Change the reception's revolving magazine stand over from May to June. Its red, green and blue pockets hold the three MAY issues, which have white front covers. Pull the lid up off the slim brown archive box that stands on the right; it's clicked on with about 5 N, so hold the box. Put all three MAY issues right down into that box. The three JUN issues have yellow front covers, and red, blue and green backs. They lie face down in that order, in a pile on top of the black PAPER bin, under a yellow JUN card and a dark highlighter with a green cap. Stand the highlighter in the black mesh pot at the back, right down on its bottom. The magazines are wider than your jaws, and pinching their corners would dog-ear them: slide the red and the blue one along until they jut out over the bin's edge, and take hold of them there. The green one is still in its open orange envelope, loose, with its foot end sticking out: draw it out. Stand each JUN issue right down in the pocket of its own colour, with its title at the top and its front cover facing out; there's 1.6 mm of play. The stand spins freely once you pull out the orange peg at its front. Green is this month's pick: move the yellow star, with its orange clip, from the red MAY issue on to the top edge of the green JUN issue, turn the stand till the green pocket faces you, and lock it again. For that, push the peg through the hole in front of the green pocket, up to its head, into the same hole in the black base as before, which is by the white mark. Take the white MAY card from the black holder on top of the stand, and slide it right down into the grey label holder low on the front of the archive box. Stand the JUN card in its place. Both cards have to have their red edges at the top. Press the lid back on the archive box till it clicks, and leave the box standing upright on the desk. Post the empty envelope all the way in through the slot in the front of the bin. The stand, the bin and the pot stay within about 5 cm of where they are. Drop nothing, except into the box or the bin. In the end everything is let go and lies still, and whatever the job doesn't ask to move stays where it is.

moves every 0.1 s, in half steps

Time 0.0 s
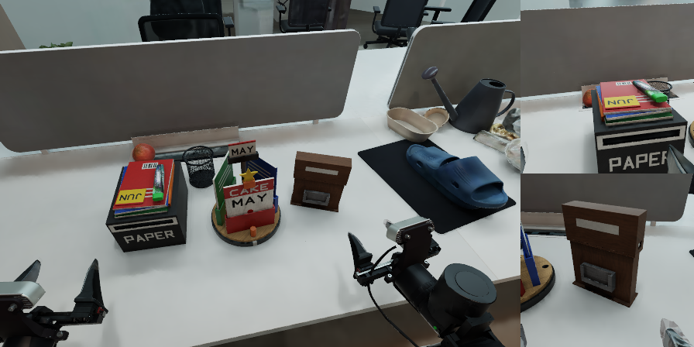C543 R556617331470514594595501531088 L421605305497491600600506504088

R460480518492500498500
R418458534487502495500
R405424548492508498500
R410416553494514501500
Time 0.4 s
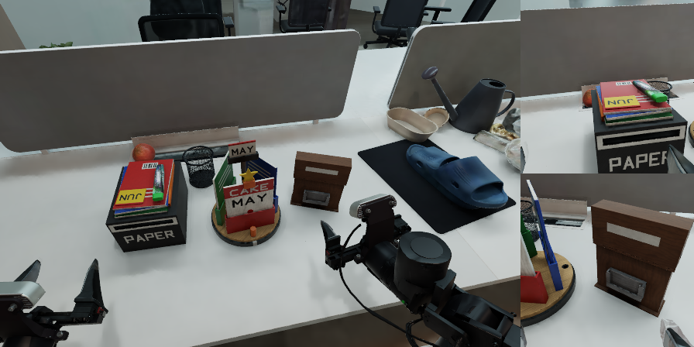C543 R540611338469527591595499532088 L421605305497491600600506504088

R408430551490512500494
R405438548486508499494
R405444546482508496494
R405448544482508496500
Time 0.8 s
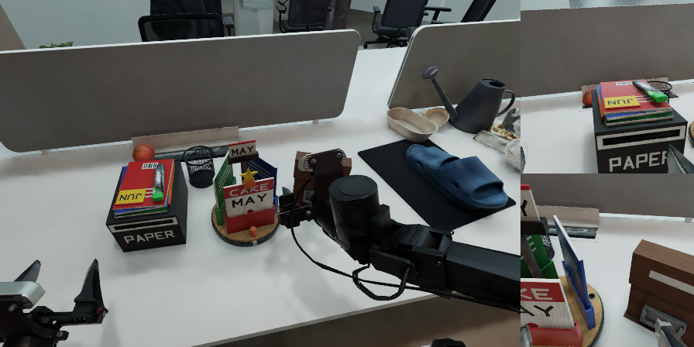C543 R522600346472535589595500530082 L421605305497491600600506504088

R406452542483508495500
R406452540481506494500
R418456534483506495500
R431464529485506495500
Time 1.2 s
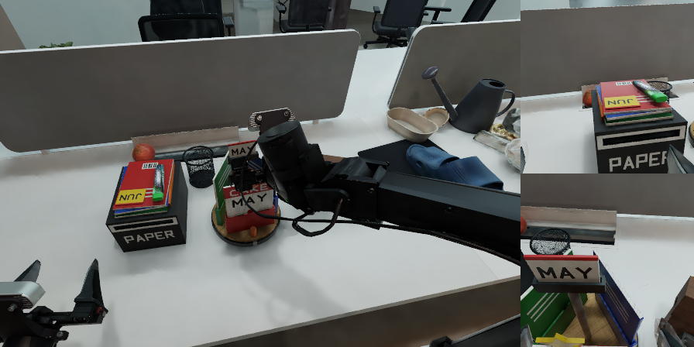C543 R500589356475547585596500528080 L421605305497491600600506504088

R451476523489506494500
R464482515491504494495
R486490507495504497500
R500496500
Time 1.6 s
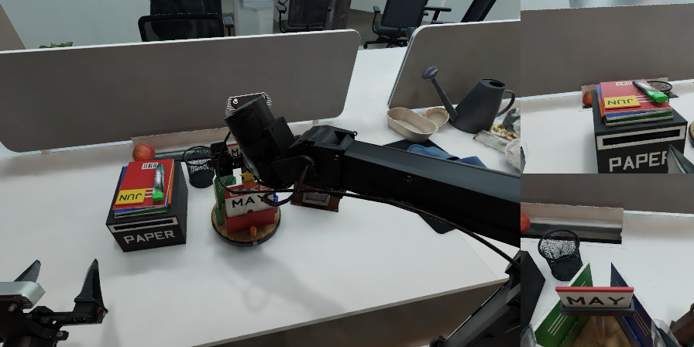C543 R494587359478552582596499527076 L421605305497491600600506504088

R502496498
R502494500
R502494500
R502494500
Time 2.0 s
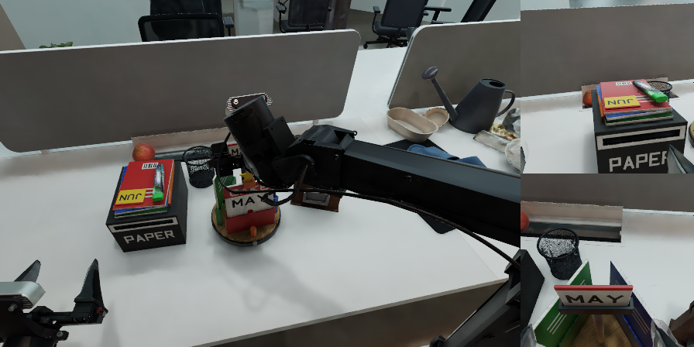C543 R494587359478553582597499526076 L421605305497491600600506504088

R502494500
hold
hold
hold
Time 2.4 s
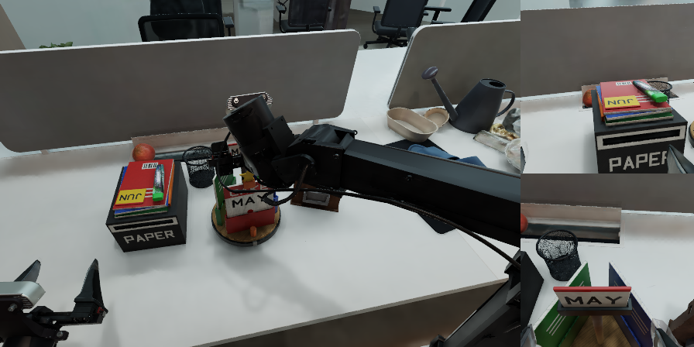C543 R494586359479552583597499525076 L421605305497491600600506504088

R495506513
R491512525502500500500
R488516530
R489510522
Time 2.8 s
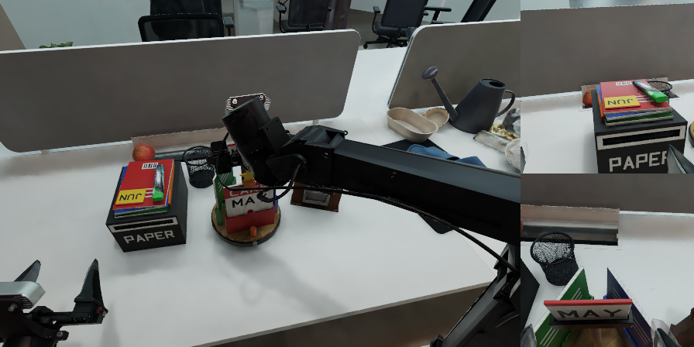C543 R493589363480552583597499524076 L421605305497491600600506504088

R491506516
R491504515
R491506516
R491506516
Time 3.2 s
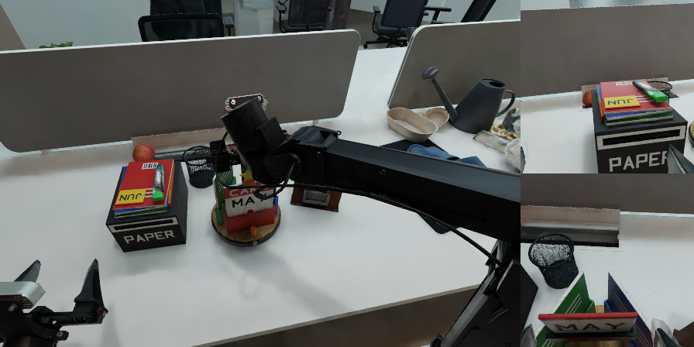C543 R492590365480552583597499524076 L421605305497491600600506504088

R493506515502496502500
R493504515
R494504511
R495506505
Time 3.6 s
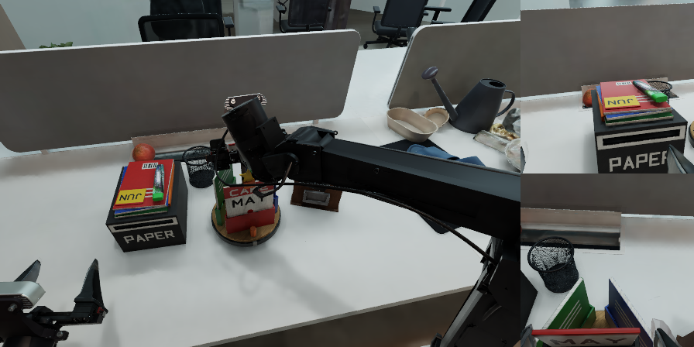C543 R492591367479551583597500524076 L421605305497491600600506504088

R496502501
R496500501500498502460
R496502501500498502460
R500502502500500500460
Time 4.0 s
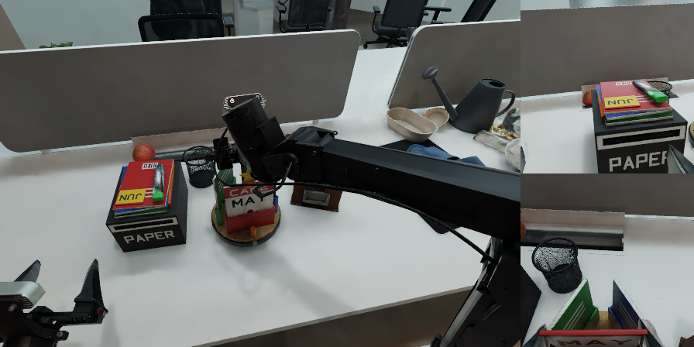C543 R491591367478551583597501526059 L421605305497491600600506504088

R502502502500500500460
R502502500500500500460
R500502500500500500460
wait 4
R500482500
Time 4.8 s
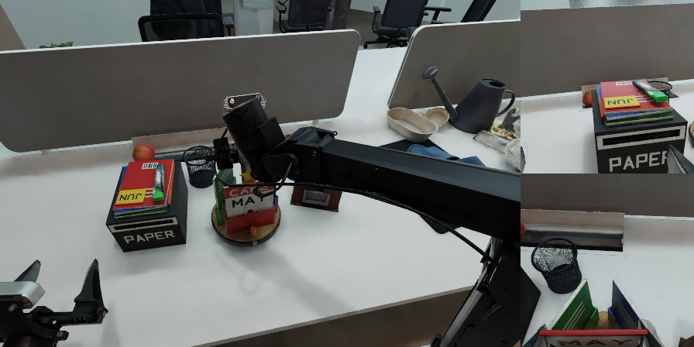C543 R491591368478551583597501525059 L421605305497491600600506504088

R500464500
R500450500
R502444500
R545482480502506498490
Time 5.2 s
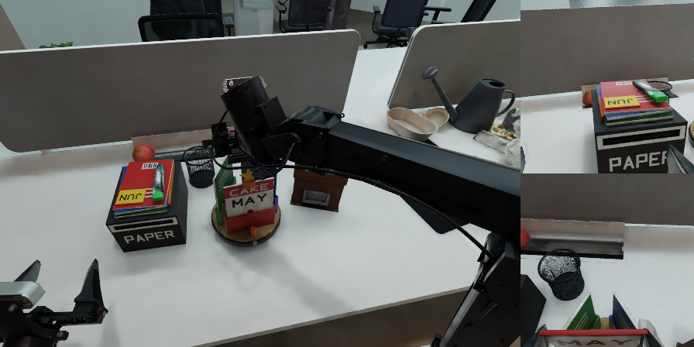C543 R492583367477551583597501526059 L421605305497491600600506504088

R587516462502510498490
R608522458506512499490
R607512462509512504490
R600516467511514504490
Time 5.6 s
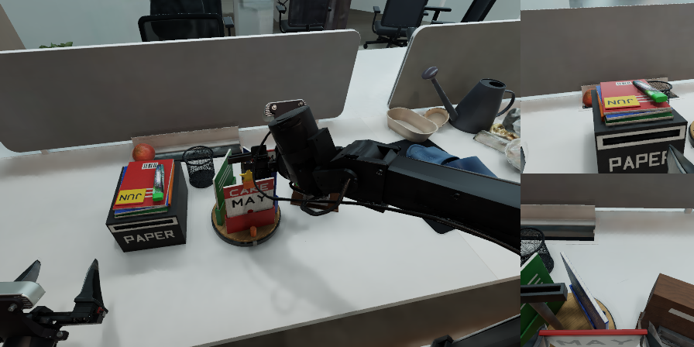C543 R512590359484550585598500519059 L421605305497491600600506504088

R595524472510514502490
R584536490510518500490
R575544505512520500490
R558558524514524501490
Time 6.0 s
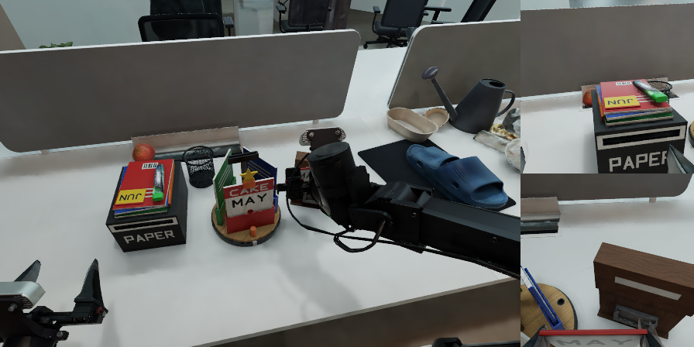C543 R528601357494546589600498508059 L421605305497491600600506504088

R547564538516526503490
R538572555518530504490
R533576562520532504490
R527564556520528504490
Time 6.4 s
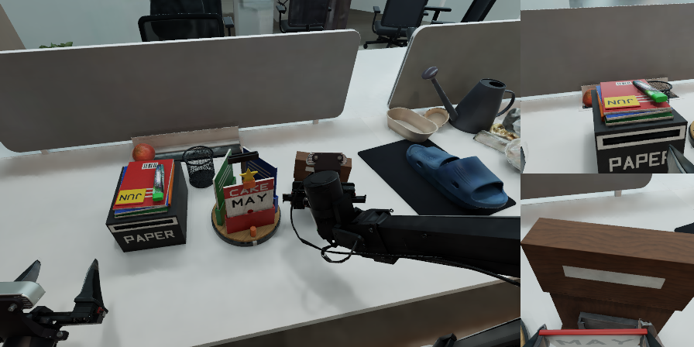C543 R536619366511539591599497490059 L421605305497491600600506504088

R523550549518526504490
R516532540515520505490
R514524529511516504490
R509506516509510504490
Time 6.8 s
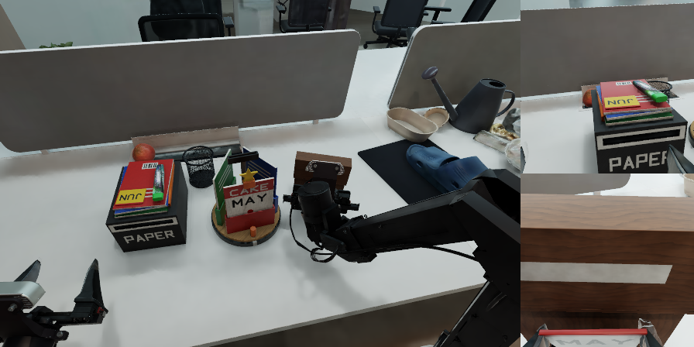C543 R539627372520534592598498479059 L421605305497491600600506504088

R503494507506506501490
R499490504
R500494502
R500494502
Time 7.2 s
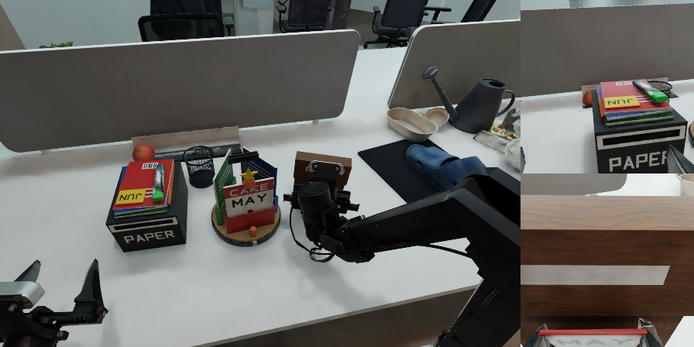C543 R540627373522532592597499477059 L421605305497491600600506504088

R500492502
R498494502
hold
hold
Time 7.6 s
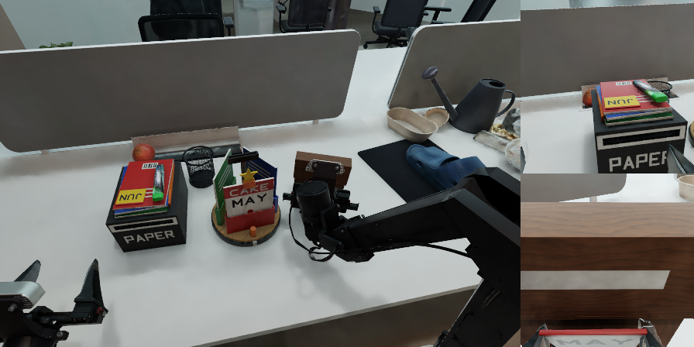C543 R539626373522532592597499477059 L421605305497491600600506504088

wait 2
R498504500500500502490
R495508497
R496506497
hold
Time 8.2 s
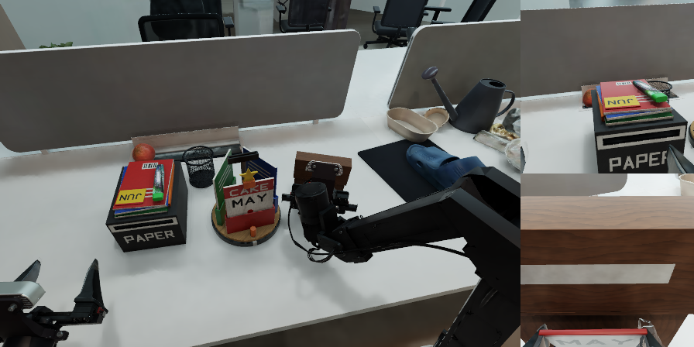C543 R539627373522532592597500477059 L421605305497491600600506504088

hold
hold
R500502500500500502490
R500504498
R500506500498500502490
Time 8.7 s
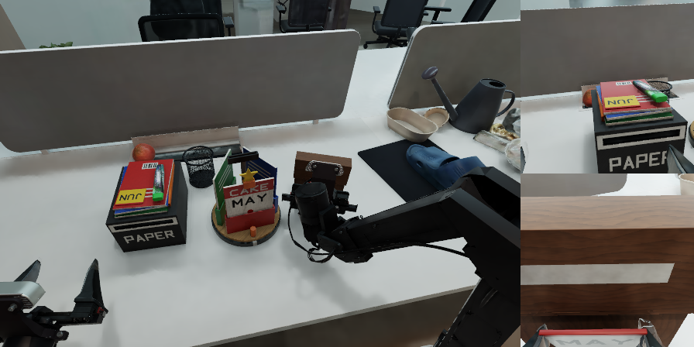C543 R539627373522532592597501477059 L421605305497491600600506504088

R500508500
R500510500496498501490
R500512500
R500514502492498500490
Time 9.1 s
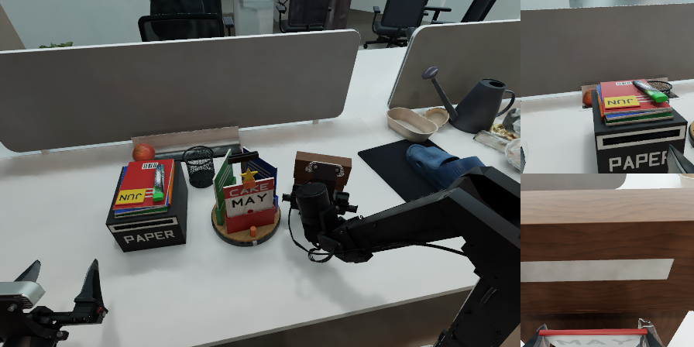C543 R539628373522533592597501477059 L421605305497491600600506504088

R500514502489498502490
R499518504487498502490
R499518504485498503490
R500518502485498503490
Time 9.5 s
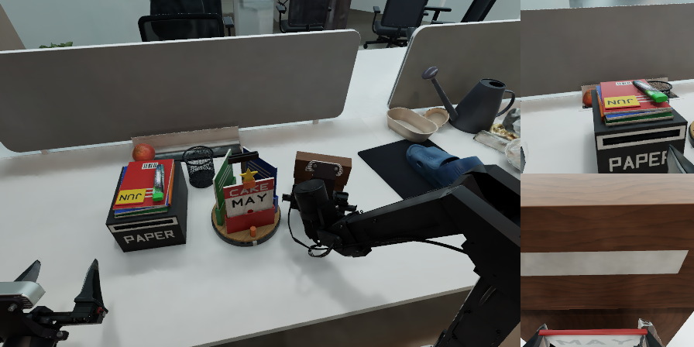C543 R539631374521540589597501477059 L421605305497491600600506504088

R498518502487498502490
R498516500489498502490
R498518500489498502490
R498520500487498502490
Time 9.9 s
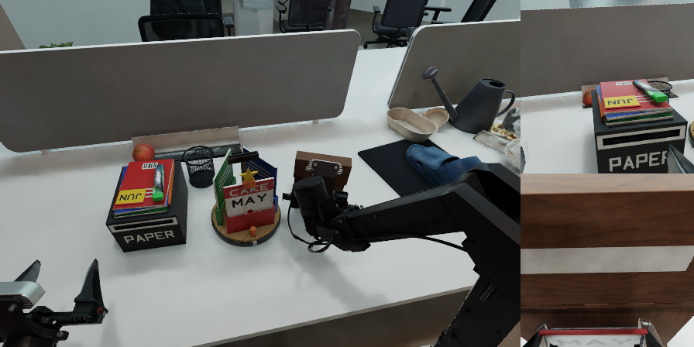C543 R539632374520544587597501477059 L421605305497491600600506504088

R500518500490498500490
R500512498494498501490
R498508498
R498506498
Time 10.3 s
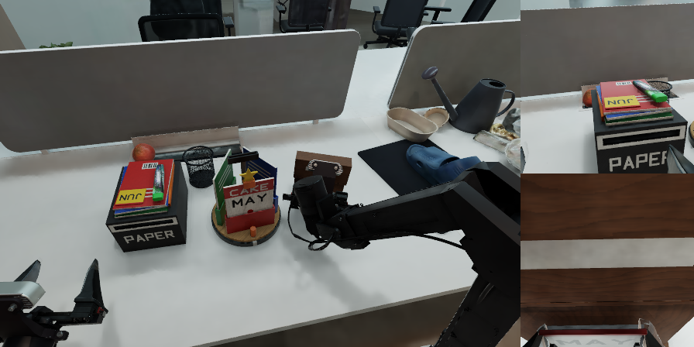C543 R539633375520546586597501477059 L421605305497491600600506504088

R498506498
R498506498
R500506498
R500504500
hold
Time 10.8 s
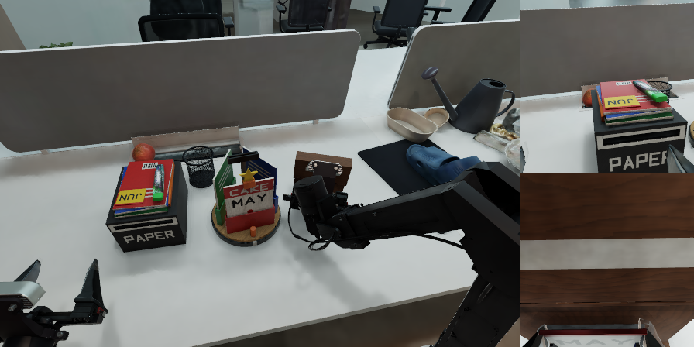C543 R539634374520547586597501477059 L421605305497491600600506504088

hold
hold
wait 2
R500500500500500498514
R500500500500500498513
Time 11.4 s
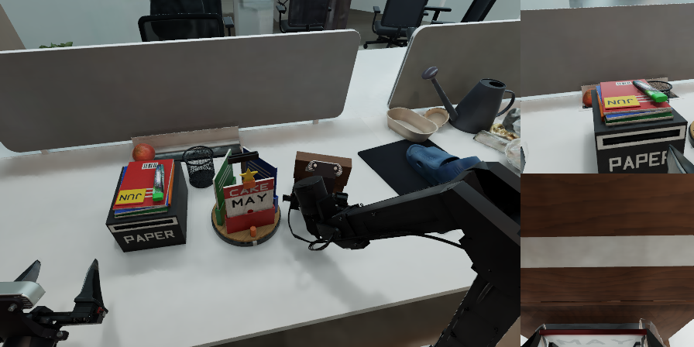C543 R539634374520547586597501477065 L421605305497491600600506504088

R500498500500500500510
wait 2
R500496500
R500496500
R494476478500498500500
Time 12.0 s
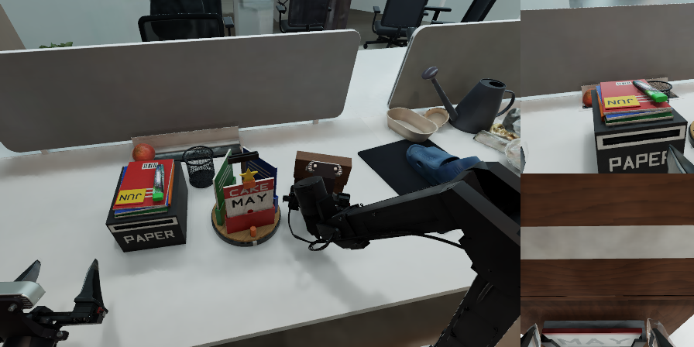C543 R539634374519548586597501478070 L421605305497491600600506504088

R491456455498496500500
R498422467486486489496
R511402488476478479500
R512398500469472473492
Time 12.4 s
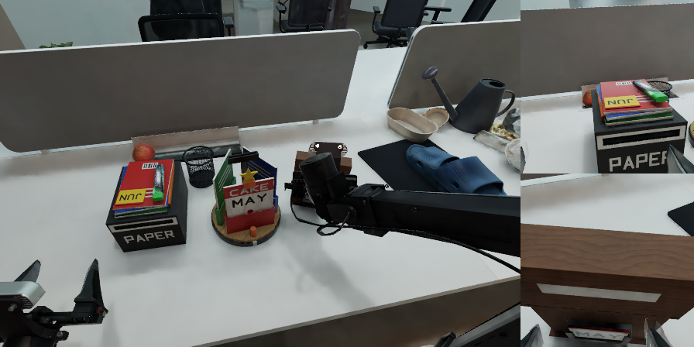C543 R538615371514552584599495487066 L421605305497491600600506504088

R511414498465468473494
R513432495459460471493
R513438496459454471495
R515448499455444473500
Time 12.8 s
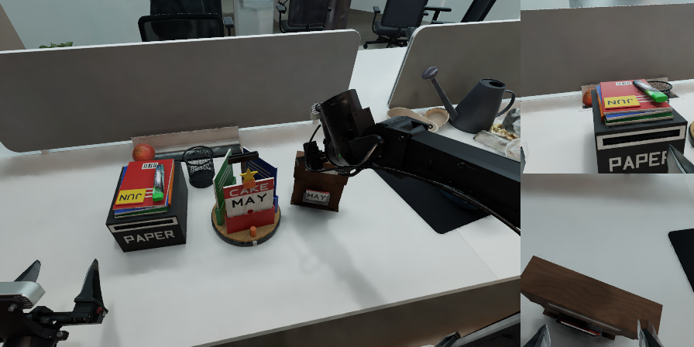C543 R540598373504568573597479514058 L421605305497491600600506504088

R515458499450436474500
R515470497451424480500
R515474497452416486500
R513486496461414500500
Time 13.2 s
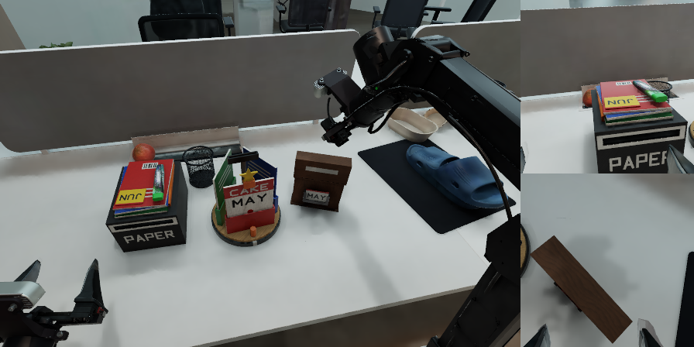C543 R544589376483585549577480560058 L421605305497491600600506504088

R511496494471414514500
R507512493481424525500
R503524495488434528500
R499542496496448530500
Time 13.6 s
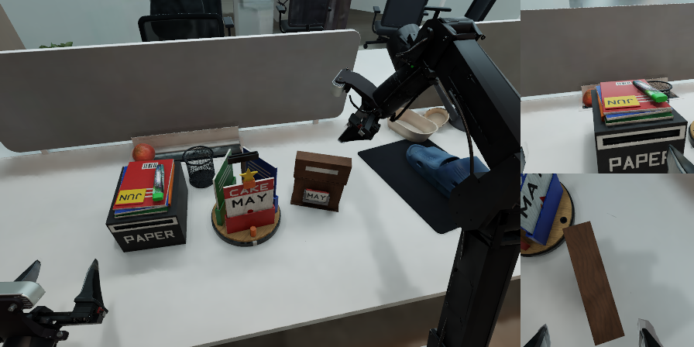C543 R547590377458586529550495587058 L421605305497491600600506504088

R496552497502458531500
R497566504507466528500
R496574507511470527500
R497562505510478522500
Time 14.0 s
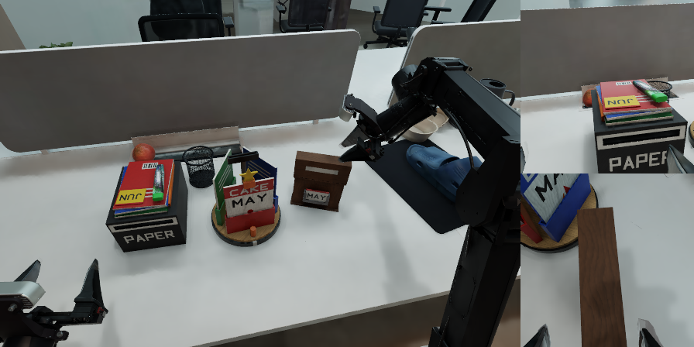C543 R549605376439577518529501596058 L421605305497491600600506504088

R495544505508484520500
R493518503505490513500
R492504500500494508500
R493496496498498508500
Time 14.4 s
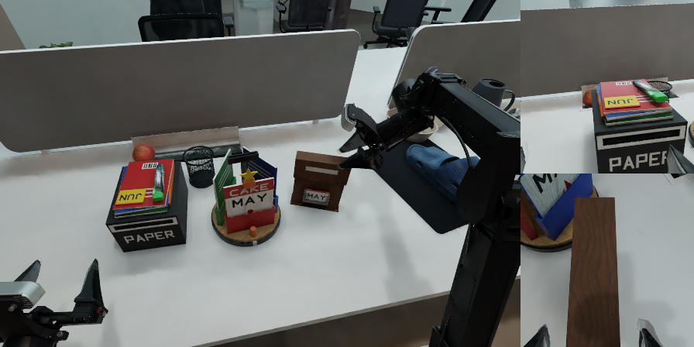C543 R549609378435574518524498597058 L421605305497491600600506504088

R493498495498498508500
R493498495497498505500
R493496496497498505500
R495498497
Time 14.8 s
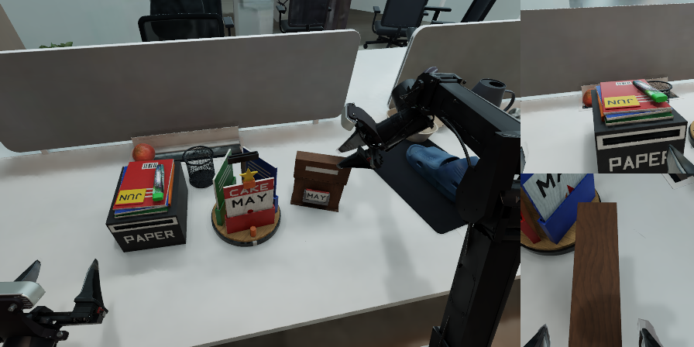C543 R549609377433572517523499597058 L421605305497491600600506504088

R497502495
hold
hold
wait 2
R485514505 L549510522493506513488
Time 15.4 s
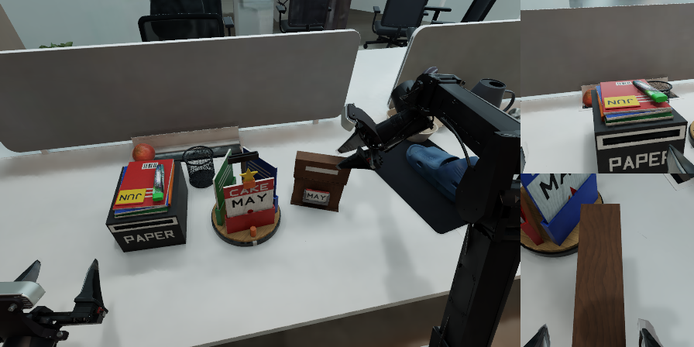C543 R548609377432572516523500597058 L423606306499493600600507501085

R469530512502500500500 L597520546487510526488
R460536514 L609514555489508536482
R464534515 L601500555496504538488
R481518513502504498460 L605490556501508535483
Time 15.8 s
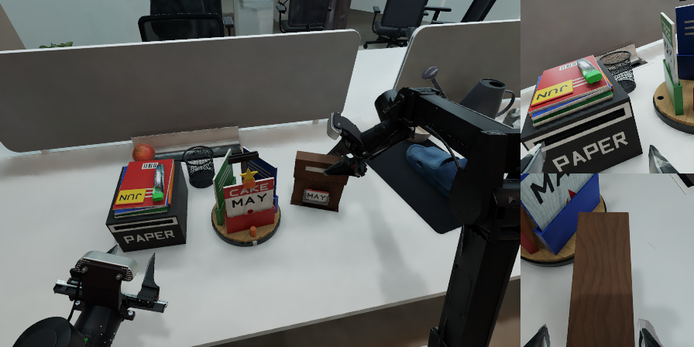C543 R542615378431571515521500598058 L443613315509507599596527490066

R496506509503504496460 L609494557501512535488
R503502507501504496460 L613500557498516538482
R505502503501502496466 L617508558498518540487
R505502503501502496466 L617514556498520542483
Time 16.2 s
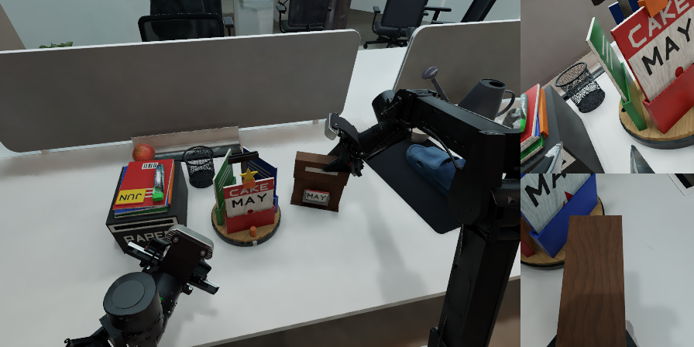C543 R541616379431571516522500597034 L469615328519516597582552475040

R505502503501502496466 L617518556497520544488
R504502503 L617520556499522547483
R504502503 L618526554498524551488
R504502503 L620526555500526553483
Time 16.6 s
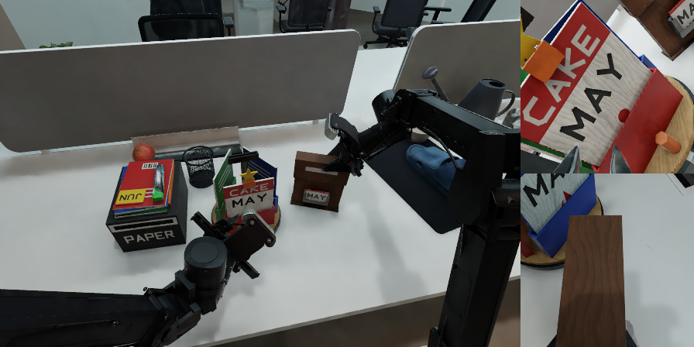C543 R541616379431571516523500597034 L492619340527524593558573464018

R504502503 L622526555500528553488
R504502501 L619528557503530556485
R504502501 L616530560505532556491
L609530565505534556500
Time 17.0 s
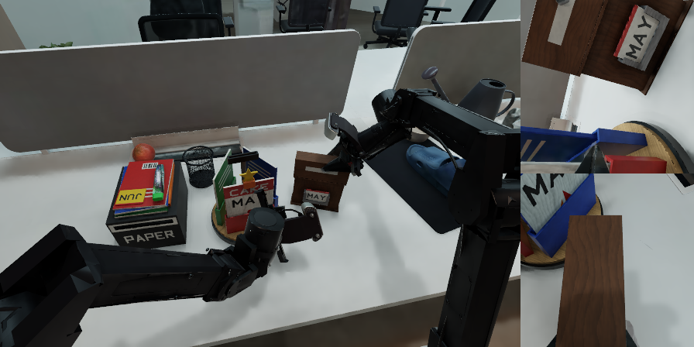C543 R541616379432571516523499597034 L516624353535533588523588458000

L605528568505534554500
L589526563504532550500
L574526556505528546500
L555520542503522535500
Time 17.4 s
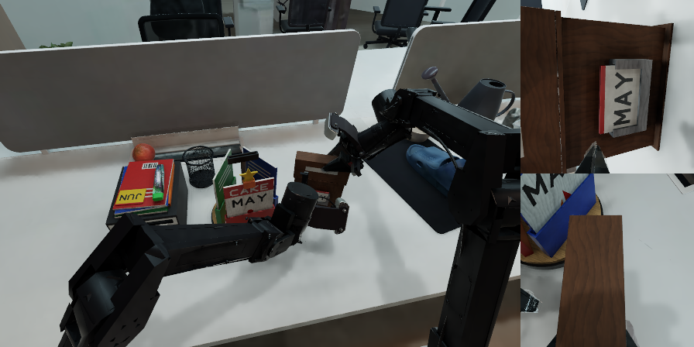C543 R541616379432571516523499597034 L533629366540542582489591459000

L541516531503518527500
L522506515501510515500
L507500504501504506500
L502494500
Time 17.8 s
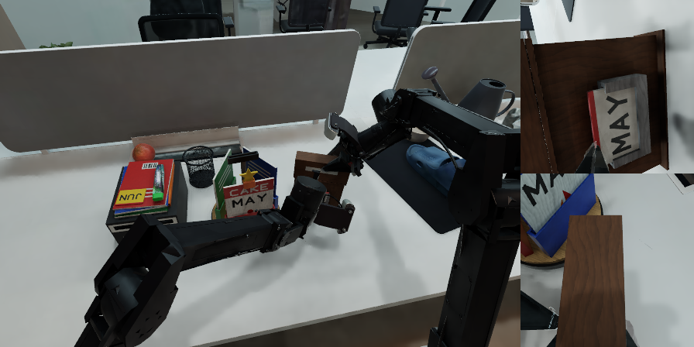C543 R541616379432571516523499597034 L537631369541545579479589460000

L502492500
L502494500
L502494500
L502494500
hold
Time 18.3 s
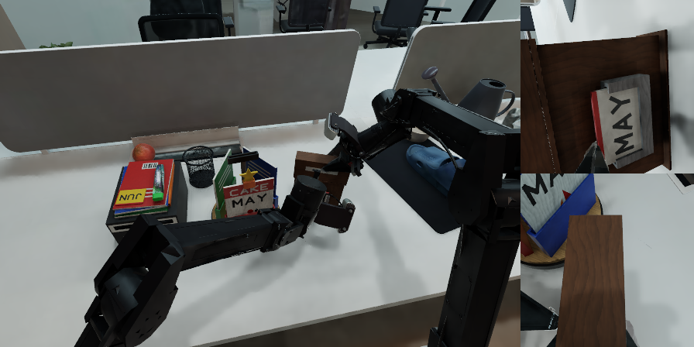C543 R541616379432571517523499597034 L537631369541545579479589461000

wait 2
R500494500500508500490
R500488500500514500490
R498490500500524502490
R494492501499530504490
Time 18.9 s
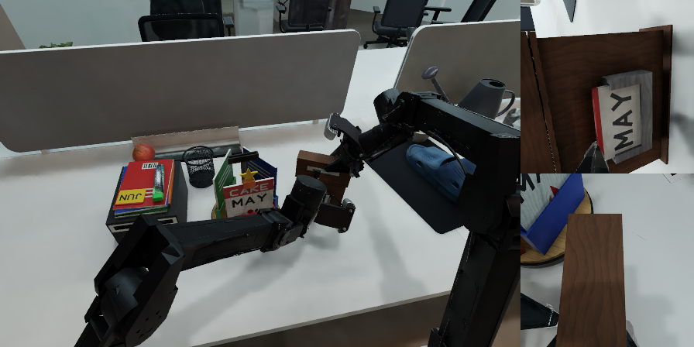C543 R542616379437574524534498594034 L537631369541545579479589461000

R493496503501524506490
R491500504501514506490
R491500504501506506490
R491498504503502507490
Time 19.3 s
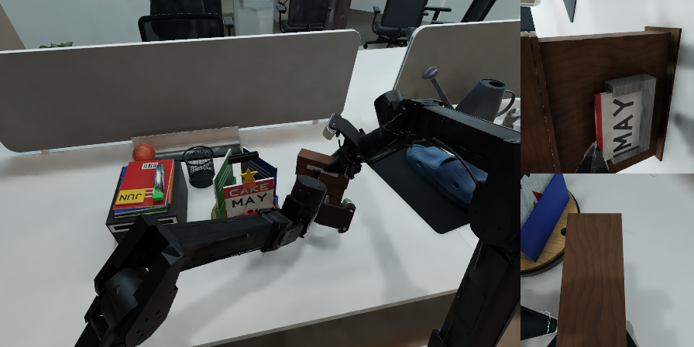C543 R542616379439573530543499590034 L537631369541545579479589461000

R491498502501498506490
R491498502501498504490
R492498500501496504490
R491498502501496506490
R494498501
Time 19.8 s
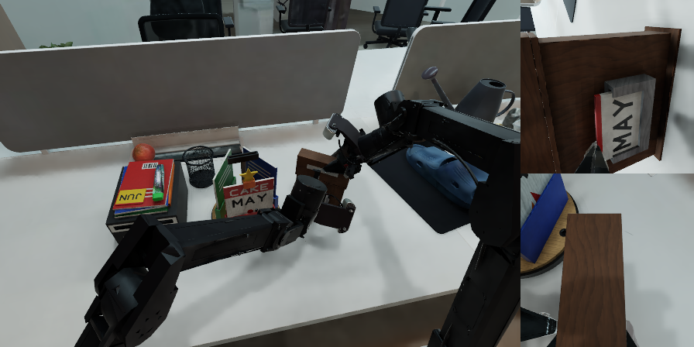C543 R542616379439573531544499590034 L537631369541545579479589461000

R492498500
R494498501
R494498501
R494498501 L509500508500502500500
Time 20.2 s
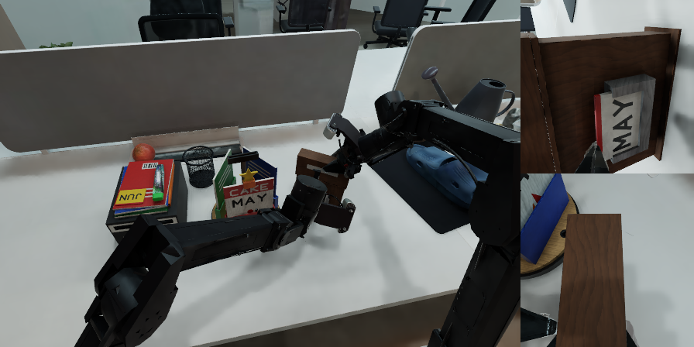C543 R542616379438573530544499590034 L538630369541544579479590461000

R494498501 L517500516
R494498501 L520506520500504500500
R494498501 L518516520
R494498501 L511520515
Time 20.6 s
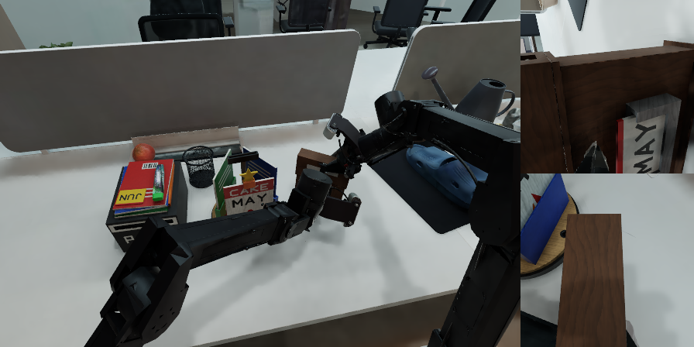C543 R542616379438573530544499590034 L542629372544543579479590462000

R494498501 L504522509
R494498501 L496538501493502505500
R494498501 L491550496490502510500
R494498501 L487558491487502512500
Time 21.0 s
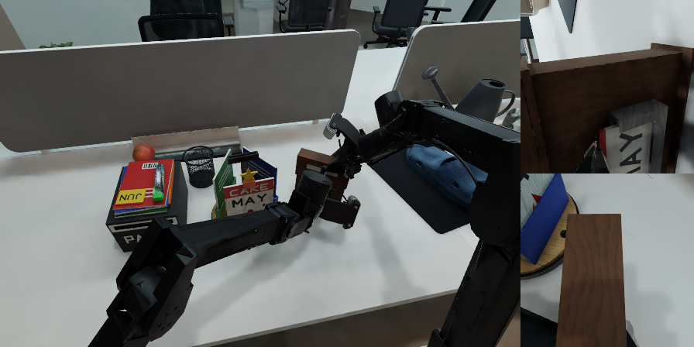C543 R542616379438573530543499590034 L542632373544546577477589461000

R494498501 L486566489487500514500
R494498501 L486564489487500514500
R494498501 L486562489487500514500
R496492501 L486562489487500514500
R496486499502500500490 L486562489487500514500
R496482499 L486562487487500514500
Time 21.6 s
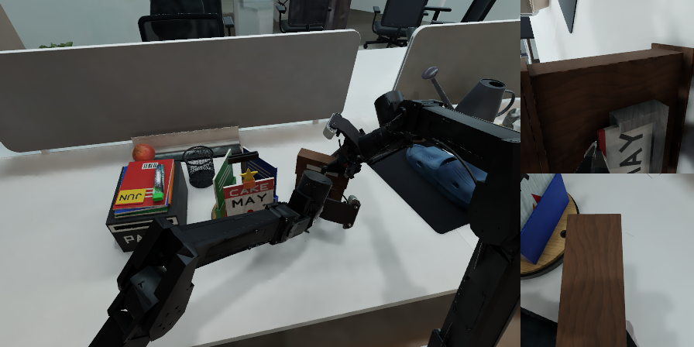C543 R542616379438573530543499590034 L542633373544545578477589461000

R498478500 L486562487487500514500
R500474498 L486558487487500512500
R500470498500500502490 L486558487487500512500
R498472498 L486558489487500512500
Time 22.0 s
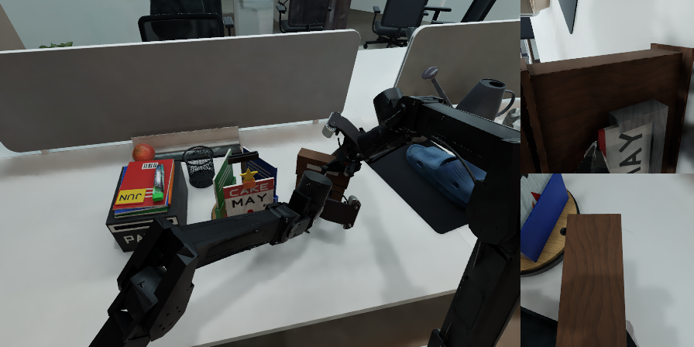C543 R542615379440575529544500590034 L543633373544545578477589461000

R496474497 L484558489487500514500
R496474499503500505490 L484560489487500514500
R496476499503500507490 L486558489487500512500
R496476499503500507490 L486558489487500512500
R496476499503498507490 L486558487487500514500
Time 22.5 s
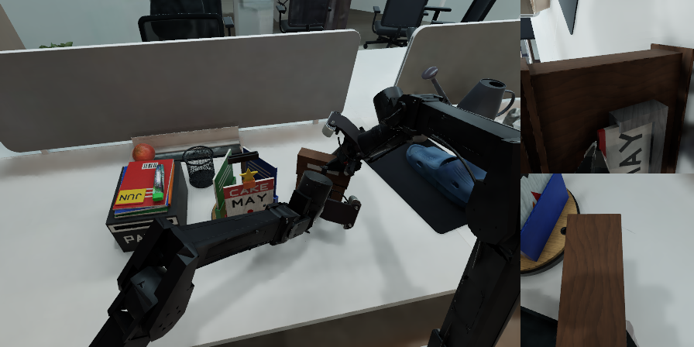C543 R542615379441575529544500590034 L543632373544545578477589461000

R496478499503498507490 L486558487487500514500
R496482497503498505490 L484558489487500512500
R494486499 L484558491487500512500
R498496500 L486558489487500514500
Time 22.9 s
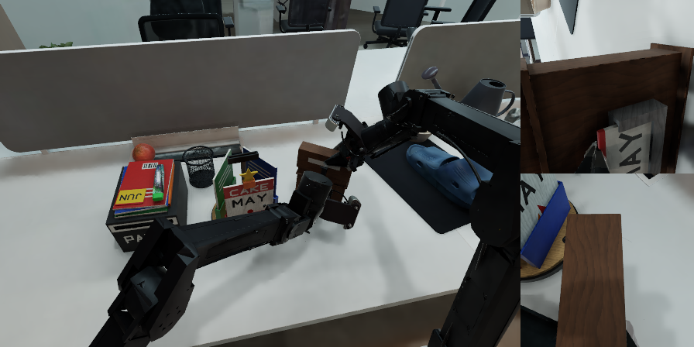C543 R542611379438572531544499590034 L543633373544545578477589461000

R498508498 L486558487487500514500
R498510498 L484558489487500512500
R498510500 L484558489487500512500
R498508500 L486558487487500514500
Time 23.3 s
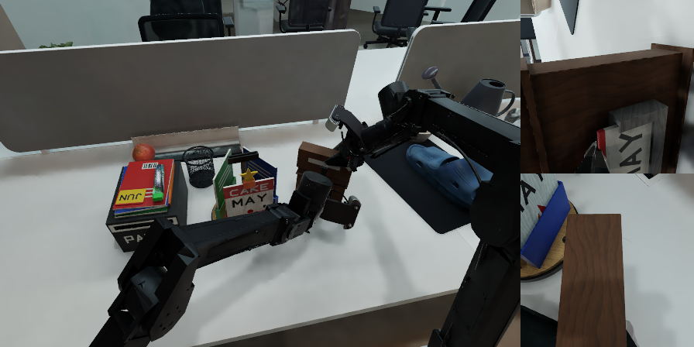C543 R542611379438573531544499590034 L543633373544545578477589462000

R498508500 L486558487485500513500
R498506500 L484558489485500513500
R498504498 L484558489487500512500
L486558487487500512500
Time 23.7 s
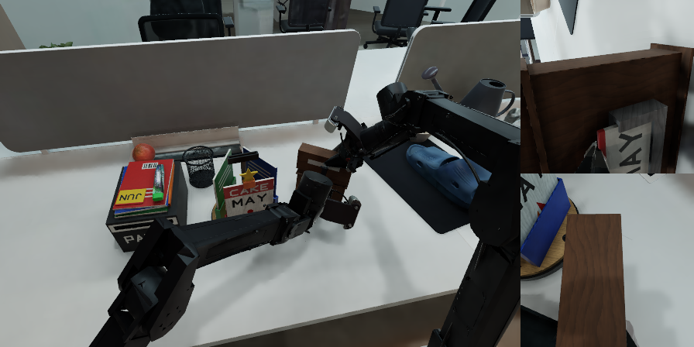C543 R542612379439573530544499590034 L543633373544545578477589461000

L486558487487500512500
L484558489487500514500
L484558489487500514500
L491510496495498505500
L495460503503498496500
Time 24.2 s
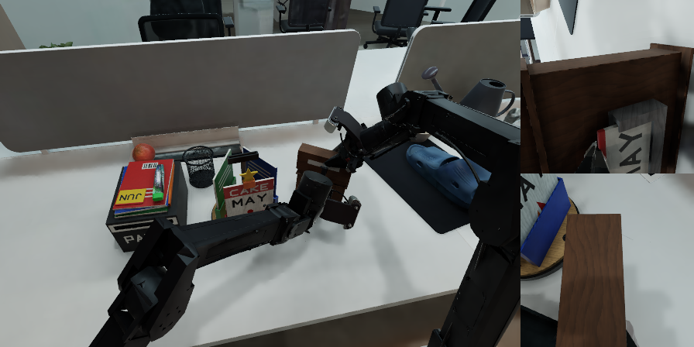C543 R542612379439573530543499590034 L543633373544545578477589461000

L493470505
L495476505
L499476506505498495500
L499476506505498495500
L484468478503496495500
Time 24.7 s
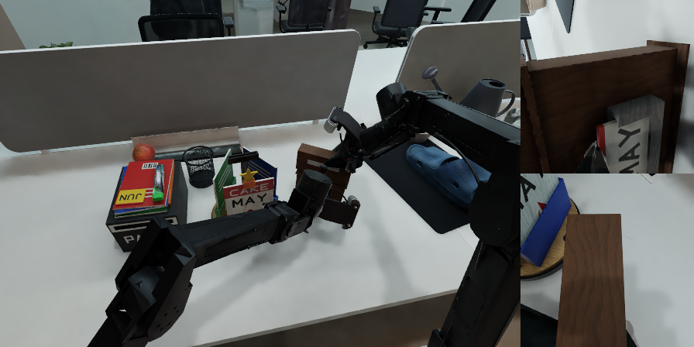C543 R542612379439573530543499590034 L541632372543547577475588460000

L467460453501496494500
R502480500 L445448440495490485514
R502460500 L429440439487482475509
R502446500 L412436440482476468511
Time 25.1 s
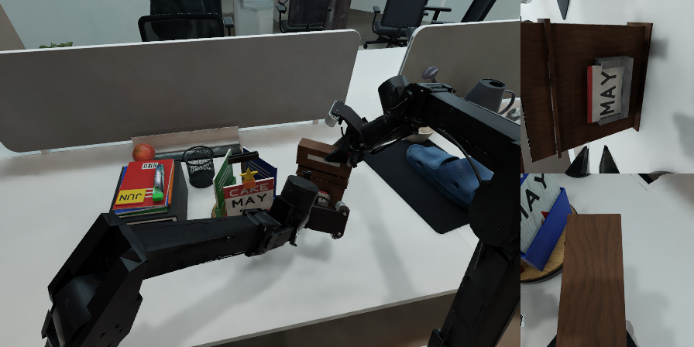C543 R541606379438572531543498590034 L529625359541550576484586451011

R505450497 L403440436478476467506
R547486522496524499490 L399448433474476468512
R588516548496546499490 L402452431471476470509
R611534565496558497490 L404454432471476470512
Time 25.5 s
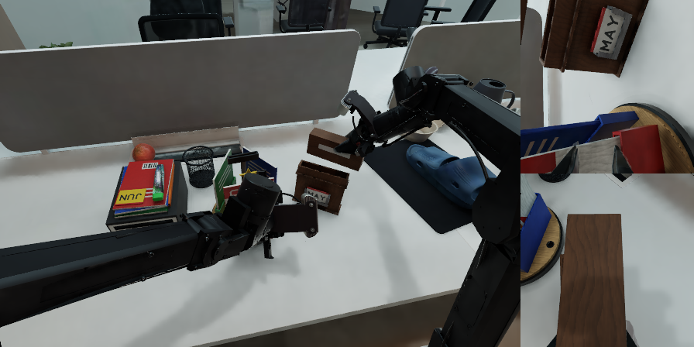C543 R548604383441572537553500585034 L511616347539555574505579439023

R605536566500556498490 L402458429471476470509
R594556562500554498490 L400460431471478472513
R594572560500552498490 L399462435471478474509
R592586559500550498490 L395464442470476476506
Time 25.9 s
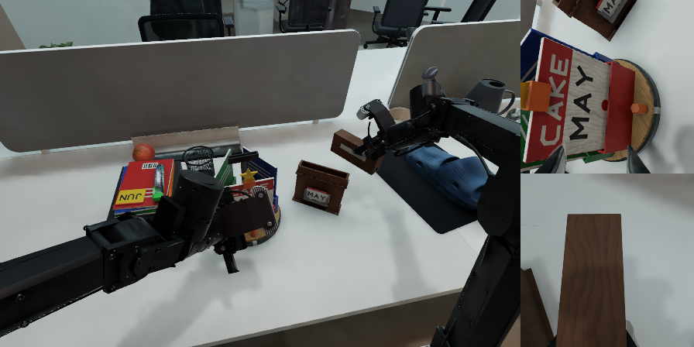C543 R568617395458573554580501560034 L488606332538562569530562427039

R591594557502548498490 L393468446468476475500
R581594553503544496490 L387470451468478475500
R576590550503542496490 L385472452471478474500
R556576538505530497490 L387474455474478468500
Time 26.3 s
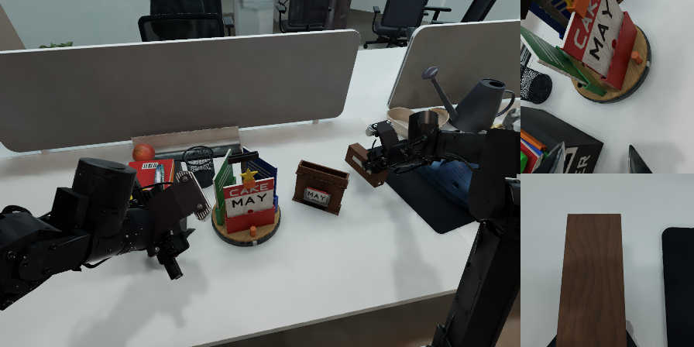C543 R581636403473573562592501539034 L464598323538567564551542425041

R536566524503518496490 L388472457478476465500
R520538514503510496490 L392470458483476462500
R515518509503506496490 L394468460490476459500
R511506506503506496490 L394466460499476455500
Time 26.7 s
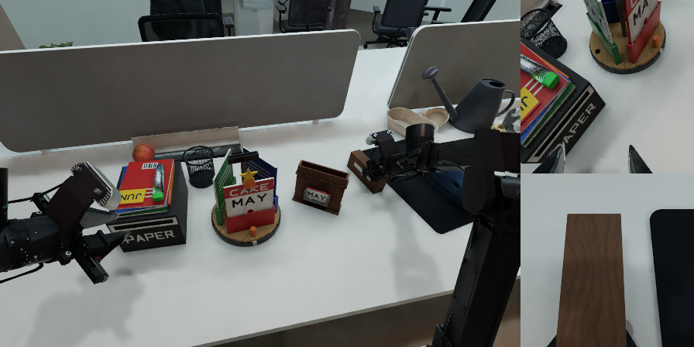C543 R584643405475573564593500536034 L440592316541562567574520436041

R511504504501506496490 L394466460505476454500
R512504502501506496520 L411468466510480461500
R510504502501506496520 L424470471513484466500
R512504502499506496516 L445474479515490475500
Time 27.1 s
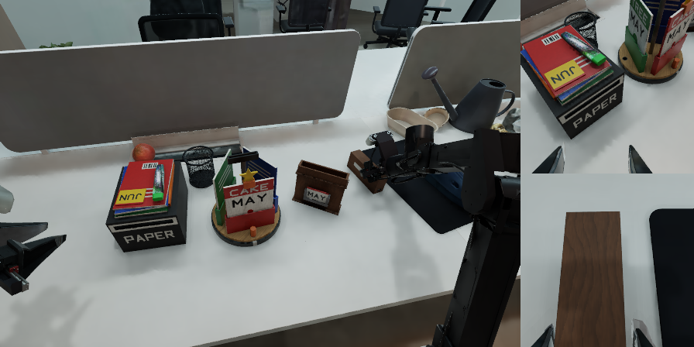C543 R584643405476572565594500535051 L420588309541549577587503451041

R512500502 L462476486514494480500
R508500502 L485482495510498490500
R504502501 L498490500507502497500
L502494502504504499500
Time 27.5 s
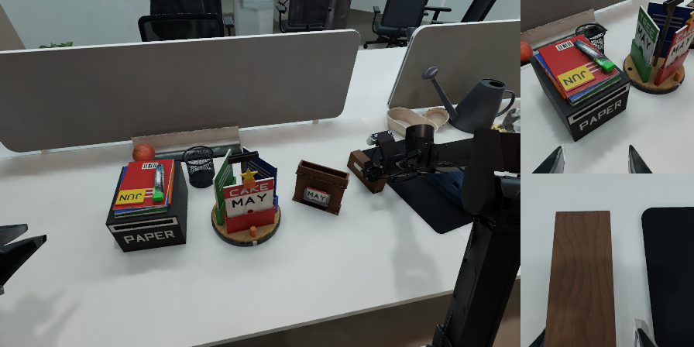C543 R585643405478573565594499533053 L417586307541543580589500454041

L502494502
L502494502
L502494502
L502496502
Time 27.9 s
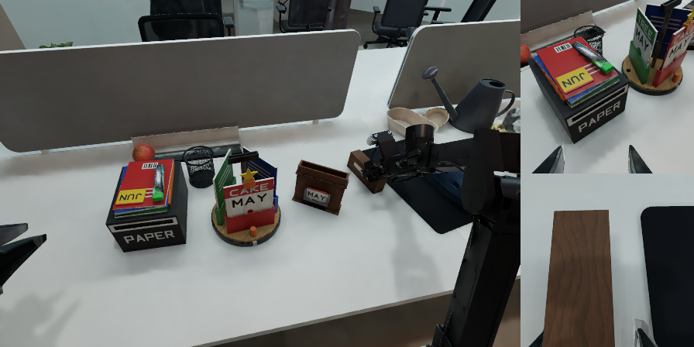C543 R585643405478573565594499533053 L417586307542542580588499453041

hold
hold
R506474481
R514450462
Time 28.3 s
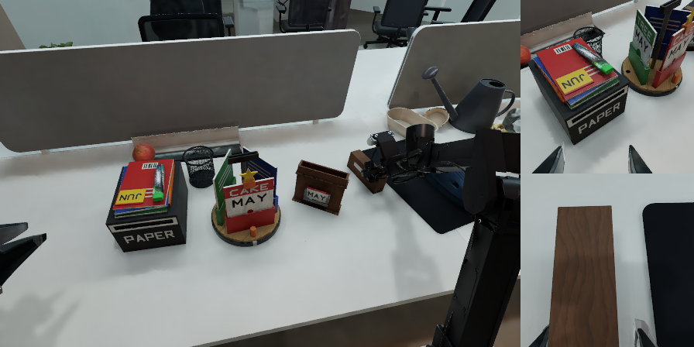C543 R585643404478574564594499533053 L417585307543542580588500453041

R503420496502496500500
R490408541502494500500
R468412557500488500500
R457424553494486501500
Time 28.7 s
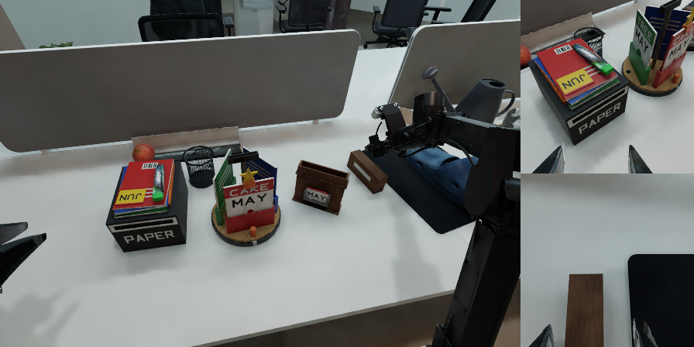C543 R583623412477572566593498535053 L417585307543542580588500453041

R445440522492476500500
R434450495492466500500
R414462460491452502494
R399472435491442502494
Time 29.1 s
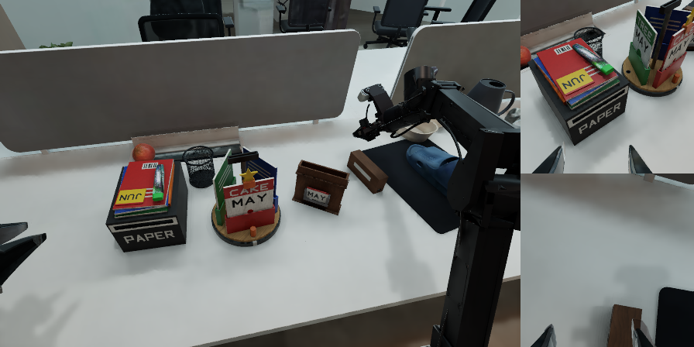C543 R570614411463575555583500556049 L417585308543542580588500453041

R390476417495436503492
R387466410501434506495
R390464409502434509494
R390472407502436511500
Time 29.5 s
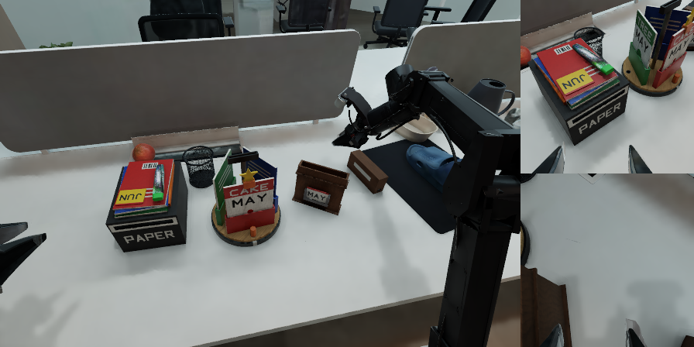C543 R549609395442574534554504584041 L417585308543542580588500453041

R390472407504438513494
R390468407505438515495
R393468405505440517493
R393468405504442519495
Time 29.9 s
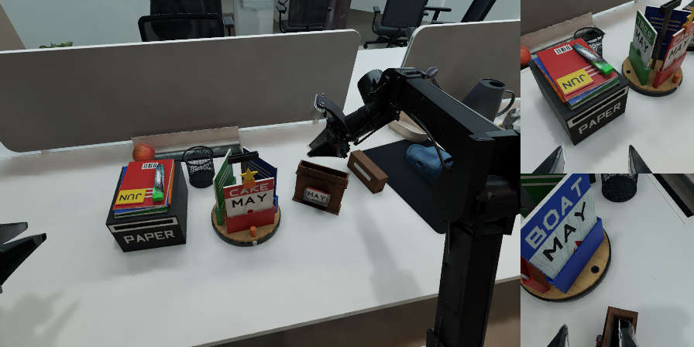C543 R528605378427568510519505598033 L417585308543542580588500453041

R394464407505446524494
R394462407505448525500
R407466416503454525495
R419470427504462523500
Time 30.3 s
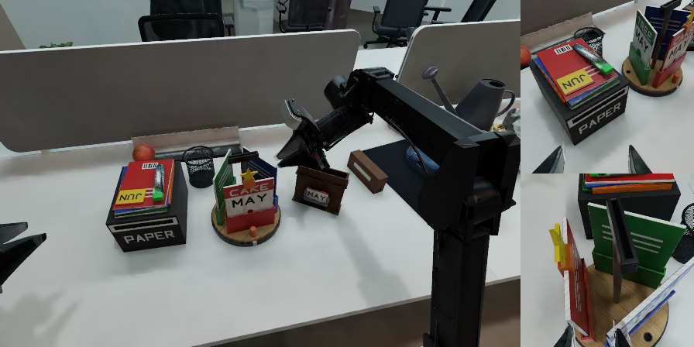C543 R509599362419558488486502599027 L417585308543542580588500453041

R441478447502472519500
R457484459501480515500
R478488477498488510500
R492494488496494507500
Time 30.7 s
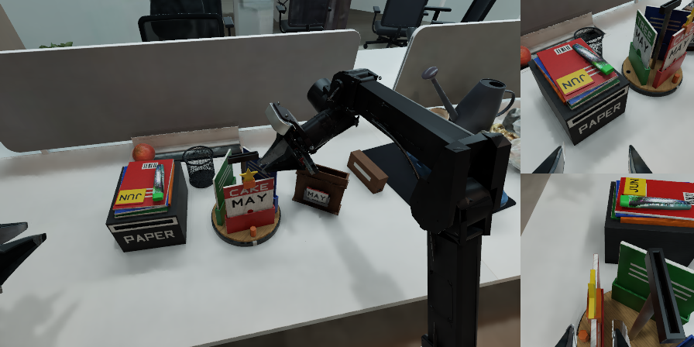C543 R502597356418553479475499597026 L417585308543542580588500453041

R499494494497498505500
R499494494
R499496494
R499494496
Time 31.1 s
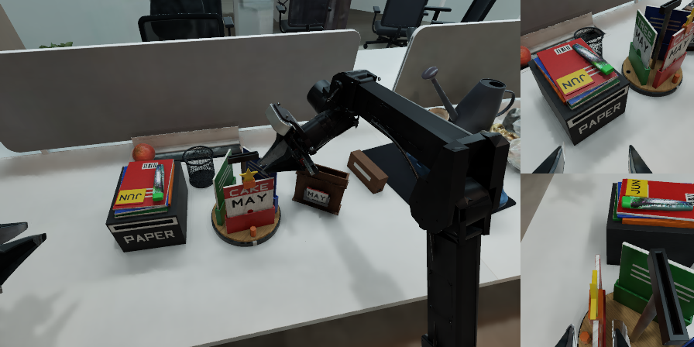C543 R502598356418553479475500597026 L417585308543542580588500453041

R498494498
R500496498
hold
hold
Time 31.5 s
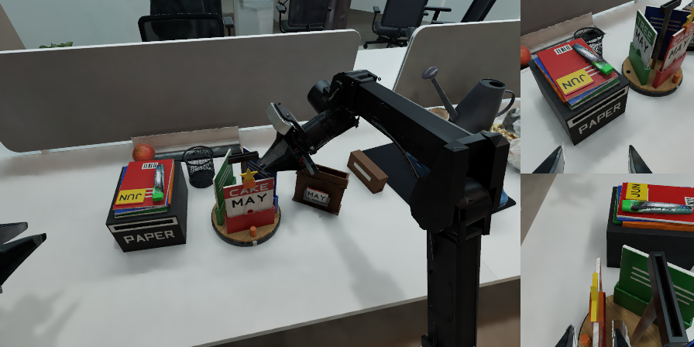C543 R502597356417551478475500597026 L417585308543542580588500453041

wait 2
R487506493
R475512491
R469514492
R476512497
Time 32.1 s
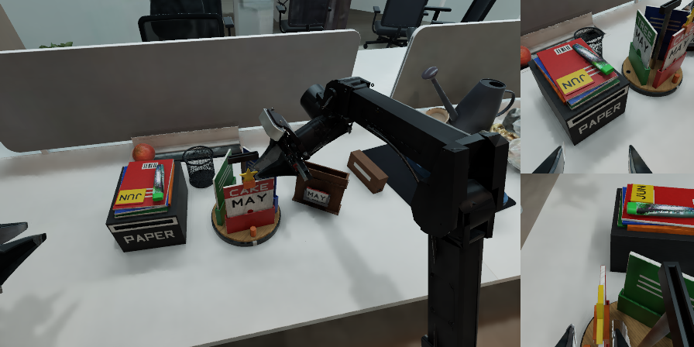C543 R498599354417551477474500596026 L417585308543542580588500453041

R484510501
R485510501
R484510499
R486510499
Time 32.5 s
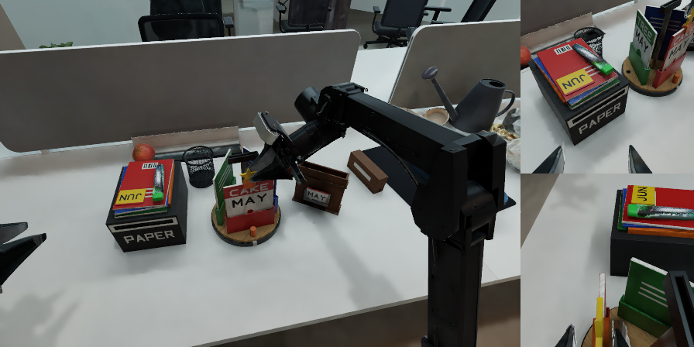C543 R495601353417550477474500596026 L417585308543542580588500453041

R485510501
R487510504
R491508502
R495506503
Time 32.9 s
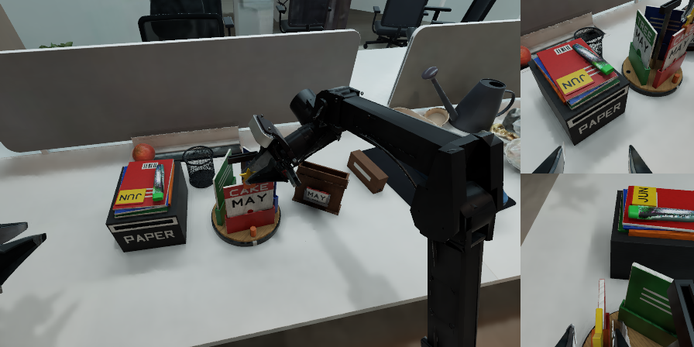C543 R493602352416550477474500596026 L417585308543542580588500453041

R499504504
R499502504503502496474
R499502504503502496474
R499504504503502496488
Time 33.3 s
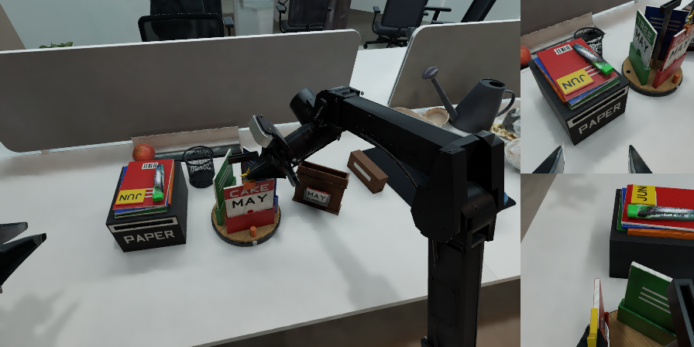C543 R493602353417551478474500597004 L417585308543542580588500453041

R499504504
hold
hold
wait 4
R500480500
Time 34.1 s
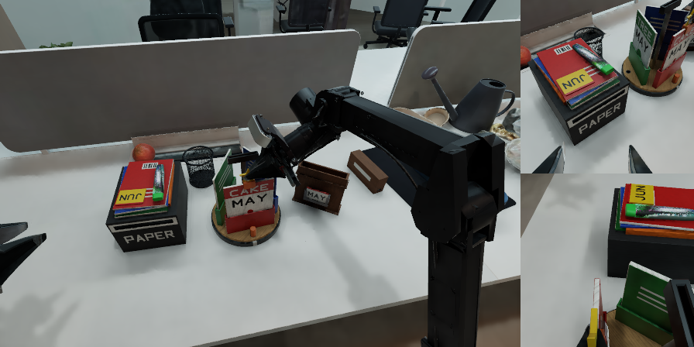C543 R493602353417551478475499597004 L417585308543542580588500453041

R500460500
R499446496
R499448494495498503497
R524490470493508503497
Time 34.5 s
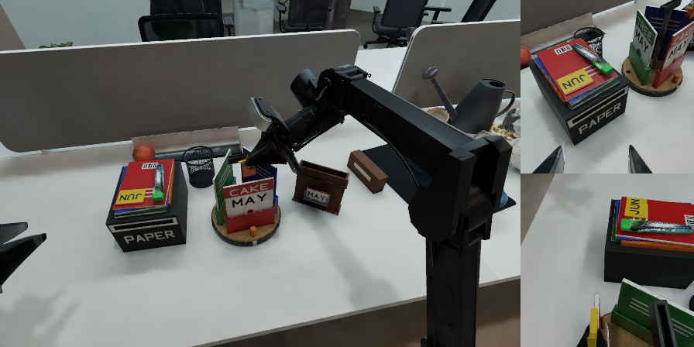C543 R494593352418553480476499597004 L417585308543542580588500453041

R549530447493516503497
R564556447499524506497
R567566462505528507497
R574592468505530505497
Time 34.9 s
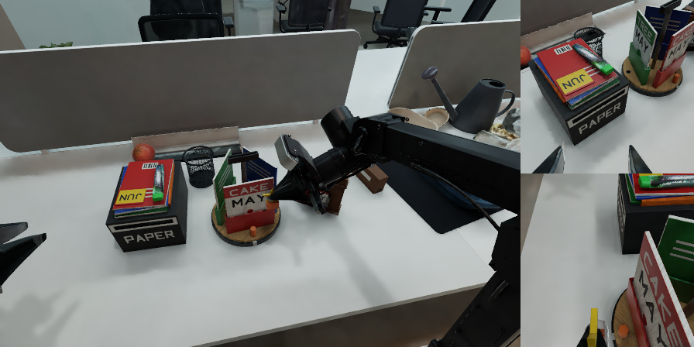C543 R507607340416553492491502600004 L417585308543542580588500453041

R580608467505534505497
R572606476505530505497
R560592487507526505497
R545584501507522505497
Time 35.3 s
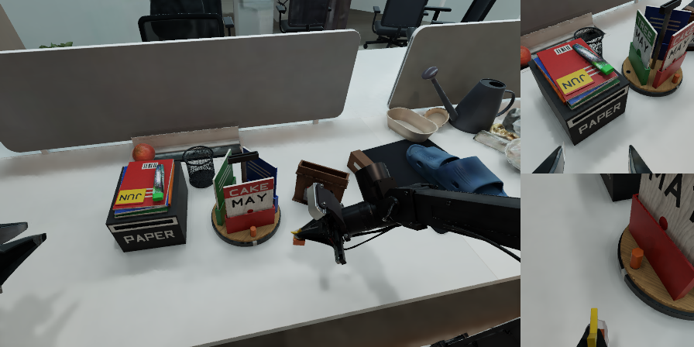C543 R521629334416553509512502599004 L417585308543542580588500453041

R537582507505518505497
R522572513505510505497
R510566510505504505497
R502536509505500505497
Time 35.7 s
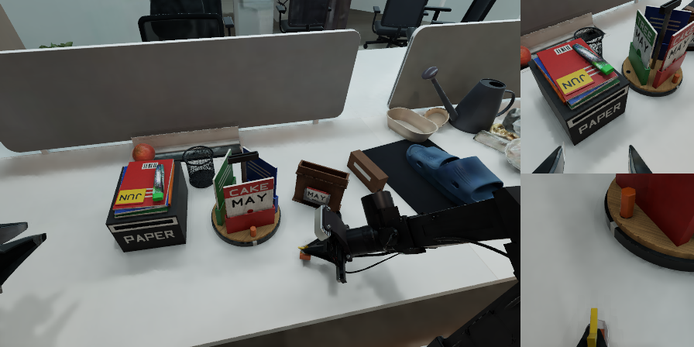C543 R526644335417553516519501598004 L417585308543542580588500453041

R499510506503500505497
R497498504
R498502500
R498504498
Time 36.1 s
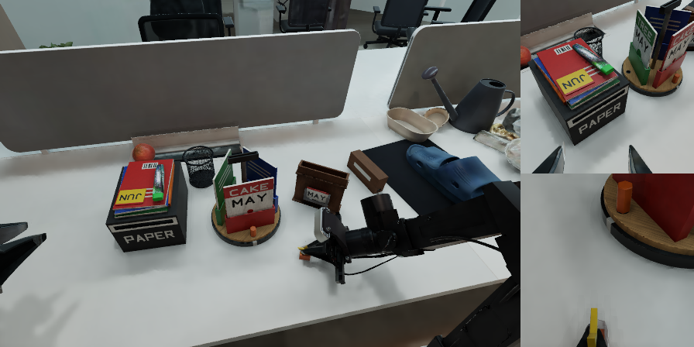C543 R526645336416552517519499598004 L417585308543542580588500453041

hold
R498500498499498504519
R500500498500498502519
R500500498500498502513
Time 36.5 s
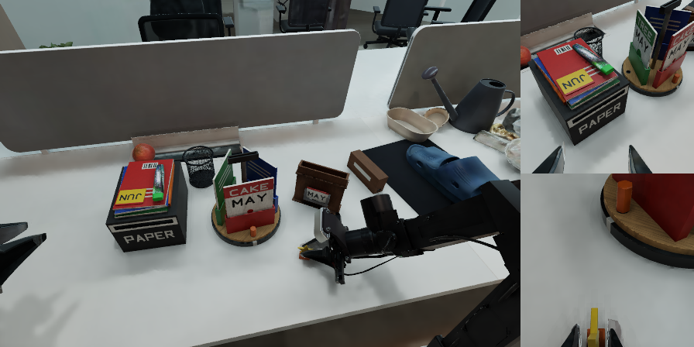C543 R526646336416552517519499598020 L417585308543542580588500453041

hold
R498498498
R498498498
hold
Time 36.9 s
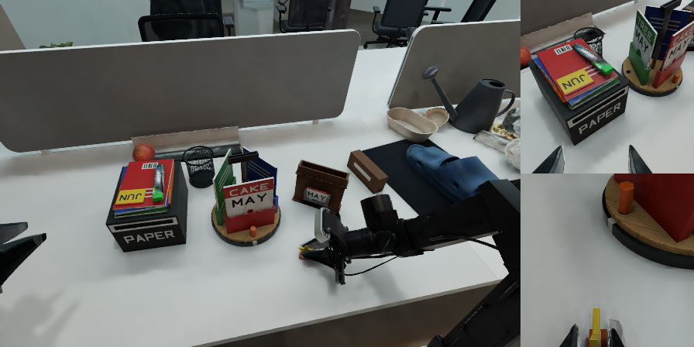C543 R526645335416551516519500598021 L417585308543542580588500453041

hold
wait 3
R527482495
R553468490
R533440490501492496500
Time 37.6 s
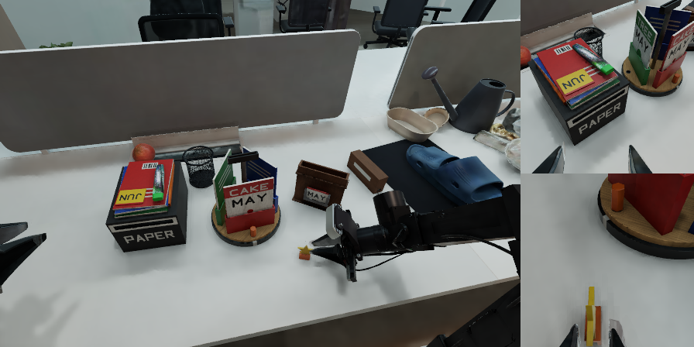C543 R532641336416552517519500598021 L417585308543542580588500453041

R498424491500484492500
R468404496498478487500
R456398495497476483500
R452394496498476481500
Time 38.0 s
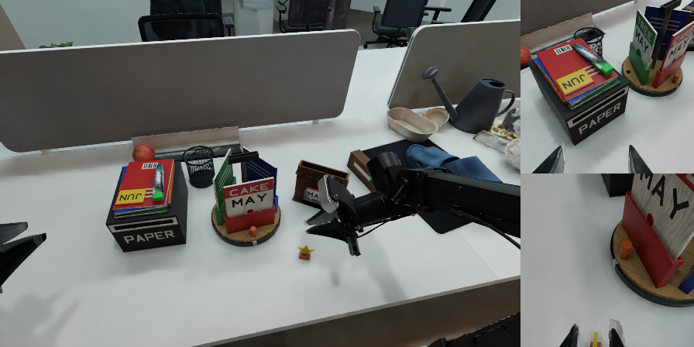C543 R526623336417556507506497600021 L417585308543542580588500453041

R452396496496476481500
R452406507496476479496
R450416514496476479500
R455448532498478481500
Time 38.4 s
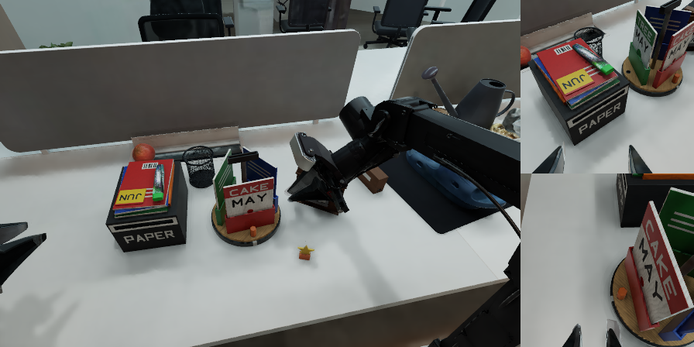C543 R515602340423564494489496599018 L417585308543542580588500453041

R458476545497482483500
R464506556497486483500
R468518559499486485500
R478520549498490489500
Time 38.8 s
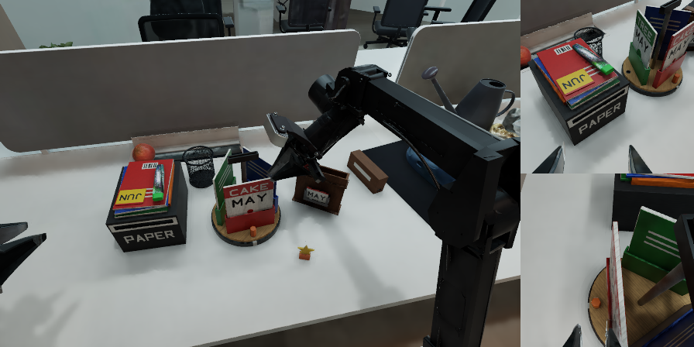C543 R506601353430570485477499597018 L417585308543542580588500453041

R484516538500492492500
R493506517501496494500
hold
R503500496
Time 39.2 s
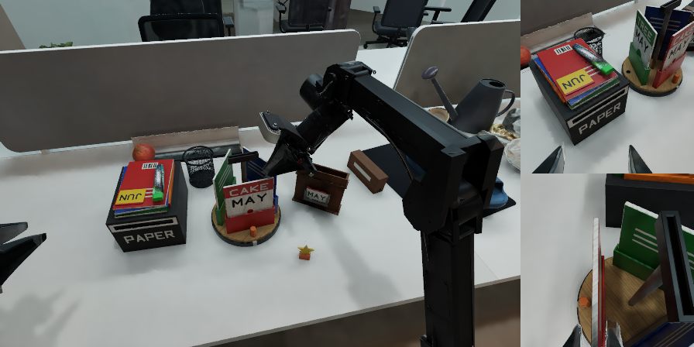C543 R504602357432571483475499597018 L417585308543542580588500453041

hold
hold
hold
hold
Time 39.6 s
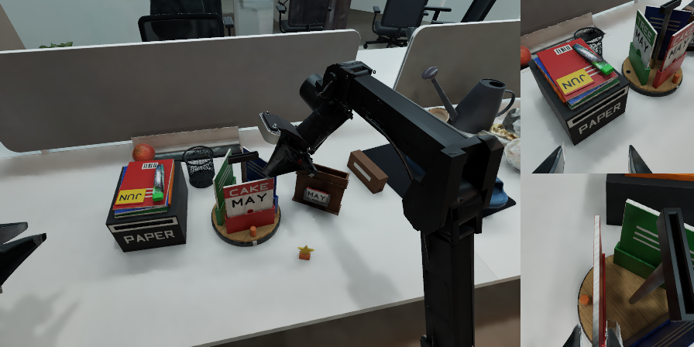C543 R504602356433572483475500597018 L417585308543542580588500453041

hold
hold
R487510495
R477520491
R475522495
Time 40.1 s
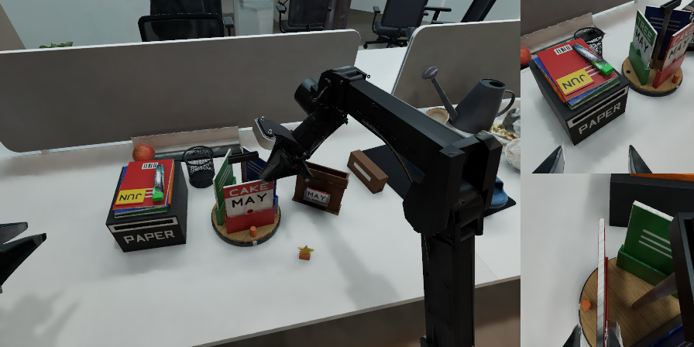C543 R502605355433572482474499597018 L417585308543542580588500453041

R484514501
R487510502
R488510500
R488510500
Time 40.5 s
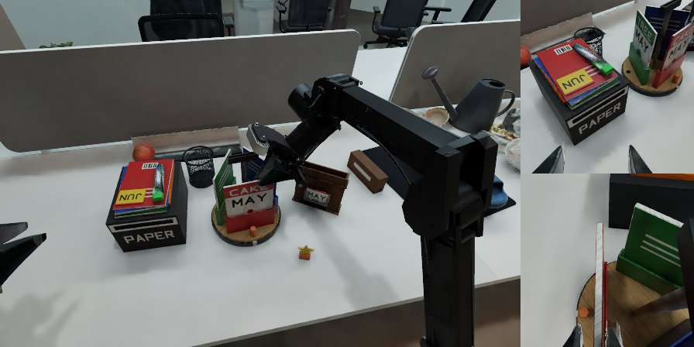C543 R499607354433572482474499597018 L417585308543542580588500453041

R490510500
R490510500
R488510500
R492506500
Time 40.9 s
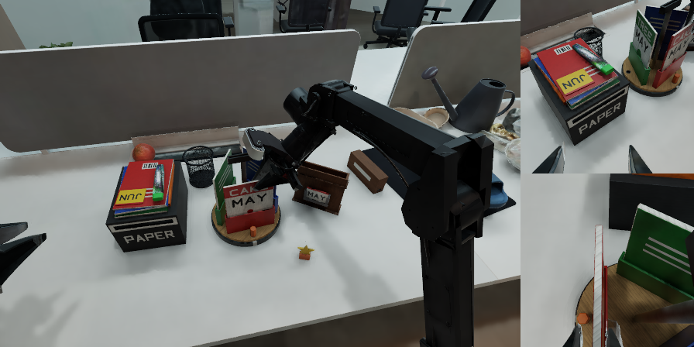C543 R497610354433572482474499597018 L417585308543542580588500453041

hold
hold
R500498502500502502482
R500498502500500502482
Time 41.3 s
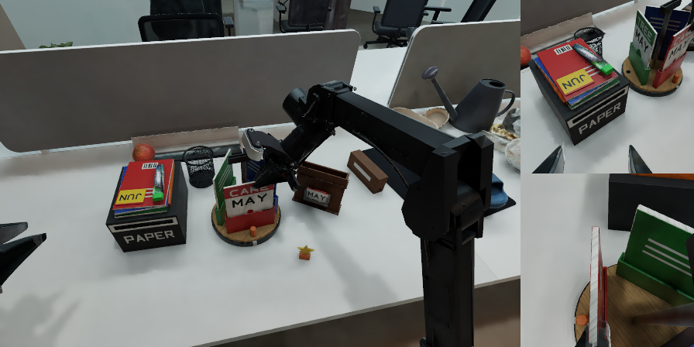C543 R497610354433572483474499597005 L417585308543542580588500453041

R500498502500500500494
R500500500500500500495
R500500500498500502496
R500500500498500502495
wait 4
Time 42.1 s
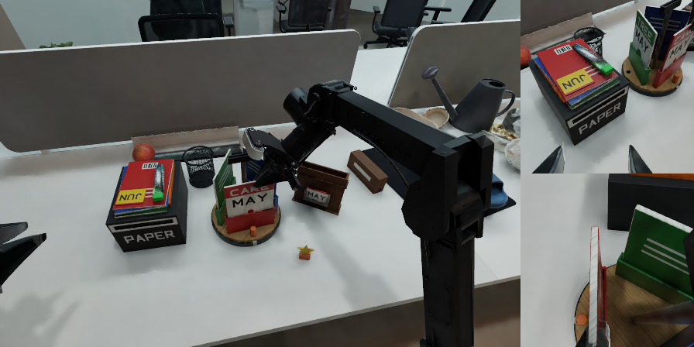C543 R497610354433572483474499597005 L417585308543542580588500453041

hold
hold
hold
R501480496502500500496
R502458492506500501496
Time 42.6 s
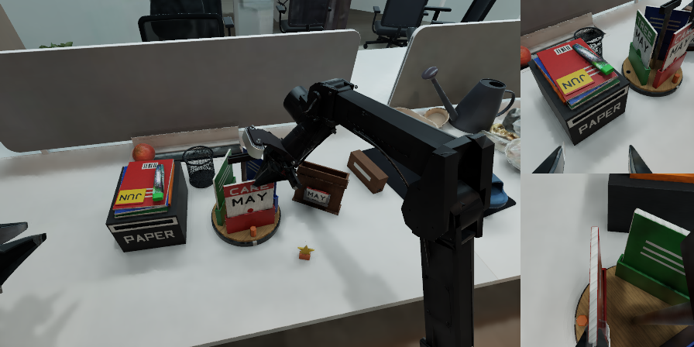C543 R497608354432572483474499597005 L417585308543542580588500453041

R505446487510500502495
R506442481514500503495
R505442483512500500496
R502444488508500500496
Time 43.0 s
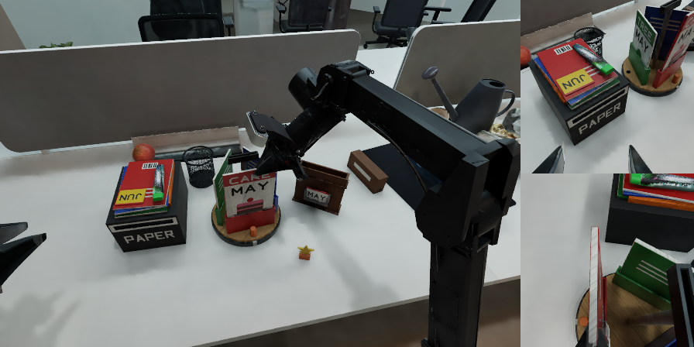C543 R498598352431571487474492596005 L417585308543542580588500453041

R503446495
R503446496
R549454500496514499496
R596458501494526501495
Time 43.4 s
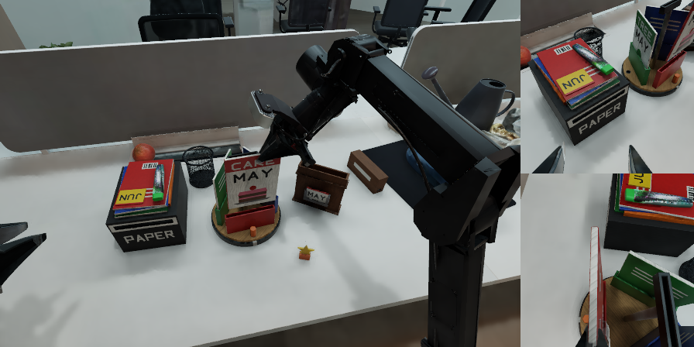C543 R503587351430570491479491597005 L417585308543542580588500453041

R623450506495534503495
R620442504497534505495
R613452508497534505495
R613462518495536505495
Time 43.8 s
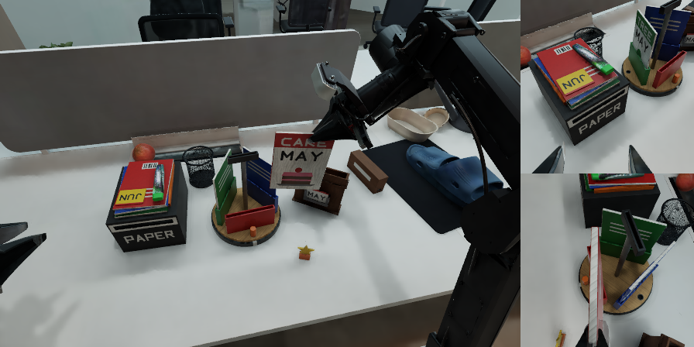C543 R527577354427568507504493600005 L417585308543542580588500453041

R595480537495538507495
R578496550495540507496
R553510564496538507495
R540518573499538506496
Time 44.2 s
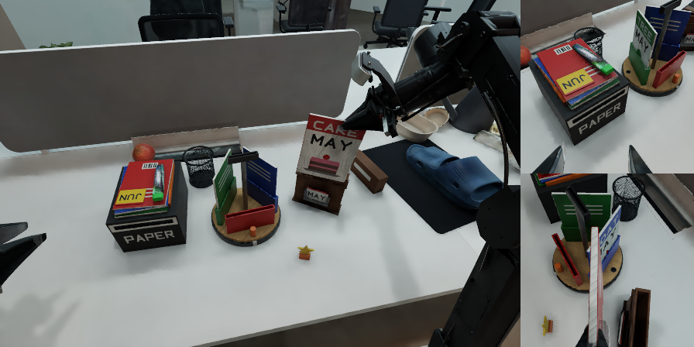C543 R541576363428566521526498596005 L417585308543542580588500453041

R528516565499532506495
R524512554499526504495
R516506532500516500495
R509504516500508498495
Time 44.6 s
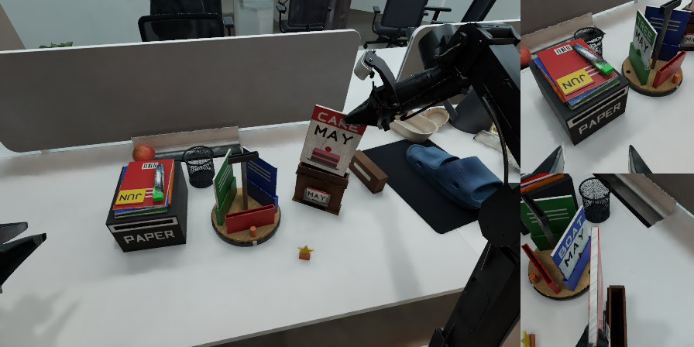C543 R544578372429563532541500591005 L417585308543542580588500453041

R505504507
R505504505
R505504505
R503504507
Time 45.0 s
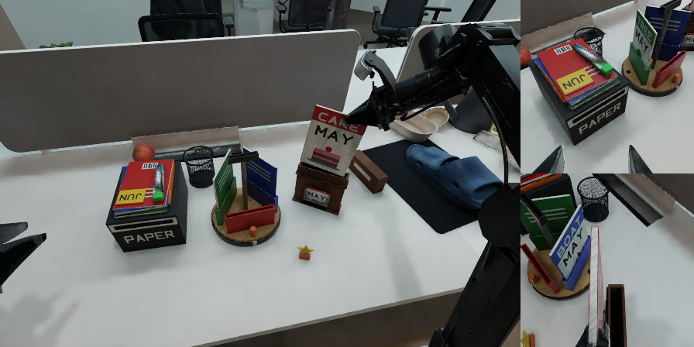C543 R545579372430564532542500591005 L417585308543542580588500453041

R503502505
hold
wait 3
R501504504
R504506509
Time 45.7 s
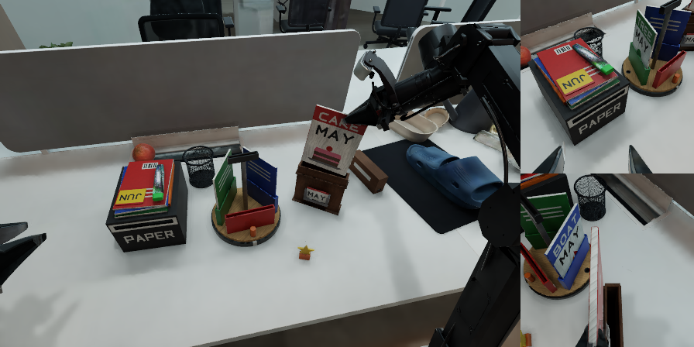C543 R545579373431564533543500590005 L417585308543542580588500453041

R504506509
R504506511
R504504513
R504502511
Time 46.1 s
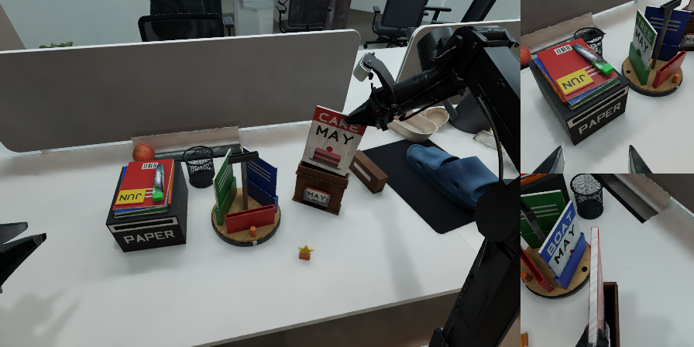C543 R546581375431564533543501590005 L417585308543542580588500453041

R504504511502500498496
R504504511
R502504511
R503502507
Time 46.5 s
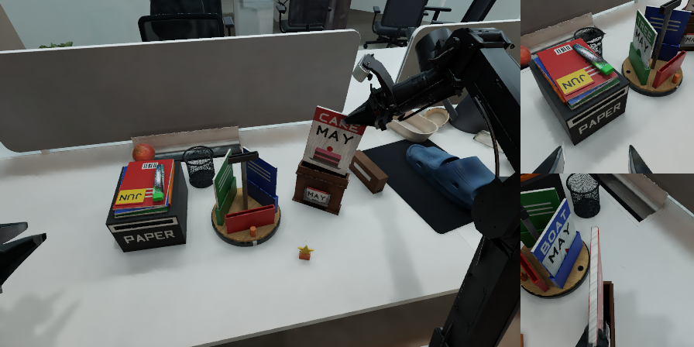C543 R546582377431565533544500590005 L417585308543542580588500453041

hold
R500500502
R500504500
R500506500
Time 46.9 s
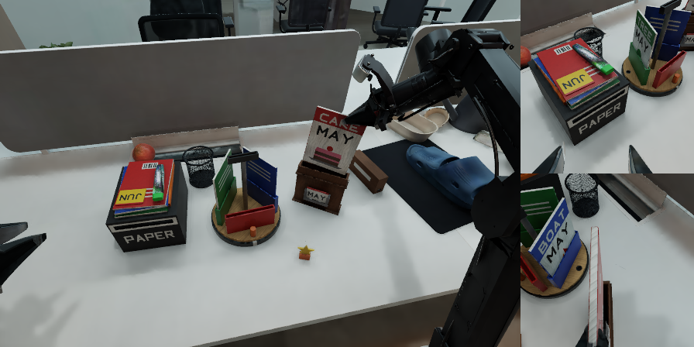C543 R547582377431565533544500590005 L417585308543542580588500453041

R500506500
R500502500
R500502498
R503502495
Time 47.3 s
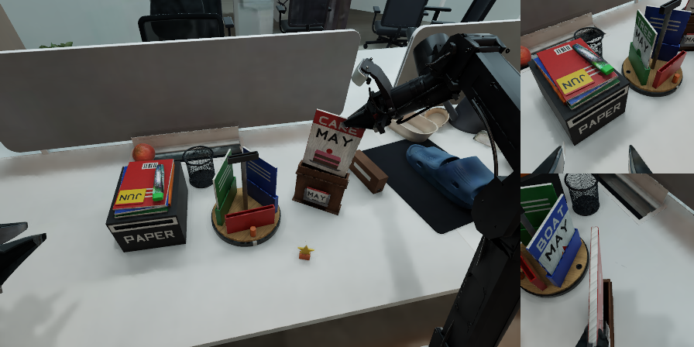C543 R547584377431565533544501590005 L417585308543542580588500453041

R509500494
R507500495
R503500496
R500506498
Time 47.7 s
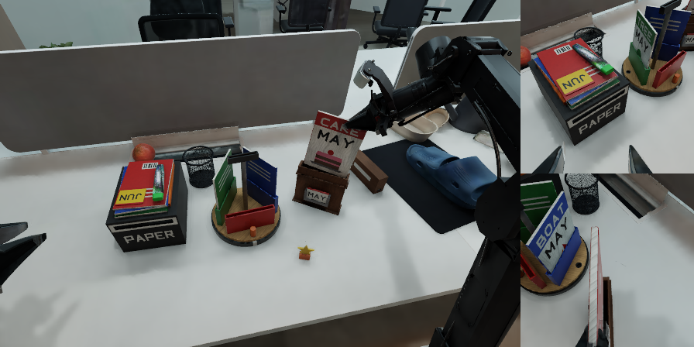C543 R547585377431564533543500590005 L417585308543542580588500453041

R500510498
R500508498
R500508498
R500510498
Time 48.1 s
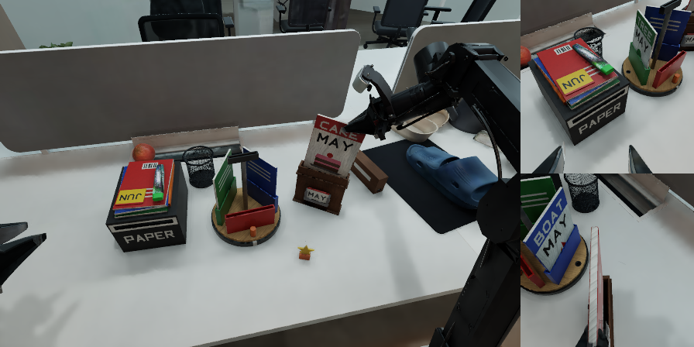C543 R547587377431564533543500590005 L417585308543542580588500453041

R500508498
hold
hold
hold
hold
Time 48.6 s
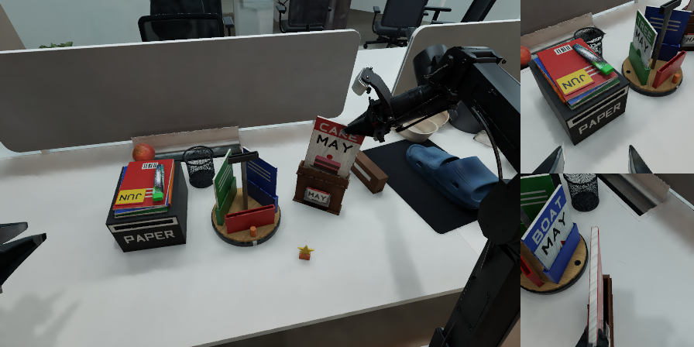C543 R548588377431564533543500590005 L417585308543542580588500453041

hold
hold
hold
R491512502497500493495
R484522507495502487495
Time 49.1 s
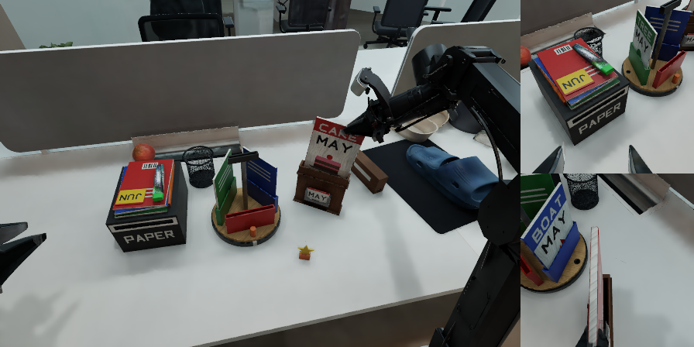C543 R547589377433566533543498590005 L417585308543542580588500453041

R482538511493502484496
R483548513492502488495
R490568510495502493495
R495580507
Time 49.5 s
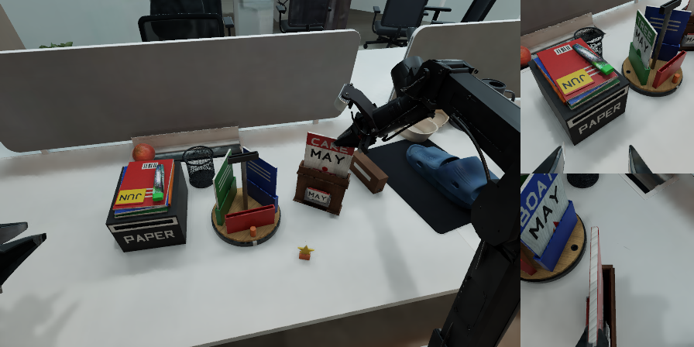C543 R544598378438572530543499590005 L417585308543542580588500453041

R497576505
R498566508
R496546507
R496532507
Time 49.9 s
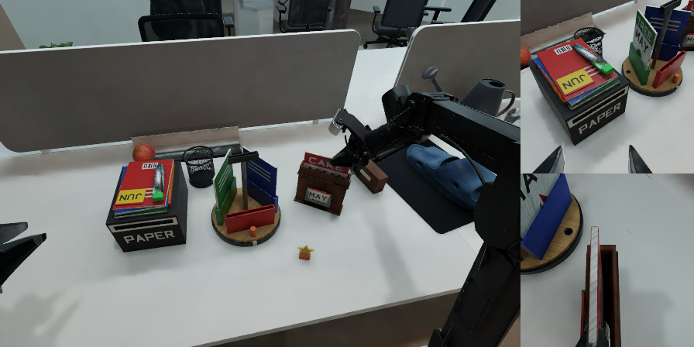C543 R544613378439573530543499590005 L417585308543542580588500453041

R496514507
R497502505
R495498503500500502514
R496498501500500502511
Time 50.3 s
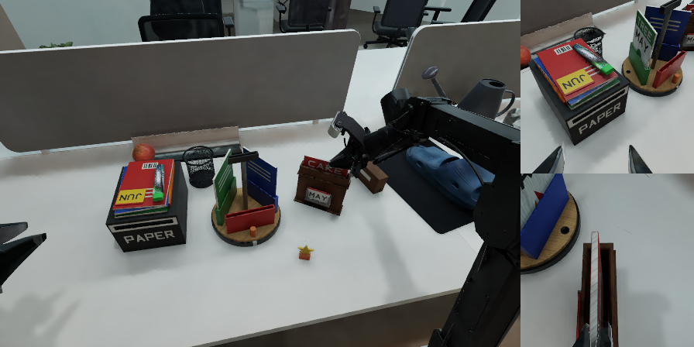C543 R544614378439573531543498590011 L417585308543542580588500453041

R496498501500500502507
R496498501
hold
hold
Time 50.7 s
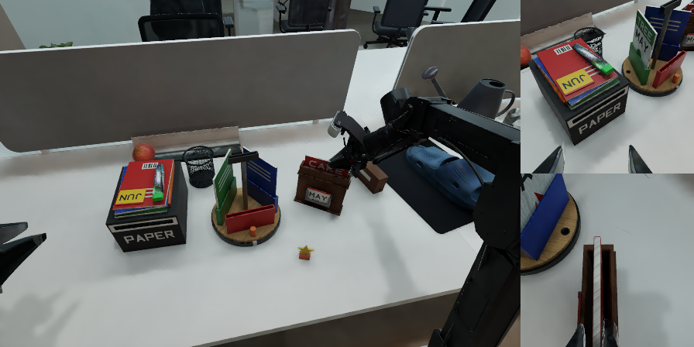C543 R544614378439573531544498590015 L417585308543542580588500453041

hold
hold
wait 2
R504480491500502500500
R508458481500504502500
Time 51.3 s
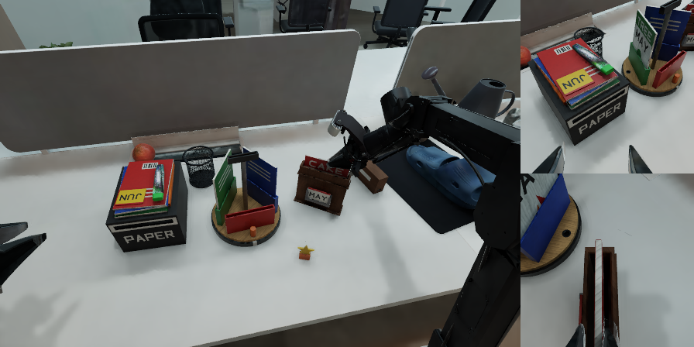C543 R544612377438572531544499590015 L417585308543542580588500453041

R467448473501512504500
R422452470503518507500
R386470469504528509500
R383484474506538511500
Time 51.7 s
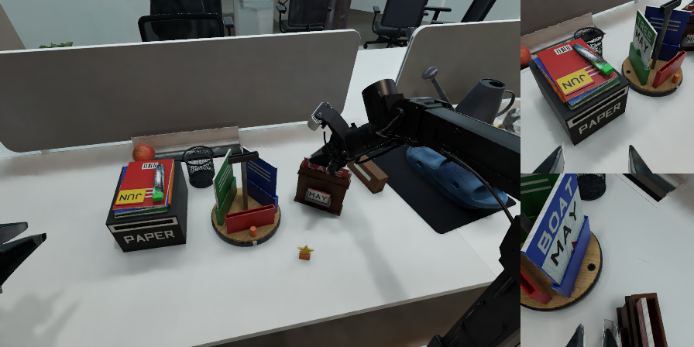C543 R530604371438569537551499586015 L417585308543542580588500453041

R399490484506540511500
R416490491508538510500
R444494497507532507500
R459494500505526507500
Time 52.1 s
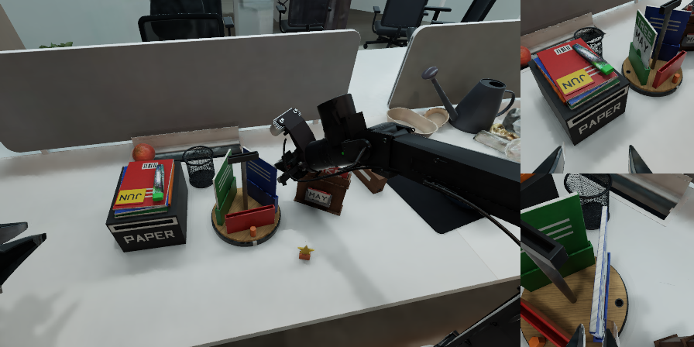C543 R510604366443564551567500574015 L417585308543542580588500453041

R485494505504518503500
R500496508504510501500
R509496508504506499500
R507496507
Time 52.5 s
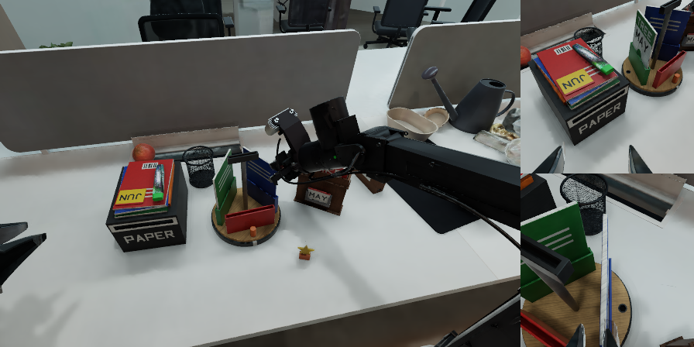C543 R508603366444563554570501571015 L417585308543542580588500453041

R507496507
R507498505
R505498503
R504498503
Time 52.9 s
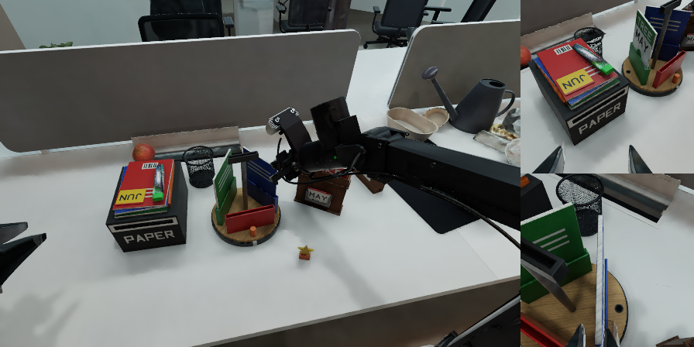C543 R509603367445563556571499570015 L417585308543542580588500453041

hold
hold
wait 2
R492510511
R484518517
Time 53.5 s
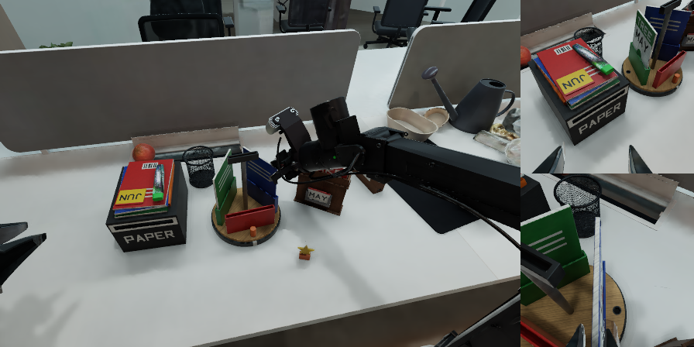C543 R508604368446562556571499570015 L417585308543542580588500453041

R480524520
R483514515
R485508513
R487508512
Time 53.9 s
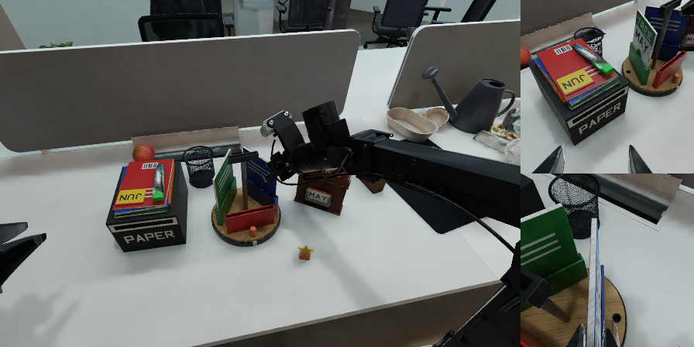C543 R506607371446563556571499570015 L417585308543542580588500453041

R486510509
R486510509
R486508509
R488508510
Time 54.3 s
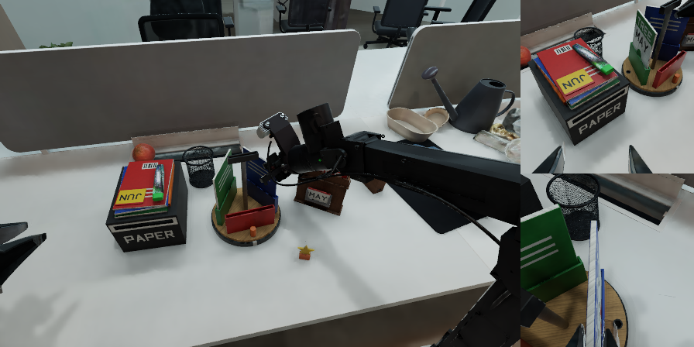C543 R504609373446563556571499570015 L417585308543542580588500453041

R491506506
R493502503
R496500501
R496500501498500502485
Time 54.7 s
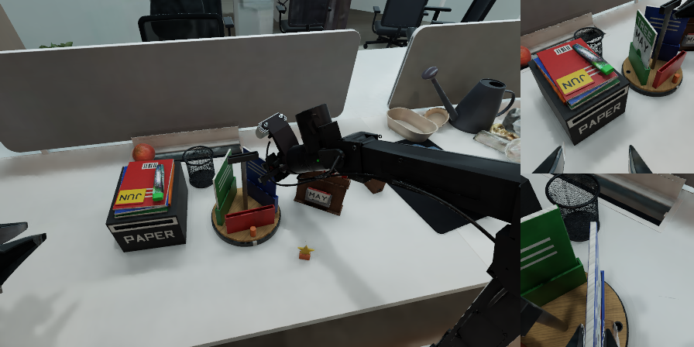C543 R504610373446563556572499570010 L417585308543542580588500453041

R496500501498500502485
hold
hold
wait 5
R500470500
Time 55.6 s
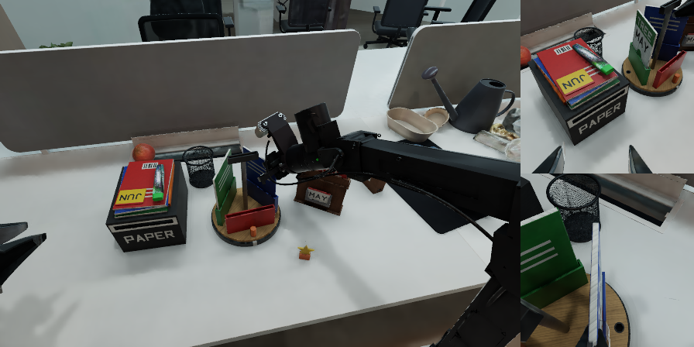C543 R503609373446563556571500570005 L417585308543542580588500453041

R500440500
R500420498
R503416496
R503412496
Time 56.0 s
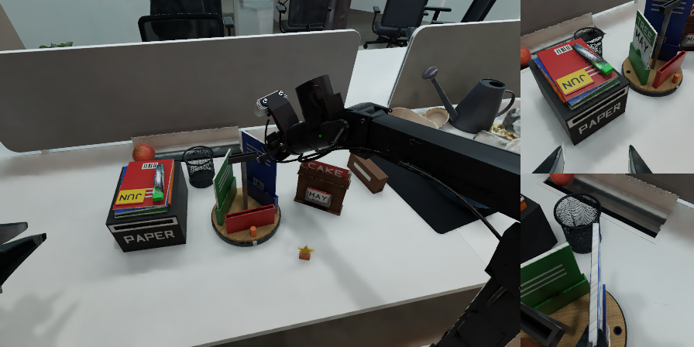C543 R503595374446563555572500570005 L417585308543542580588500453041

R503414496
R543434498502494500495
R582460498502486500495
R609474497502480500495
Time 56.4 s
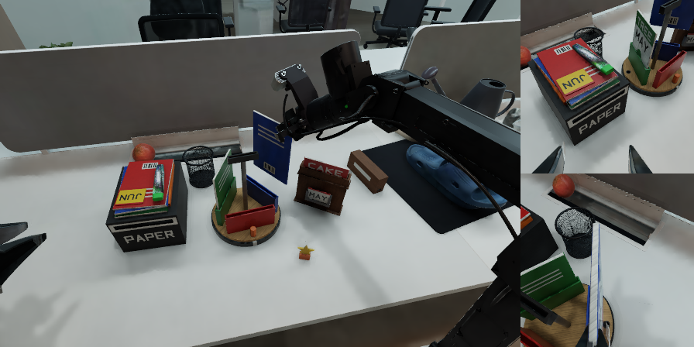C543 R514584375443562554570501572005 L417585308543542580588500453041

R602470492507474504495
R603476486507466505495
R613482484509462506495
R601488484509464506495
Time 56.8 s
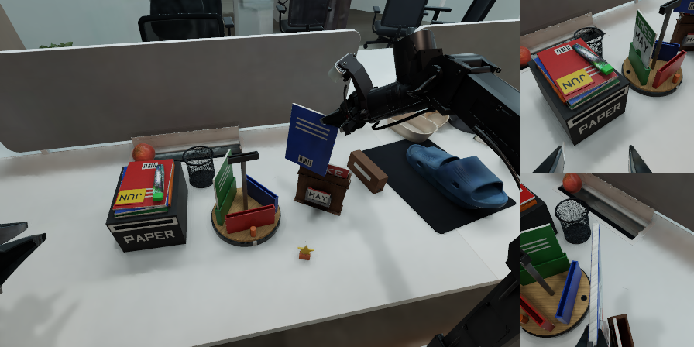C543 R537580375433558547558500582005 L417585308543542580588500453041

R579498481507466505496
R551498482505472507496
R536494483503478507496
R513494486503486505496
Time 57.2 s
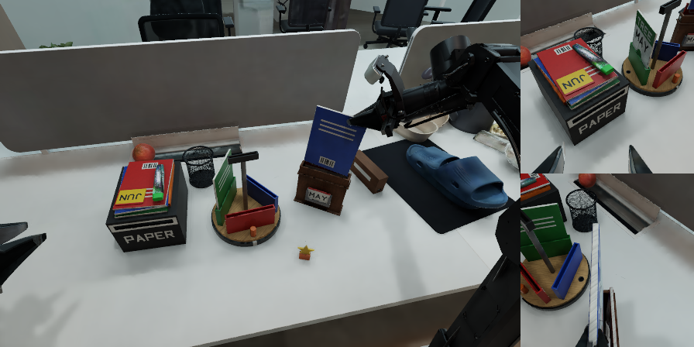C543 R548580373427556539547500588005 L417585308543542580588500453041

R498494487501490504495
R494494491501494504495
R494494491501496504496
R493494493501496504495
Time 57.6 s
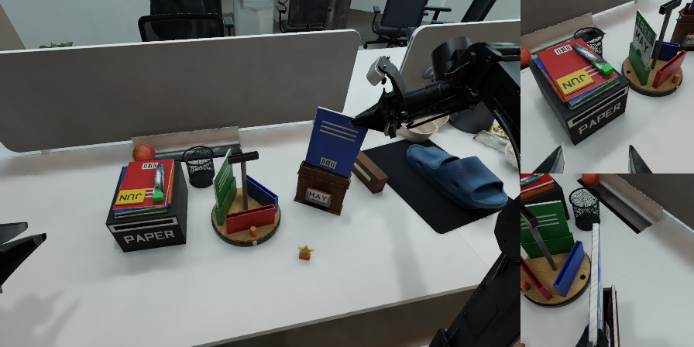C543 R549580373427556538545499589005 L417585308543542580588500453041

R493494493501496504495
R495494493
R497496495
R498498498
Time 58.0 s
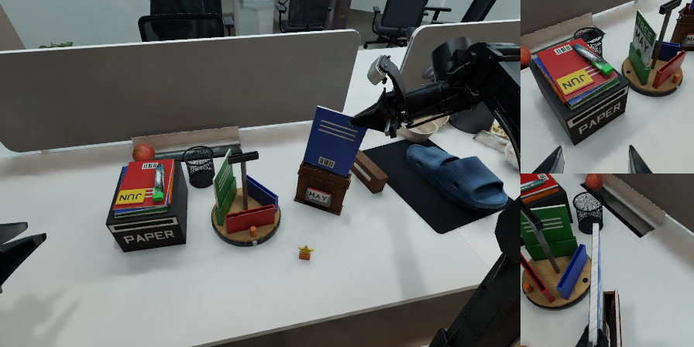C543 R548579372425555537544499590005 L417585308543542580588500453041

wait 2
R502502502
R504506509
R506506511502500502495
R507508514
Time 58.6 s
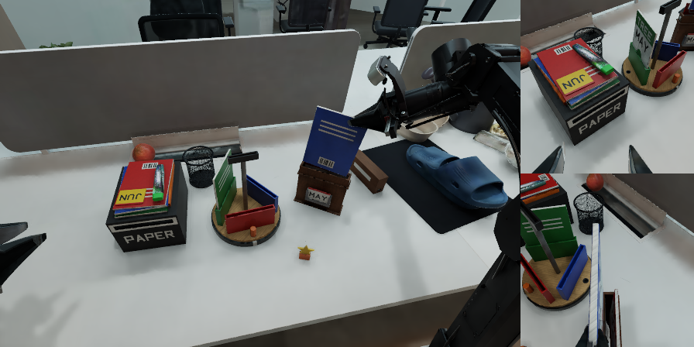C543 R548580372425554537544500590005 L417585308543542580588500453041

R507510516
R507510516
R504506511
R503502507
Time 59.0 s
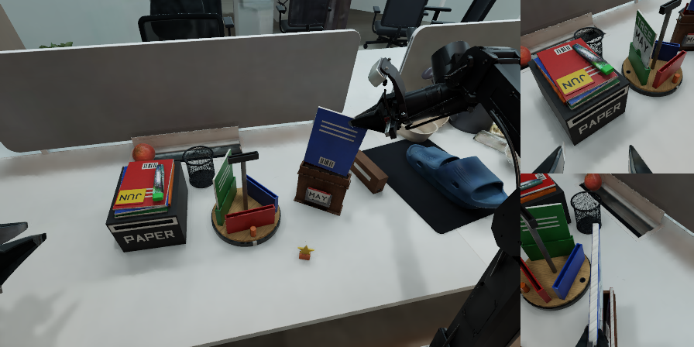C543 R549581374424554537544500590005 L417585308543542580588500453041

R501504504
R501506504
R501508504
R501506504
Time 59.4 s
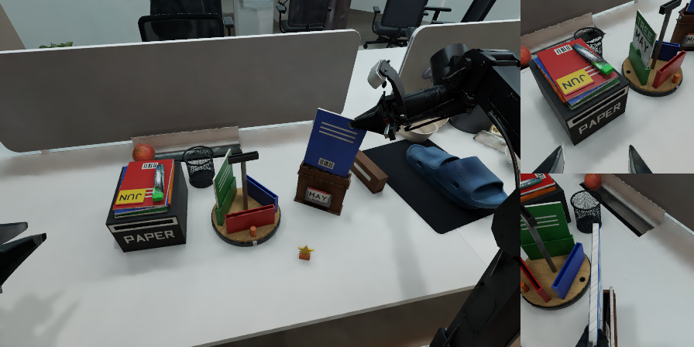C543 R549582374424554537544500590005 L417585308543542580588500453041

R501504504
R502504502
R506506499
R511506498
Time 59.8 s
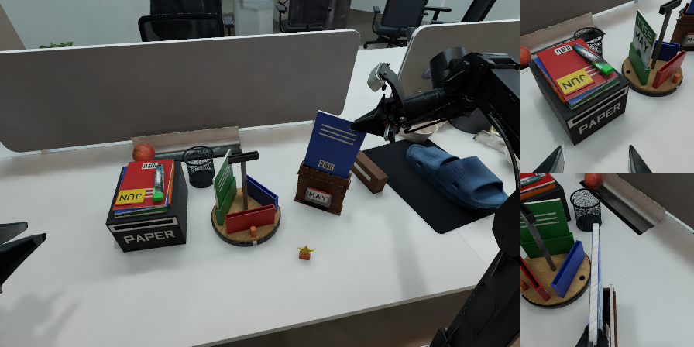C543 R550584374424554537544500590005 L417585308543542580588500453041

R508504500
R504504501
R502508502
R502512502
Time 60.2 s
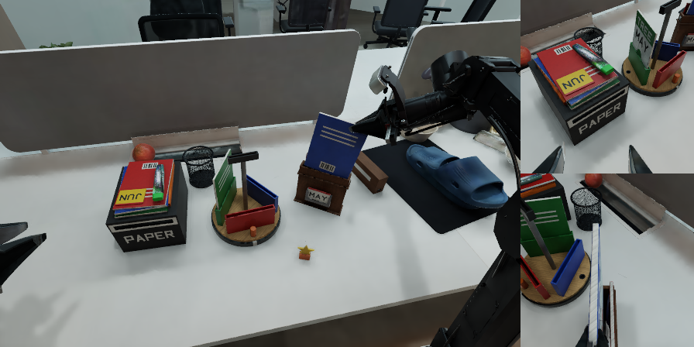C543 R550585374424554536543500590005 L417585308543542580588500453041

R502512502
R501512504
R503514505
R503512505
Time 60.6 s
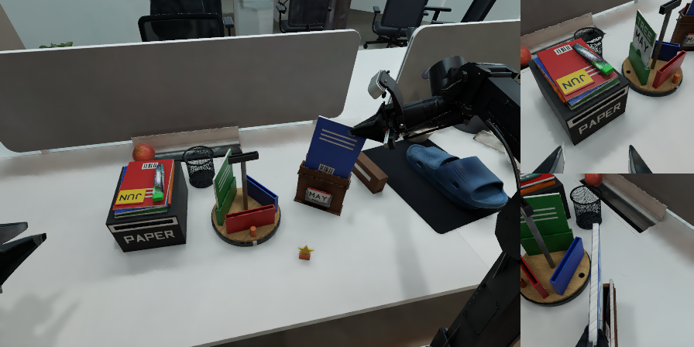C543 R550587374424553536543500590005 L417585308543542580588500453041

R504508503
R504504503
R504502503
R504502503
R504502503
R504502503
R504502503
R502502502
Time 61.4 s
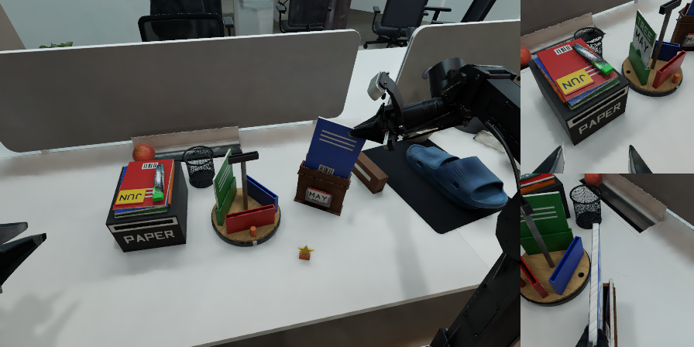C543 R550587374424553537543500590005 L417585308543542580588500453041

hold
hold
hold
hold
hold
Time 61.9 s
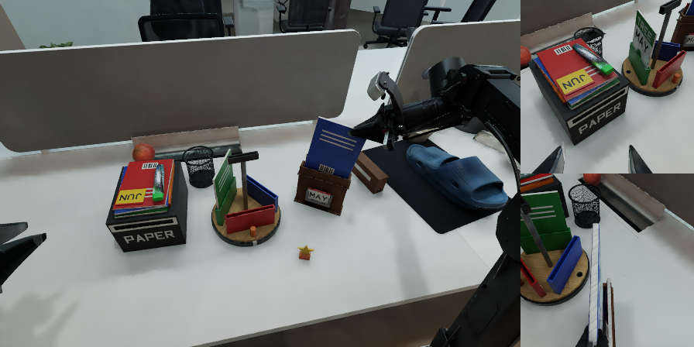C543 R550588374424553537543499590005 L417585308543542580588500453041

R495510505497500493495
R488520510494500489495
R485534511493500486495
R484542511490502488495
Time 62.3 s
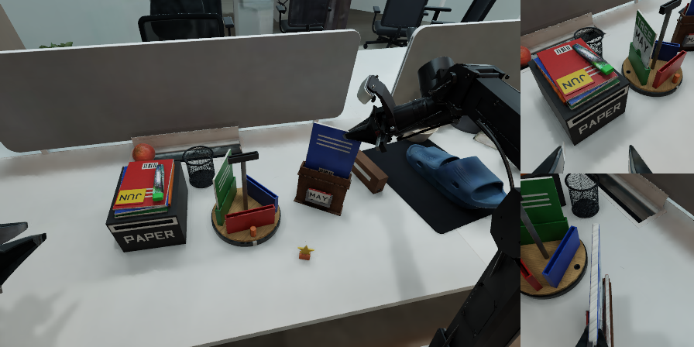C543 R548591376428560536543498590005 L417585308543542580588500453041

R488554508493502493495
R493566507
R495564505
R495558505
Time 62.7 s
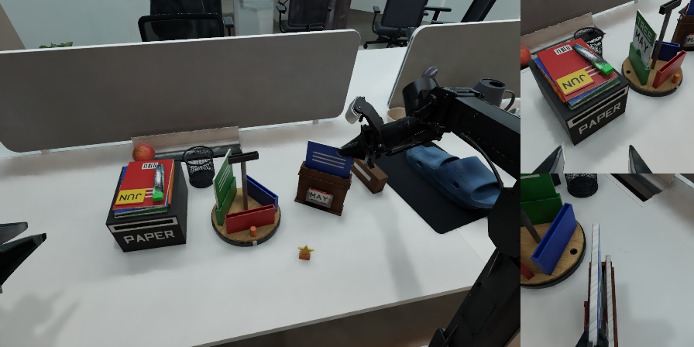C543 R547605376431563534544500590005 L417585308543542580588500453041

R495542503
R495526503
R495510503
R496500501
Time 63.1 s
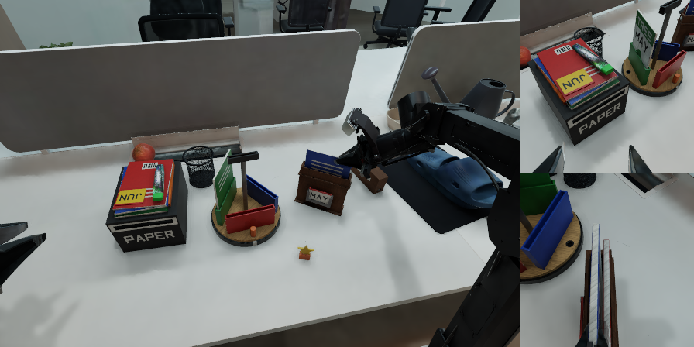C543 R547610376431563535544499590005 L417585308543542580588500453041

R494496501502498502514
R494496501502498502511
R496496501502498502507
R496498499
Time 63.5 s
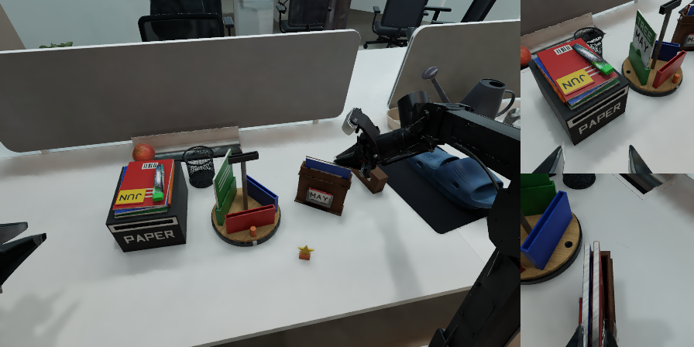C543 R547610377431563535544498590015 L417585308543542580588500453041

R496498499
R496498499
R496498499
hold
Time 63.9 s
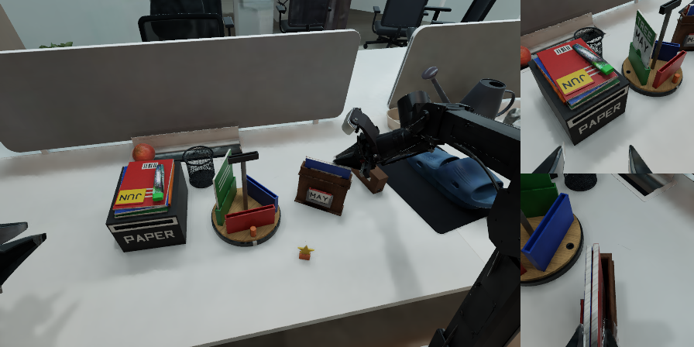C543 R547610376430563535544498590015 L417585308543542580588500453041

hold
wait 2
R516484483 L511512518500514531500
R533466468502500502500 L524522535498528559500
R524454433506504511506 L521526547503536578500
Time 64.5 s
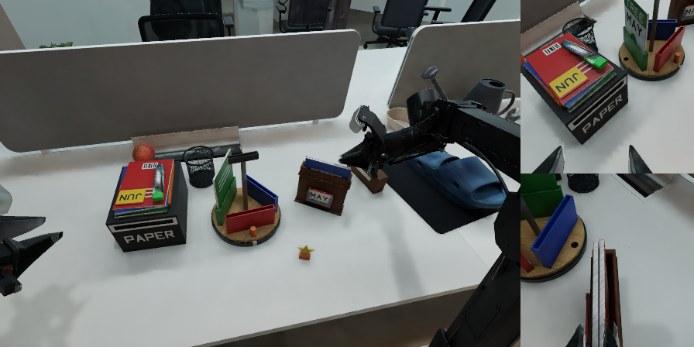C543 R550606372429561536545499589016 L421587312543552574579518441041

R504456407508504520506 L519528549504538580500
R490456398509504524508 L519530549504540580500
R489456400509506524505 L519528549506542583500
R493462411508506520506 L517526548508546583500
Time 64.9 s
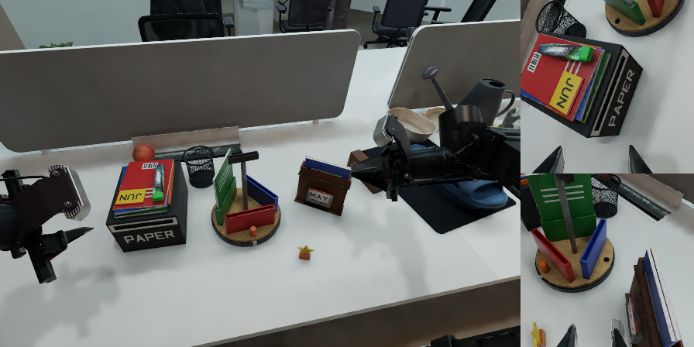C543 R549598354424550542547498588024 L427592320534568564547547425041

R493468423506504520500 L517524548508548581500
R497480444503504515500 L516524550509550579500
R496484458502504511500 L516524550509550579500
R500494480501502506500 L516522550509550579500
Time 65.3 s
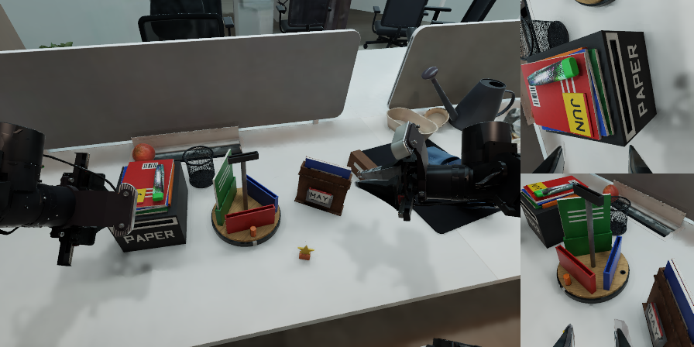C543 R548592342420539546549498587028 L434598330516580557484559421041

R501500494 L518520551509552579500
R502506500 L518518553511552580500
R502506500 L518518553511552580500
R502504500 L518516553509552577500
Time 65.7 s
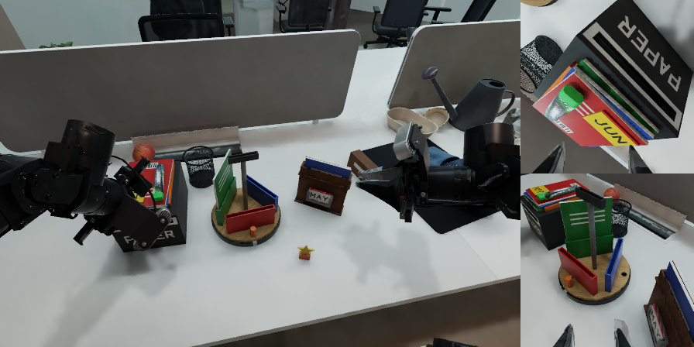C543 R548591341420539546549498587028 L440603338499582558438545435041

R502504500 L520514555509552577500
R500504500 L517512548509544569500
L512508543508538563500
L506504532507528548500
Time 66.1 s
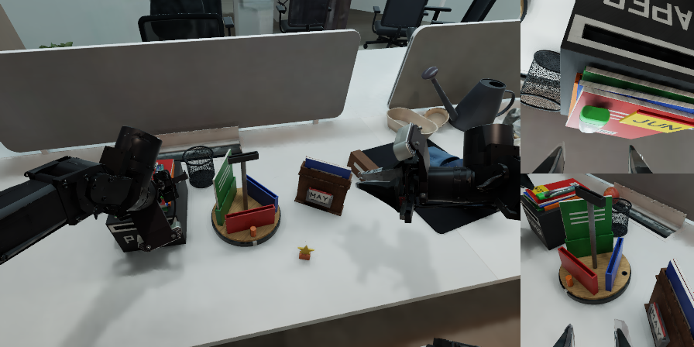C543 R548592341420539546549499587028 L446607347484575564407511464041

L503504525507520538500
L497498514504510521500
L495496507504502511500
L493496503503498505500
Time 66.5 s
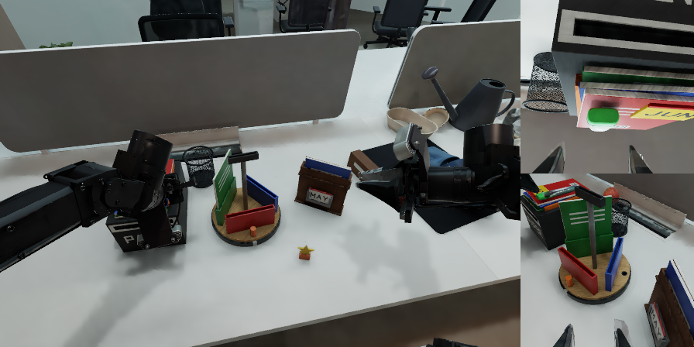C543 R548592341420539546549499587028 L447608349480572566404501471041

L491496502
L492498500
L492498500
L496496501
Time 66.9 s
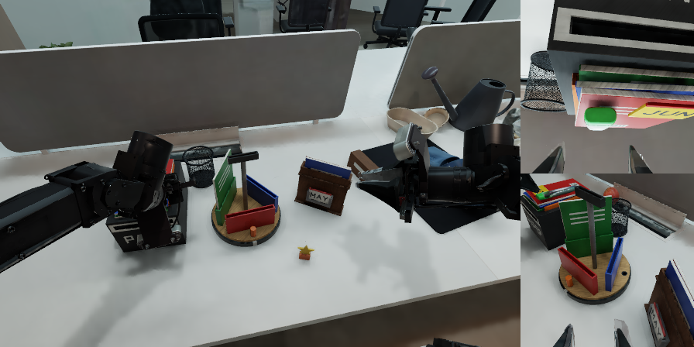C543 R548592341420539546549499587028 L447608349479572566405500470041

L498496502
hold
hold
hold
L496510511500506500500
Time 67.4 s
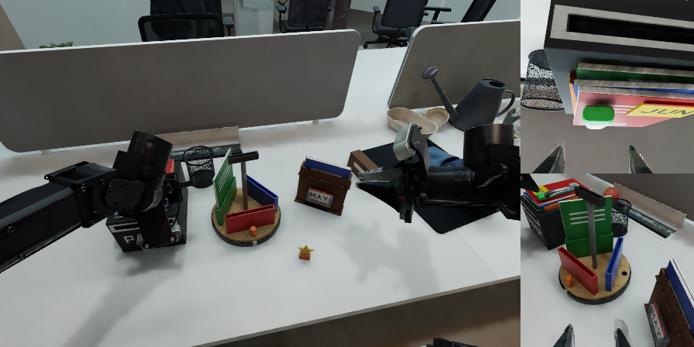C543 R548592341420539546549499587028 L446608350479571567405499470041

L492520521500512500500
L494526521500514500500
L501520516498512500500
L504516513498508500500
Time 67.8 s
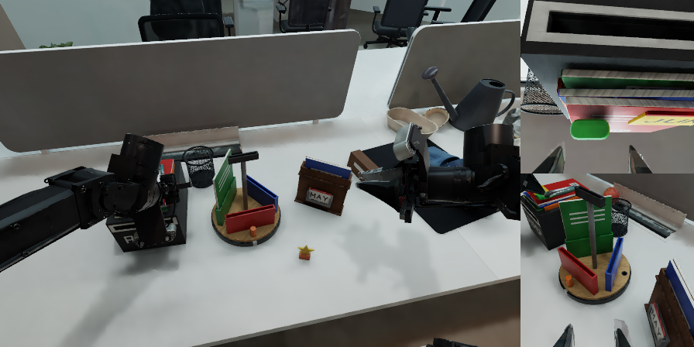C543 R548592341420539546549499587028 L445611353482571568403499476041

L502516513
L500516512
L500516510
L502516511
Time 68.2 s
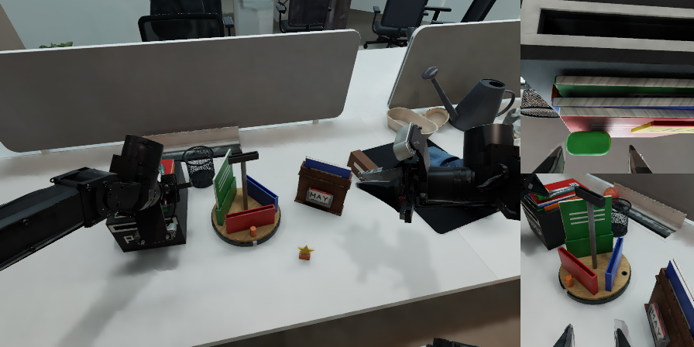C543 R548592341420539546549499587028 L444613355483571568403499477041

L502516511
L503512507
L502506502
L504504501
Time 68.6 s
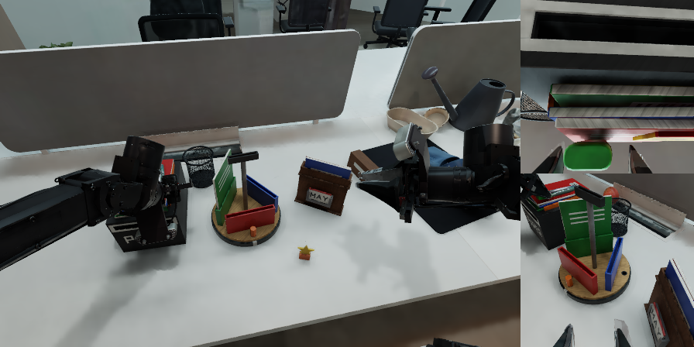C543 R548592341420539546549499587028 L444615356483571568403499477041

L504506501500502498460
L504506501500502498460
L502504500498502500475
L500506498498502500481
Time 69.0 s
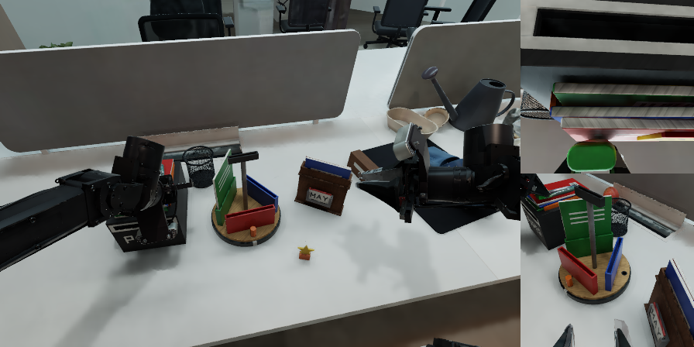C543 R548592341420539546549499587028 L444615357484571569403499478020

L501506496498502500481
L500504498498500500481
L500504498
L500504498
L500504498
L500504498
L500504498
hold
L498504498
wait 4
L500482498
L500460498
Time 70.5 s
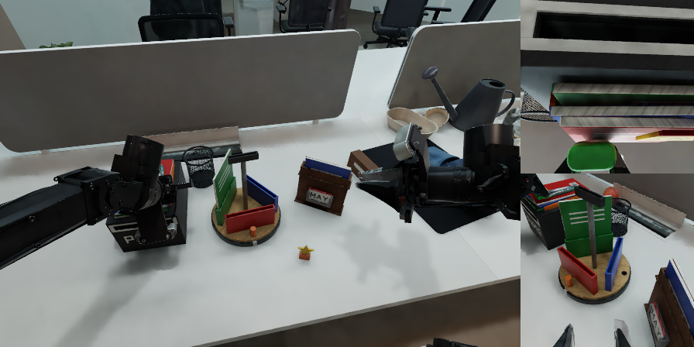C543 R548592341420539546549499587028 L444614356484573567402498478020

L500444502
L500430508508498500490
L501446535513482468490
L502464562515466436490
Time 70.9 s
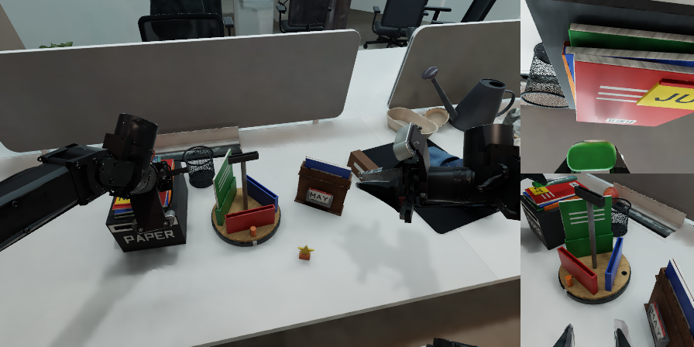C543 R548592341420539546549499587028 L444607359488574566404509472020

L503478568517460428490
L507478558515464434490
L511470557515466434490
L511466557516464430490
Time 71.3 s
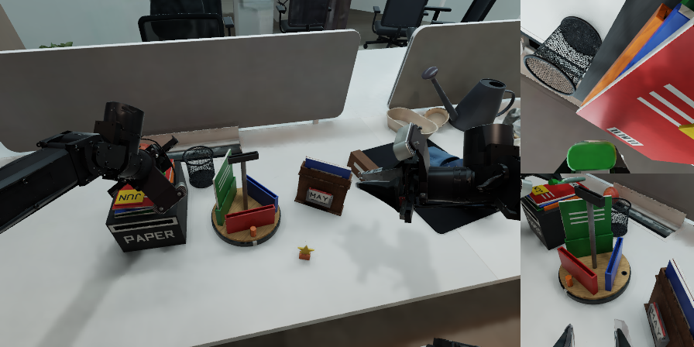C543 R548592341420539546549499587028 L443607368503575566426546451020

L511468557513460423490
L513466560511458416490
L514464562507454405490
L516462562504452399490
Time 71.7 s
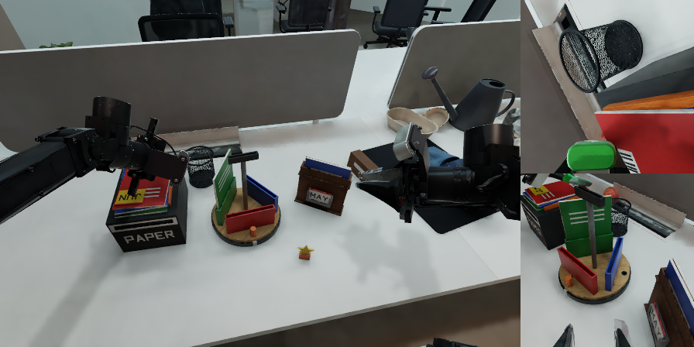C543 R548592341420539546549499587028 L443607377521569569475572435020

L518462561499452392490
L519462559494454389490
L520460555490462396490
L518456551488470406490
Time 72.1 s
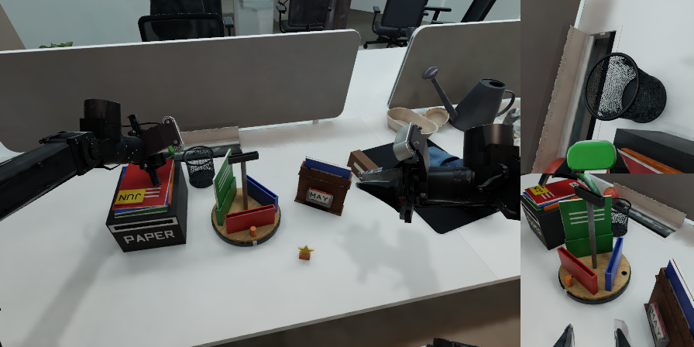C543 R548592341420539546549499587028 L445608385541557571540559430020

L517456548487476414490
L515456546484478415490
L513458539484482425490
L513458535486488436490
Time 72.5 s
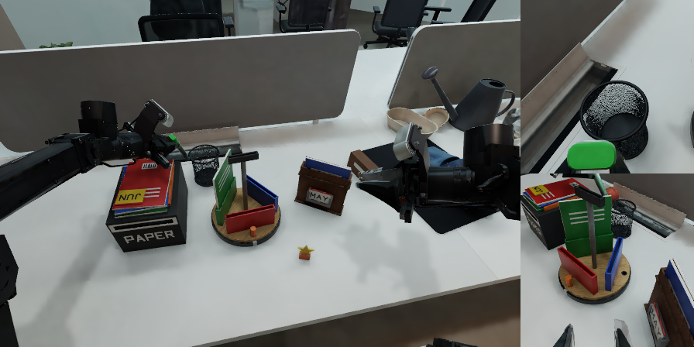C543 R548592341420539546549499587028 L446607392555545570571518432020

L513458529491492451490
L509460524497496463490
L507462516504498480490
L506462511510500492490
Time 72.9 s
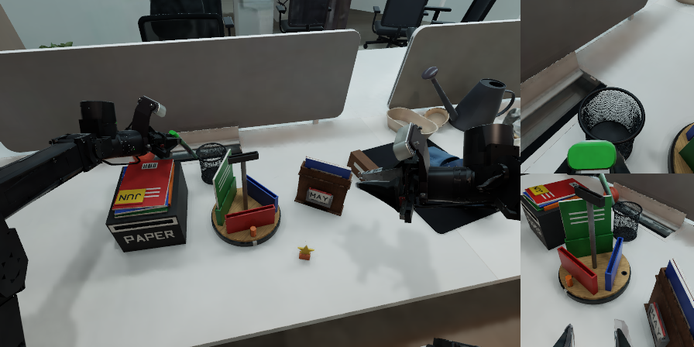C543 R548592341420539546549499587028 L446607394561540569576498435020

L504464509513500498490
L504466509513500498490
L504466509513500498490
L504466509514500501490
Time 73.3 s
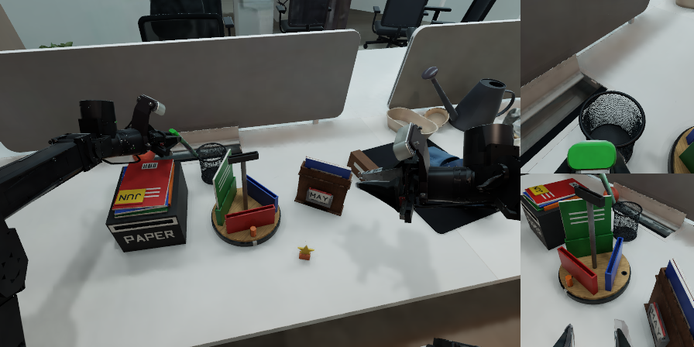C543 R548592341420539546549499587028 L446606395561538570576498435020

L503472507510500500490
L501480504508500500490
L500484502
L500490500
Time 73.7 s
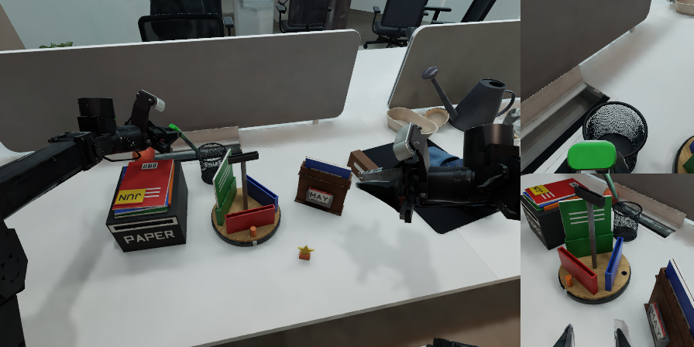C543 R548592341420539546549499587028 L447603396561535571576501435020

hold
hold
hold
L535500509
L569500520
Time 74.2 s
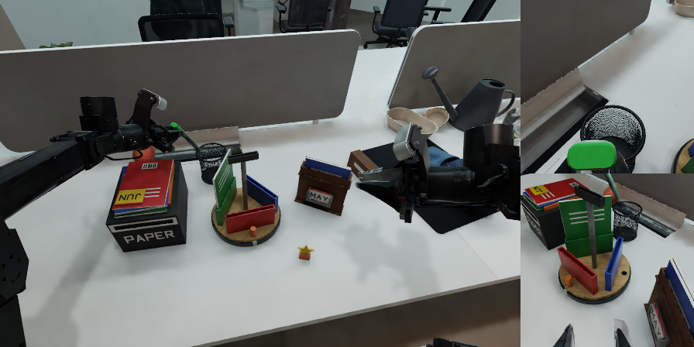C543 R548592341420539546549499587028 L450602397561535571576501435020

L558502518
L520512510
L488510510
L488508508
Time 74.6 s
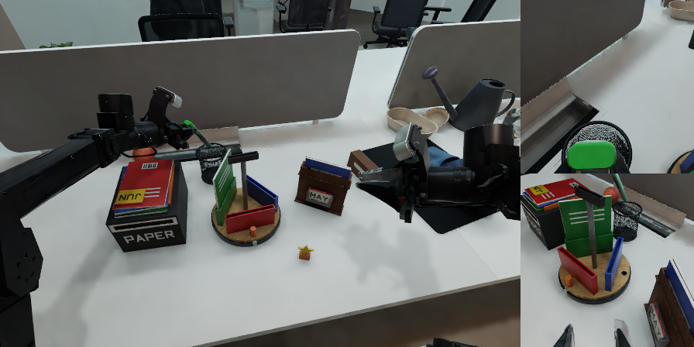C543 R548592341420539546549499587028 L456602398562534571575501434020

L495508505
L497508505
L497506504
L498504502
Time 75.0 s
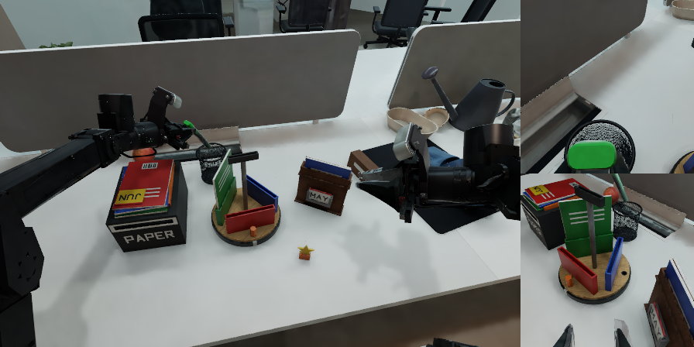C543 R548592341420539546549499587028 L456602398561535571576501435020

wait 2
L510526510491496506490
L518550520481490513490
L524570521476486518490
L524574521474486519490
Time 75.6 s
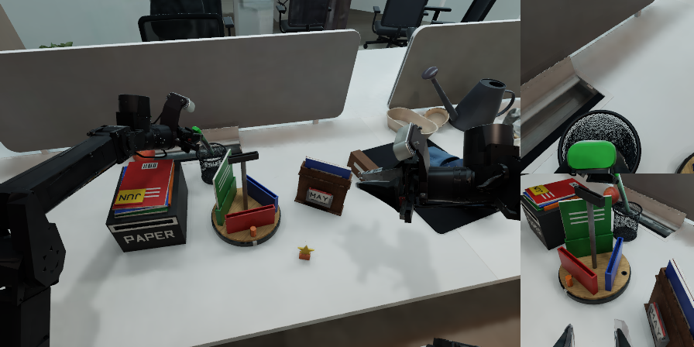C543 R548592341420539546549499587028 L459609402555545571579500439020

L518564522476488518490
L515560519476488516490
L513558517479490514490
L511558516479492514490
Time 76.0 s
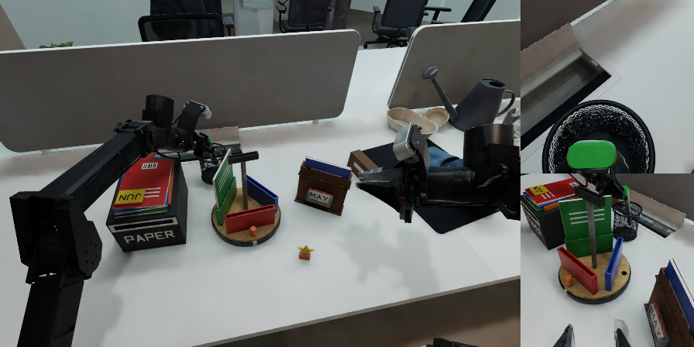C543 R548592341420539546549499587028 L463620407544559567583501445020

L507548507484494509490
L500540498489496506490
L498516498
hold
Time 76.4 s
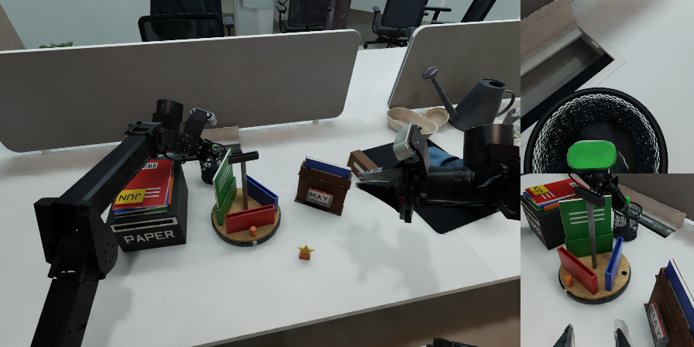C543 R548592341420539546549499587028 L464627408540566564585501447020

L500498500500500500523
L500498500500500500523
L500498500500500500517
hold
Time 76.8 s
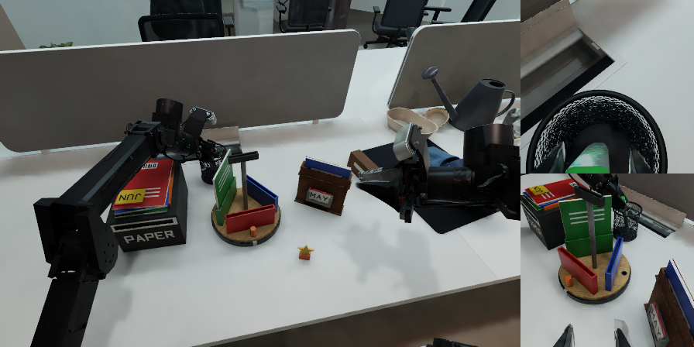C543 R548592341420539546549499587028 L464627408540566564585501447041

hold
hold
hold
hold
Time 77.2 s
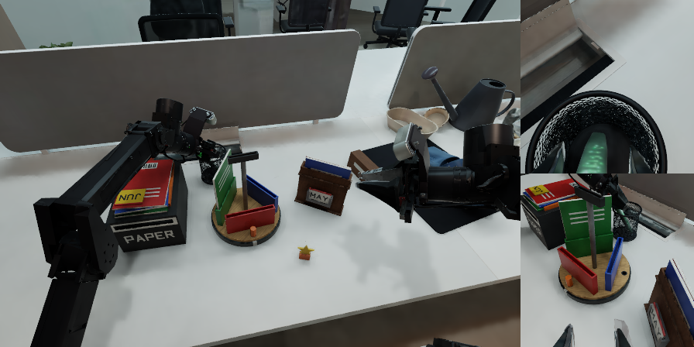C543 R548592341420539546549499587028 L464627408540566564585501447041

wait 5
L493474484
L488446469498498500500
L477426440498490502514
L470424416496482501514
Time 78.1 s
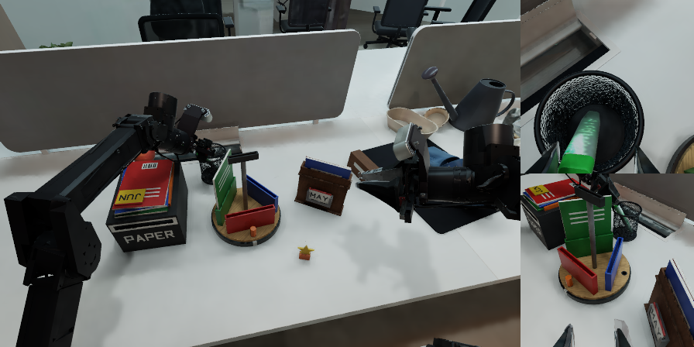C543 R548592341420539546549499587028 L461620399537569562587499450051

L463438411496478501519
L462448413494478501513
L455460409491474502509
L446470405487470504500
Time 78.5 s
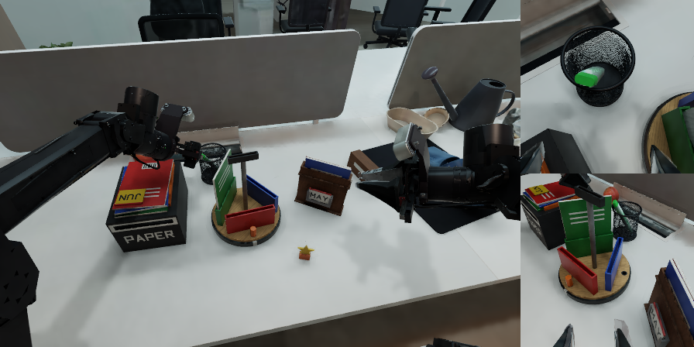C543 R548592341420539546549499587028 L453610381526573563593498464068

L432482401485464503500
L424492399481460502500
L418496402481460504500
L420500402481460504500
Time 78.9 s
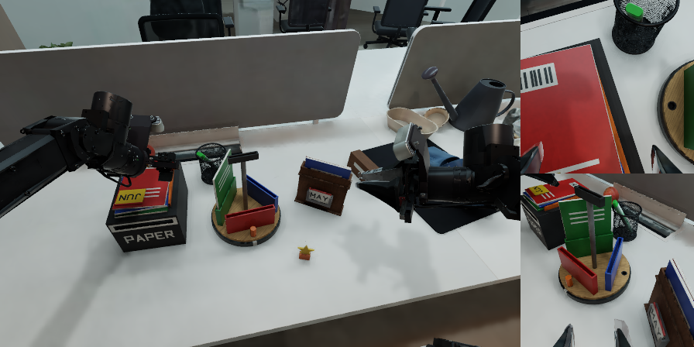C543 R548592341420539546549499587028 L440607361509580559599498487069

L430502412483464503500
L440502423483468503500
L455504442487476502500
L464504454489482502500
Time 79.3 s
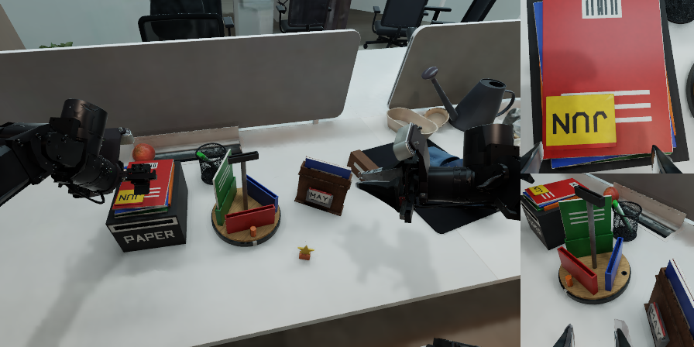C543 R548592341420539546549499587028 L430607348498585552600499505069

L481504474493490503500
L491504486
L495504493
L497502495
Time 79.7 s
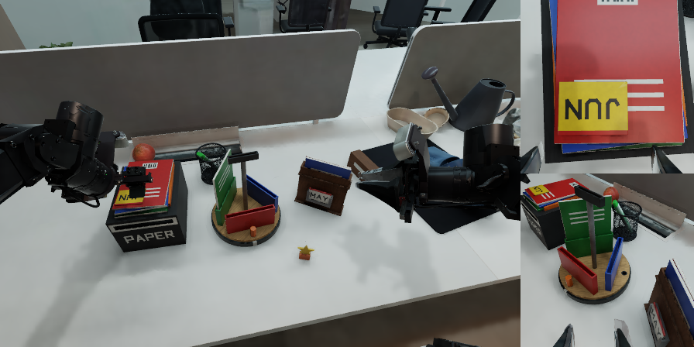C543 R548592341420539546549499587028 L428607346496586550600499508069

L497502495
L497502495
L499500496
hold
hold
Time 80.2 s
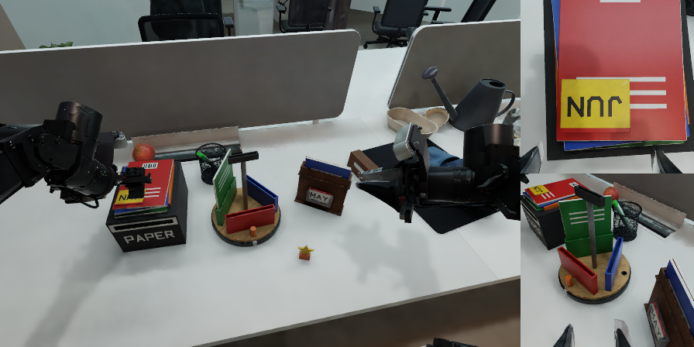C543 R548592341420539546549499587028 L428607346496586550600500509069

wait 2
L498516510
L496530518
L495532524
L496524522
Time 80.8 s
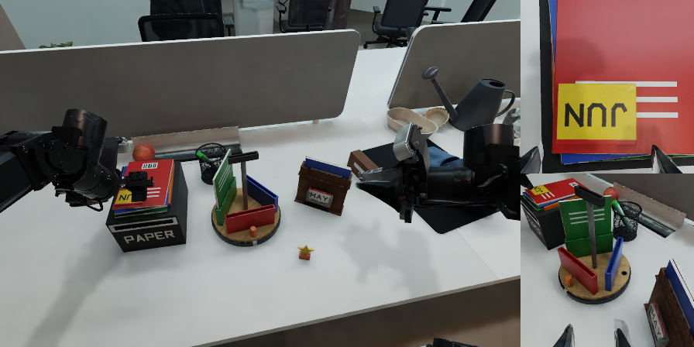C543 R548592341420539546549499587028 L427612348495587549600500510069

L498516518
L501516516
L501518515
L502516513
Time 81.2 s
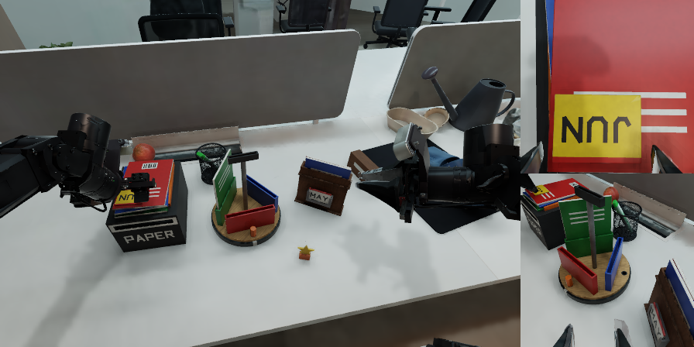C543 R548592341420539546549499587028 L427615350495587550600500510069

L502514513
L501516515
L502514513
L500508508
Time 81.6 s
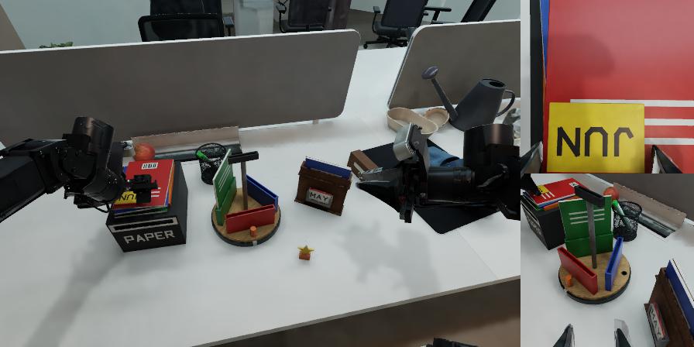C543 R548592341420539546549499587028 L427617351495587550599500510069

L501504506
L501504506502502498460
L501502504502504498460
L501502504500502500460
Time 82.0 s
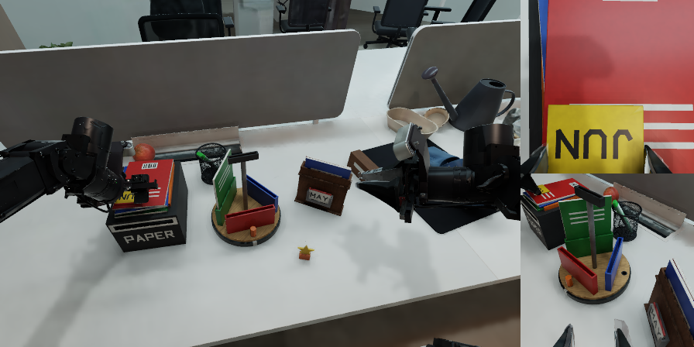C543 R548592341420539546549499587028 L427617352495586551600500509059

L502502502500502500460
L502502500500502500460
hold
hold
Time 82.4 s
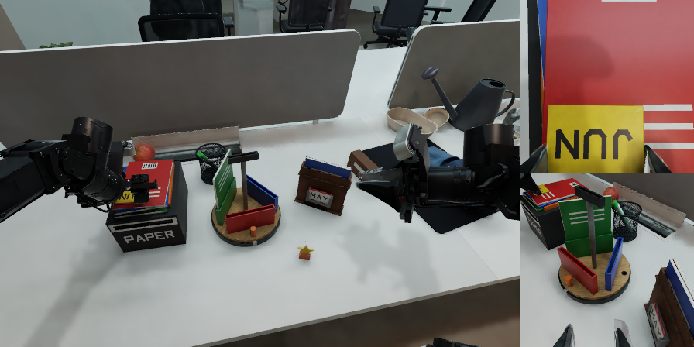C543 R548592341420539546549499587028 L427617352496586551600500509059

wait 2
L500482500
L500462498
L500448498
L500444498
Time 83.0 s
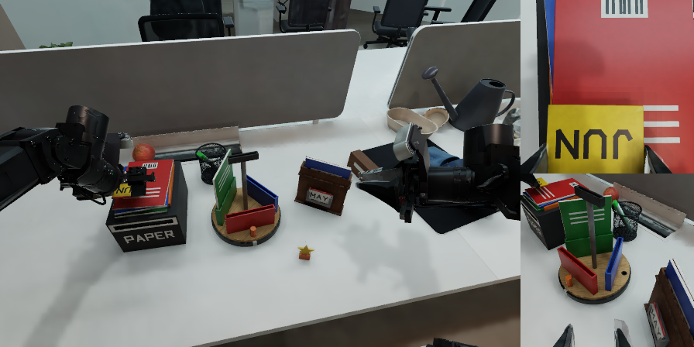C543 R548592341420539546549499587028 L427612352496586551600500508059

L524454501502530523490
L548466506503560547490
L561470510502576562490
L556466513503576566490
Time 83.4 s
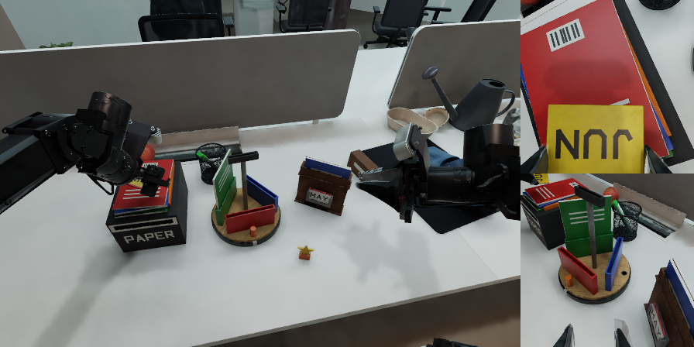C543 R548592341420539546549499587028 L436605354494584554595522477059

L553464513503574568490
L555466513502574570490
L555466513502572570490
L555464513502572570490
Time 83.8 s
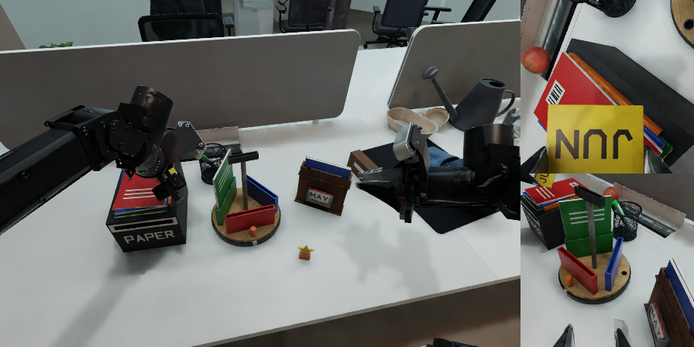C543 R548592341420539546549499587028 L450599357487579560550558435059

L554462515502568572490
L556462517502568572490
L556462515502566572490
L554462515502562574490
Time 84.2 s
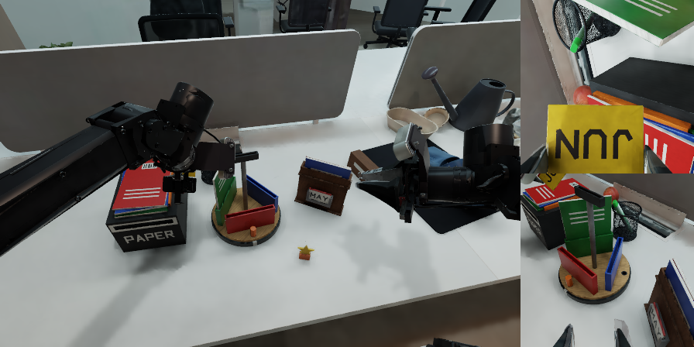C543 R548592341420539546549499587028 L461594359483573566496567426059

L556458515502560574490
L558460516502560574490
L570456518500566590490
L584450521502574604490
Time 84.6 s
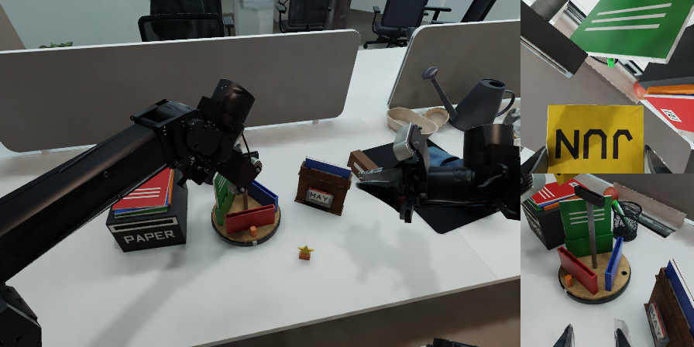C543 R548592341420539546549499587028 L475589362479564574437549440059

L578460518499564596490
L562466517500550582490
L538478512502530553490
L523486509504518533490
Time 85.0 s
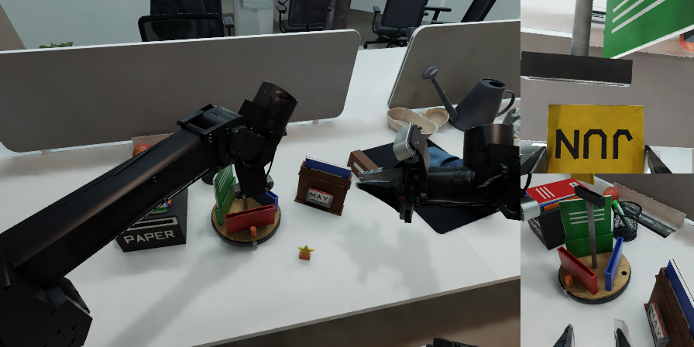C543 R548592341420539546549499587028 L490586365478554581404504471059

L519496506503508517490
L521502506504502509490
L513502505
L504492503
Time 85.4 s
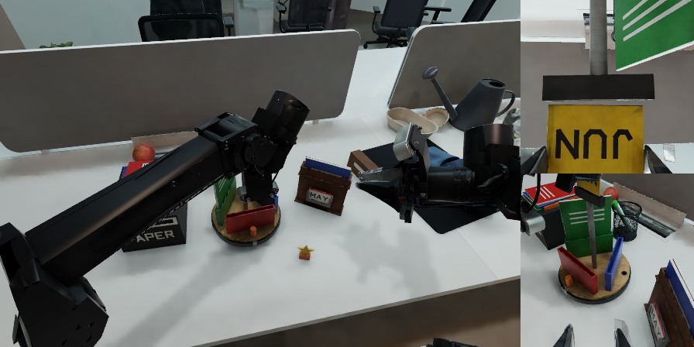C543 R548592341420539546549499587028 L494588365478553582403498475059

L496484501
L494484501
L494486501
L494486501
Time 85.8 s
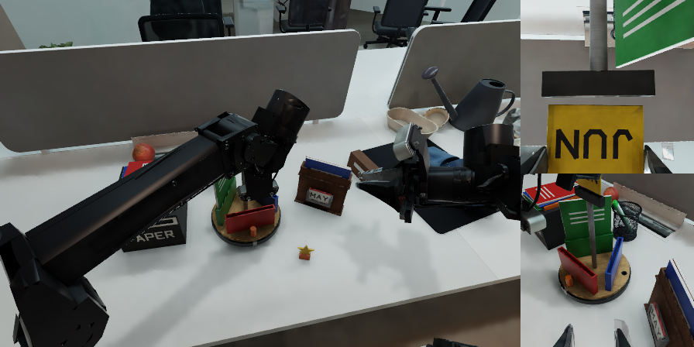C543 R548592341420539546549499587028 L494588366477552582403498475059

L496488501
L496490499
L498492500
L498494500
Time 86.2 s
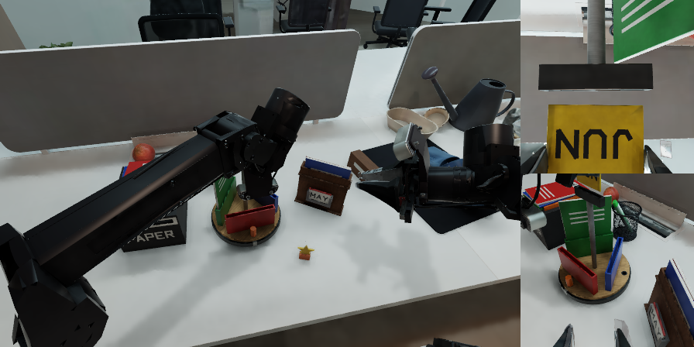C543 R548592341420539546549499587028 L494587366477551583404499474059

hold
hold
hold
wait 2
L500506498500502498490
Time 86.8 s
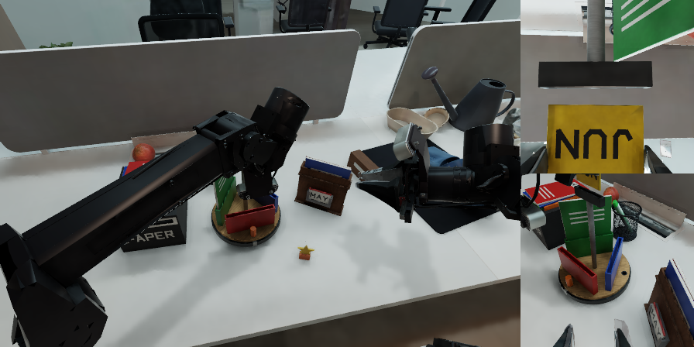C543 R548592341420539546549499587028 L493587366477551583404499474059

L498512498
L500512500501502496490
L504508501
L506504499
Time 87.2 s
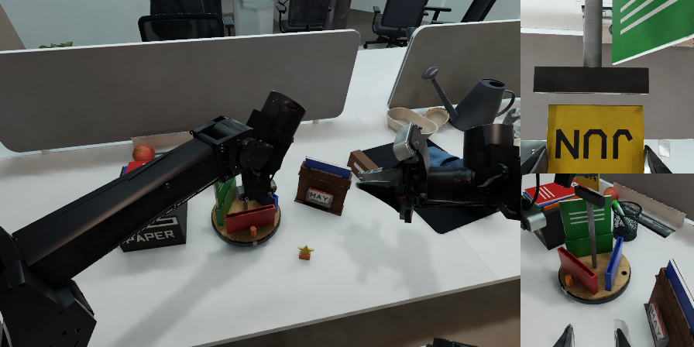C543 R548592341420539546549499587028 L493587365477550583404501474059

L504508499
L504512499
L504514499
L506514499
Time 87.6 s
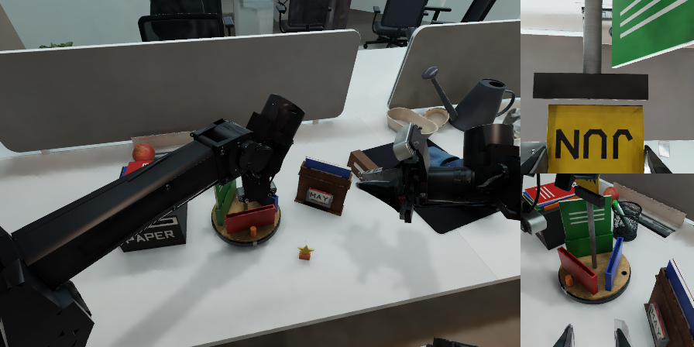C543 R548592341420539546549499587028 L493588365477550584404501474059

L506512499
L504514499
L504516499
L504518499
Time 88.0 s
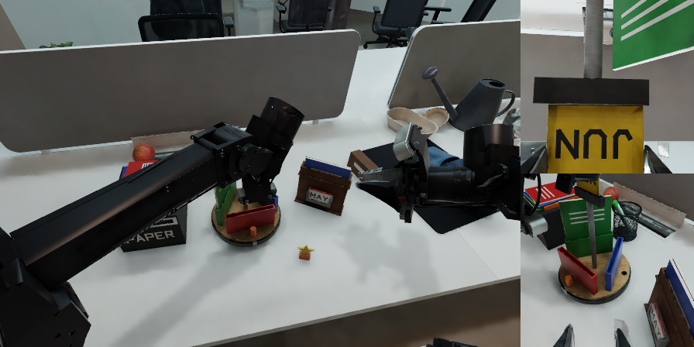C543 R548592341420539546549499587028 L493589365478549584404502473059

L504518499
L506518499
L506518499493502503490
L504518499493502503490
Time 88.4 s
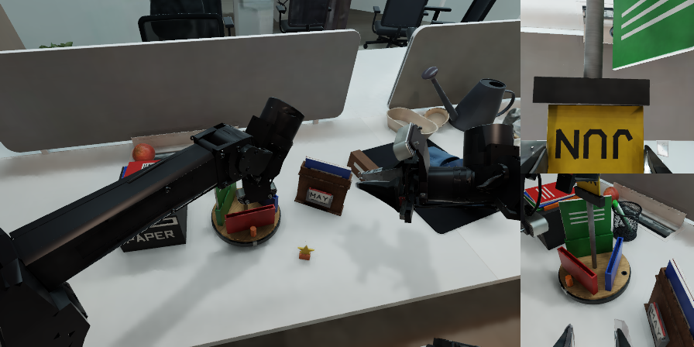C543 R548592341420539546549499587028 L493589365478549584404502473059

L504518499496502501490
L504518499
L504516499496504501490
L500500500500500500490
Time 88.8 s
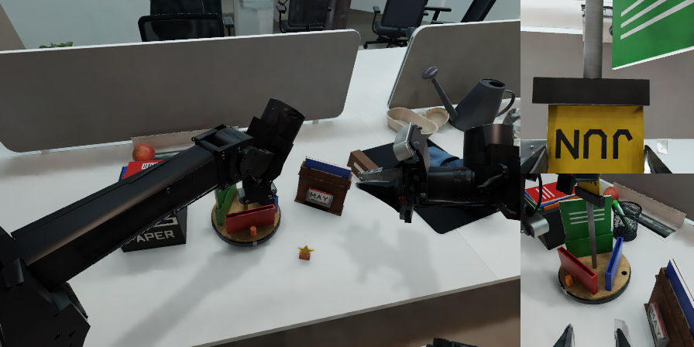C543 R548592341420539546549499587028 L493589365477548584404501473059

hold
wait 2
L498498500
L498496500
L502494500496502501490
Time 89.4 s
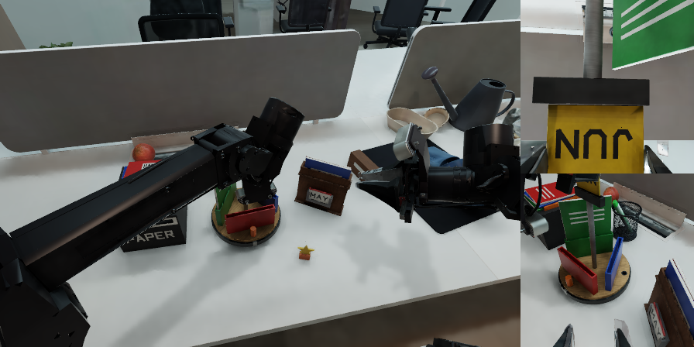C543 R548592341420539546549499587028 L493589365478550584404501474059

L506494499494504501490
L504494499
L500492500
L500492500
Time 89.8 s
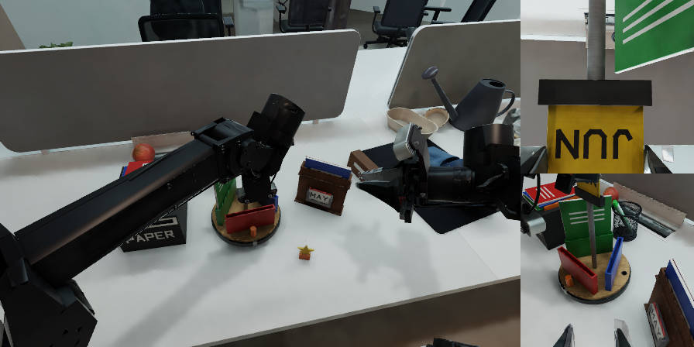C543 R548592341420539546549499587028 L493589365479552583403500475059

L500494500
L500494500
L500494500
L500494500
L500494502
L500496502
L498496502
L498496502
hold
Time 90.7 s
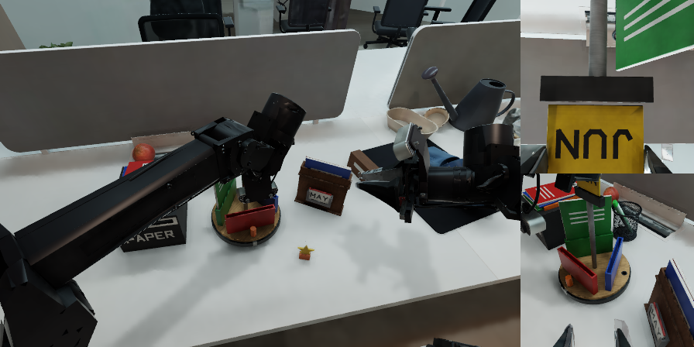C543 R548592341420539546549499587028 L494589365479551583403501475059

hold
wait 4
L498504500
L498506500
L498506500
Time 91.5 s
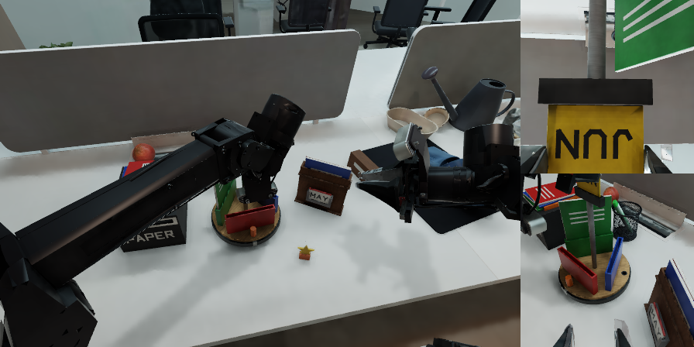C543 R548592341420539546549499587028 L493589365479552583403500475059

L500504500
L500506500
L498508498
L498506498
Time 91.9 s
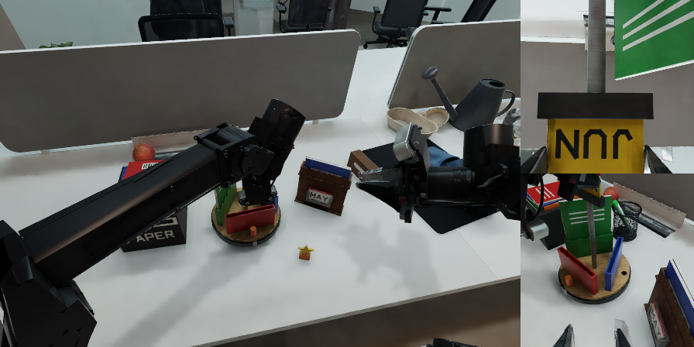C543 R548592341420539546549499587028 L493592366478552583403500475059

L498504498
L500500500
hold
hold
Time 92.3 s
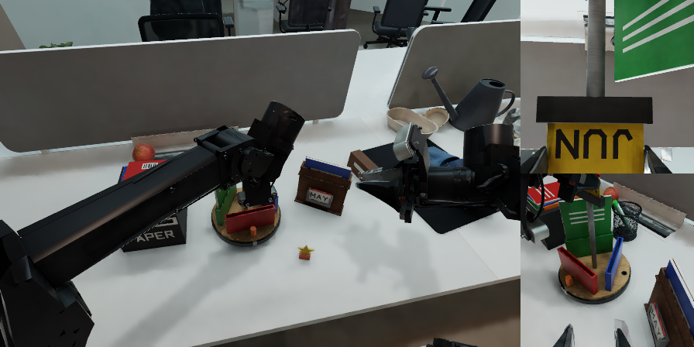C543 R548592341420539546549499587028 L493592366478551583403500474059

hold
L500498498500500500514
L500498498500500500511
L500498498500500500509
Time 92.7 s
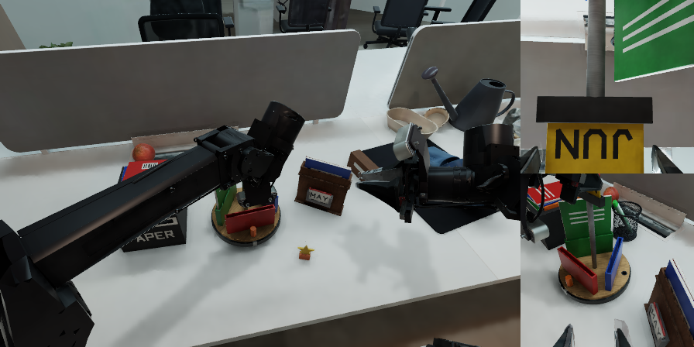C543 R548592341420539546549499587028 L493592366478551583403500474069

hold
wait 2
L495484475499496496500
L491468451498492489500
L448460455493474466478
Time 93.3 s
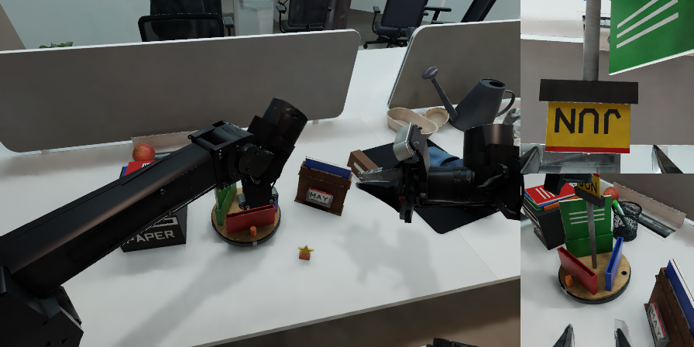C543 R548592341420539546549499587028 L492587360478553582404506471064

L405464473489458443478
L382480491485450434471
L389490494485450434481
L405514507486456438484
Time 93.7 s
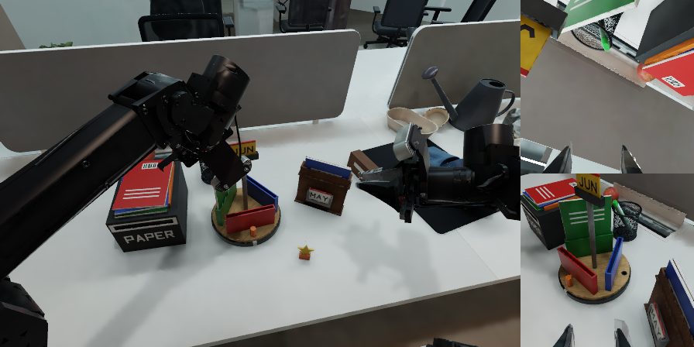C543 R548592341420539546549499587028 L470581359478567571427537443029

L412530523487458442492
L419550547490462447500
L426566563491464453500
L436580577493468456500
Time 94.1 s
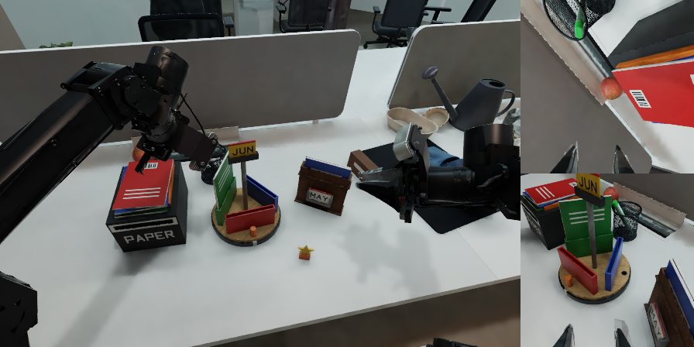C543 R548592341420539546549499587028 L453587367482576563455550426024

L439582582494468458500
L438576584496468458500
L436576583496470458500
L445570573495474462500
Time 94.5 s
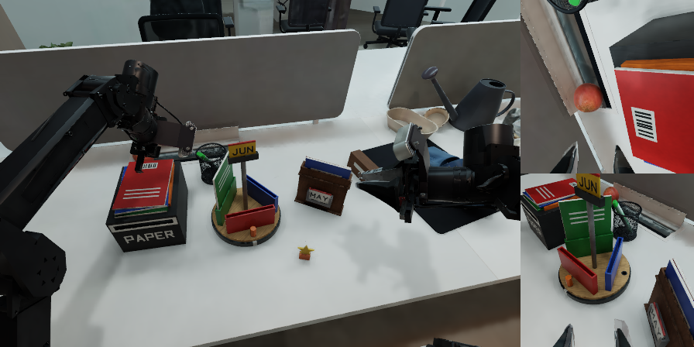C543 R548592341420539546549499587028 L438601383488581557485555418024

L453562560496476467500
L471548541495482475500
L480540531494488478500
L493528513495494487500
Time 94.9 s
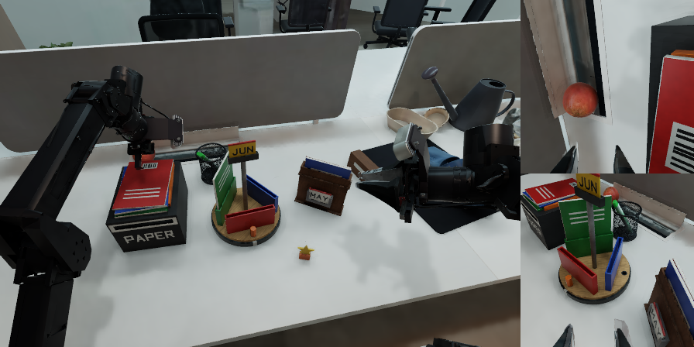C543 R548592341420539546549499587028 L429609393493583556505556417024

L502520498495498493500
L507510497
L506502501
L505496503
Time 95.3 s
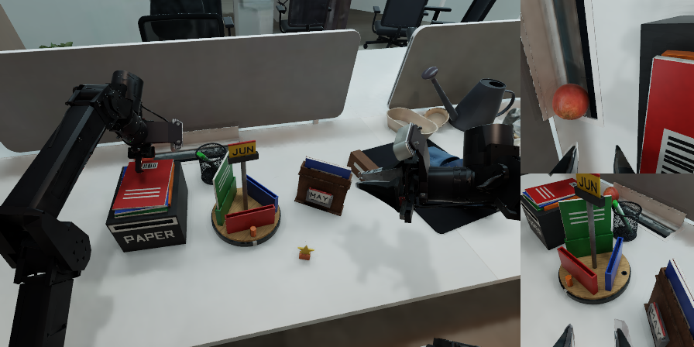C543 R548592341420539546549499587028 L429612393493585553507553416024

L505496503
L504498503
L502504500
L500514498
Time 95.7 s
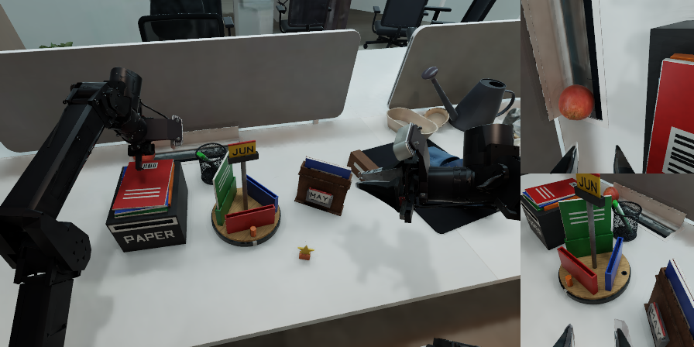C543 R548592341420539546549499587028 L429611393495584554508555417024

L500510498
hold
hold
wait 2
L502516502
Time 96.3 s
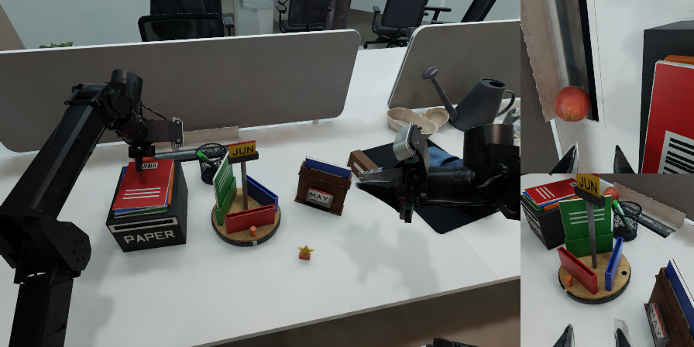C543 R548592341420539546549499587028 L429613393495585553508553416024

L504530503500502500500
L503516505
L501494506506502499500
L501490494
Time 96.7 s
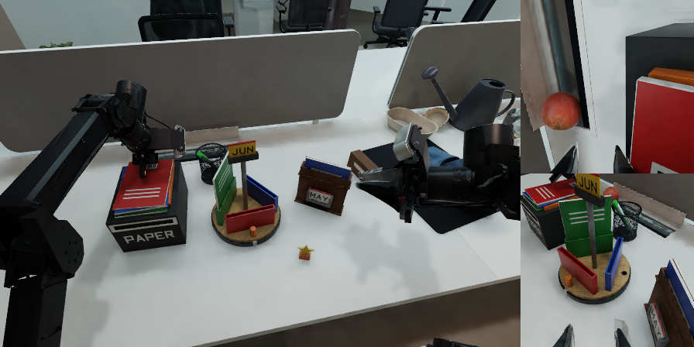C543 R548592341420539546549499587028 L430618393495585552508553415024

L501488486
L504496470
L504506460
L506506448
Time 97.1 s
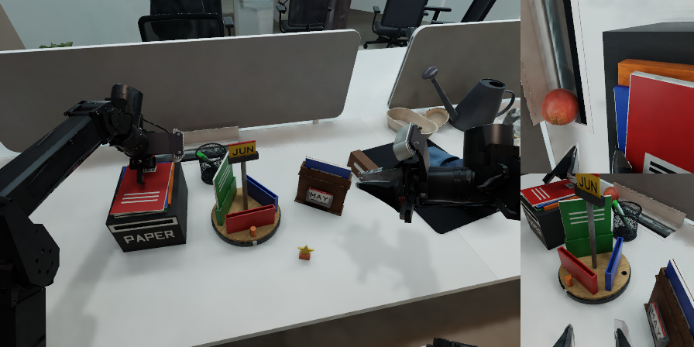C543 R548592341420539546549499587028 L430616388496583556508556417023

L508508440
L507512432
L506514428494500501500
L504514450492500500500
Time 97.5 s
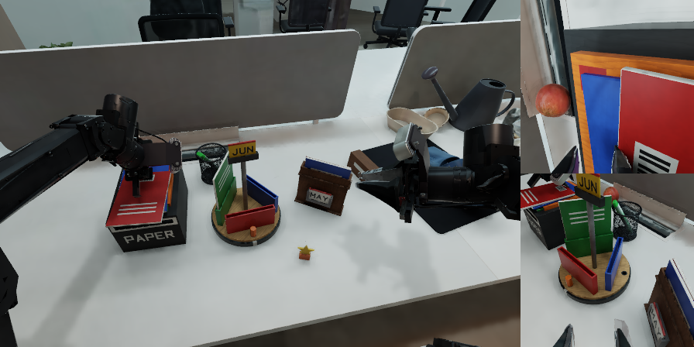C543 R548592341420539546549499587028 L431615378496582558507558419022

L501518474489500502500
L499488485491500502500
L498458487491500502500
L500464492
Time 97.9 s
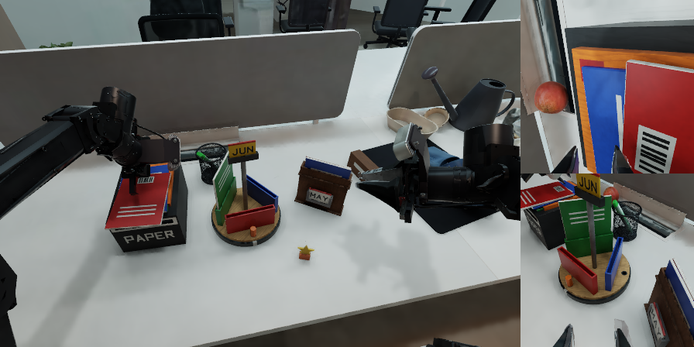C543 R548592341420539546549499587028 L431611376496583555507555417023

L499486496
L499506494
L498502498
hold
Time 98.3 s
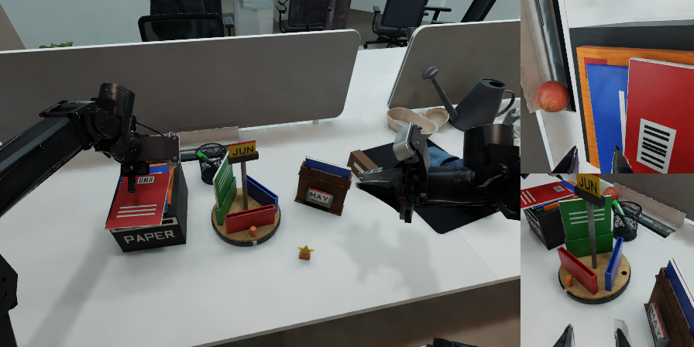C543 R548592341420539546549499587028 L432610376496584554507555416023

hold
L502478470503500495500
L508456440508502489500
L511452427523510476500
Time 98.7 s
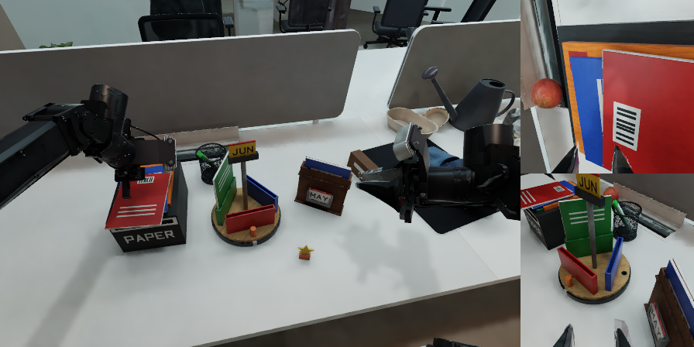C543 R548592341420539546549499587028 L432607367500583556508556417023

L508464428535514466500
L504488417556524456500
L506492407574534447500
L509486414582544457500
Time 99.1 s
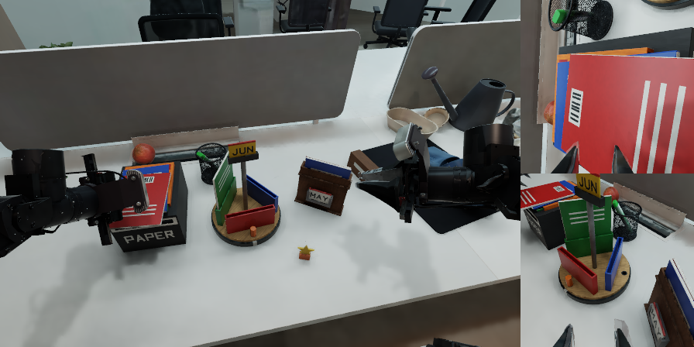C543 R548592341420539546549499587028 L431609347530557577519575437023

L511478423585548472500
L509486412587558493500
L506492399590562508500
L507500416578556518500
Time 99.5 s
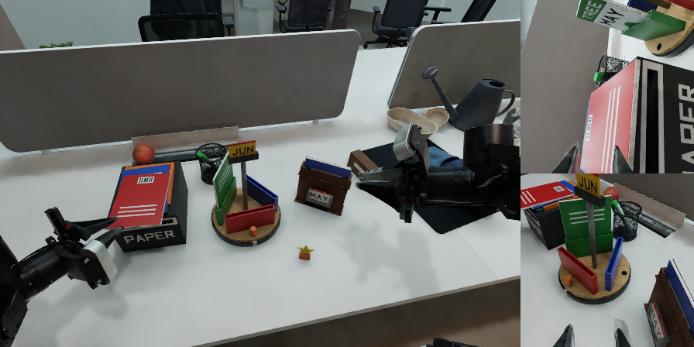C543 R548592341420539546549499587028 L430612329560513579511596475023

L507506436565548523500
L503512474543530519500
L502520498526518513500
L497524516513508509500
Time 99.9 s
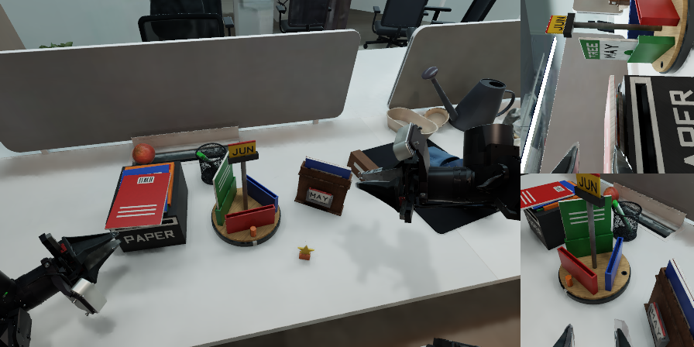C543 R548592341420539546549499587028 L430616326572502569500600497023

L496526522509504506500
L500516512505502503500
hold
hold
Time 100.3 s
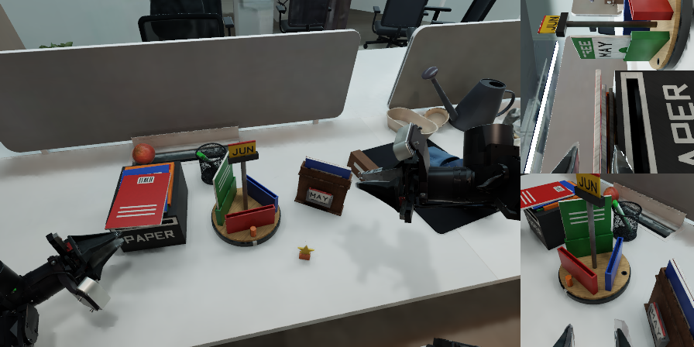C543 R548592341420539546549499587028 L430618328573501568499600500023

hold
hold
hold
hold
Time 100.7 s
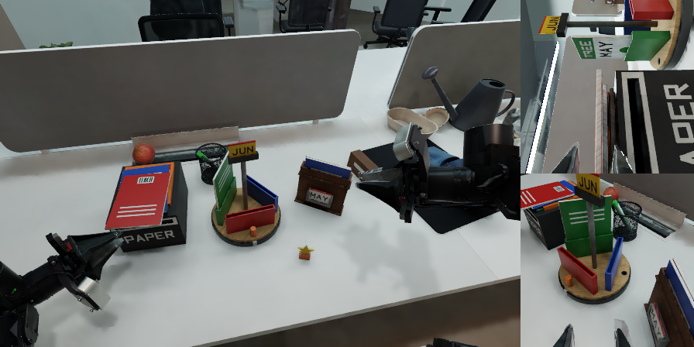C543 R548592341420539546549499587028 L430618328573501568499600500023

L498502512
L495502524
L494500527
L496502520
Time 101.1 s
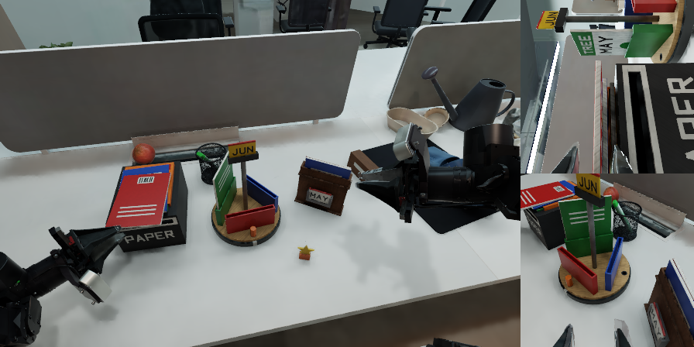C543 R548592341420539546549499587028 L429618332574501568498600501023

L497502516
L499502514
L499502516
L496502518
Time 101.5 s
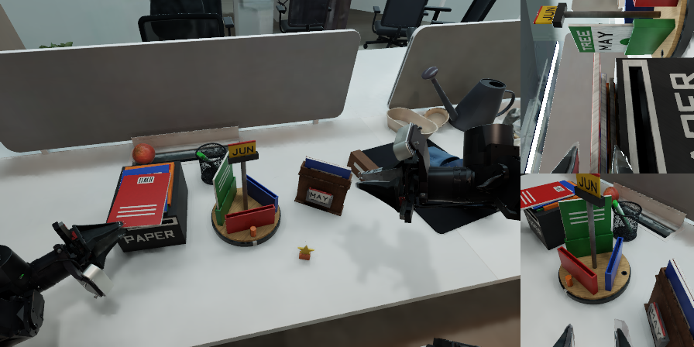C543 R548592341420539546549499587028 L429618334574501568499600500023

L496502518
L498502512
L499502504
hold
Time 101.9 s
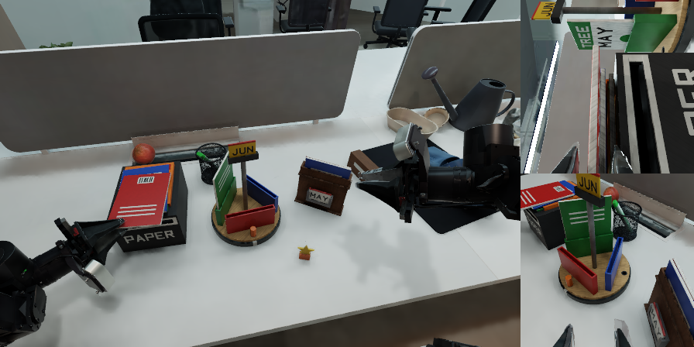C543 R548592341420539546549499587028 L429619336574501568499600500023

L500500502500498500477
L500500502500498500477
L500500500500498500491
L498502500500500500495
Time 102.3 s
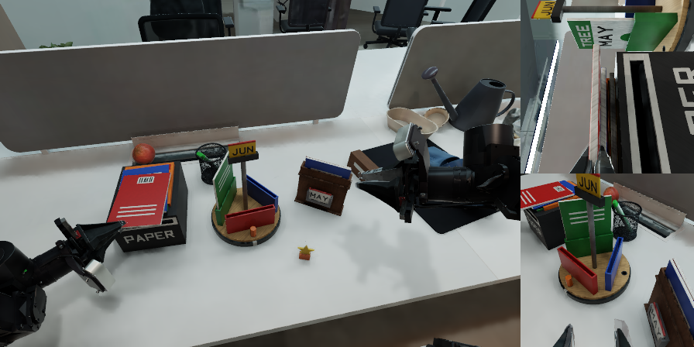C543 R548592341420539546549499587028 L429618336573501568499600500005

L498502500500500500495
L500502500500500500495
hold
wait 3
L500484500
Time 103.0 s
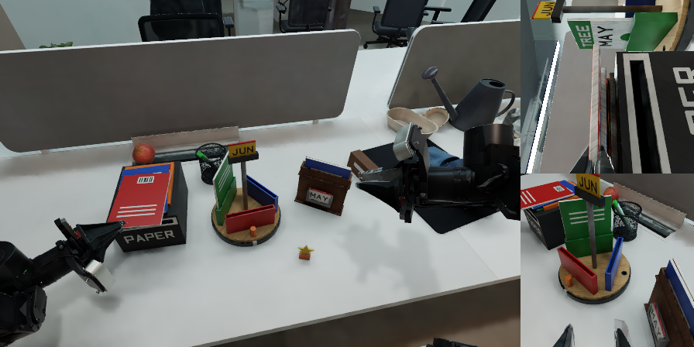C543 R548592341420539546549499587028 L429618336573501568499600500005

L500468500
L500456500
L500452502
L524428484472502486495
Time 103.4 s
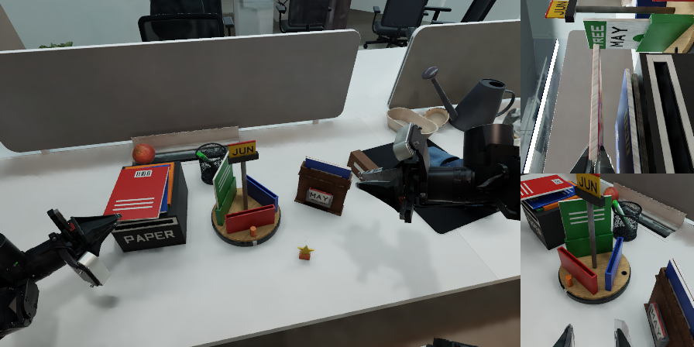C543 R548592341420539546549499587028 L429610336573502568501600496005

L547406467441506470495
L562400455420508462495
L562414453406506459495
L563416451403504464495
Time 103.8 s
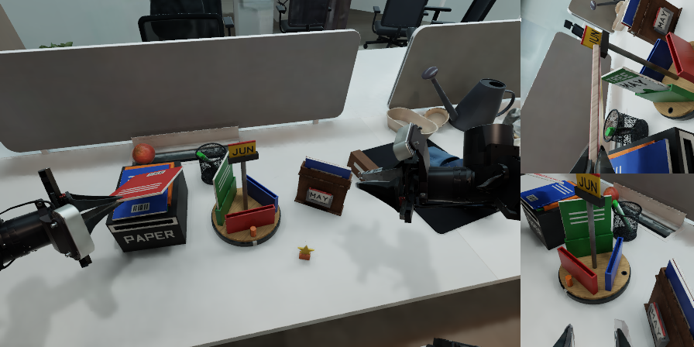C543 R548592341420539546549499587028 L440590330578516561520585452005

L563414449404506471495
L567428460411506478495
L571444471418504482495
L574472498431502488495
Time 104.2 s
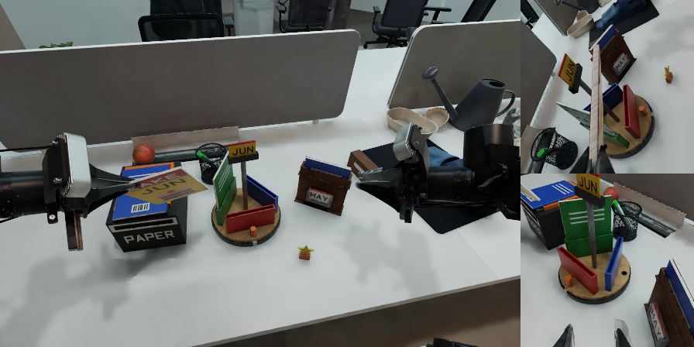C543 R548592341420539546549499587028 L453577326583536544526545415005

L574486519442500493495
L578512546456500497495
L581528563465500499495
L583536576472498498495
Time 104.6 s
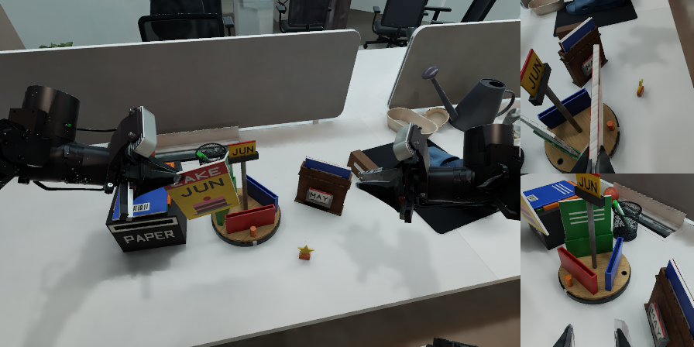C543 R548592341420539546549499587028 L468582335583548530525516405005

L584534582478498500495
L575524574482500498495
L565520564486500499495
L548508544490500498495
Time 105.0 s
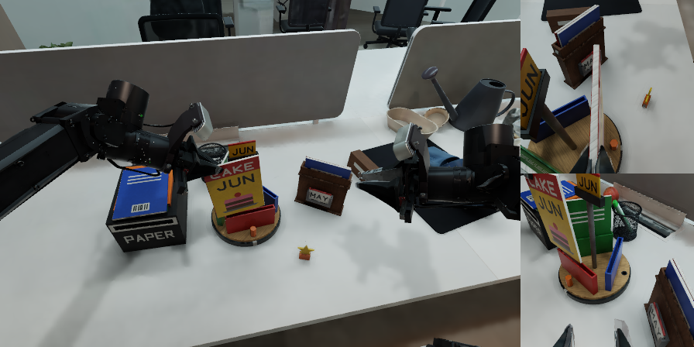C543 R548592341420539546549499587028 L482591349581553523526503403005

L536502532492500498495
L522492515
L509486504
L504482499503502495495
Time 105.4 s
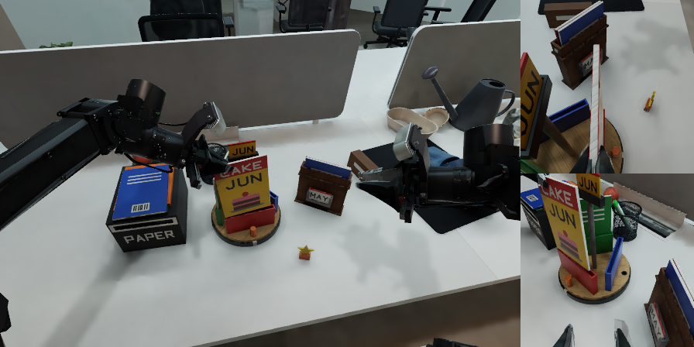C543 R548592341420539546549499587028 L485593353581555521526499404005

L504482499505502495495
L504482499505502495495
L504482499505502495495
L504482499503502495495
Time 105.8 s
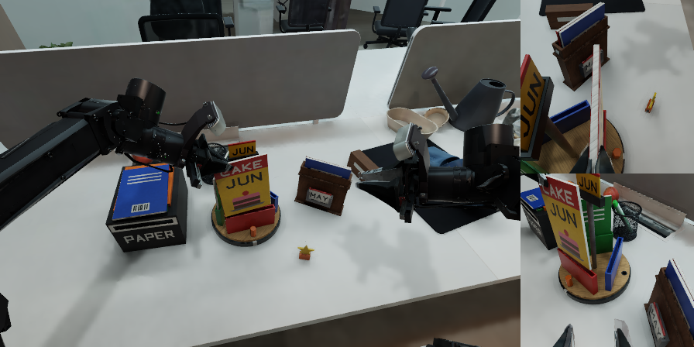C543 R548592341420539546549499587028 L485593353581554522526500403005

L503486496
L503490496
L500492500
L500498500
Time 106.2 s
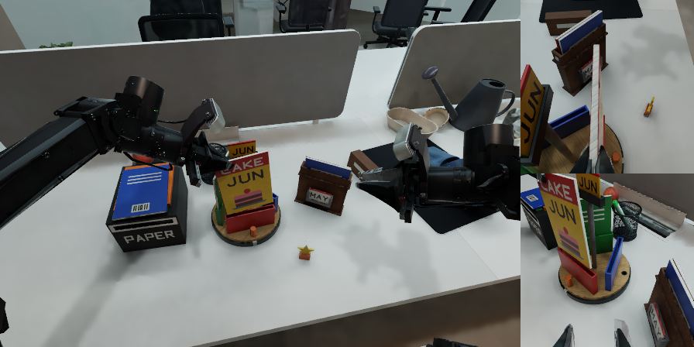C543 R548592341420539546549499587028 L485591352582553522525500403005

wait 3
L500506500
L500512502
L500512502
L500508502
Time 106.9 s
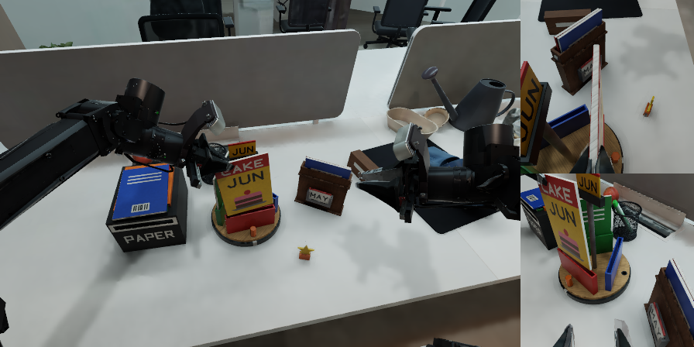C543 R548592341420539546549499587028 L486592352582553521525500403005

L500504502
L500504502
L500506502
L500508500
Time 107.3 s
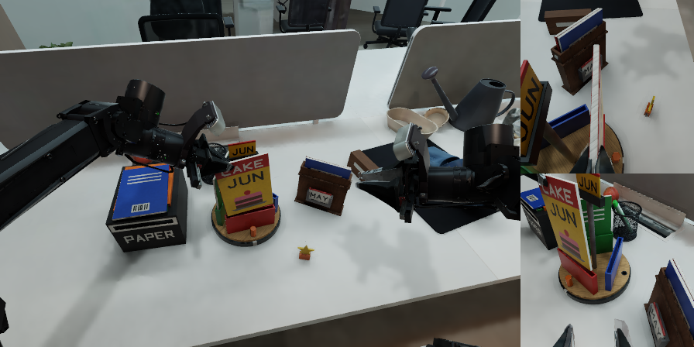C543 R548592341420539546549499587028 L486592353582553522525500403005

L500510500
L500508500
L500504500
L494506499
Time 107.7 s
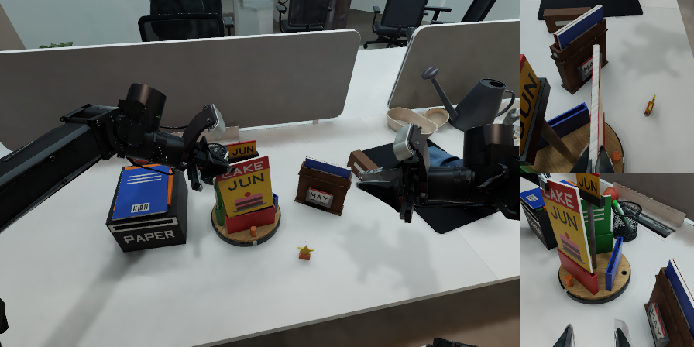C543 R548592341420539546549499587028 L485594353582552522525500403005

L488506498
L491508496
L495508497
L498514498
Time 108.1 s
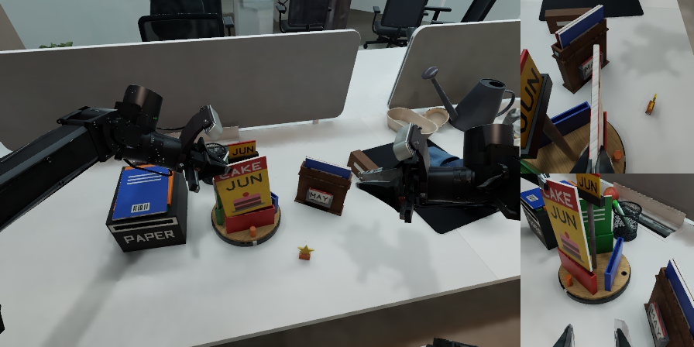C543 R548592341420539546549499587028 L484595353583552522525500403005

L498520498
L498518498
L498516498
L498518498
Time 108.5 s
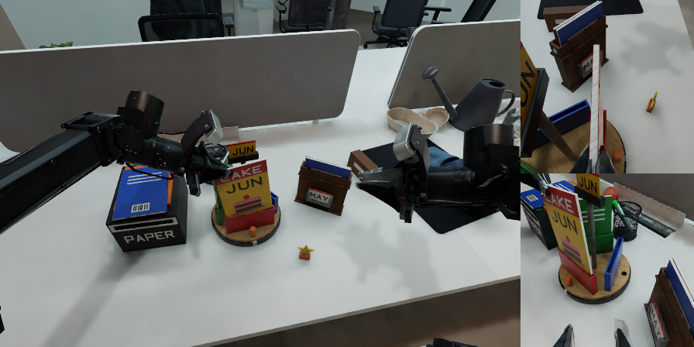C543 R548592341420539546549499587028 L485597353583551522525501403005

L498518498
L500516500499498506495
L504516501498498508495
L504514501496498507495
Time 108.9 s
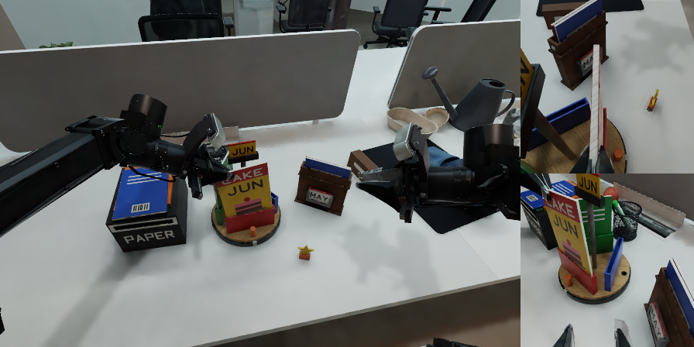C543 R548592341420539546549499587028 L485598352582552522525501403005

L505516503496498509495
L507520504496498509495
L505520503496498509495
L504518503496498507495
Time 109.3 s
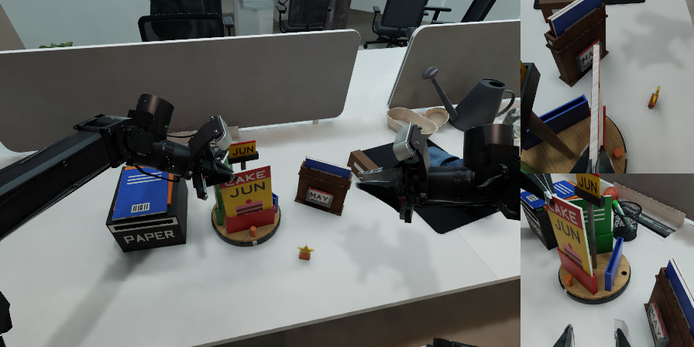C543 R548592341420539546549499587028 L487600353580556521525501403005

L504520503496498507495
L502518502497498505495
L502518502496498507495
L504520503496498507495
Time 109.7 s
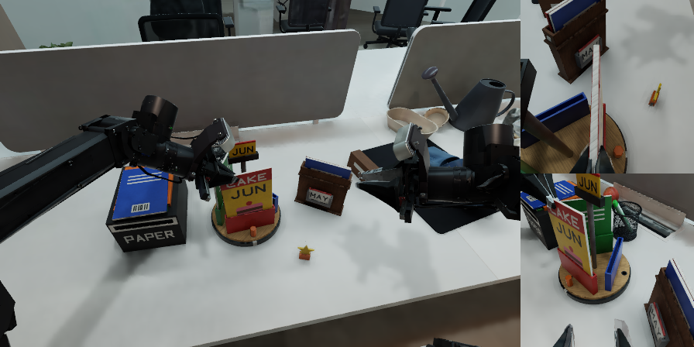C543 R548592341420539546549499587028 L487602353579557521525501403005

L504518501497498505495
L504518501499498506495
L504520501498500508495
L504518503497500505495
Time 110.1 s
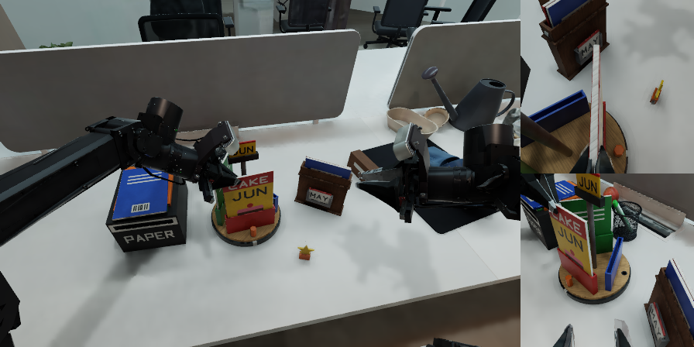C543 R548592341420539546549499587028 L489604353578559521525501403005

L500520502
L500520500
L500518500
L500522500
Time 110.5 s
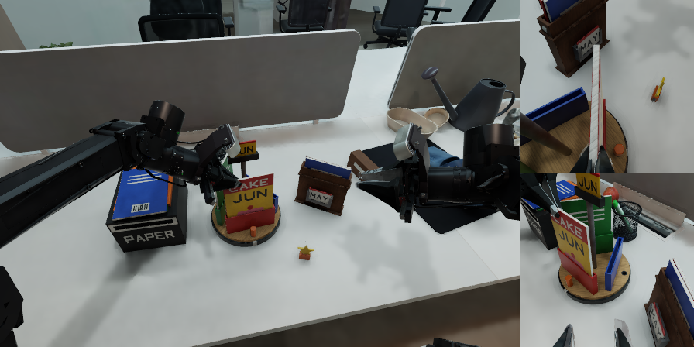C543 R548592341420539546549499587028 L489606354578560520525500403005

L500524500
L500520500
L500514500
L500510500
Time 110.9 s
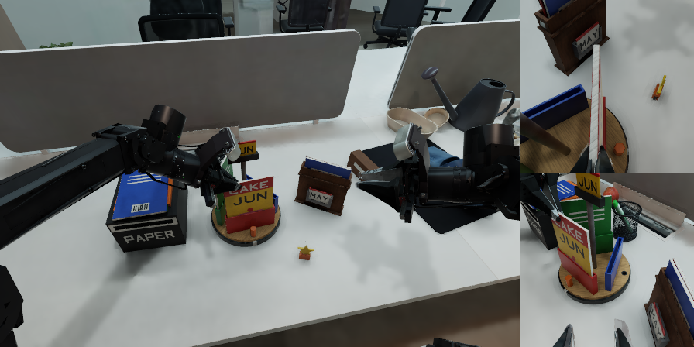C543 R548592341420539546549499587028 L489607354577560520525500403005

L500510500
L500510500
L500508500
L500506500
hold
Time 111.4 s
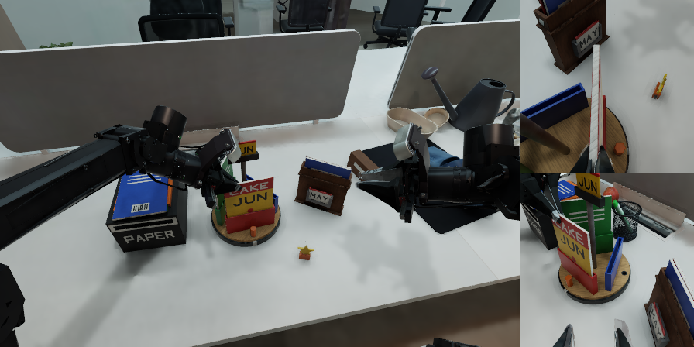C543 R548592341420539546549499587028 L489608354577560520525500403005

hold
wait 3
L500500498500498502514
L500500498500498500510
L498498500502500500506
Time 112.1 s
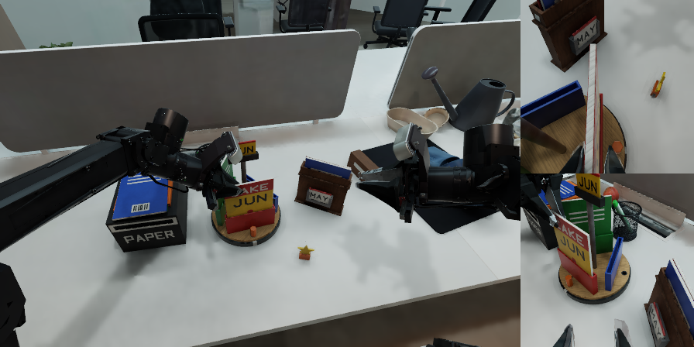C543 R548592341420539546549499587028 L489610353577561519525499403015

L497494504
L499492504
L500494502
R461538500498514500500 L471474494
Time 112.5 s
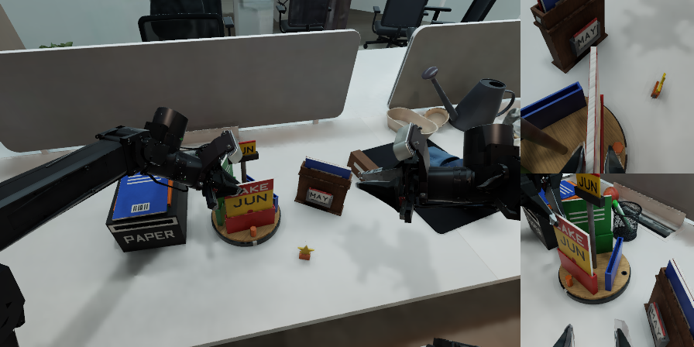C543 R546594341420539546550500587028 L488608353577561520525500403015

R422574501498530500500 L444456485500498498500
R408582510500542500500 L416454461501486496508
R414576522502548502500 L408464441504476493508
R414574522503548505500 L401470433504468491514
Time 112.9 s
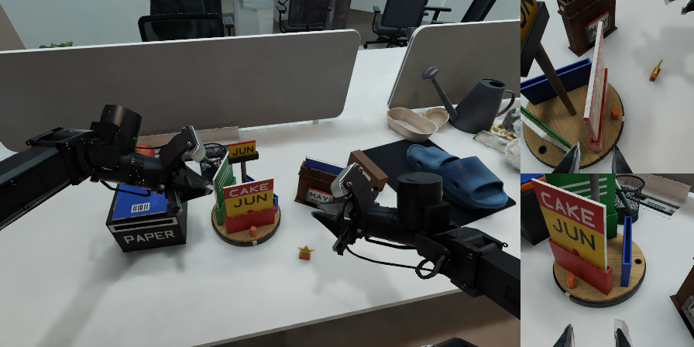C543 R530611339430543557563500578028 L474601346575560529534502406022

R414574520503548505500 L397470434506462489510
R414570520505550505500 L395470434507460487515
R414568520507550505500 L397470434507460487510
R425556520509544508500 L397472434504462489514
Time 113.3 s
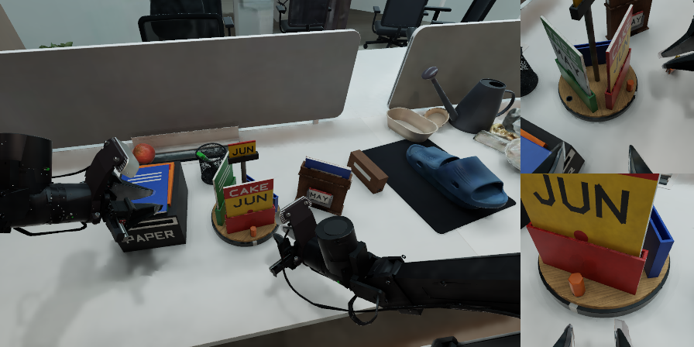C543 R511630339447546571580499560028 L452595332567553552559504419041

R433542517508540510500 L395474432504462489510
R450522516508532510500 L396478428502462488515
R465516511507524507500 L398480427501464486510
R486504509505516507500 L411484433500470488511
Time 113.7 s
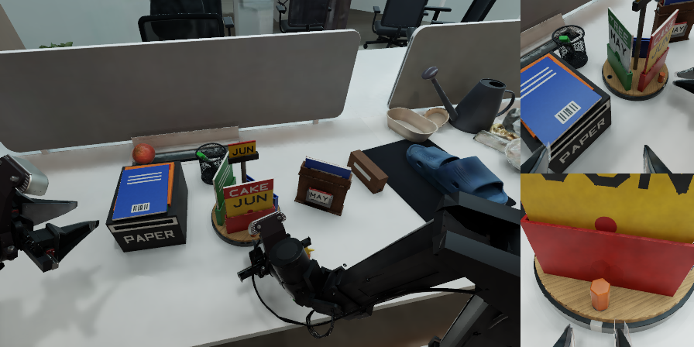C543 R499640340460544580589499545028 L427587316550545574582504442061

R496494507505510505500 L426488442500474488507
R502488509505508505500 L447492457500482490507
R501490504504506503500 L464492468502488492500
R503492505 L485496483
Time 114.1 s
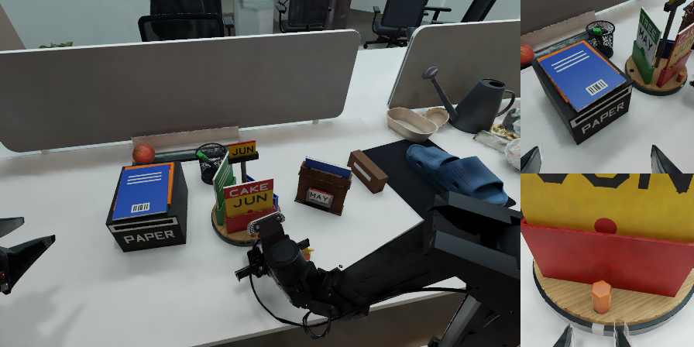C543 R499640341461543581590499543028 L417586309541543581589501454069

R503492505 L499498494
R503494505 L504500499
R502494502
R500496502
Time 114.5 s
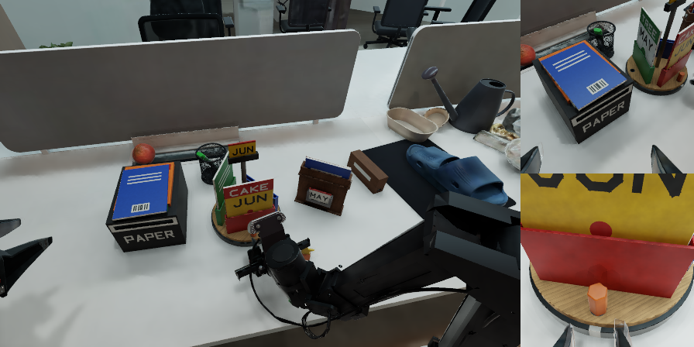C543 R499639341463542582591499542028 L416585308541542581589501454069

L504500501
hold
hold
hold
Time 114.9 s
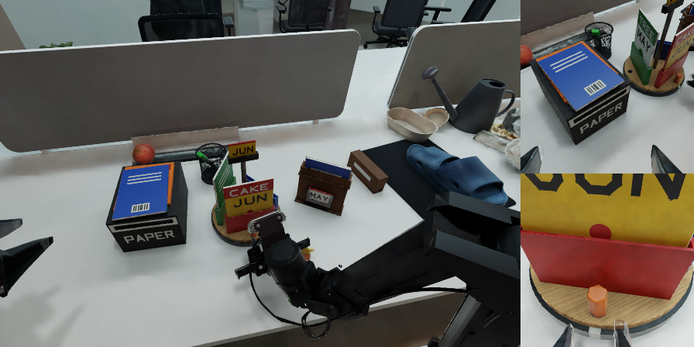C543 R499639341463542583591499541028 L417586308542542580589500454069

hold
R493506513
R489512524
R487516526
R490512518
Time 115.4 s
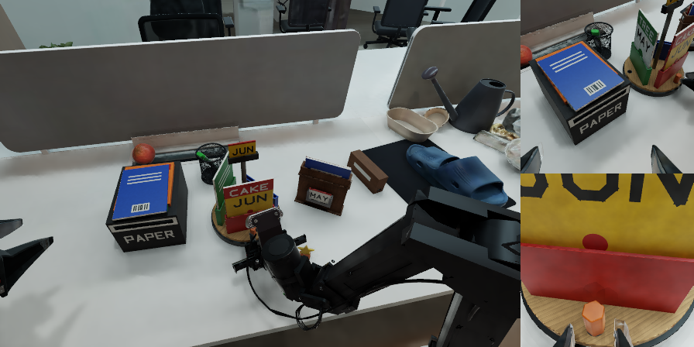C543 R498640346463542583592501540028 L417586308542542580589500454069

R491510515
R491510513
R492512511
R492512511
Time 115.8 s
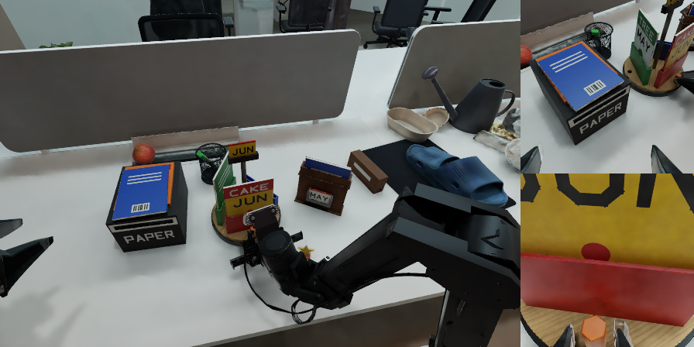C543 R496642348463541583592501540028 L417586308542542580589500454069

R494512511
R494510511
R495508507
R495506503
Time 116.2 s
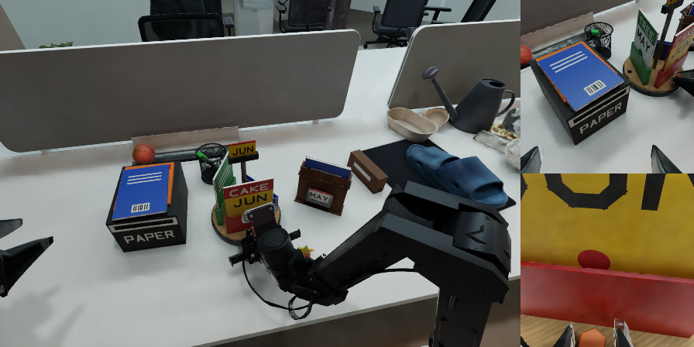C543 R495643350463541583592501540028 L417586308542542580589500454069

R498504500
R500506500500496500472
R500506498498496500472
R500506498498496498486
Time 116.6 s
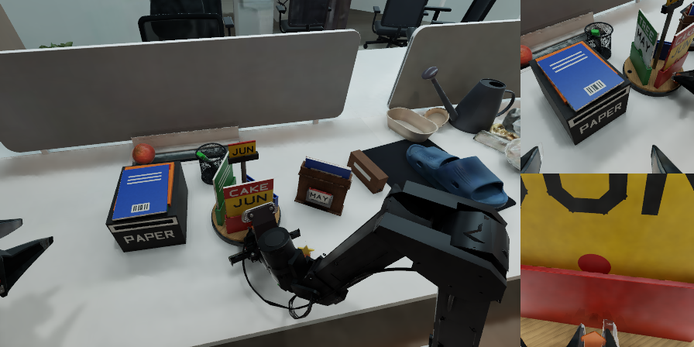C543 R495642350462541583591501541014 L417586308542542580589500454069

R500506498498498498486
R500506498498498498486
R500506498
R500506498
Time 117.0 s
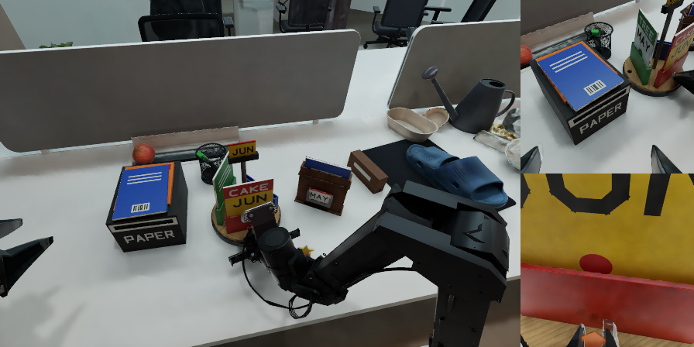C543 R495642350462541583591501542014 L417586308542542580589500454069

R500506498
R502506498
R502506498
R502504498
R502504498
R502504498
R500504498
R500504498
R500504498
R500504498
R502504498
R500504498
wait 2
R500504498
R502504498
hold
R500486498
R500470500
R498458500
R495442503505502505490
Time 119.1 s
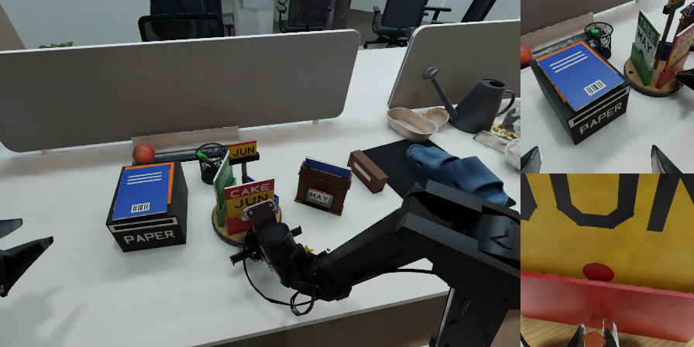C543 R496640350463545581591499542014 L417586308542542580589500454069

R475454495507512507490
R454468485511520508490
R439476480510524510490
R437480477508526512490
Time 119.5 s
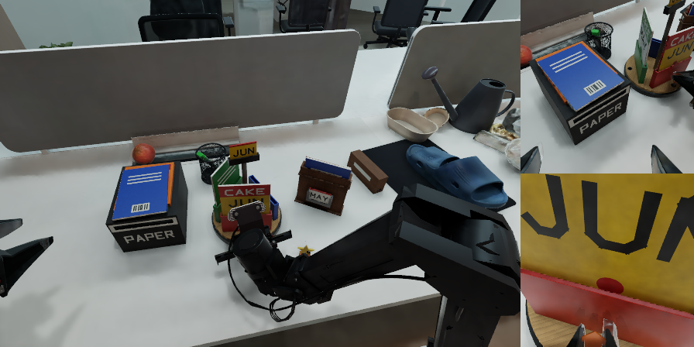C543 R491638348474542587595495531014 L417586308542542580589500454069

R433482478505524513490
R436488483504524511490
R449486498504532509490
R450474504508536512490
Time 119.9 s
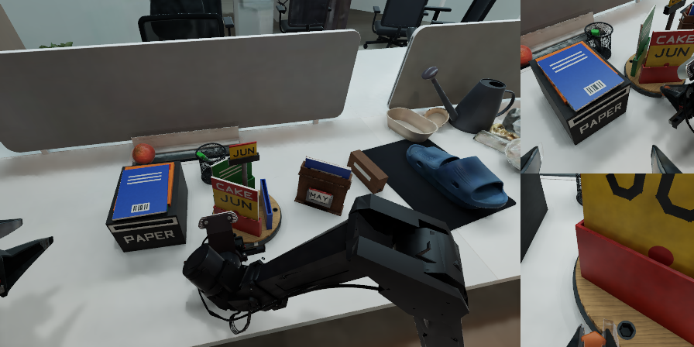C543 R479640344485543589598495519014 L417586308542542580589500454069

R470472518508530512490
R494476531508522510490
R504474542508518510490
R501470545508518512490
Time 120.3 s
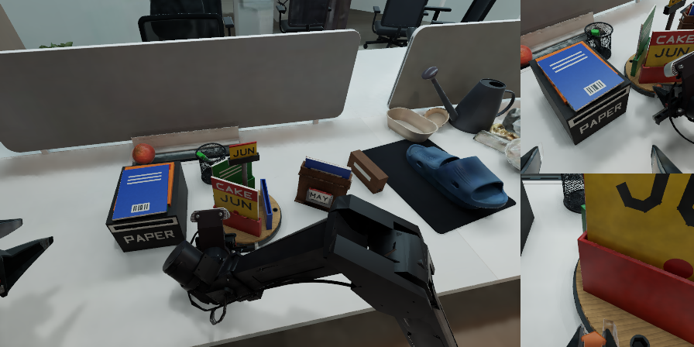C543 R476640347496543590600495507014 L417586308542542580589500454069

R500470543510518512490
R500472541510516510490
R513472517510502510490
R531472498509490508490
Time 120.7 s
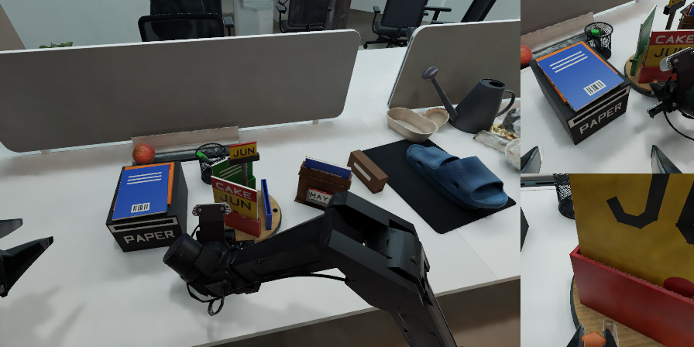C543 R476640351497542591600498504014 L417586308542542580589500454069

R542472494509484506490
R544472496509482506490
R546470503511484506490
R548470506511484506490
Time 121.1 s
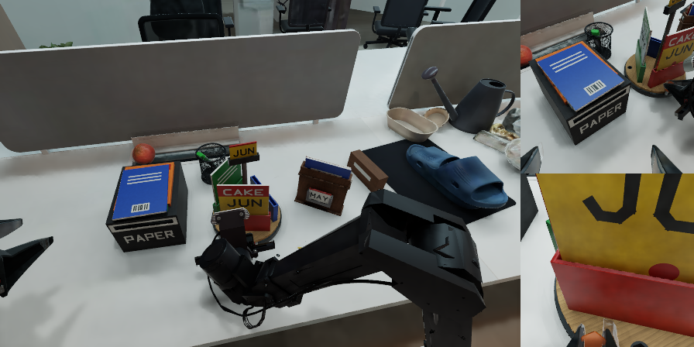C543 R485640345480543588597499522014 L417586308542542580589500454069

R551470512511486506490
R550470516509486506490
R550470524511486506490
R551470529511486506490
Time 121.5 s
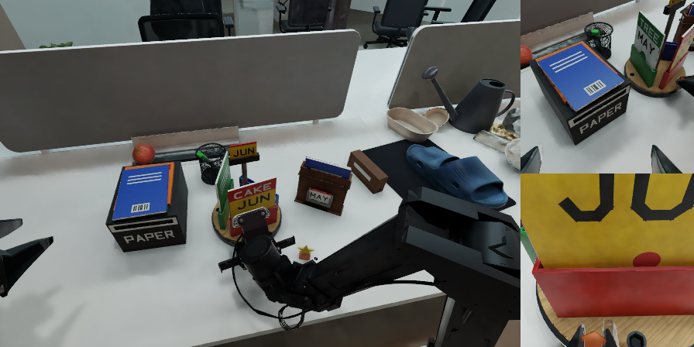C543 R492640344468544584594499535014 L417586308542542580589500454069

R550470537511486506490
R551470541511488506490
R549470549513490507490
R550470555513490505490
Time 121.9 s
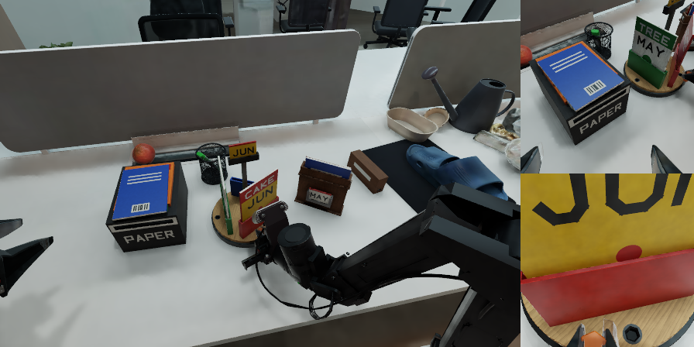C543 R501640348453544577586502551014 L417586308542542580589500454069

R545470560514490503490
R537470558514488503490
R516470540511490504490
R504470531511490506490
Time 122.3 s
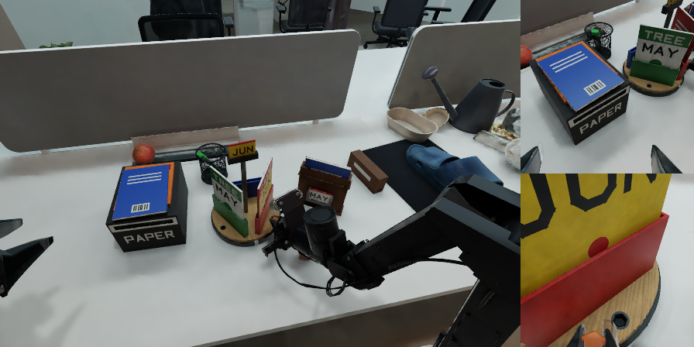C543 R509640355449544574583500556014 L417586308542542580589500454069

R502472531511488506490
R502470529511492506490
R498470528511492506490
R496472528511492506490
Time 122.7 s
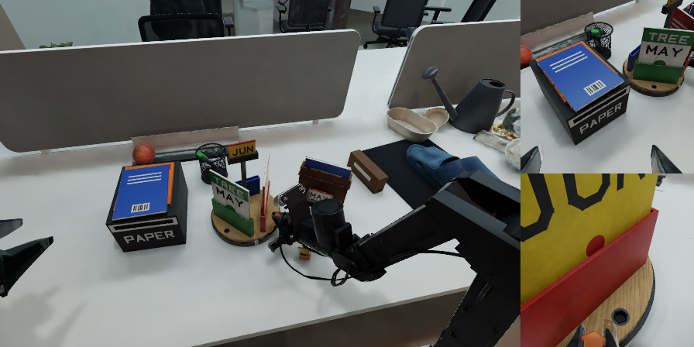C543 R510640358444543571579501562014 L417586308542542580589500454069

R496470530511492506490
R493470523511492506490
R492472521511492506490
R493472523511492506490
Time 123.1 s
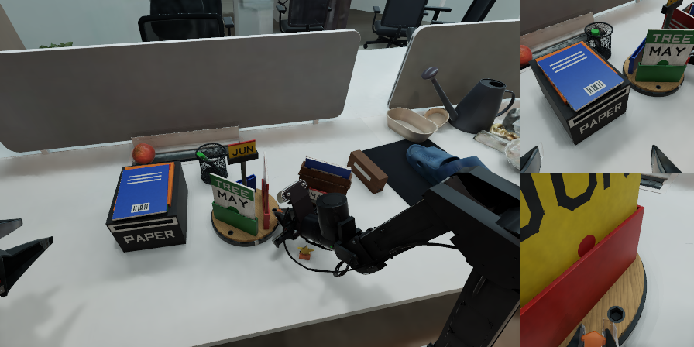C543 R512640361441543569576501565014 L417586308542542580589500454069

R493470525511492506490
R492472519509492506490
R489472514509494506490
R489472512511496506490
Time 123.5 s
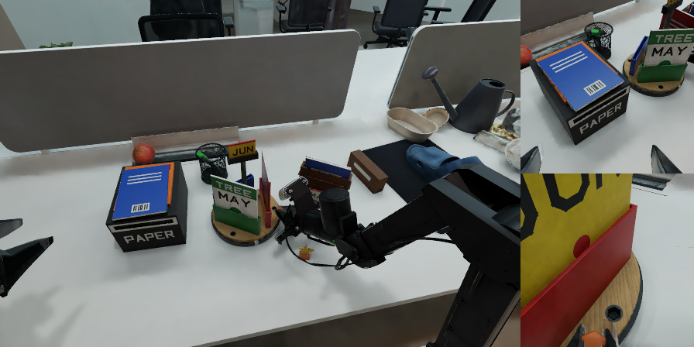C543 R512640363439543567574501567014 L417586308542542580589500454069

R490472510511498506490
R490470510511498506490
R490470510511498506490
R490472508509498506490
R490474508509498506490
R490474508509498506490
R491476506509498506490
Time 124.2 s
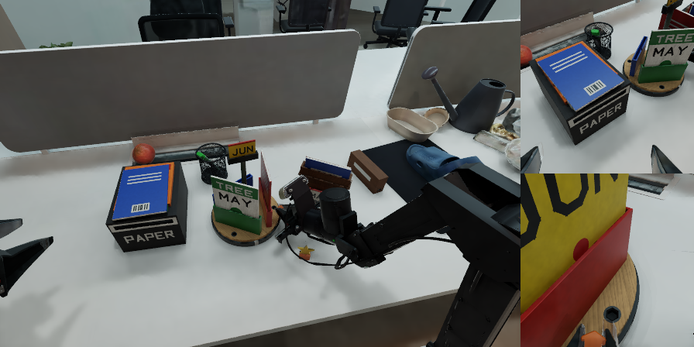C543 R512639364440542568575500566014 L417586308542542580589500454069

R489480504505498505490
R490484500503496505490
R488488498503496505490
R489488496503494505490
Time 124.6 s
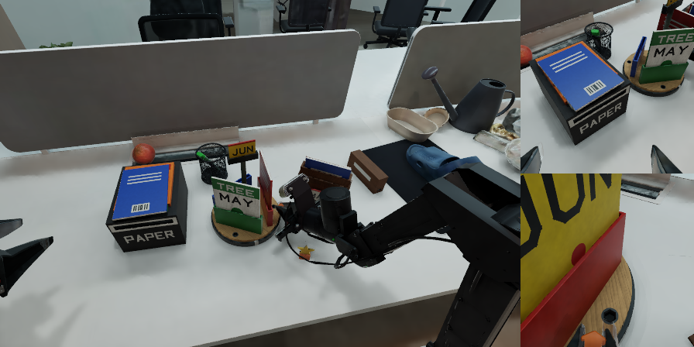C543 R512638364440541569575499566014 L417586308542542580589500454069

R489488496503494505490
R489490496501494504490
R491494496
R516518501495508495490
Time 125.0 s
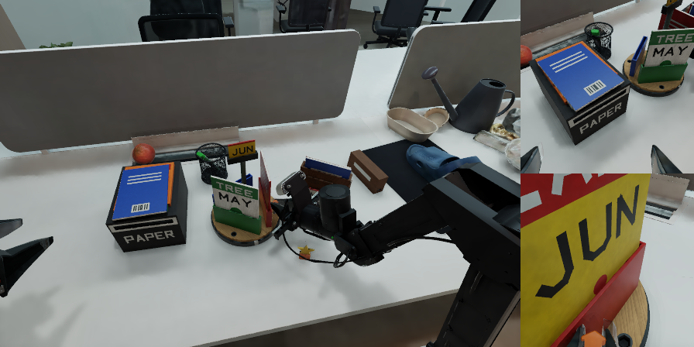C543 R509634363434535567571500570014 L417586308542542580589500454069

R518520502493508493490
R516518503495508495490
R510512502497506495490
R506506501
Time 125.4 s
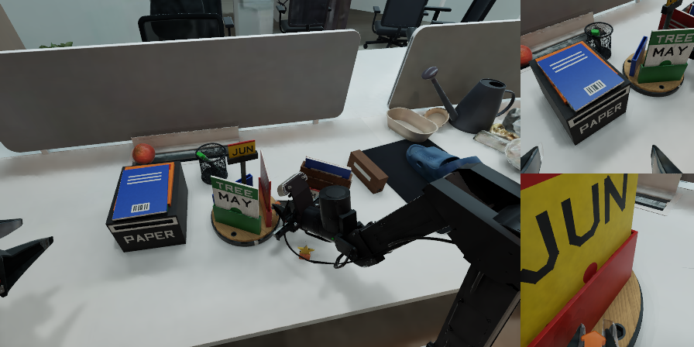C543 R510635364437538568573500568014 L417586308542542580589500454069

R502506500
hold
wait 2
R512502480500506500490
R524502460500512500490
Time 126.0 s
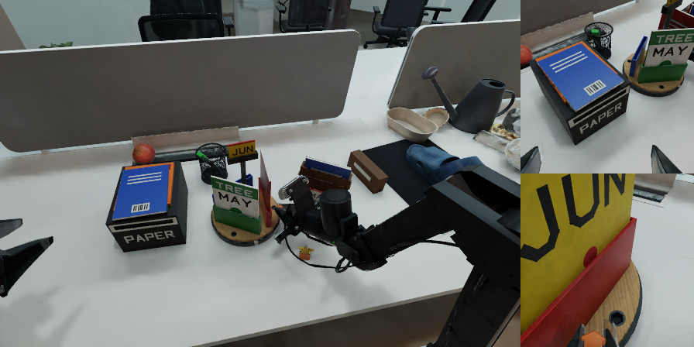C543 R512637361440540569575499566014 L417586308542542580589500454069

R522494451502518502490
R513488454503522505490
R490490449501530504490
R470492445501536504490
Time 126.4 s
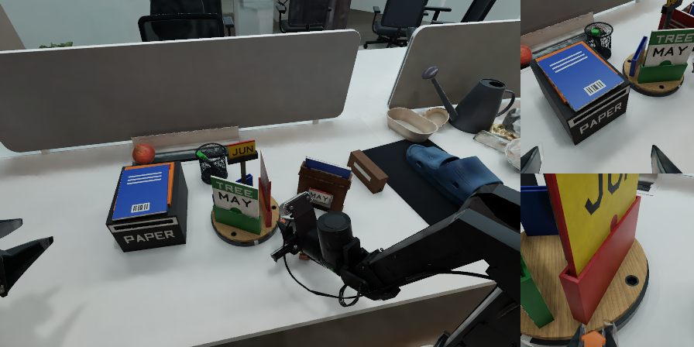C543 R511636350450539577584499555014 L417586308542542580589500454069

R459494451501544504490
R459500461500550502490
R454500476500554502490
R450502484498556500490
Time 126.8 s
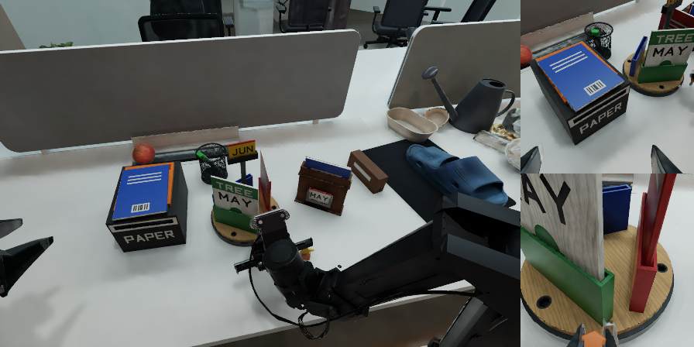C543 R499635342473538588596500530014 L417586308542542580589500454069

R454504497498554500490
R460506506498552500490
R469506522498548498490
R473502531498544498490
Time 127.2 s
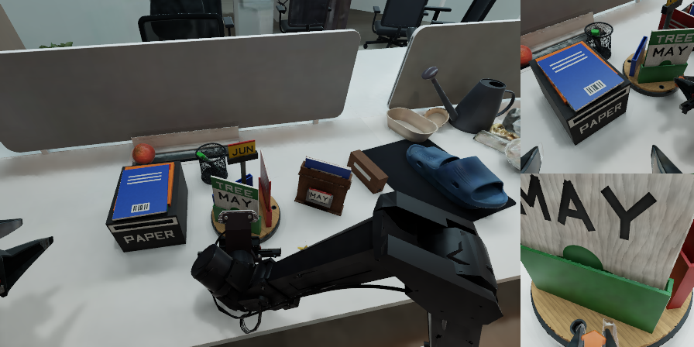C543 R489635344496539592600501504014 L417586308542542580589500454069

R480502541496540497490
R481502543496538497490
R499502526499526496490
R513502507501514494490
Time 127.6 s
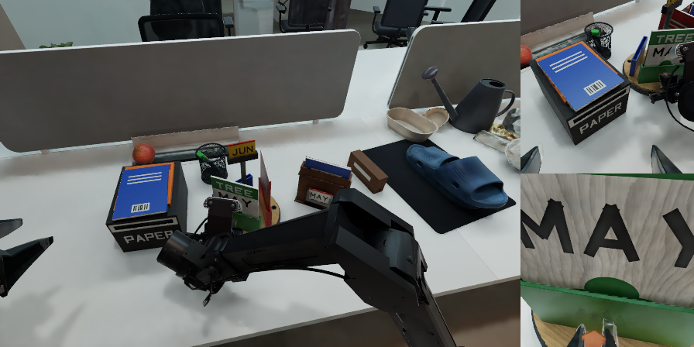C543 R483636351516543589598501482014 L417586308542542580589500454069

R512498500503506495490
R508494502505504497490
R508492502505502497490
R506494501
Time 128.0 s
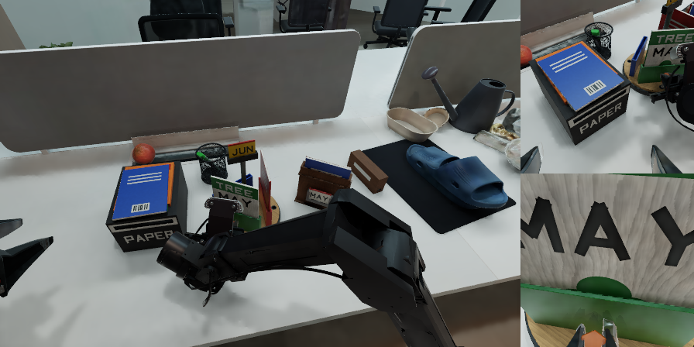C543 R484636351517542589598500481014 L417586308542542580589500454069

R504496501
R502496500
hold
hold
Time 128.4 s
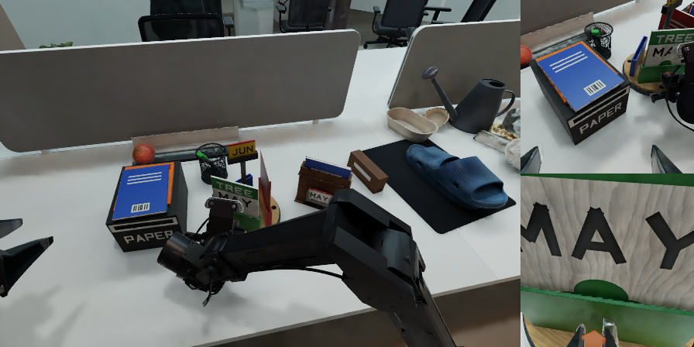C543 R485636351518541589598500480014 L417586308542542580589500454069

hold
R502504500
R502506500
R500510502
R500512502
R500514502
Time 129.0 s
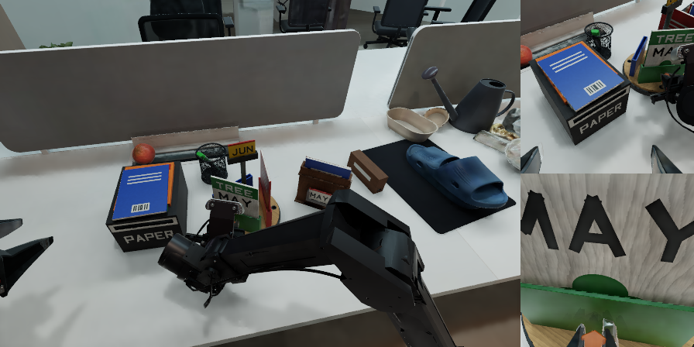C543 R485637351518541590598500480014 L417586308542542580589500454069

R500516502
R500510502
R502508500
R506508499498490500490
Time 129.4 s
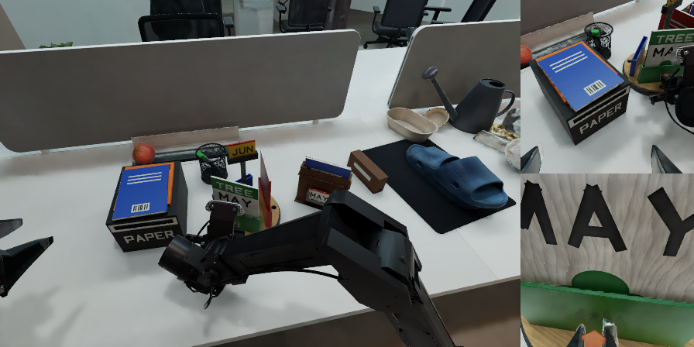C543 R485638351518540590598501480014 L417586308542542580589500454069

R511510496498482500490
R505504497498480502490
R498496500497478505490
R500498500497476504490
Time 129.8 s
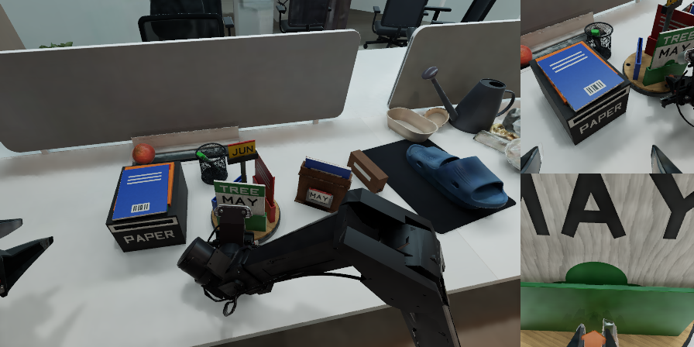C543 R489639350509540591600499491014 L417586308542542580589500454069

R498498500497478504490
R496498499497476504490
R498498498497474504490
R498498498499476504490
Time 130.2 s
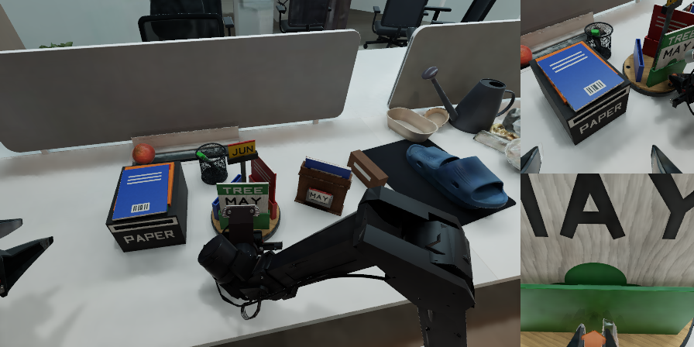C543 R491639350498540591600498503014 L417586308542542580589500454069

R496498497499476504490
R496498497497474504490
R496498497497474504490
R497496495497472504490
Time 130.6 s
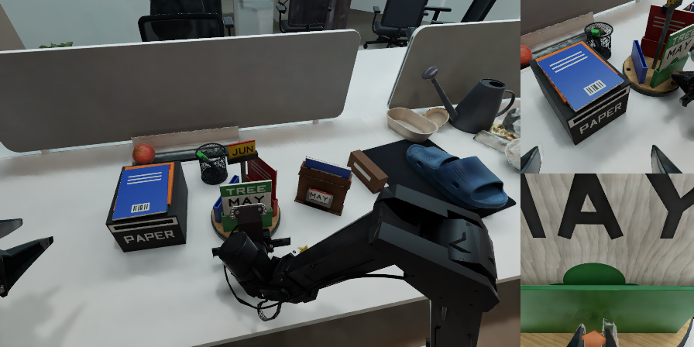C543 R494639350487541590599499515014 L417586308542542580589500454069

R497496495499472504490
R495498495499474504490
R500500500500500500490
R500500500500500500490
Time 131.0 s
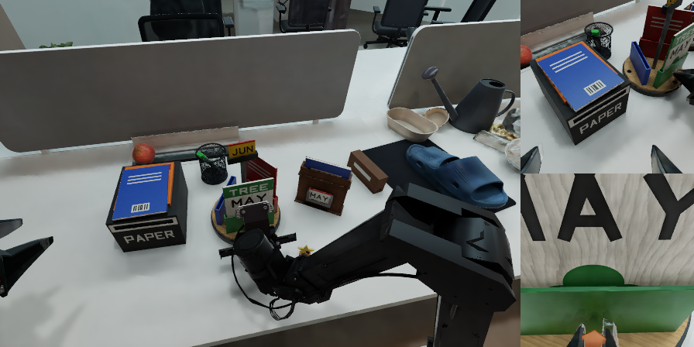C543 R495639350481541589598498521014 L417586308542542580589500454069

hold
hold
R492502498
R492500498498494502490
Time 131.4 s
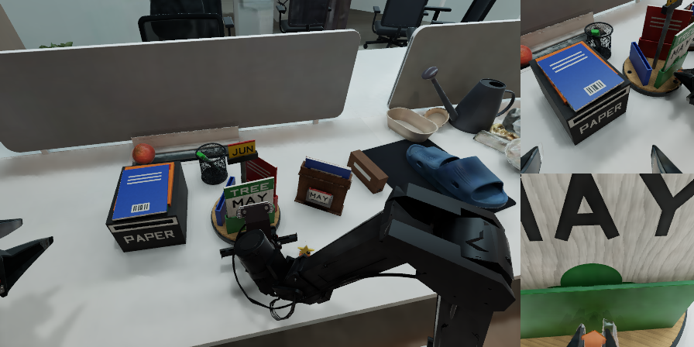C543 R496639351481541589598498521014 L417586308542542580589500454069

R494500499
hold
hold
hold
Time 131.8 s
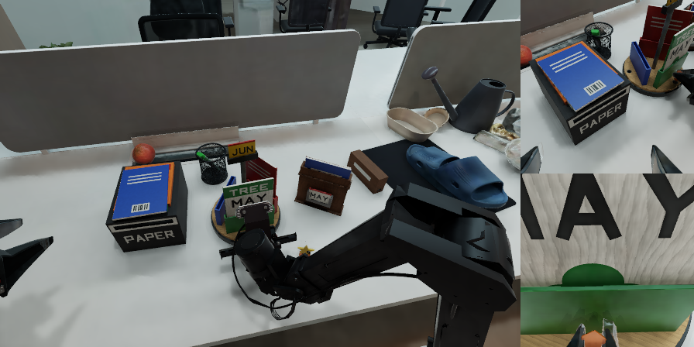C543 R495639350480541589597499523014 L417586308542542580589500454069

R504500501500500502490
R508500502499498504490
R506500501
hold
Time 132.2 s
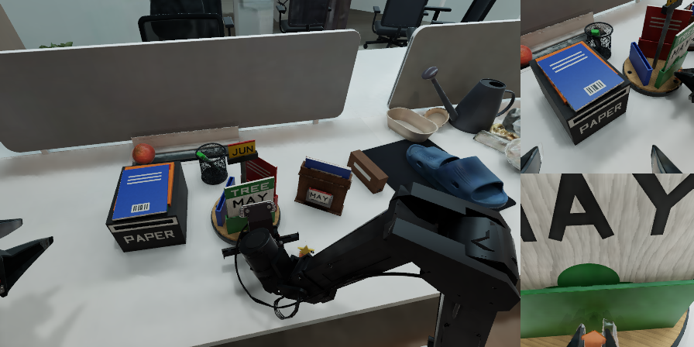C543 R496639351479541589597501523014 L417586308542542580589500454069

R500504498
R500506498
R500510500
R500512500
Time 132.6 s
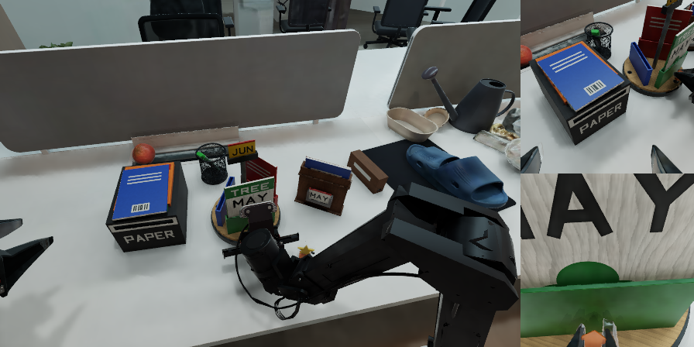C543 R496640351478541589597501524014 L417586308542542580589500454069

R498514500
R498516500
R498518500
R498514500
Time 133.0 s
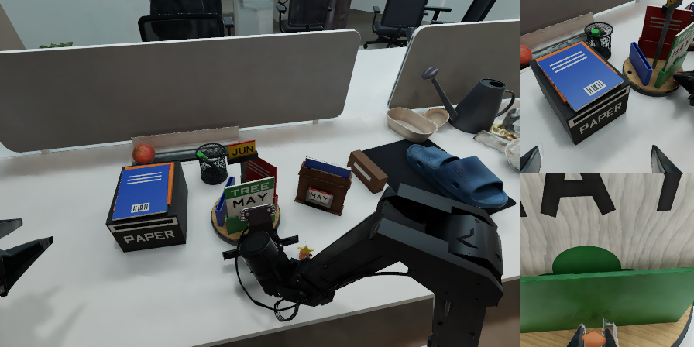C543 R496642351478541589597500523014 L417586308542542580589500454069

R498508500
R498504500
R498506500
R498506500
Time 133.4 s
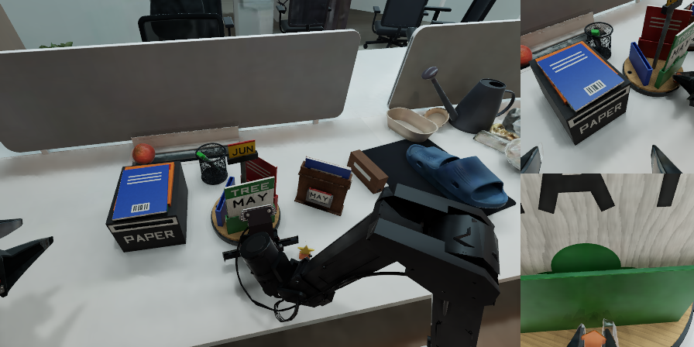C543 R496642351479541589597501523014 L417586308542542580589500454069

R498504500
R498506500
R498504498
R498504498
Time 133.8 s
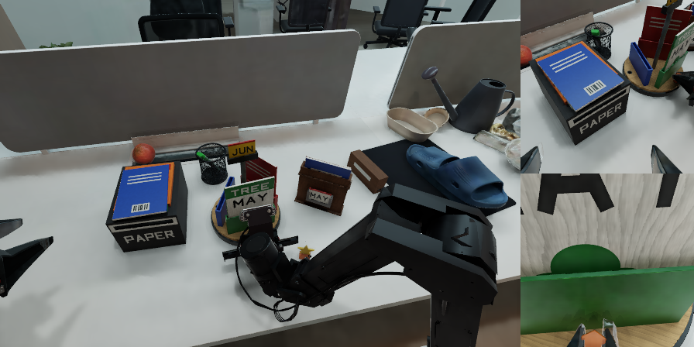C543 R496642351479540589597501523014 L417586308542542580589500454069

R498504498
R498504498
R498504498
R500504498
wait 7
R500500500
hold
hold
hold
R500500500500500500517
R500500500500500500517
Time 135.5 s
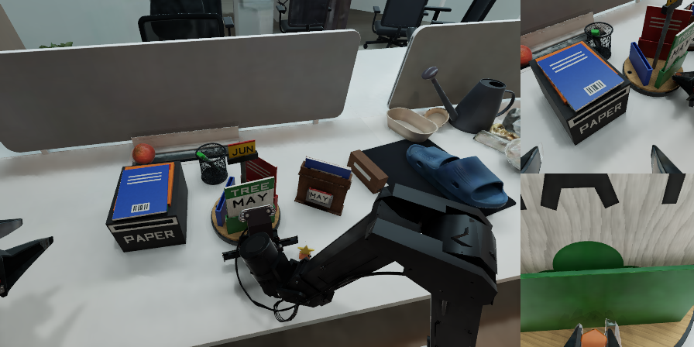C543 R496644350477542588597500525022 L417586308542542580589500454069

R502498500502502500512
R504484509507506504500
R504482509507506505500
R503486507505506505500
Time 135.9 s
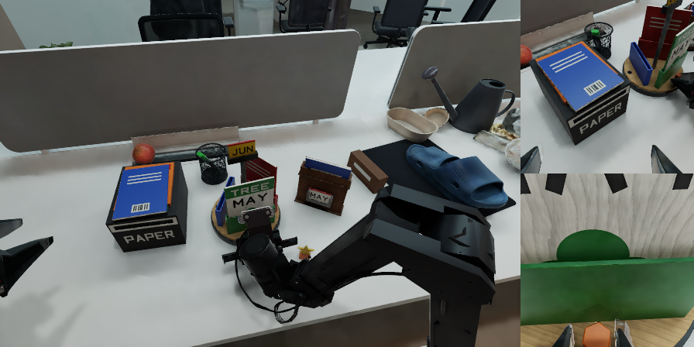C543 R496643350478542588597500525029 L417586308542542580589500454069

R503492505
R508480479500500498500
R513468454499496496500
R516456462489478471500
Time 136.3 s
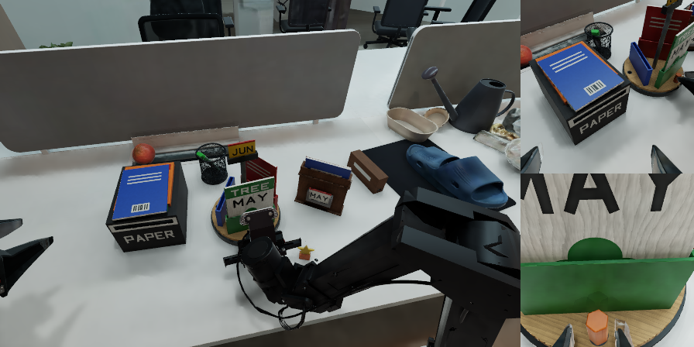C543 R497638346477542588596497527029 L417586308542542580589500454069

R517454485478462447500
R516456499472446435500
R517464495467438432500
R516468493464432438500
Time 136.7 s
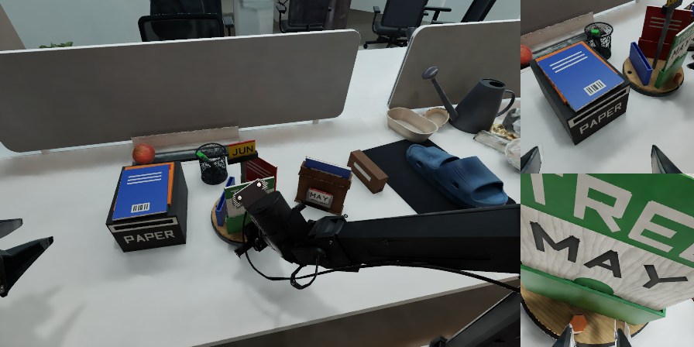C543 R499627347471564571578473557029 L417586308542542580589500454069

R516464491462428445500
R517464487464426458494
R517462487462428468494
R513464484461428480495
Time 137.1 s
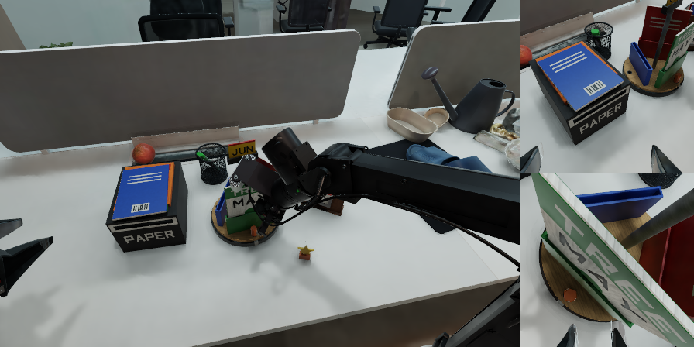C543 R501617349464584541540474588023 L417586308542542580589500454069

R516460483461428490500
R515446485465424511500
R515434487465420530500
R512436490469428541500
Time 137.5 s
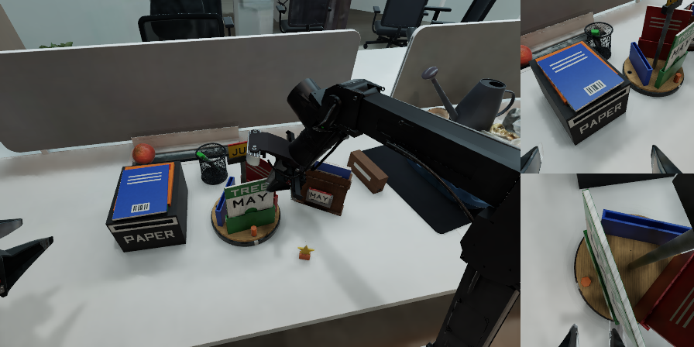C543 R505605351446584505499493600022 L417586308542542580589500454069

R509446487475438544500
R502462488480454539495
R497470495485466536495
R493490503489480526500
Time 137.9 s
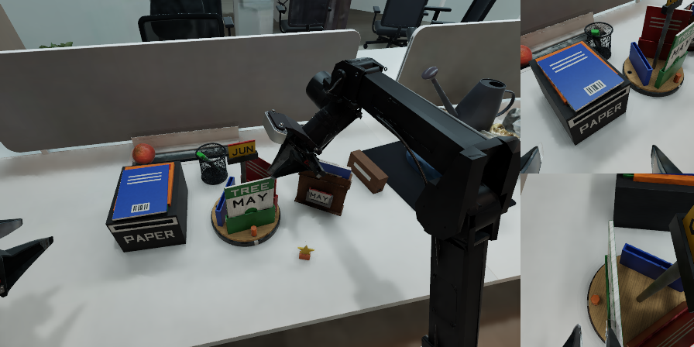C543 R507599353432571483475499597018 L417586308542542580589500454069

R493502507492488519500
R491512515493494513500
R490518518494498509500
R494510509495498507500
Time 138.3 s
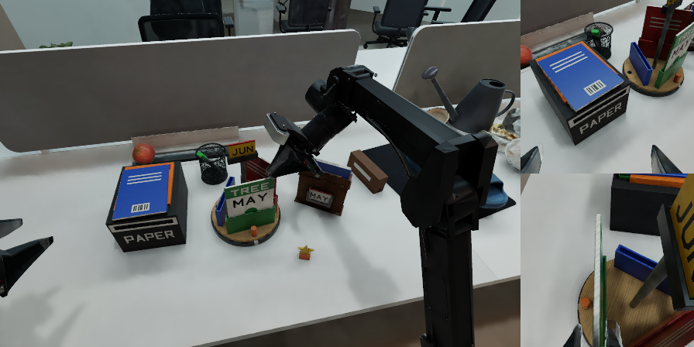C543 R506604357429567479471499596018 L417586308542542580589500454069

R494496499495498507500
R495488493495500507500
R496490491493500507500
R496492491493500505500
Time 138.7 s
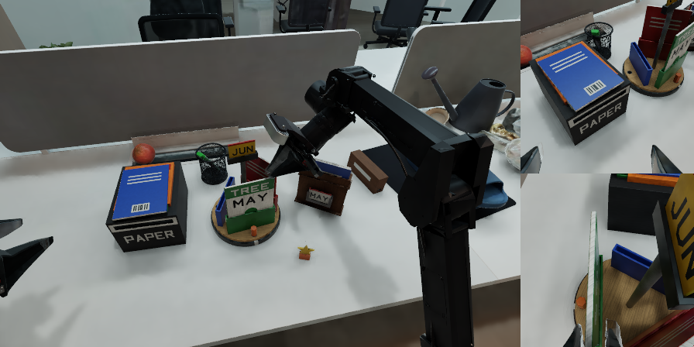C543 R506604358428566479470498595018 L417586308542542580589500454069

R496490491493500505500
R497494493495500505500
R499498496
R498500498
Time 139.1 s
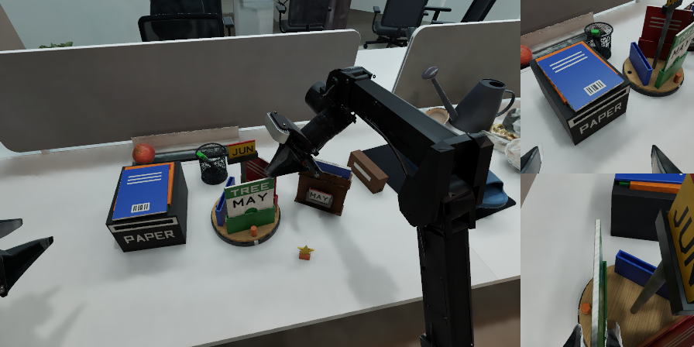C543 R505603357427564477470500596018 L417586308542542580589500454069

hold
hold
R487508495
R477516491
R471516490
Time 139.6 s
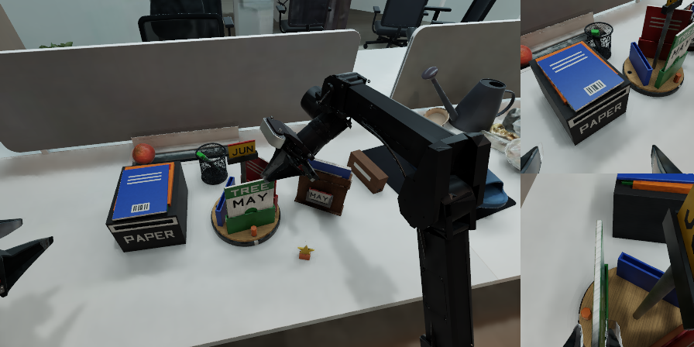C543 R503606356427564476470501595018 L417586308542542580589500454069

R479508494
R486506497
R488506498
R488508498504502499500
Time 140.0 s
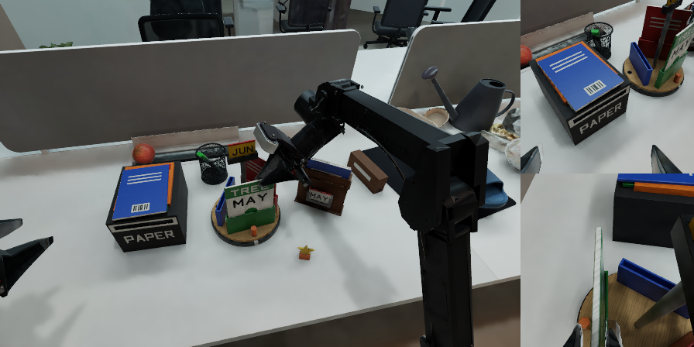C543 R500608355426563477470500595018 L417586308542542580589500454069

R488508498
R488506500
R488508500
R494506501
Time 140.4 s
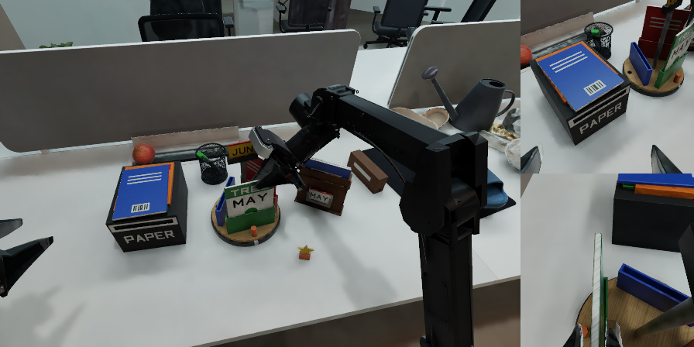C543 R498609354426563477470499595018 L417586308542542580589500454069

hold
hold
R502500502502502498482
R502500502503502496482
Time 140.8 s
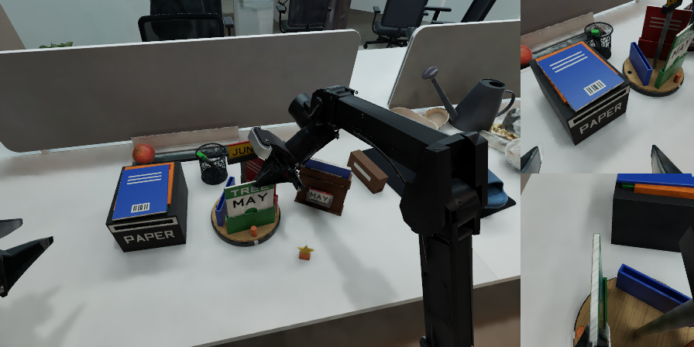C543 R497610354426564478470499596005 L417586308542542580589500454069

R502500502500500498495
hold
hold
hold
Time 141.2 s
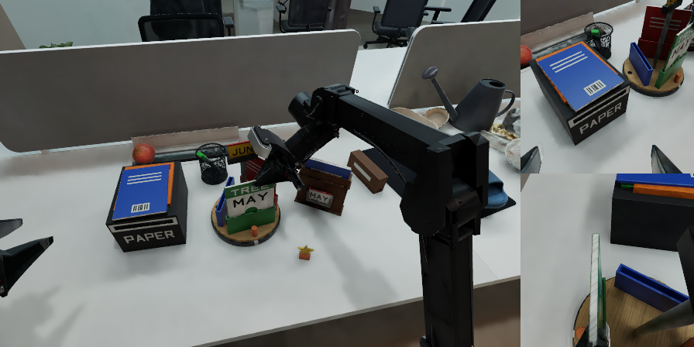C543 R497609354426564478471499596005 L417586308542542580589500454069

hold
hold
hold
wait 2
R501480494502500500495
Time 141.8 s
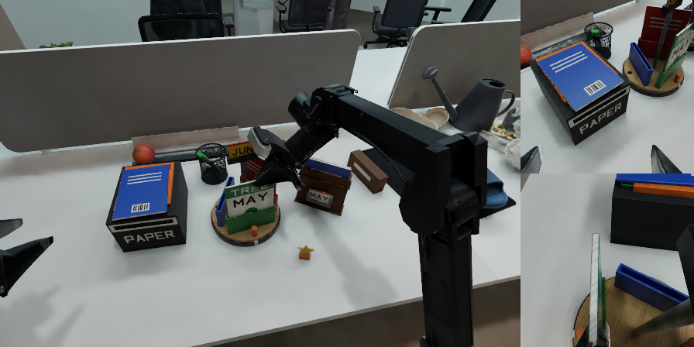C543 R497609354427564478470499595005 L417586308542542580589500454069

R502458492504500501495
R505444487509500504496
R506438481513500505495
R503436484511500504495
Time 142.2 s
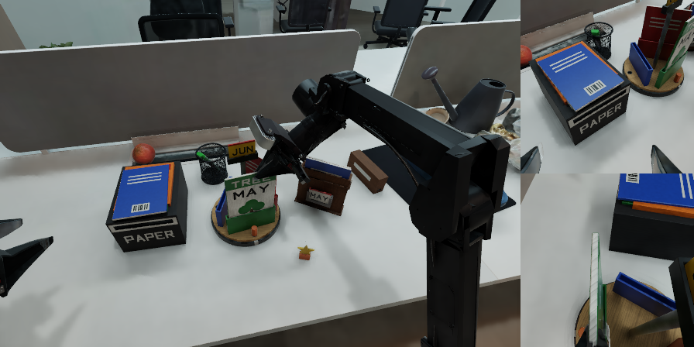C543 R498601353426564481470494595005 L417586308542542580589500454069

R502440488507500504495
R502440492
R499438494
R543456500499514504495
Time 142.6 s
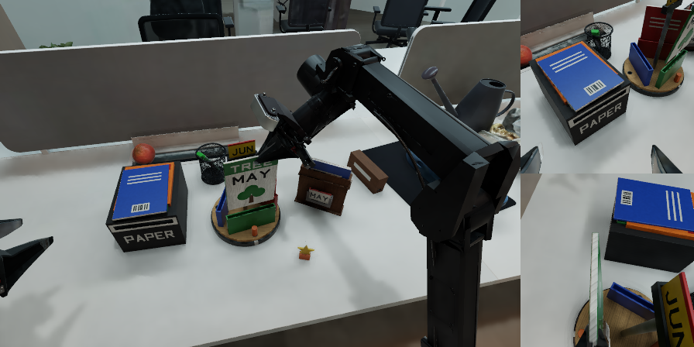C543 R500589351425564484471490595005 L417586308542542580589500454069

R587478505493528505495
R615476515496538507495
R613466515500536512495
R602466520499536514495
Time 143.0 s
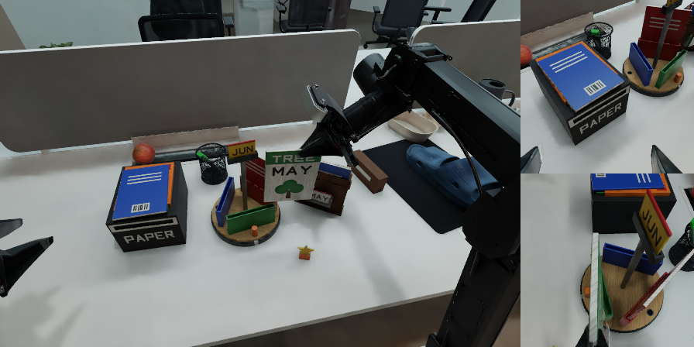C543 R522586354422563501496493600005 L417586308542542580589500454069

R598470528497538514495
R584472539498540512495
R572470549498540512495
R554470558499538514495
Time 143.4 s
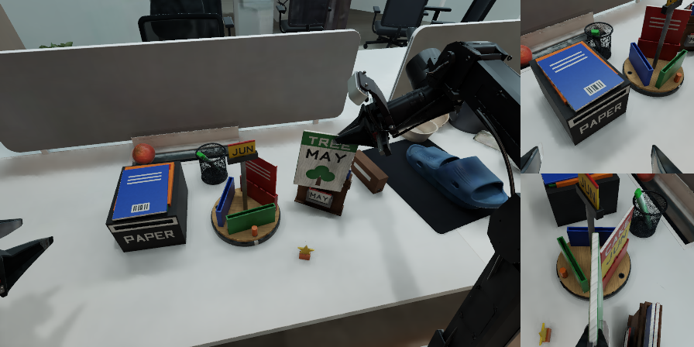C543 R540583362423560521524497597005 L417586308542542580589500454069

R545468562500538512495
R530470553500530510495
R524476542500524508495
R513490525501512506495
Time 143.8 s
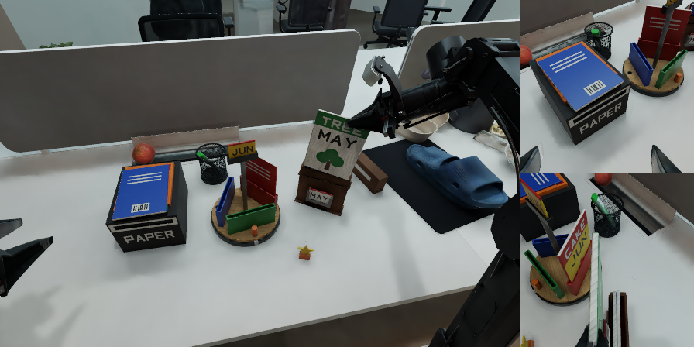C543 R546579371425557534541500591005 L417586308542542580589500454069

R504494513504504503495
R497494505
R497494505
R497494505
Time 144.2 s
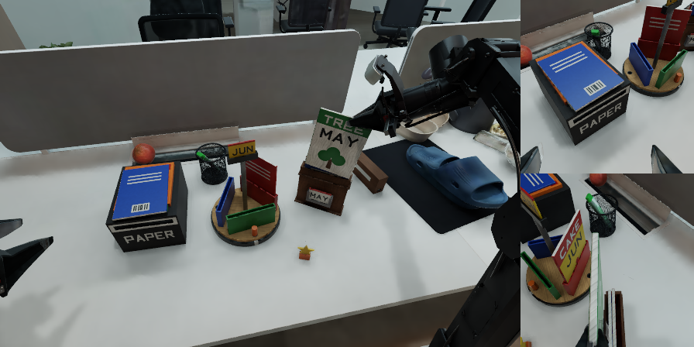C543 R547579371426557535543500590005 L417586308542542580589500454069

R497494505
R495494503
R496496501
hold
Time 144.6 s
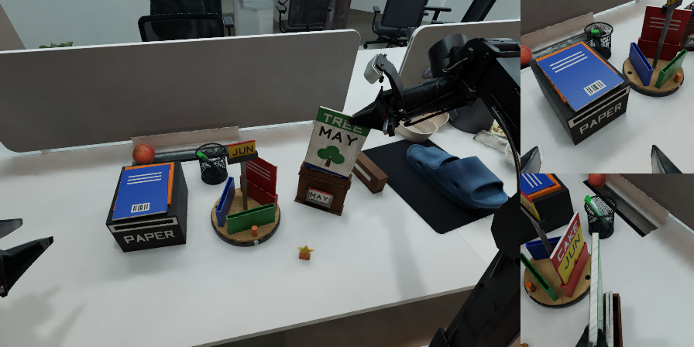C543 R547579372426556536543499590005 L417586308542542580589500454069

hold
hold
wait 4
R501502504
R504506509
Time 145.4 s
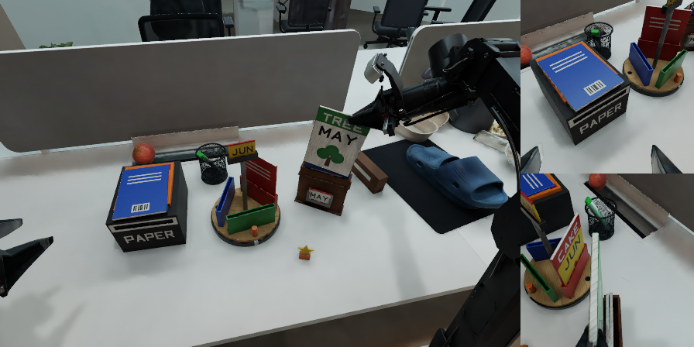C543 R547579372425556535542499591005 L417586308542542580589500454069

R504508511
R505510513
R505508515
R505508513500500500495
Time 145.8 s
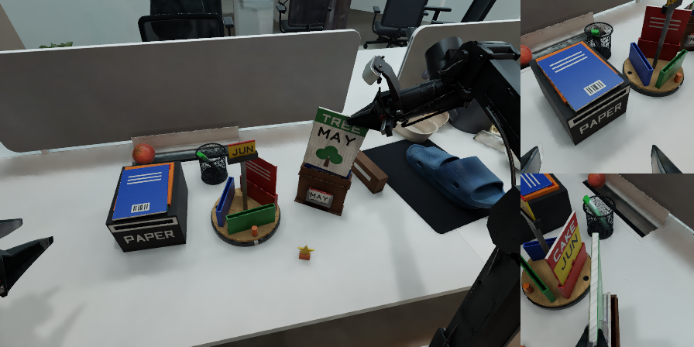C543 R547581374425556535542500591005 L417586308542542580589500454069

R504504509
R503500505
R502502502
R502506500
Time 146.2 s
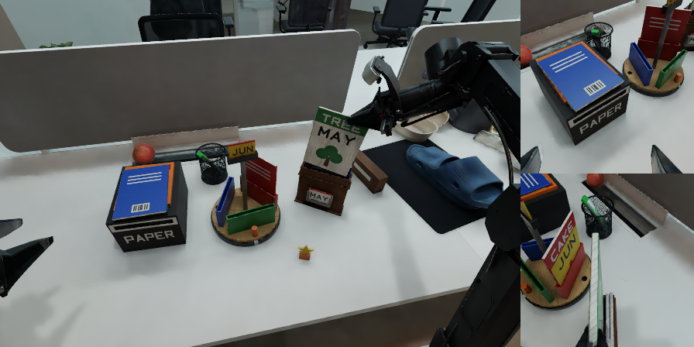C543 R547581375425556535542500591005 L417586308542542580589500454069

R504508501
R502506500
R502506500
R502504500
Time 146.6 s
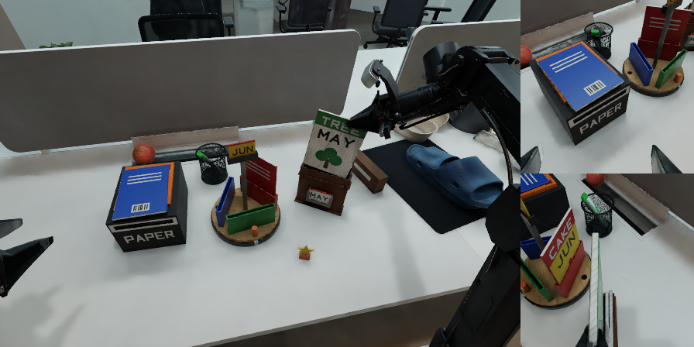C543 R547583375425556535542501591005 L417586308542542580589500454069

R507504497
R511504494
R511504496
R505504497
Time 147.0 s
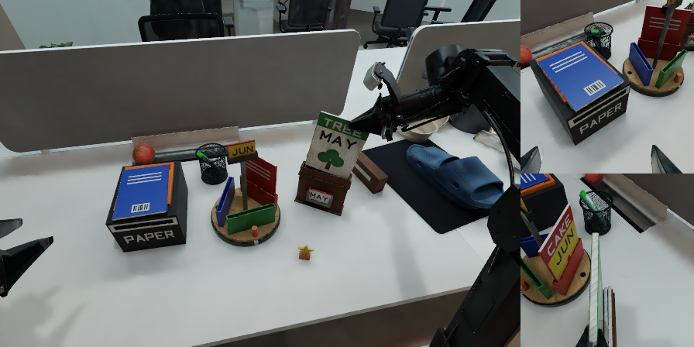C543 R548584375425556535543501590005 L417586308542542580589500454069

R501508496
R500512498
R502508500
R502510500
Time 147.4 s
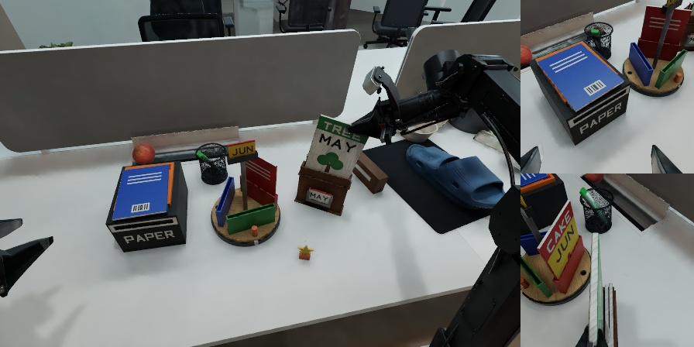C543 R548586375425556535543501590005 L417586308542542580589500454069

R500512500
R500510500
hold
hold
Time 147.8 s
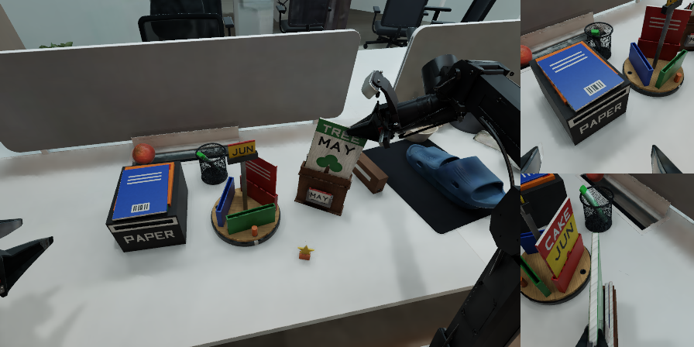C543 R548588375425556535542501591005 L417586308542542580589500454069

hold
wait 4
R495512503497502493495
R490520508495502487495
R486532509495502485495
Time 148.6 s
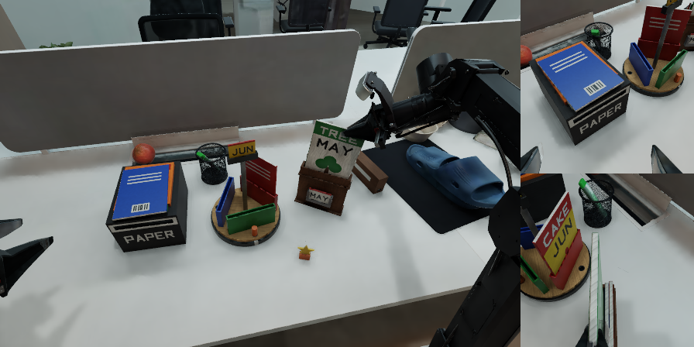C543 R546589375427560534542499591005 L417586308542542580589500454069

R485542511493502486495
R492558511494502491496
R496570507497502495495
R501572506
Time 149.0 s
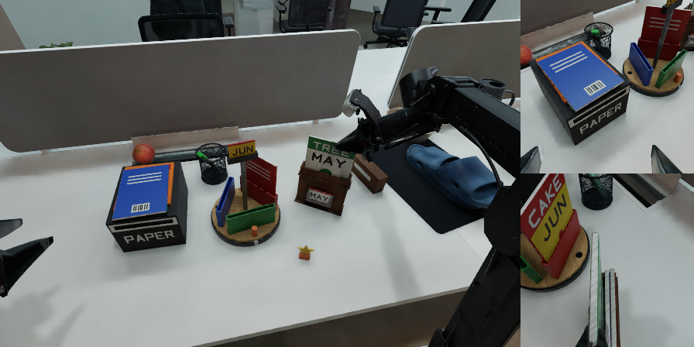C543 R545601376431564532542500591005 L417586308542542580589500454069

R499562506
R499542504
R501528504
R501512504
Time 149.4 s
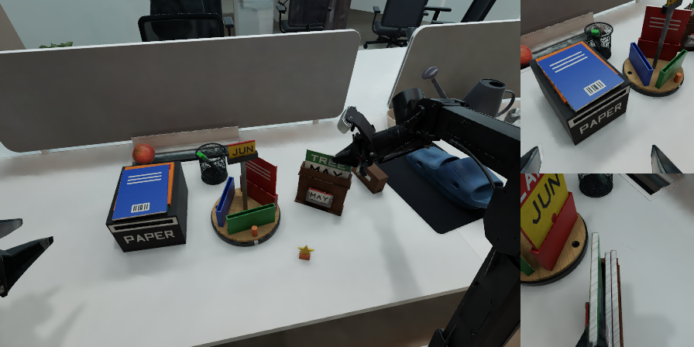C543 R545609376431565533542500591005 L417586308542542580589500454069

R501504504
R502500502500500500514
R502500502500500500511
R500500502500500500508
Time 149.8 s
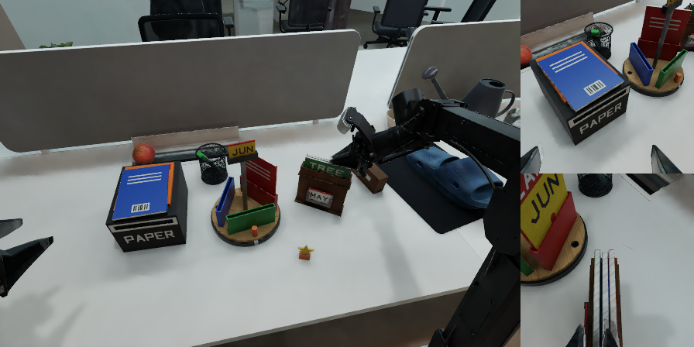C543 R545609376431564533542499591015 L417586308542542580589500454069

hold
hold
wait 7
R527482489500502500500
R555466480500506500500
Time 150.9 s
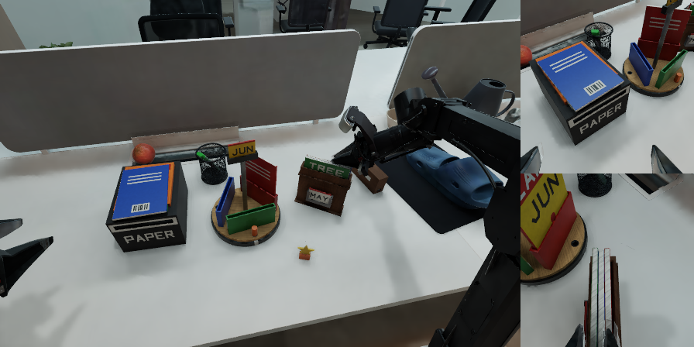C543 R547608376431565533544500590015 L417586308542542580589500454069

R591462475498516500513
R607466475498522498513
R615474474496526497518
R617476475496528497512
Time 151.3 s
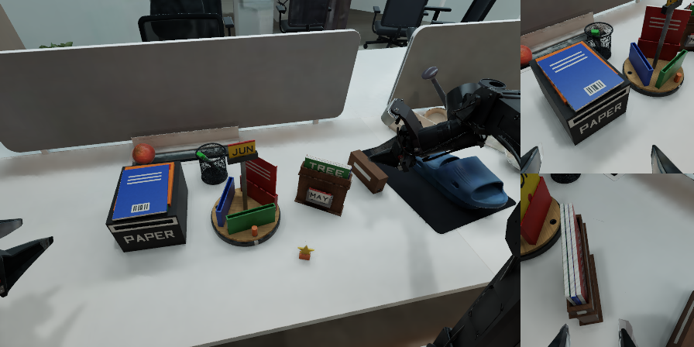C543 R566602373437566542556500583033 L417586308542542580589500454069

R613478476496526499517
R609480477496526499512
R587496491496526499516
R569516504496526499511
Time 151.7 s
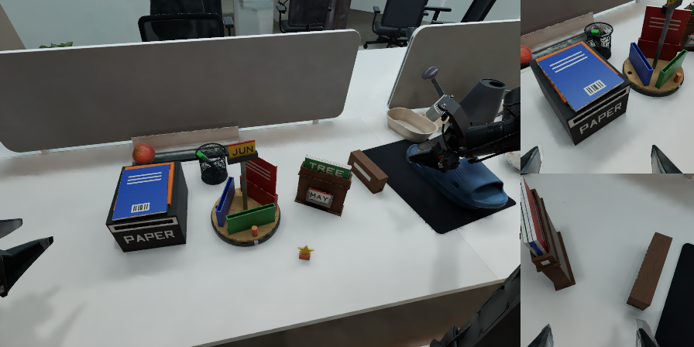C543 R589599370448567553571500570056 L417586308542542580589500454069

R544542527496528497505
R531560541495530497500
R509576559496532497500
R494586572498532498500
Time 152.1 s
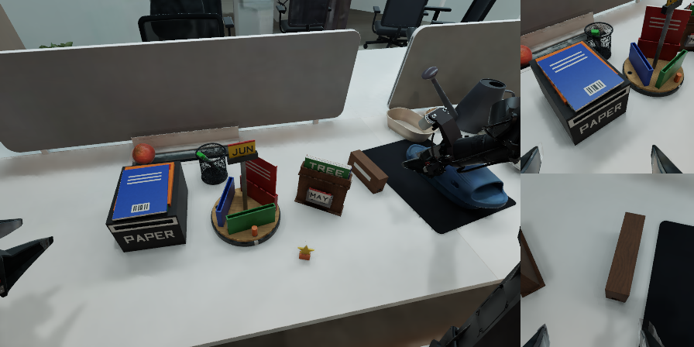C543 R592609377457569559581501558059 L417586308542542580589500454069

R486594579498532498500
R488592581499534496500
R492580572499532496500
R493566564501528496500
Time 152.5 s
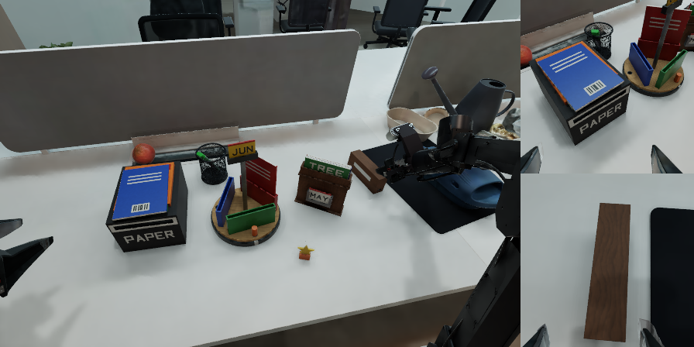C543 R587630392470572563591501542059 L417586308542542580589500454069

R498548549501522496500
R501538535501518496500
R504518519500512498500
R507506507502506498500
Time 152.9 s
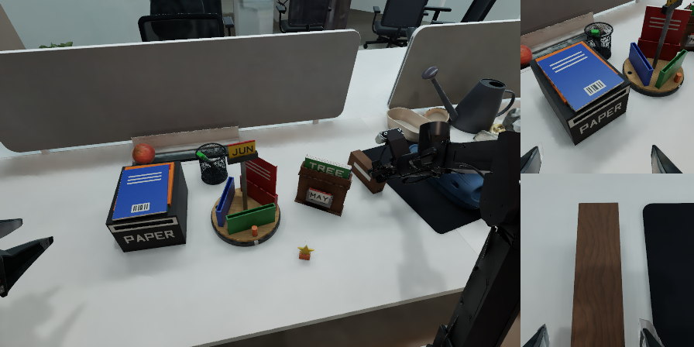C543 R586636398476572565594500535059 L417586308542542580589500454069

R507500504
R508500502
R506500501
R506500499
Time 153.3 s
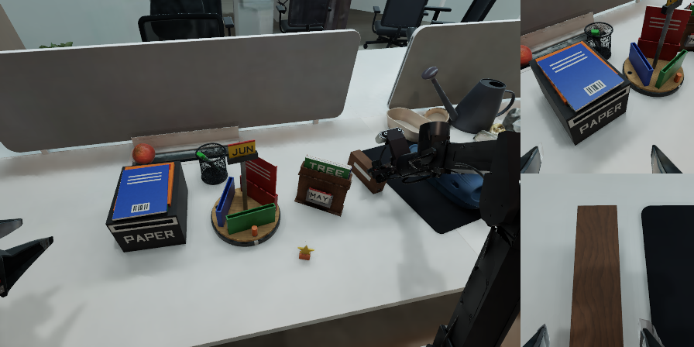C543 R586636398476572566594500535059 L417586308542542580589500454069

R506500499
R504500501
hold
hold
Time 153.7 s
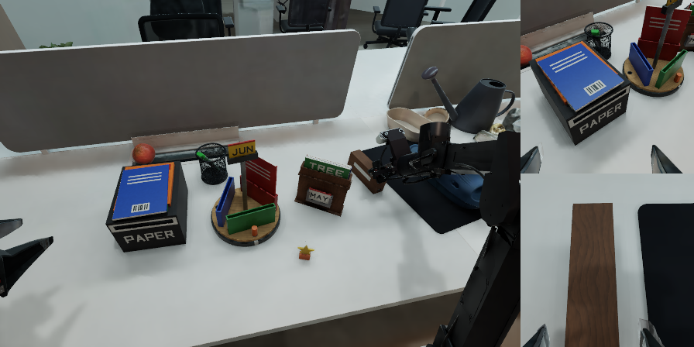C543 R587636398477572566594499534059 L417586308542542580589500454069

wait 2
R494510511
R490518520
R489522522500498500500
R491516516
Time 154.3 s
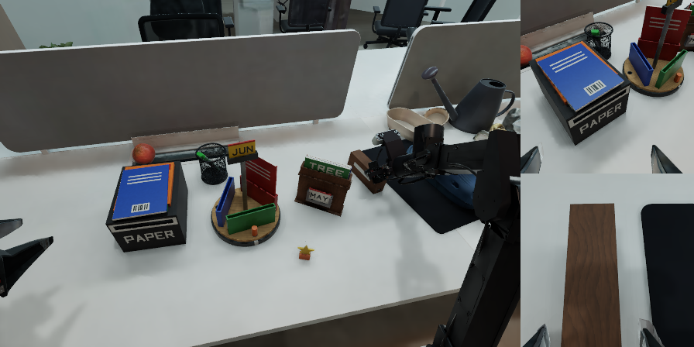C543 R586639400477572566594499534059 L417586308542542580589500454069

R495510515
R495510515
R495510513
R493512513
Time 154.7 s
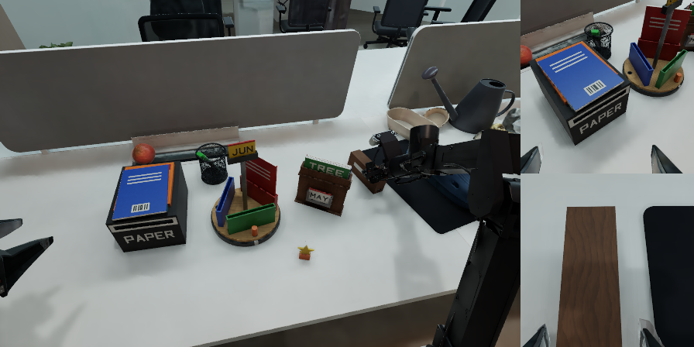C543 R585641403477572566594499534059 L417586308542542580589500454069

R493510513
R495510513
R496506509500498500460
R499504506500498500460
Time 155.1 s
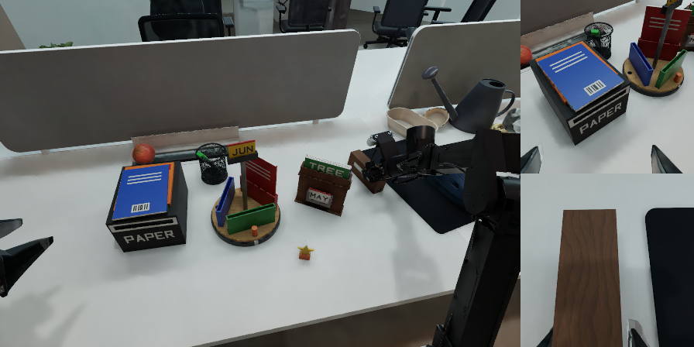C543 R584643404477572566594499534045 L417586308542542580589500454069

R498502502500498500460
R498502502500498500466
R498502502500498500466
R498502500500498500466
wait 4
R498482500
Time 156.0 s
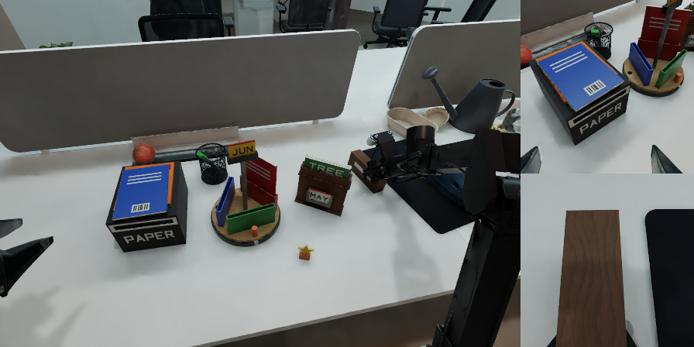C543 R584643405477572566594499534034 L417586308542542580589500454069

R500464500
R500450500
R500440498
R475418481505486497490
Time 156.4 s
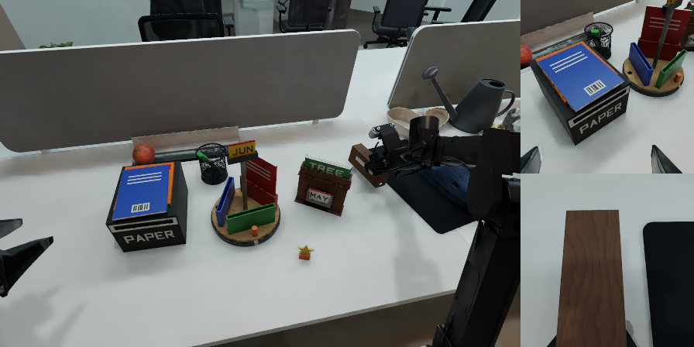C543 R583635404476572565593500536034 L417586308542542580589500454069

R448400463507472495490
R432388454509462496490
R428388453509460496490
R431396447507462495490
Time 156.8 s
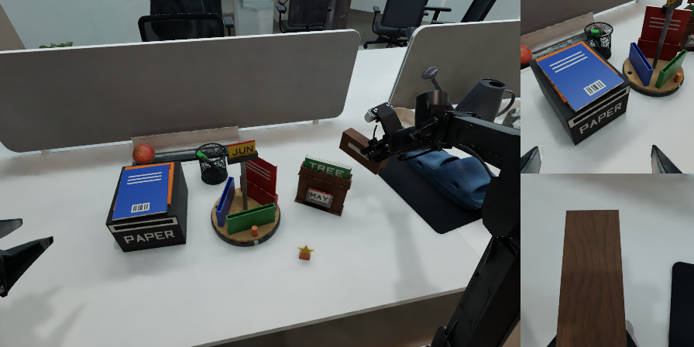C543 R572615397463569562583495555034 L417586308542542580589500454069

R431396447507462495490
R426394444507458495490
R422394440507456495490
R425426438507456495490
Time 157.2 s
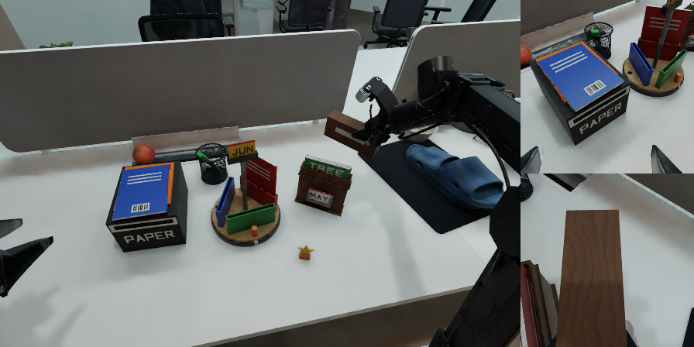C543 R557595387449567554565489575034 L417586308542542580589500454069

R429456439507458495490
R443500450505466497490
R451524458505472497490
R463532470505478497490
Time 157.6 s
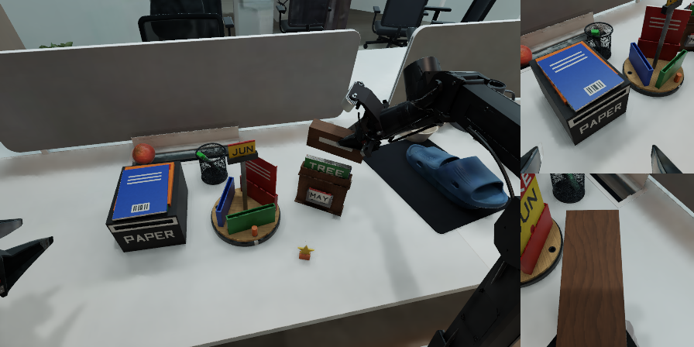C543 R547597378441568543548486587034 L417586308542542580589500454069

R470526478506482499490
R482508488506490501490
R493494495506496501490
R496490497
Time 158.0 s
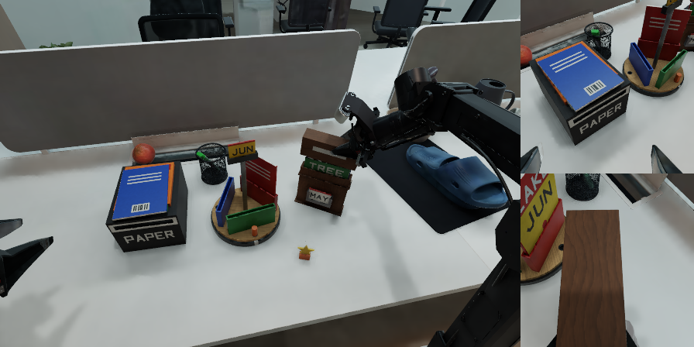C543 R544600376439567541543484589034 L417586308542542580589500454069

R496492497
R498492498
R498492498
R498494498
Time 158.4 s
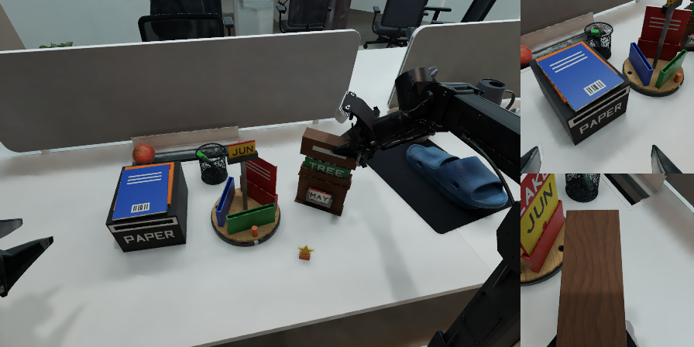C543 R544599376438567542543484589034 L417586308542542580589500454069

R498496498
hold
hold
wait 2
R500506498
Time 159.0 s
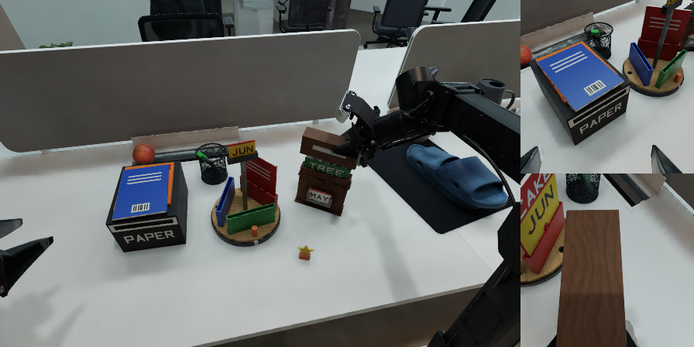C543 R544599376438566542543483589034 L417586308542542580589500454069

R503510496
R502512498
R502514500
R502512502
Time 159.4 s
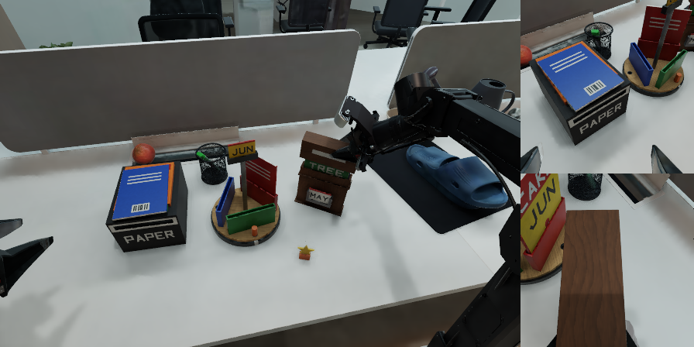C543 R544601375438567542542484589034 L417586308542542580589500454069

R502512502
R504512503
R504512503
R502512502
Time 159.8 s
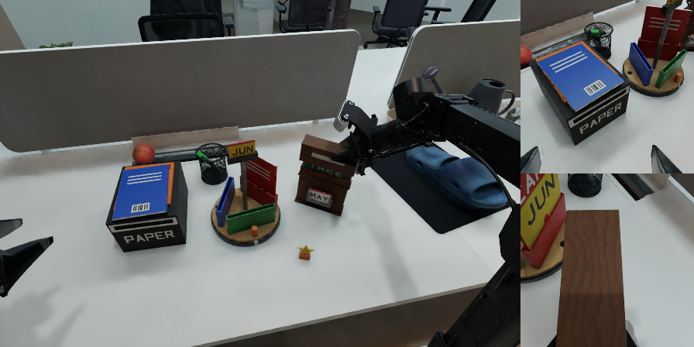C543 R544604375438566542542484589034 L417586308542542580589500454069

R502512500
R504514499
R504512499
R502512500
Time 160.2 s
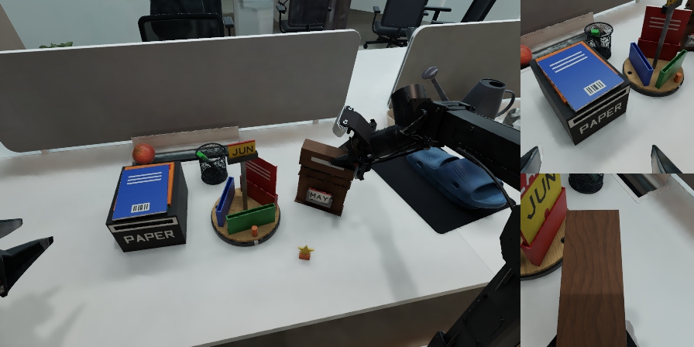C543 R544607375438567541542484589034 L417586308542542580589500454069

R504512501
R504512501
R502512500
R502510500
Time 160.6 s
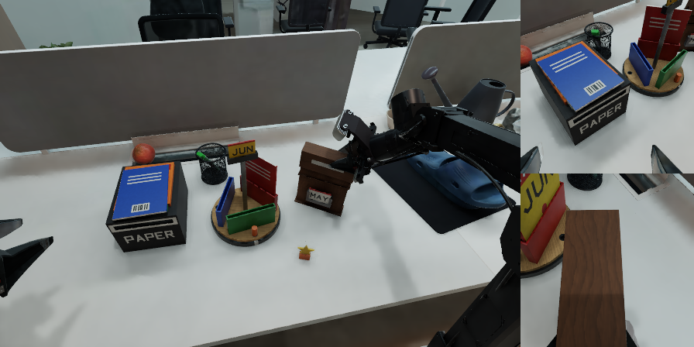C543 R544609375438566542542483589034 L417586308542542580589500454069

R502510500
R502508500
R502504500
R499504506
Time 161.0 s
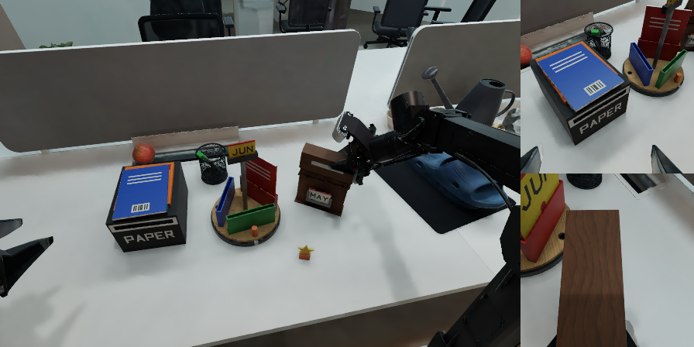C543 R544610375438566542542483589034 L417586308542542580589500454069

R496504511
R496504511
R496502507
R497502505
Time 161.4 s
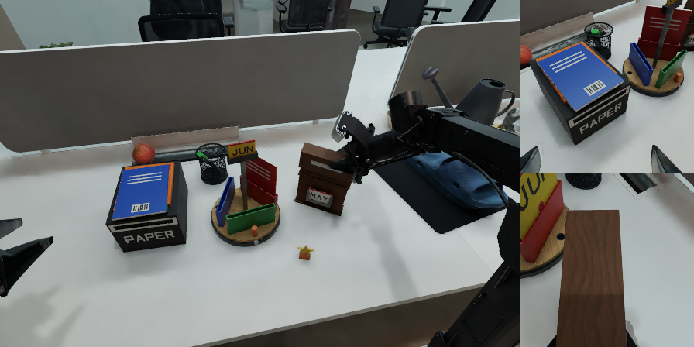C543 R544610376438566542542483589034 L417586308542542580589500454069

R499504506
R499506506
R499512506494500501490
R500516508485500501490
R499516506484500501490
R500512502485500501490
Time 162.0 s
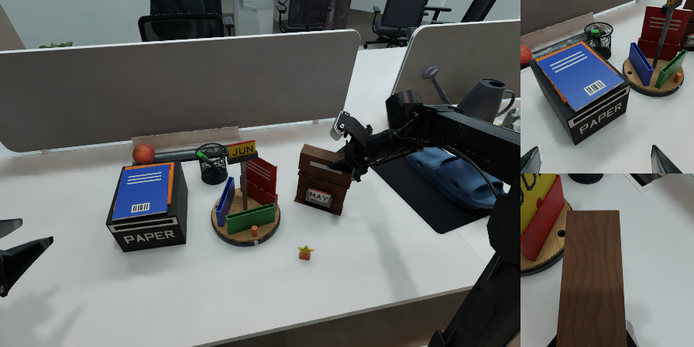C543 R544612377438569538542489590034 L417586308542542580589500454069

R502514502485500503490
R502516502483500503490
R500516502481500502490
R500518500488502500490
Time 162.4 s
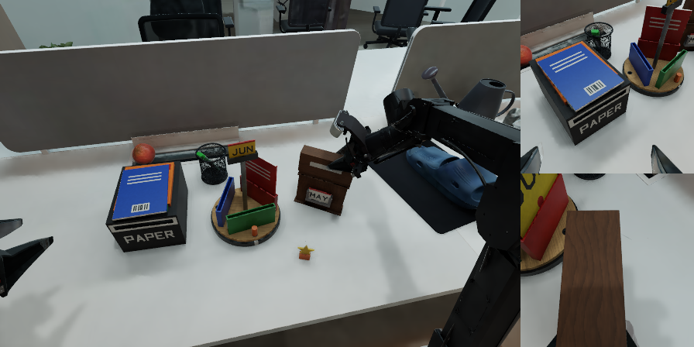C543 R544613378437571532542497591034 L417586308542542580589500454069

R500522498492502500490
R500520498
R500500500500500500490
hold
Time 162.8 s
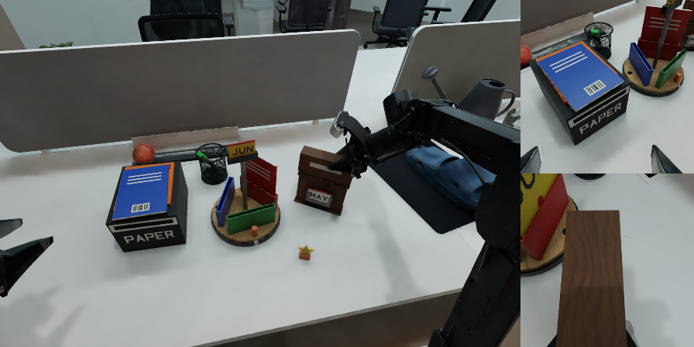C543 R544614378436570532542497591034 L417586308542542580589500454069

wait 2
R503512496496502499490
R503524495495502497490
R505532493491502496490
R508540489489502494490
R511546488487504491490
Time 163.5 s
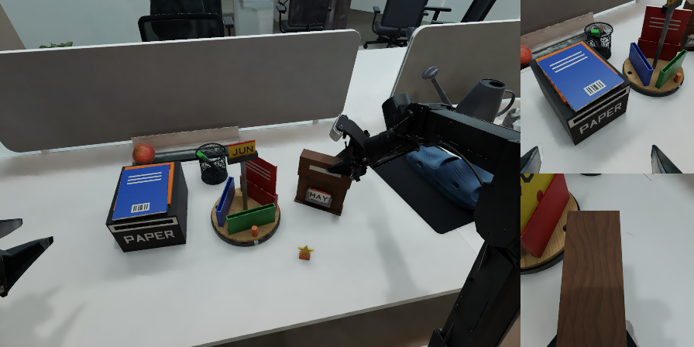C543 R544616378436570531542498591034 L417586308542542580589500454069

R513546486485504491490
R513544486485506491490
R513542488485504491490
R513542488486506489490
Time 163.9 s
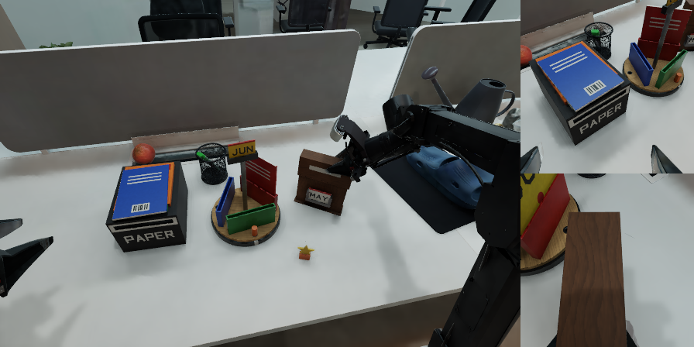C543 R544616378435569532542498591034 L417586308542542580589500454069

R513542486486506489490
R513542486484506489490
R513542488484506489490
R513542486484506489490
R513542486484506489490
R513542486484506489490
R513542486484506489490
R516550483480506488490
R519558477476506487490
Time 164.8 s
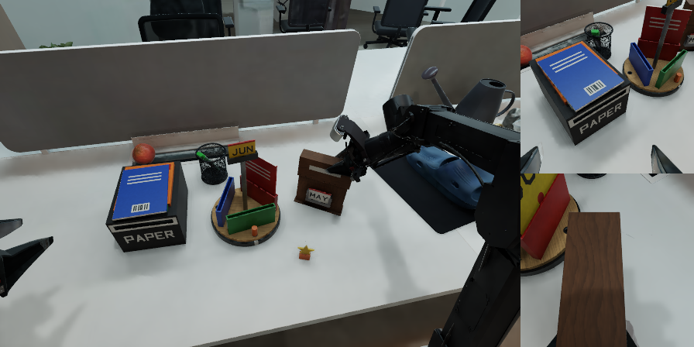C543 R544616378435569532542498591034 L417586308542542580589500454069

R519558477478506487490
R516556479478506485490
R518556479478506485490
R518556479478506485490
R517556477478506485490
R519556477478506485490
R516556479478506485490
R516556479478506485490
R519556477478506485490
R519556477478506485490
R508526489489504492490 L505512546491508516492
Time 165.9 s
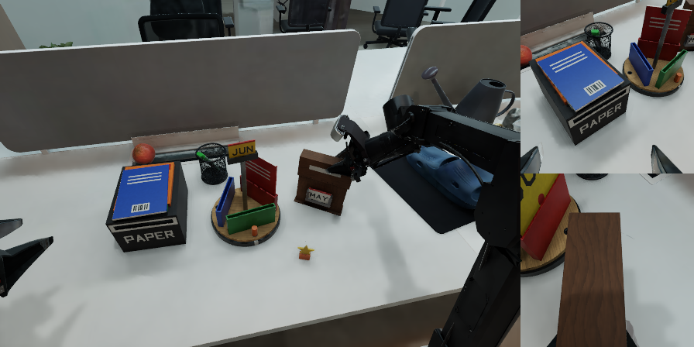C543 R544616378434569531542499591034 L418586309543543579588501452067

R500498500498500500490 L512524592481516535492
R500502498496500499522 L503532619478514547486
R501506496496500499522 L498532620480512549490
R523482486496500499518 L501532618484514552486
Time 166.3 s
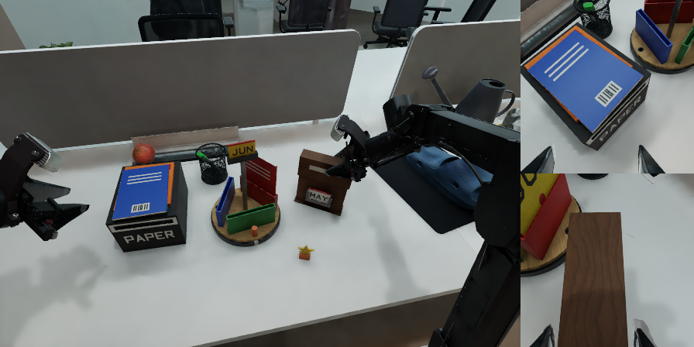C543 R544616377434569530542500591053 L421591331539565566578515439050

R545456478 L503532617485518554490
R539416479 L501532616487522556486
R518390483 L501534616489524557490
R500388478499500504500 L503540615490524559486
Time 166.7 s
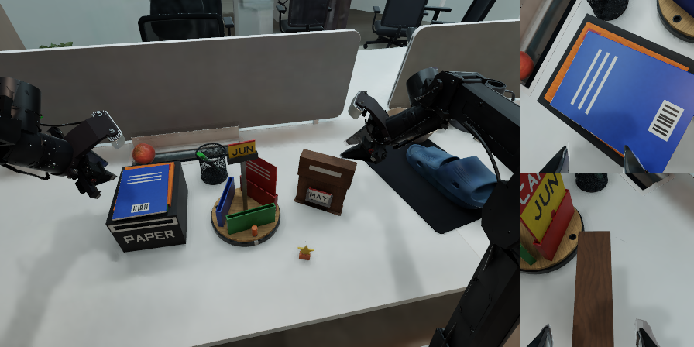C543 R550598376435569532542498591055 L423597356523581555559533426032

R498400471497502505500 L504544613490524559490
R498434451500504512492 L500548602493522556494
R496458430503504517492 L498550591494522550500
R496496409507506526483 L496546579495520544500
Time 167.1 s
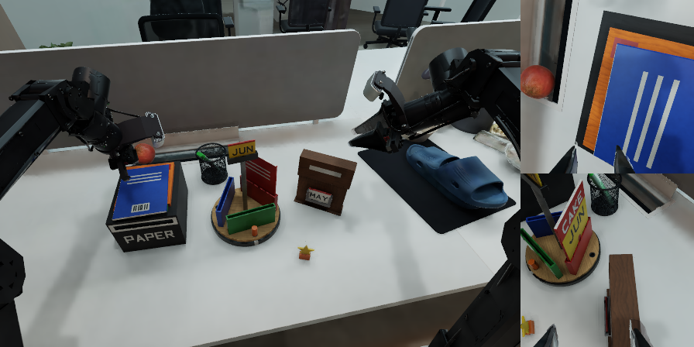C543 R549586367431564534543499590048 L426605375506587549536544418024

R494520397514508531487 L496544569496518540500
R495528405514508529485 L496534548496512532500
R494524419517508528490 L495526536495510524500
R495520442512506521490 L493510515497504514500
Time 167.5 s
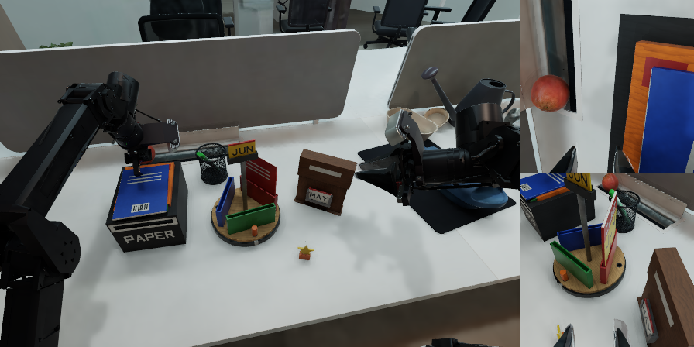C543 R548591345422545543548500588026 L427613388494588547518548414024

R496514458509504516494 L492504500498500508500
R500506482504502509500 L492496498
R501502496 L494492499
R502502502 L494490501
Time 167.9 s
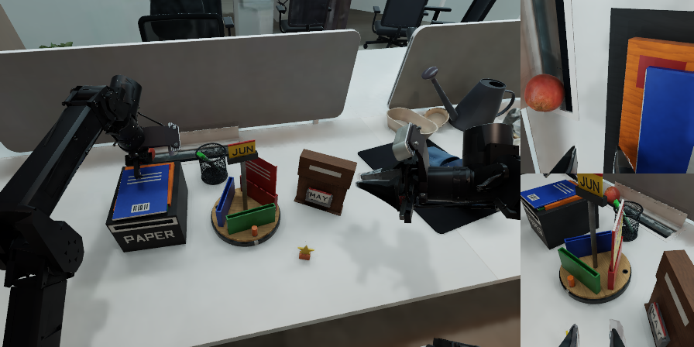C543 R548592341420539545549499587022 L427615388492589546517547413024

R502504502 L494488501
R502504502 L496488501
R502504502 L498492502
R502504500 L498496500
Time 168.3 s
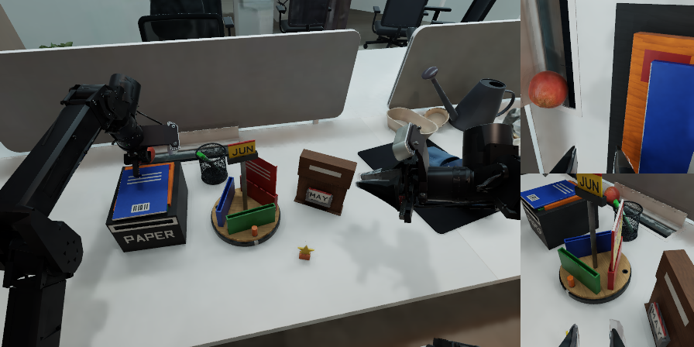C543 R548592341420539545549499587022 L426614388491588547517548414024

hold
hold
hold
hold
L500514500
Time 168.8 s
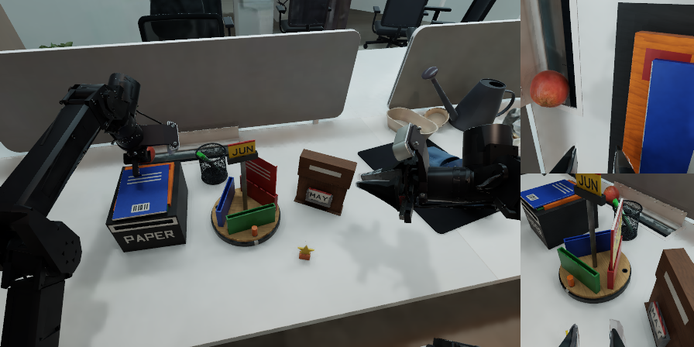C543 R548592341420539545549500587022 L426614388491588547517548414024

L500524502
L501520504
L501510504
L501502496
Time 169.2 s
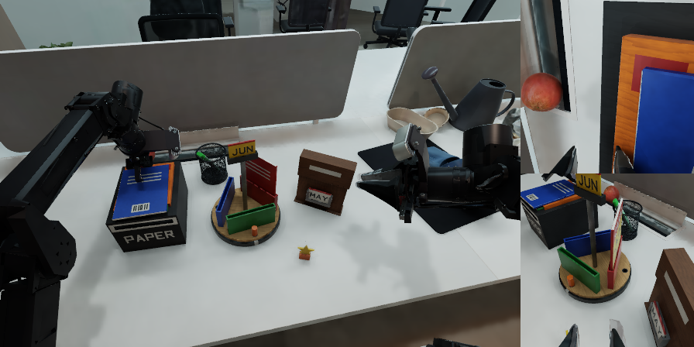C543 R548592341420539545549500587022 L426618387491588547517548414024

L502502490
L504510480
L507518475
L509518467
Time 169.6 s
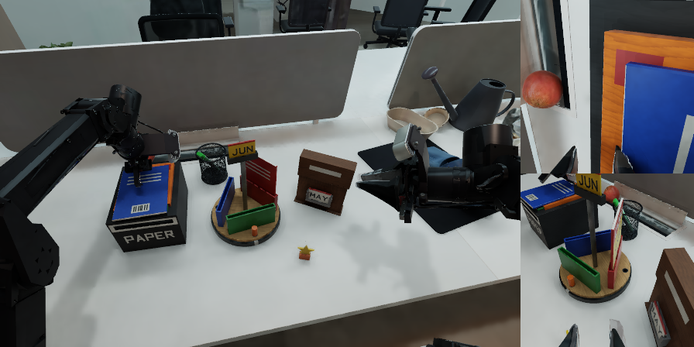C543 R548592341420539545549500587022 L426617385490586549516550415024

L510518459494502499500
L512520451490502498500
L513520447490500498500
L510522461490500498500
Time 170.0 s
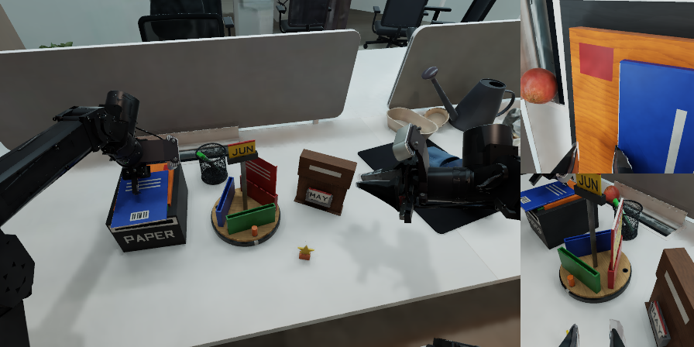C543 R548592341420539545549500587022 L428617378490585551515552416023

L507524475490500498500
L505494487490500498500
L504464489488500498500
L504472493493500496500
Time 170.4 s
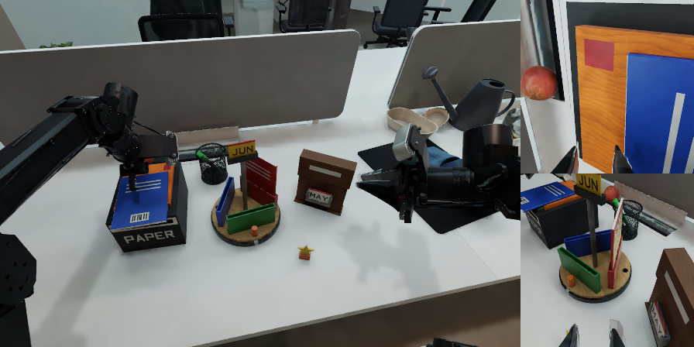C543 R548592341420539545549500587022 L428612377490587549515550415023

L504498493495500497500
L504514493495500497500
L503512496
L505510497
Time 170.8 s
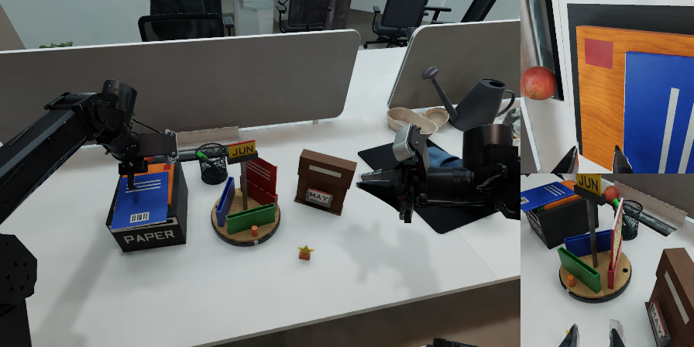C543 R548592341420539545549500587022 L428611377491587548515549414023

L504508499
L502506498
L500504500
L500504500
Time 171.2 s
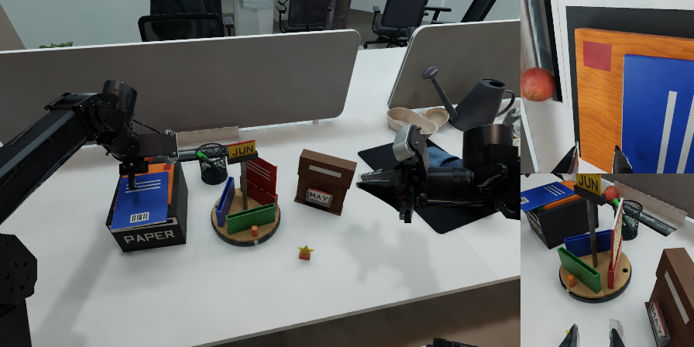C543 R548592341420539545549500587022 L429612377492588548516548414023

hold
hold
hold
R452512496516492479500 L493484454500488478500
R404526491533482458500 L487466410503476454500
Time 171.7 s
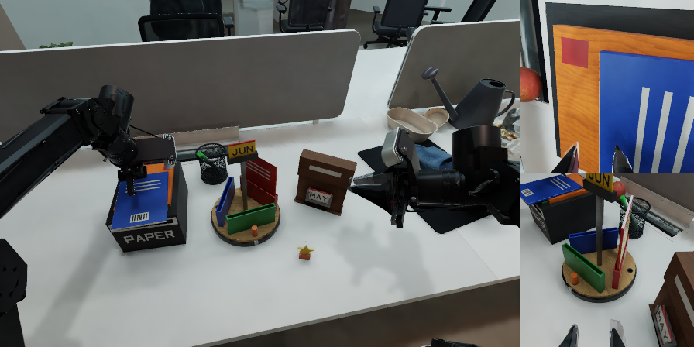C543 R541595339420543543543492590022 L428613370497589545524544414023

R389526496549482449500 L481442392510468441500
R393528505555486450500 L486434397516466440500
R393526507558490455500 L490444396516470440500
R390524509562490457500 L490448396516472440500
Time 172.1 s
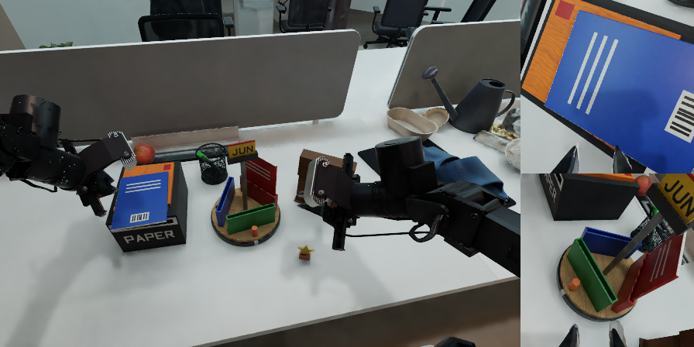C543 R517602335429553546520453586022 L423602347519582553558535426023

R390522509564492466500 L488446398518472440500
R390518509565494470500 L490446396520474441500
R388510510566496478500 L490444396524476442500
R386506510566498485500 L490444396526478444500
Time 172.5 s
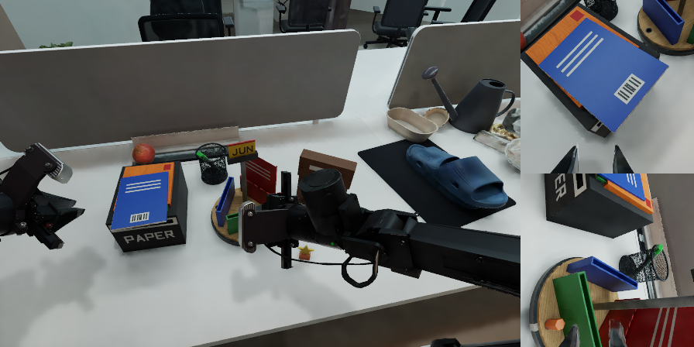C543 R494611333434548558499423563022 L418593325535564569581517443023

R384504507565500491500 L492450409524484452500
R385502505562500496500 L496458418521490457500
R383498505559504502500 L500470439515494468500
R381492503556506507500 L503476454513498476500
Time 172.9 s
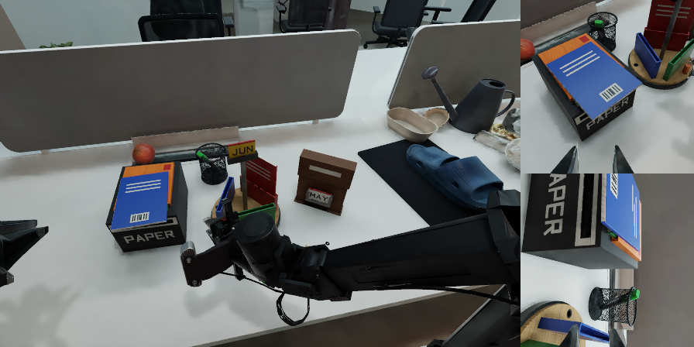C543 R470618332434531569490406533022 L416587310540546579589502454023

R382490501551508512500 L505488475509500487500
R386492500546508515500 L508494489505504495500
R402492501538510516500 L506496499
R416490500529510516500 L504496501
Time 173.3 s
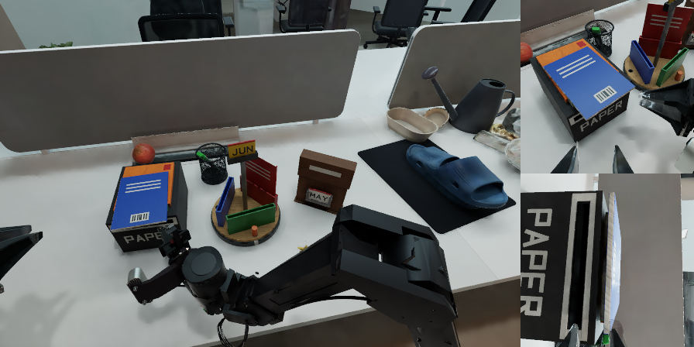C543 R448623331434510574494400508022 L416586308542543580589499454023

R441486500521510516500 L502496500
R457486500514510513500 L502496500
R481484502508508510500
R497482504505506507500
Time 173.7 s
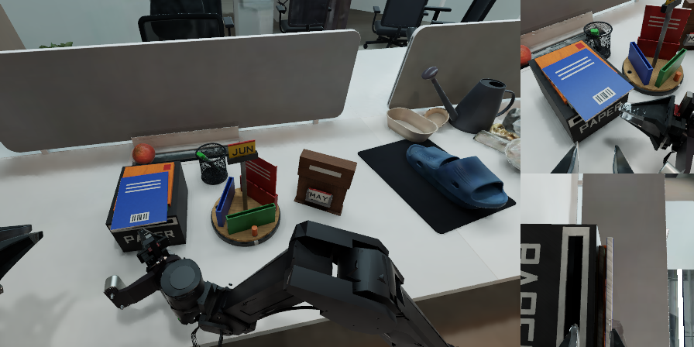C543 R439624330435502576498400501022 L417586308543542580588500453023

R505482505503506507500
R505484505503506507500
R505484505501506506500
R505486505501506506500
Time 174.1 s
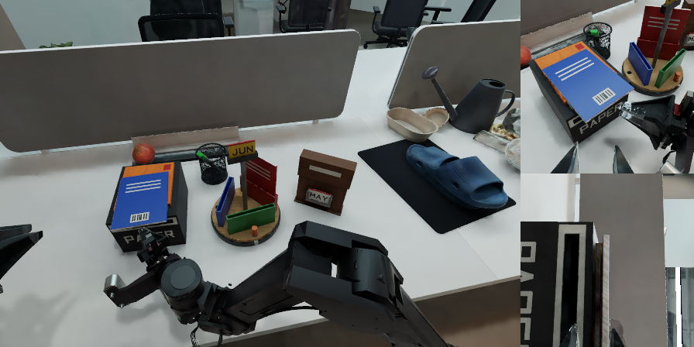C543 R440623331436501577499400500022 L417586308543542580588500453023

R502488502501504504500
R500490500
R500496500
hold
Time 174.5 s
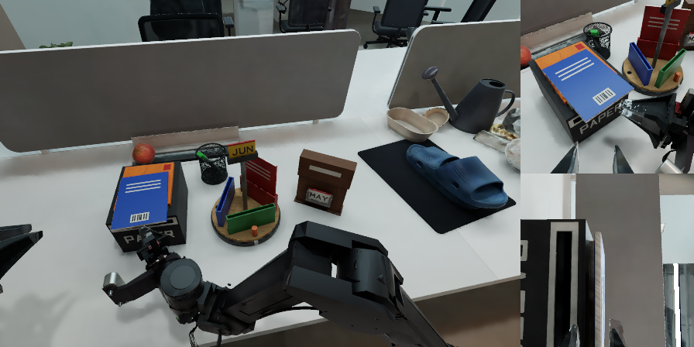C543 R440622331437499577501400500022 L417586308543542580588500453023

hold
R497498514
R495498524
R494502527
R496510522
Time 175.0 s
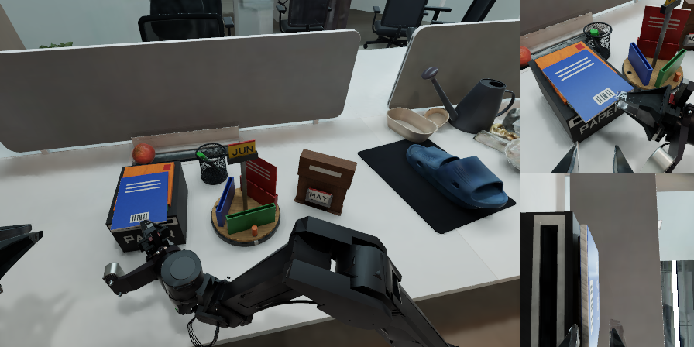C543 R439620335437498578502400499022 L417586308543542580588500453023

R495510515
R493508513
R495508515
R495510515
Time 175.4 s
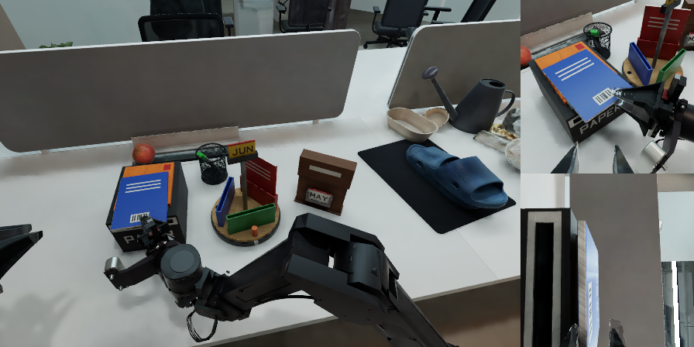C543 R439620337437498578502400499022 L417586308543542580588500453023

R495510515
R496510511
R497508505
R498508502
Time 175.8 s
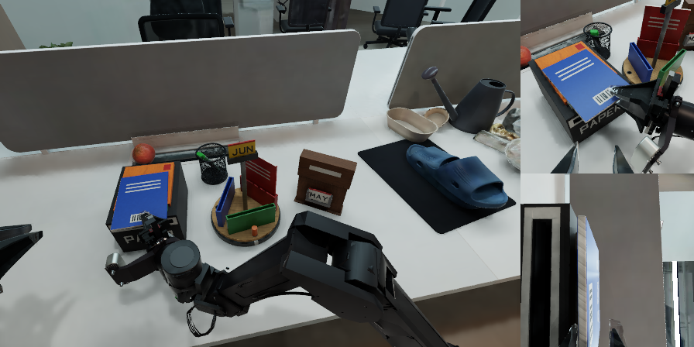C543 R438620339437498578502400499022 L417586308543542580588500453023

R498508502
R500508502
R500508502498498500478
R500508500498500500478
R500506500500500500492
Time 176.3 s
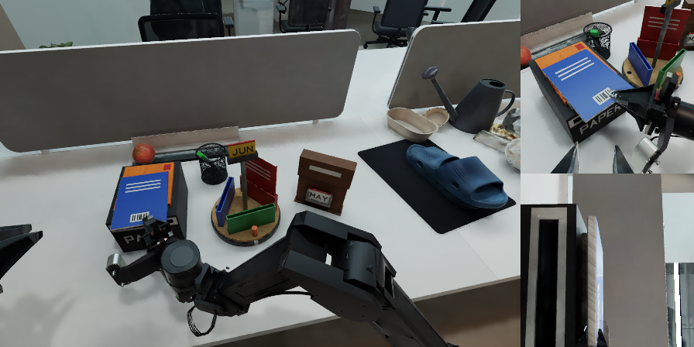C543 R438621340437499577501400500005 L417586308543542580588500453023

R500500500500500500495
R500500500500500500496
R500500500500500500496
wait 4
R500484500 L526490513481500472500
R500468500 L552478525464500444500
R500456500 L563476531448498433500
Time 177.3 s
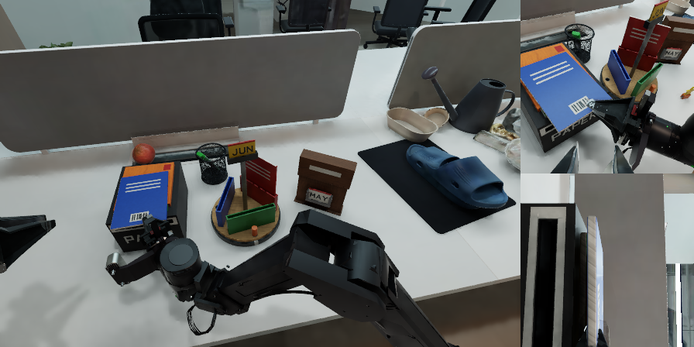C543 R438620340437501577499400500005 L423583311554542573584476452023

R500444498 L563478531440496431500
R542442472494484521495 L564480529434494434500
R583446443488468538495 L564480529429494439500
R602440431486458548495 L564478529426494444500
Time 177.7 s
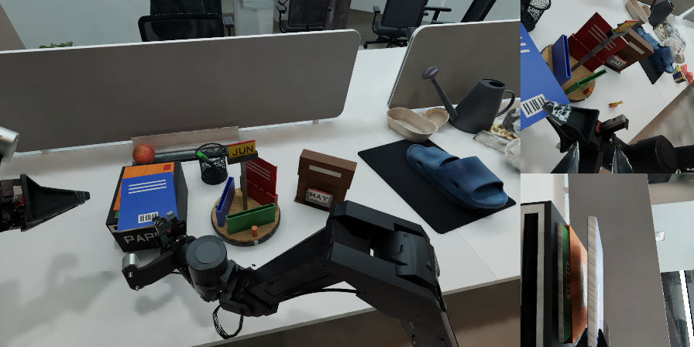C543 R449614333428498569510401507005 L436578318571543556564428473023

R602432429486456550495 L562478529423496448500
R602430427487454546496 L564478527420496453500
R603434425487452544495 L566478526417496457500
R603438423488450538495 L559480520425496467500
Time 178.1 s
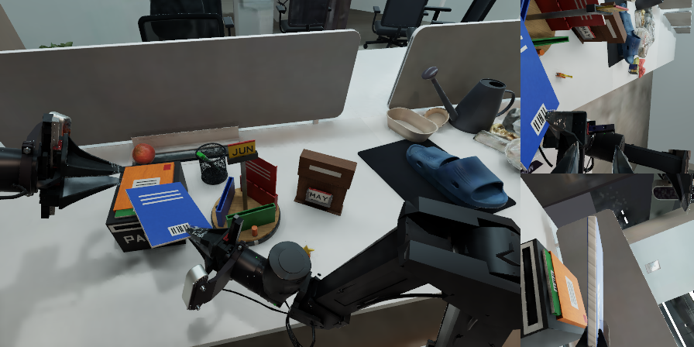C543 R470604319413484547530407523005 L448573325583543535541410514023

R606440421489450535496 L550482516432496474500
R607438424491450527495 L536486511447496481500
R606438427491448523496 L527490507458498487500
R582434457493456515495 L514496501475498493500
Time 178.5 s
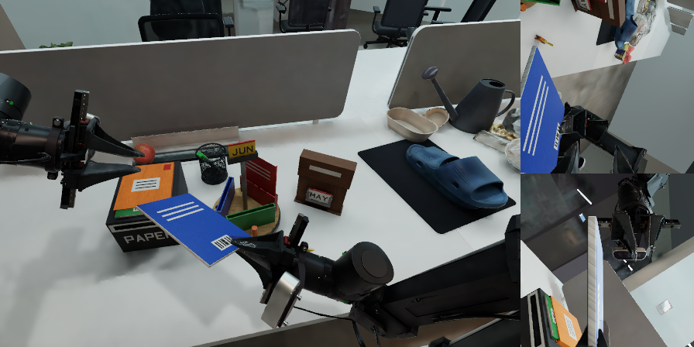C543 R491592306406471520535415539005 L454571328587543523531414541023

R556436483494464509495 L507500497488498498500
R525442517496480501495 L503500496
R503448537496490499495
R494458542496496497495
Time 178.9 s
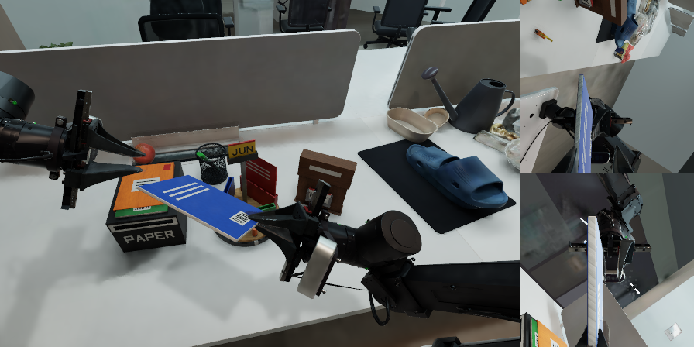C543 R496580310406468509532416544005 L455571328588543522530415544023

R493466535
R496484520
R498496508
hold
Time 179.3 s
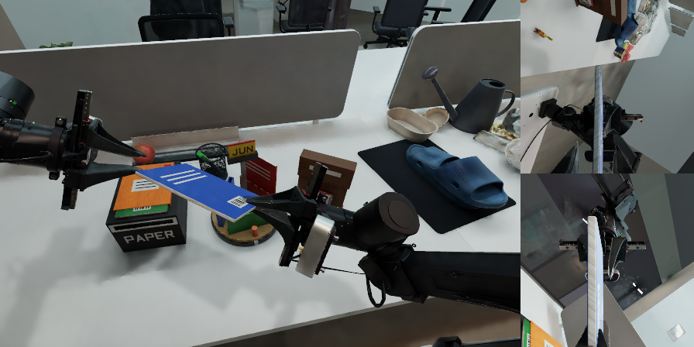C543 R496577313405469508531416545005 L455570327588543522530415544023

hold
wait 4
L512502492
L523502486
L525498487
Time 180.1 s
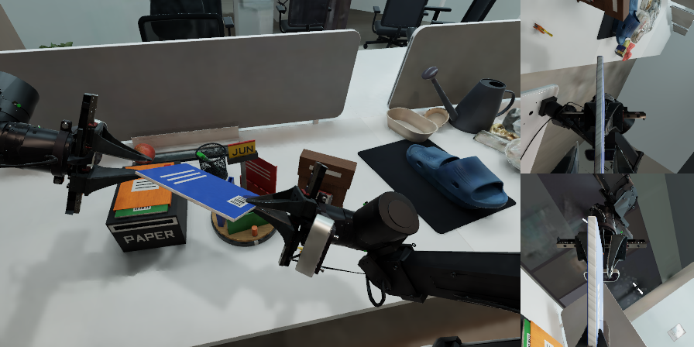C543 R496577313405469508531416545005 L457571325588543522530416544023

L516500493
L511502496
L511502496
L513500495
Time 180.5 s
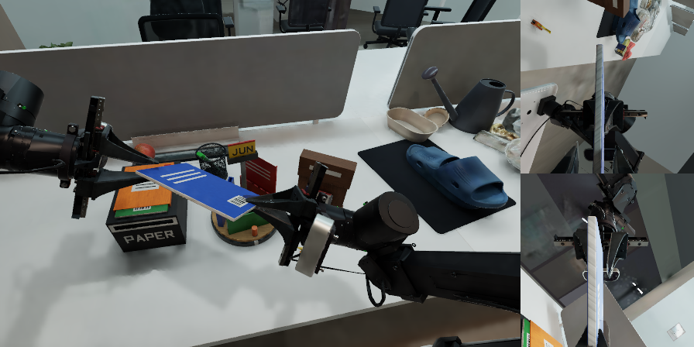C543 R496577313405469508531416545005 L460571324588543522530416544023

L513500495
L513502496
L511502498
L504500501500498500477
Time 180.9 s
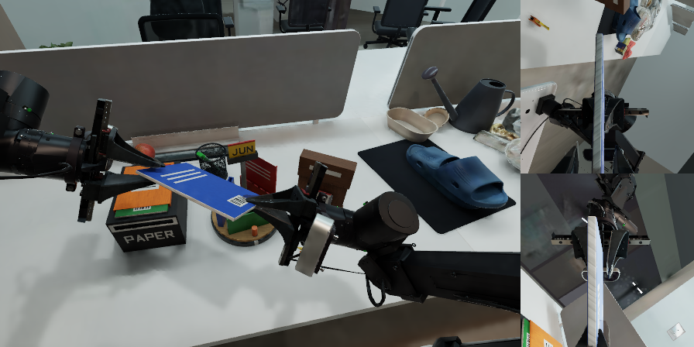C543 R496577313405469508531416545005 L463571322588543522530416545017

L500500502500498500477
L500502502500500502490
L500502502500500502495
L500502502500500502495
L500502502500500502495
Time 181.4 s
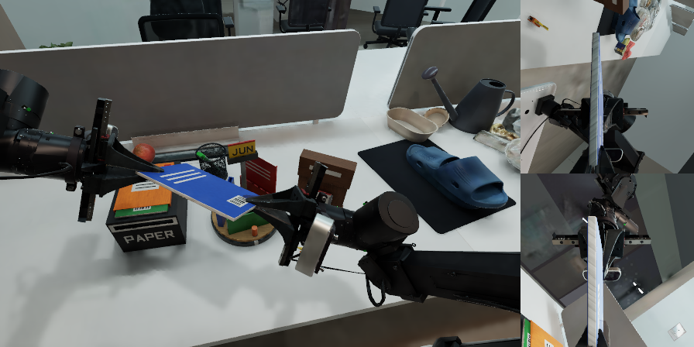C543 R496577313405469508531416545005 L463571322588543522530415544005

hold
hold
hold
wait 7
R500500500500500500521
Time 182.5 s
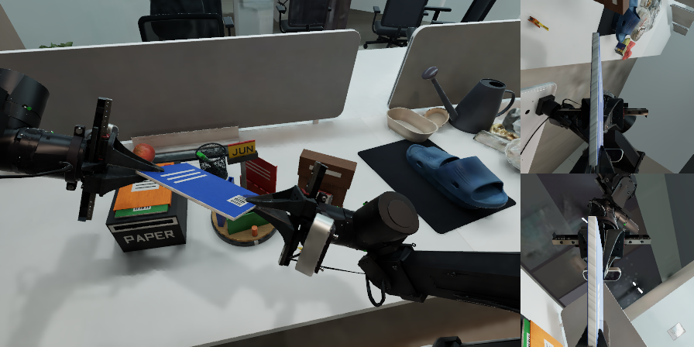C543 R496577313405469508531416545008 L463571322587543522531416544005

R500500500500500500521
R500500500500498500515
L502490498501502494495
L504490499501502494495
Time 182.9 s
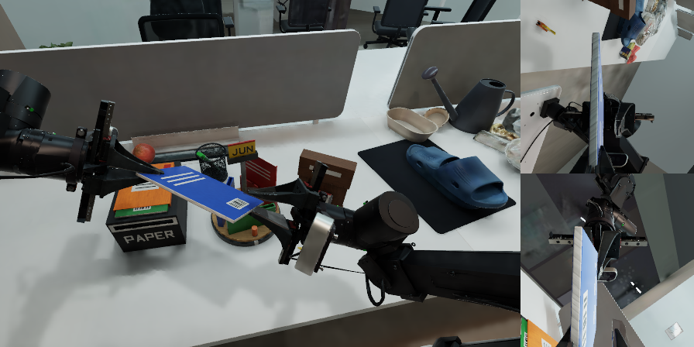C543 R496577313405469509532416544025 L463572323586546523532417545005

L505490497501502494495
L502492498503502495495
R527504485498500500500 L502494498
R556506473496502497500
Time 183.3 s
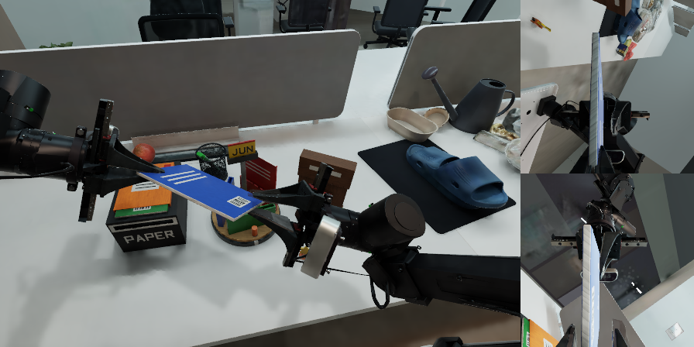C543 R499577311405469509532416545025 L463571322587544522531416545005

R574516497479512482500
R578530530460520464500
R582552557438526455500 L503516517521506527495
R585562564424528454500 L505532534542510553495
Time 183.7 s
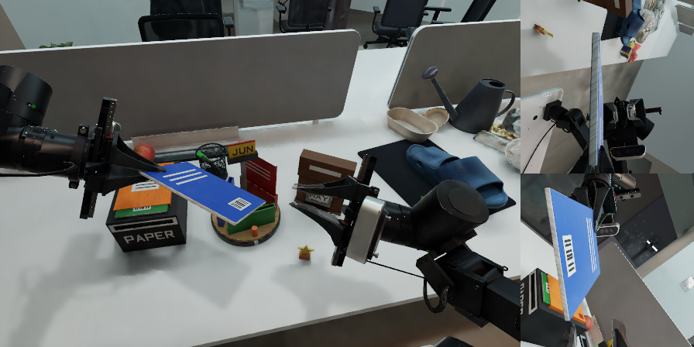C543 R516578318405491529525423559025 L464572324584549523539416537005

R587562562416530463500 L501546545555512570495
R590560559414530473500 L496548552559510573495
R591558555415528485500 L498550563566508577495
R590554551415528495500 L498550569572508580495
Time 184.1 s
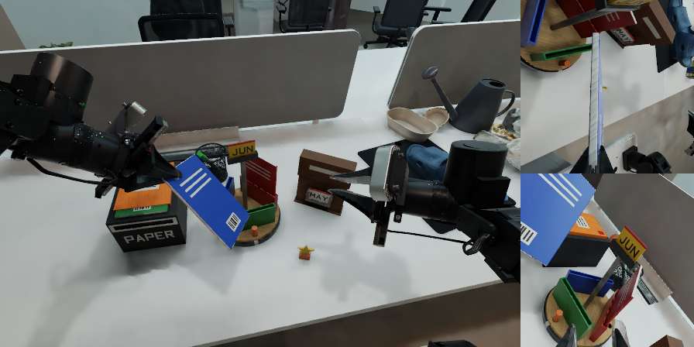C543 R532585331413522545531453583025 L466580330563569536572430507005

R578542540425526505500 L501542576569504575495
R565532531436522512500 L502530580564502570495
R547522522453516513500 L508522583554498558495
R532514515465512513500 L512518584547496548495
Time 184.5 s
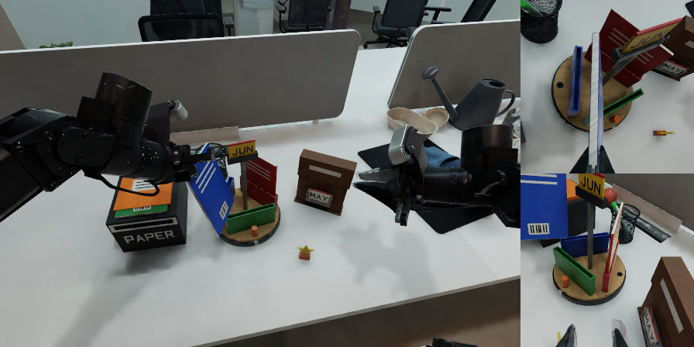C543 R547592341421539548549494587025 L470588344534571562594472481005

R512504502482504511500 L518516585539494540495
R499500496493498507500 L522510586534494535495
R495496493497496505500 L516502573529494528495
R495496493 L511494559526492522495
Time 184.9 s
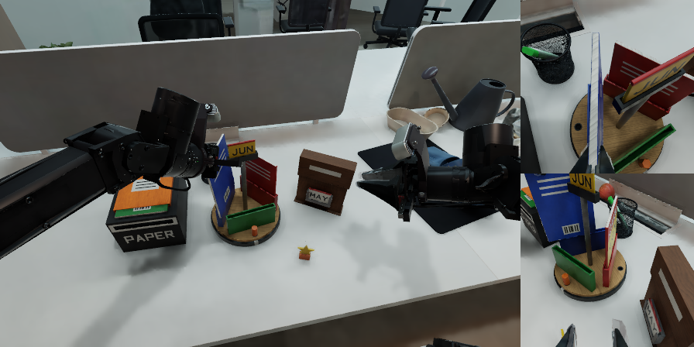C543 R549593342421540547551499586025 L476593356521565573597494477005

R493496493 L501486537518492512495
R493496493 L494486521511492506495
R497498495 L489486512507494504495
L489488512507494504495
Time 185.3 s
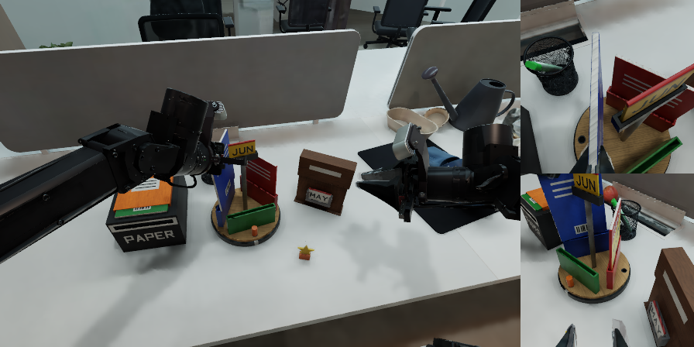C543 R548592342420539546550501587025 L477593358519563575597498477005

L490488510507494504495
L490490510507494504495
L492492509505494503495
L495496505
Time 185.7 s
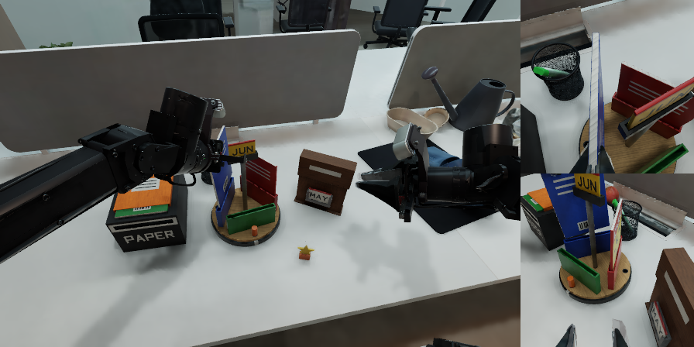C543 R548592341420539546550501587025 L476592359517561577598500479005

L498498502
hold
hold
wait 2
L500506500
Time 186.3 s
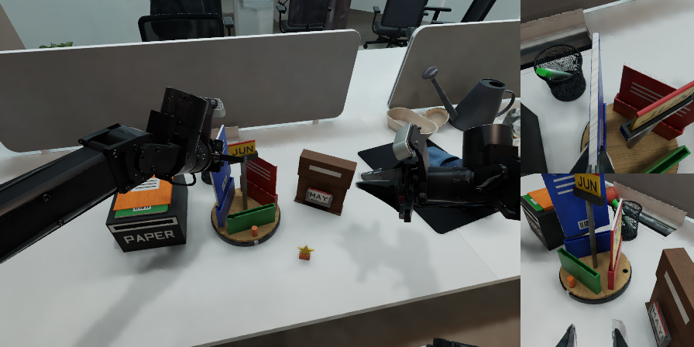C543 R548592341420539546550501587025 L476592360516561578598500480005

L500512500
L500514500
L500510500
L500508500
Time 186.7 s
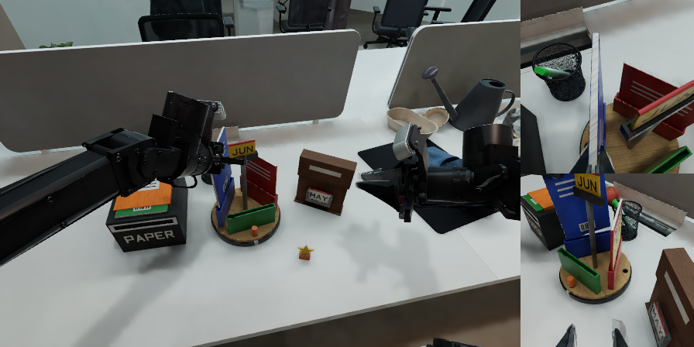C543 R548592341420539546550501587025 L476593360516561578598500480005

L498510498
L498508498
L498506498
L500504500
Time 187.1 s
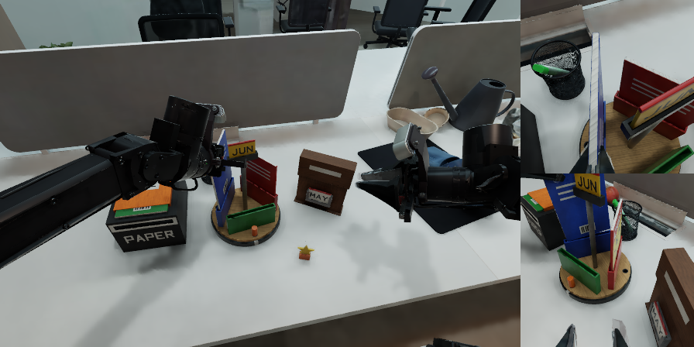C543 R548592341420539546550501587025 L476595360516561578598500480005

L497506493
L496506487
L498506489
L499502494
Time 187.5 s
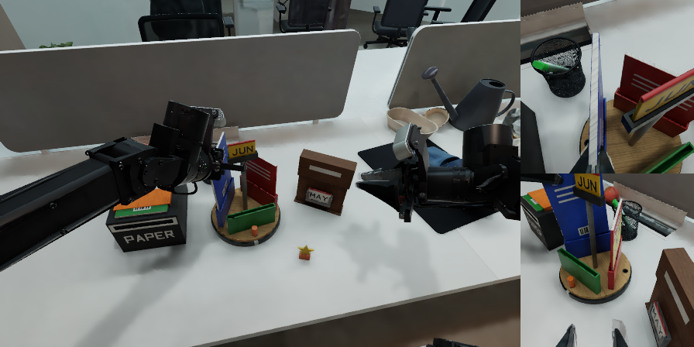C543 R548592341420539546550501587025 L476596359516561578598500480005

L499508496
L499512496
L498512498
L498512498
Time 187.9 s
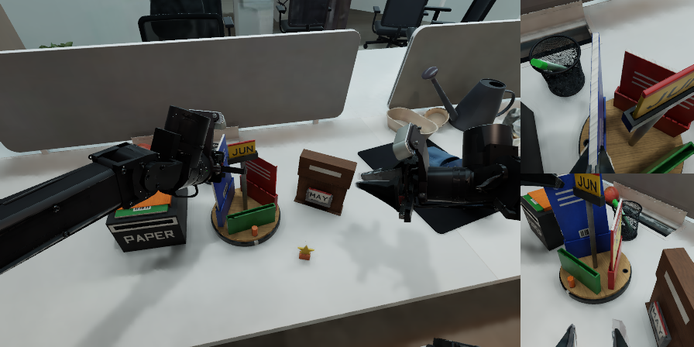C543 R548592341420539546550501587025 L476598359516560578598500480005

L499516496
L498514498
L500512500496502501495
L499514504492502500495
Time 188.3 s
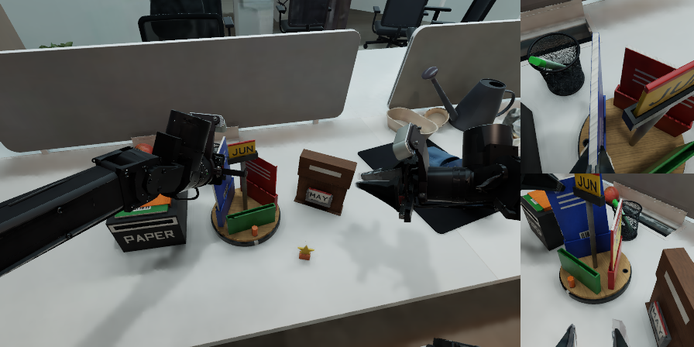C543 R548592341420539546550501587025 L476599359516560578598500480005

L501514504492502500495
L502512502492502500495
L501512504491500502495
L502512502492500500495
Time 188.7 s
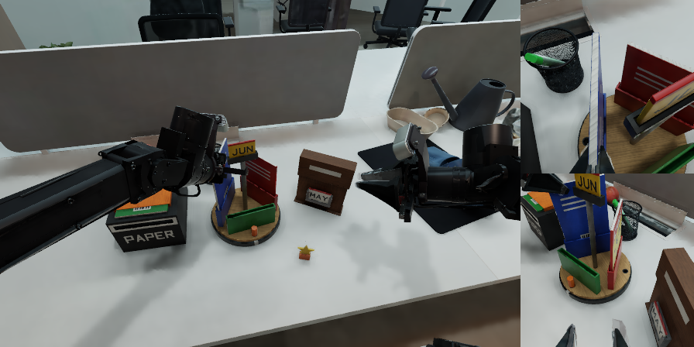C543 R548592341420539546550501587025 L476601361516564575598501479005

L502514502492500500495
L502516502494502501495
L500512500
L500514502494500499495
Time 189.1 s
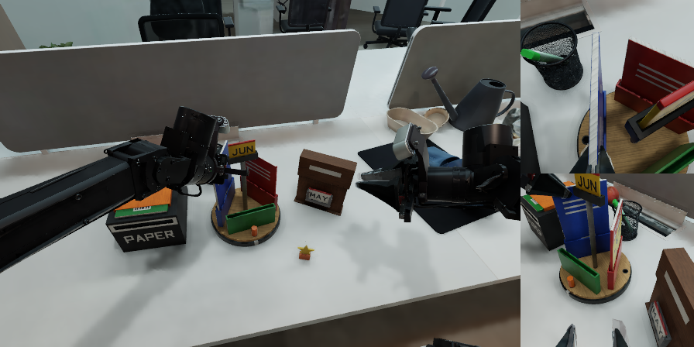C543 R548592341420539546550501587025 L476603361515566574598501479005

L502516502494500501495
L502514500
L500512502494500499495
L499512504494500499495
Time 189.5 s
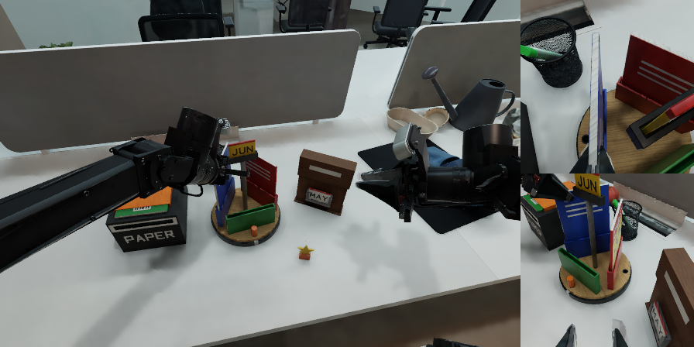C543 R548592341420539546550501587025 L477605363515567572598501479005

L500512500
L500514500
L500516498
L500516498
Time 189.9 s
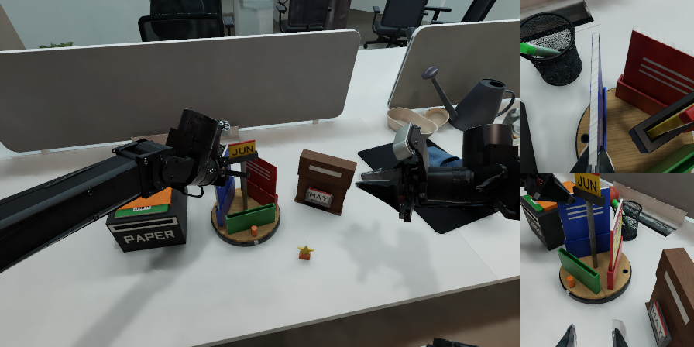C543 R548592341420539546550501587025 L477606363515568572598501479005

L500516500
L500518500
L500518498
L500512498
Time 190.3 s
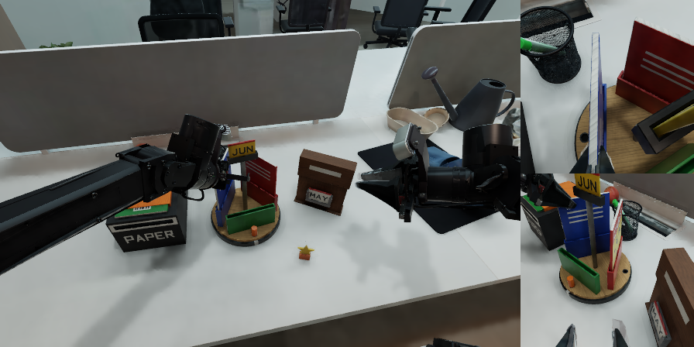C543 R548592341420539546550501587025 L477609363515568572598501479005

L500506500
L500504500
L500504498
L500504498
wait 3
L500502498498500500514
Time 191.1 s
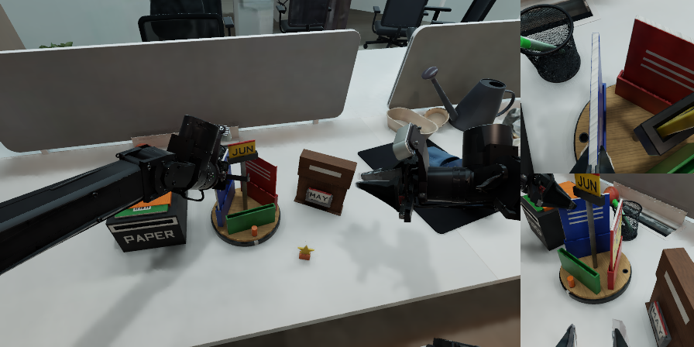C543 R548592341420539546550501587025 L477610363515569571598500479007

L500500500500500500510
L500500500500500502506
hold
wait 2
L492480478
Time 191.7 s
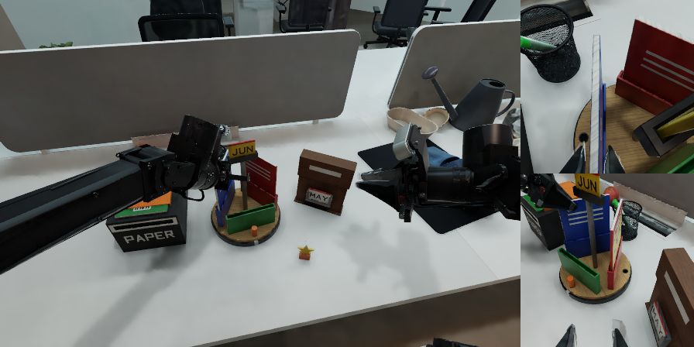C543 R548592341420539546550501587025 L476609363515569571598500479015

L486458456
L453442468500508510500
L424446491500512520500
L402458511496518530507
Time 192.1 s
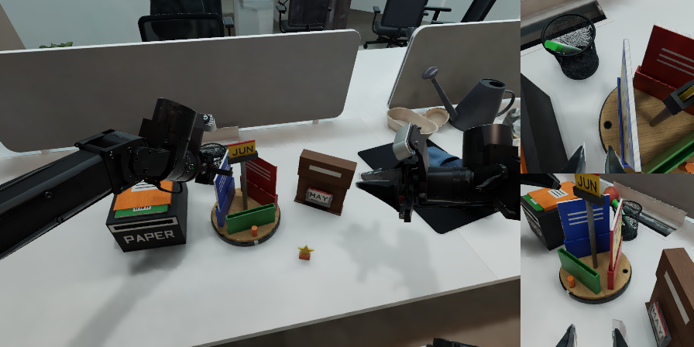C543 R548592341420539546550501587025 L466599359512570571597508476016

L403458515495526534507
L403470525494534540506
L403490534491540545500
L401512545485548554500
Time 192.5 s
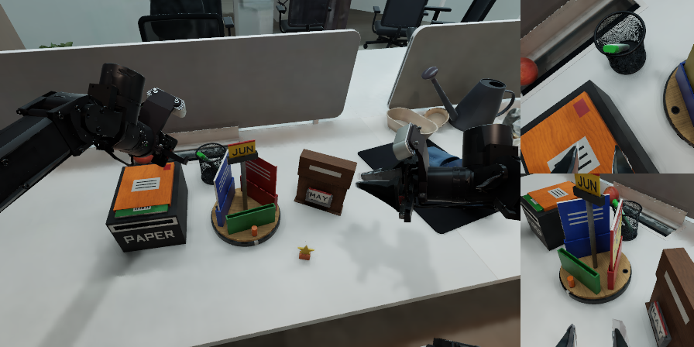C543 R548592341420539546550501587025 L446593367507574567586530458023

L399520555484556560500
L404534560483562564500
L412544564481564565500
L441556560481558555500
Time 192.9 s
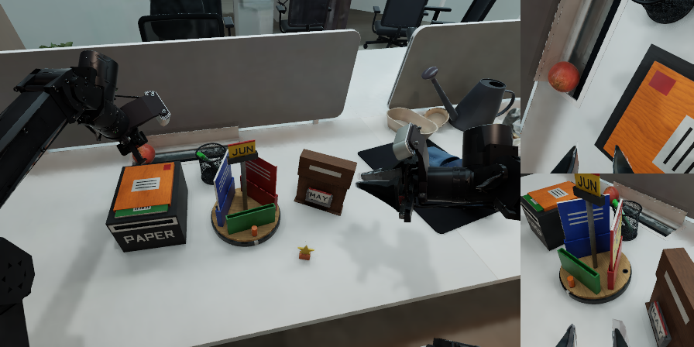C543 R548592341420539546550501587025 L428598381498581558549551430023

L463564550482550547500
L494568540485540536500
L507566534489532526500
L515552526490522518500
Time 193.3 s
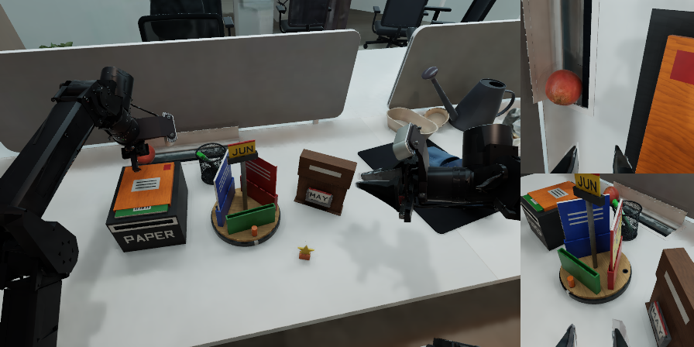C543 R548592341420539546550501587025 L426610390494585552522552418023

L513540519493518513500
L507524505495510507500
L502508500
hold
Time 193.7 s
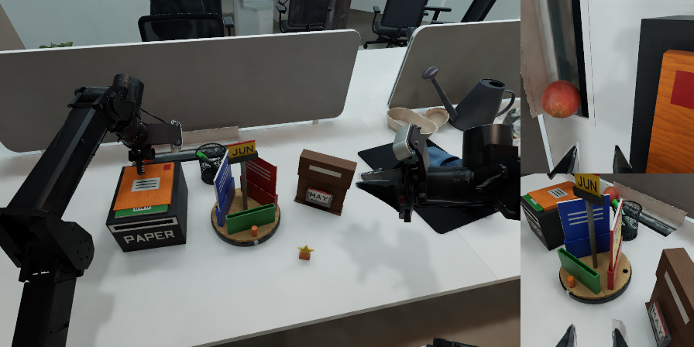C543 R548592341420539546550501587025 L428615392492586551513551415023

hold
hold
L501514496
L503530496
L501518504
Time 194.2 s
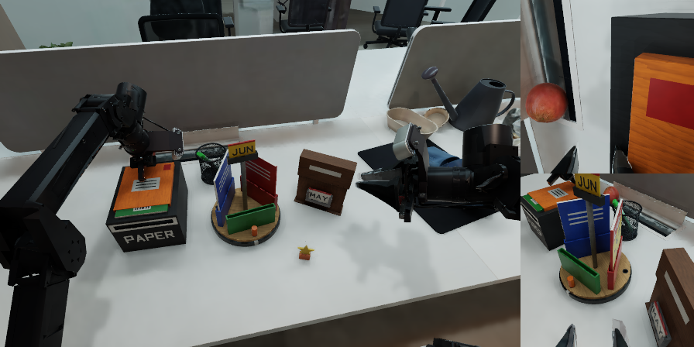C543 R548592341420539546550501587025 L428620391492588548513548413023

L500500508506502499500
L503498495
L505500485
L504508478
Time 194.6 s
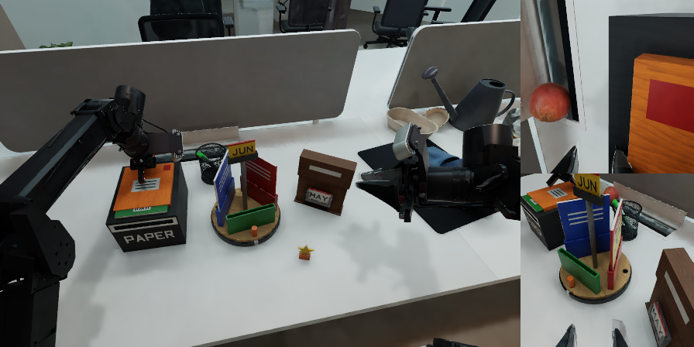C543 R548592341420539546550501587025 L427620390492586551512552415023

L505520475500498498500
L506524469
L508528459492496498500
L508530449488496498500
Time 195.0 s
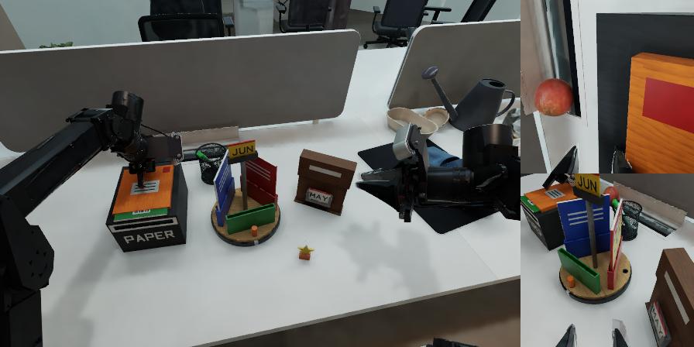C543 R548592341420539546550501587025 L428619387491582556513557419023

L510530441486496497500
L509530436486496497500
L509532435486494497500
L509532435484494497500
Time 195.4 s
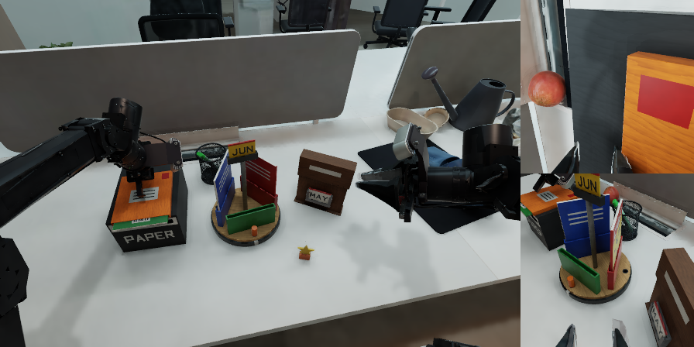C543 R548592341420539546550501587025 L429618380489581557516558420023

L509534435484494499500
L508534449482496498500
L507536463482500498500
L506516471482500496500
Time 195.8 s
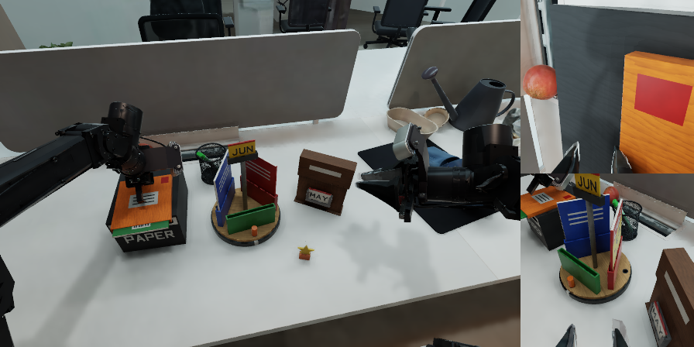C543 R548592341420539546550501587025 L429618376488582556517558420023

L506496473482500496500
L504480478484502497500
L504466491493500496500
L503476496
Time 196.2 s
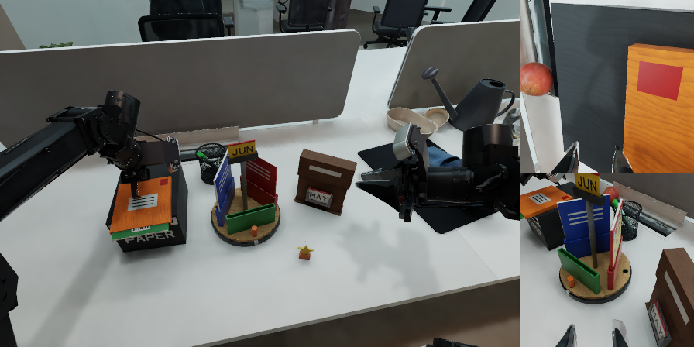C543 R548592341420539546550501587025 L429614373489585551517552417023

L503496496
L503506496
L504504499
L504502499
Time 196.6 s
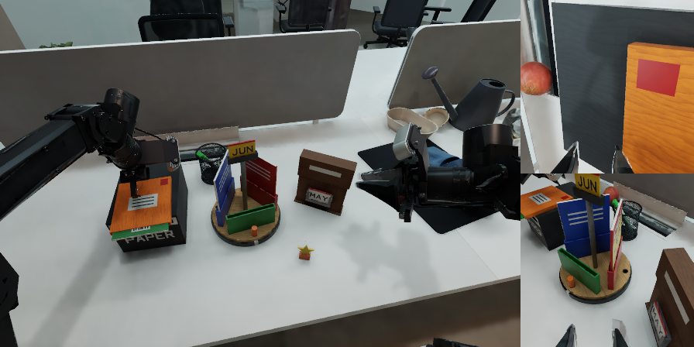C543 R548592341420539546550501587025 L429613373489586550518551416023

hold
hold
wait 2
R449514492520488480500 L501510494494502499500
R397530483540474461500 L500520488488502498500
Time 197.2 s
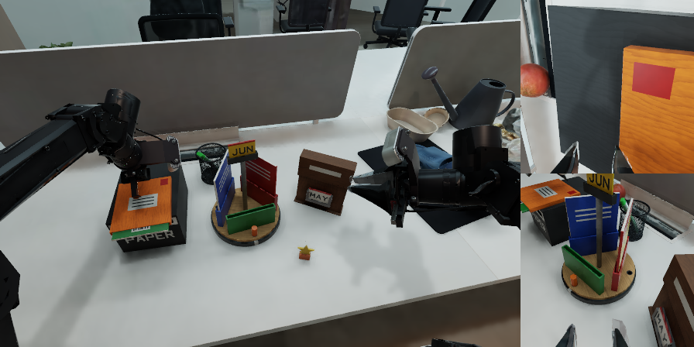C543 R544593340420540544546496589025 L430613372490586549518550416023

R376536485556472456500 L500516488490502498500
R381538494559476459500 L499508494
R382534499564478464500
R380530498567480469500
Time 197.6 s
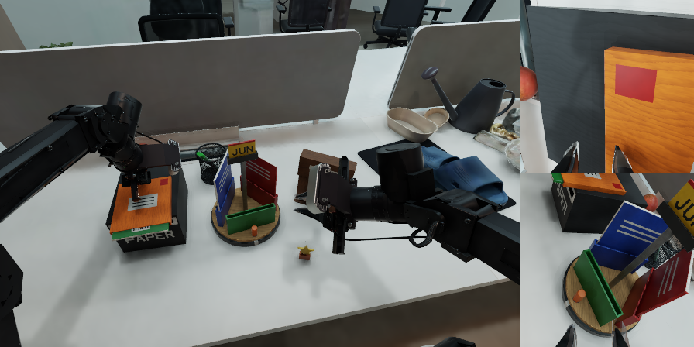C543 R515603334422547541515451586025 L430616371491589545518546413023

R378530498568482477500
R378526498569482483500
R376522500569484489500
R374516497570486496500
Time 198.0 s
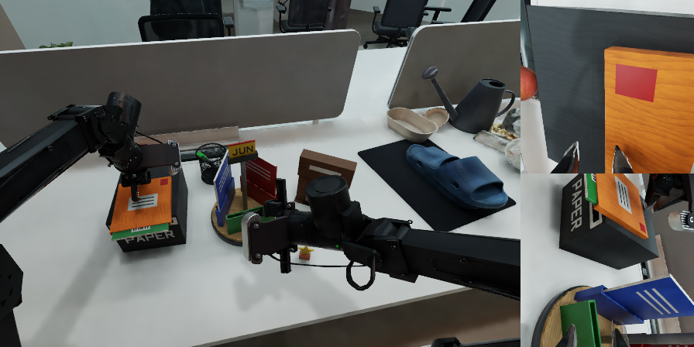C543 R490613330420540545494421560025 L430616371491589545518546413023

R373514495569488502496
R373510495566490507500
R373506495562492515500
R371500492559494520500
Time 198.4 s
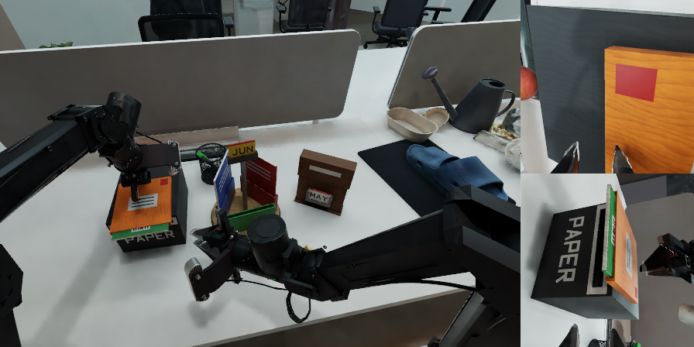C543 R464622327414522547489404526022 L430616371491589545518546413023

R387498492551496522500
R405494493540498522500
R433490499529502518500
R451490498521502516500
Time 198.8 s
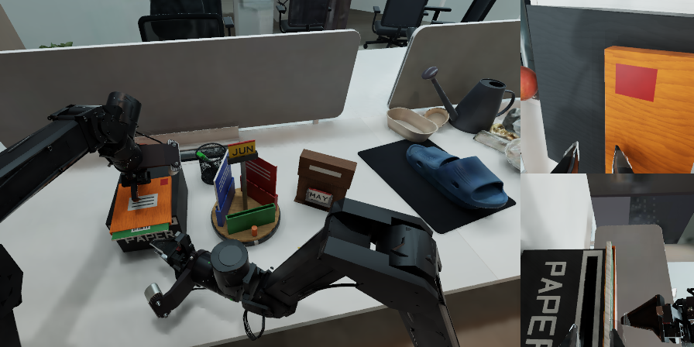C543 R446625324411504545497400504022 L430616371491589545518546413023

R477486504512504511500
R495486505507504507500
R501484506503506507500
R503488505501506504500
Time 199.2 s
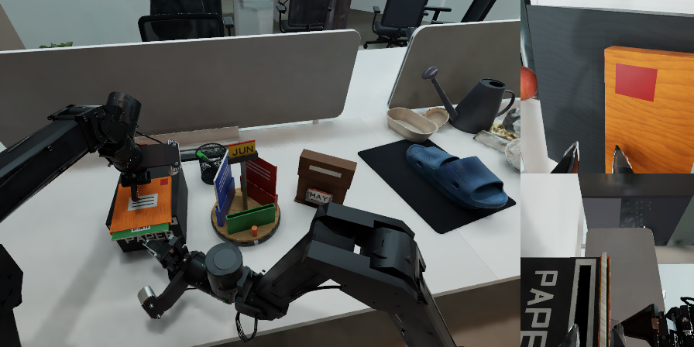C543 R444625324411501545500400500022 L430616371491589545518546413023

R503490505501504504500
R504490503
R504490503
R502494502
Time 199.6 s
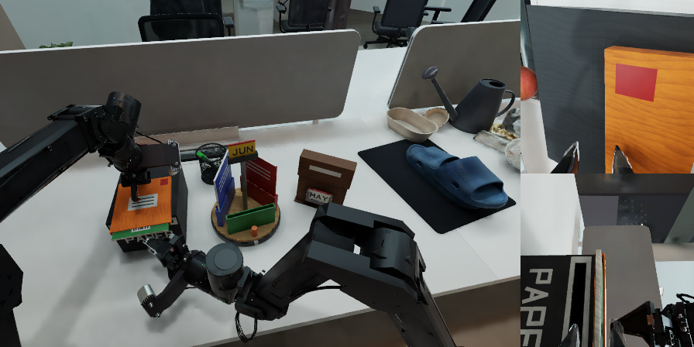C543 R444624325411499546501400500022 L430616371491589545518546413023

hold
hold
hold
R498498512 L500502500
R495500524 L500506500
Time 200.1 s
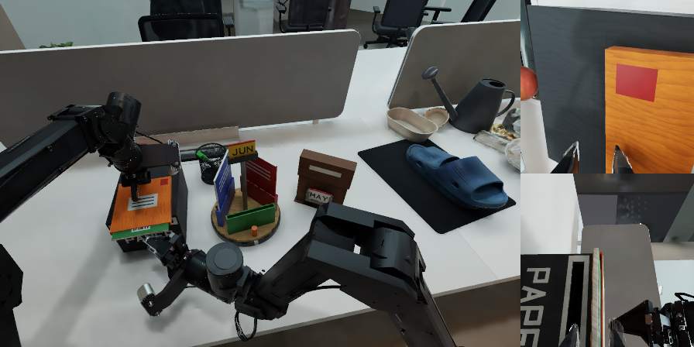C543 R444623326412498547502400499022 L430616371491589546518546413023

R494502527 L500508500
R496510520 L500506500
R495510513 L500504500
R493508513 L500504500
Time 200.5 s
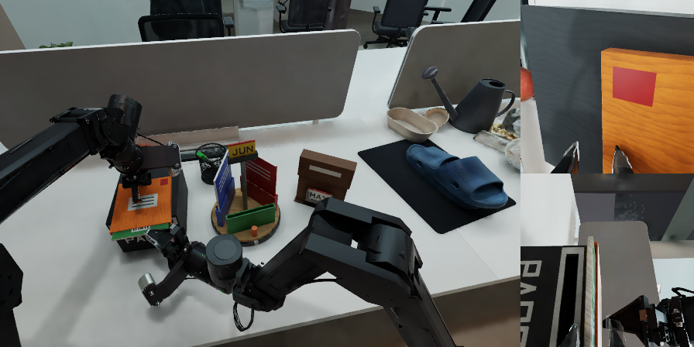C543 R443622330412497547503400499022 L430617371491589545518546413023

R495508517 L500504498
R495510517 L500504500
R495510515 L498504500
R496508509 L500504498
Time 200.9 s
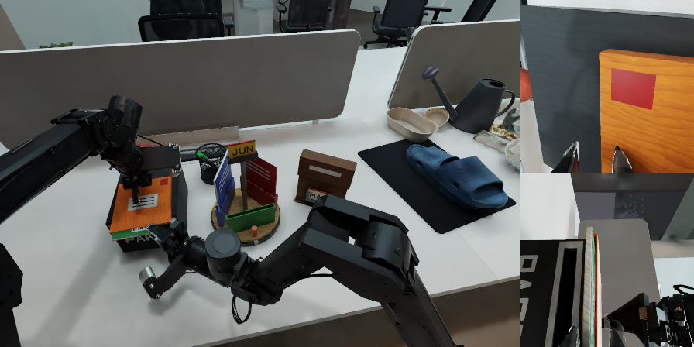C543 R443623333412497547503400499022 L430618371491588546518547413023

R497508505 L498504498
R498508502 L498504498
R498508502
R500508502 L498504498
R500508502498500498478 L498504498
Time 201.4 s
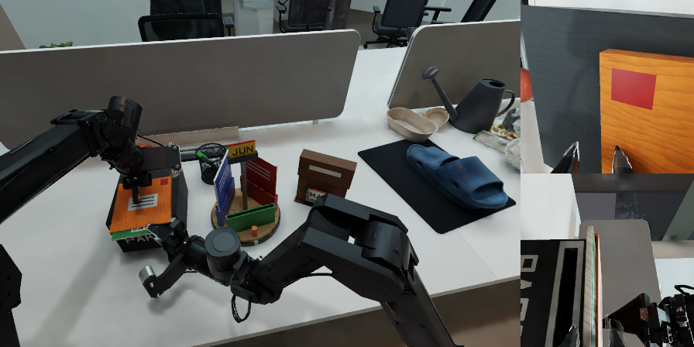C543 R443623333412498547502400499022 L430618371491588546518547414023

R500506502498500498478 L498504498
R500504500498500498492 L498502498
R500500500500500500495
R500500500500500500495
R500500500500500500495
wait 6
R506500471
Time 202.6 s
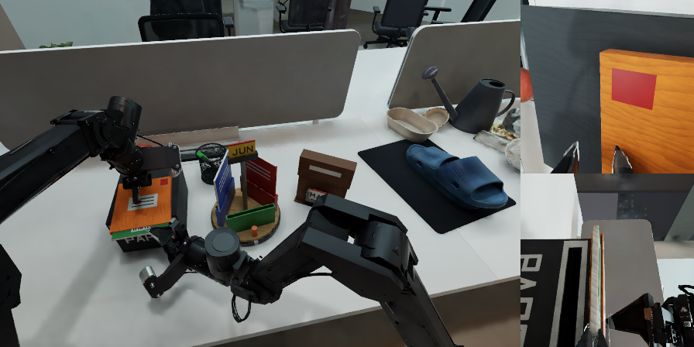C543 R443624333412499547501400500005 L430618371491588546518547414023

R512500441
R516500422
R516500422
R517498424
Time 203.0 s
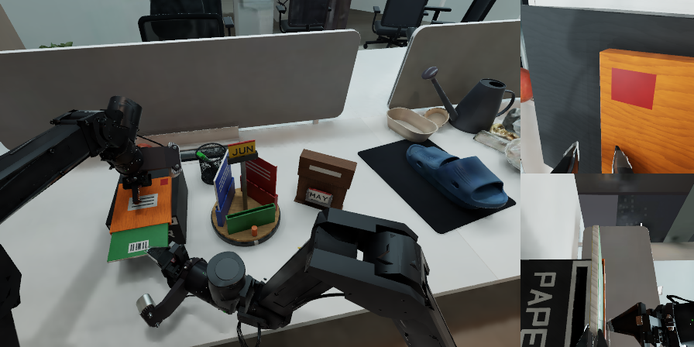C543 R446624319412499547501400500005 L430618371491588546518547414023

R517498424
R516496430
R516496442
R514496452
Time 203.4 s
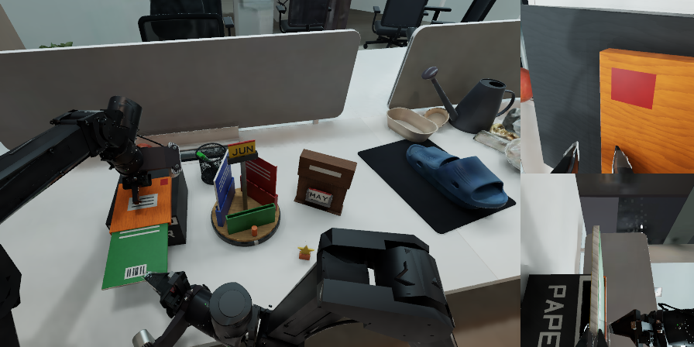C543 R448624307412499547501400500005 L430618371491588546518547414023

R508494471
R507494477
R509496477
R507496475
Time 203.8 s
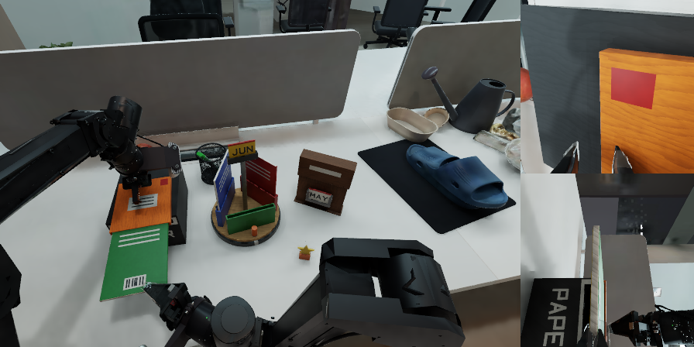C543 R449624303412499547501400500005 L430618371491588546518547414023

R506494479
R506494481
R506494481
R505494483
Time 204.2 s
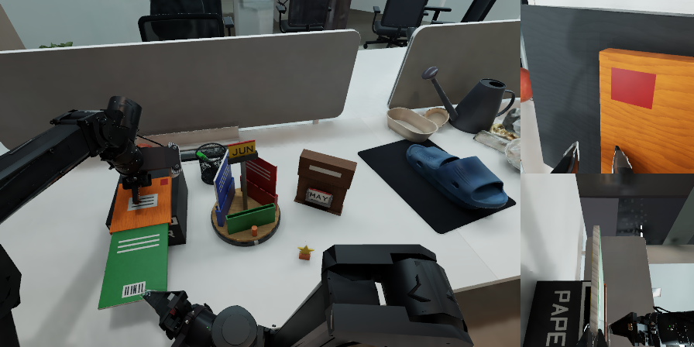C543 R450624299412499547501400500005 L430618371491588546518547414023

R505494483
R505494487
R503492495
R502490500
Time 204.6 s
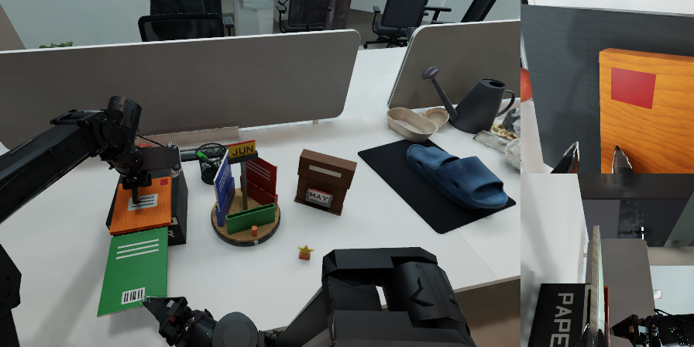C543 R450625297411500546500400500005 L430618371491588546518547414023

R502490500
R504490501
R502490500
R502490500
R500490500
R500494500
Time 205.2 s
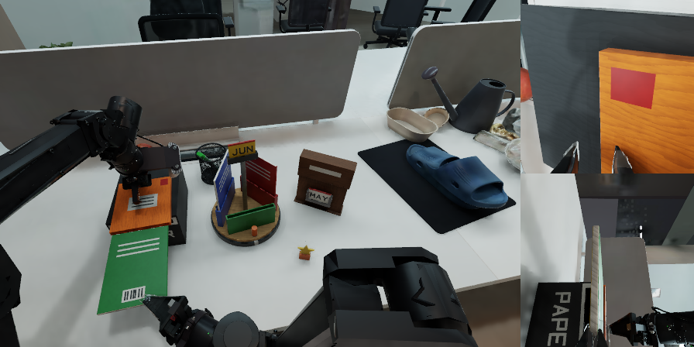C543 R450624297412499547501400500005 L430618371491588546518547414023

hold
hold
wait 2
R540468496469504520496 L503474496501494494500
R579434491441510541496 L505446493504490489500
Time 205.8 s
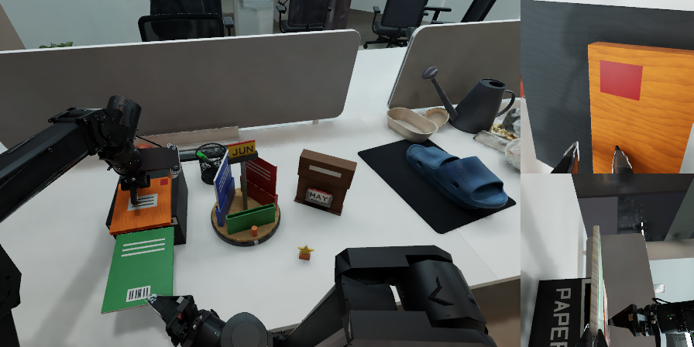C543 R456620296413498549508401510005 L430617369491590543520544412023

R581426494431510547496 L520430490518470463500
R567442499436508544496 L534422484530454441500
R558464506437508540495 L540420482533444427500
R555468509434508544496 L542420486532442421500
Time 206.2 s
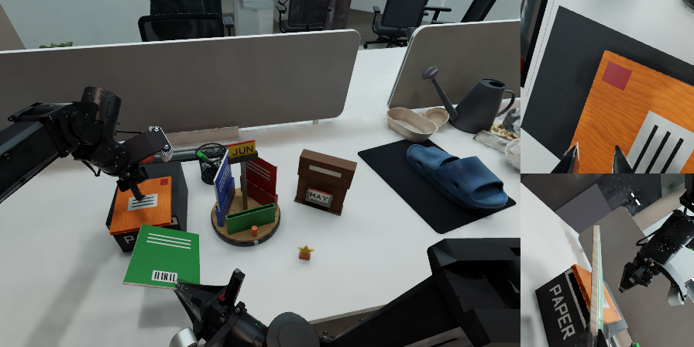C543 R469605296418492556539420545005 L433607361506586550558538428023

R554468515428506553496 L544422486527444418500
R555468521423506558496 L542418486523448415500
R556468527415506569495 L544418484519452414500
R556468534407506575495 L542416482515456415500
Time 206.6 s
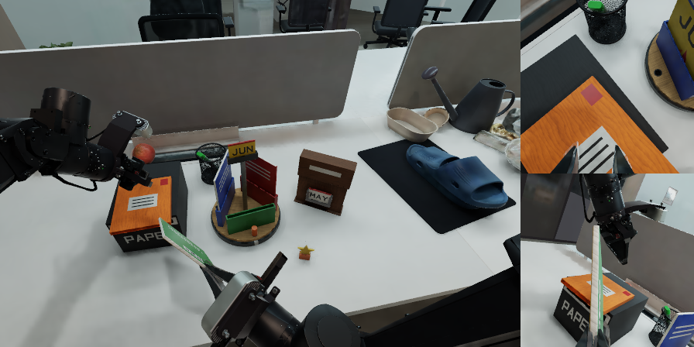C543 R481595301425488565565472570005 L439598353527575561590503456023

R554472537408502582495 L542416482511460414500
R549474538412502584496 L543414480507464414500
R545478540415500589495 L543414480503470415500
R544476544416498595496 L541412478501474414500
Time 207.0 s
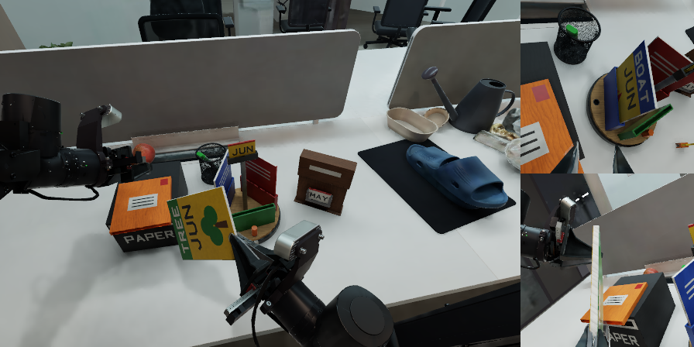C543 R492587309434485574560549563005 L445589346545558567587455480023

R536482544425496591496 L540412475495480415500
R529488540431494588496 L540412471492484417500
R519496538442494578496 L536418475492490427500
R514498540447496573496 L533424478492494437500
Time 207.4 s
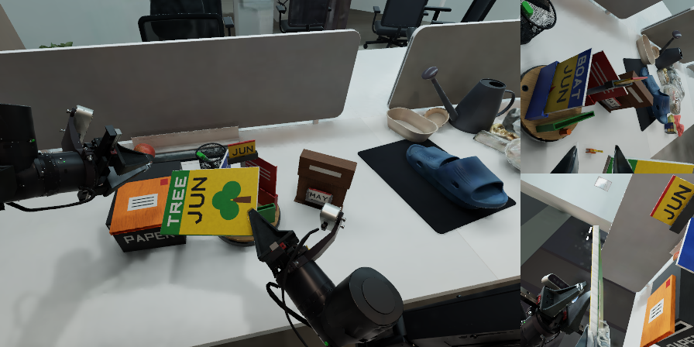C543 R499585318443482580518592533005 L452580339561541568558418498023

R502502541456496565496 L525436487497498453500
R494508542462494560496 L520444490501500465500
R485514544466494558496 L513456496506502481500
R481514545465494560496 L508464502510502490500
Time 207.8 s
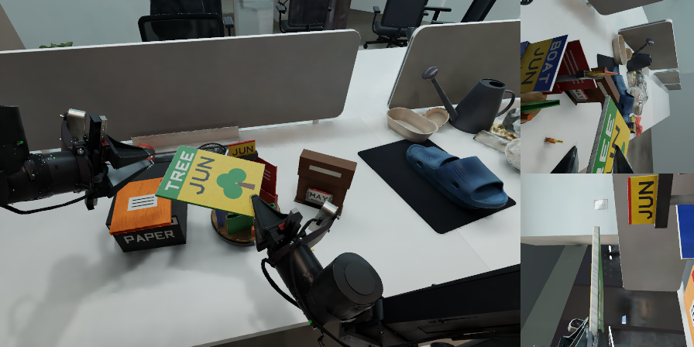C543 R499587326449481584485598513005 L454576336566535567542409505023

R482512537472494549495 L505468505513502496500
R486508530478494538496 L503468505515502497500
R489506516487494522496 L503470505515504499500
R491506504496496509496 L505468505515504499500
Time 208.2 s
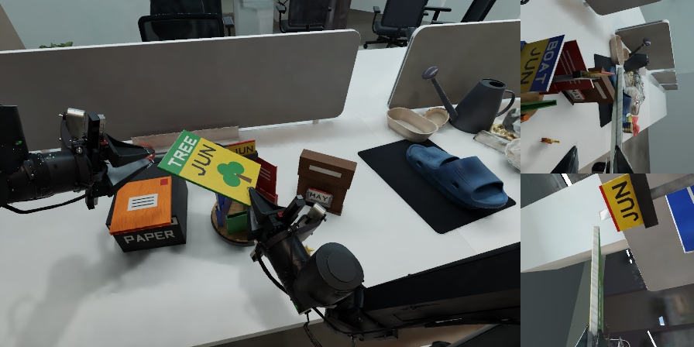C543 R498589332453481586460592499005 L454575336567533567541409505023

R492504500 L504474503513502498500
R494504501 L502484502508502500500
R494504501 L502492500
R492504500
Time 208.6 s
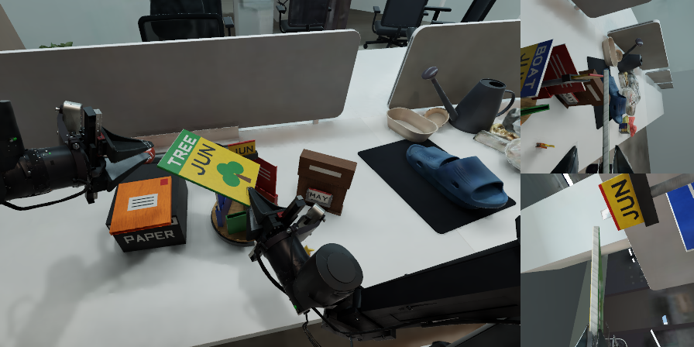C543 R498589332453480586458591499005 L455572337568529568540408500023

R494504501
R496504499
hold
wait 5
L515506499
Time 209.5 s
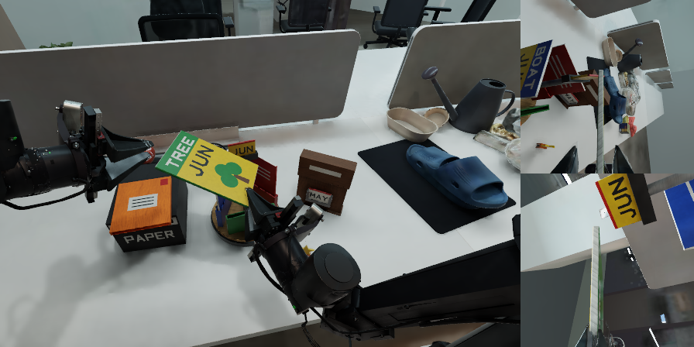C543 R497589332452480586459591498005 L455572337568529567540409499023

L525508497502500502500
L525510497
L515506499
L510506500
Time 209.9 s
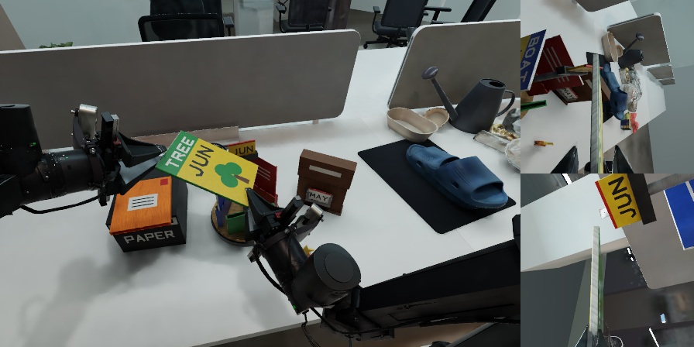C543 R497589332452480586459591498005 L460574336568530567542409498023

L510506502
L510506500
L510506500
L510506500
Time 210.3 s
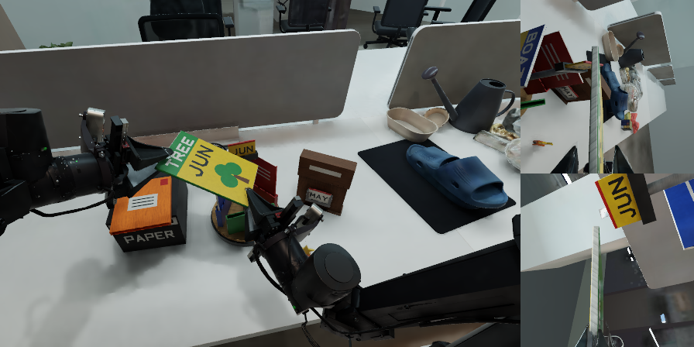C543 R497589332452480586459591498005 L463575336568530567542409498023

L508504502
L502502502500496500476
L498502502500496500476
L498502502500498500490
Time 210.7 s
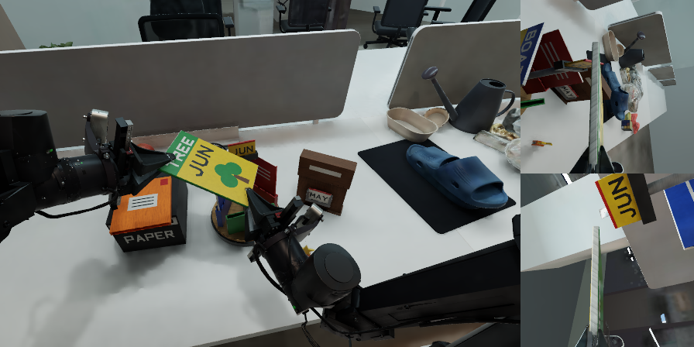C543 R497589332452480586459591498005 L464575335568530567542409499005

L498500502502498500495
L498500502502498500495
L498500502502498500495
hold
hold
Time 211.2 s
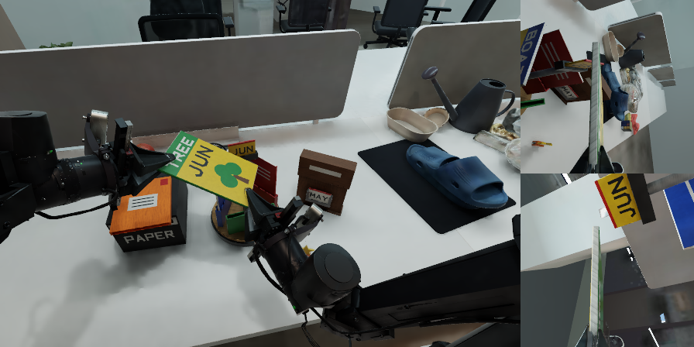C543 R497589331452480585459591498005 L464575335568530567542409499005

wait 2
R502500500500500500522
R502500502500500500522
R502500500500500500514
R502500500
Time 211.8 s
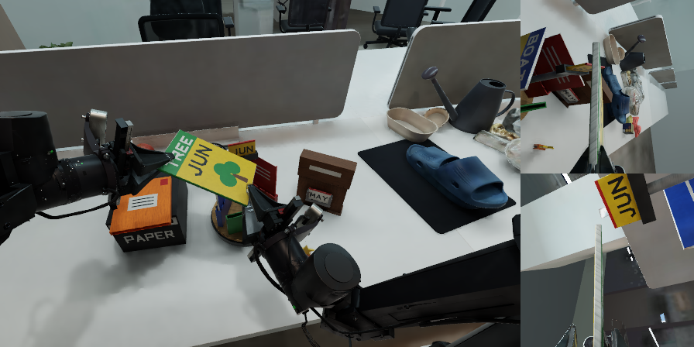C543 R497589332452480585459591498025 L463575336567530568542409498005

R500500500
hold
hold
R525512497
R553524492501500496500
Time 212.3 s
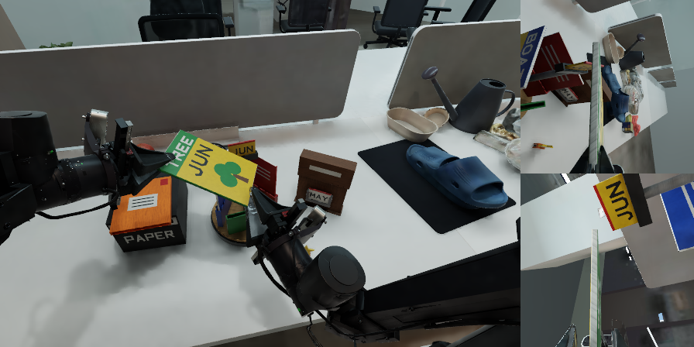C543 R500591331451481585460592498025 L463575336567530568542409498005

R560518498510502471500
R553508502521502447500
R540510506526500424500 L518514512516518524495
R533516509526500409500 L538528524531538549495
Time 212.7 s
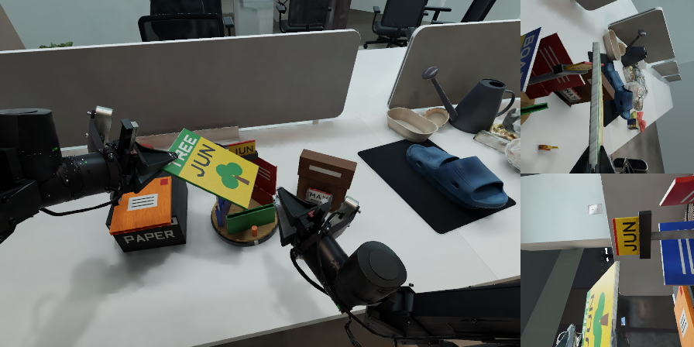C543 R510590331449484584484598508025 L464576337568530567546411494005

R529520510525496407500 L547538528543550562495
R528522512523494407500 L548540526549556563495
R531518510520488410500 L546536526551560559495
R533516509517486414500 L546536524552562555495
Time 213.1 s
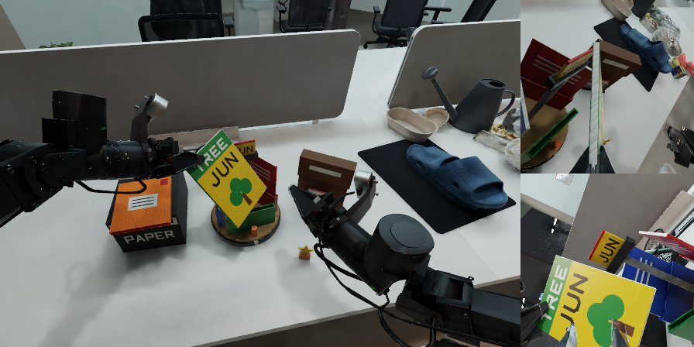C543 R518590334442505581542587525025 L474583345576542550565445448005

R533518509516482420500 L546538524553564549495
R533518509513480423500 L548538524556566546495
R533516507512476429500 L541534518549560538495
R534512505511474435500 L536528513543554531495
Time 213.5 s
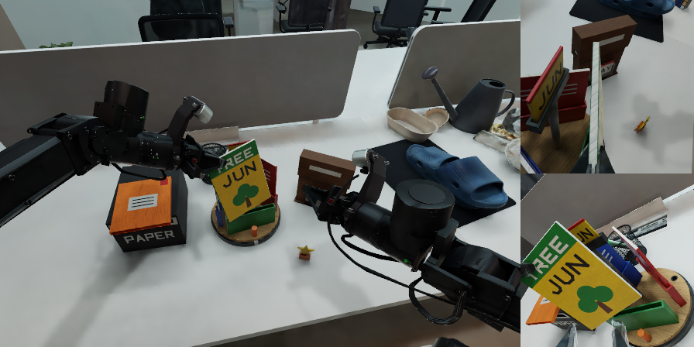C543 R524591336439526575572558539025 L483589351579550535548484414005

R536512505510472441500 L527520507533544521495
R536510505509468447500 L522518504524534515495
R536508505507466453500 L513510498513520509495
R534506505508464459500 L505504495505510503495
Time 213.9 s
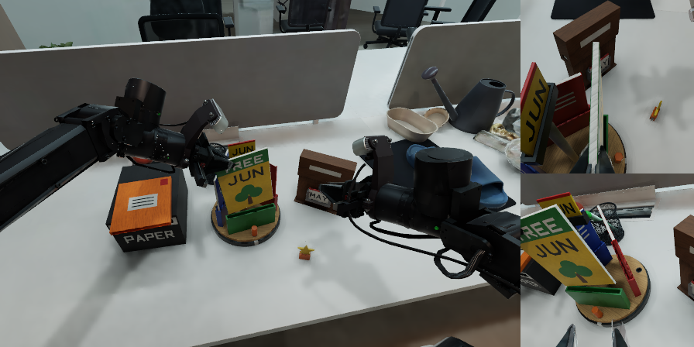C543 R531592338438541567578534552025 L486592353580553528533500405005

R532506504509464467500 L501500494
R532506502510462471500 L501498494
R534502503512464480500 L501498494
R534500503515464485500 L501498494
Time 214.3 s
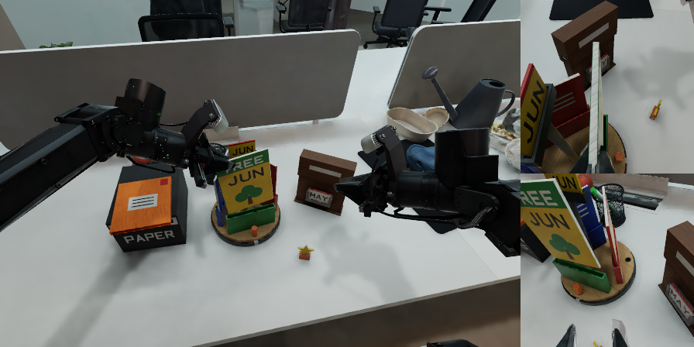C543 R539593340432549555569516571025 L486592353580553527531501405005

R532500504518466491500 L501498496
R530500504519466496500
R526498501520472500500
R522494500522476504500
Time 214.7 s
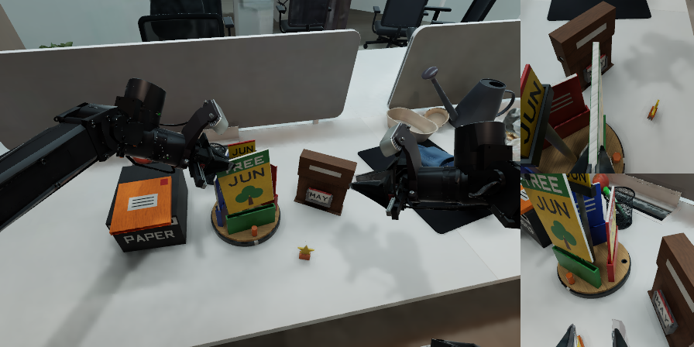C543 R546593341425545548556505583025 L486591352581553526531501405005

R516494501517482505500
R510494500513486505500
R502494498507492504500
R498494498504496503500
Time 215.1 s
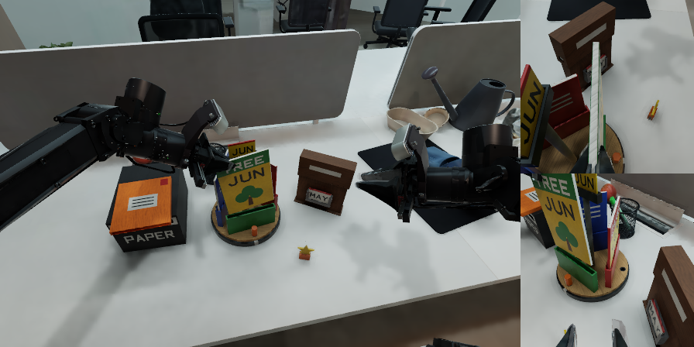C543 R548593342421540547551500586025 L486591352581553526531501405005

R498496498
R498496498
R498498498
R496498497
hold
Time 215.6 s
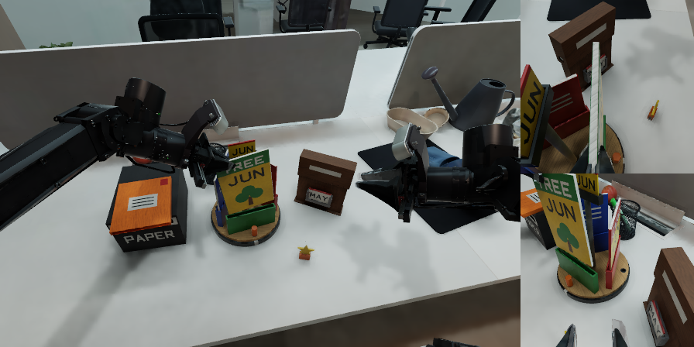C543 R548592342421539546550500586025 L486591352581553526531501405005

hold
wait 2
L502504500
L502510500
L500512502
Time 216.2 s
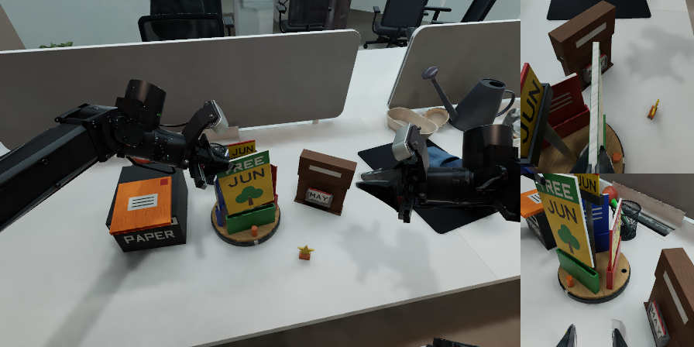C543 R548592341420539546550500586025 L486592352581553526531500405005

L502512502
L502510502
L500508502
L500506502
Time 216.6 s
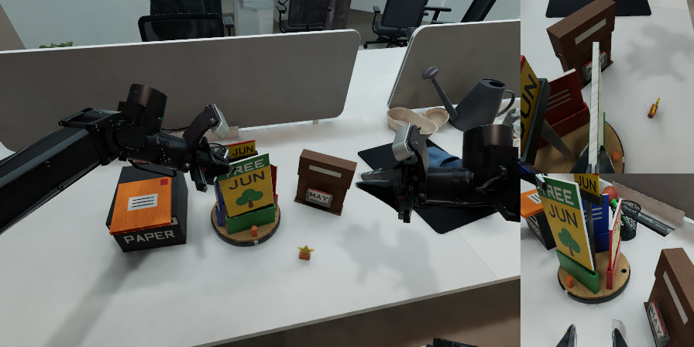C543 R548592341420539546550500586025 L486594352581553526531500405005

L500506502
L500508502
L502506500
L496506499
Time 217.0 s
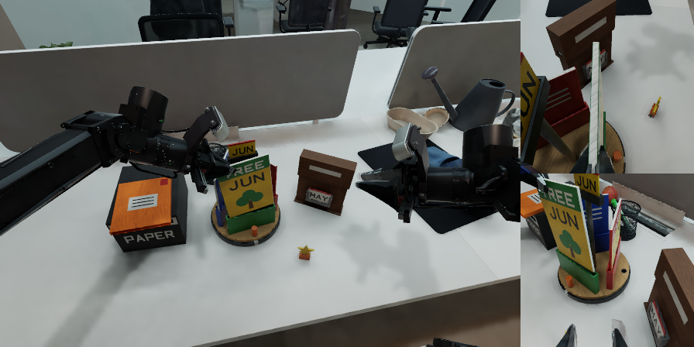C543 R548592341420539546550500586025 L486595353581553526531500405005

L488508498
L493506496
L496502497
L498508498
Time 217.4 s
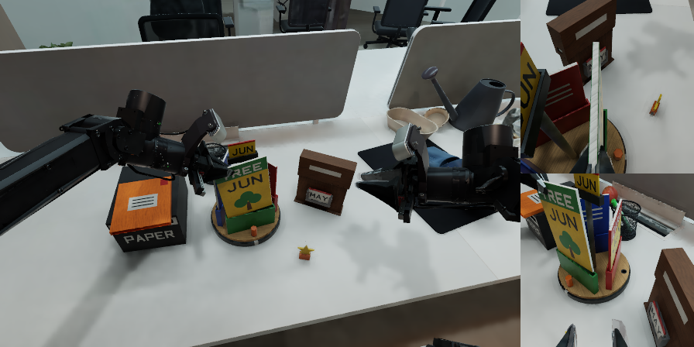C543 R548592341420539546550500586025 L485596352581553526530501405005

L500514498
L500512500
L498512500
L498516500
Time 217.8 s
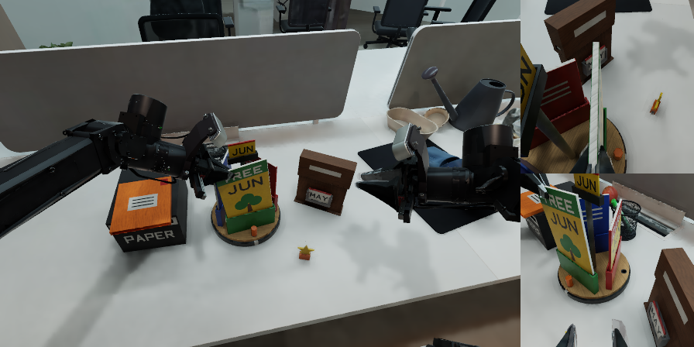C543 R548592341420539546550500586025 L485598352581552526530501405005

L498514500
L502512500497498504495
L506514501496498507495
L505514503496498507495
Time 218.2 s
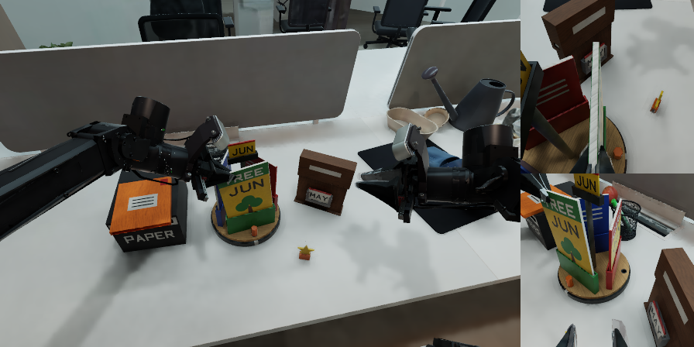C543 R548592341420539546550500586025 L486600352580554526530501405005

L505516503496498507495
L505516503496498509495
L505514503496498507495
L504516503496498507495
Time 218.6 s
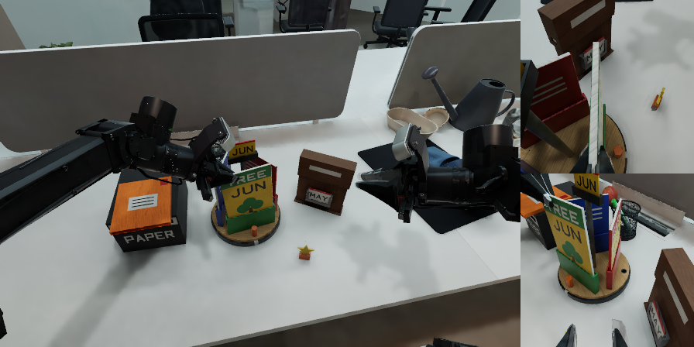C543 R548592341420539546550500586025 L488601353578557525530501405005

L504520503497498505495
L504516501497498505495
L504516503497498505495
L504520503497498505495
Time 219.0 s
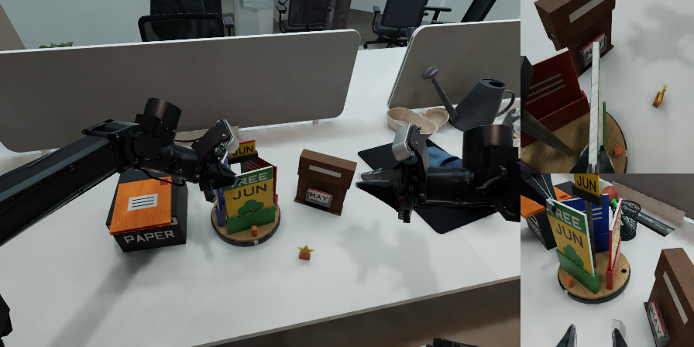C543 R548592341420539546550500586025 L488603353577559524530500405005

L502516500
L504516501499498506495
L505520503499498506495
L504518503
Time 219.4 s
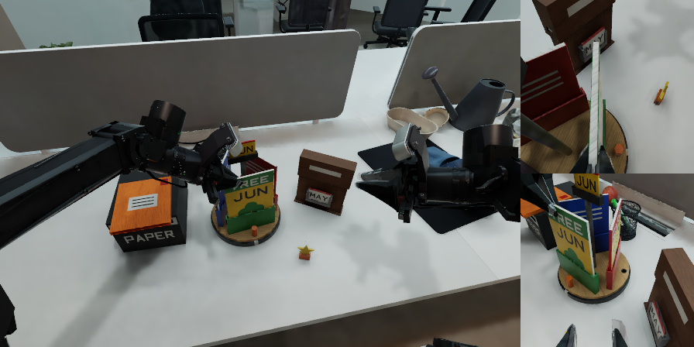C543 R548592341420539546550500586025 L489605353576561524530501405005

L502518502
L500520502
L500518502
L502518502
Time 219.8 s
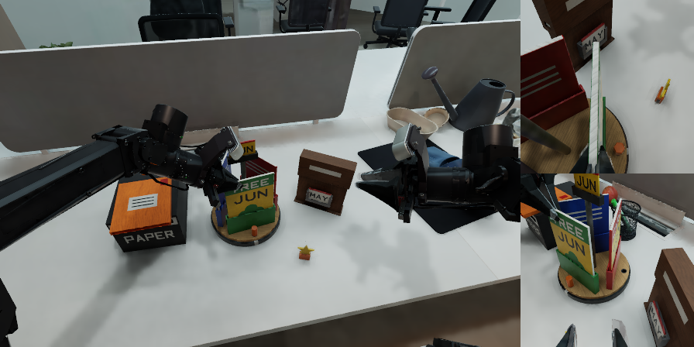C543 R548592341420539546550500586025 L489607353576561524530501405005

L502520502
L502518502
L500512502
L500508500
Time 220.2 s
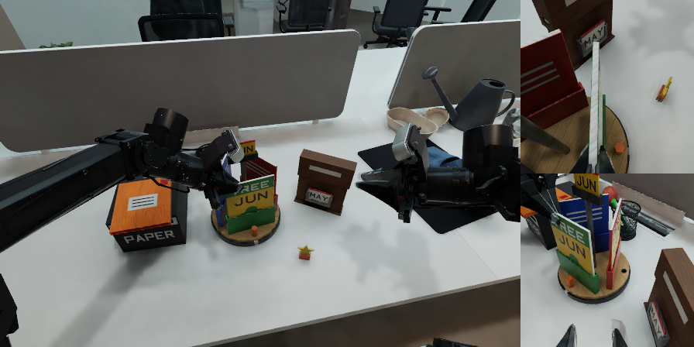C543 R548592341420539546550500586025 L489609354576561524530501405005

L500508500
L500506502
L500504502
L500504502
L500504502
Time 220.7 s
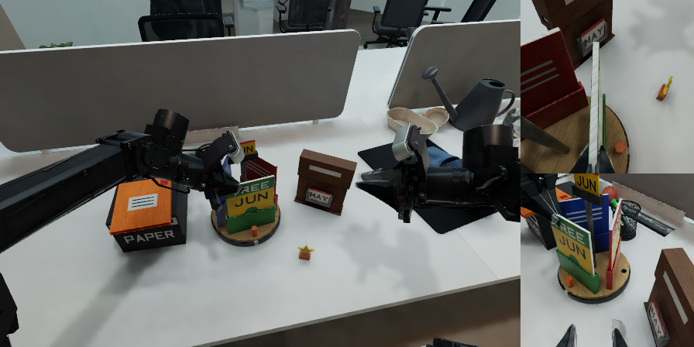C543 R548592341420539546550500586025 L490609353575561524530501405005

hold
hold
hold
L500502500498500500514
L500500500498500500510
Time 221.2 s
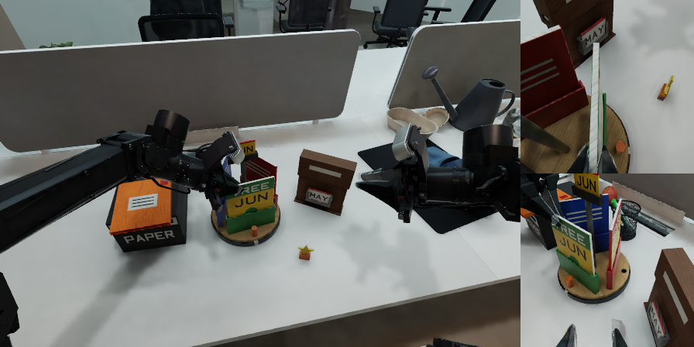C543 R548592341420539546550500586025 L490610354575561524531501405008

L500500500500500500506
hold
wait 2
R487548493499490496500 L472478488
R474594487498480491500 L445458479
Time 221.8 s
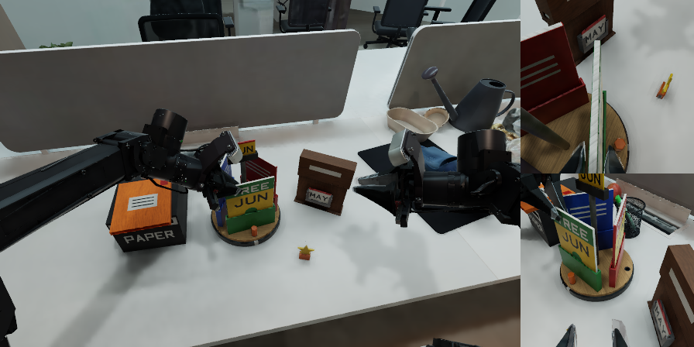C543 R546598340419540542547501588025 L487608353575562525531500405015

R469620482496476489500 L415450456503488496500
R469620484500476488500 L404458438505476493500
R470620488502476488500 L397464432508468491500
R470620488503476486500 L393464436508464489500
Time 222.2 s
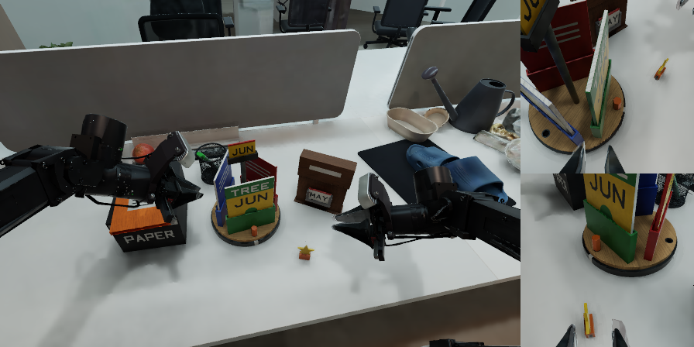C543 R540619337415545529533503594025 L470601342572559537544502410015

R474606489505480487500 L391466435508462489500
R477592491504482489500 L391466433508464489500
R482568496504486493500 L393468432508464489500
R488552498501490494500 L394472430506464489500
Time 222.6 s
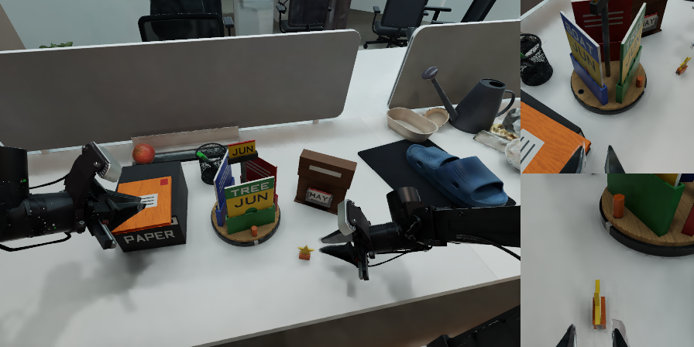C543 R535637334415550518521501598025 L447594329563551559566505425015

R494528499503494496500 L394474428504464489500
R498512498 L393476425502466488500
R500504500 L409480433502472490500
R500504498 L426486440502478490500
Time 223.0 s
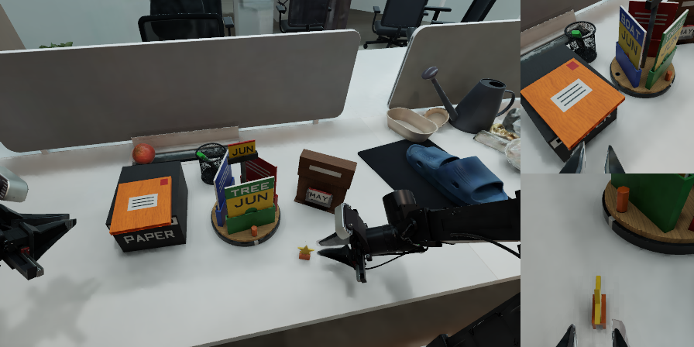C543 R535640334415550517519500598025 L423588314547544576585502447015

R500504498 L446488456504484493500
R500504498 L462488466503490495500
R500504498 L485492481
R500504498 L500498492
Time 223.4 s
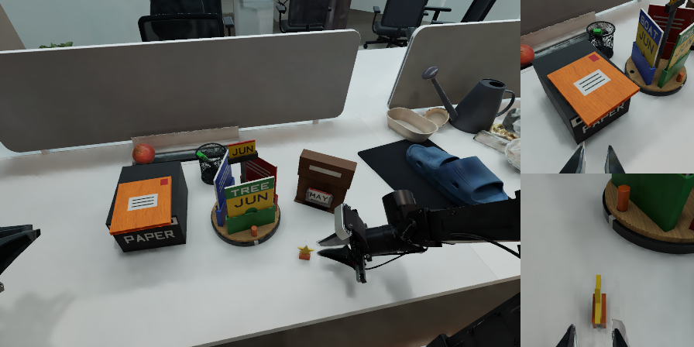C543 R535640334415551516519499598025 L416586308542542581589501454015

L504500499
hold
hold
hold
R487508504
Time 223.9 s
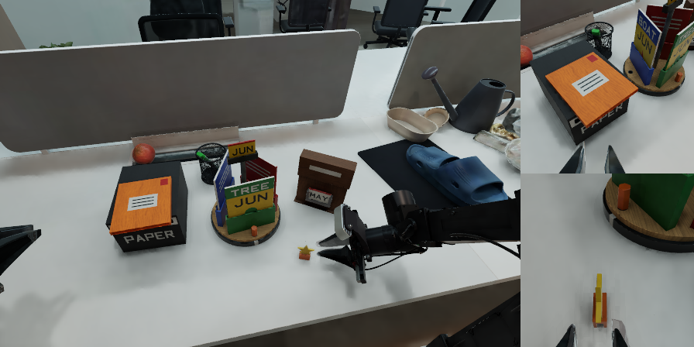C543 R534641334416551516518499598025 L416586308542542580588500453015

R476516507498502498500
R473516511
R481508513
R486506509
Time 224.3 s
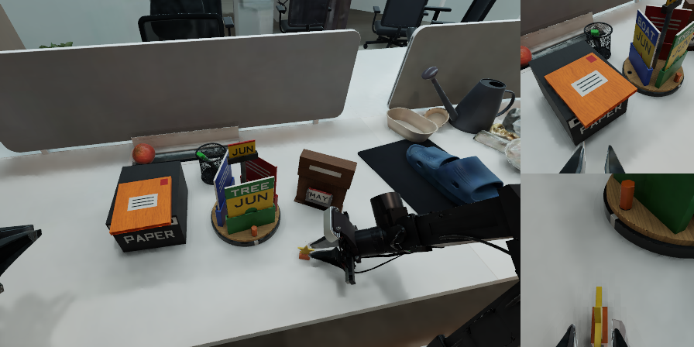C543 R530644335416552516518499598025 L416586308543542580588500453015

R486506507
R487506505
R486506507
R488506508
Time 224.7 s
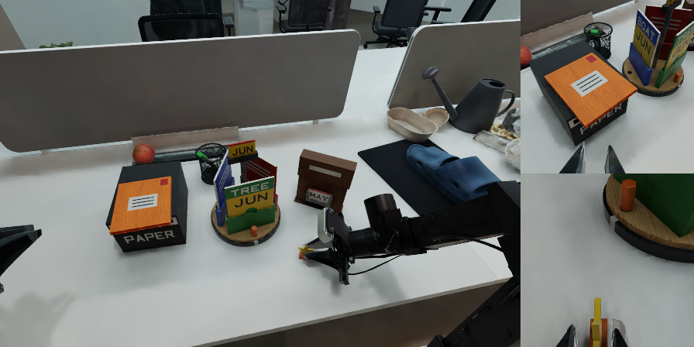C543 R527645335416552516519500598025 L416586308543542580588500453015

R488506508
R493502505
R497500504
R499498504
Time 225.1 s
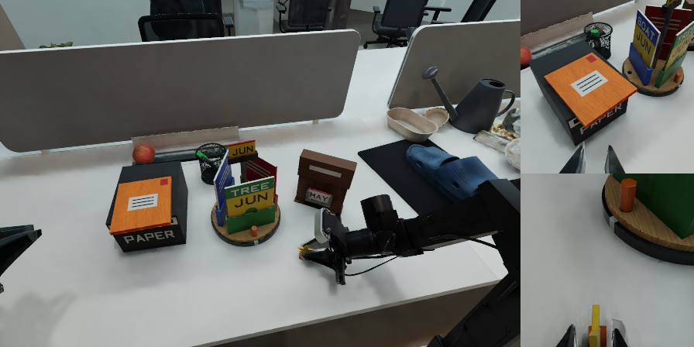C543 R526646335416552516519500598025 L416586308543542580588500453015

R499498504502502502475
R499498504502502502475
R499498504500502500489
hold
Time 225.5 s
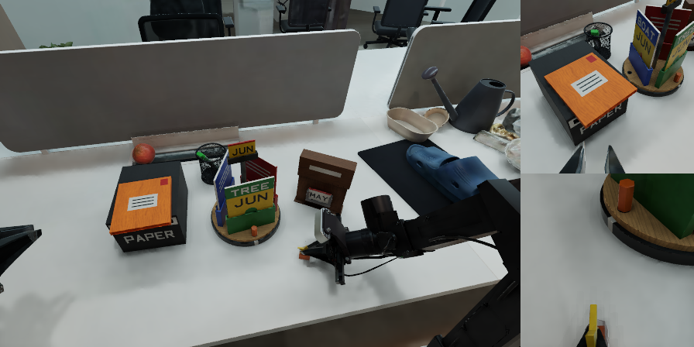C543 R526646336416552517520500598004 L416586308543542580588500453015

hold
hold
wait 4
R500482500
R500466500
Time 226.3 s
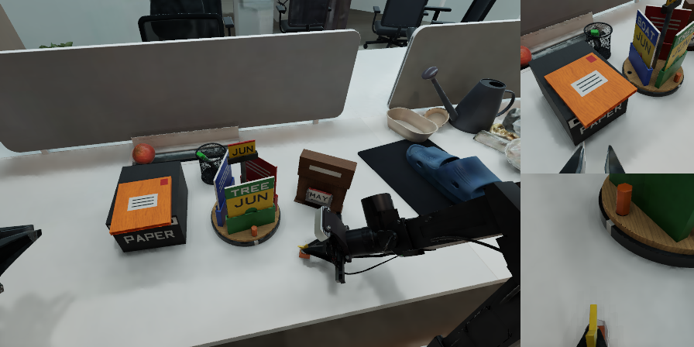C543 R526644336416552518520499598004 L416586308543542580588500453015

R500458500
R501460496
R480436506498490500497
R460412518498482500497
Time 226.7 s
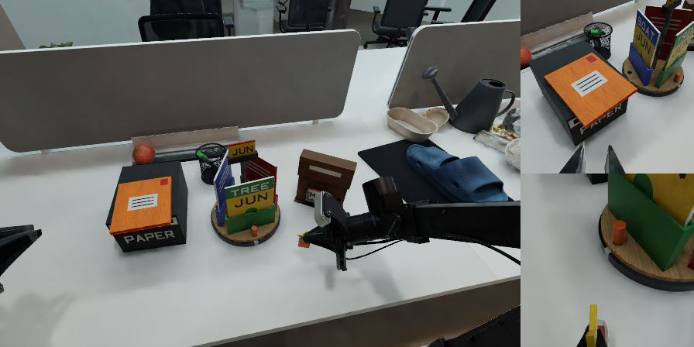C543 R525635337416552516519500598004 L416586308543542580588500453015

R451398521500478500497
R452400515496476499497
R451402513494474501497
R451402513494474501497
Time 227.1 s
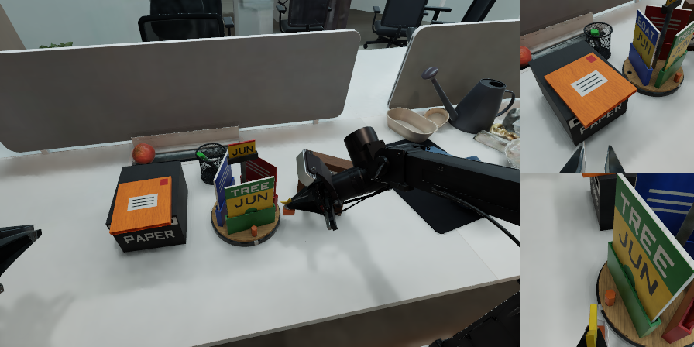C543 R513611344415553503502498600004 L416586308543542580588500453015

R446396516496472501497
R444392517496472501497
R444416515496472501497
R446444514494472501497
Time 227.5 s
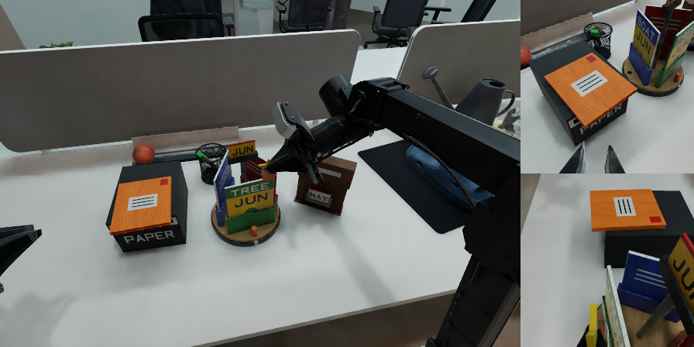C543 R502592350416553489485497599004 L416586308543542580588500453015

R456490514494474499497
R464520509496478499497
R470532508496482501497
R472528509499486504497
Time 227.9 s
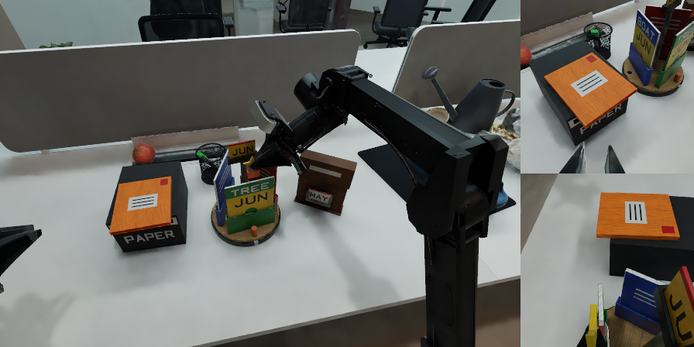C543 R496594353419554478474500597004 L416586308543542580588500453015

R485514503499490504497
R494502499499496504497
R499496496
R499494496
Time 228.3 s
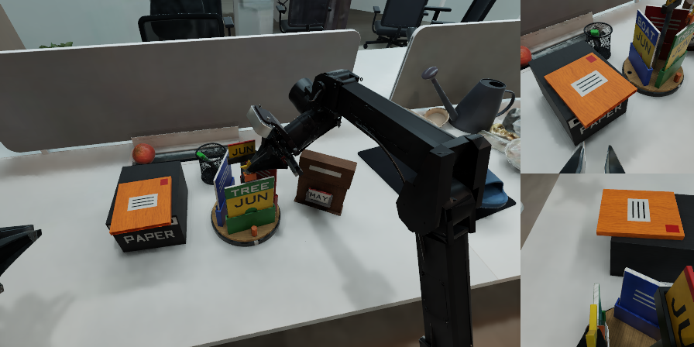C543 R494597354419554475471500596004 L416586308543542580588500453015

R498492498
R498492498
R498492498
R500494498
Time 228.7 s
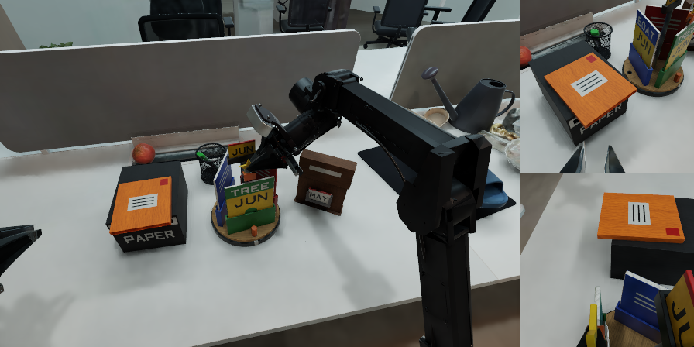C543 R494597353419552475470500596004 L416586308543542580588500453015

hold
hold
hold
hold
R500506500
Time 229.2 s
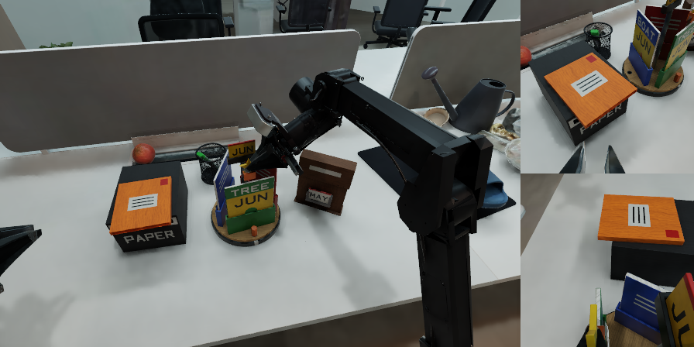C543 R494596353418552475470500595004 L416586308543542580588500453015

R500510500
R500510500500498498497
R500508500
R500510500
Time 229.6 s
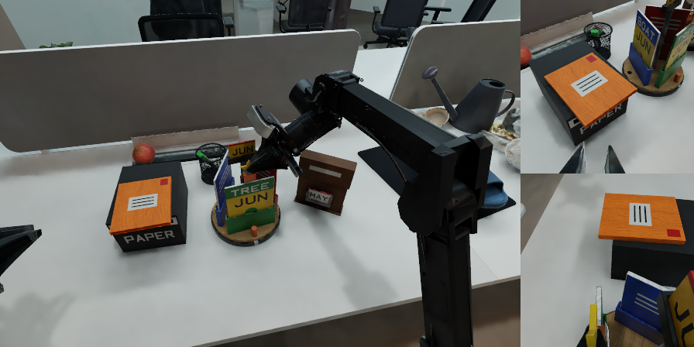C543 R494597353419552474470499595004 L416586308543542580588500453015

R500514502
R500514502
R500516502
R500514502
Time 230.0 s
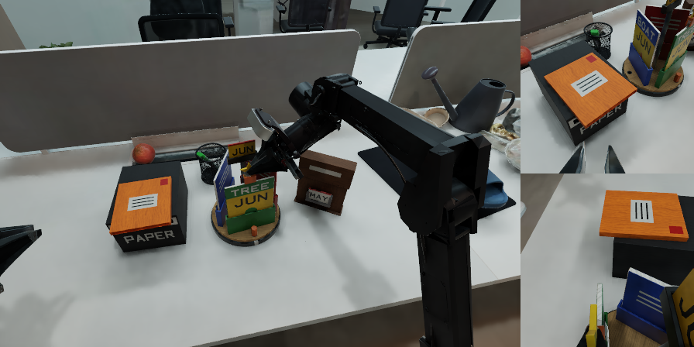C543 R494599353419552474470500595004 L416586308543542580588500453015

R500512502
R500514502
R500516502
R500518502
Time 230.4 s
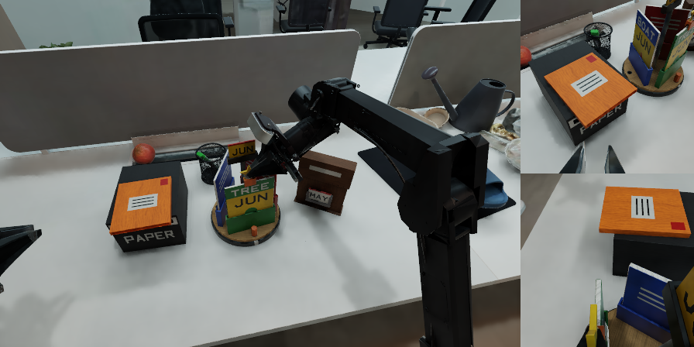C543 R494601353419552474470501595004 L416586308543542580588500453015

R500518502
R500510502
hold
hold
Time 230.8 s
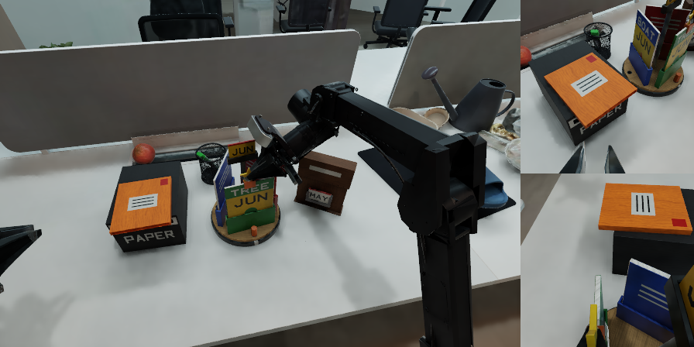C543 R494603353419552474469500595004 L416586308543542580588500453015

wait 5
R500502500500500500517
R500502500500500500517
R500502500500500500511
hold
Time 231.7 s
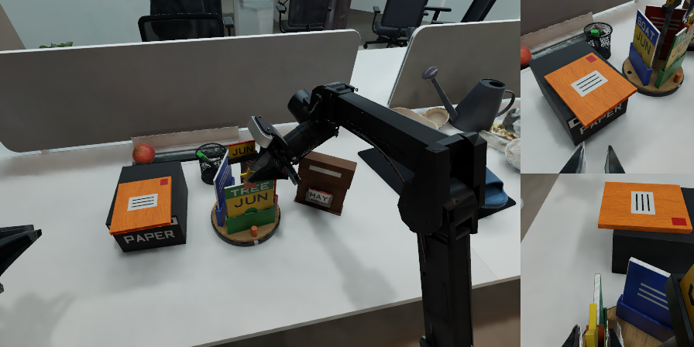C543 R494603353419552474470500595019 L416586308543542580588500453015

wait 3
R527482507
R552464516
R558454485522494494500
R546458442539486489505
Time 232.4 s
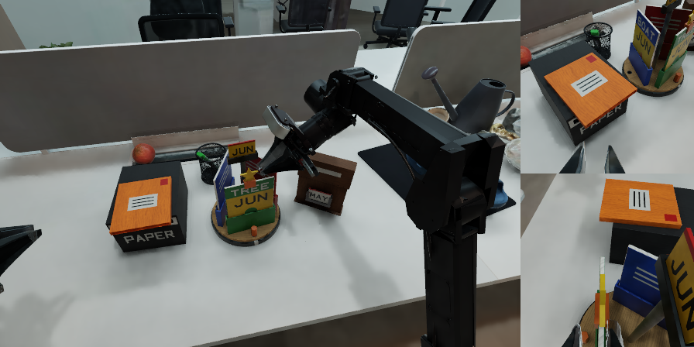C543 R502596352421557478468492594020 L416586308543542580588500453015

R520456418560480487510
R508462420568480487508
R477494442574482486500
R451514462576484487500
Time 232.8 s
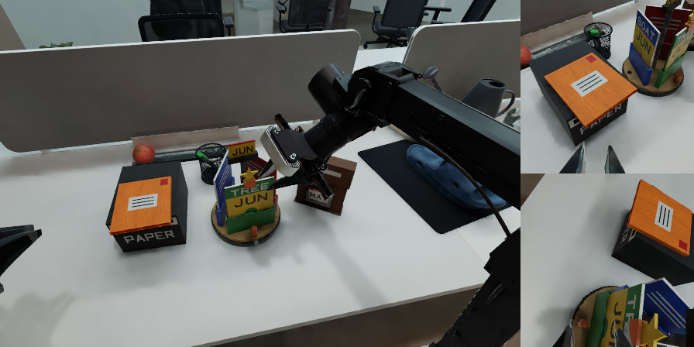C543 R503590336427568492455461580028 L416586308543542580588500453015

R415538485579490493500
R396552502581496502500
R384554511577504513500
R380546517573510523500
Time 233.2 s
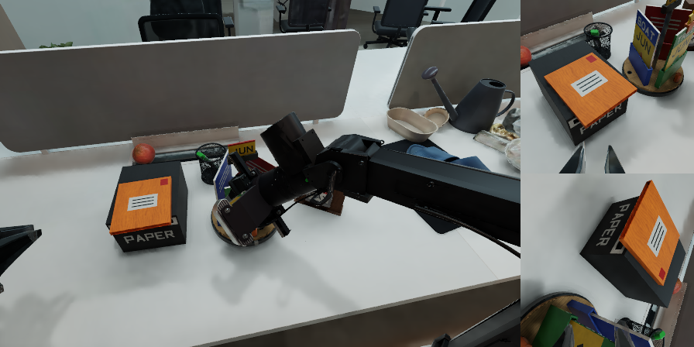C543 R482605330428565523448427544028 L416586308543542580588500453015

R380538517567514532500
R380536517562516539500
R381536513554518547500
R382530509550518555500
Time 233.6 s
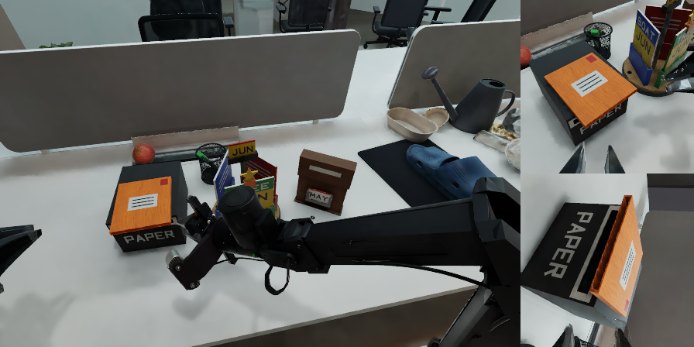C543 R459618330419536547468407516028 L416586308543542580588500453015

R396518508540518555500
R415510505530518553500
R437496508520516545500
R456492505513512537500
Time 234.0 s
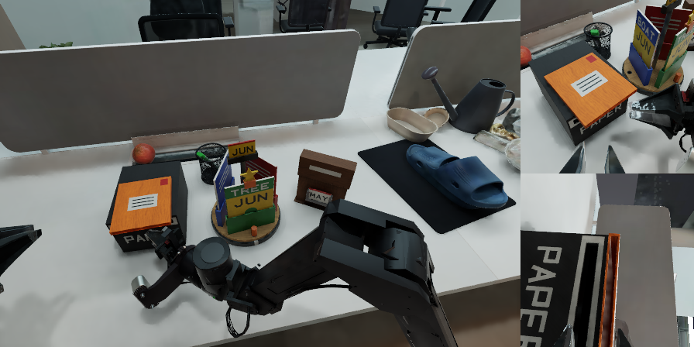C543 R443625330418506557493400501028 L416586308543542580588500453015

R478486508507508524500
R495488507502504513500
R503488507500504508500
R503492507501504506500
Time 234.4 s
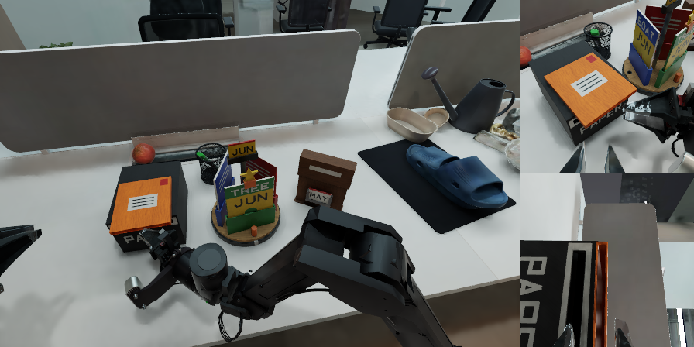C543 R441624330418500558499400499028 L416586308543542580588500453015

R503492507499504506500
R503496507
R501498504
hold
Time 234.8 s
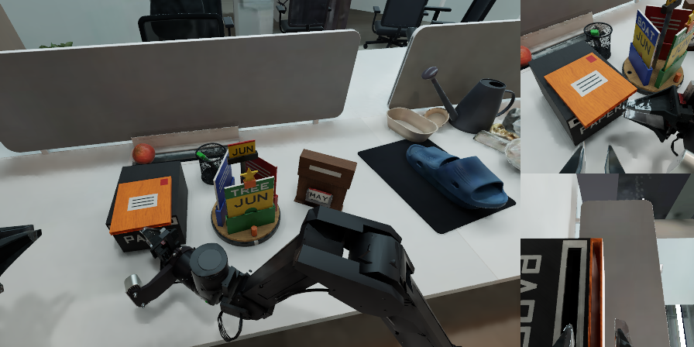C543 R441623330419499559501400500028 L416586308543542580588500453015

hold
hold
hold
R497500514
R495502525
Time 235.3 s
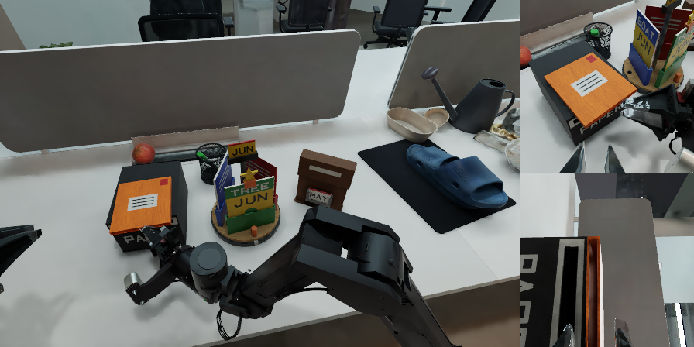C543 R441623332420498559502400499028 L416586308543542580588500453015

R493504525
R495508517
R492506509
R494506509
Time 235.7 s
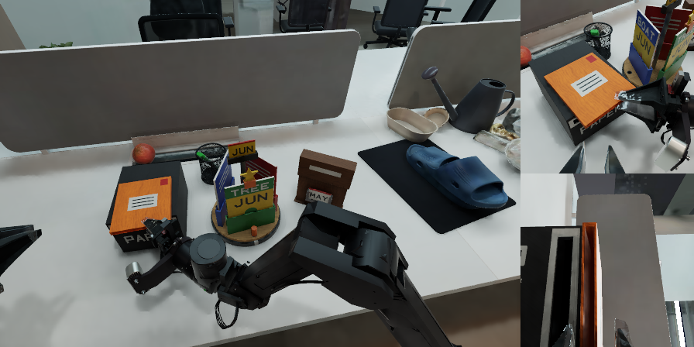C543 R440623336420497560503400499028 L416586308543542580588500453015

R496506511
R496508511501498496500
R494506511
R495506507
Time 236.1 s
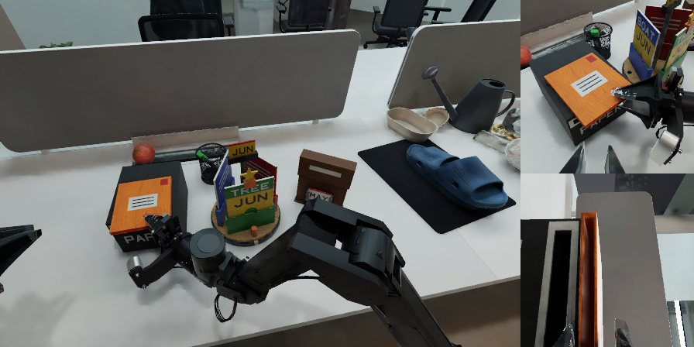C543 R440623339420497560503400499028 L416586308543542580588500453015

R498506502
R498506498
R496506497
R496506497
R498506498499498496471
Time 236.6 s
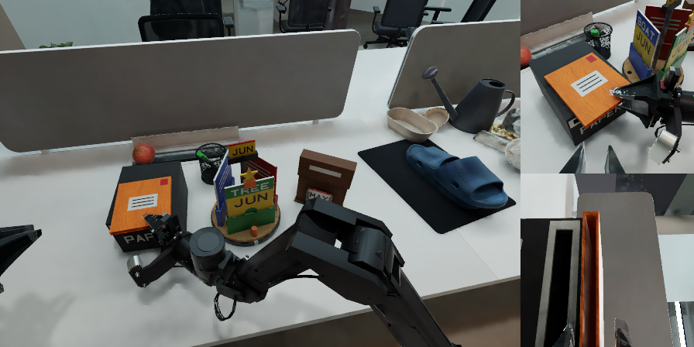C543 R439623339420498559502400499021 L416586308543542580588500453015

R498504498501498496471
R498500498500500498486
R500502498500500498490
R500502500500500498490
R500500500500500500490
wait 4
R500492500
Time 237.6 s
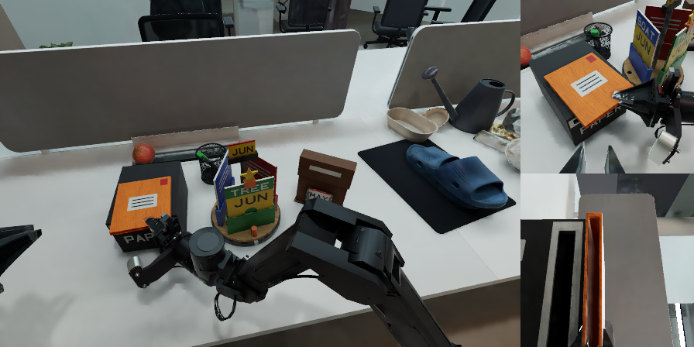C543 R439624339419499559501400499010 L416586308543542580588500453015

R500482500
R500476500
R500468500
R506474471
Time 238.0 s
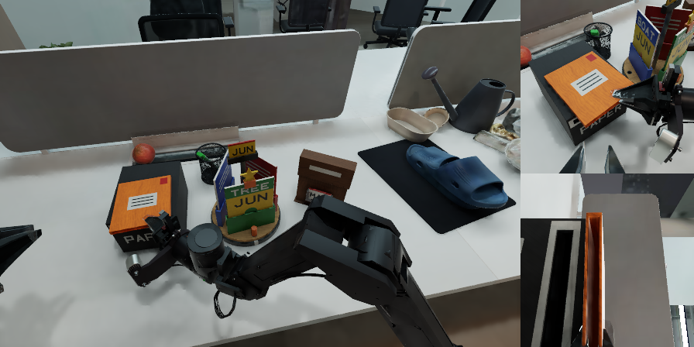C543 R439622339419501559498400500010 L416586308543542580588500453015

R512482441
R511488433503498507490
R513484435503498507490
R517486436503500507490
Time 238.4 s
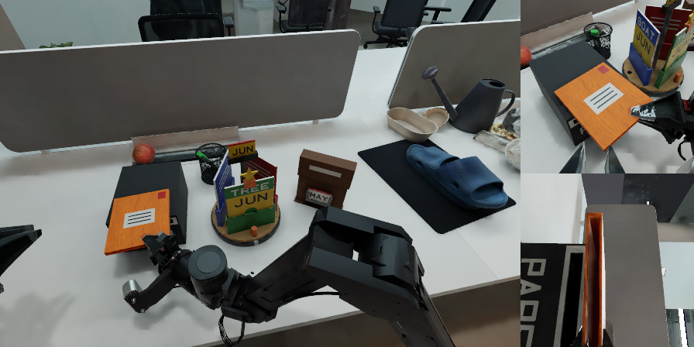C543 R442623327418502558498400500010 L416586308543542580588500453015

R514488440500500508490
R515488436500500508490
R517490434501500506490
R515490438501500506490
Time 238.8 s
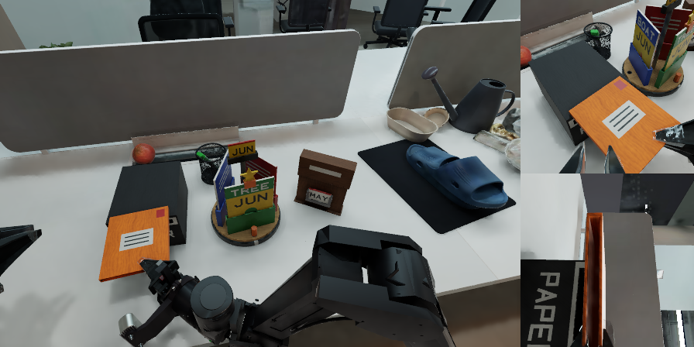C543 R445623312418501557498400499010 L416586308543542580588500453015

R512496449501500506490
R512500462501500506490
R510498469500502508490
R508494481500502508490
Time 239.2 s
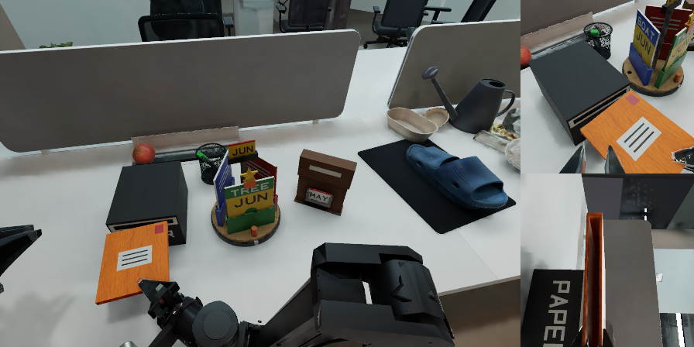C543 R446625304417501556498400499010 L416586308543542580588500453015

R505502497501502506490
R502506509501502506490
R500510510499502506490
R500504508499500506490
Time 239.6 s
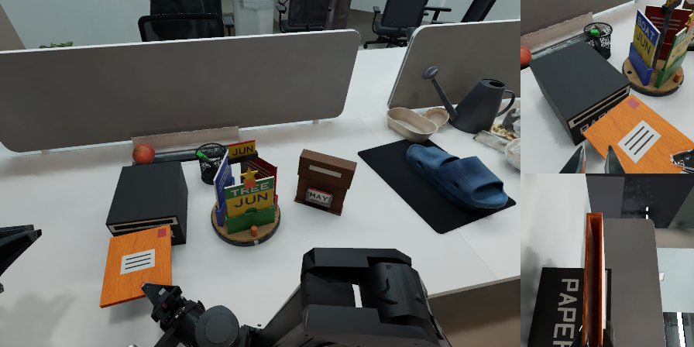C543 R447628305417502556497400499010 L416586308543542580588500453015

R499500506500500508490
R498500508500500508490
R498502508500500508490
R499496506500500508490
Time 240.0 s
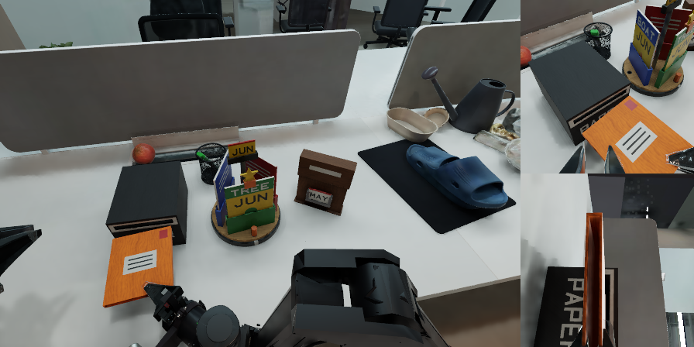C543 R447631306417502556498400499010 L416586308543542580588500453015

R498490502500500508490
R498486500500500508490
R500488502500500508490
R500490500499500506490
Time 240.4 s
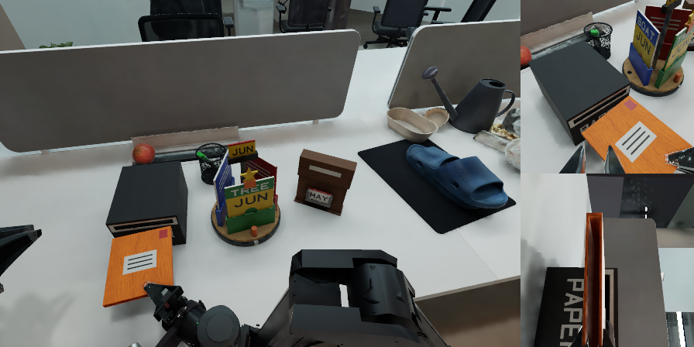C543 R446631306417501556499400499010 L416586308543542580588500453015

R500490500
R500492500
R500492500
R500494500
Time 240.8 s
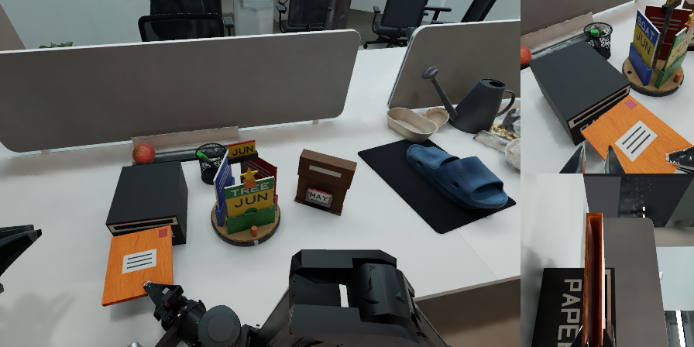C543 R446630306417499556500400499010 L416586308543542580588500453015

hold
hold
R499498506
R498496510
R498498512
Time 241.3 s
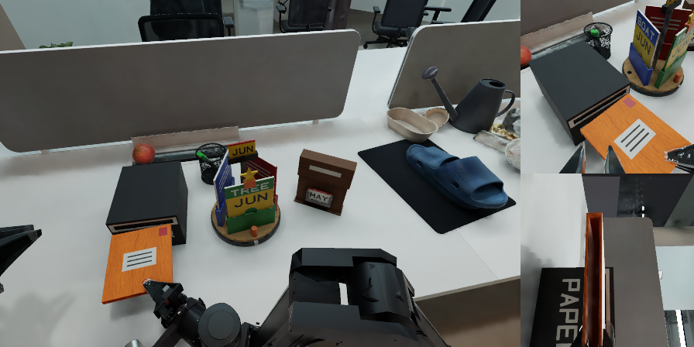C543 R446630307417499556501400500010 L416586308543542580588500453015

R498500512
R499502506
R499504504
R500504502
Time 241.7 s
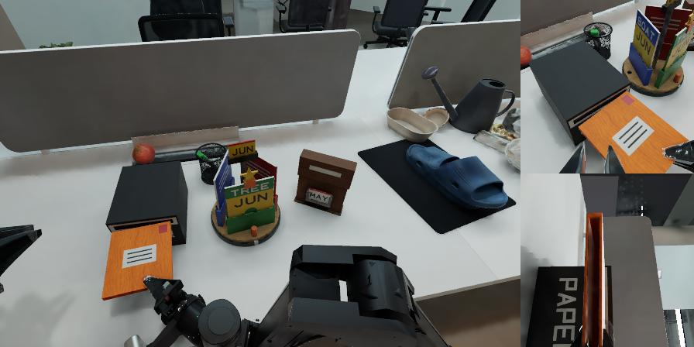C543 R446629308417498556502400500010 L416586308543542580588500453015

R499504504
R499504506
R498504508
R498504508
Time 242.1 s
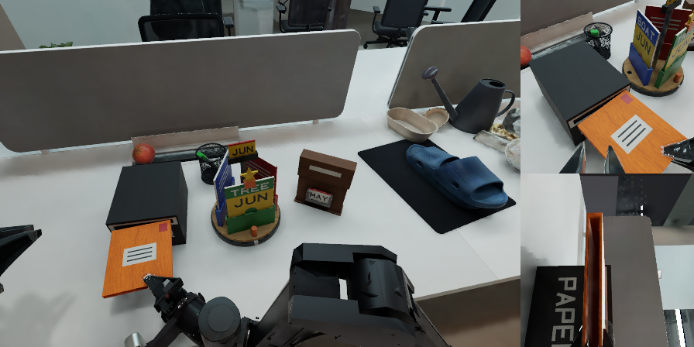C543 R446629309417498556502400500010 L416586308543542580588500453015

R499506506
R505506507
R510506510
R508506510
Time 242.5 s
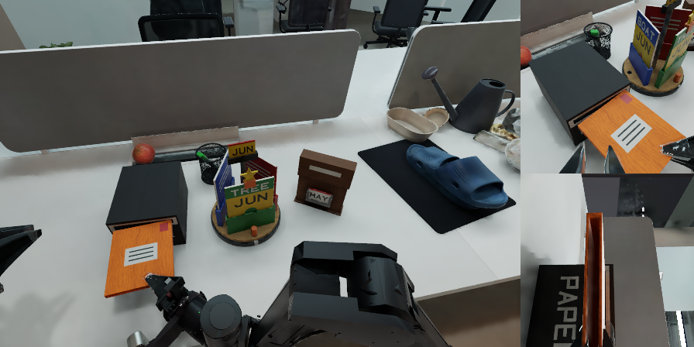C543 R446630310417499556501400500010 L416586308543542580588500453015

R504500511
R500498512
R499498516
R499500514
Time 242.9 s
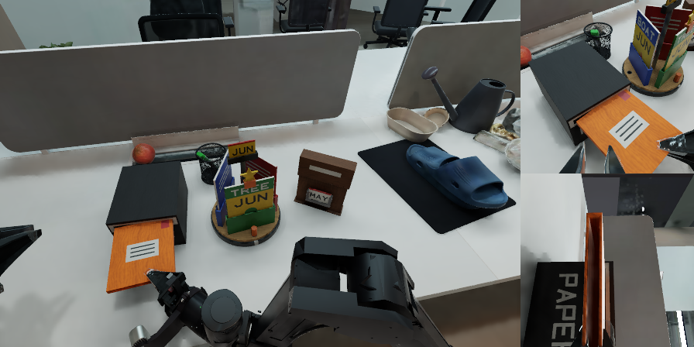C543 R446630312417499556501400500010 L416586308543542580588500453015

R499502516
R498502518
R499500514
R500502510
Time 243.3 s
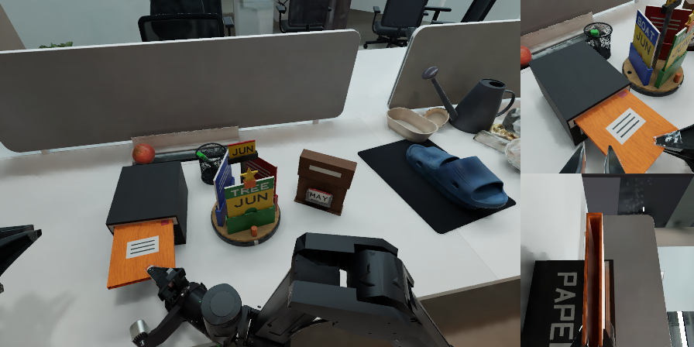C543 R446629314417499555501400500010 L416586308543542580588500453015

R501502506
R503502507
R503502507
R501502506
R501502504
R501502504
R503502505
hold
R492502511502508500490
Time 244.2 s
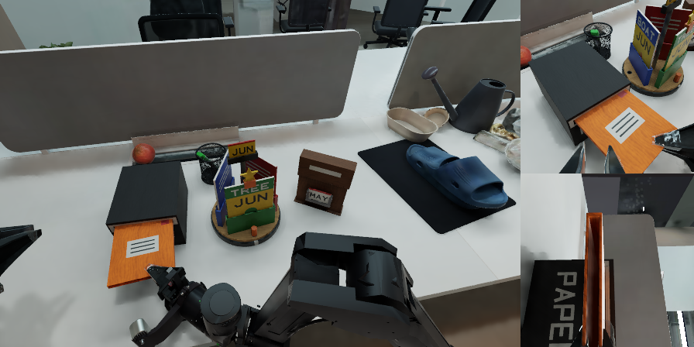C543 R445630315417499556501400500010 L416586308543542580588500453015

R484502521504514501490
R481502535502516500490
R479500543500516498490
R480500559500508498490
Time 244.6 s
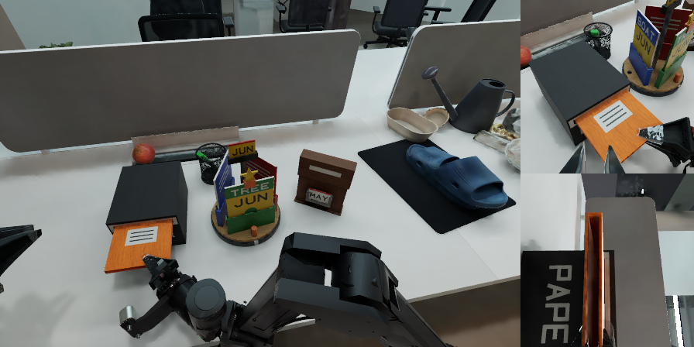C543 R442630320423498563501400498010 L416586308543542580588500453015

R483500572
R485502573
R485502566
R489502547
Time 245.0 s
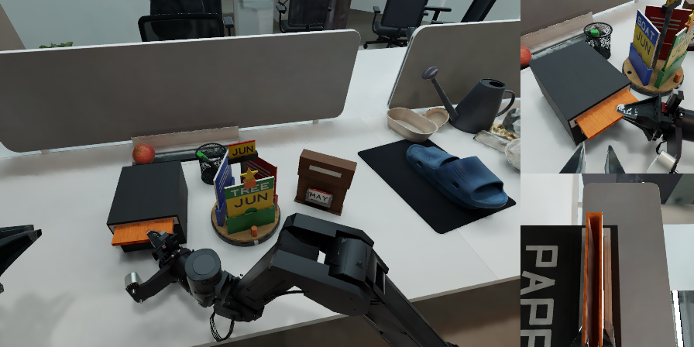C543 R439630337424498565501400498010 L416586308543542580588500453015

R490504531
R492504511
R494504501
R495504495498496500520
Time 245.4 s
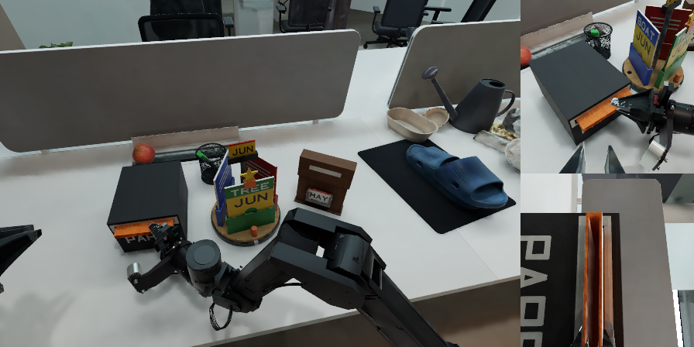C543 R439630340424498565501400498012 L416586308543542580588500453015

R495504493498496500520
R495504493498496500515
R495506493
R495506493
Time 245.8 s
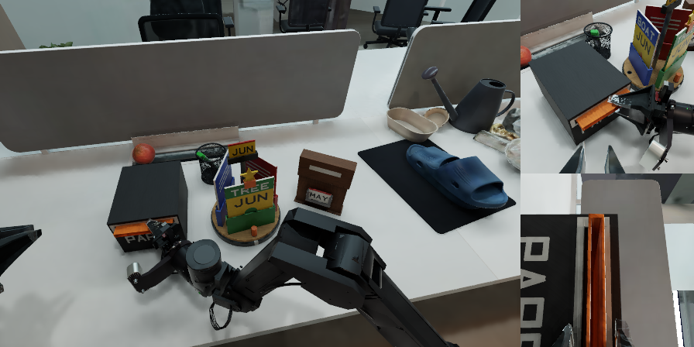C543 R439629340424497565502400498029 L416586308543542580588500453015

R495504495
R497506495
R498504498
hold
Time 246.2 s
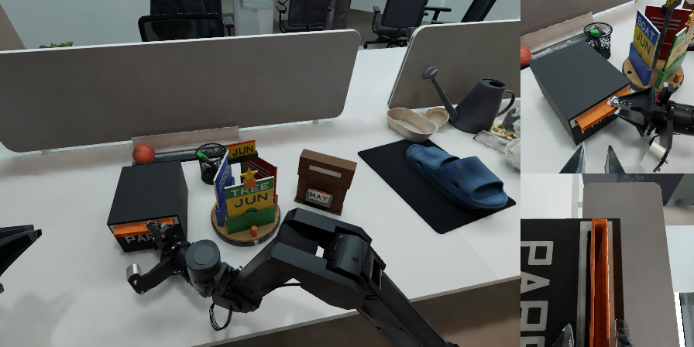C543 R439630339423498564502400499029 L416586308543542580588500453015

hold
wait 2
R504498478
R507498456
R504486458498508500500
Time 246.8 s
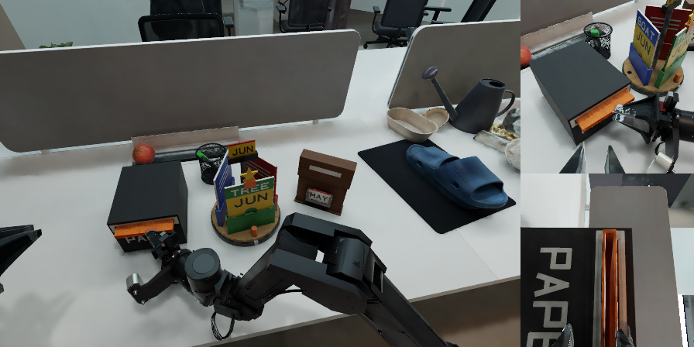C543 R439632336423500564499400500029 L416586308543542580588500453015

R501474476496518501500
R501472496493530496500
R499478504491536494500
R499480506489538492500
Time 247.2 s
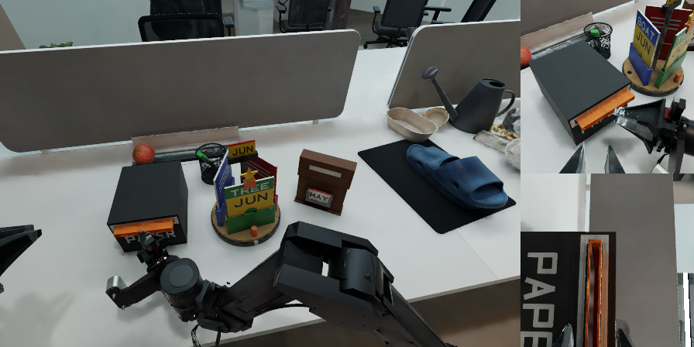C543 R437628332435505576497400504029 L416586308543542580588500453015

R501482506487538491500
R501480506487538491500
R501480504489536492500
R504488503493524495500
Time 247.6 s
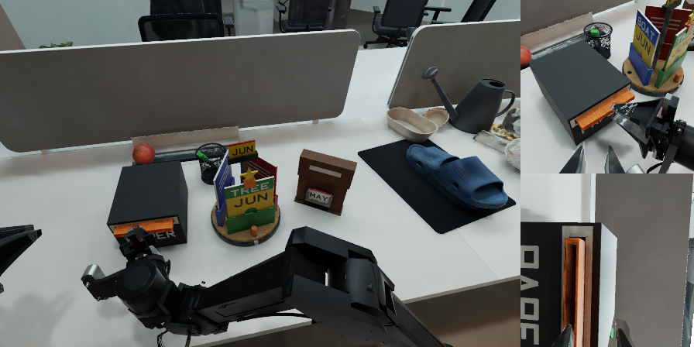C543 R436624333453513587495401512029 L416586308543542580588500453015

R507502504497512495500
R505508517
R501502527
R500498529
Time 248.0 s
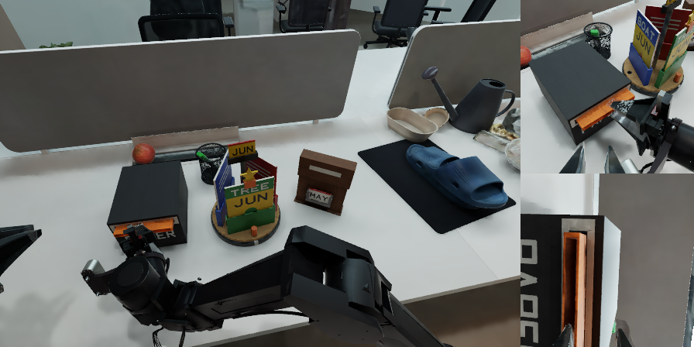C543 R436624335457515589494401513029 L416586308543542580588500453015

R500500520
R497500514
R497500516
R498500518
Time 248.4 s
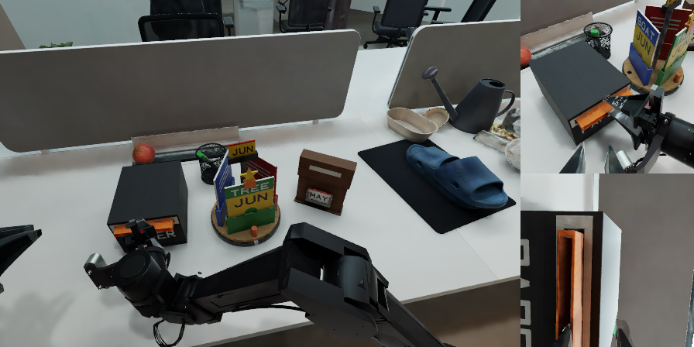C543 R436625338456515589494401513029 L416586308543542580588500453015

R500498518
R498498518
R499498514
R500498510
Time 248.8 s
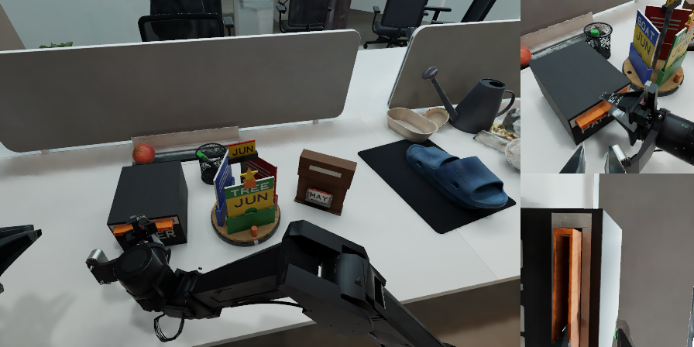C543 R435625340456515589494401513030 L416586308543542580588500453015

R501496506
R501496504
R501496504
R503496505
R503498505
R501498504
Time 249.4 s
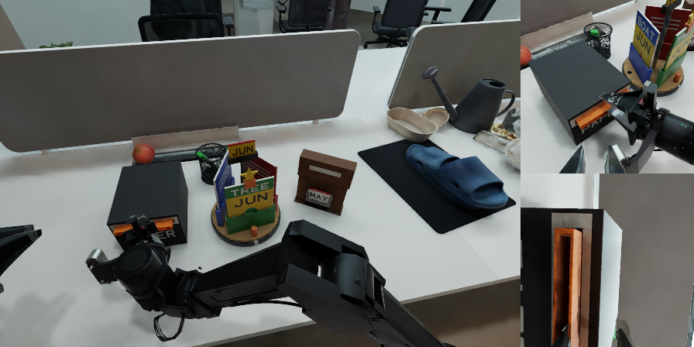C543 R435625340456515589493401513030 L416586308543542580588500453015

R502496502
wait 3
R500498508
R502498513502500502500
R503498517
R502498519
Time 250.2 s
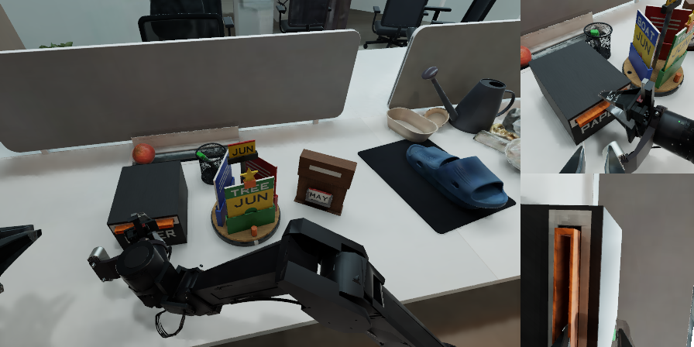C543 R435625342456515588493401513030 L416586308543542580588500453015

R502498519500500502500
R503498517
R502498519
R502496521
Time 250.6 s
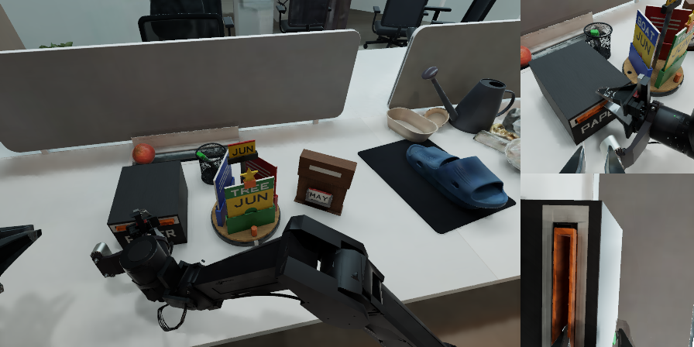C543 R435625344455515588493401513030 L416586308543542580588500453015

R501496516
R501496516
R500496518
R501496516
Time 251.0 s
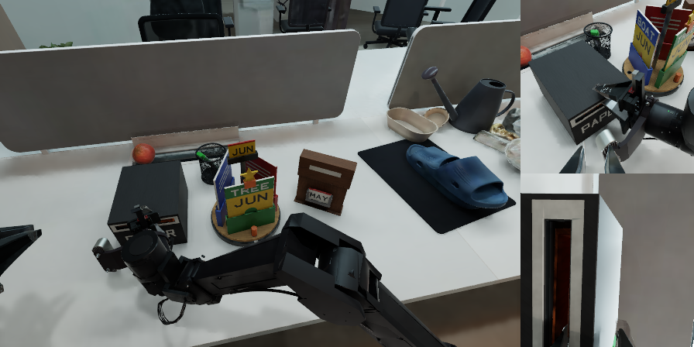C543 R435626347455515588493401513030 L416586308543542580588500453015

R501496515
R500496518
R501496516
R499500514
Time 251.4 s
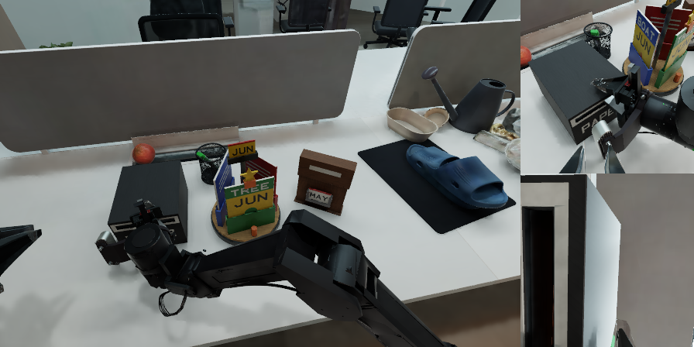C543 R435625350456515589493401513030 L416586308543542580588500453015

R496500511
R495500505
hold
R496500497
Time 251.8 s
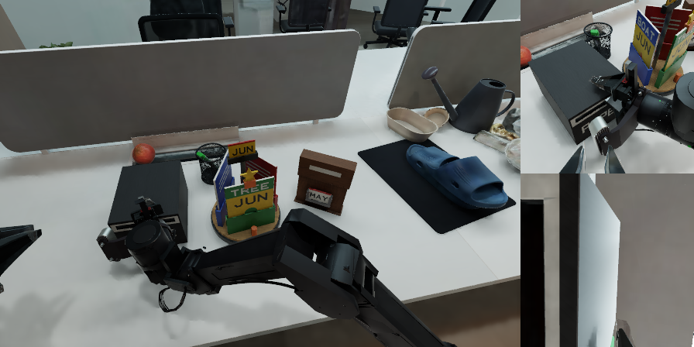C543 R435625352457515589493401513030 L416586308543542580588500453015

R496500497
R496500497
R496500497
R496500497
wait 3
R503500476
R506500452
R508498438
R511498437
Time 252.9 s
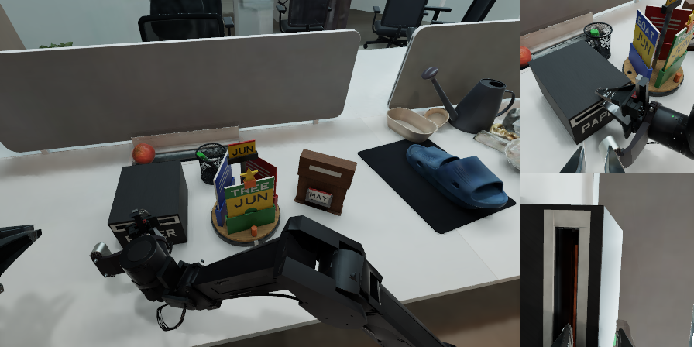C543 R435626342455515588492401513030 L416586308543542580588500453015

R517496446500502502500
R518492451
R538458455486500509500
R557426458470498516500
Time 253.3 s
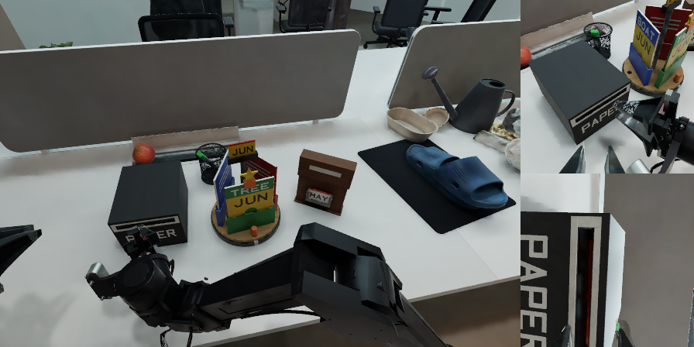C543 R439622332453519586494402518030 L416586308543542580588500453015

R566406464461498521500
R567418462459496520500
R568436456456494514500
R568438455456494514500
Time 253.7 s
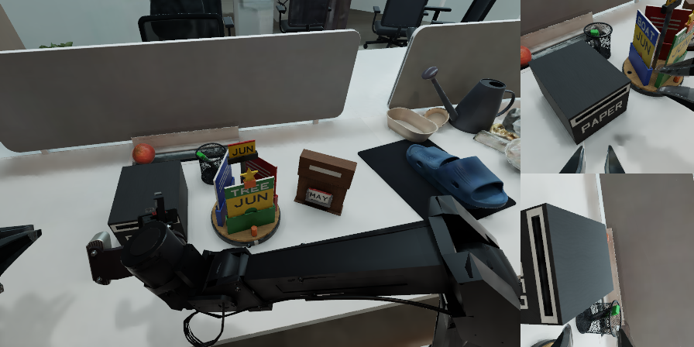C543 R451601325446531578507409541030 L416586308543542580588500453015

R561444461461496513500
R554454466465496509500
R542470474475496505500
R533476480481498504500
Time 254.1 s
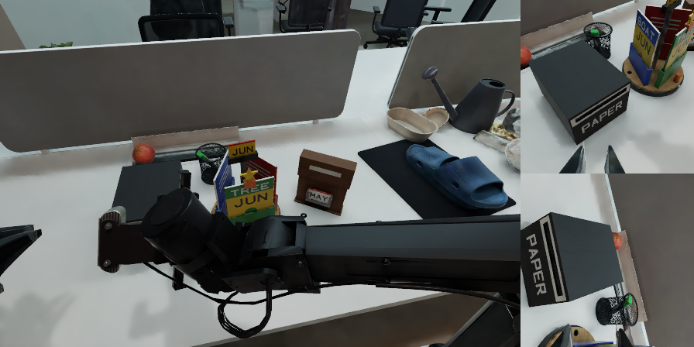C543 R460590319441541570513419558030 L416586308543542580588500453015

R518492489487500502500
R509504496494502499500
R504508499
R504506501
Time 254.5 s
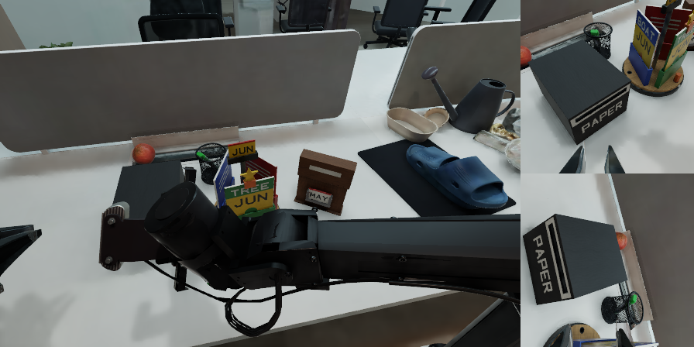C543 R461589318441543568513421561030 L416586308543542580588500453015

R506506501
R506506501
R504504503
R504504503
hold
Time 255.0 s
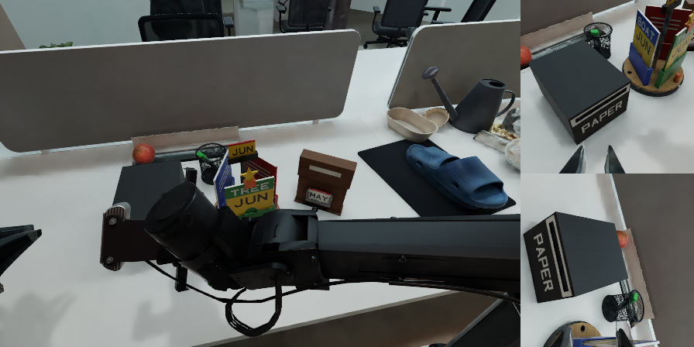C543 R461589318441543569513422561030 L416586308543542580588500453015

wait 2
R472542519516506489500
R444582538533512480500
R427606547540516473500
R427596547544516476500
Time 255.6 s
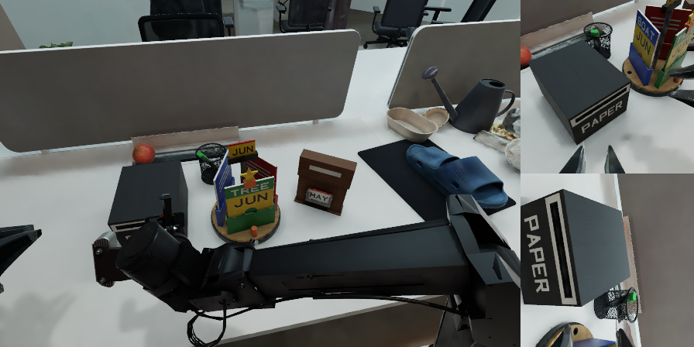C543 R452608325453537580504411544030 L416586308543542580588500453015

R425578548545516480500
R425574546544514482500
R442558545536512485500
R458540549527510489500
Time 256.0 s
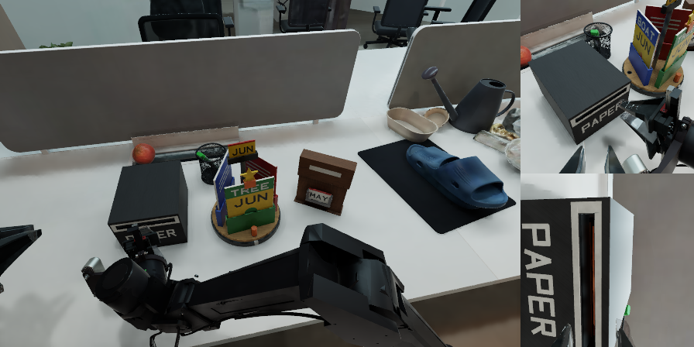C543 R440624332463524590495403524030 L416586308543542580588500453015

R473508552517506497500
R484496550508502500500
R490490529
R492494509
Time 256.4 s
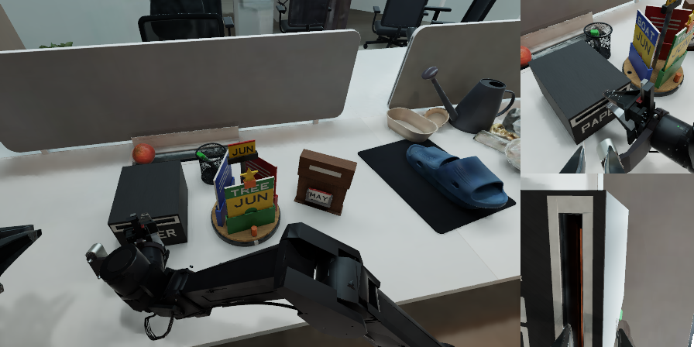C543 R437626342468518593494402517030 L416586308543542580588500453015

R493498496
R493498496
R493498496
R493498496
R495498497
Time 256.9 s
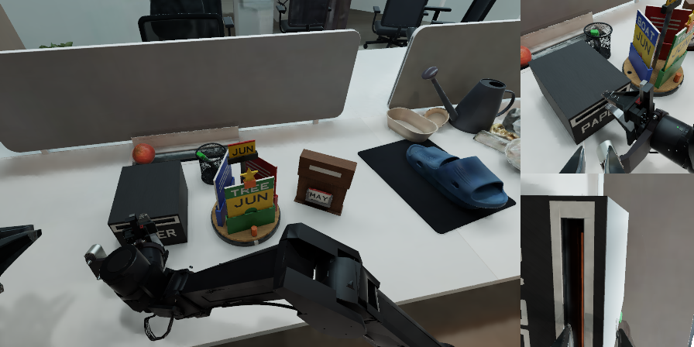C543 R436626341466518592493402517030 L416586308543542580588500453015

R496498497
hold
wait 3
R499500506
R500500512
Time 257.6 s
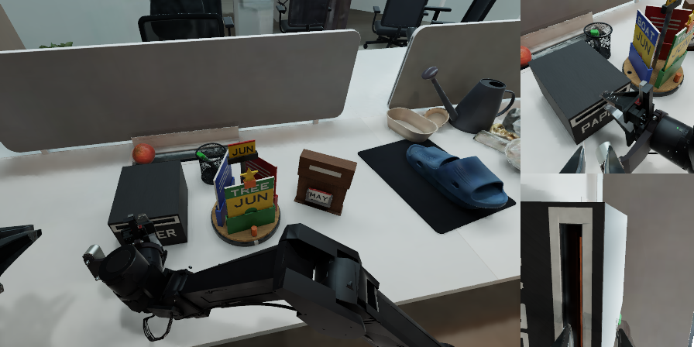C543 R436626341466518592494402517030 L416586308543542580588500453015

R501502515
R501502516
R499502516
R499500514
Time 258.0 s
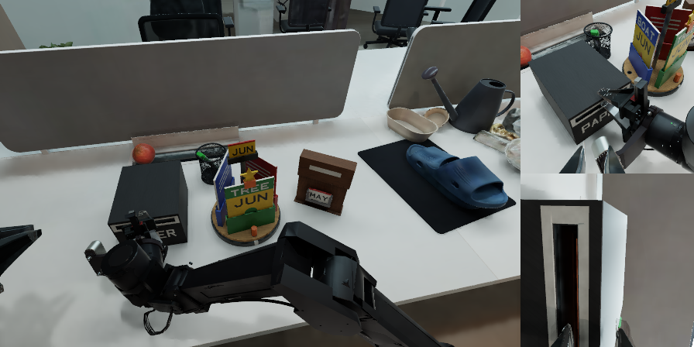C543 R435626343466518592494402517030 L416586308543542580588500453015

R501500515
R501502515
R501504515
R501504516
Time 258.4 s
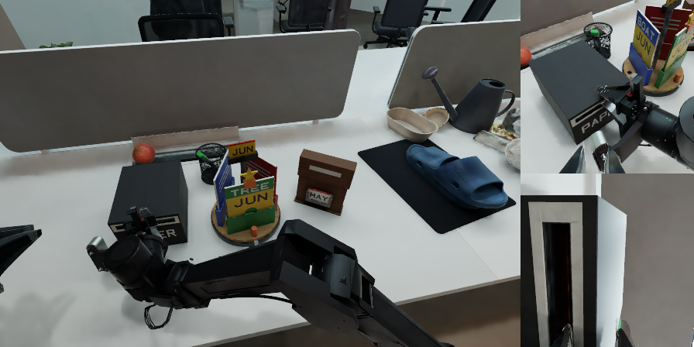C543 R435626346466518592494402517030 L416586308543542580588500453015

R499502516
R500502518
R502504513
R501506515
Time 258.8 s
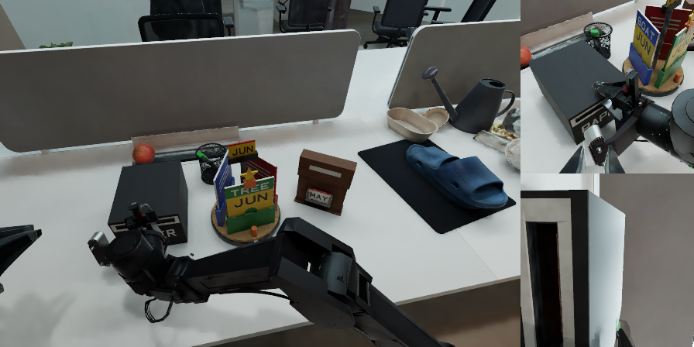C543 R435626348466517592495402516030 L416586308543542580588500453015

R499504514
R501504515
R501504515
R499504514
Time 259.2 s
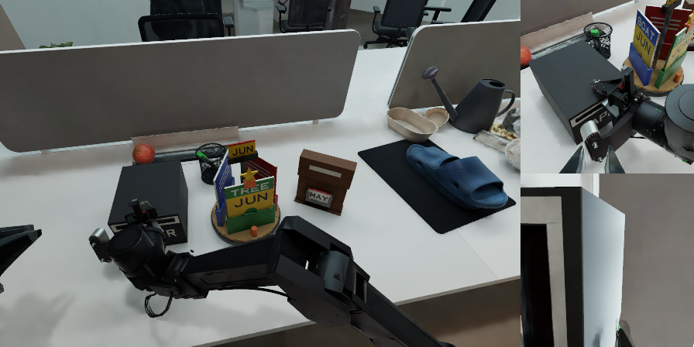C543 R434626350466517592495401516030 L416586308543542580588500453015

R502504513
R502504509
R503502505
R503502505
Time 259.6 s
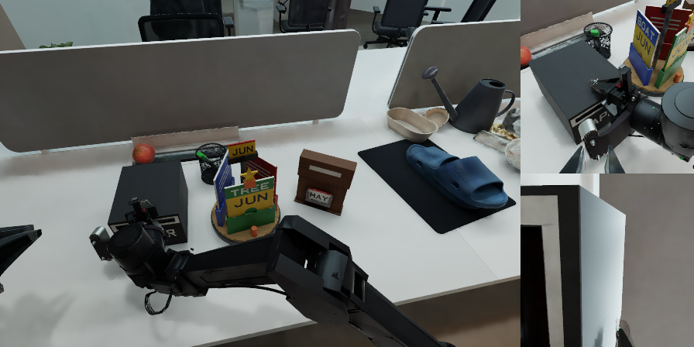C543 R434626351465517592494402517030 L416586308543542580588500453015

R503504505
R504504503
R504502503
R504502503
R504502503
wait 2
R502504502495500497500
R501506504491500494500
R501508504487500495500
R501508504487502495500
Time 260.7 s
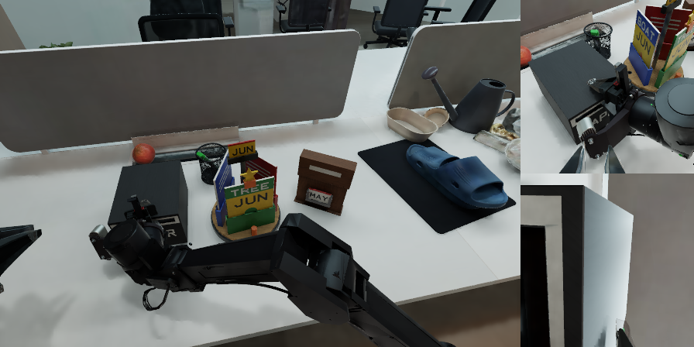C543 R434627352466523591491403522030 L416586308543542580588500453015

R501508504491502496500
R502506502
R502504502
R502504502
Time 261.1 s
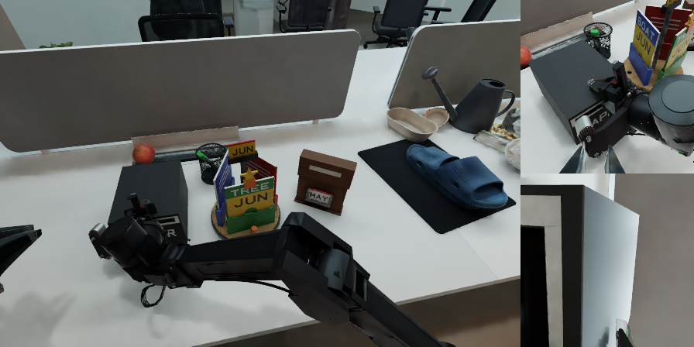C543 R434627352467526591490404524030 L416586308543542580588500453015

R502504502
R502504502
R502504502
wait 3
R503502496
R504502491
R505502487
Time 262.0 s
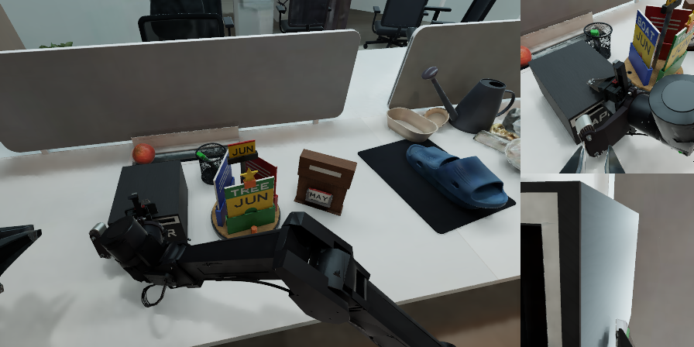C543 R434627352467526591491403525030 L416586308543542580588500453015

R505500483
R508500469
R507498455
R503494445
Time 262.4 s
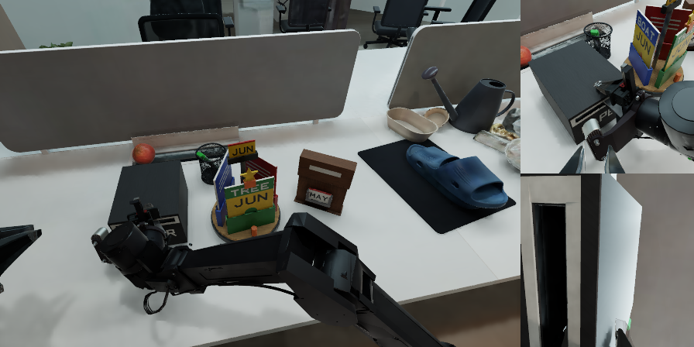C543 R436627348469526591490404525029 L416586308543542580588500453015

R498492447
R498492457
R497490465
R498488469
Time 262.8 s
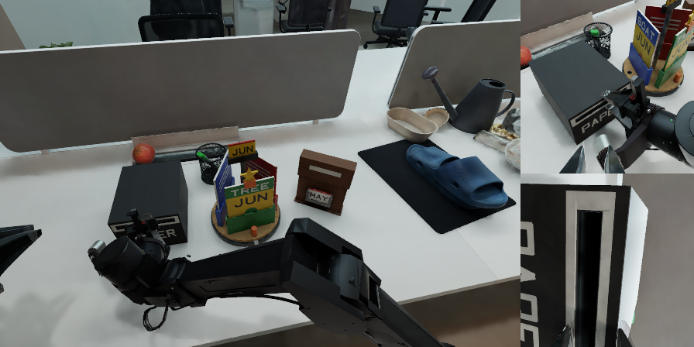C543 R437628343469528591488404525030 L416586308543542580588500453015

R498482469501496504500
R496482471501496506500
R495478473501498506500
R495474475502500509500
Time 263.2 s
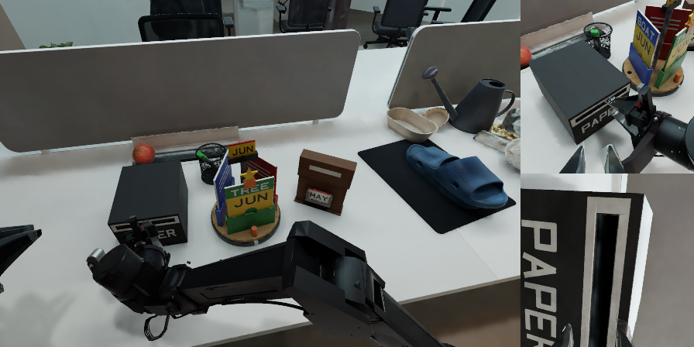C543 R438629339468529590487404526030 L416586308543542580588500453015

R496472479502500509500
R497476485503500507500
R496476491503500507500
R496476491503500507500
R496476491503500507500
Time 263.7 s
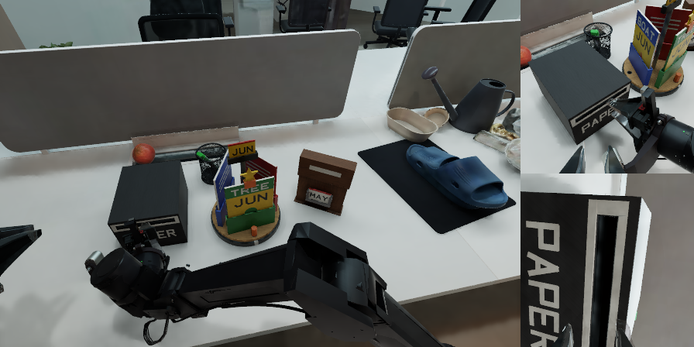C543 R438629338468528590487404526030 L416586308543542580588500453015

R496476491503500507500
R495480493503500507500
R496488497
R498494500
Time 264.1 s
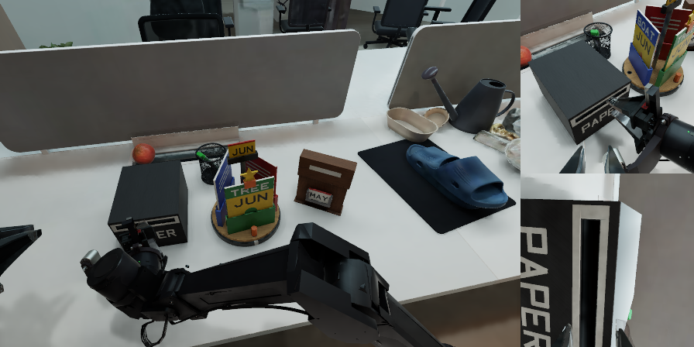C543 R437626337467527591490404525030 L416586308543542580588500453015

hold
hold
R524464482488494510500
R550430465478490520500
R556408454470486527500
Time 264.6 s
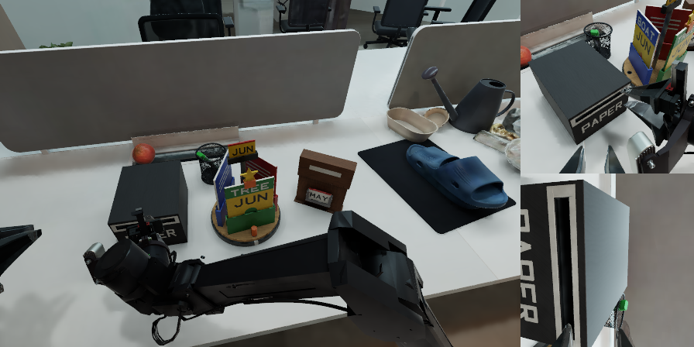C543 R443619334464530588494405530030 L416586308543542580588500453015

R557416450468484526500
R559432451465484522500
R559434451465484522500
R552442455470486518500
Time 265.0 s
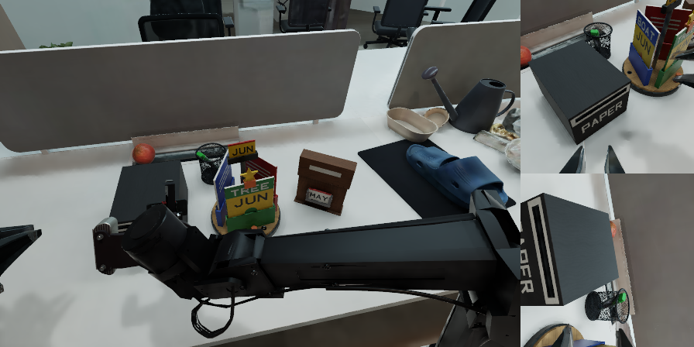C543 R456597324448538577509413549030 L416586308543542580588500453015

R543452460473488515500
R531474467478490510500
R524484474482492507500
R509500484489494502500
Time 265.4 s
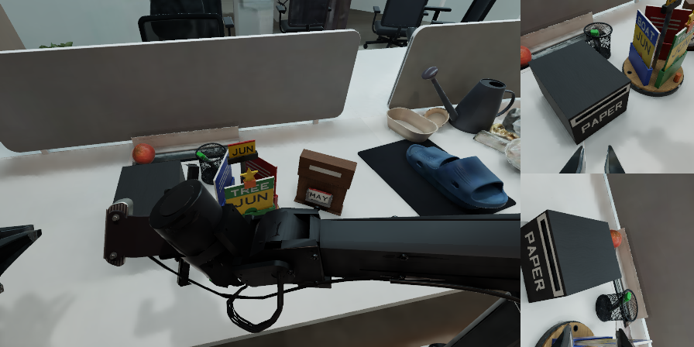C543 R462588319441541570514420559030 L416586308543542580588500453015

R502510492492496498500
R497516495495498497500
R496514497
R496512497
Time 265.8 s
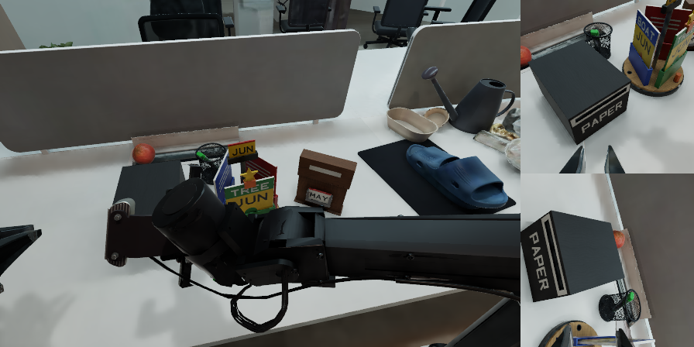C543 R463588319441542569514421560030 L416586308543542580588500453015

R496512497
R496510497
R498506500
hold
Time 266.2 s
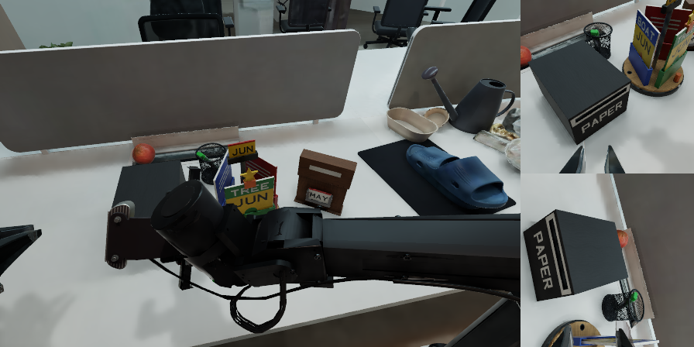C543 R462589318441543568513422561030 L416586308543542580588500453015

hold
hold
hold
hold
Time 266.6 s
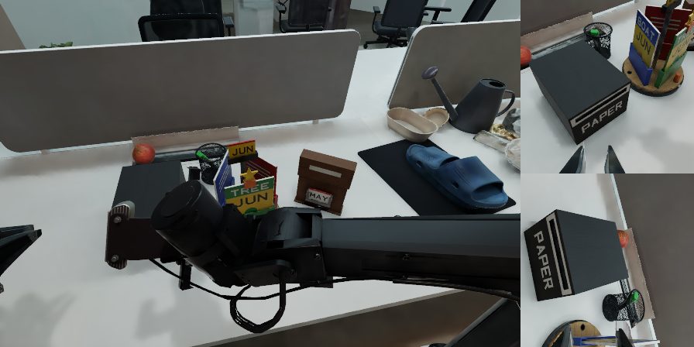C543 R462589318441544568513422561030 L416586308543542580588500453015

hold
hold
hold
hold
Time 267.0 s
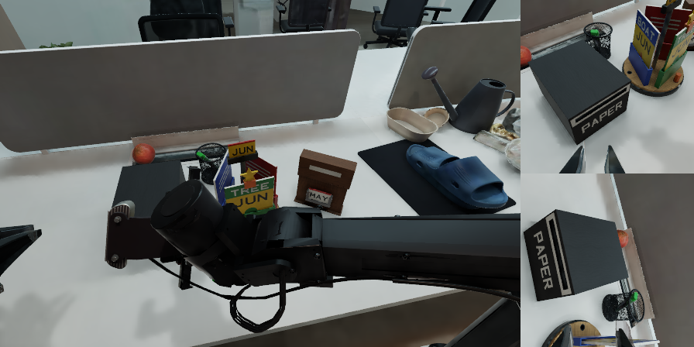C543 R462589318441544568513422561030 L416586308543542580588500453015

hold
hold
hold
hold
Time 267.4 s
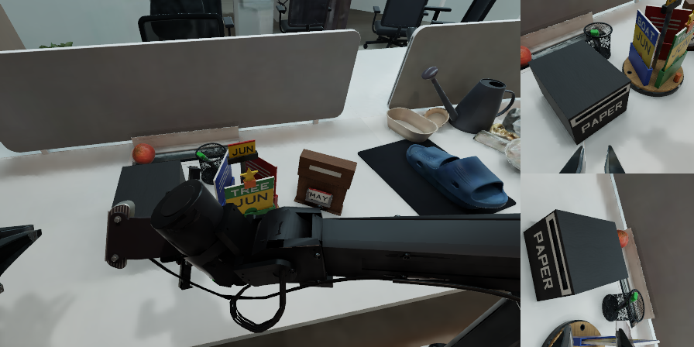C543 R462589318441543568513422561030 L416586308543542580588500453015

done
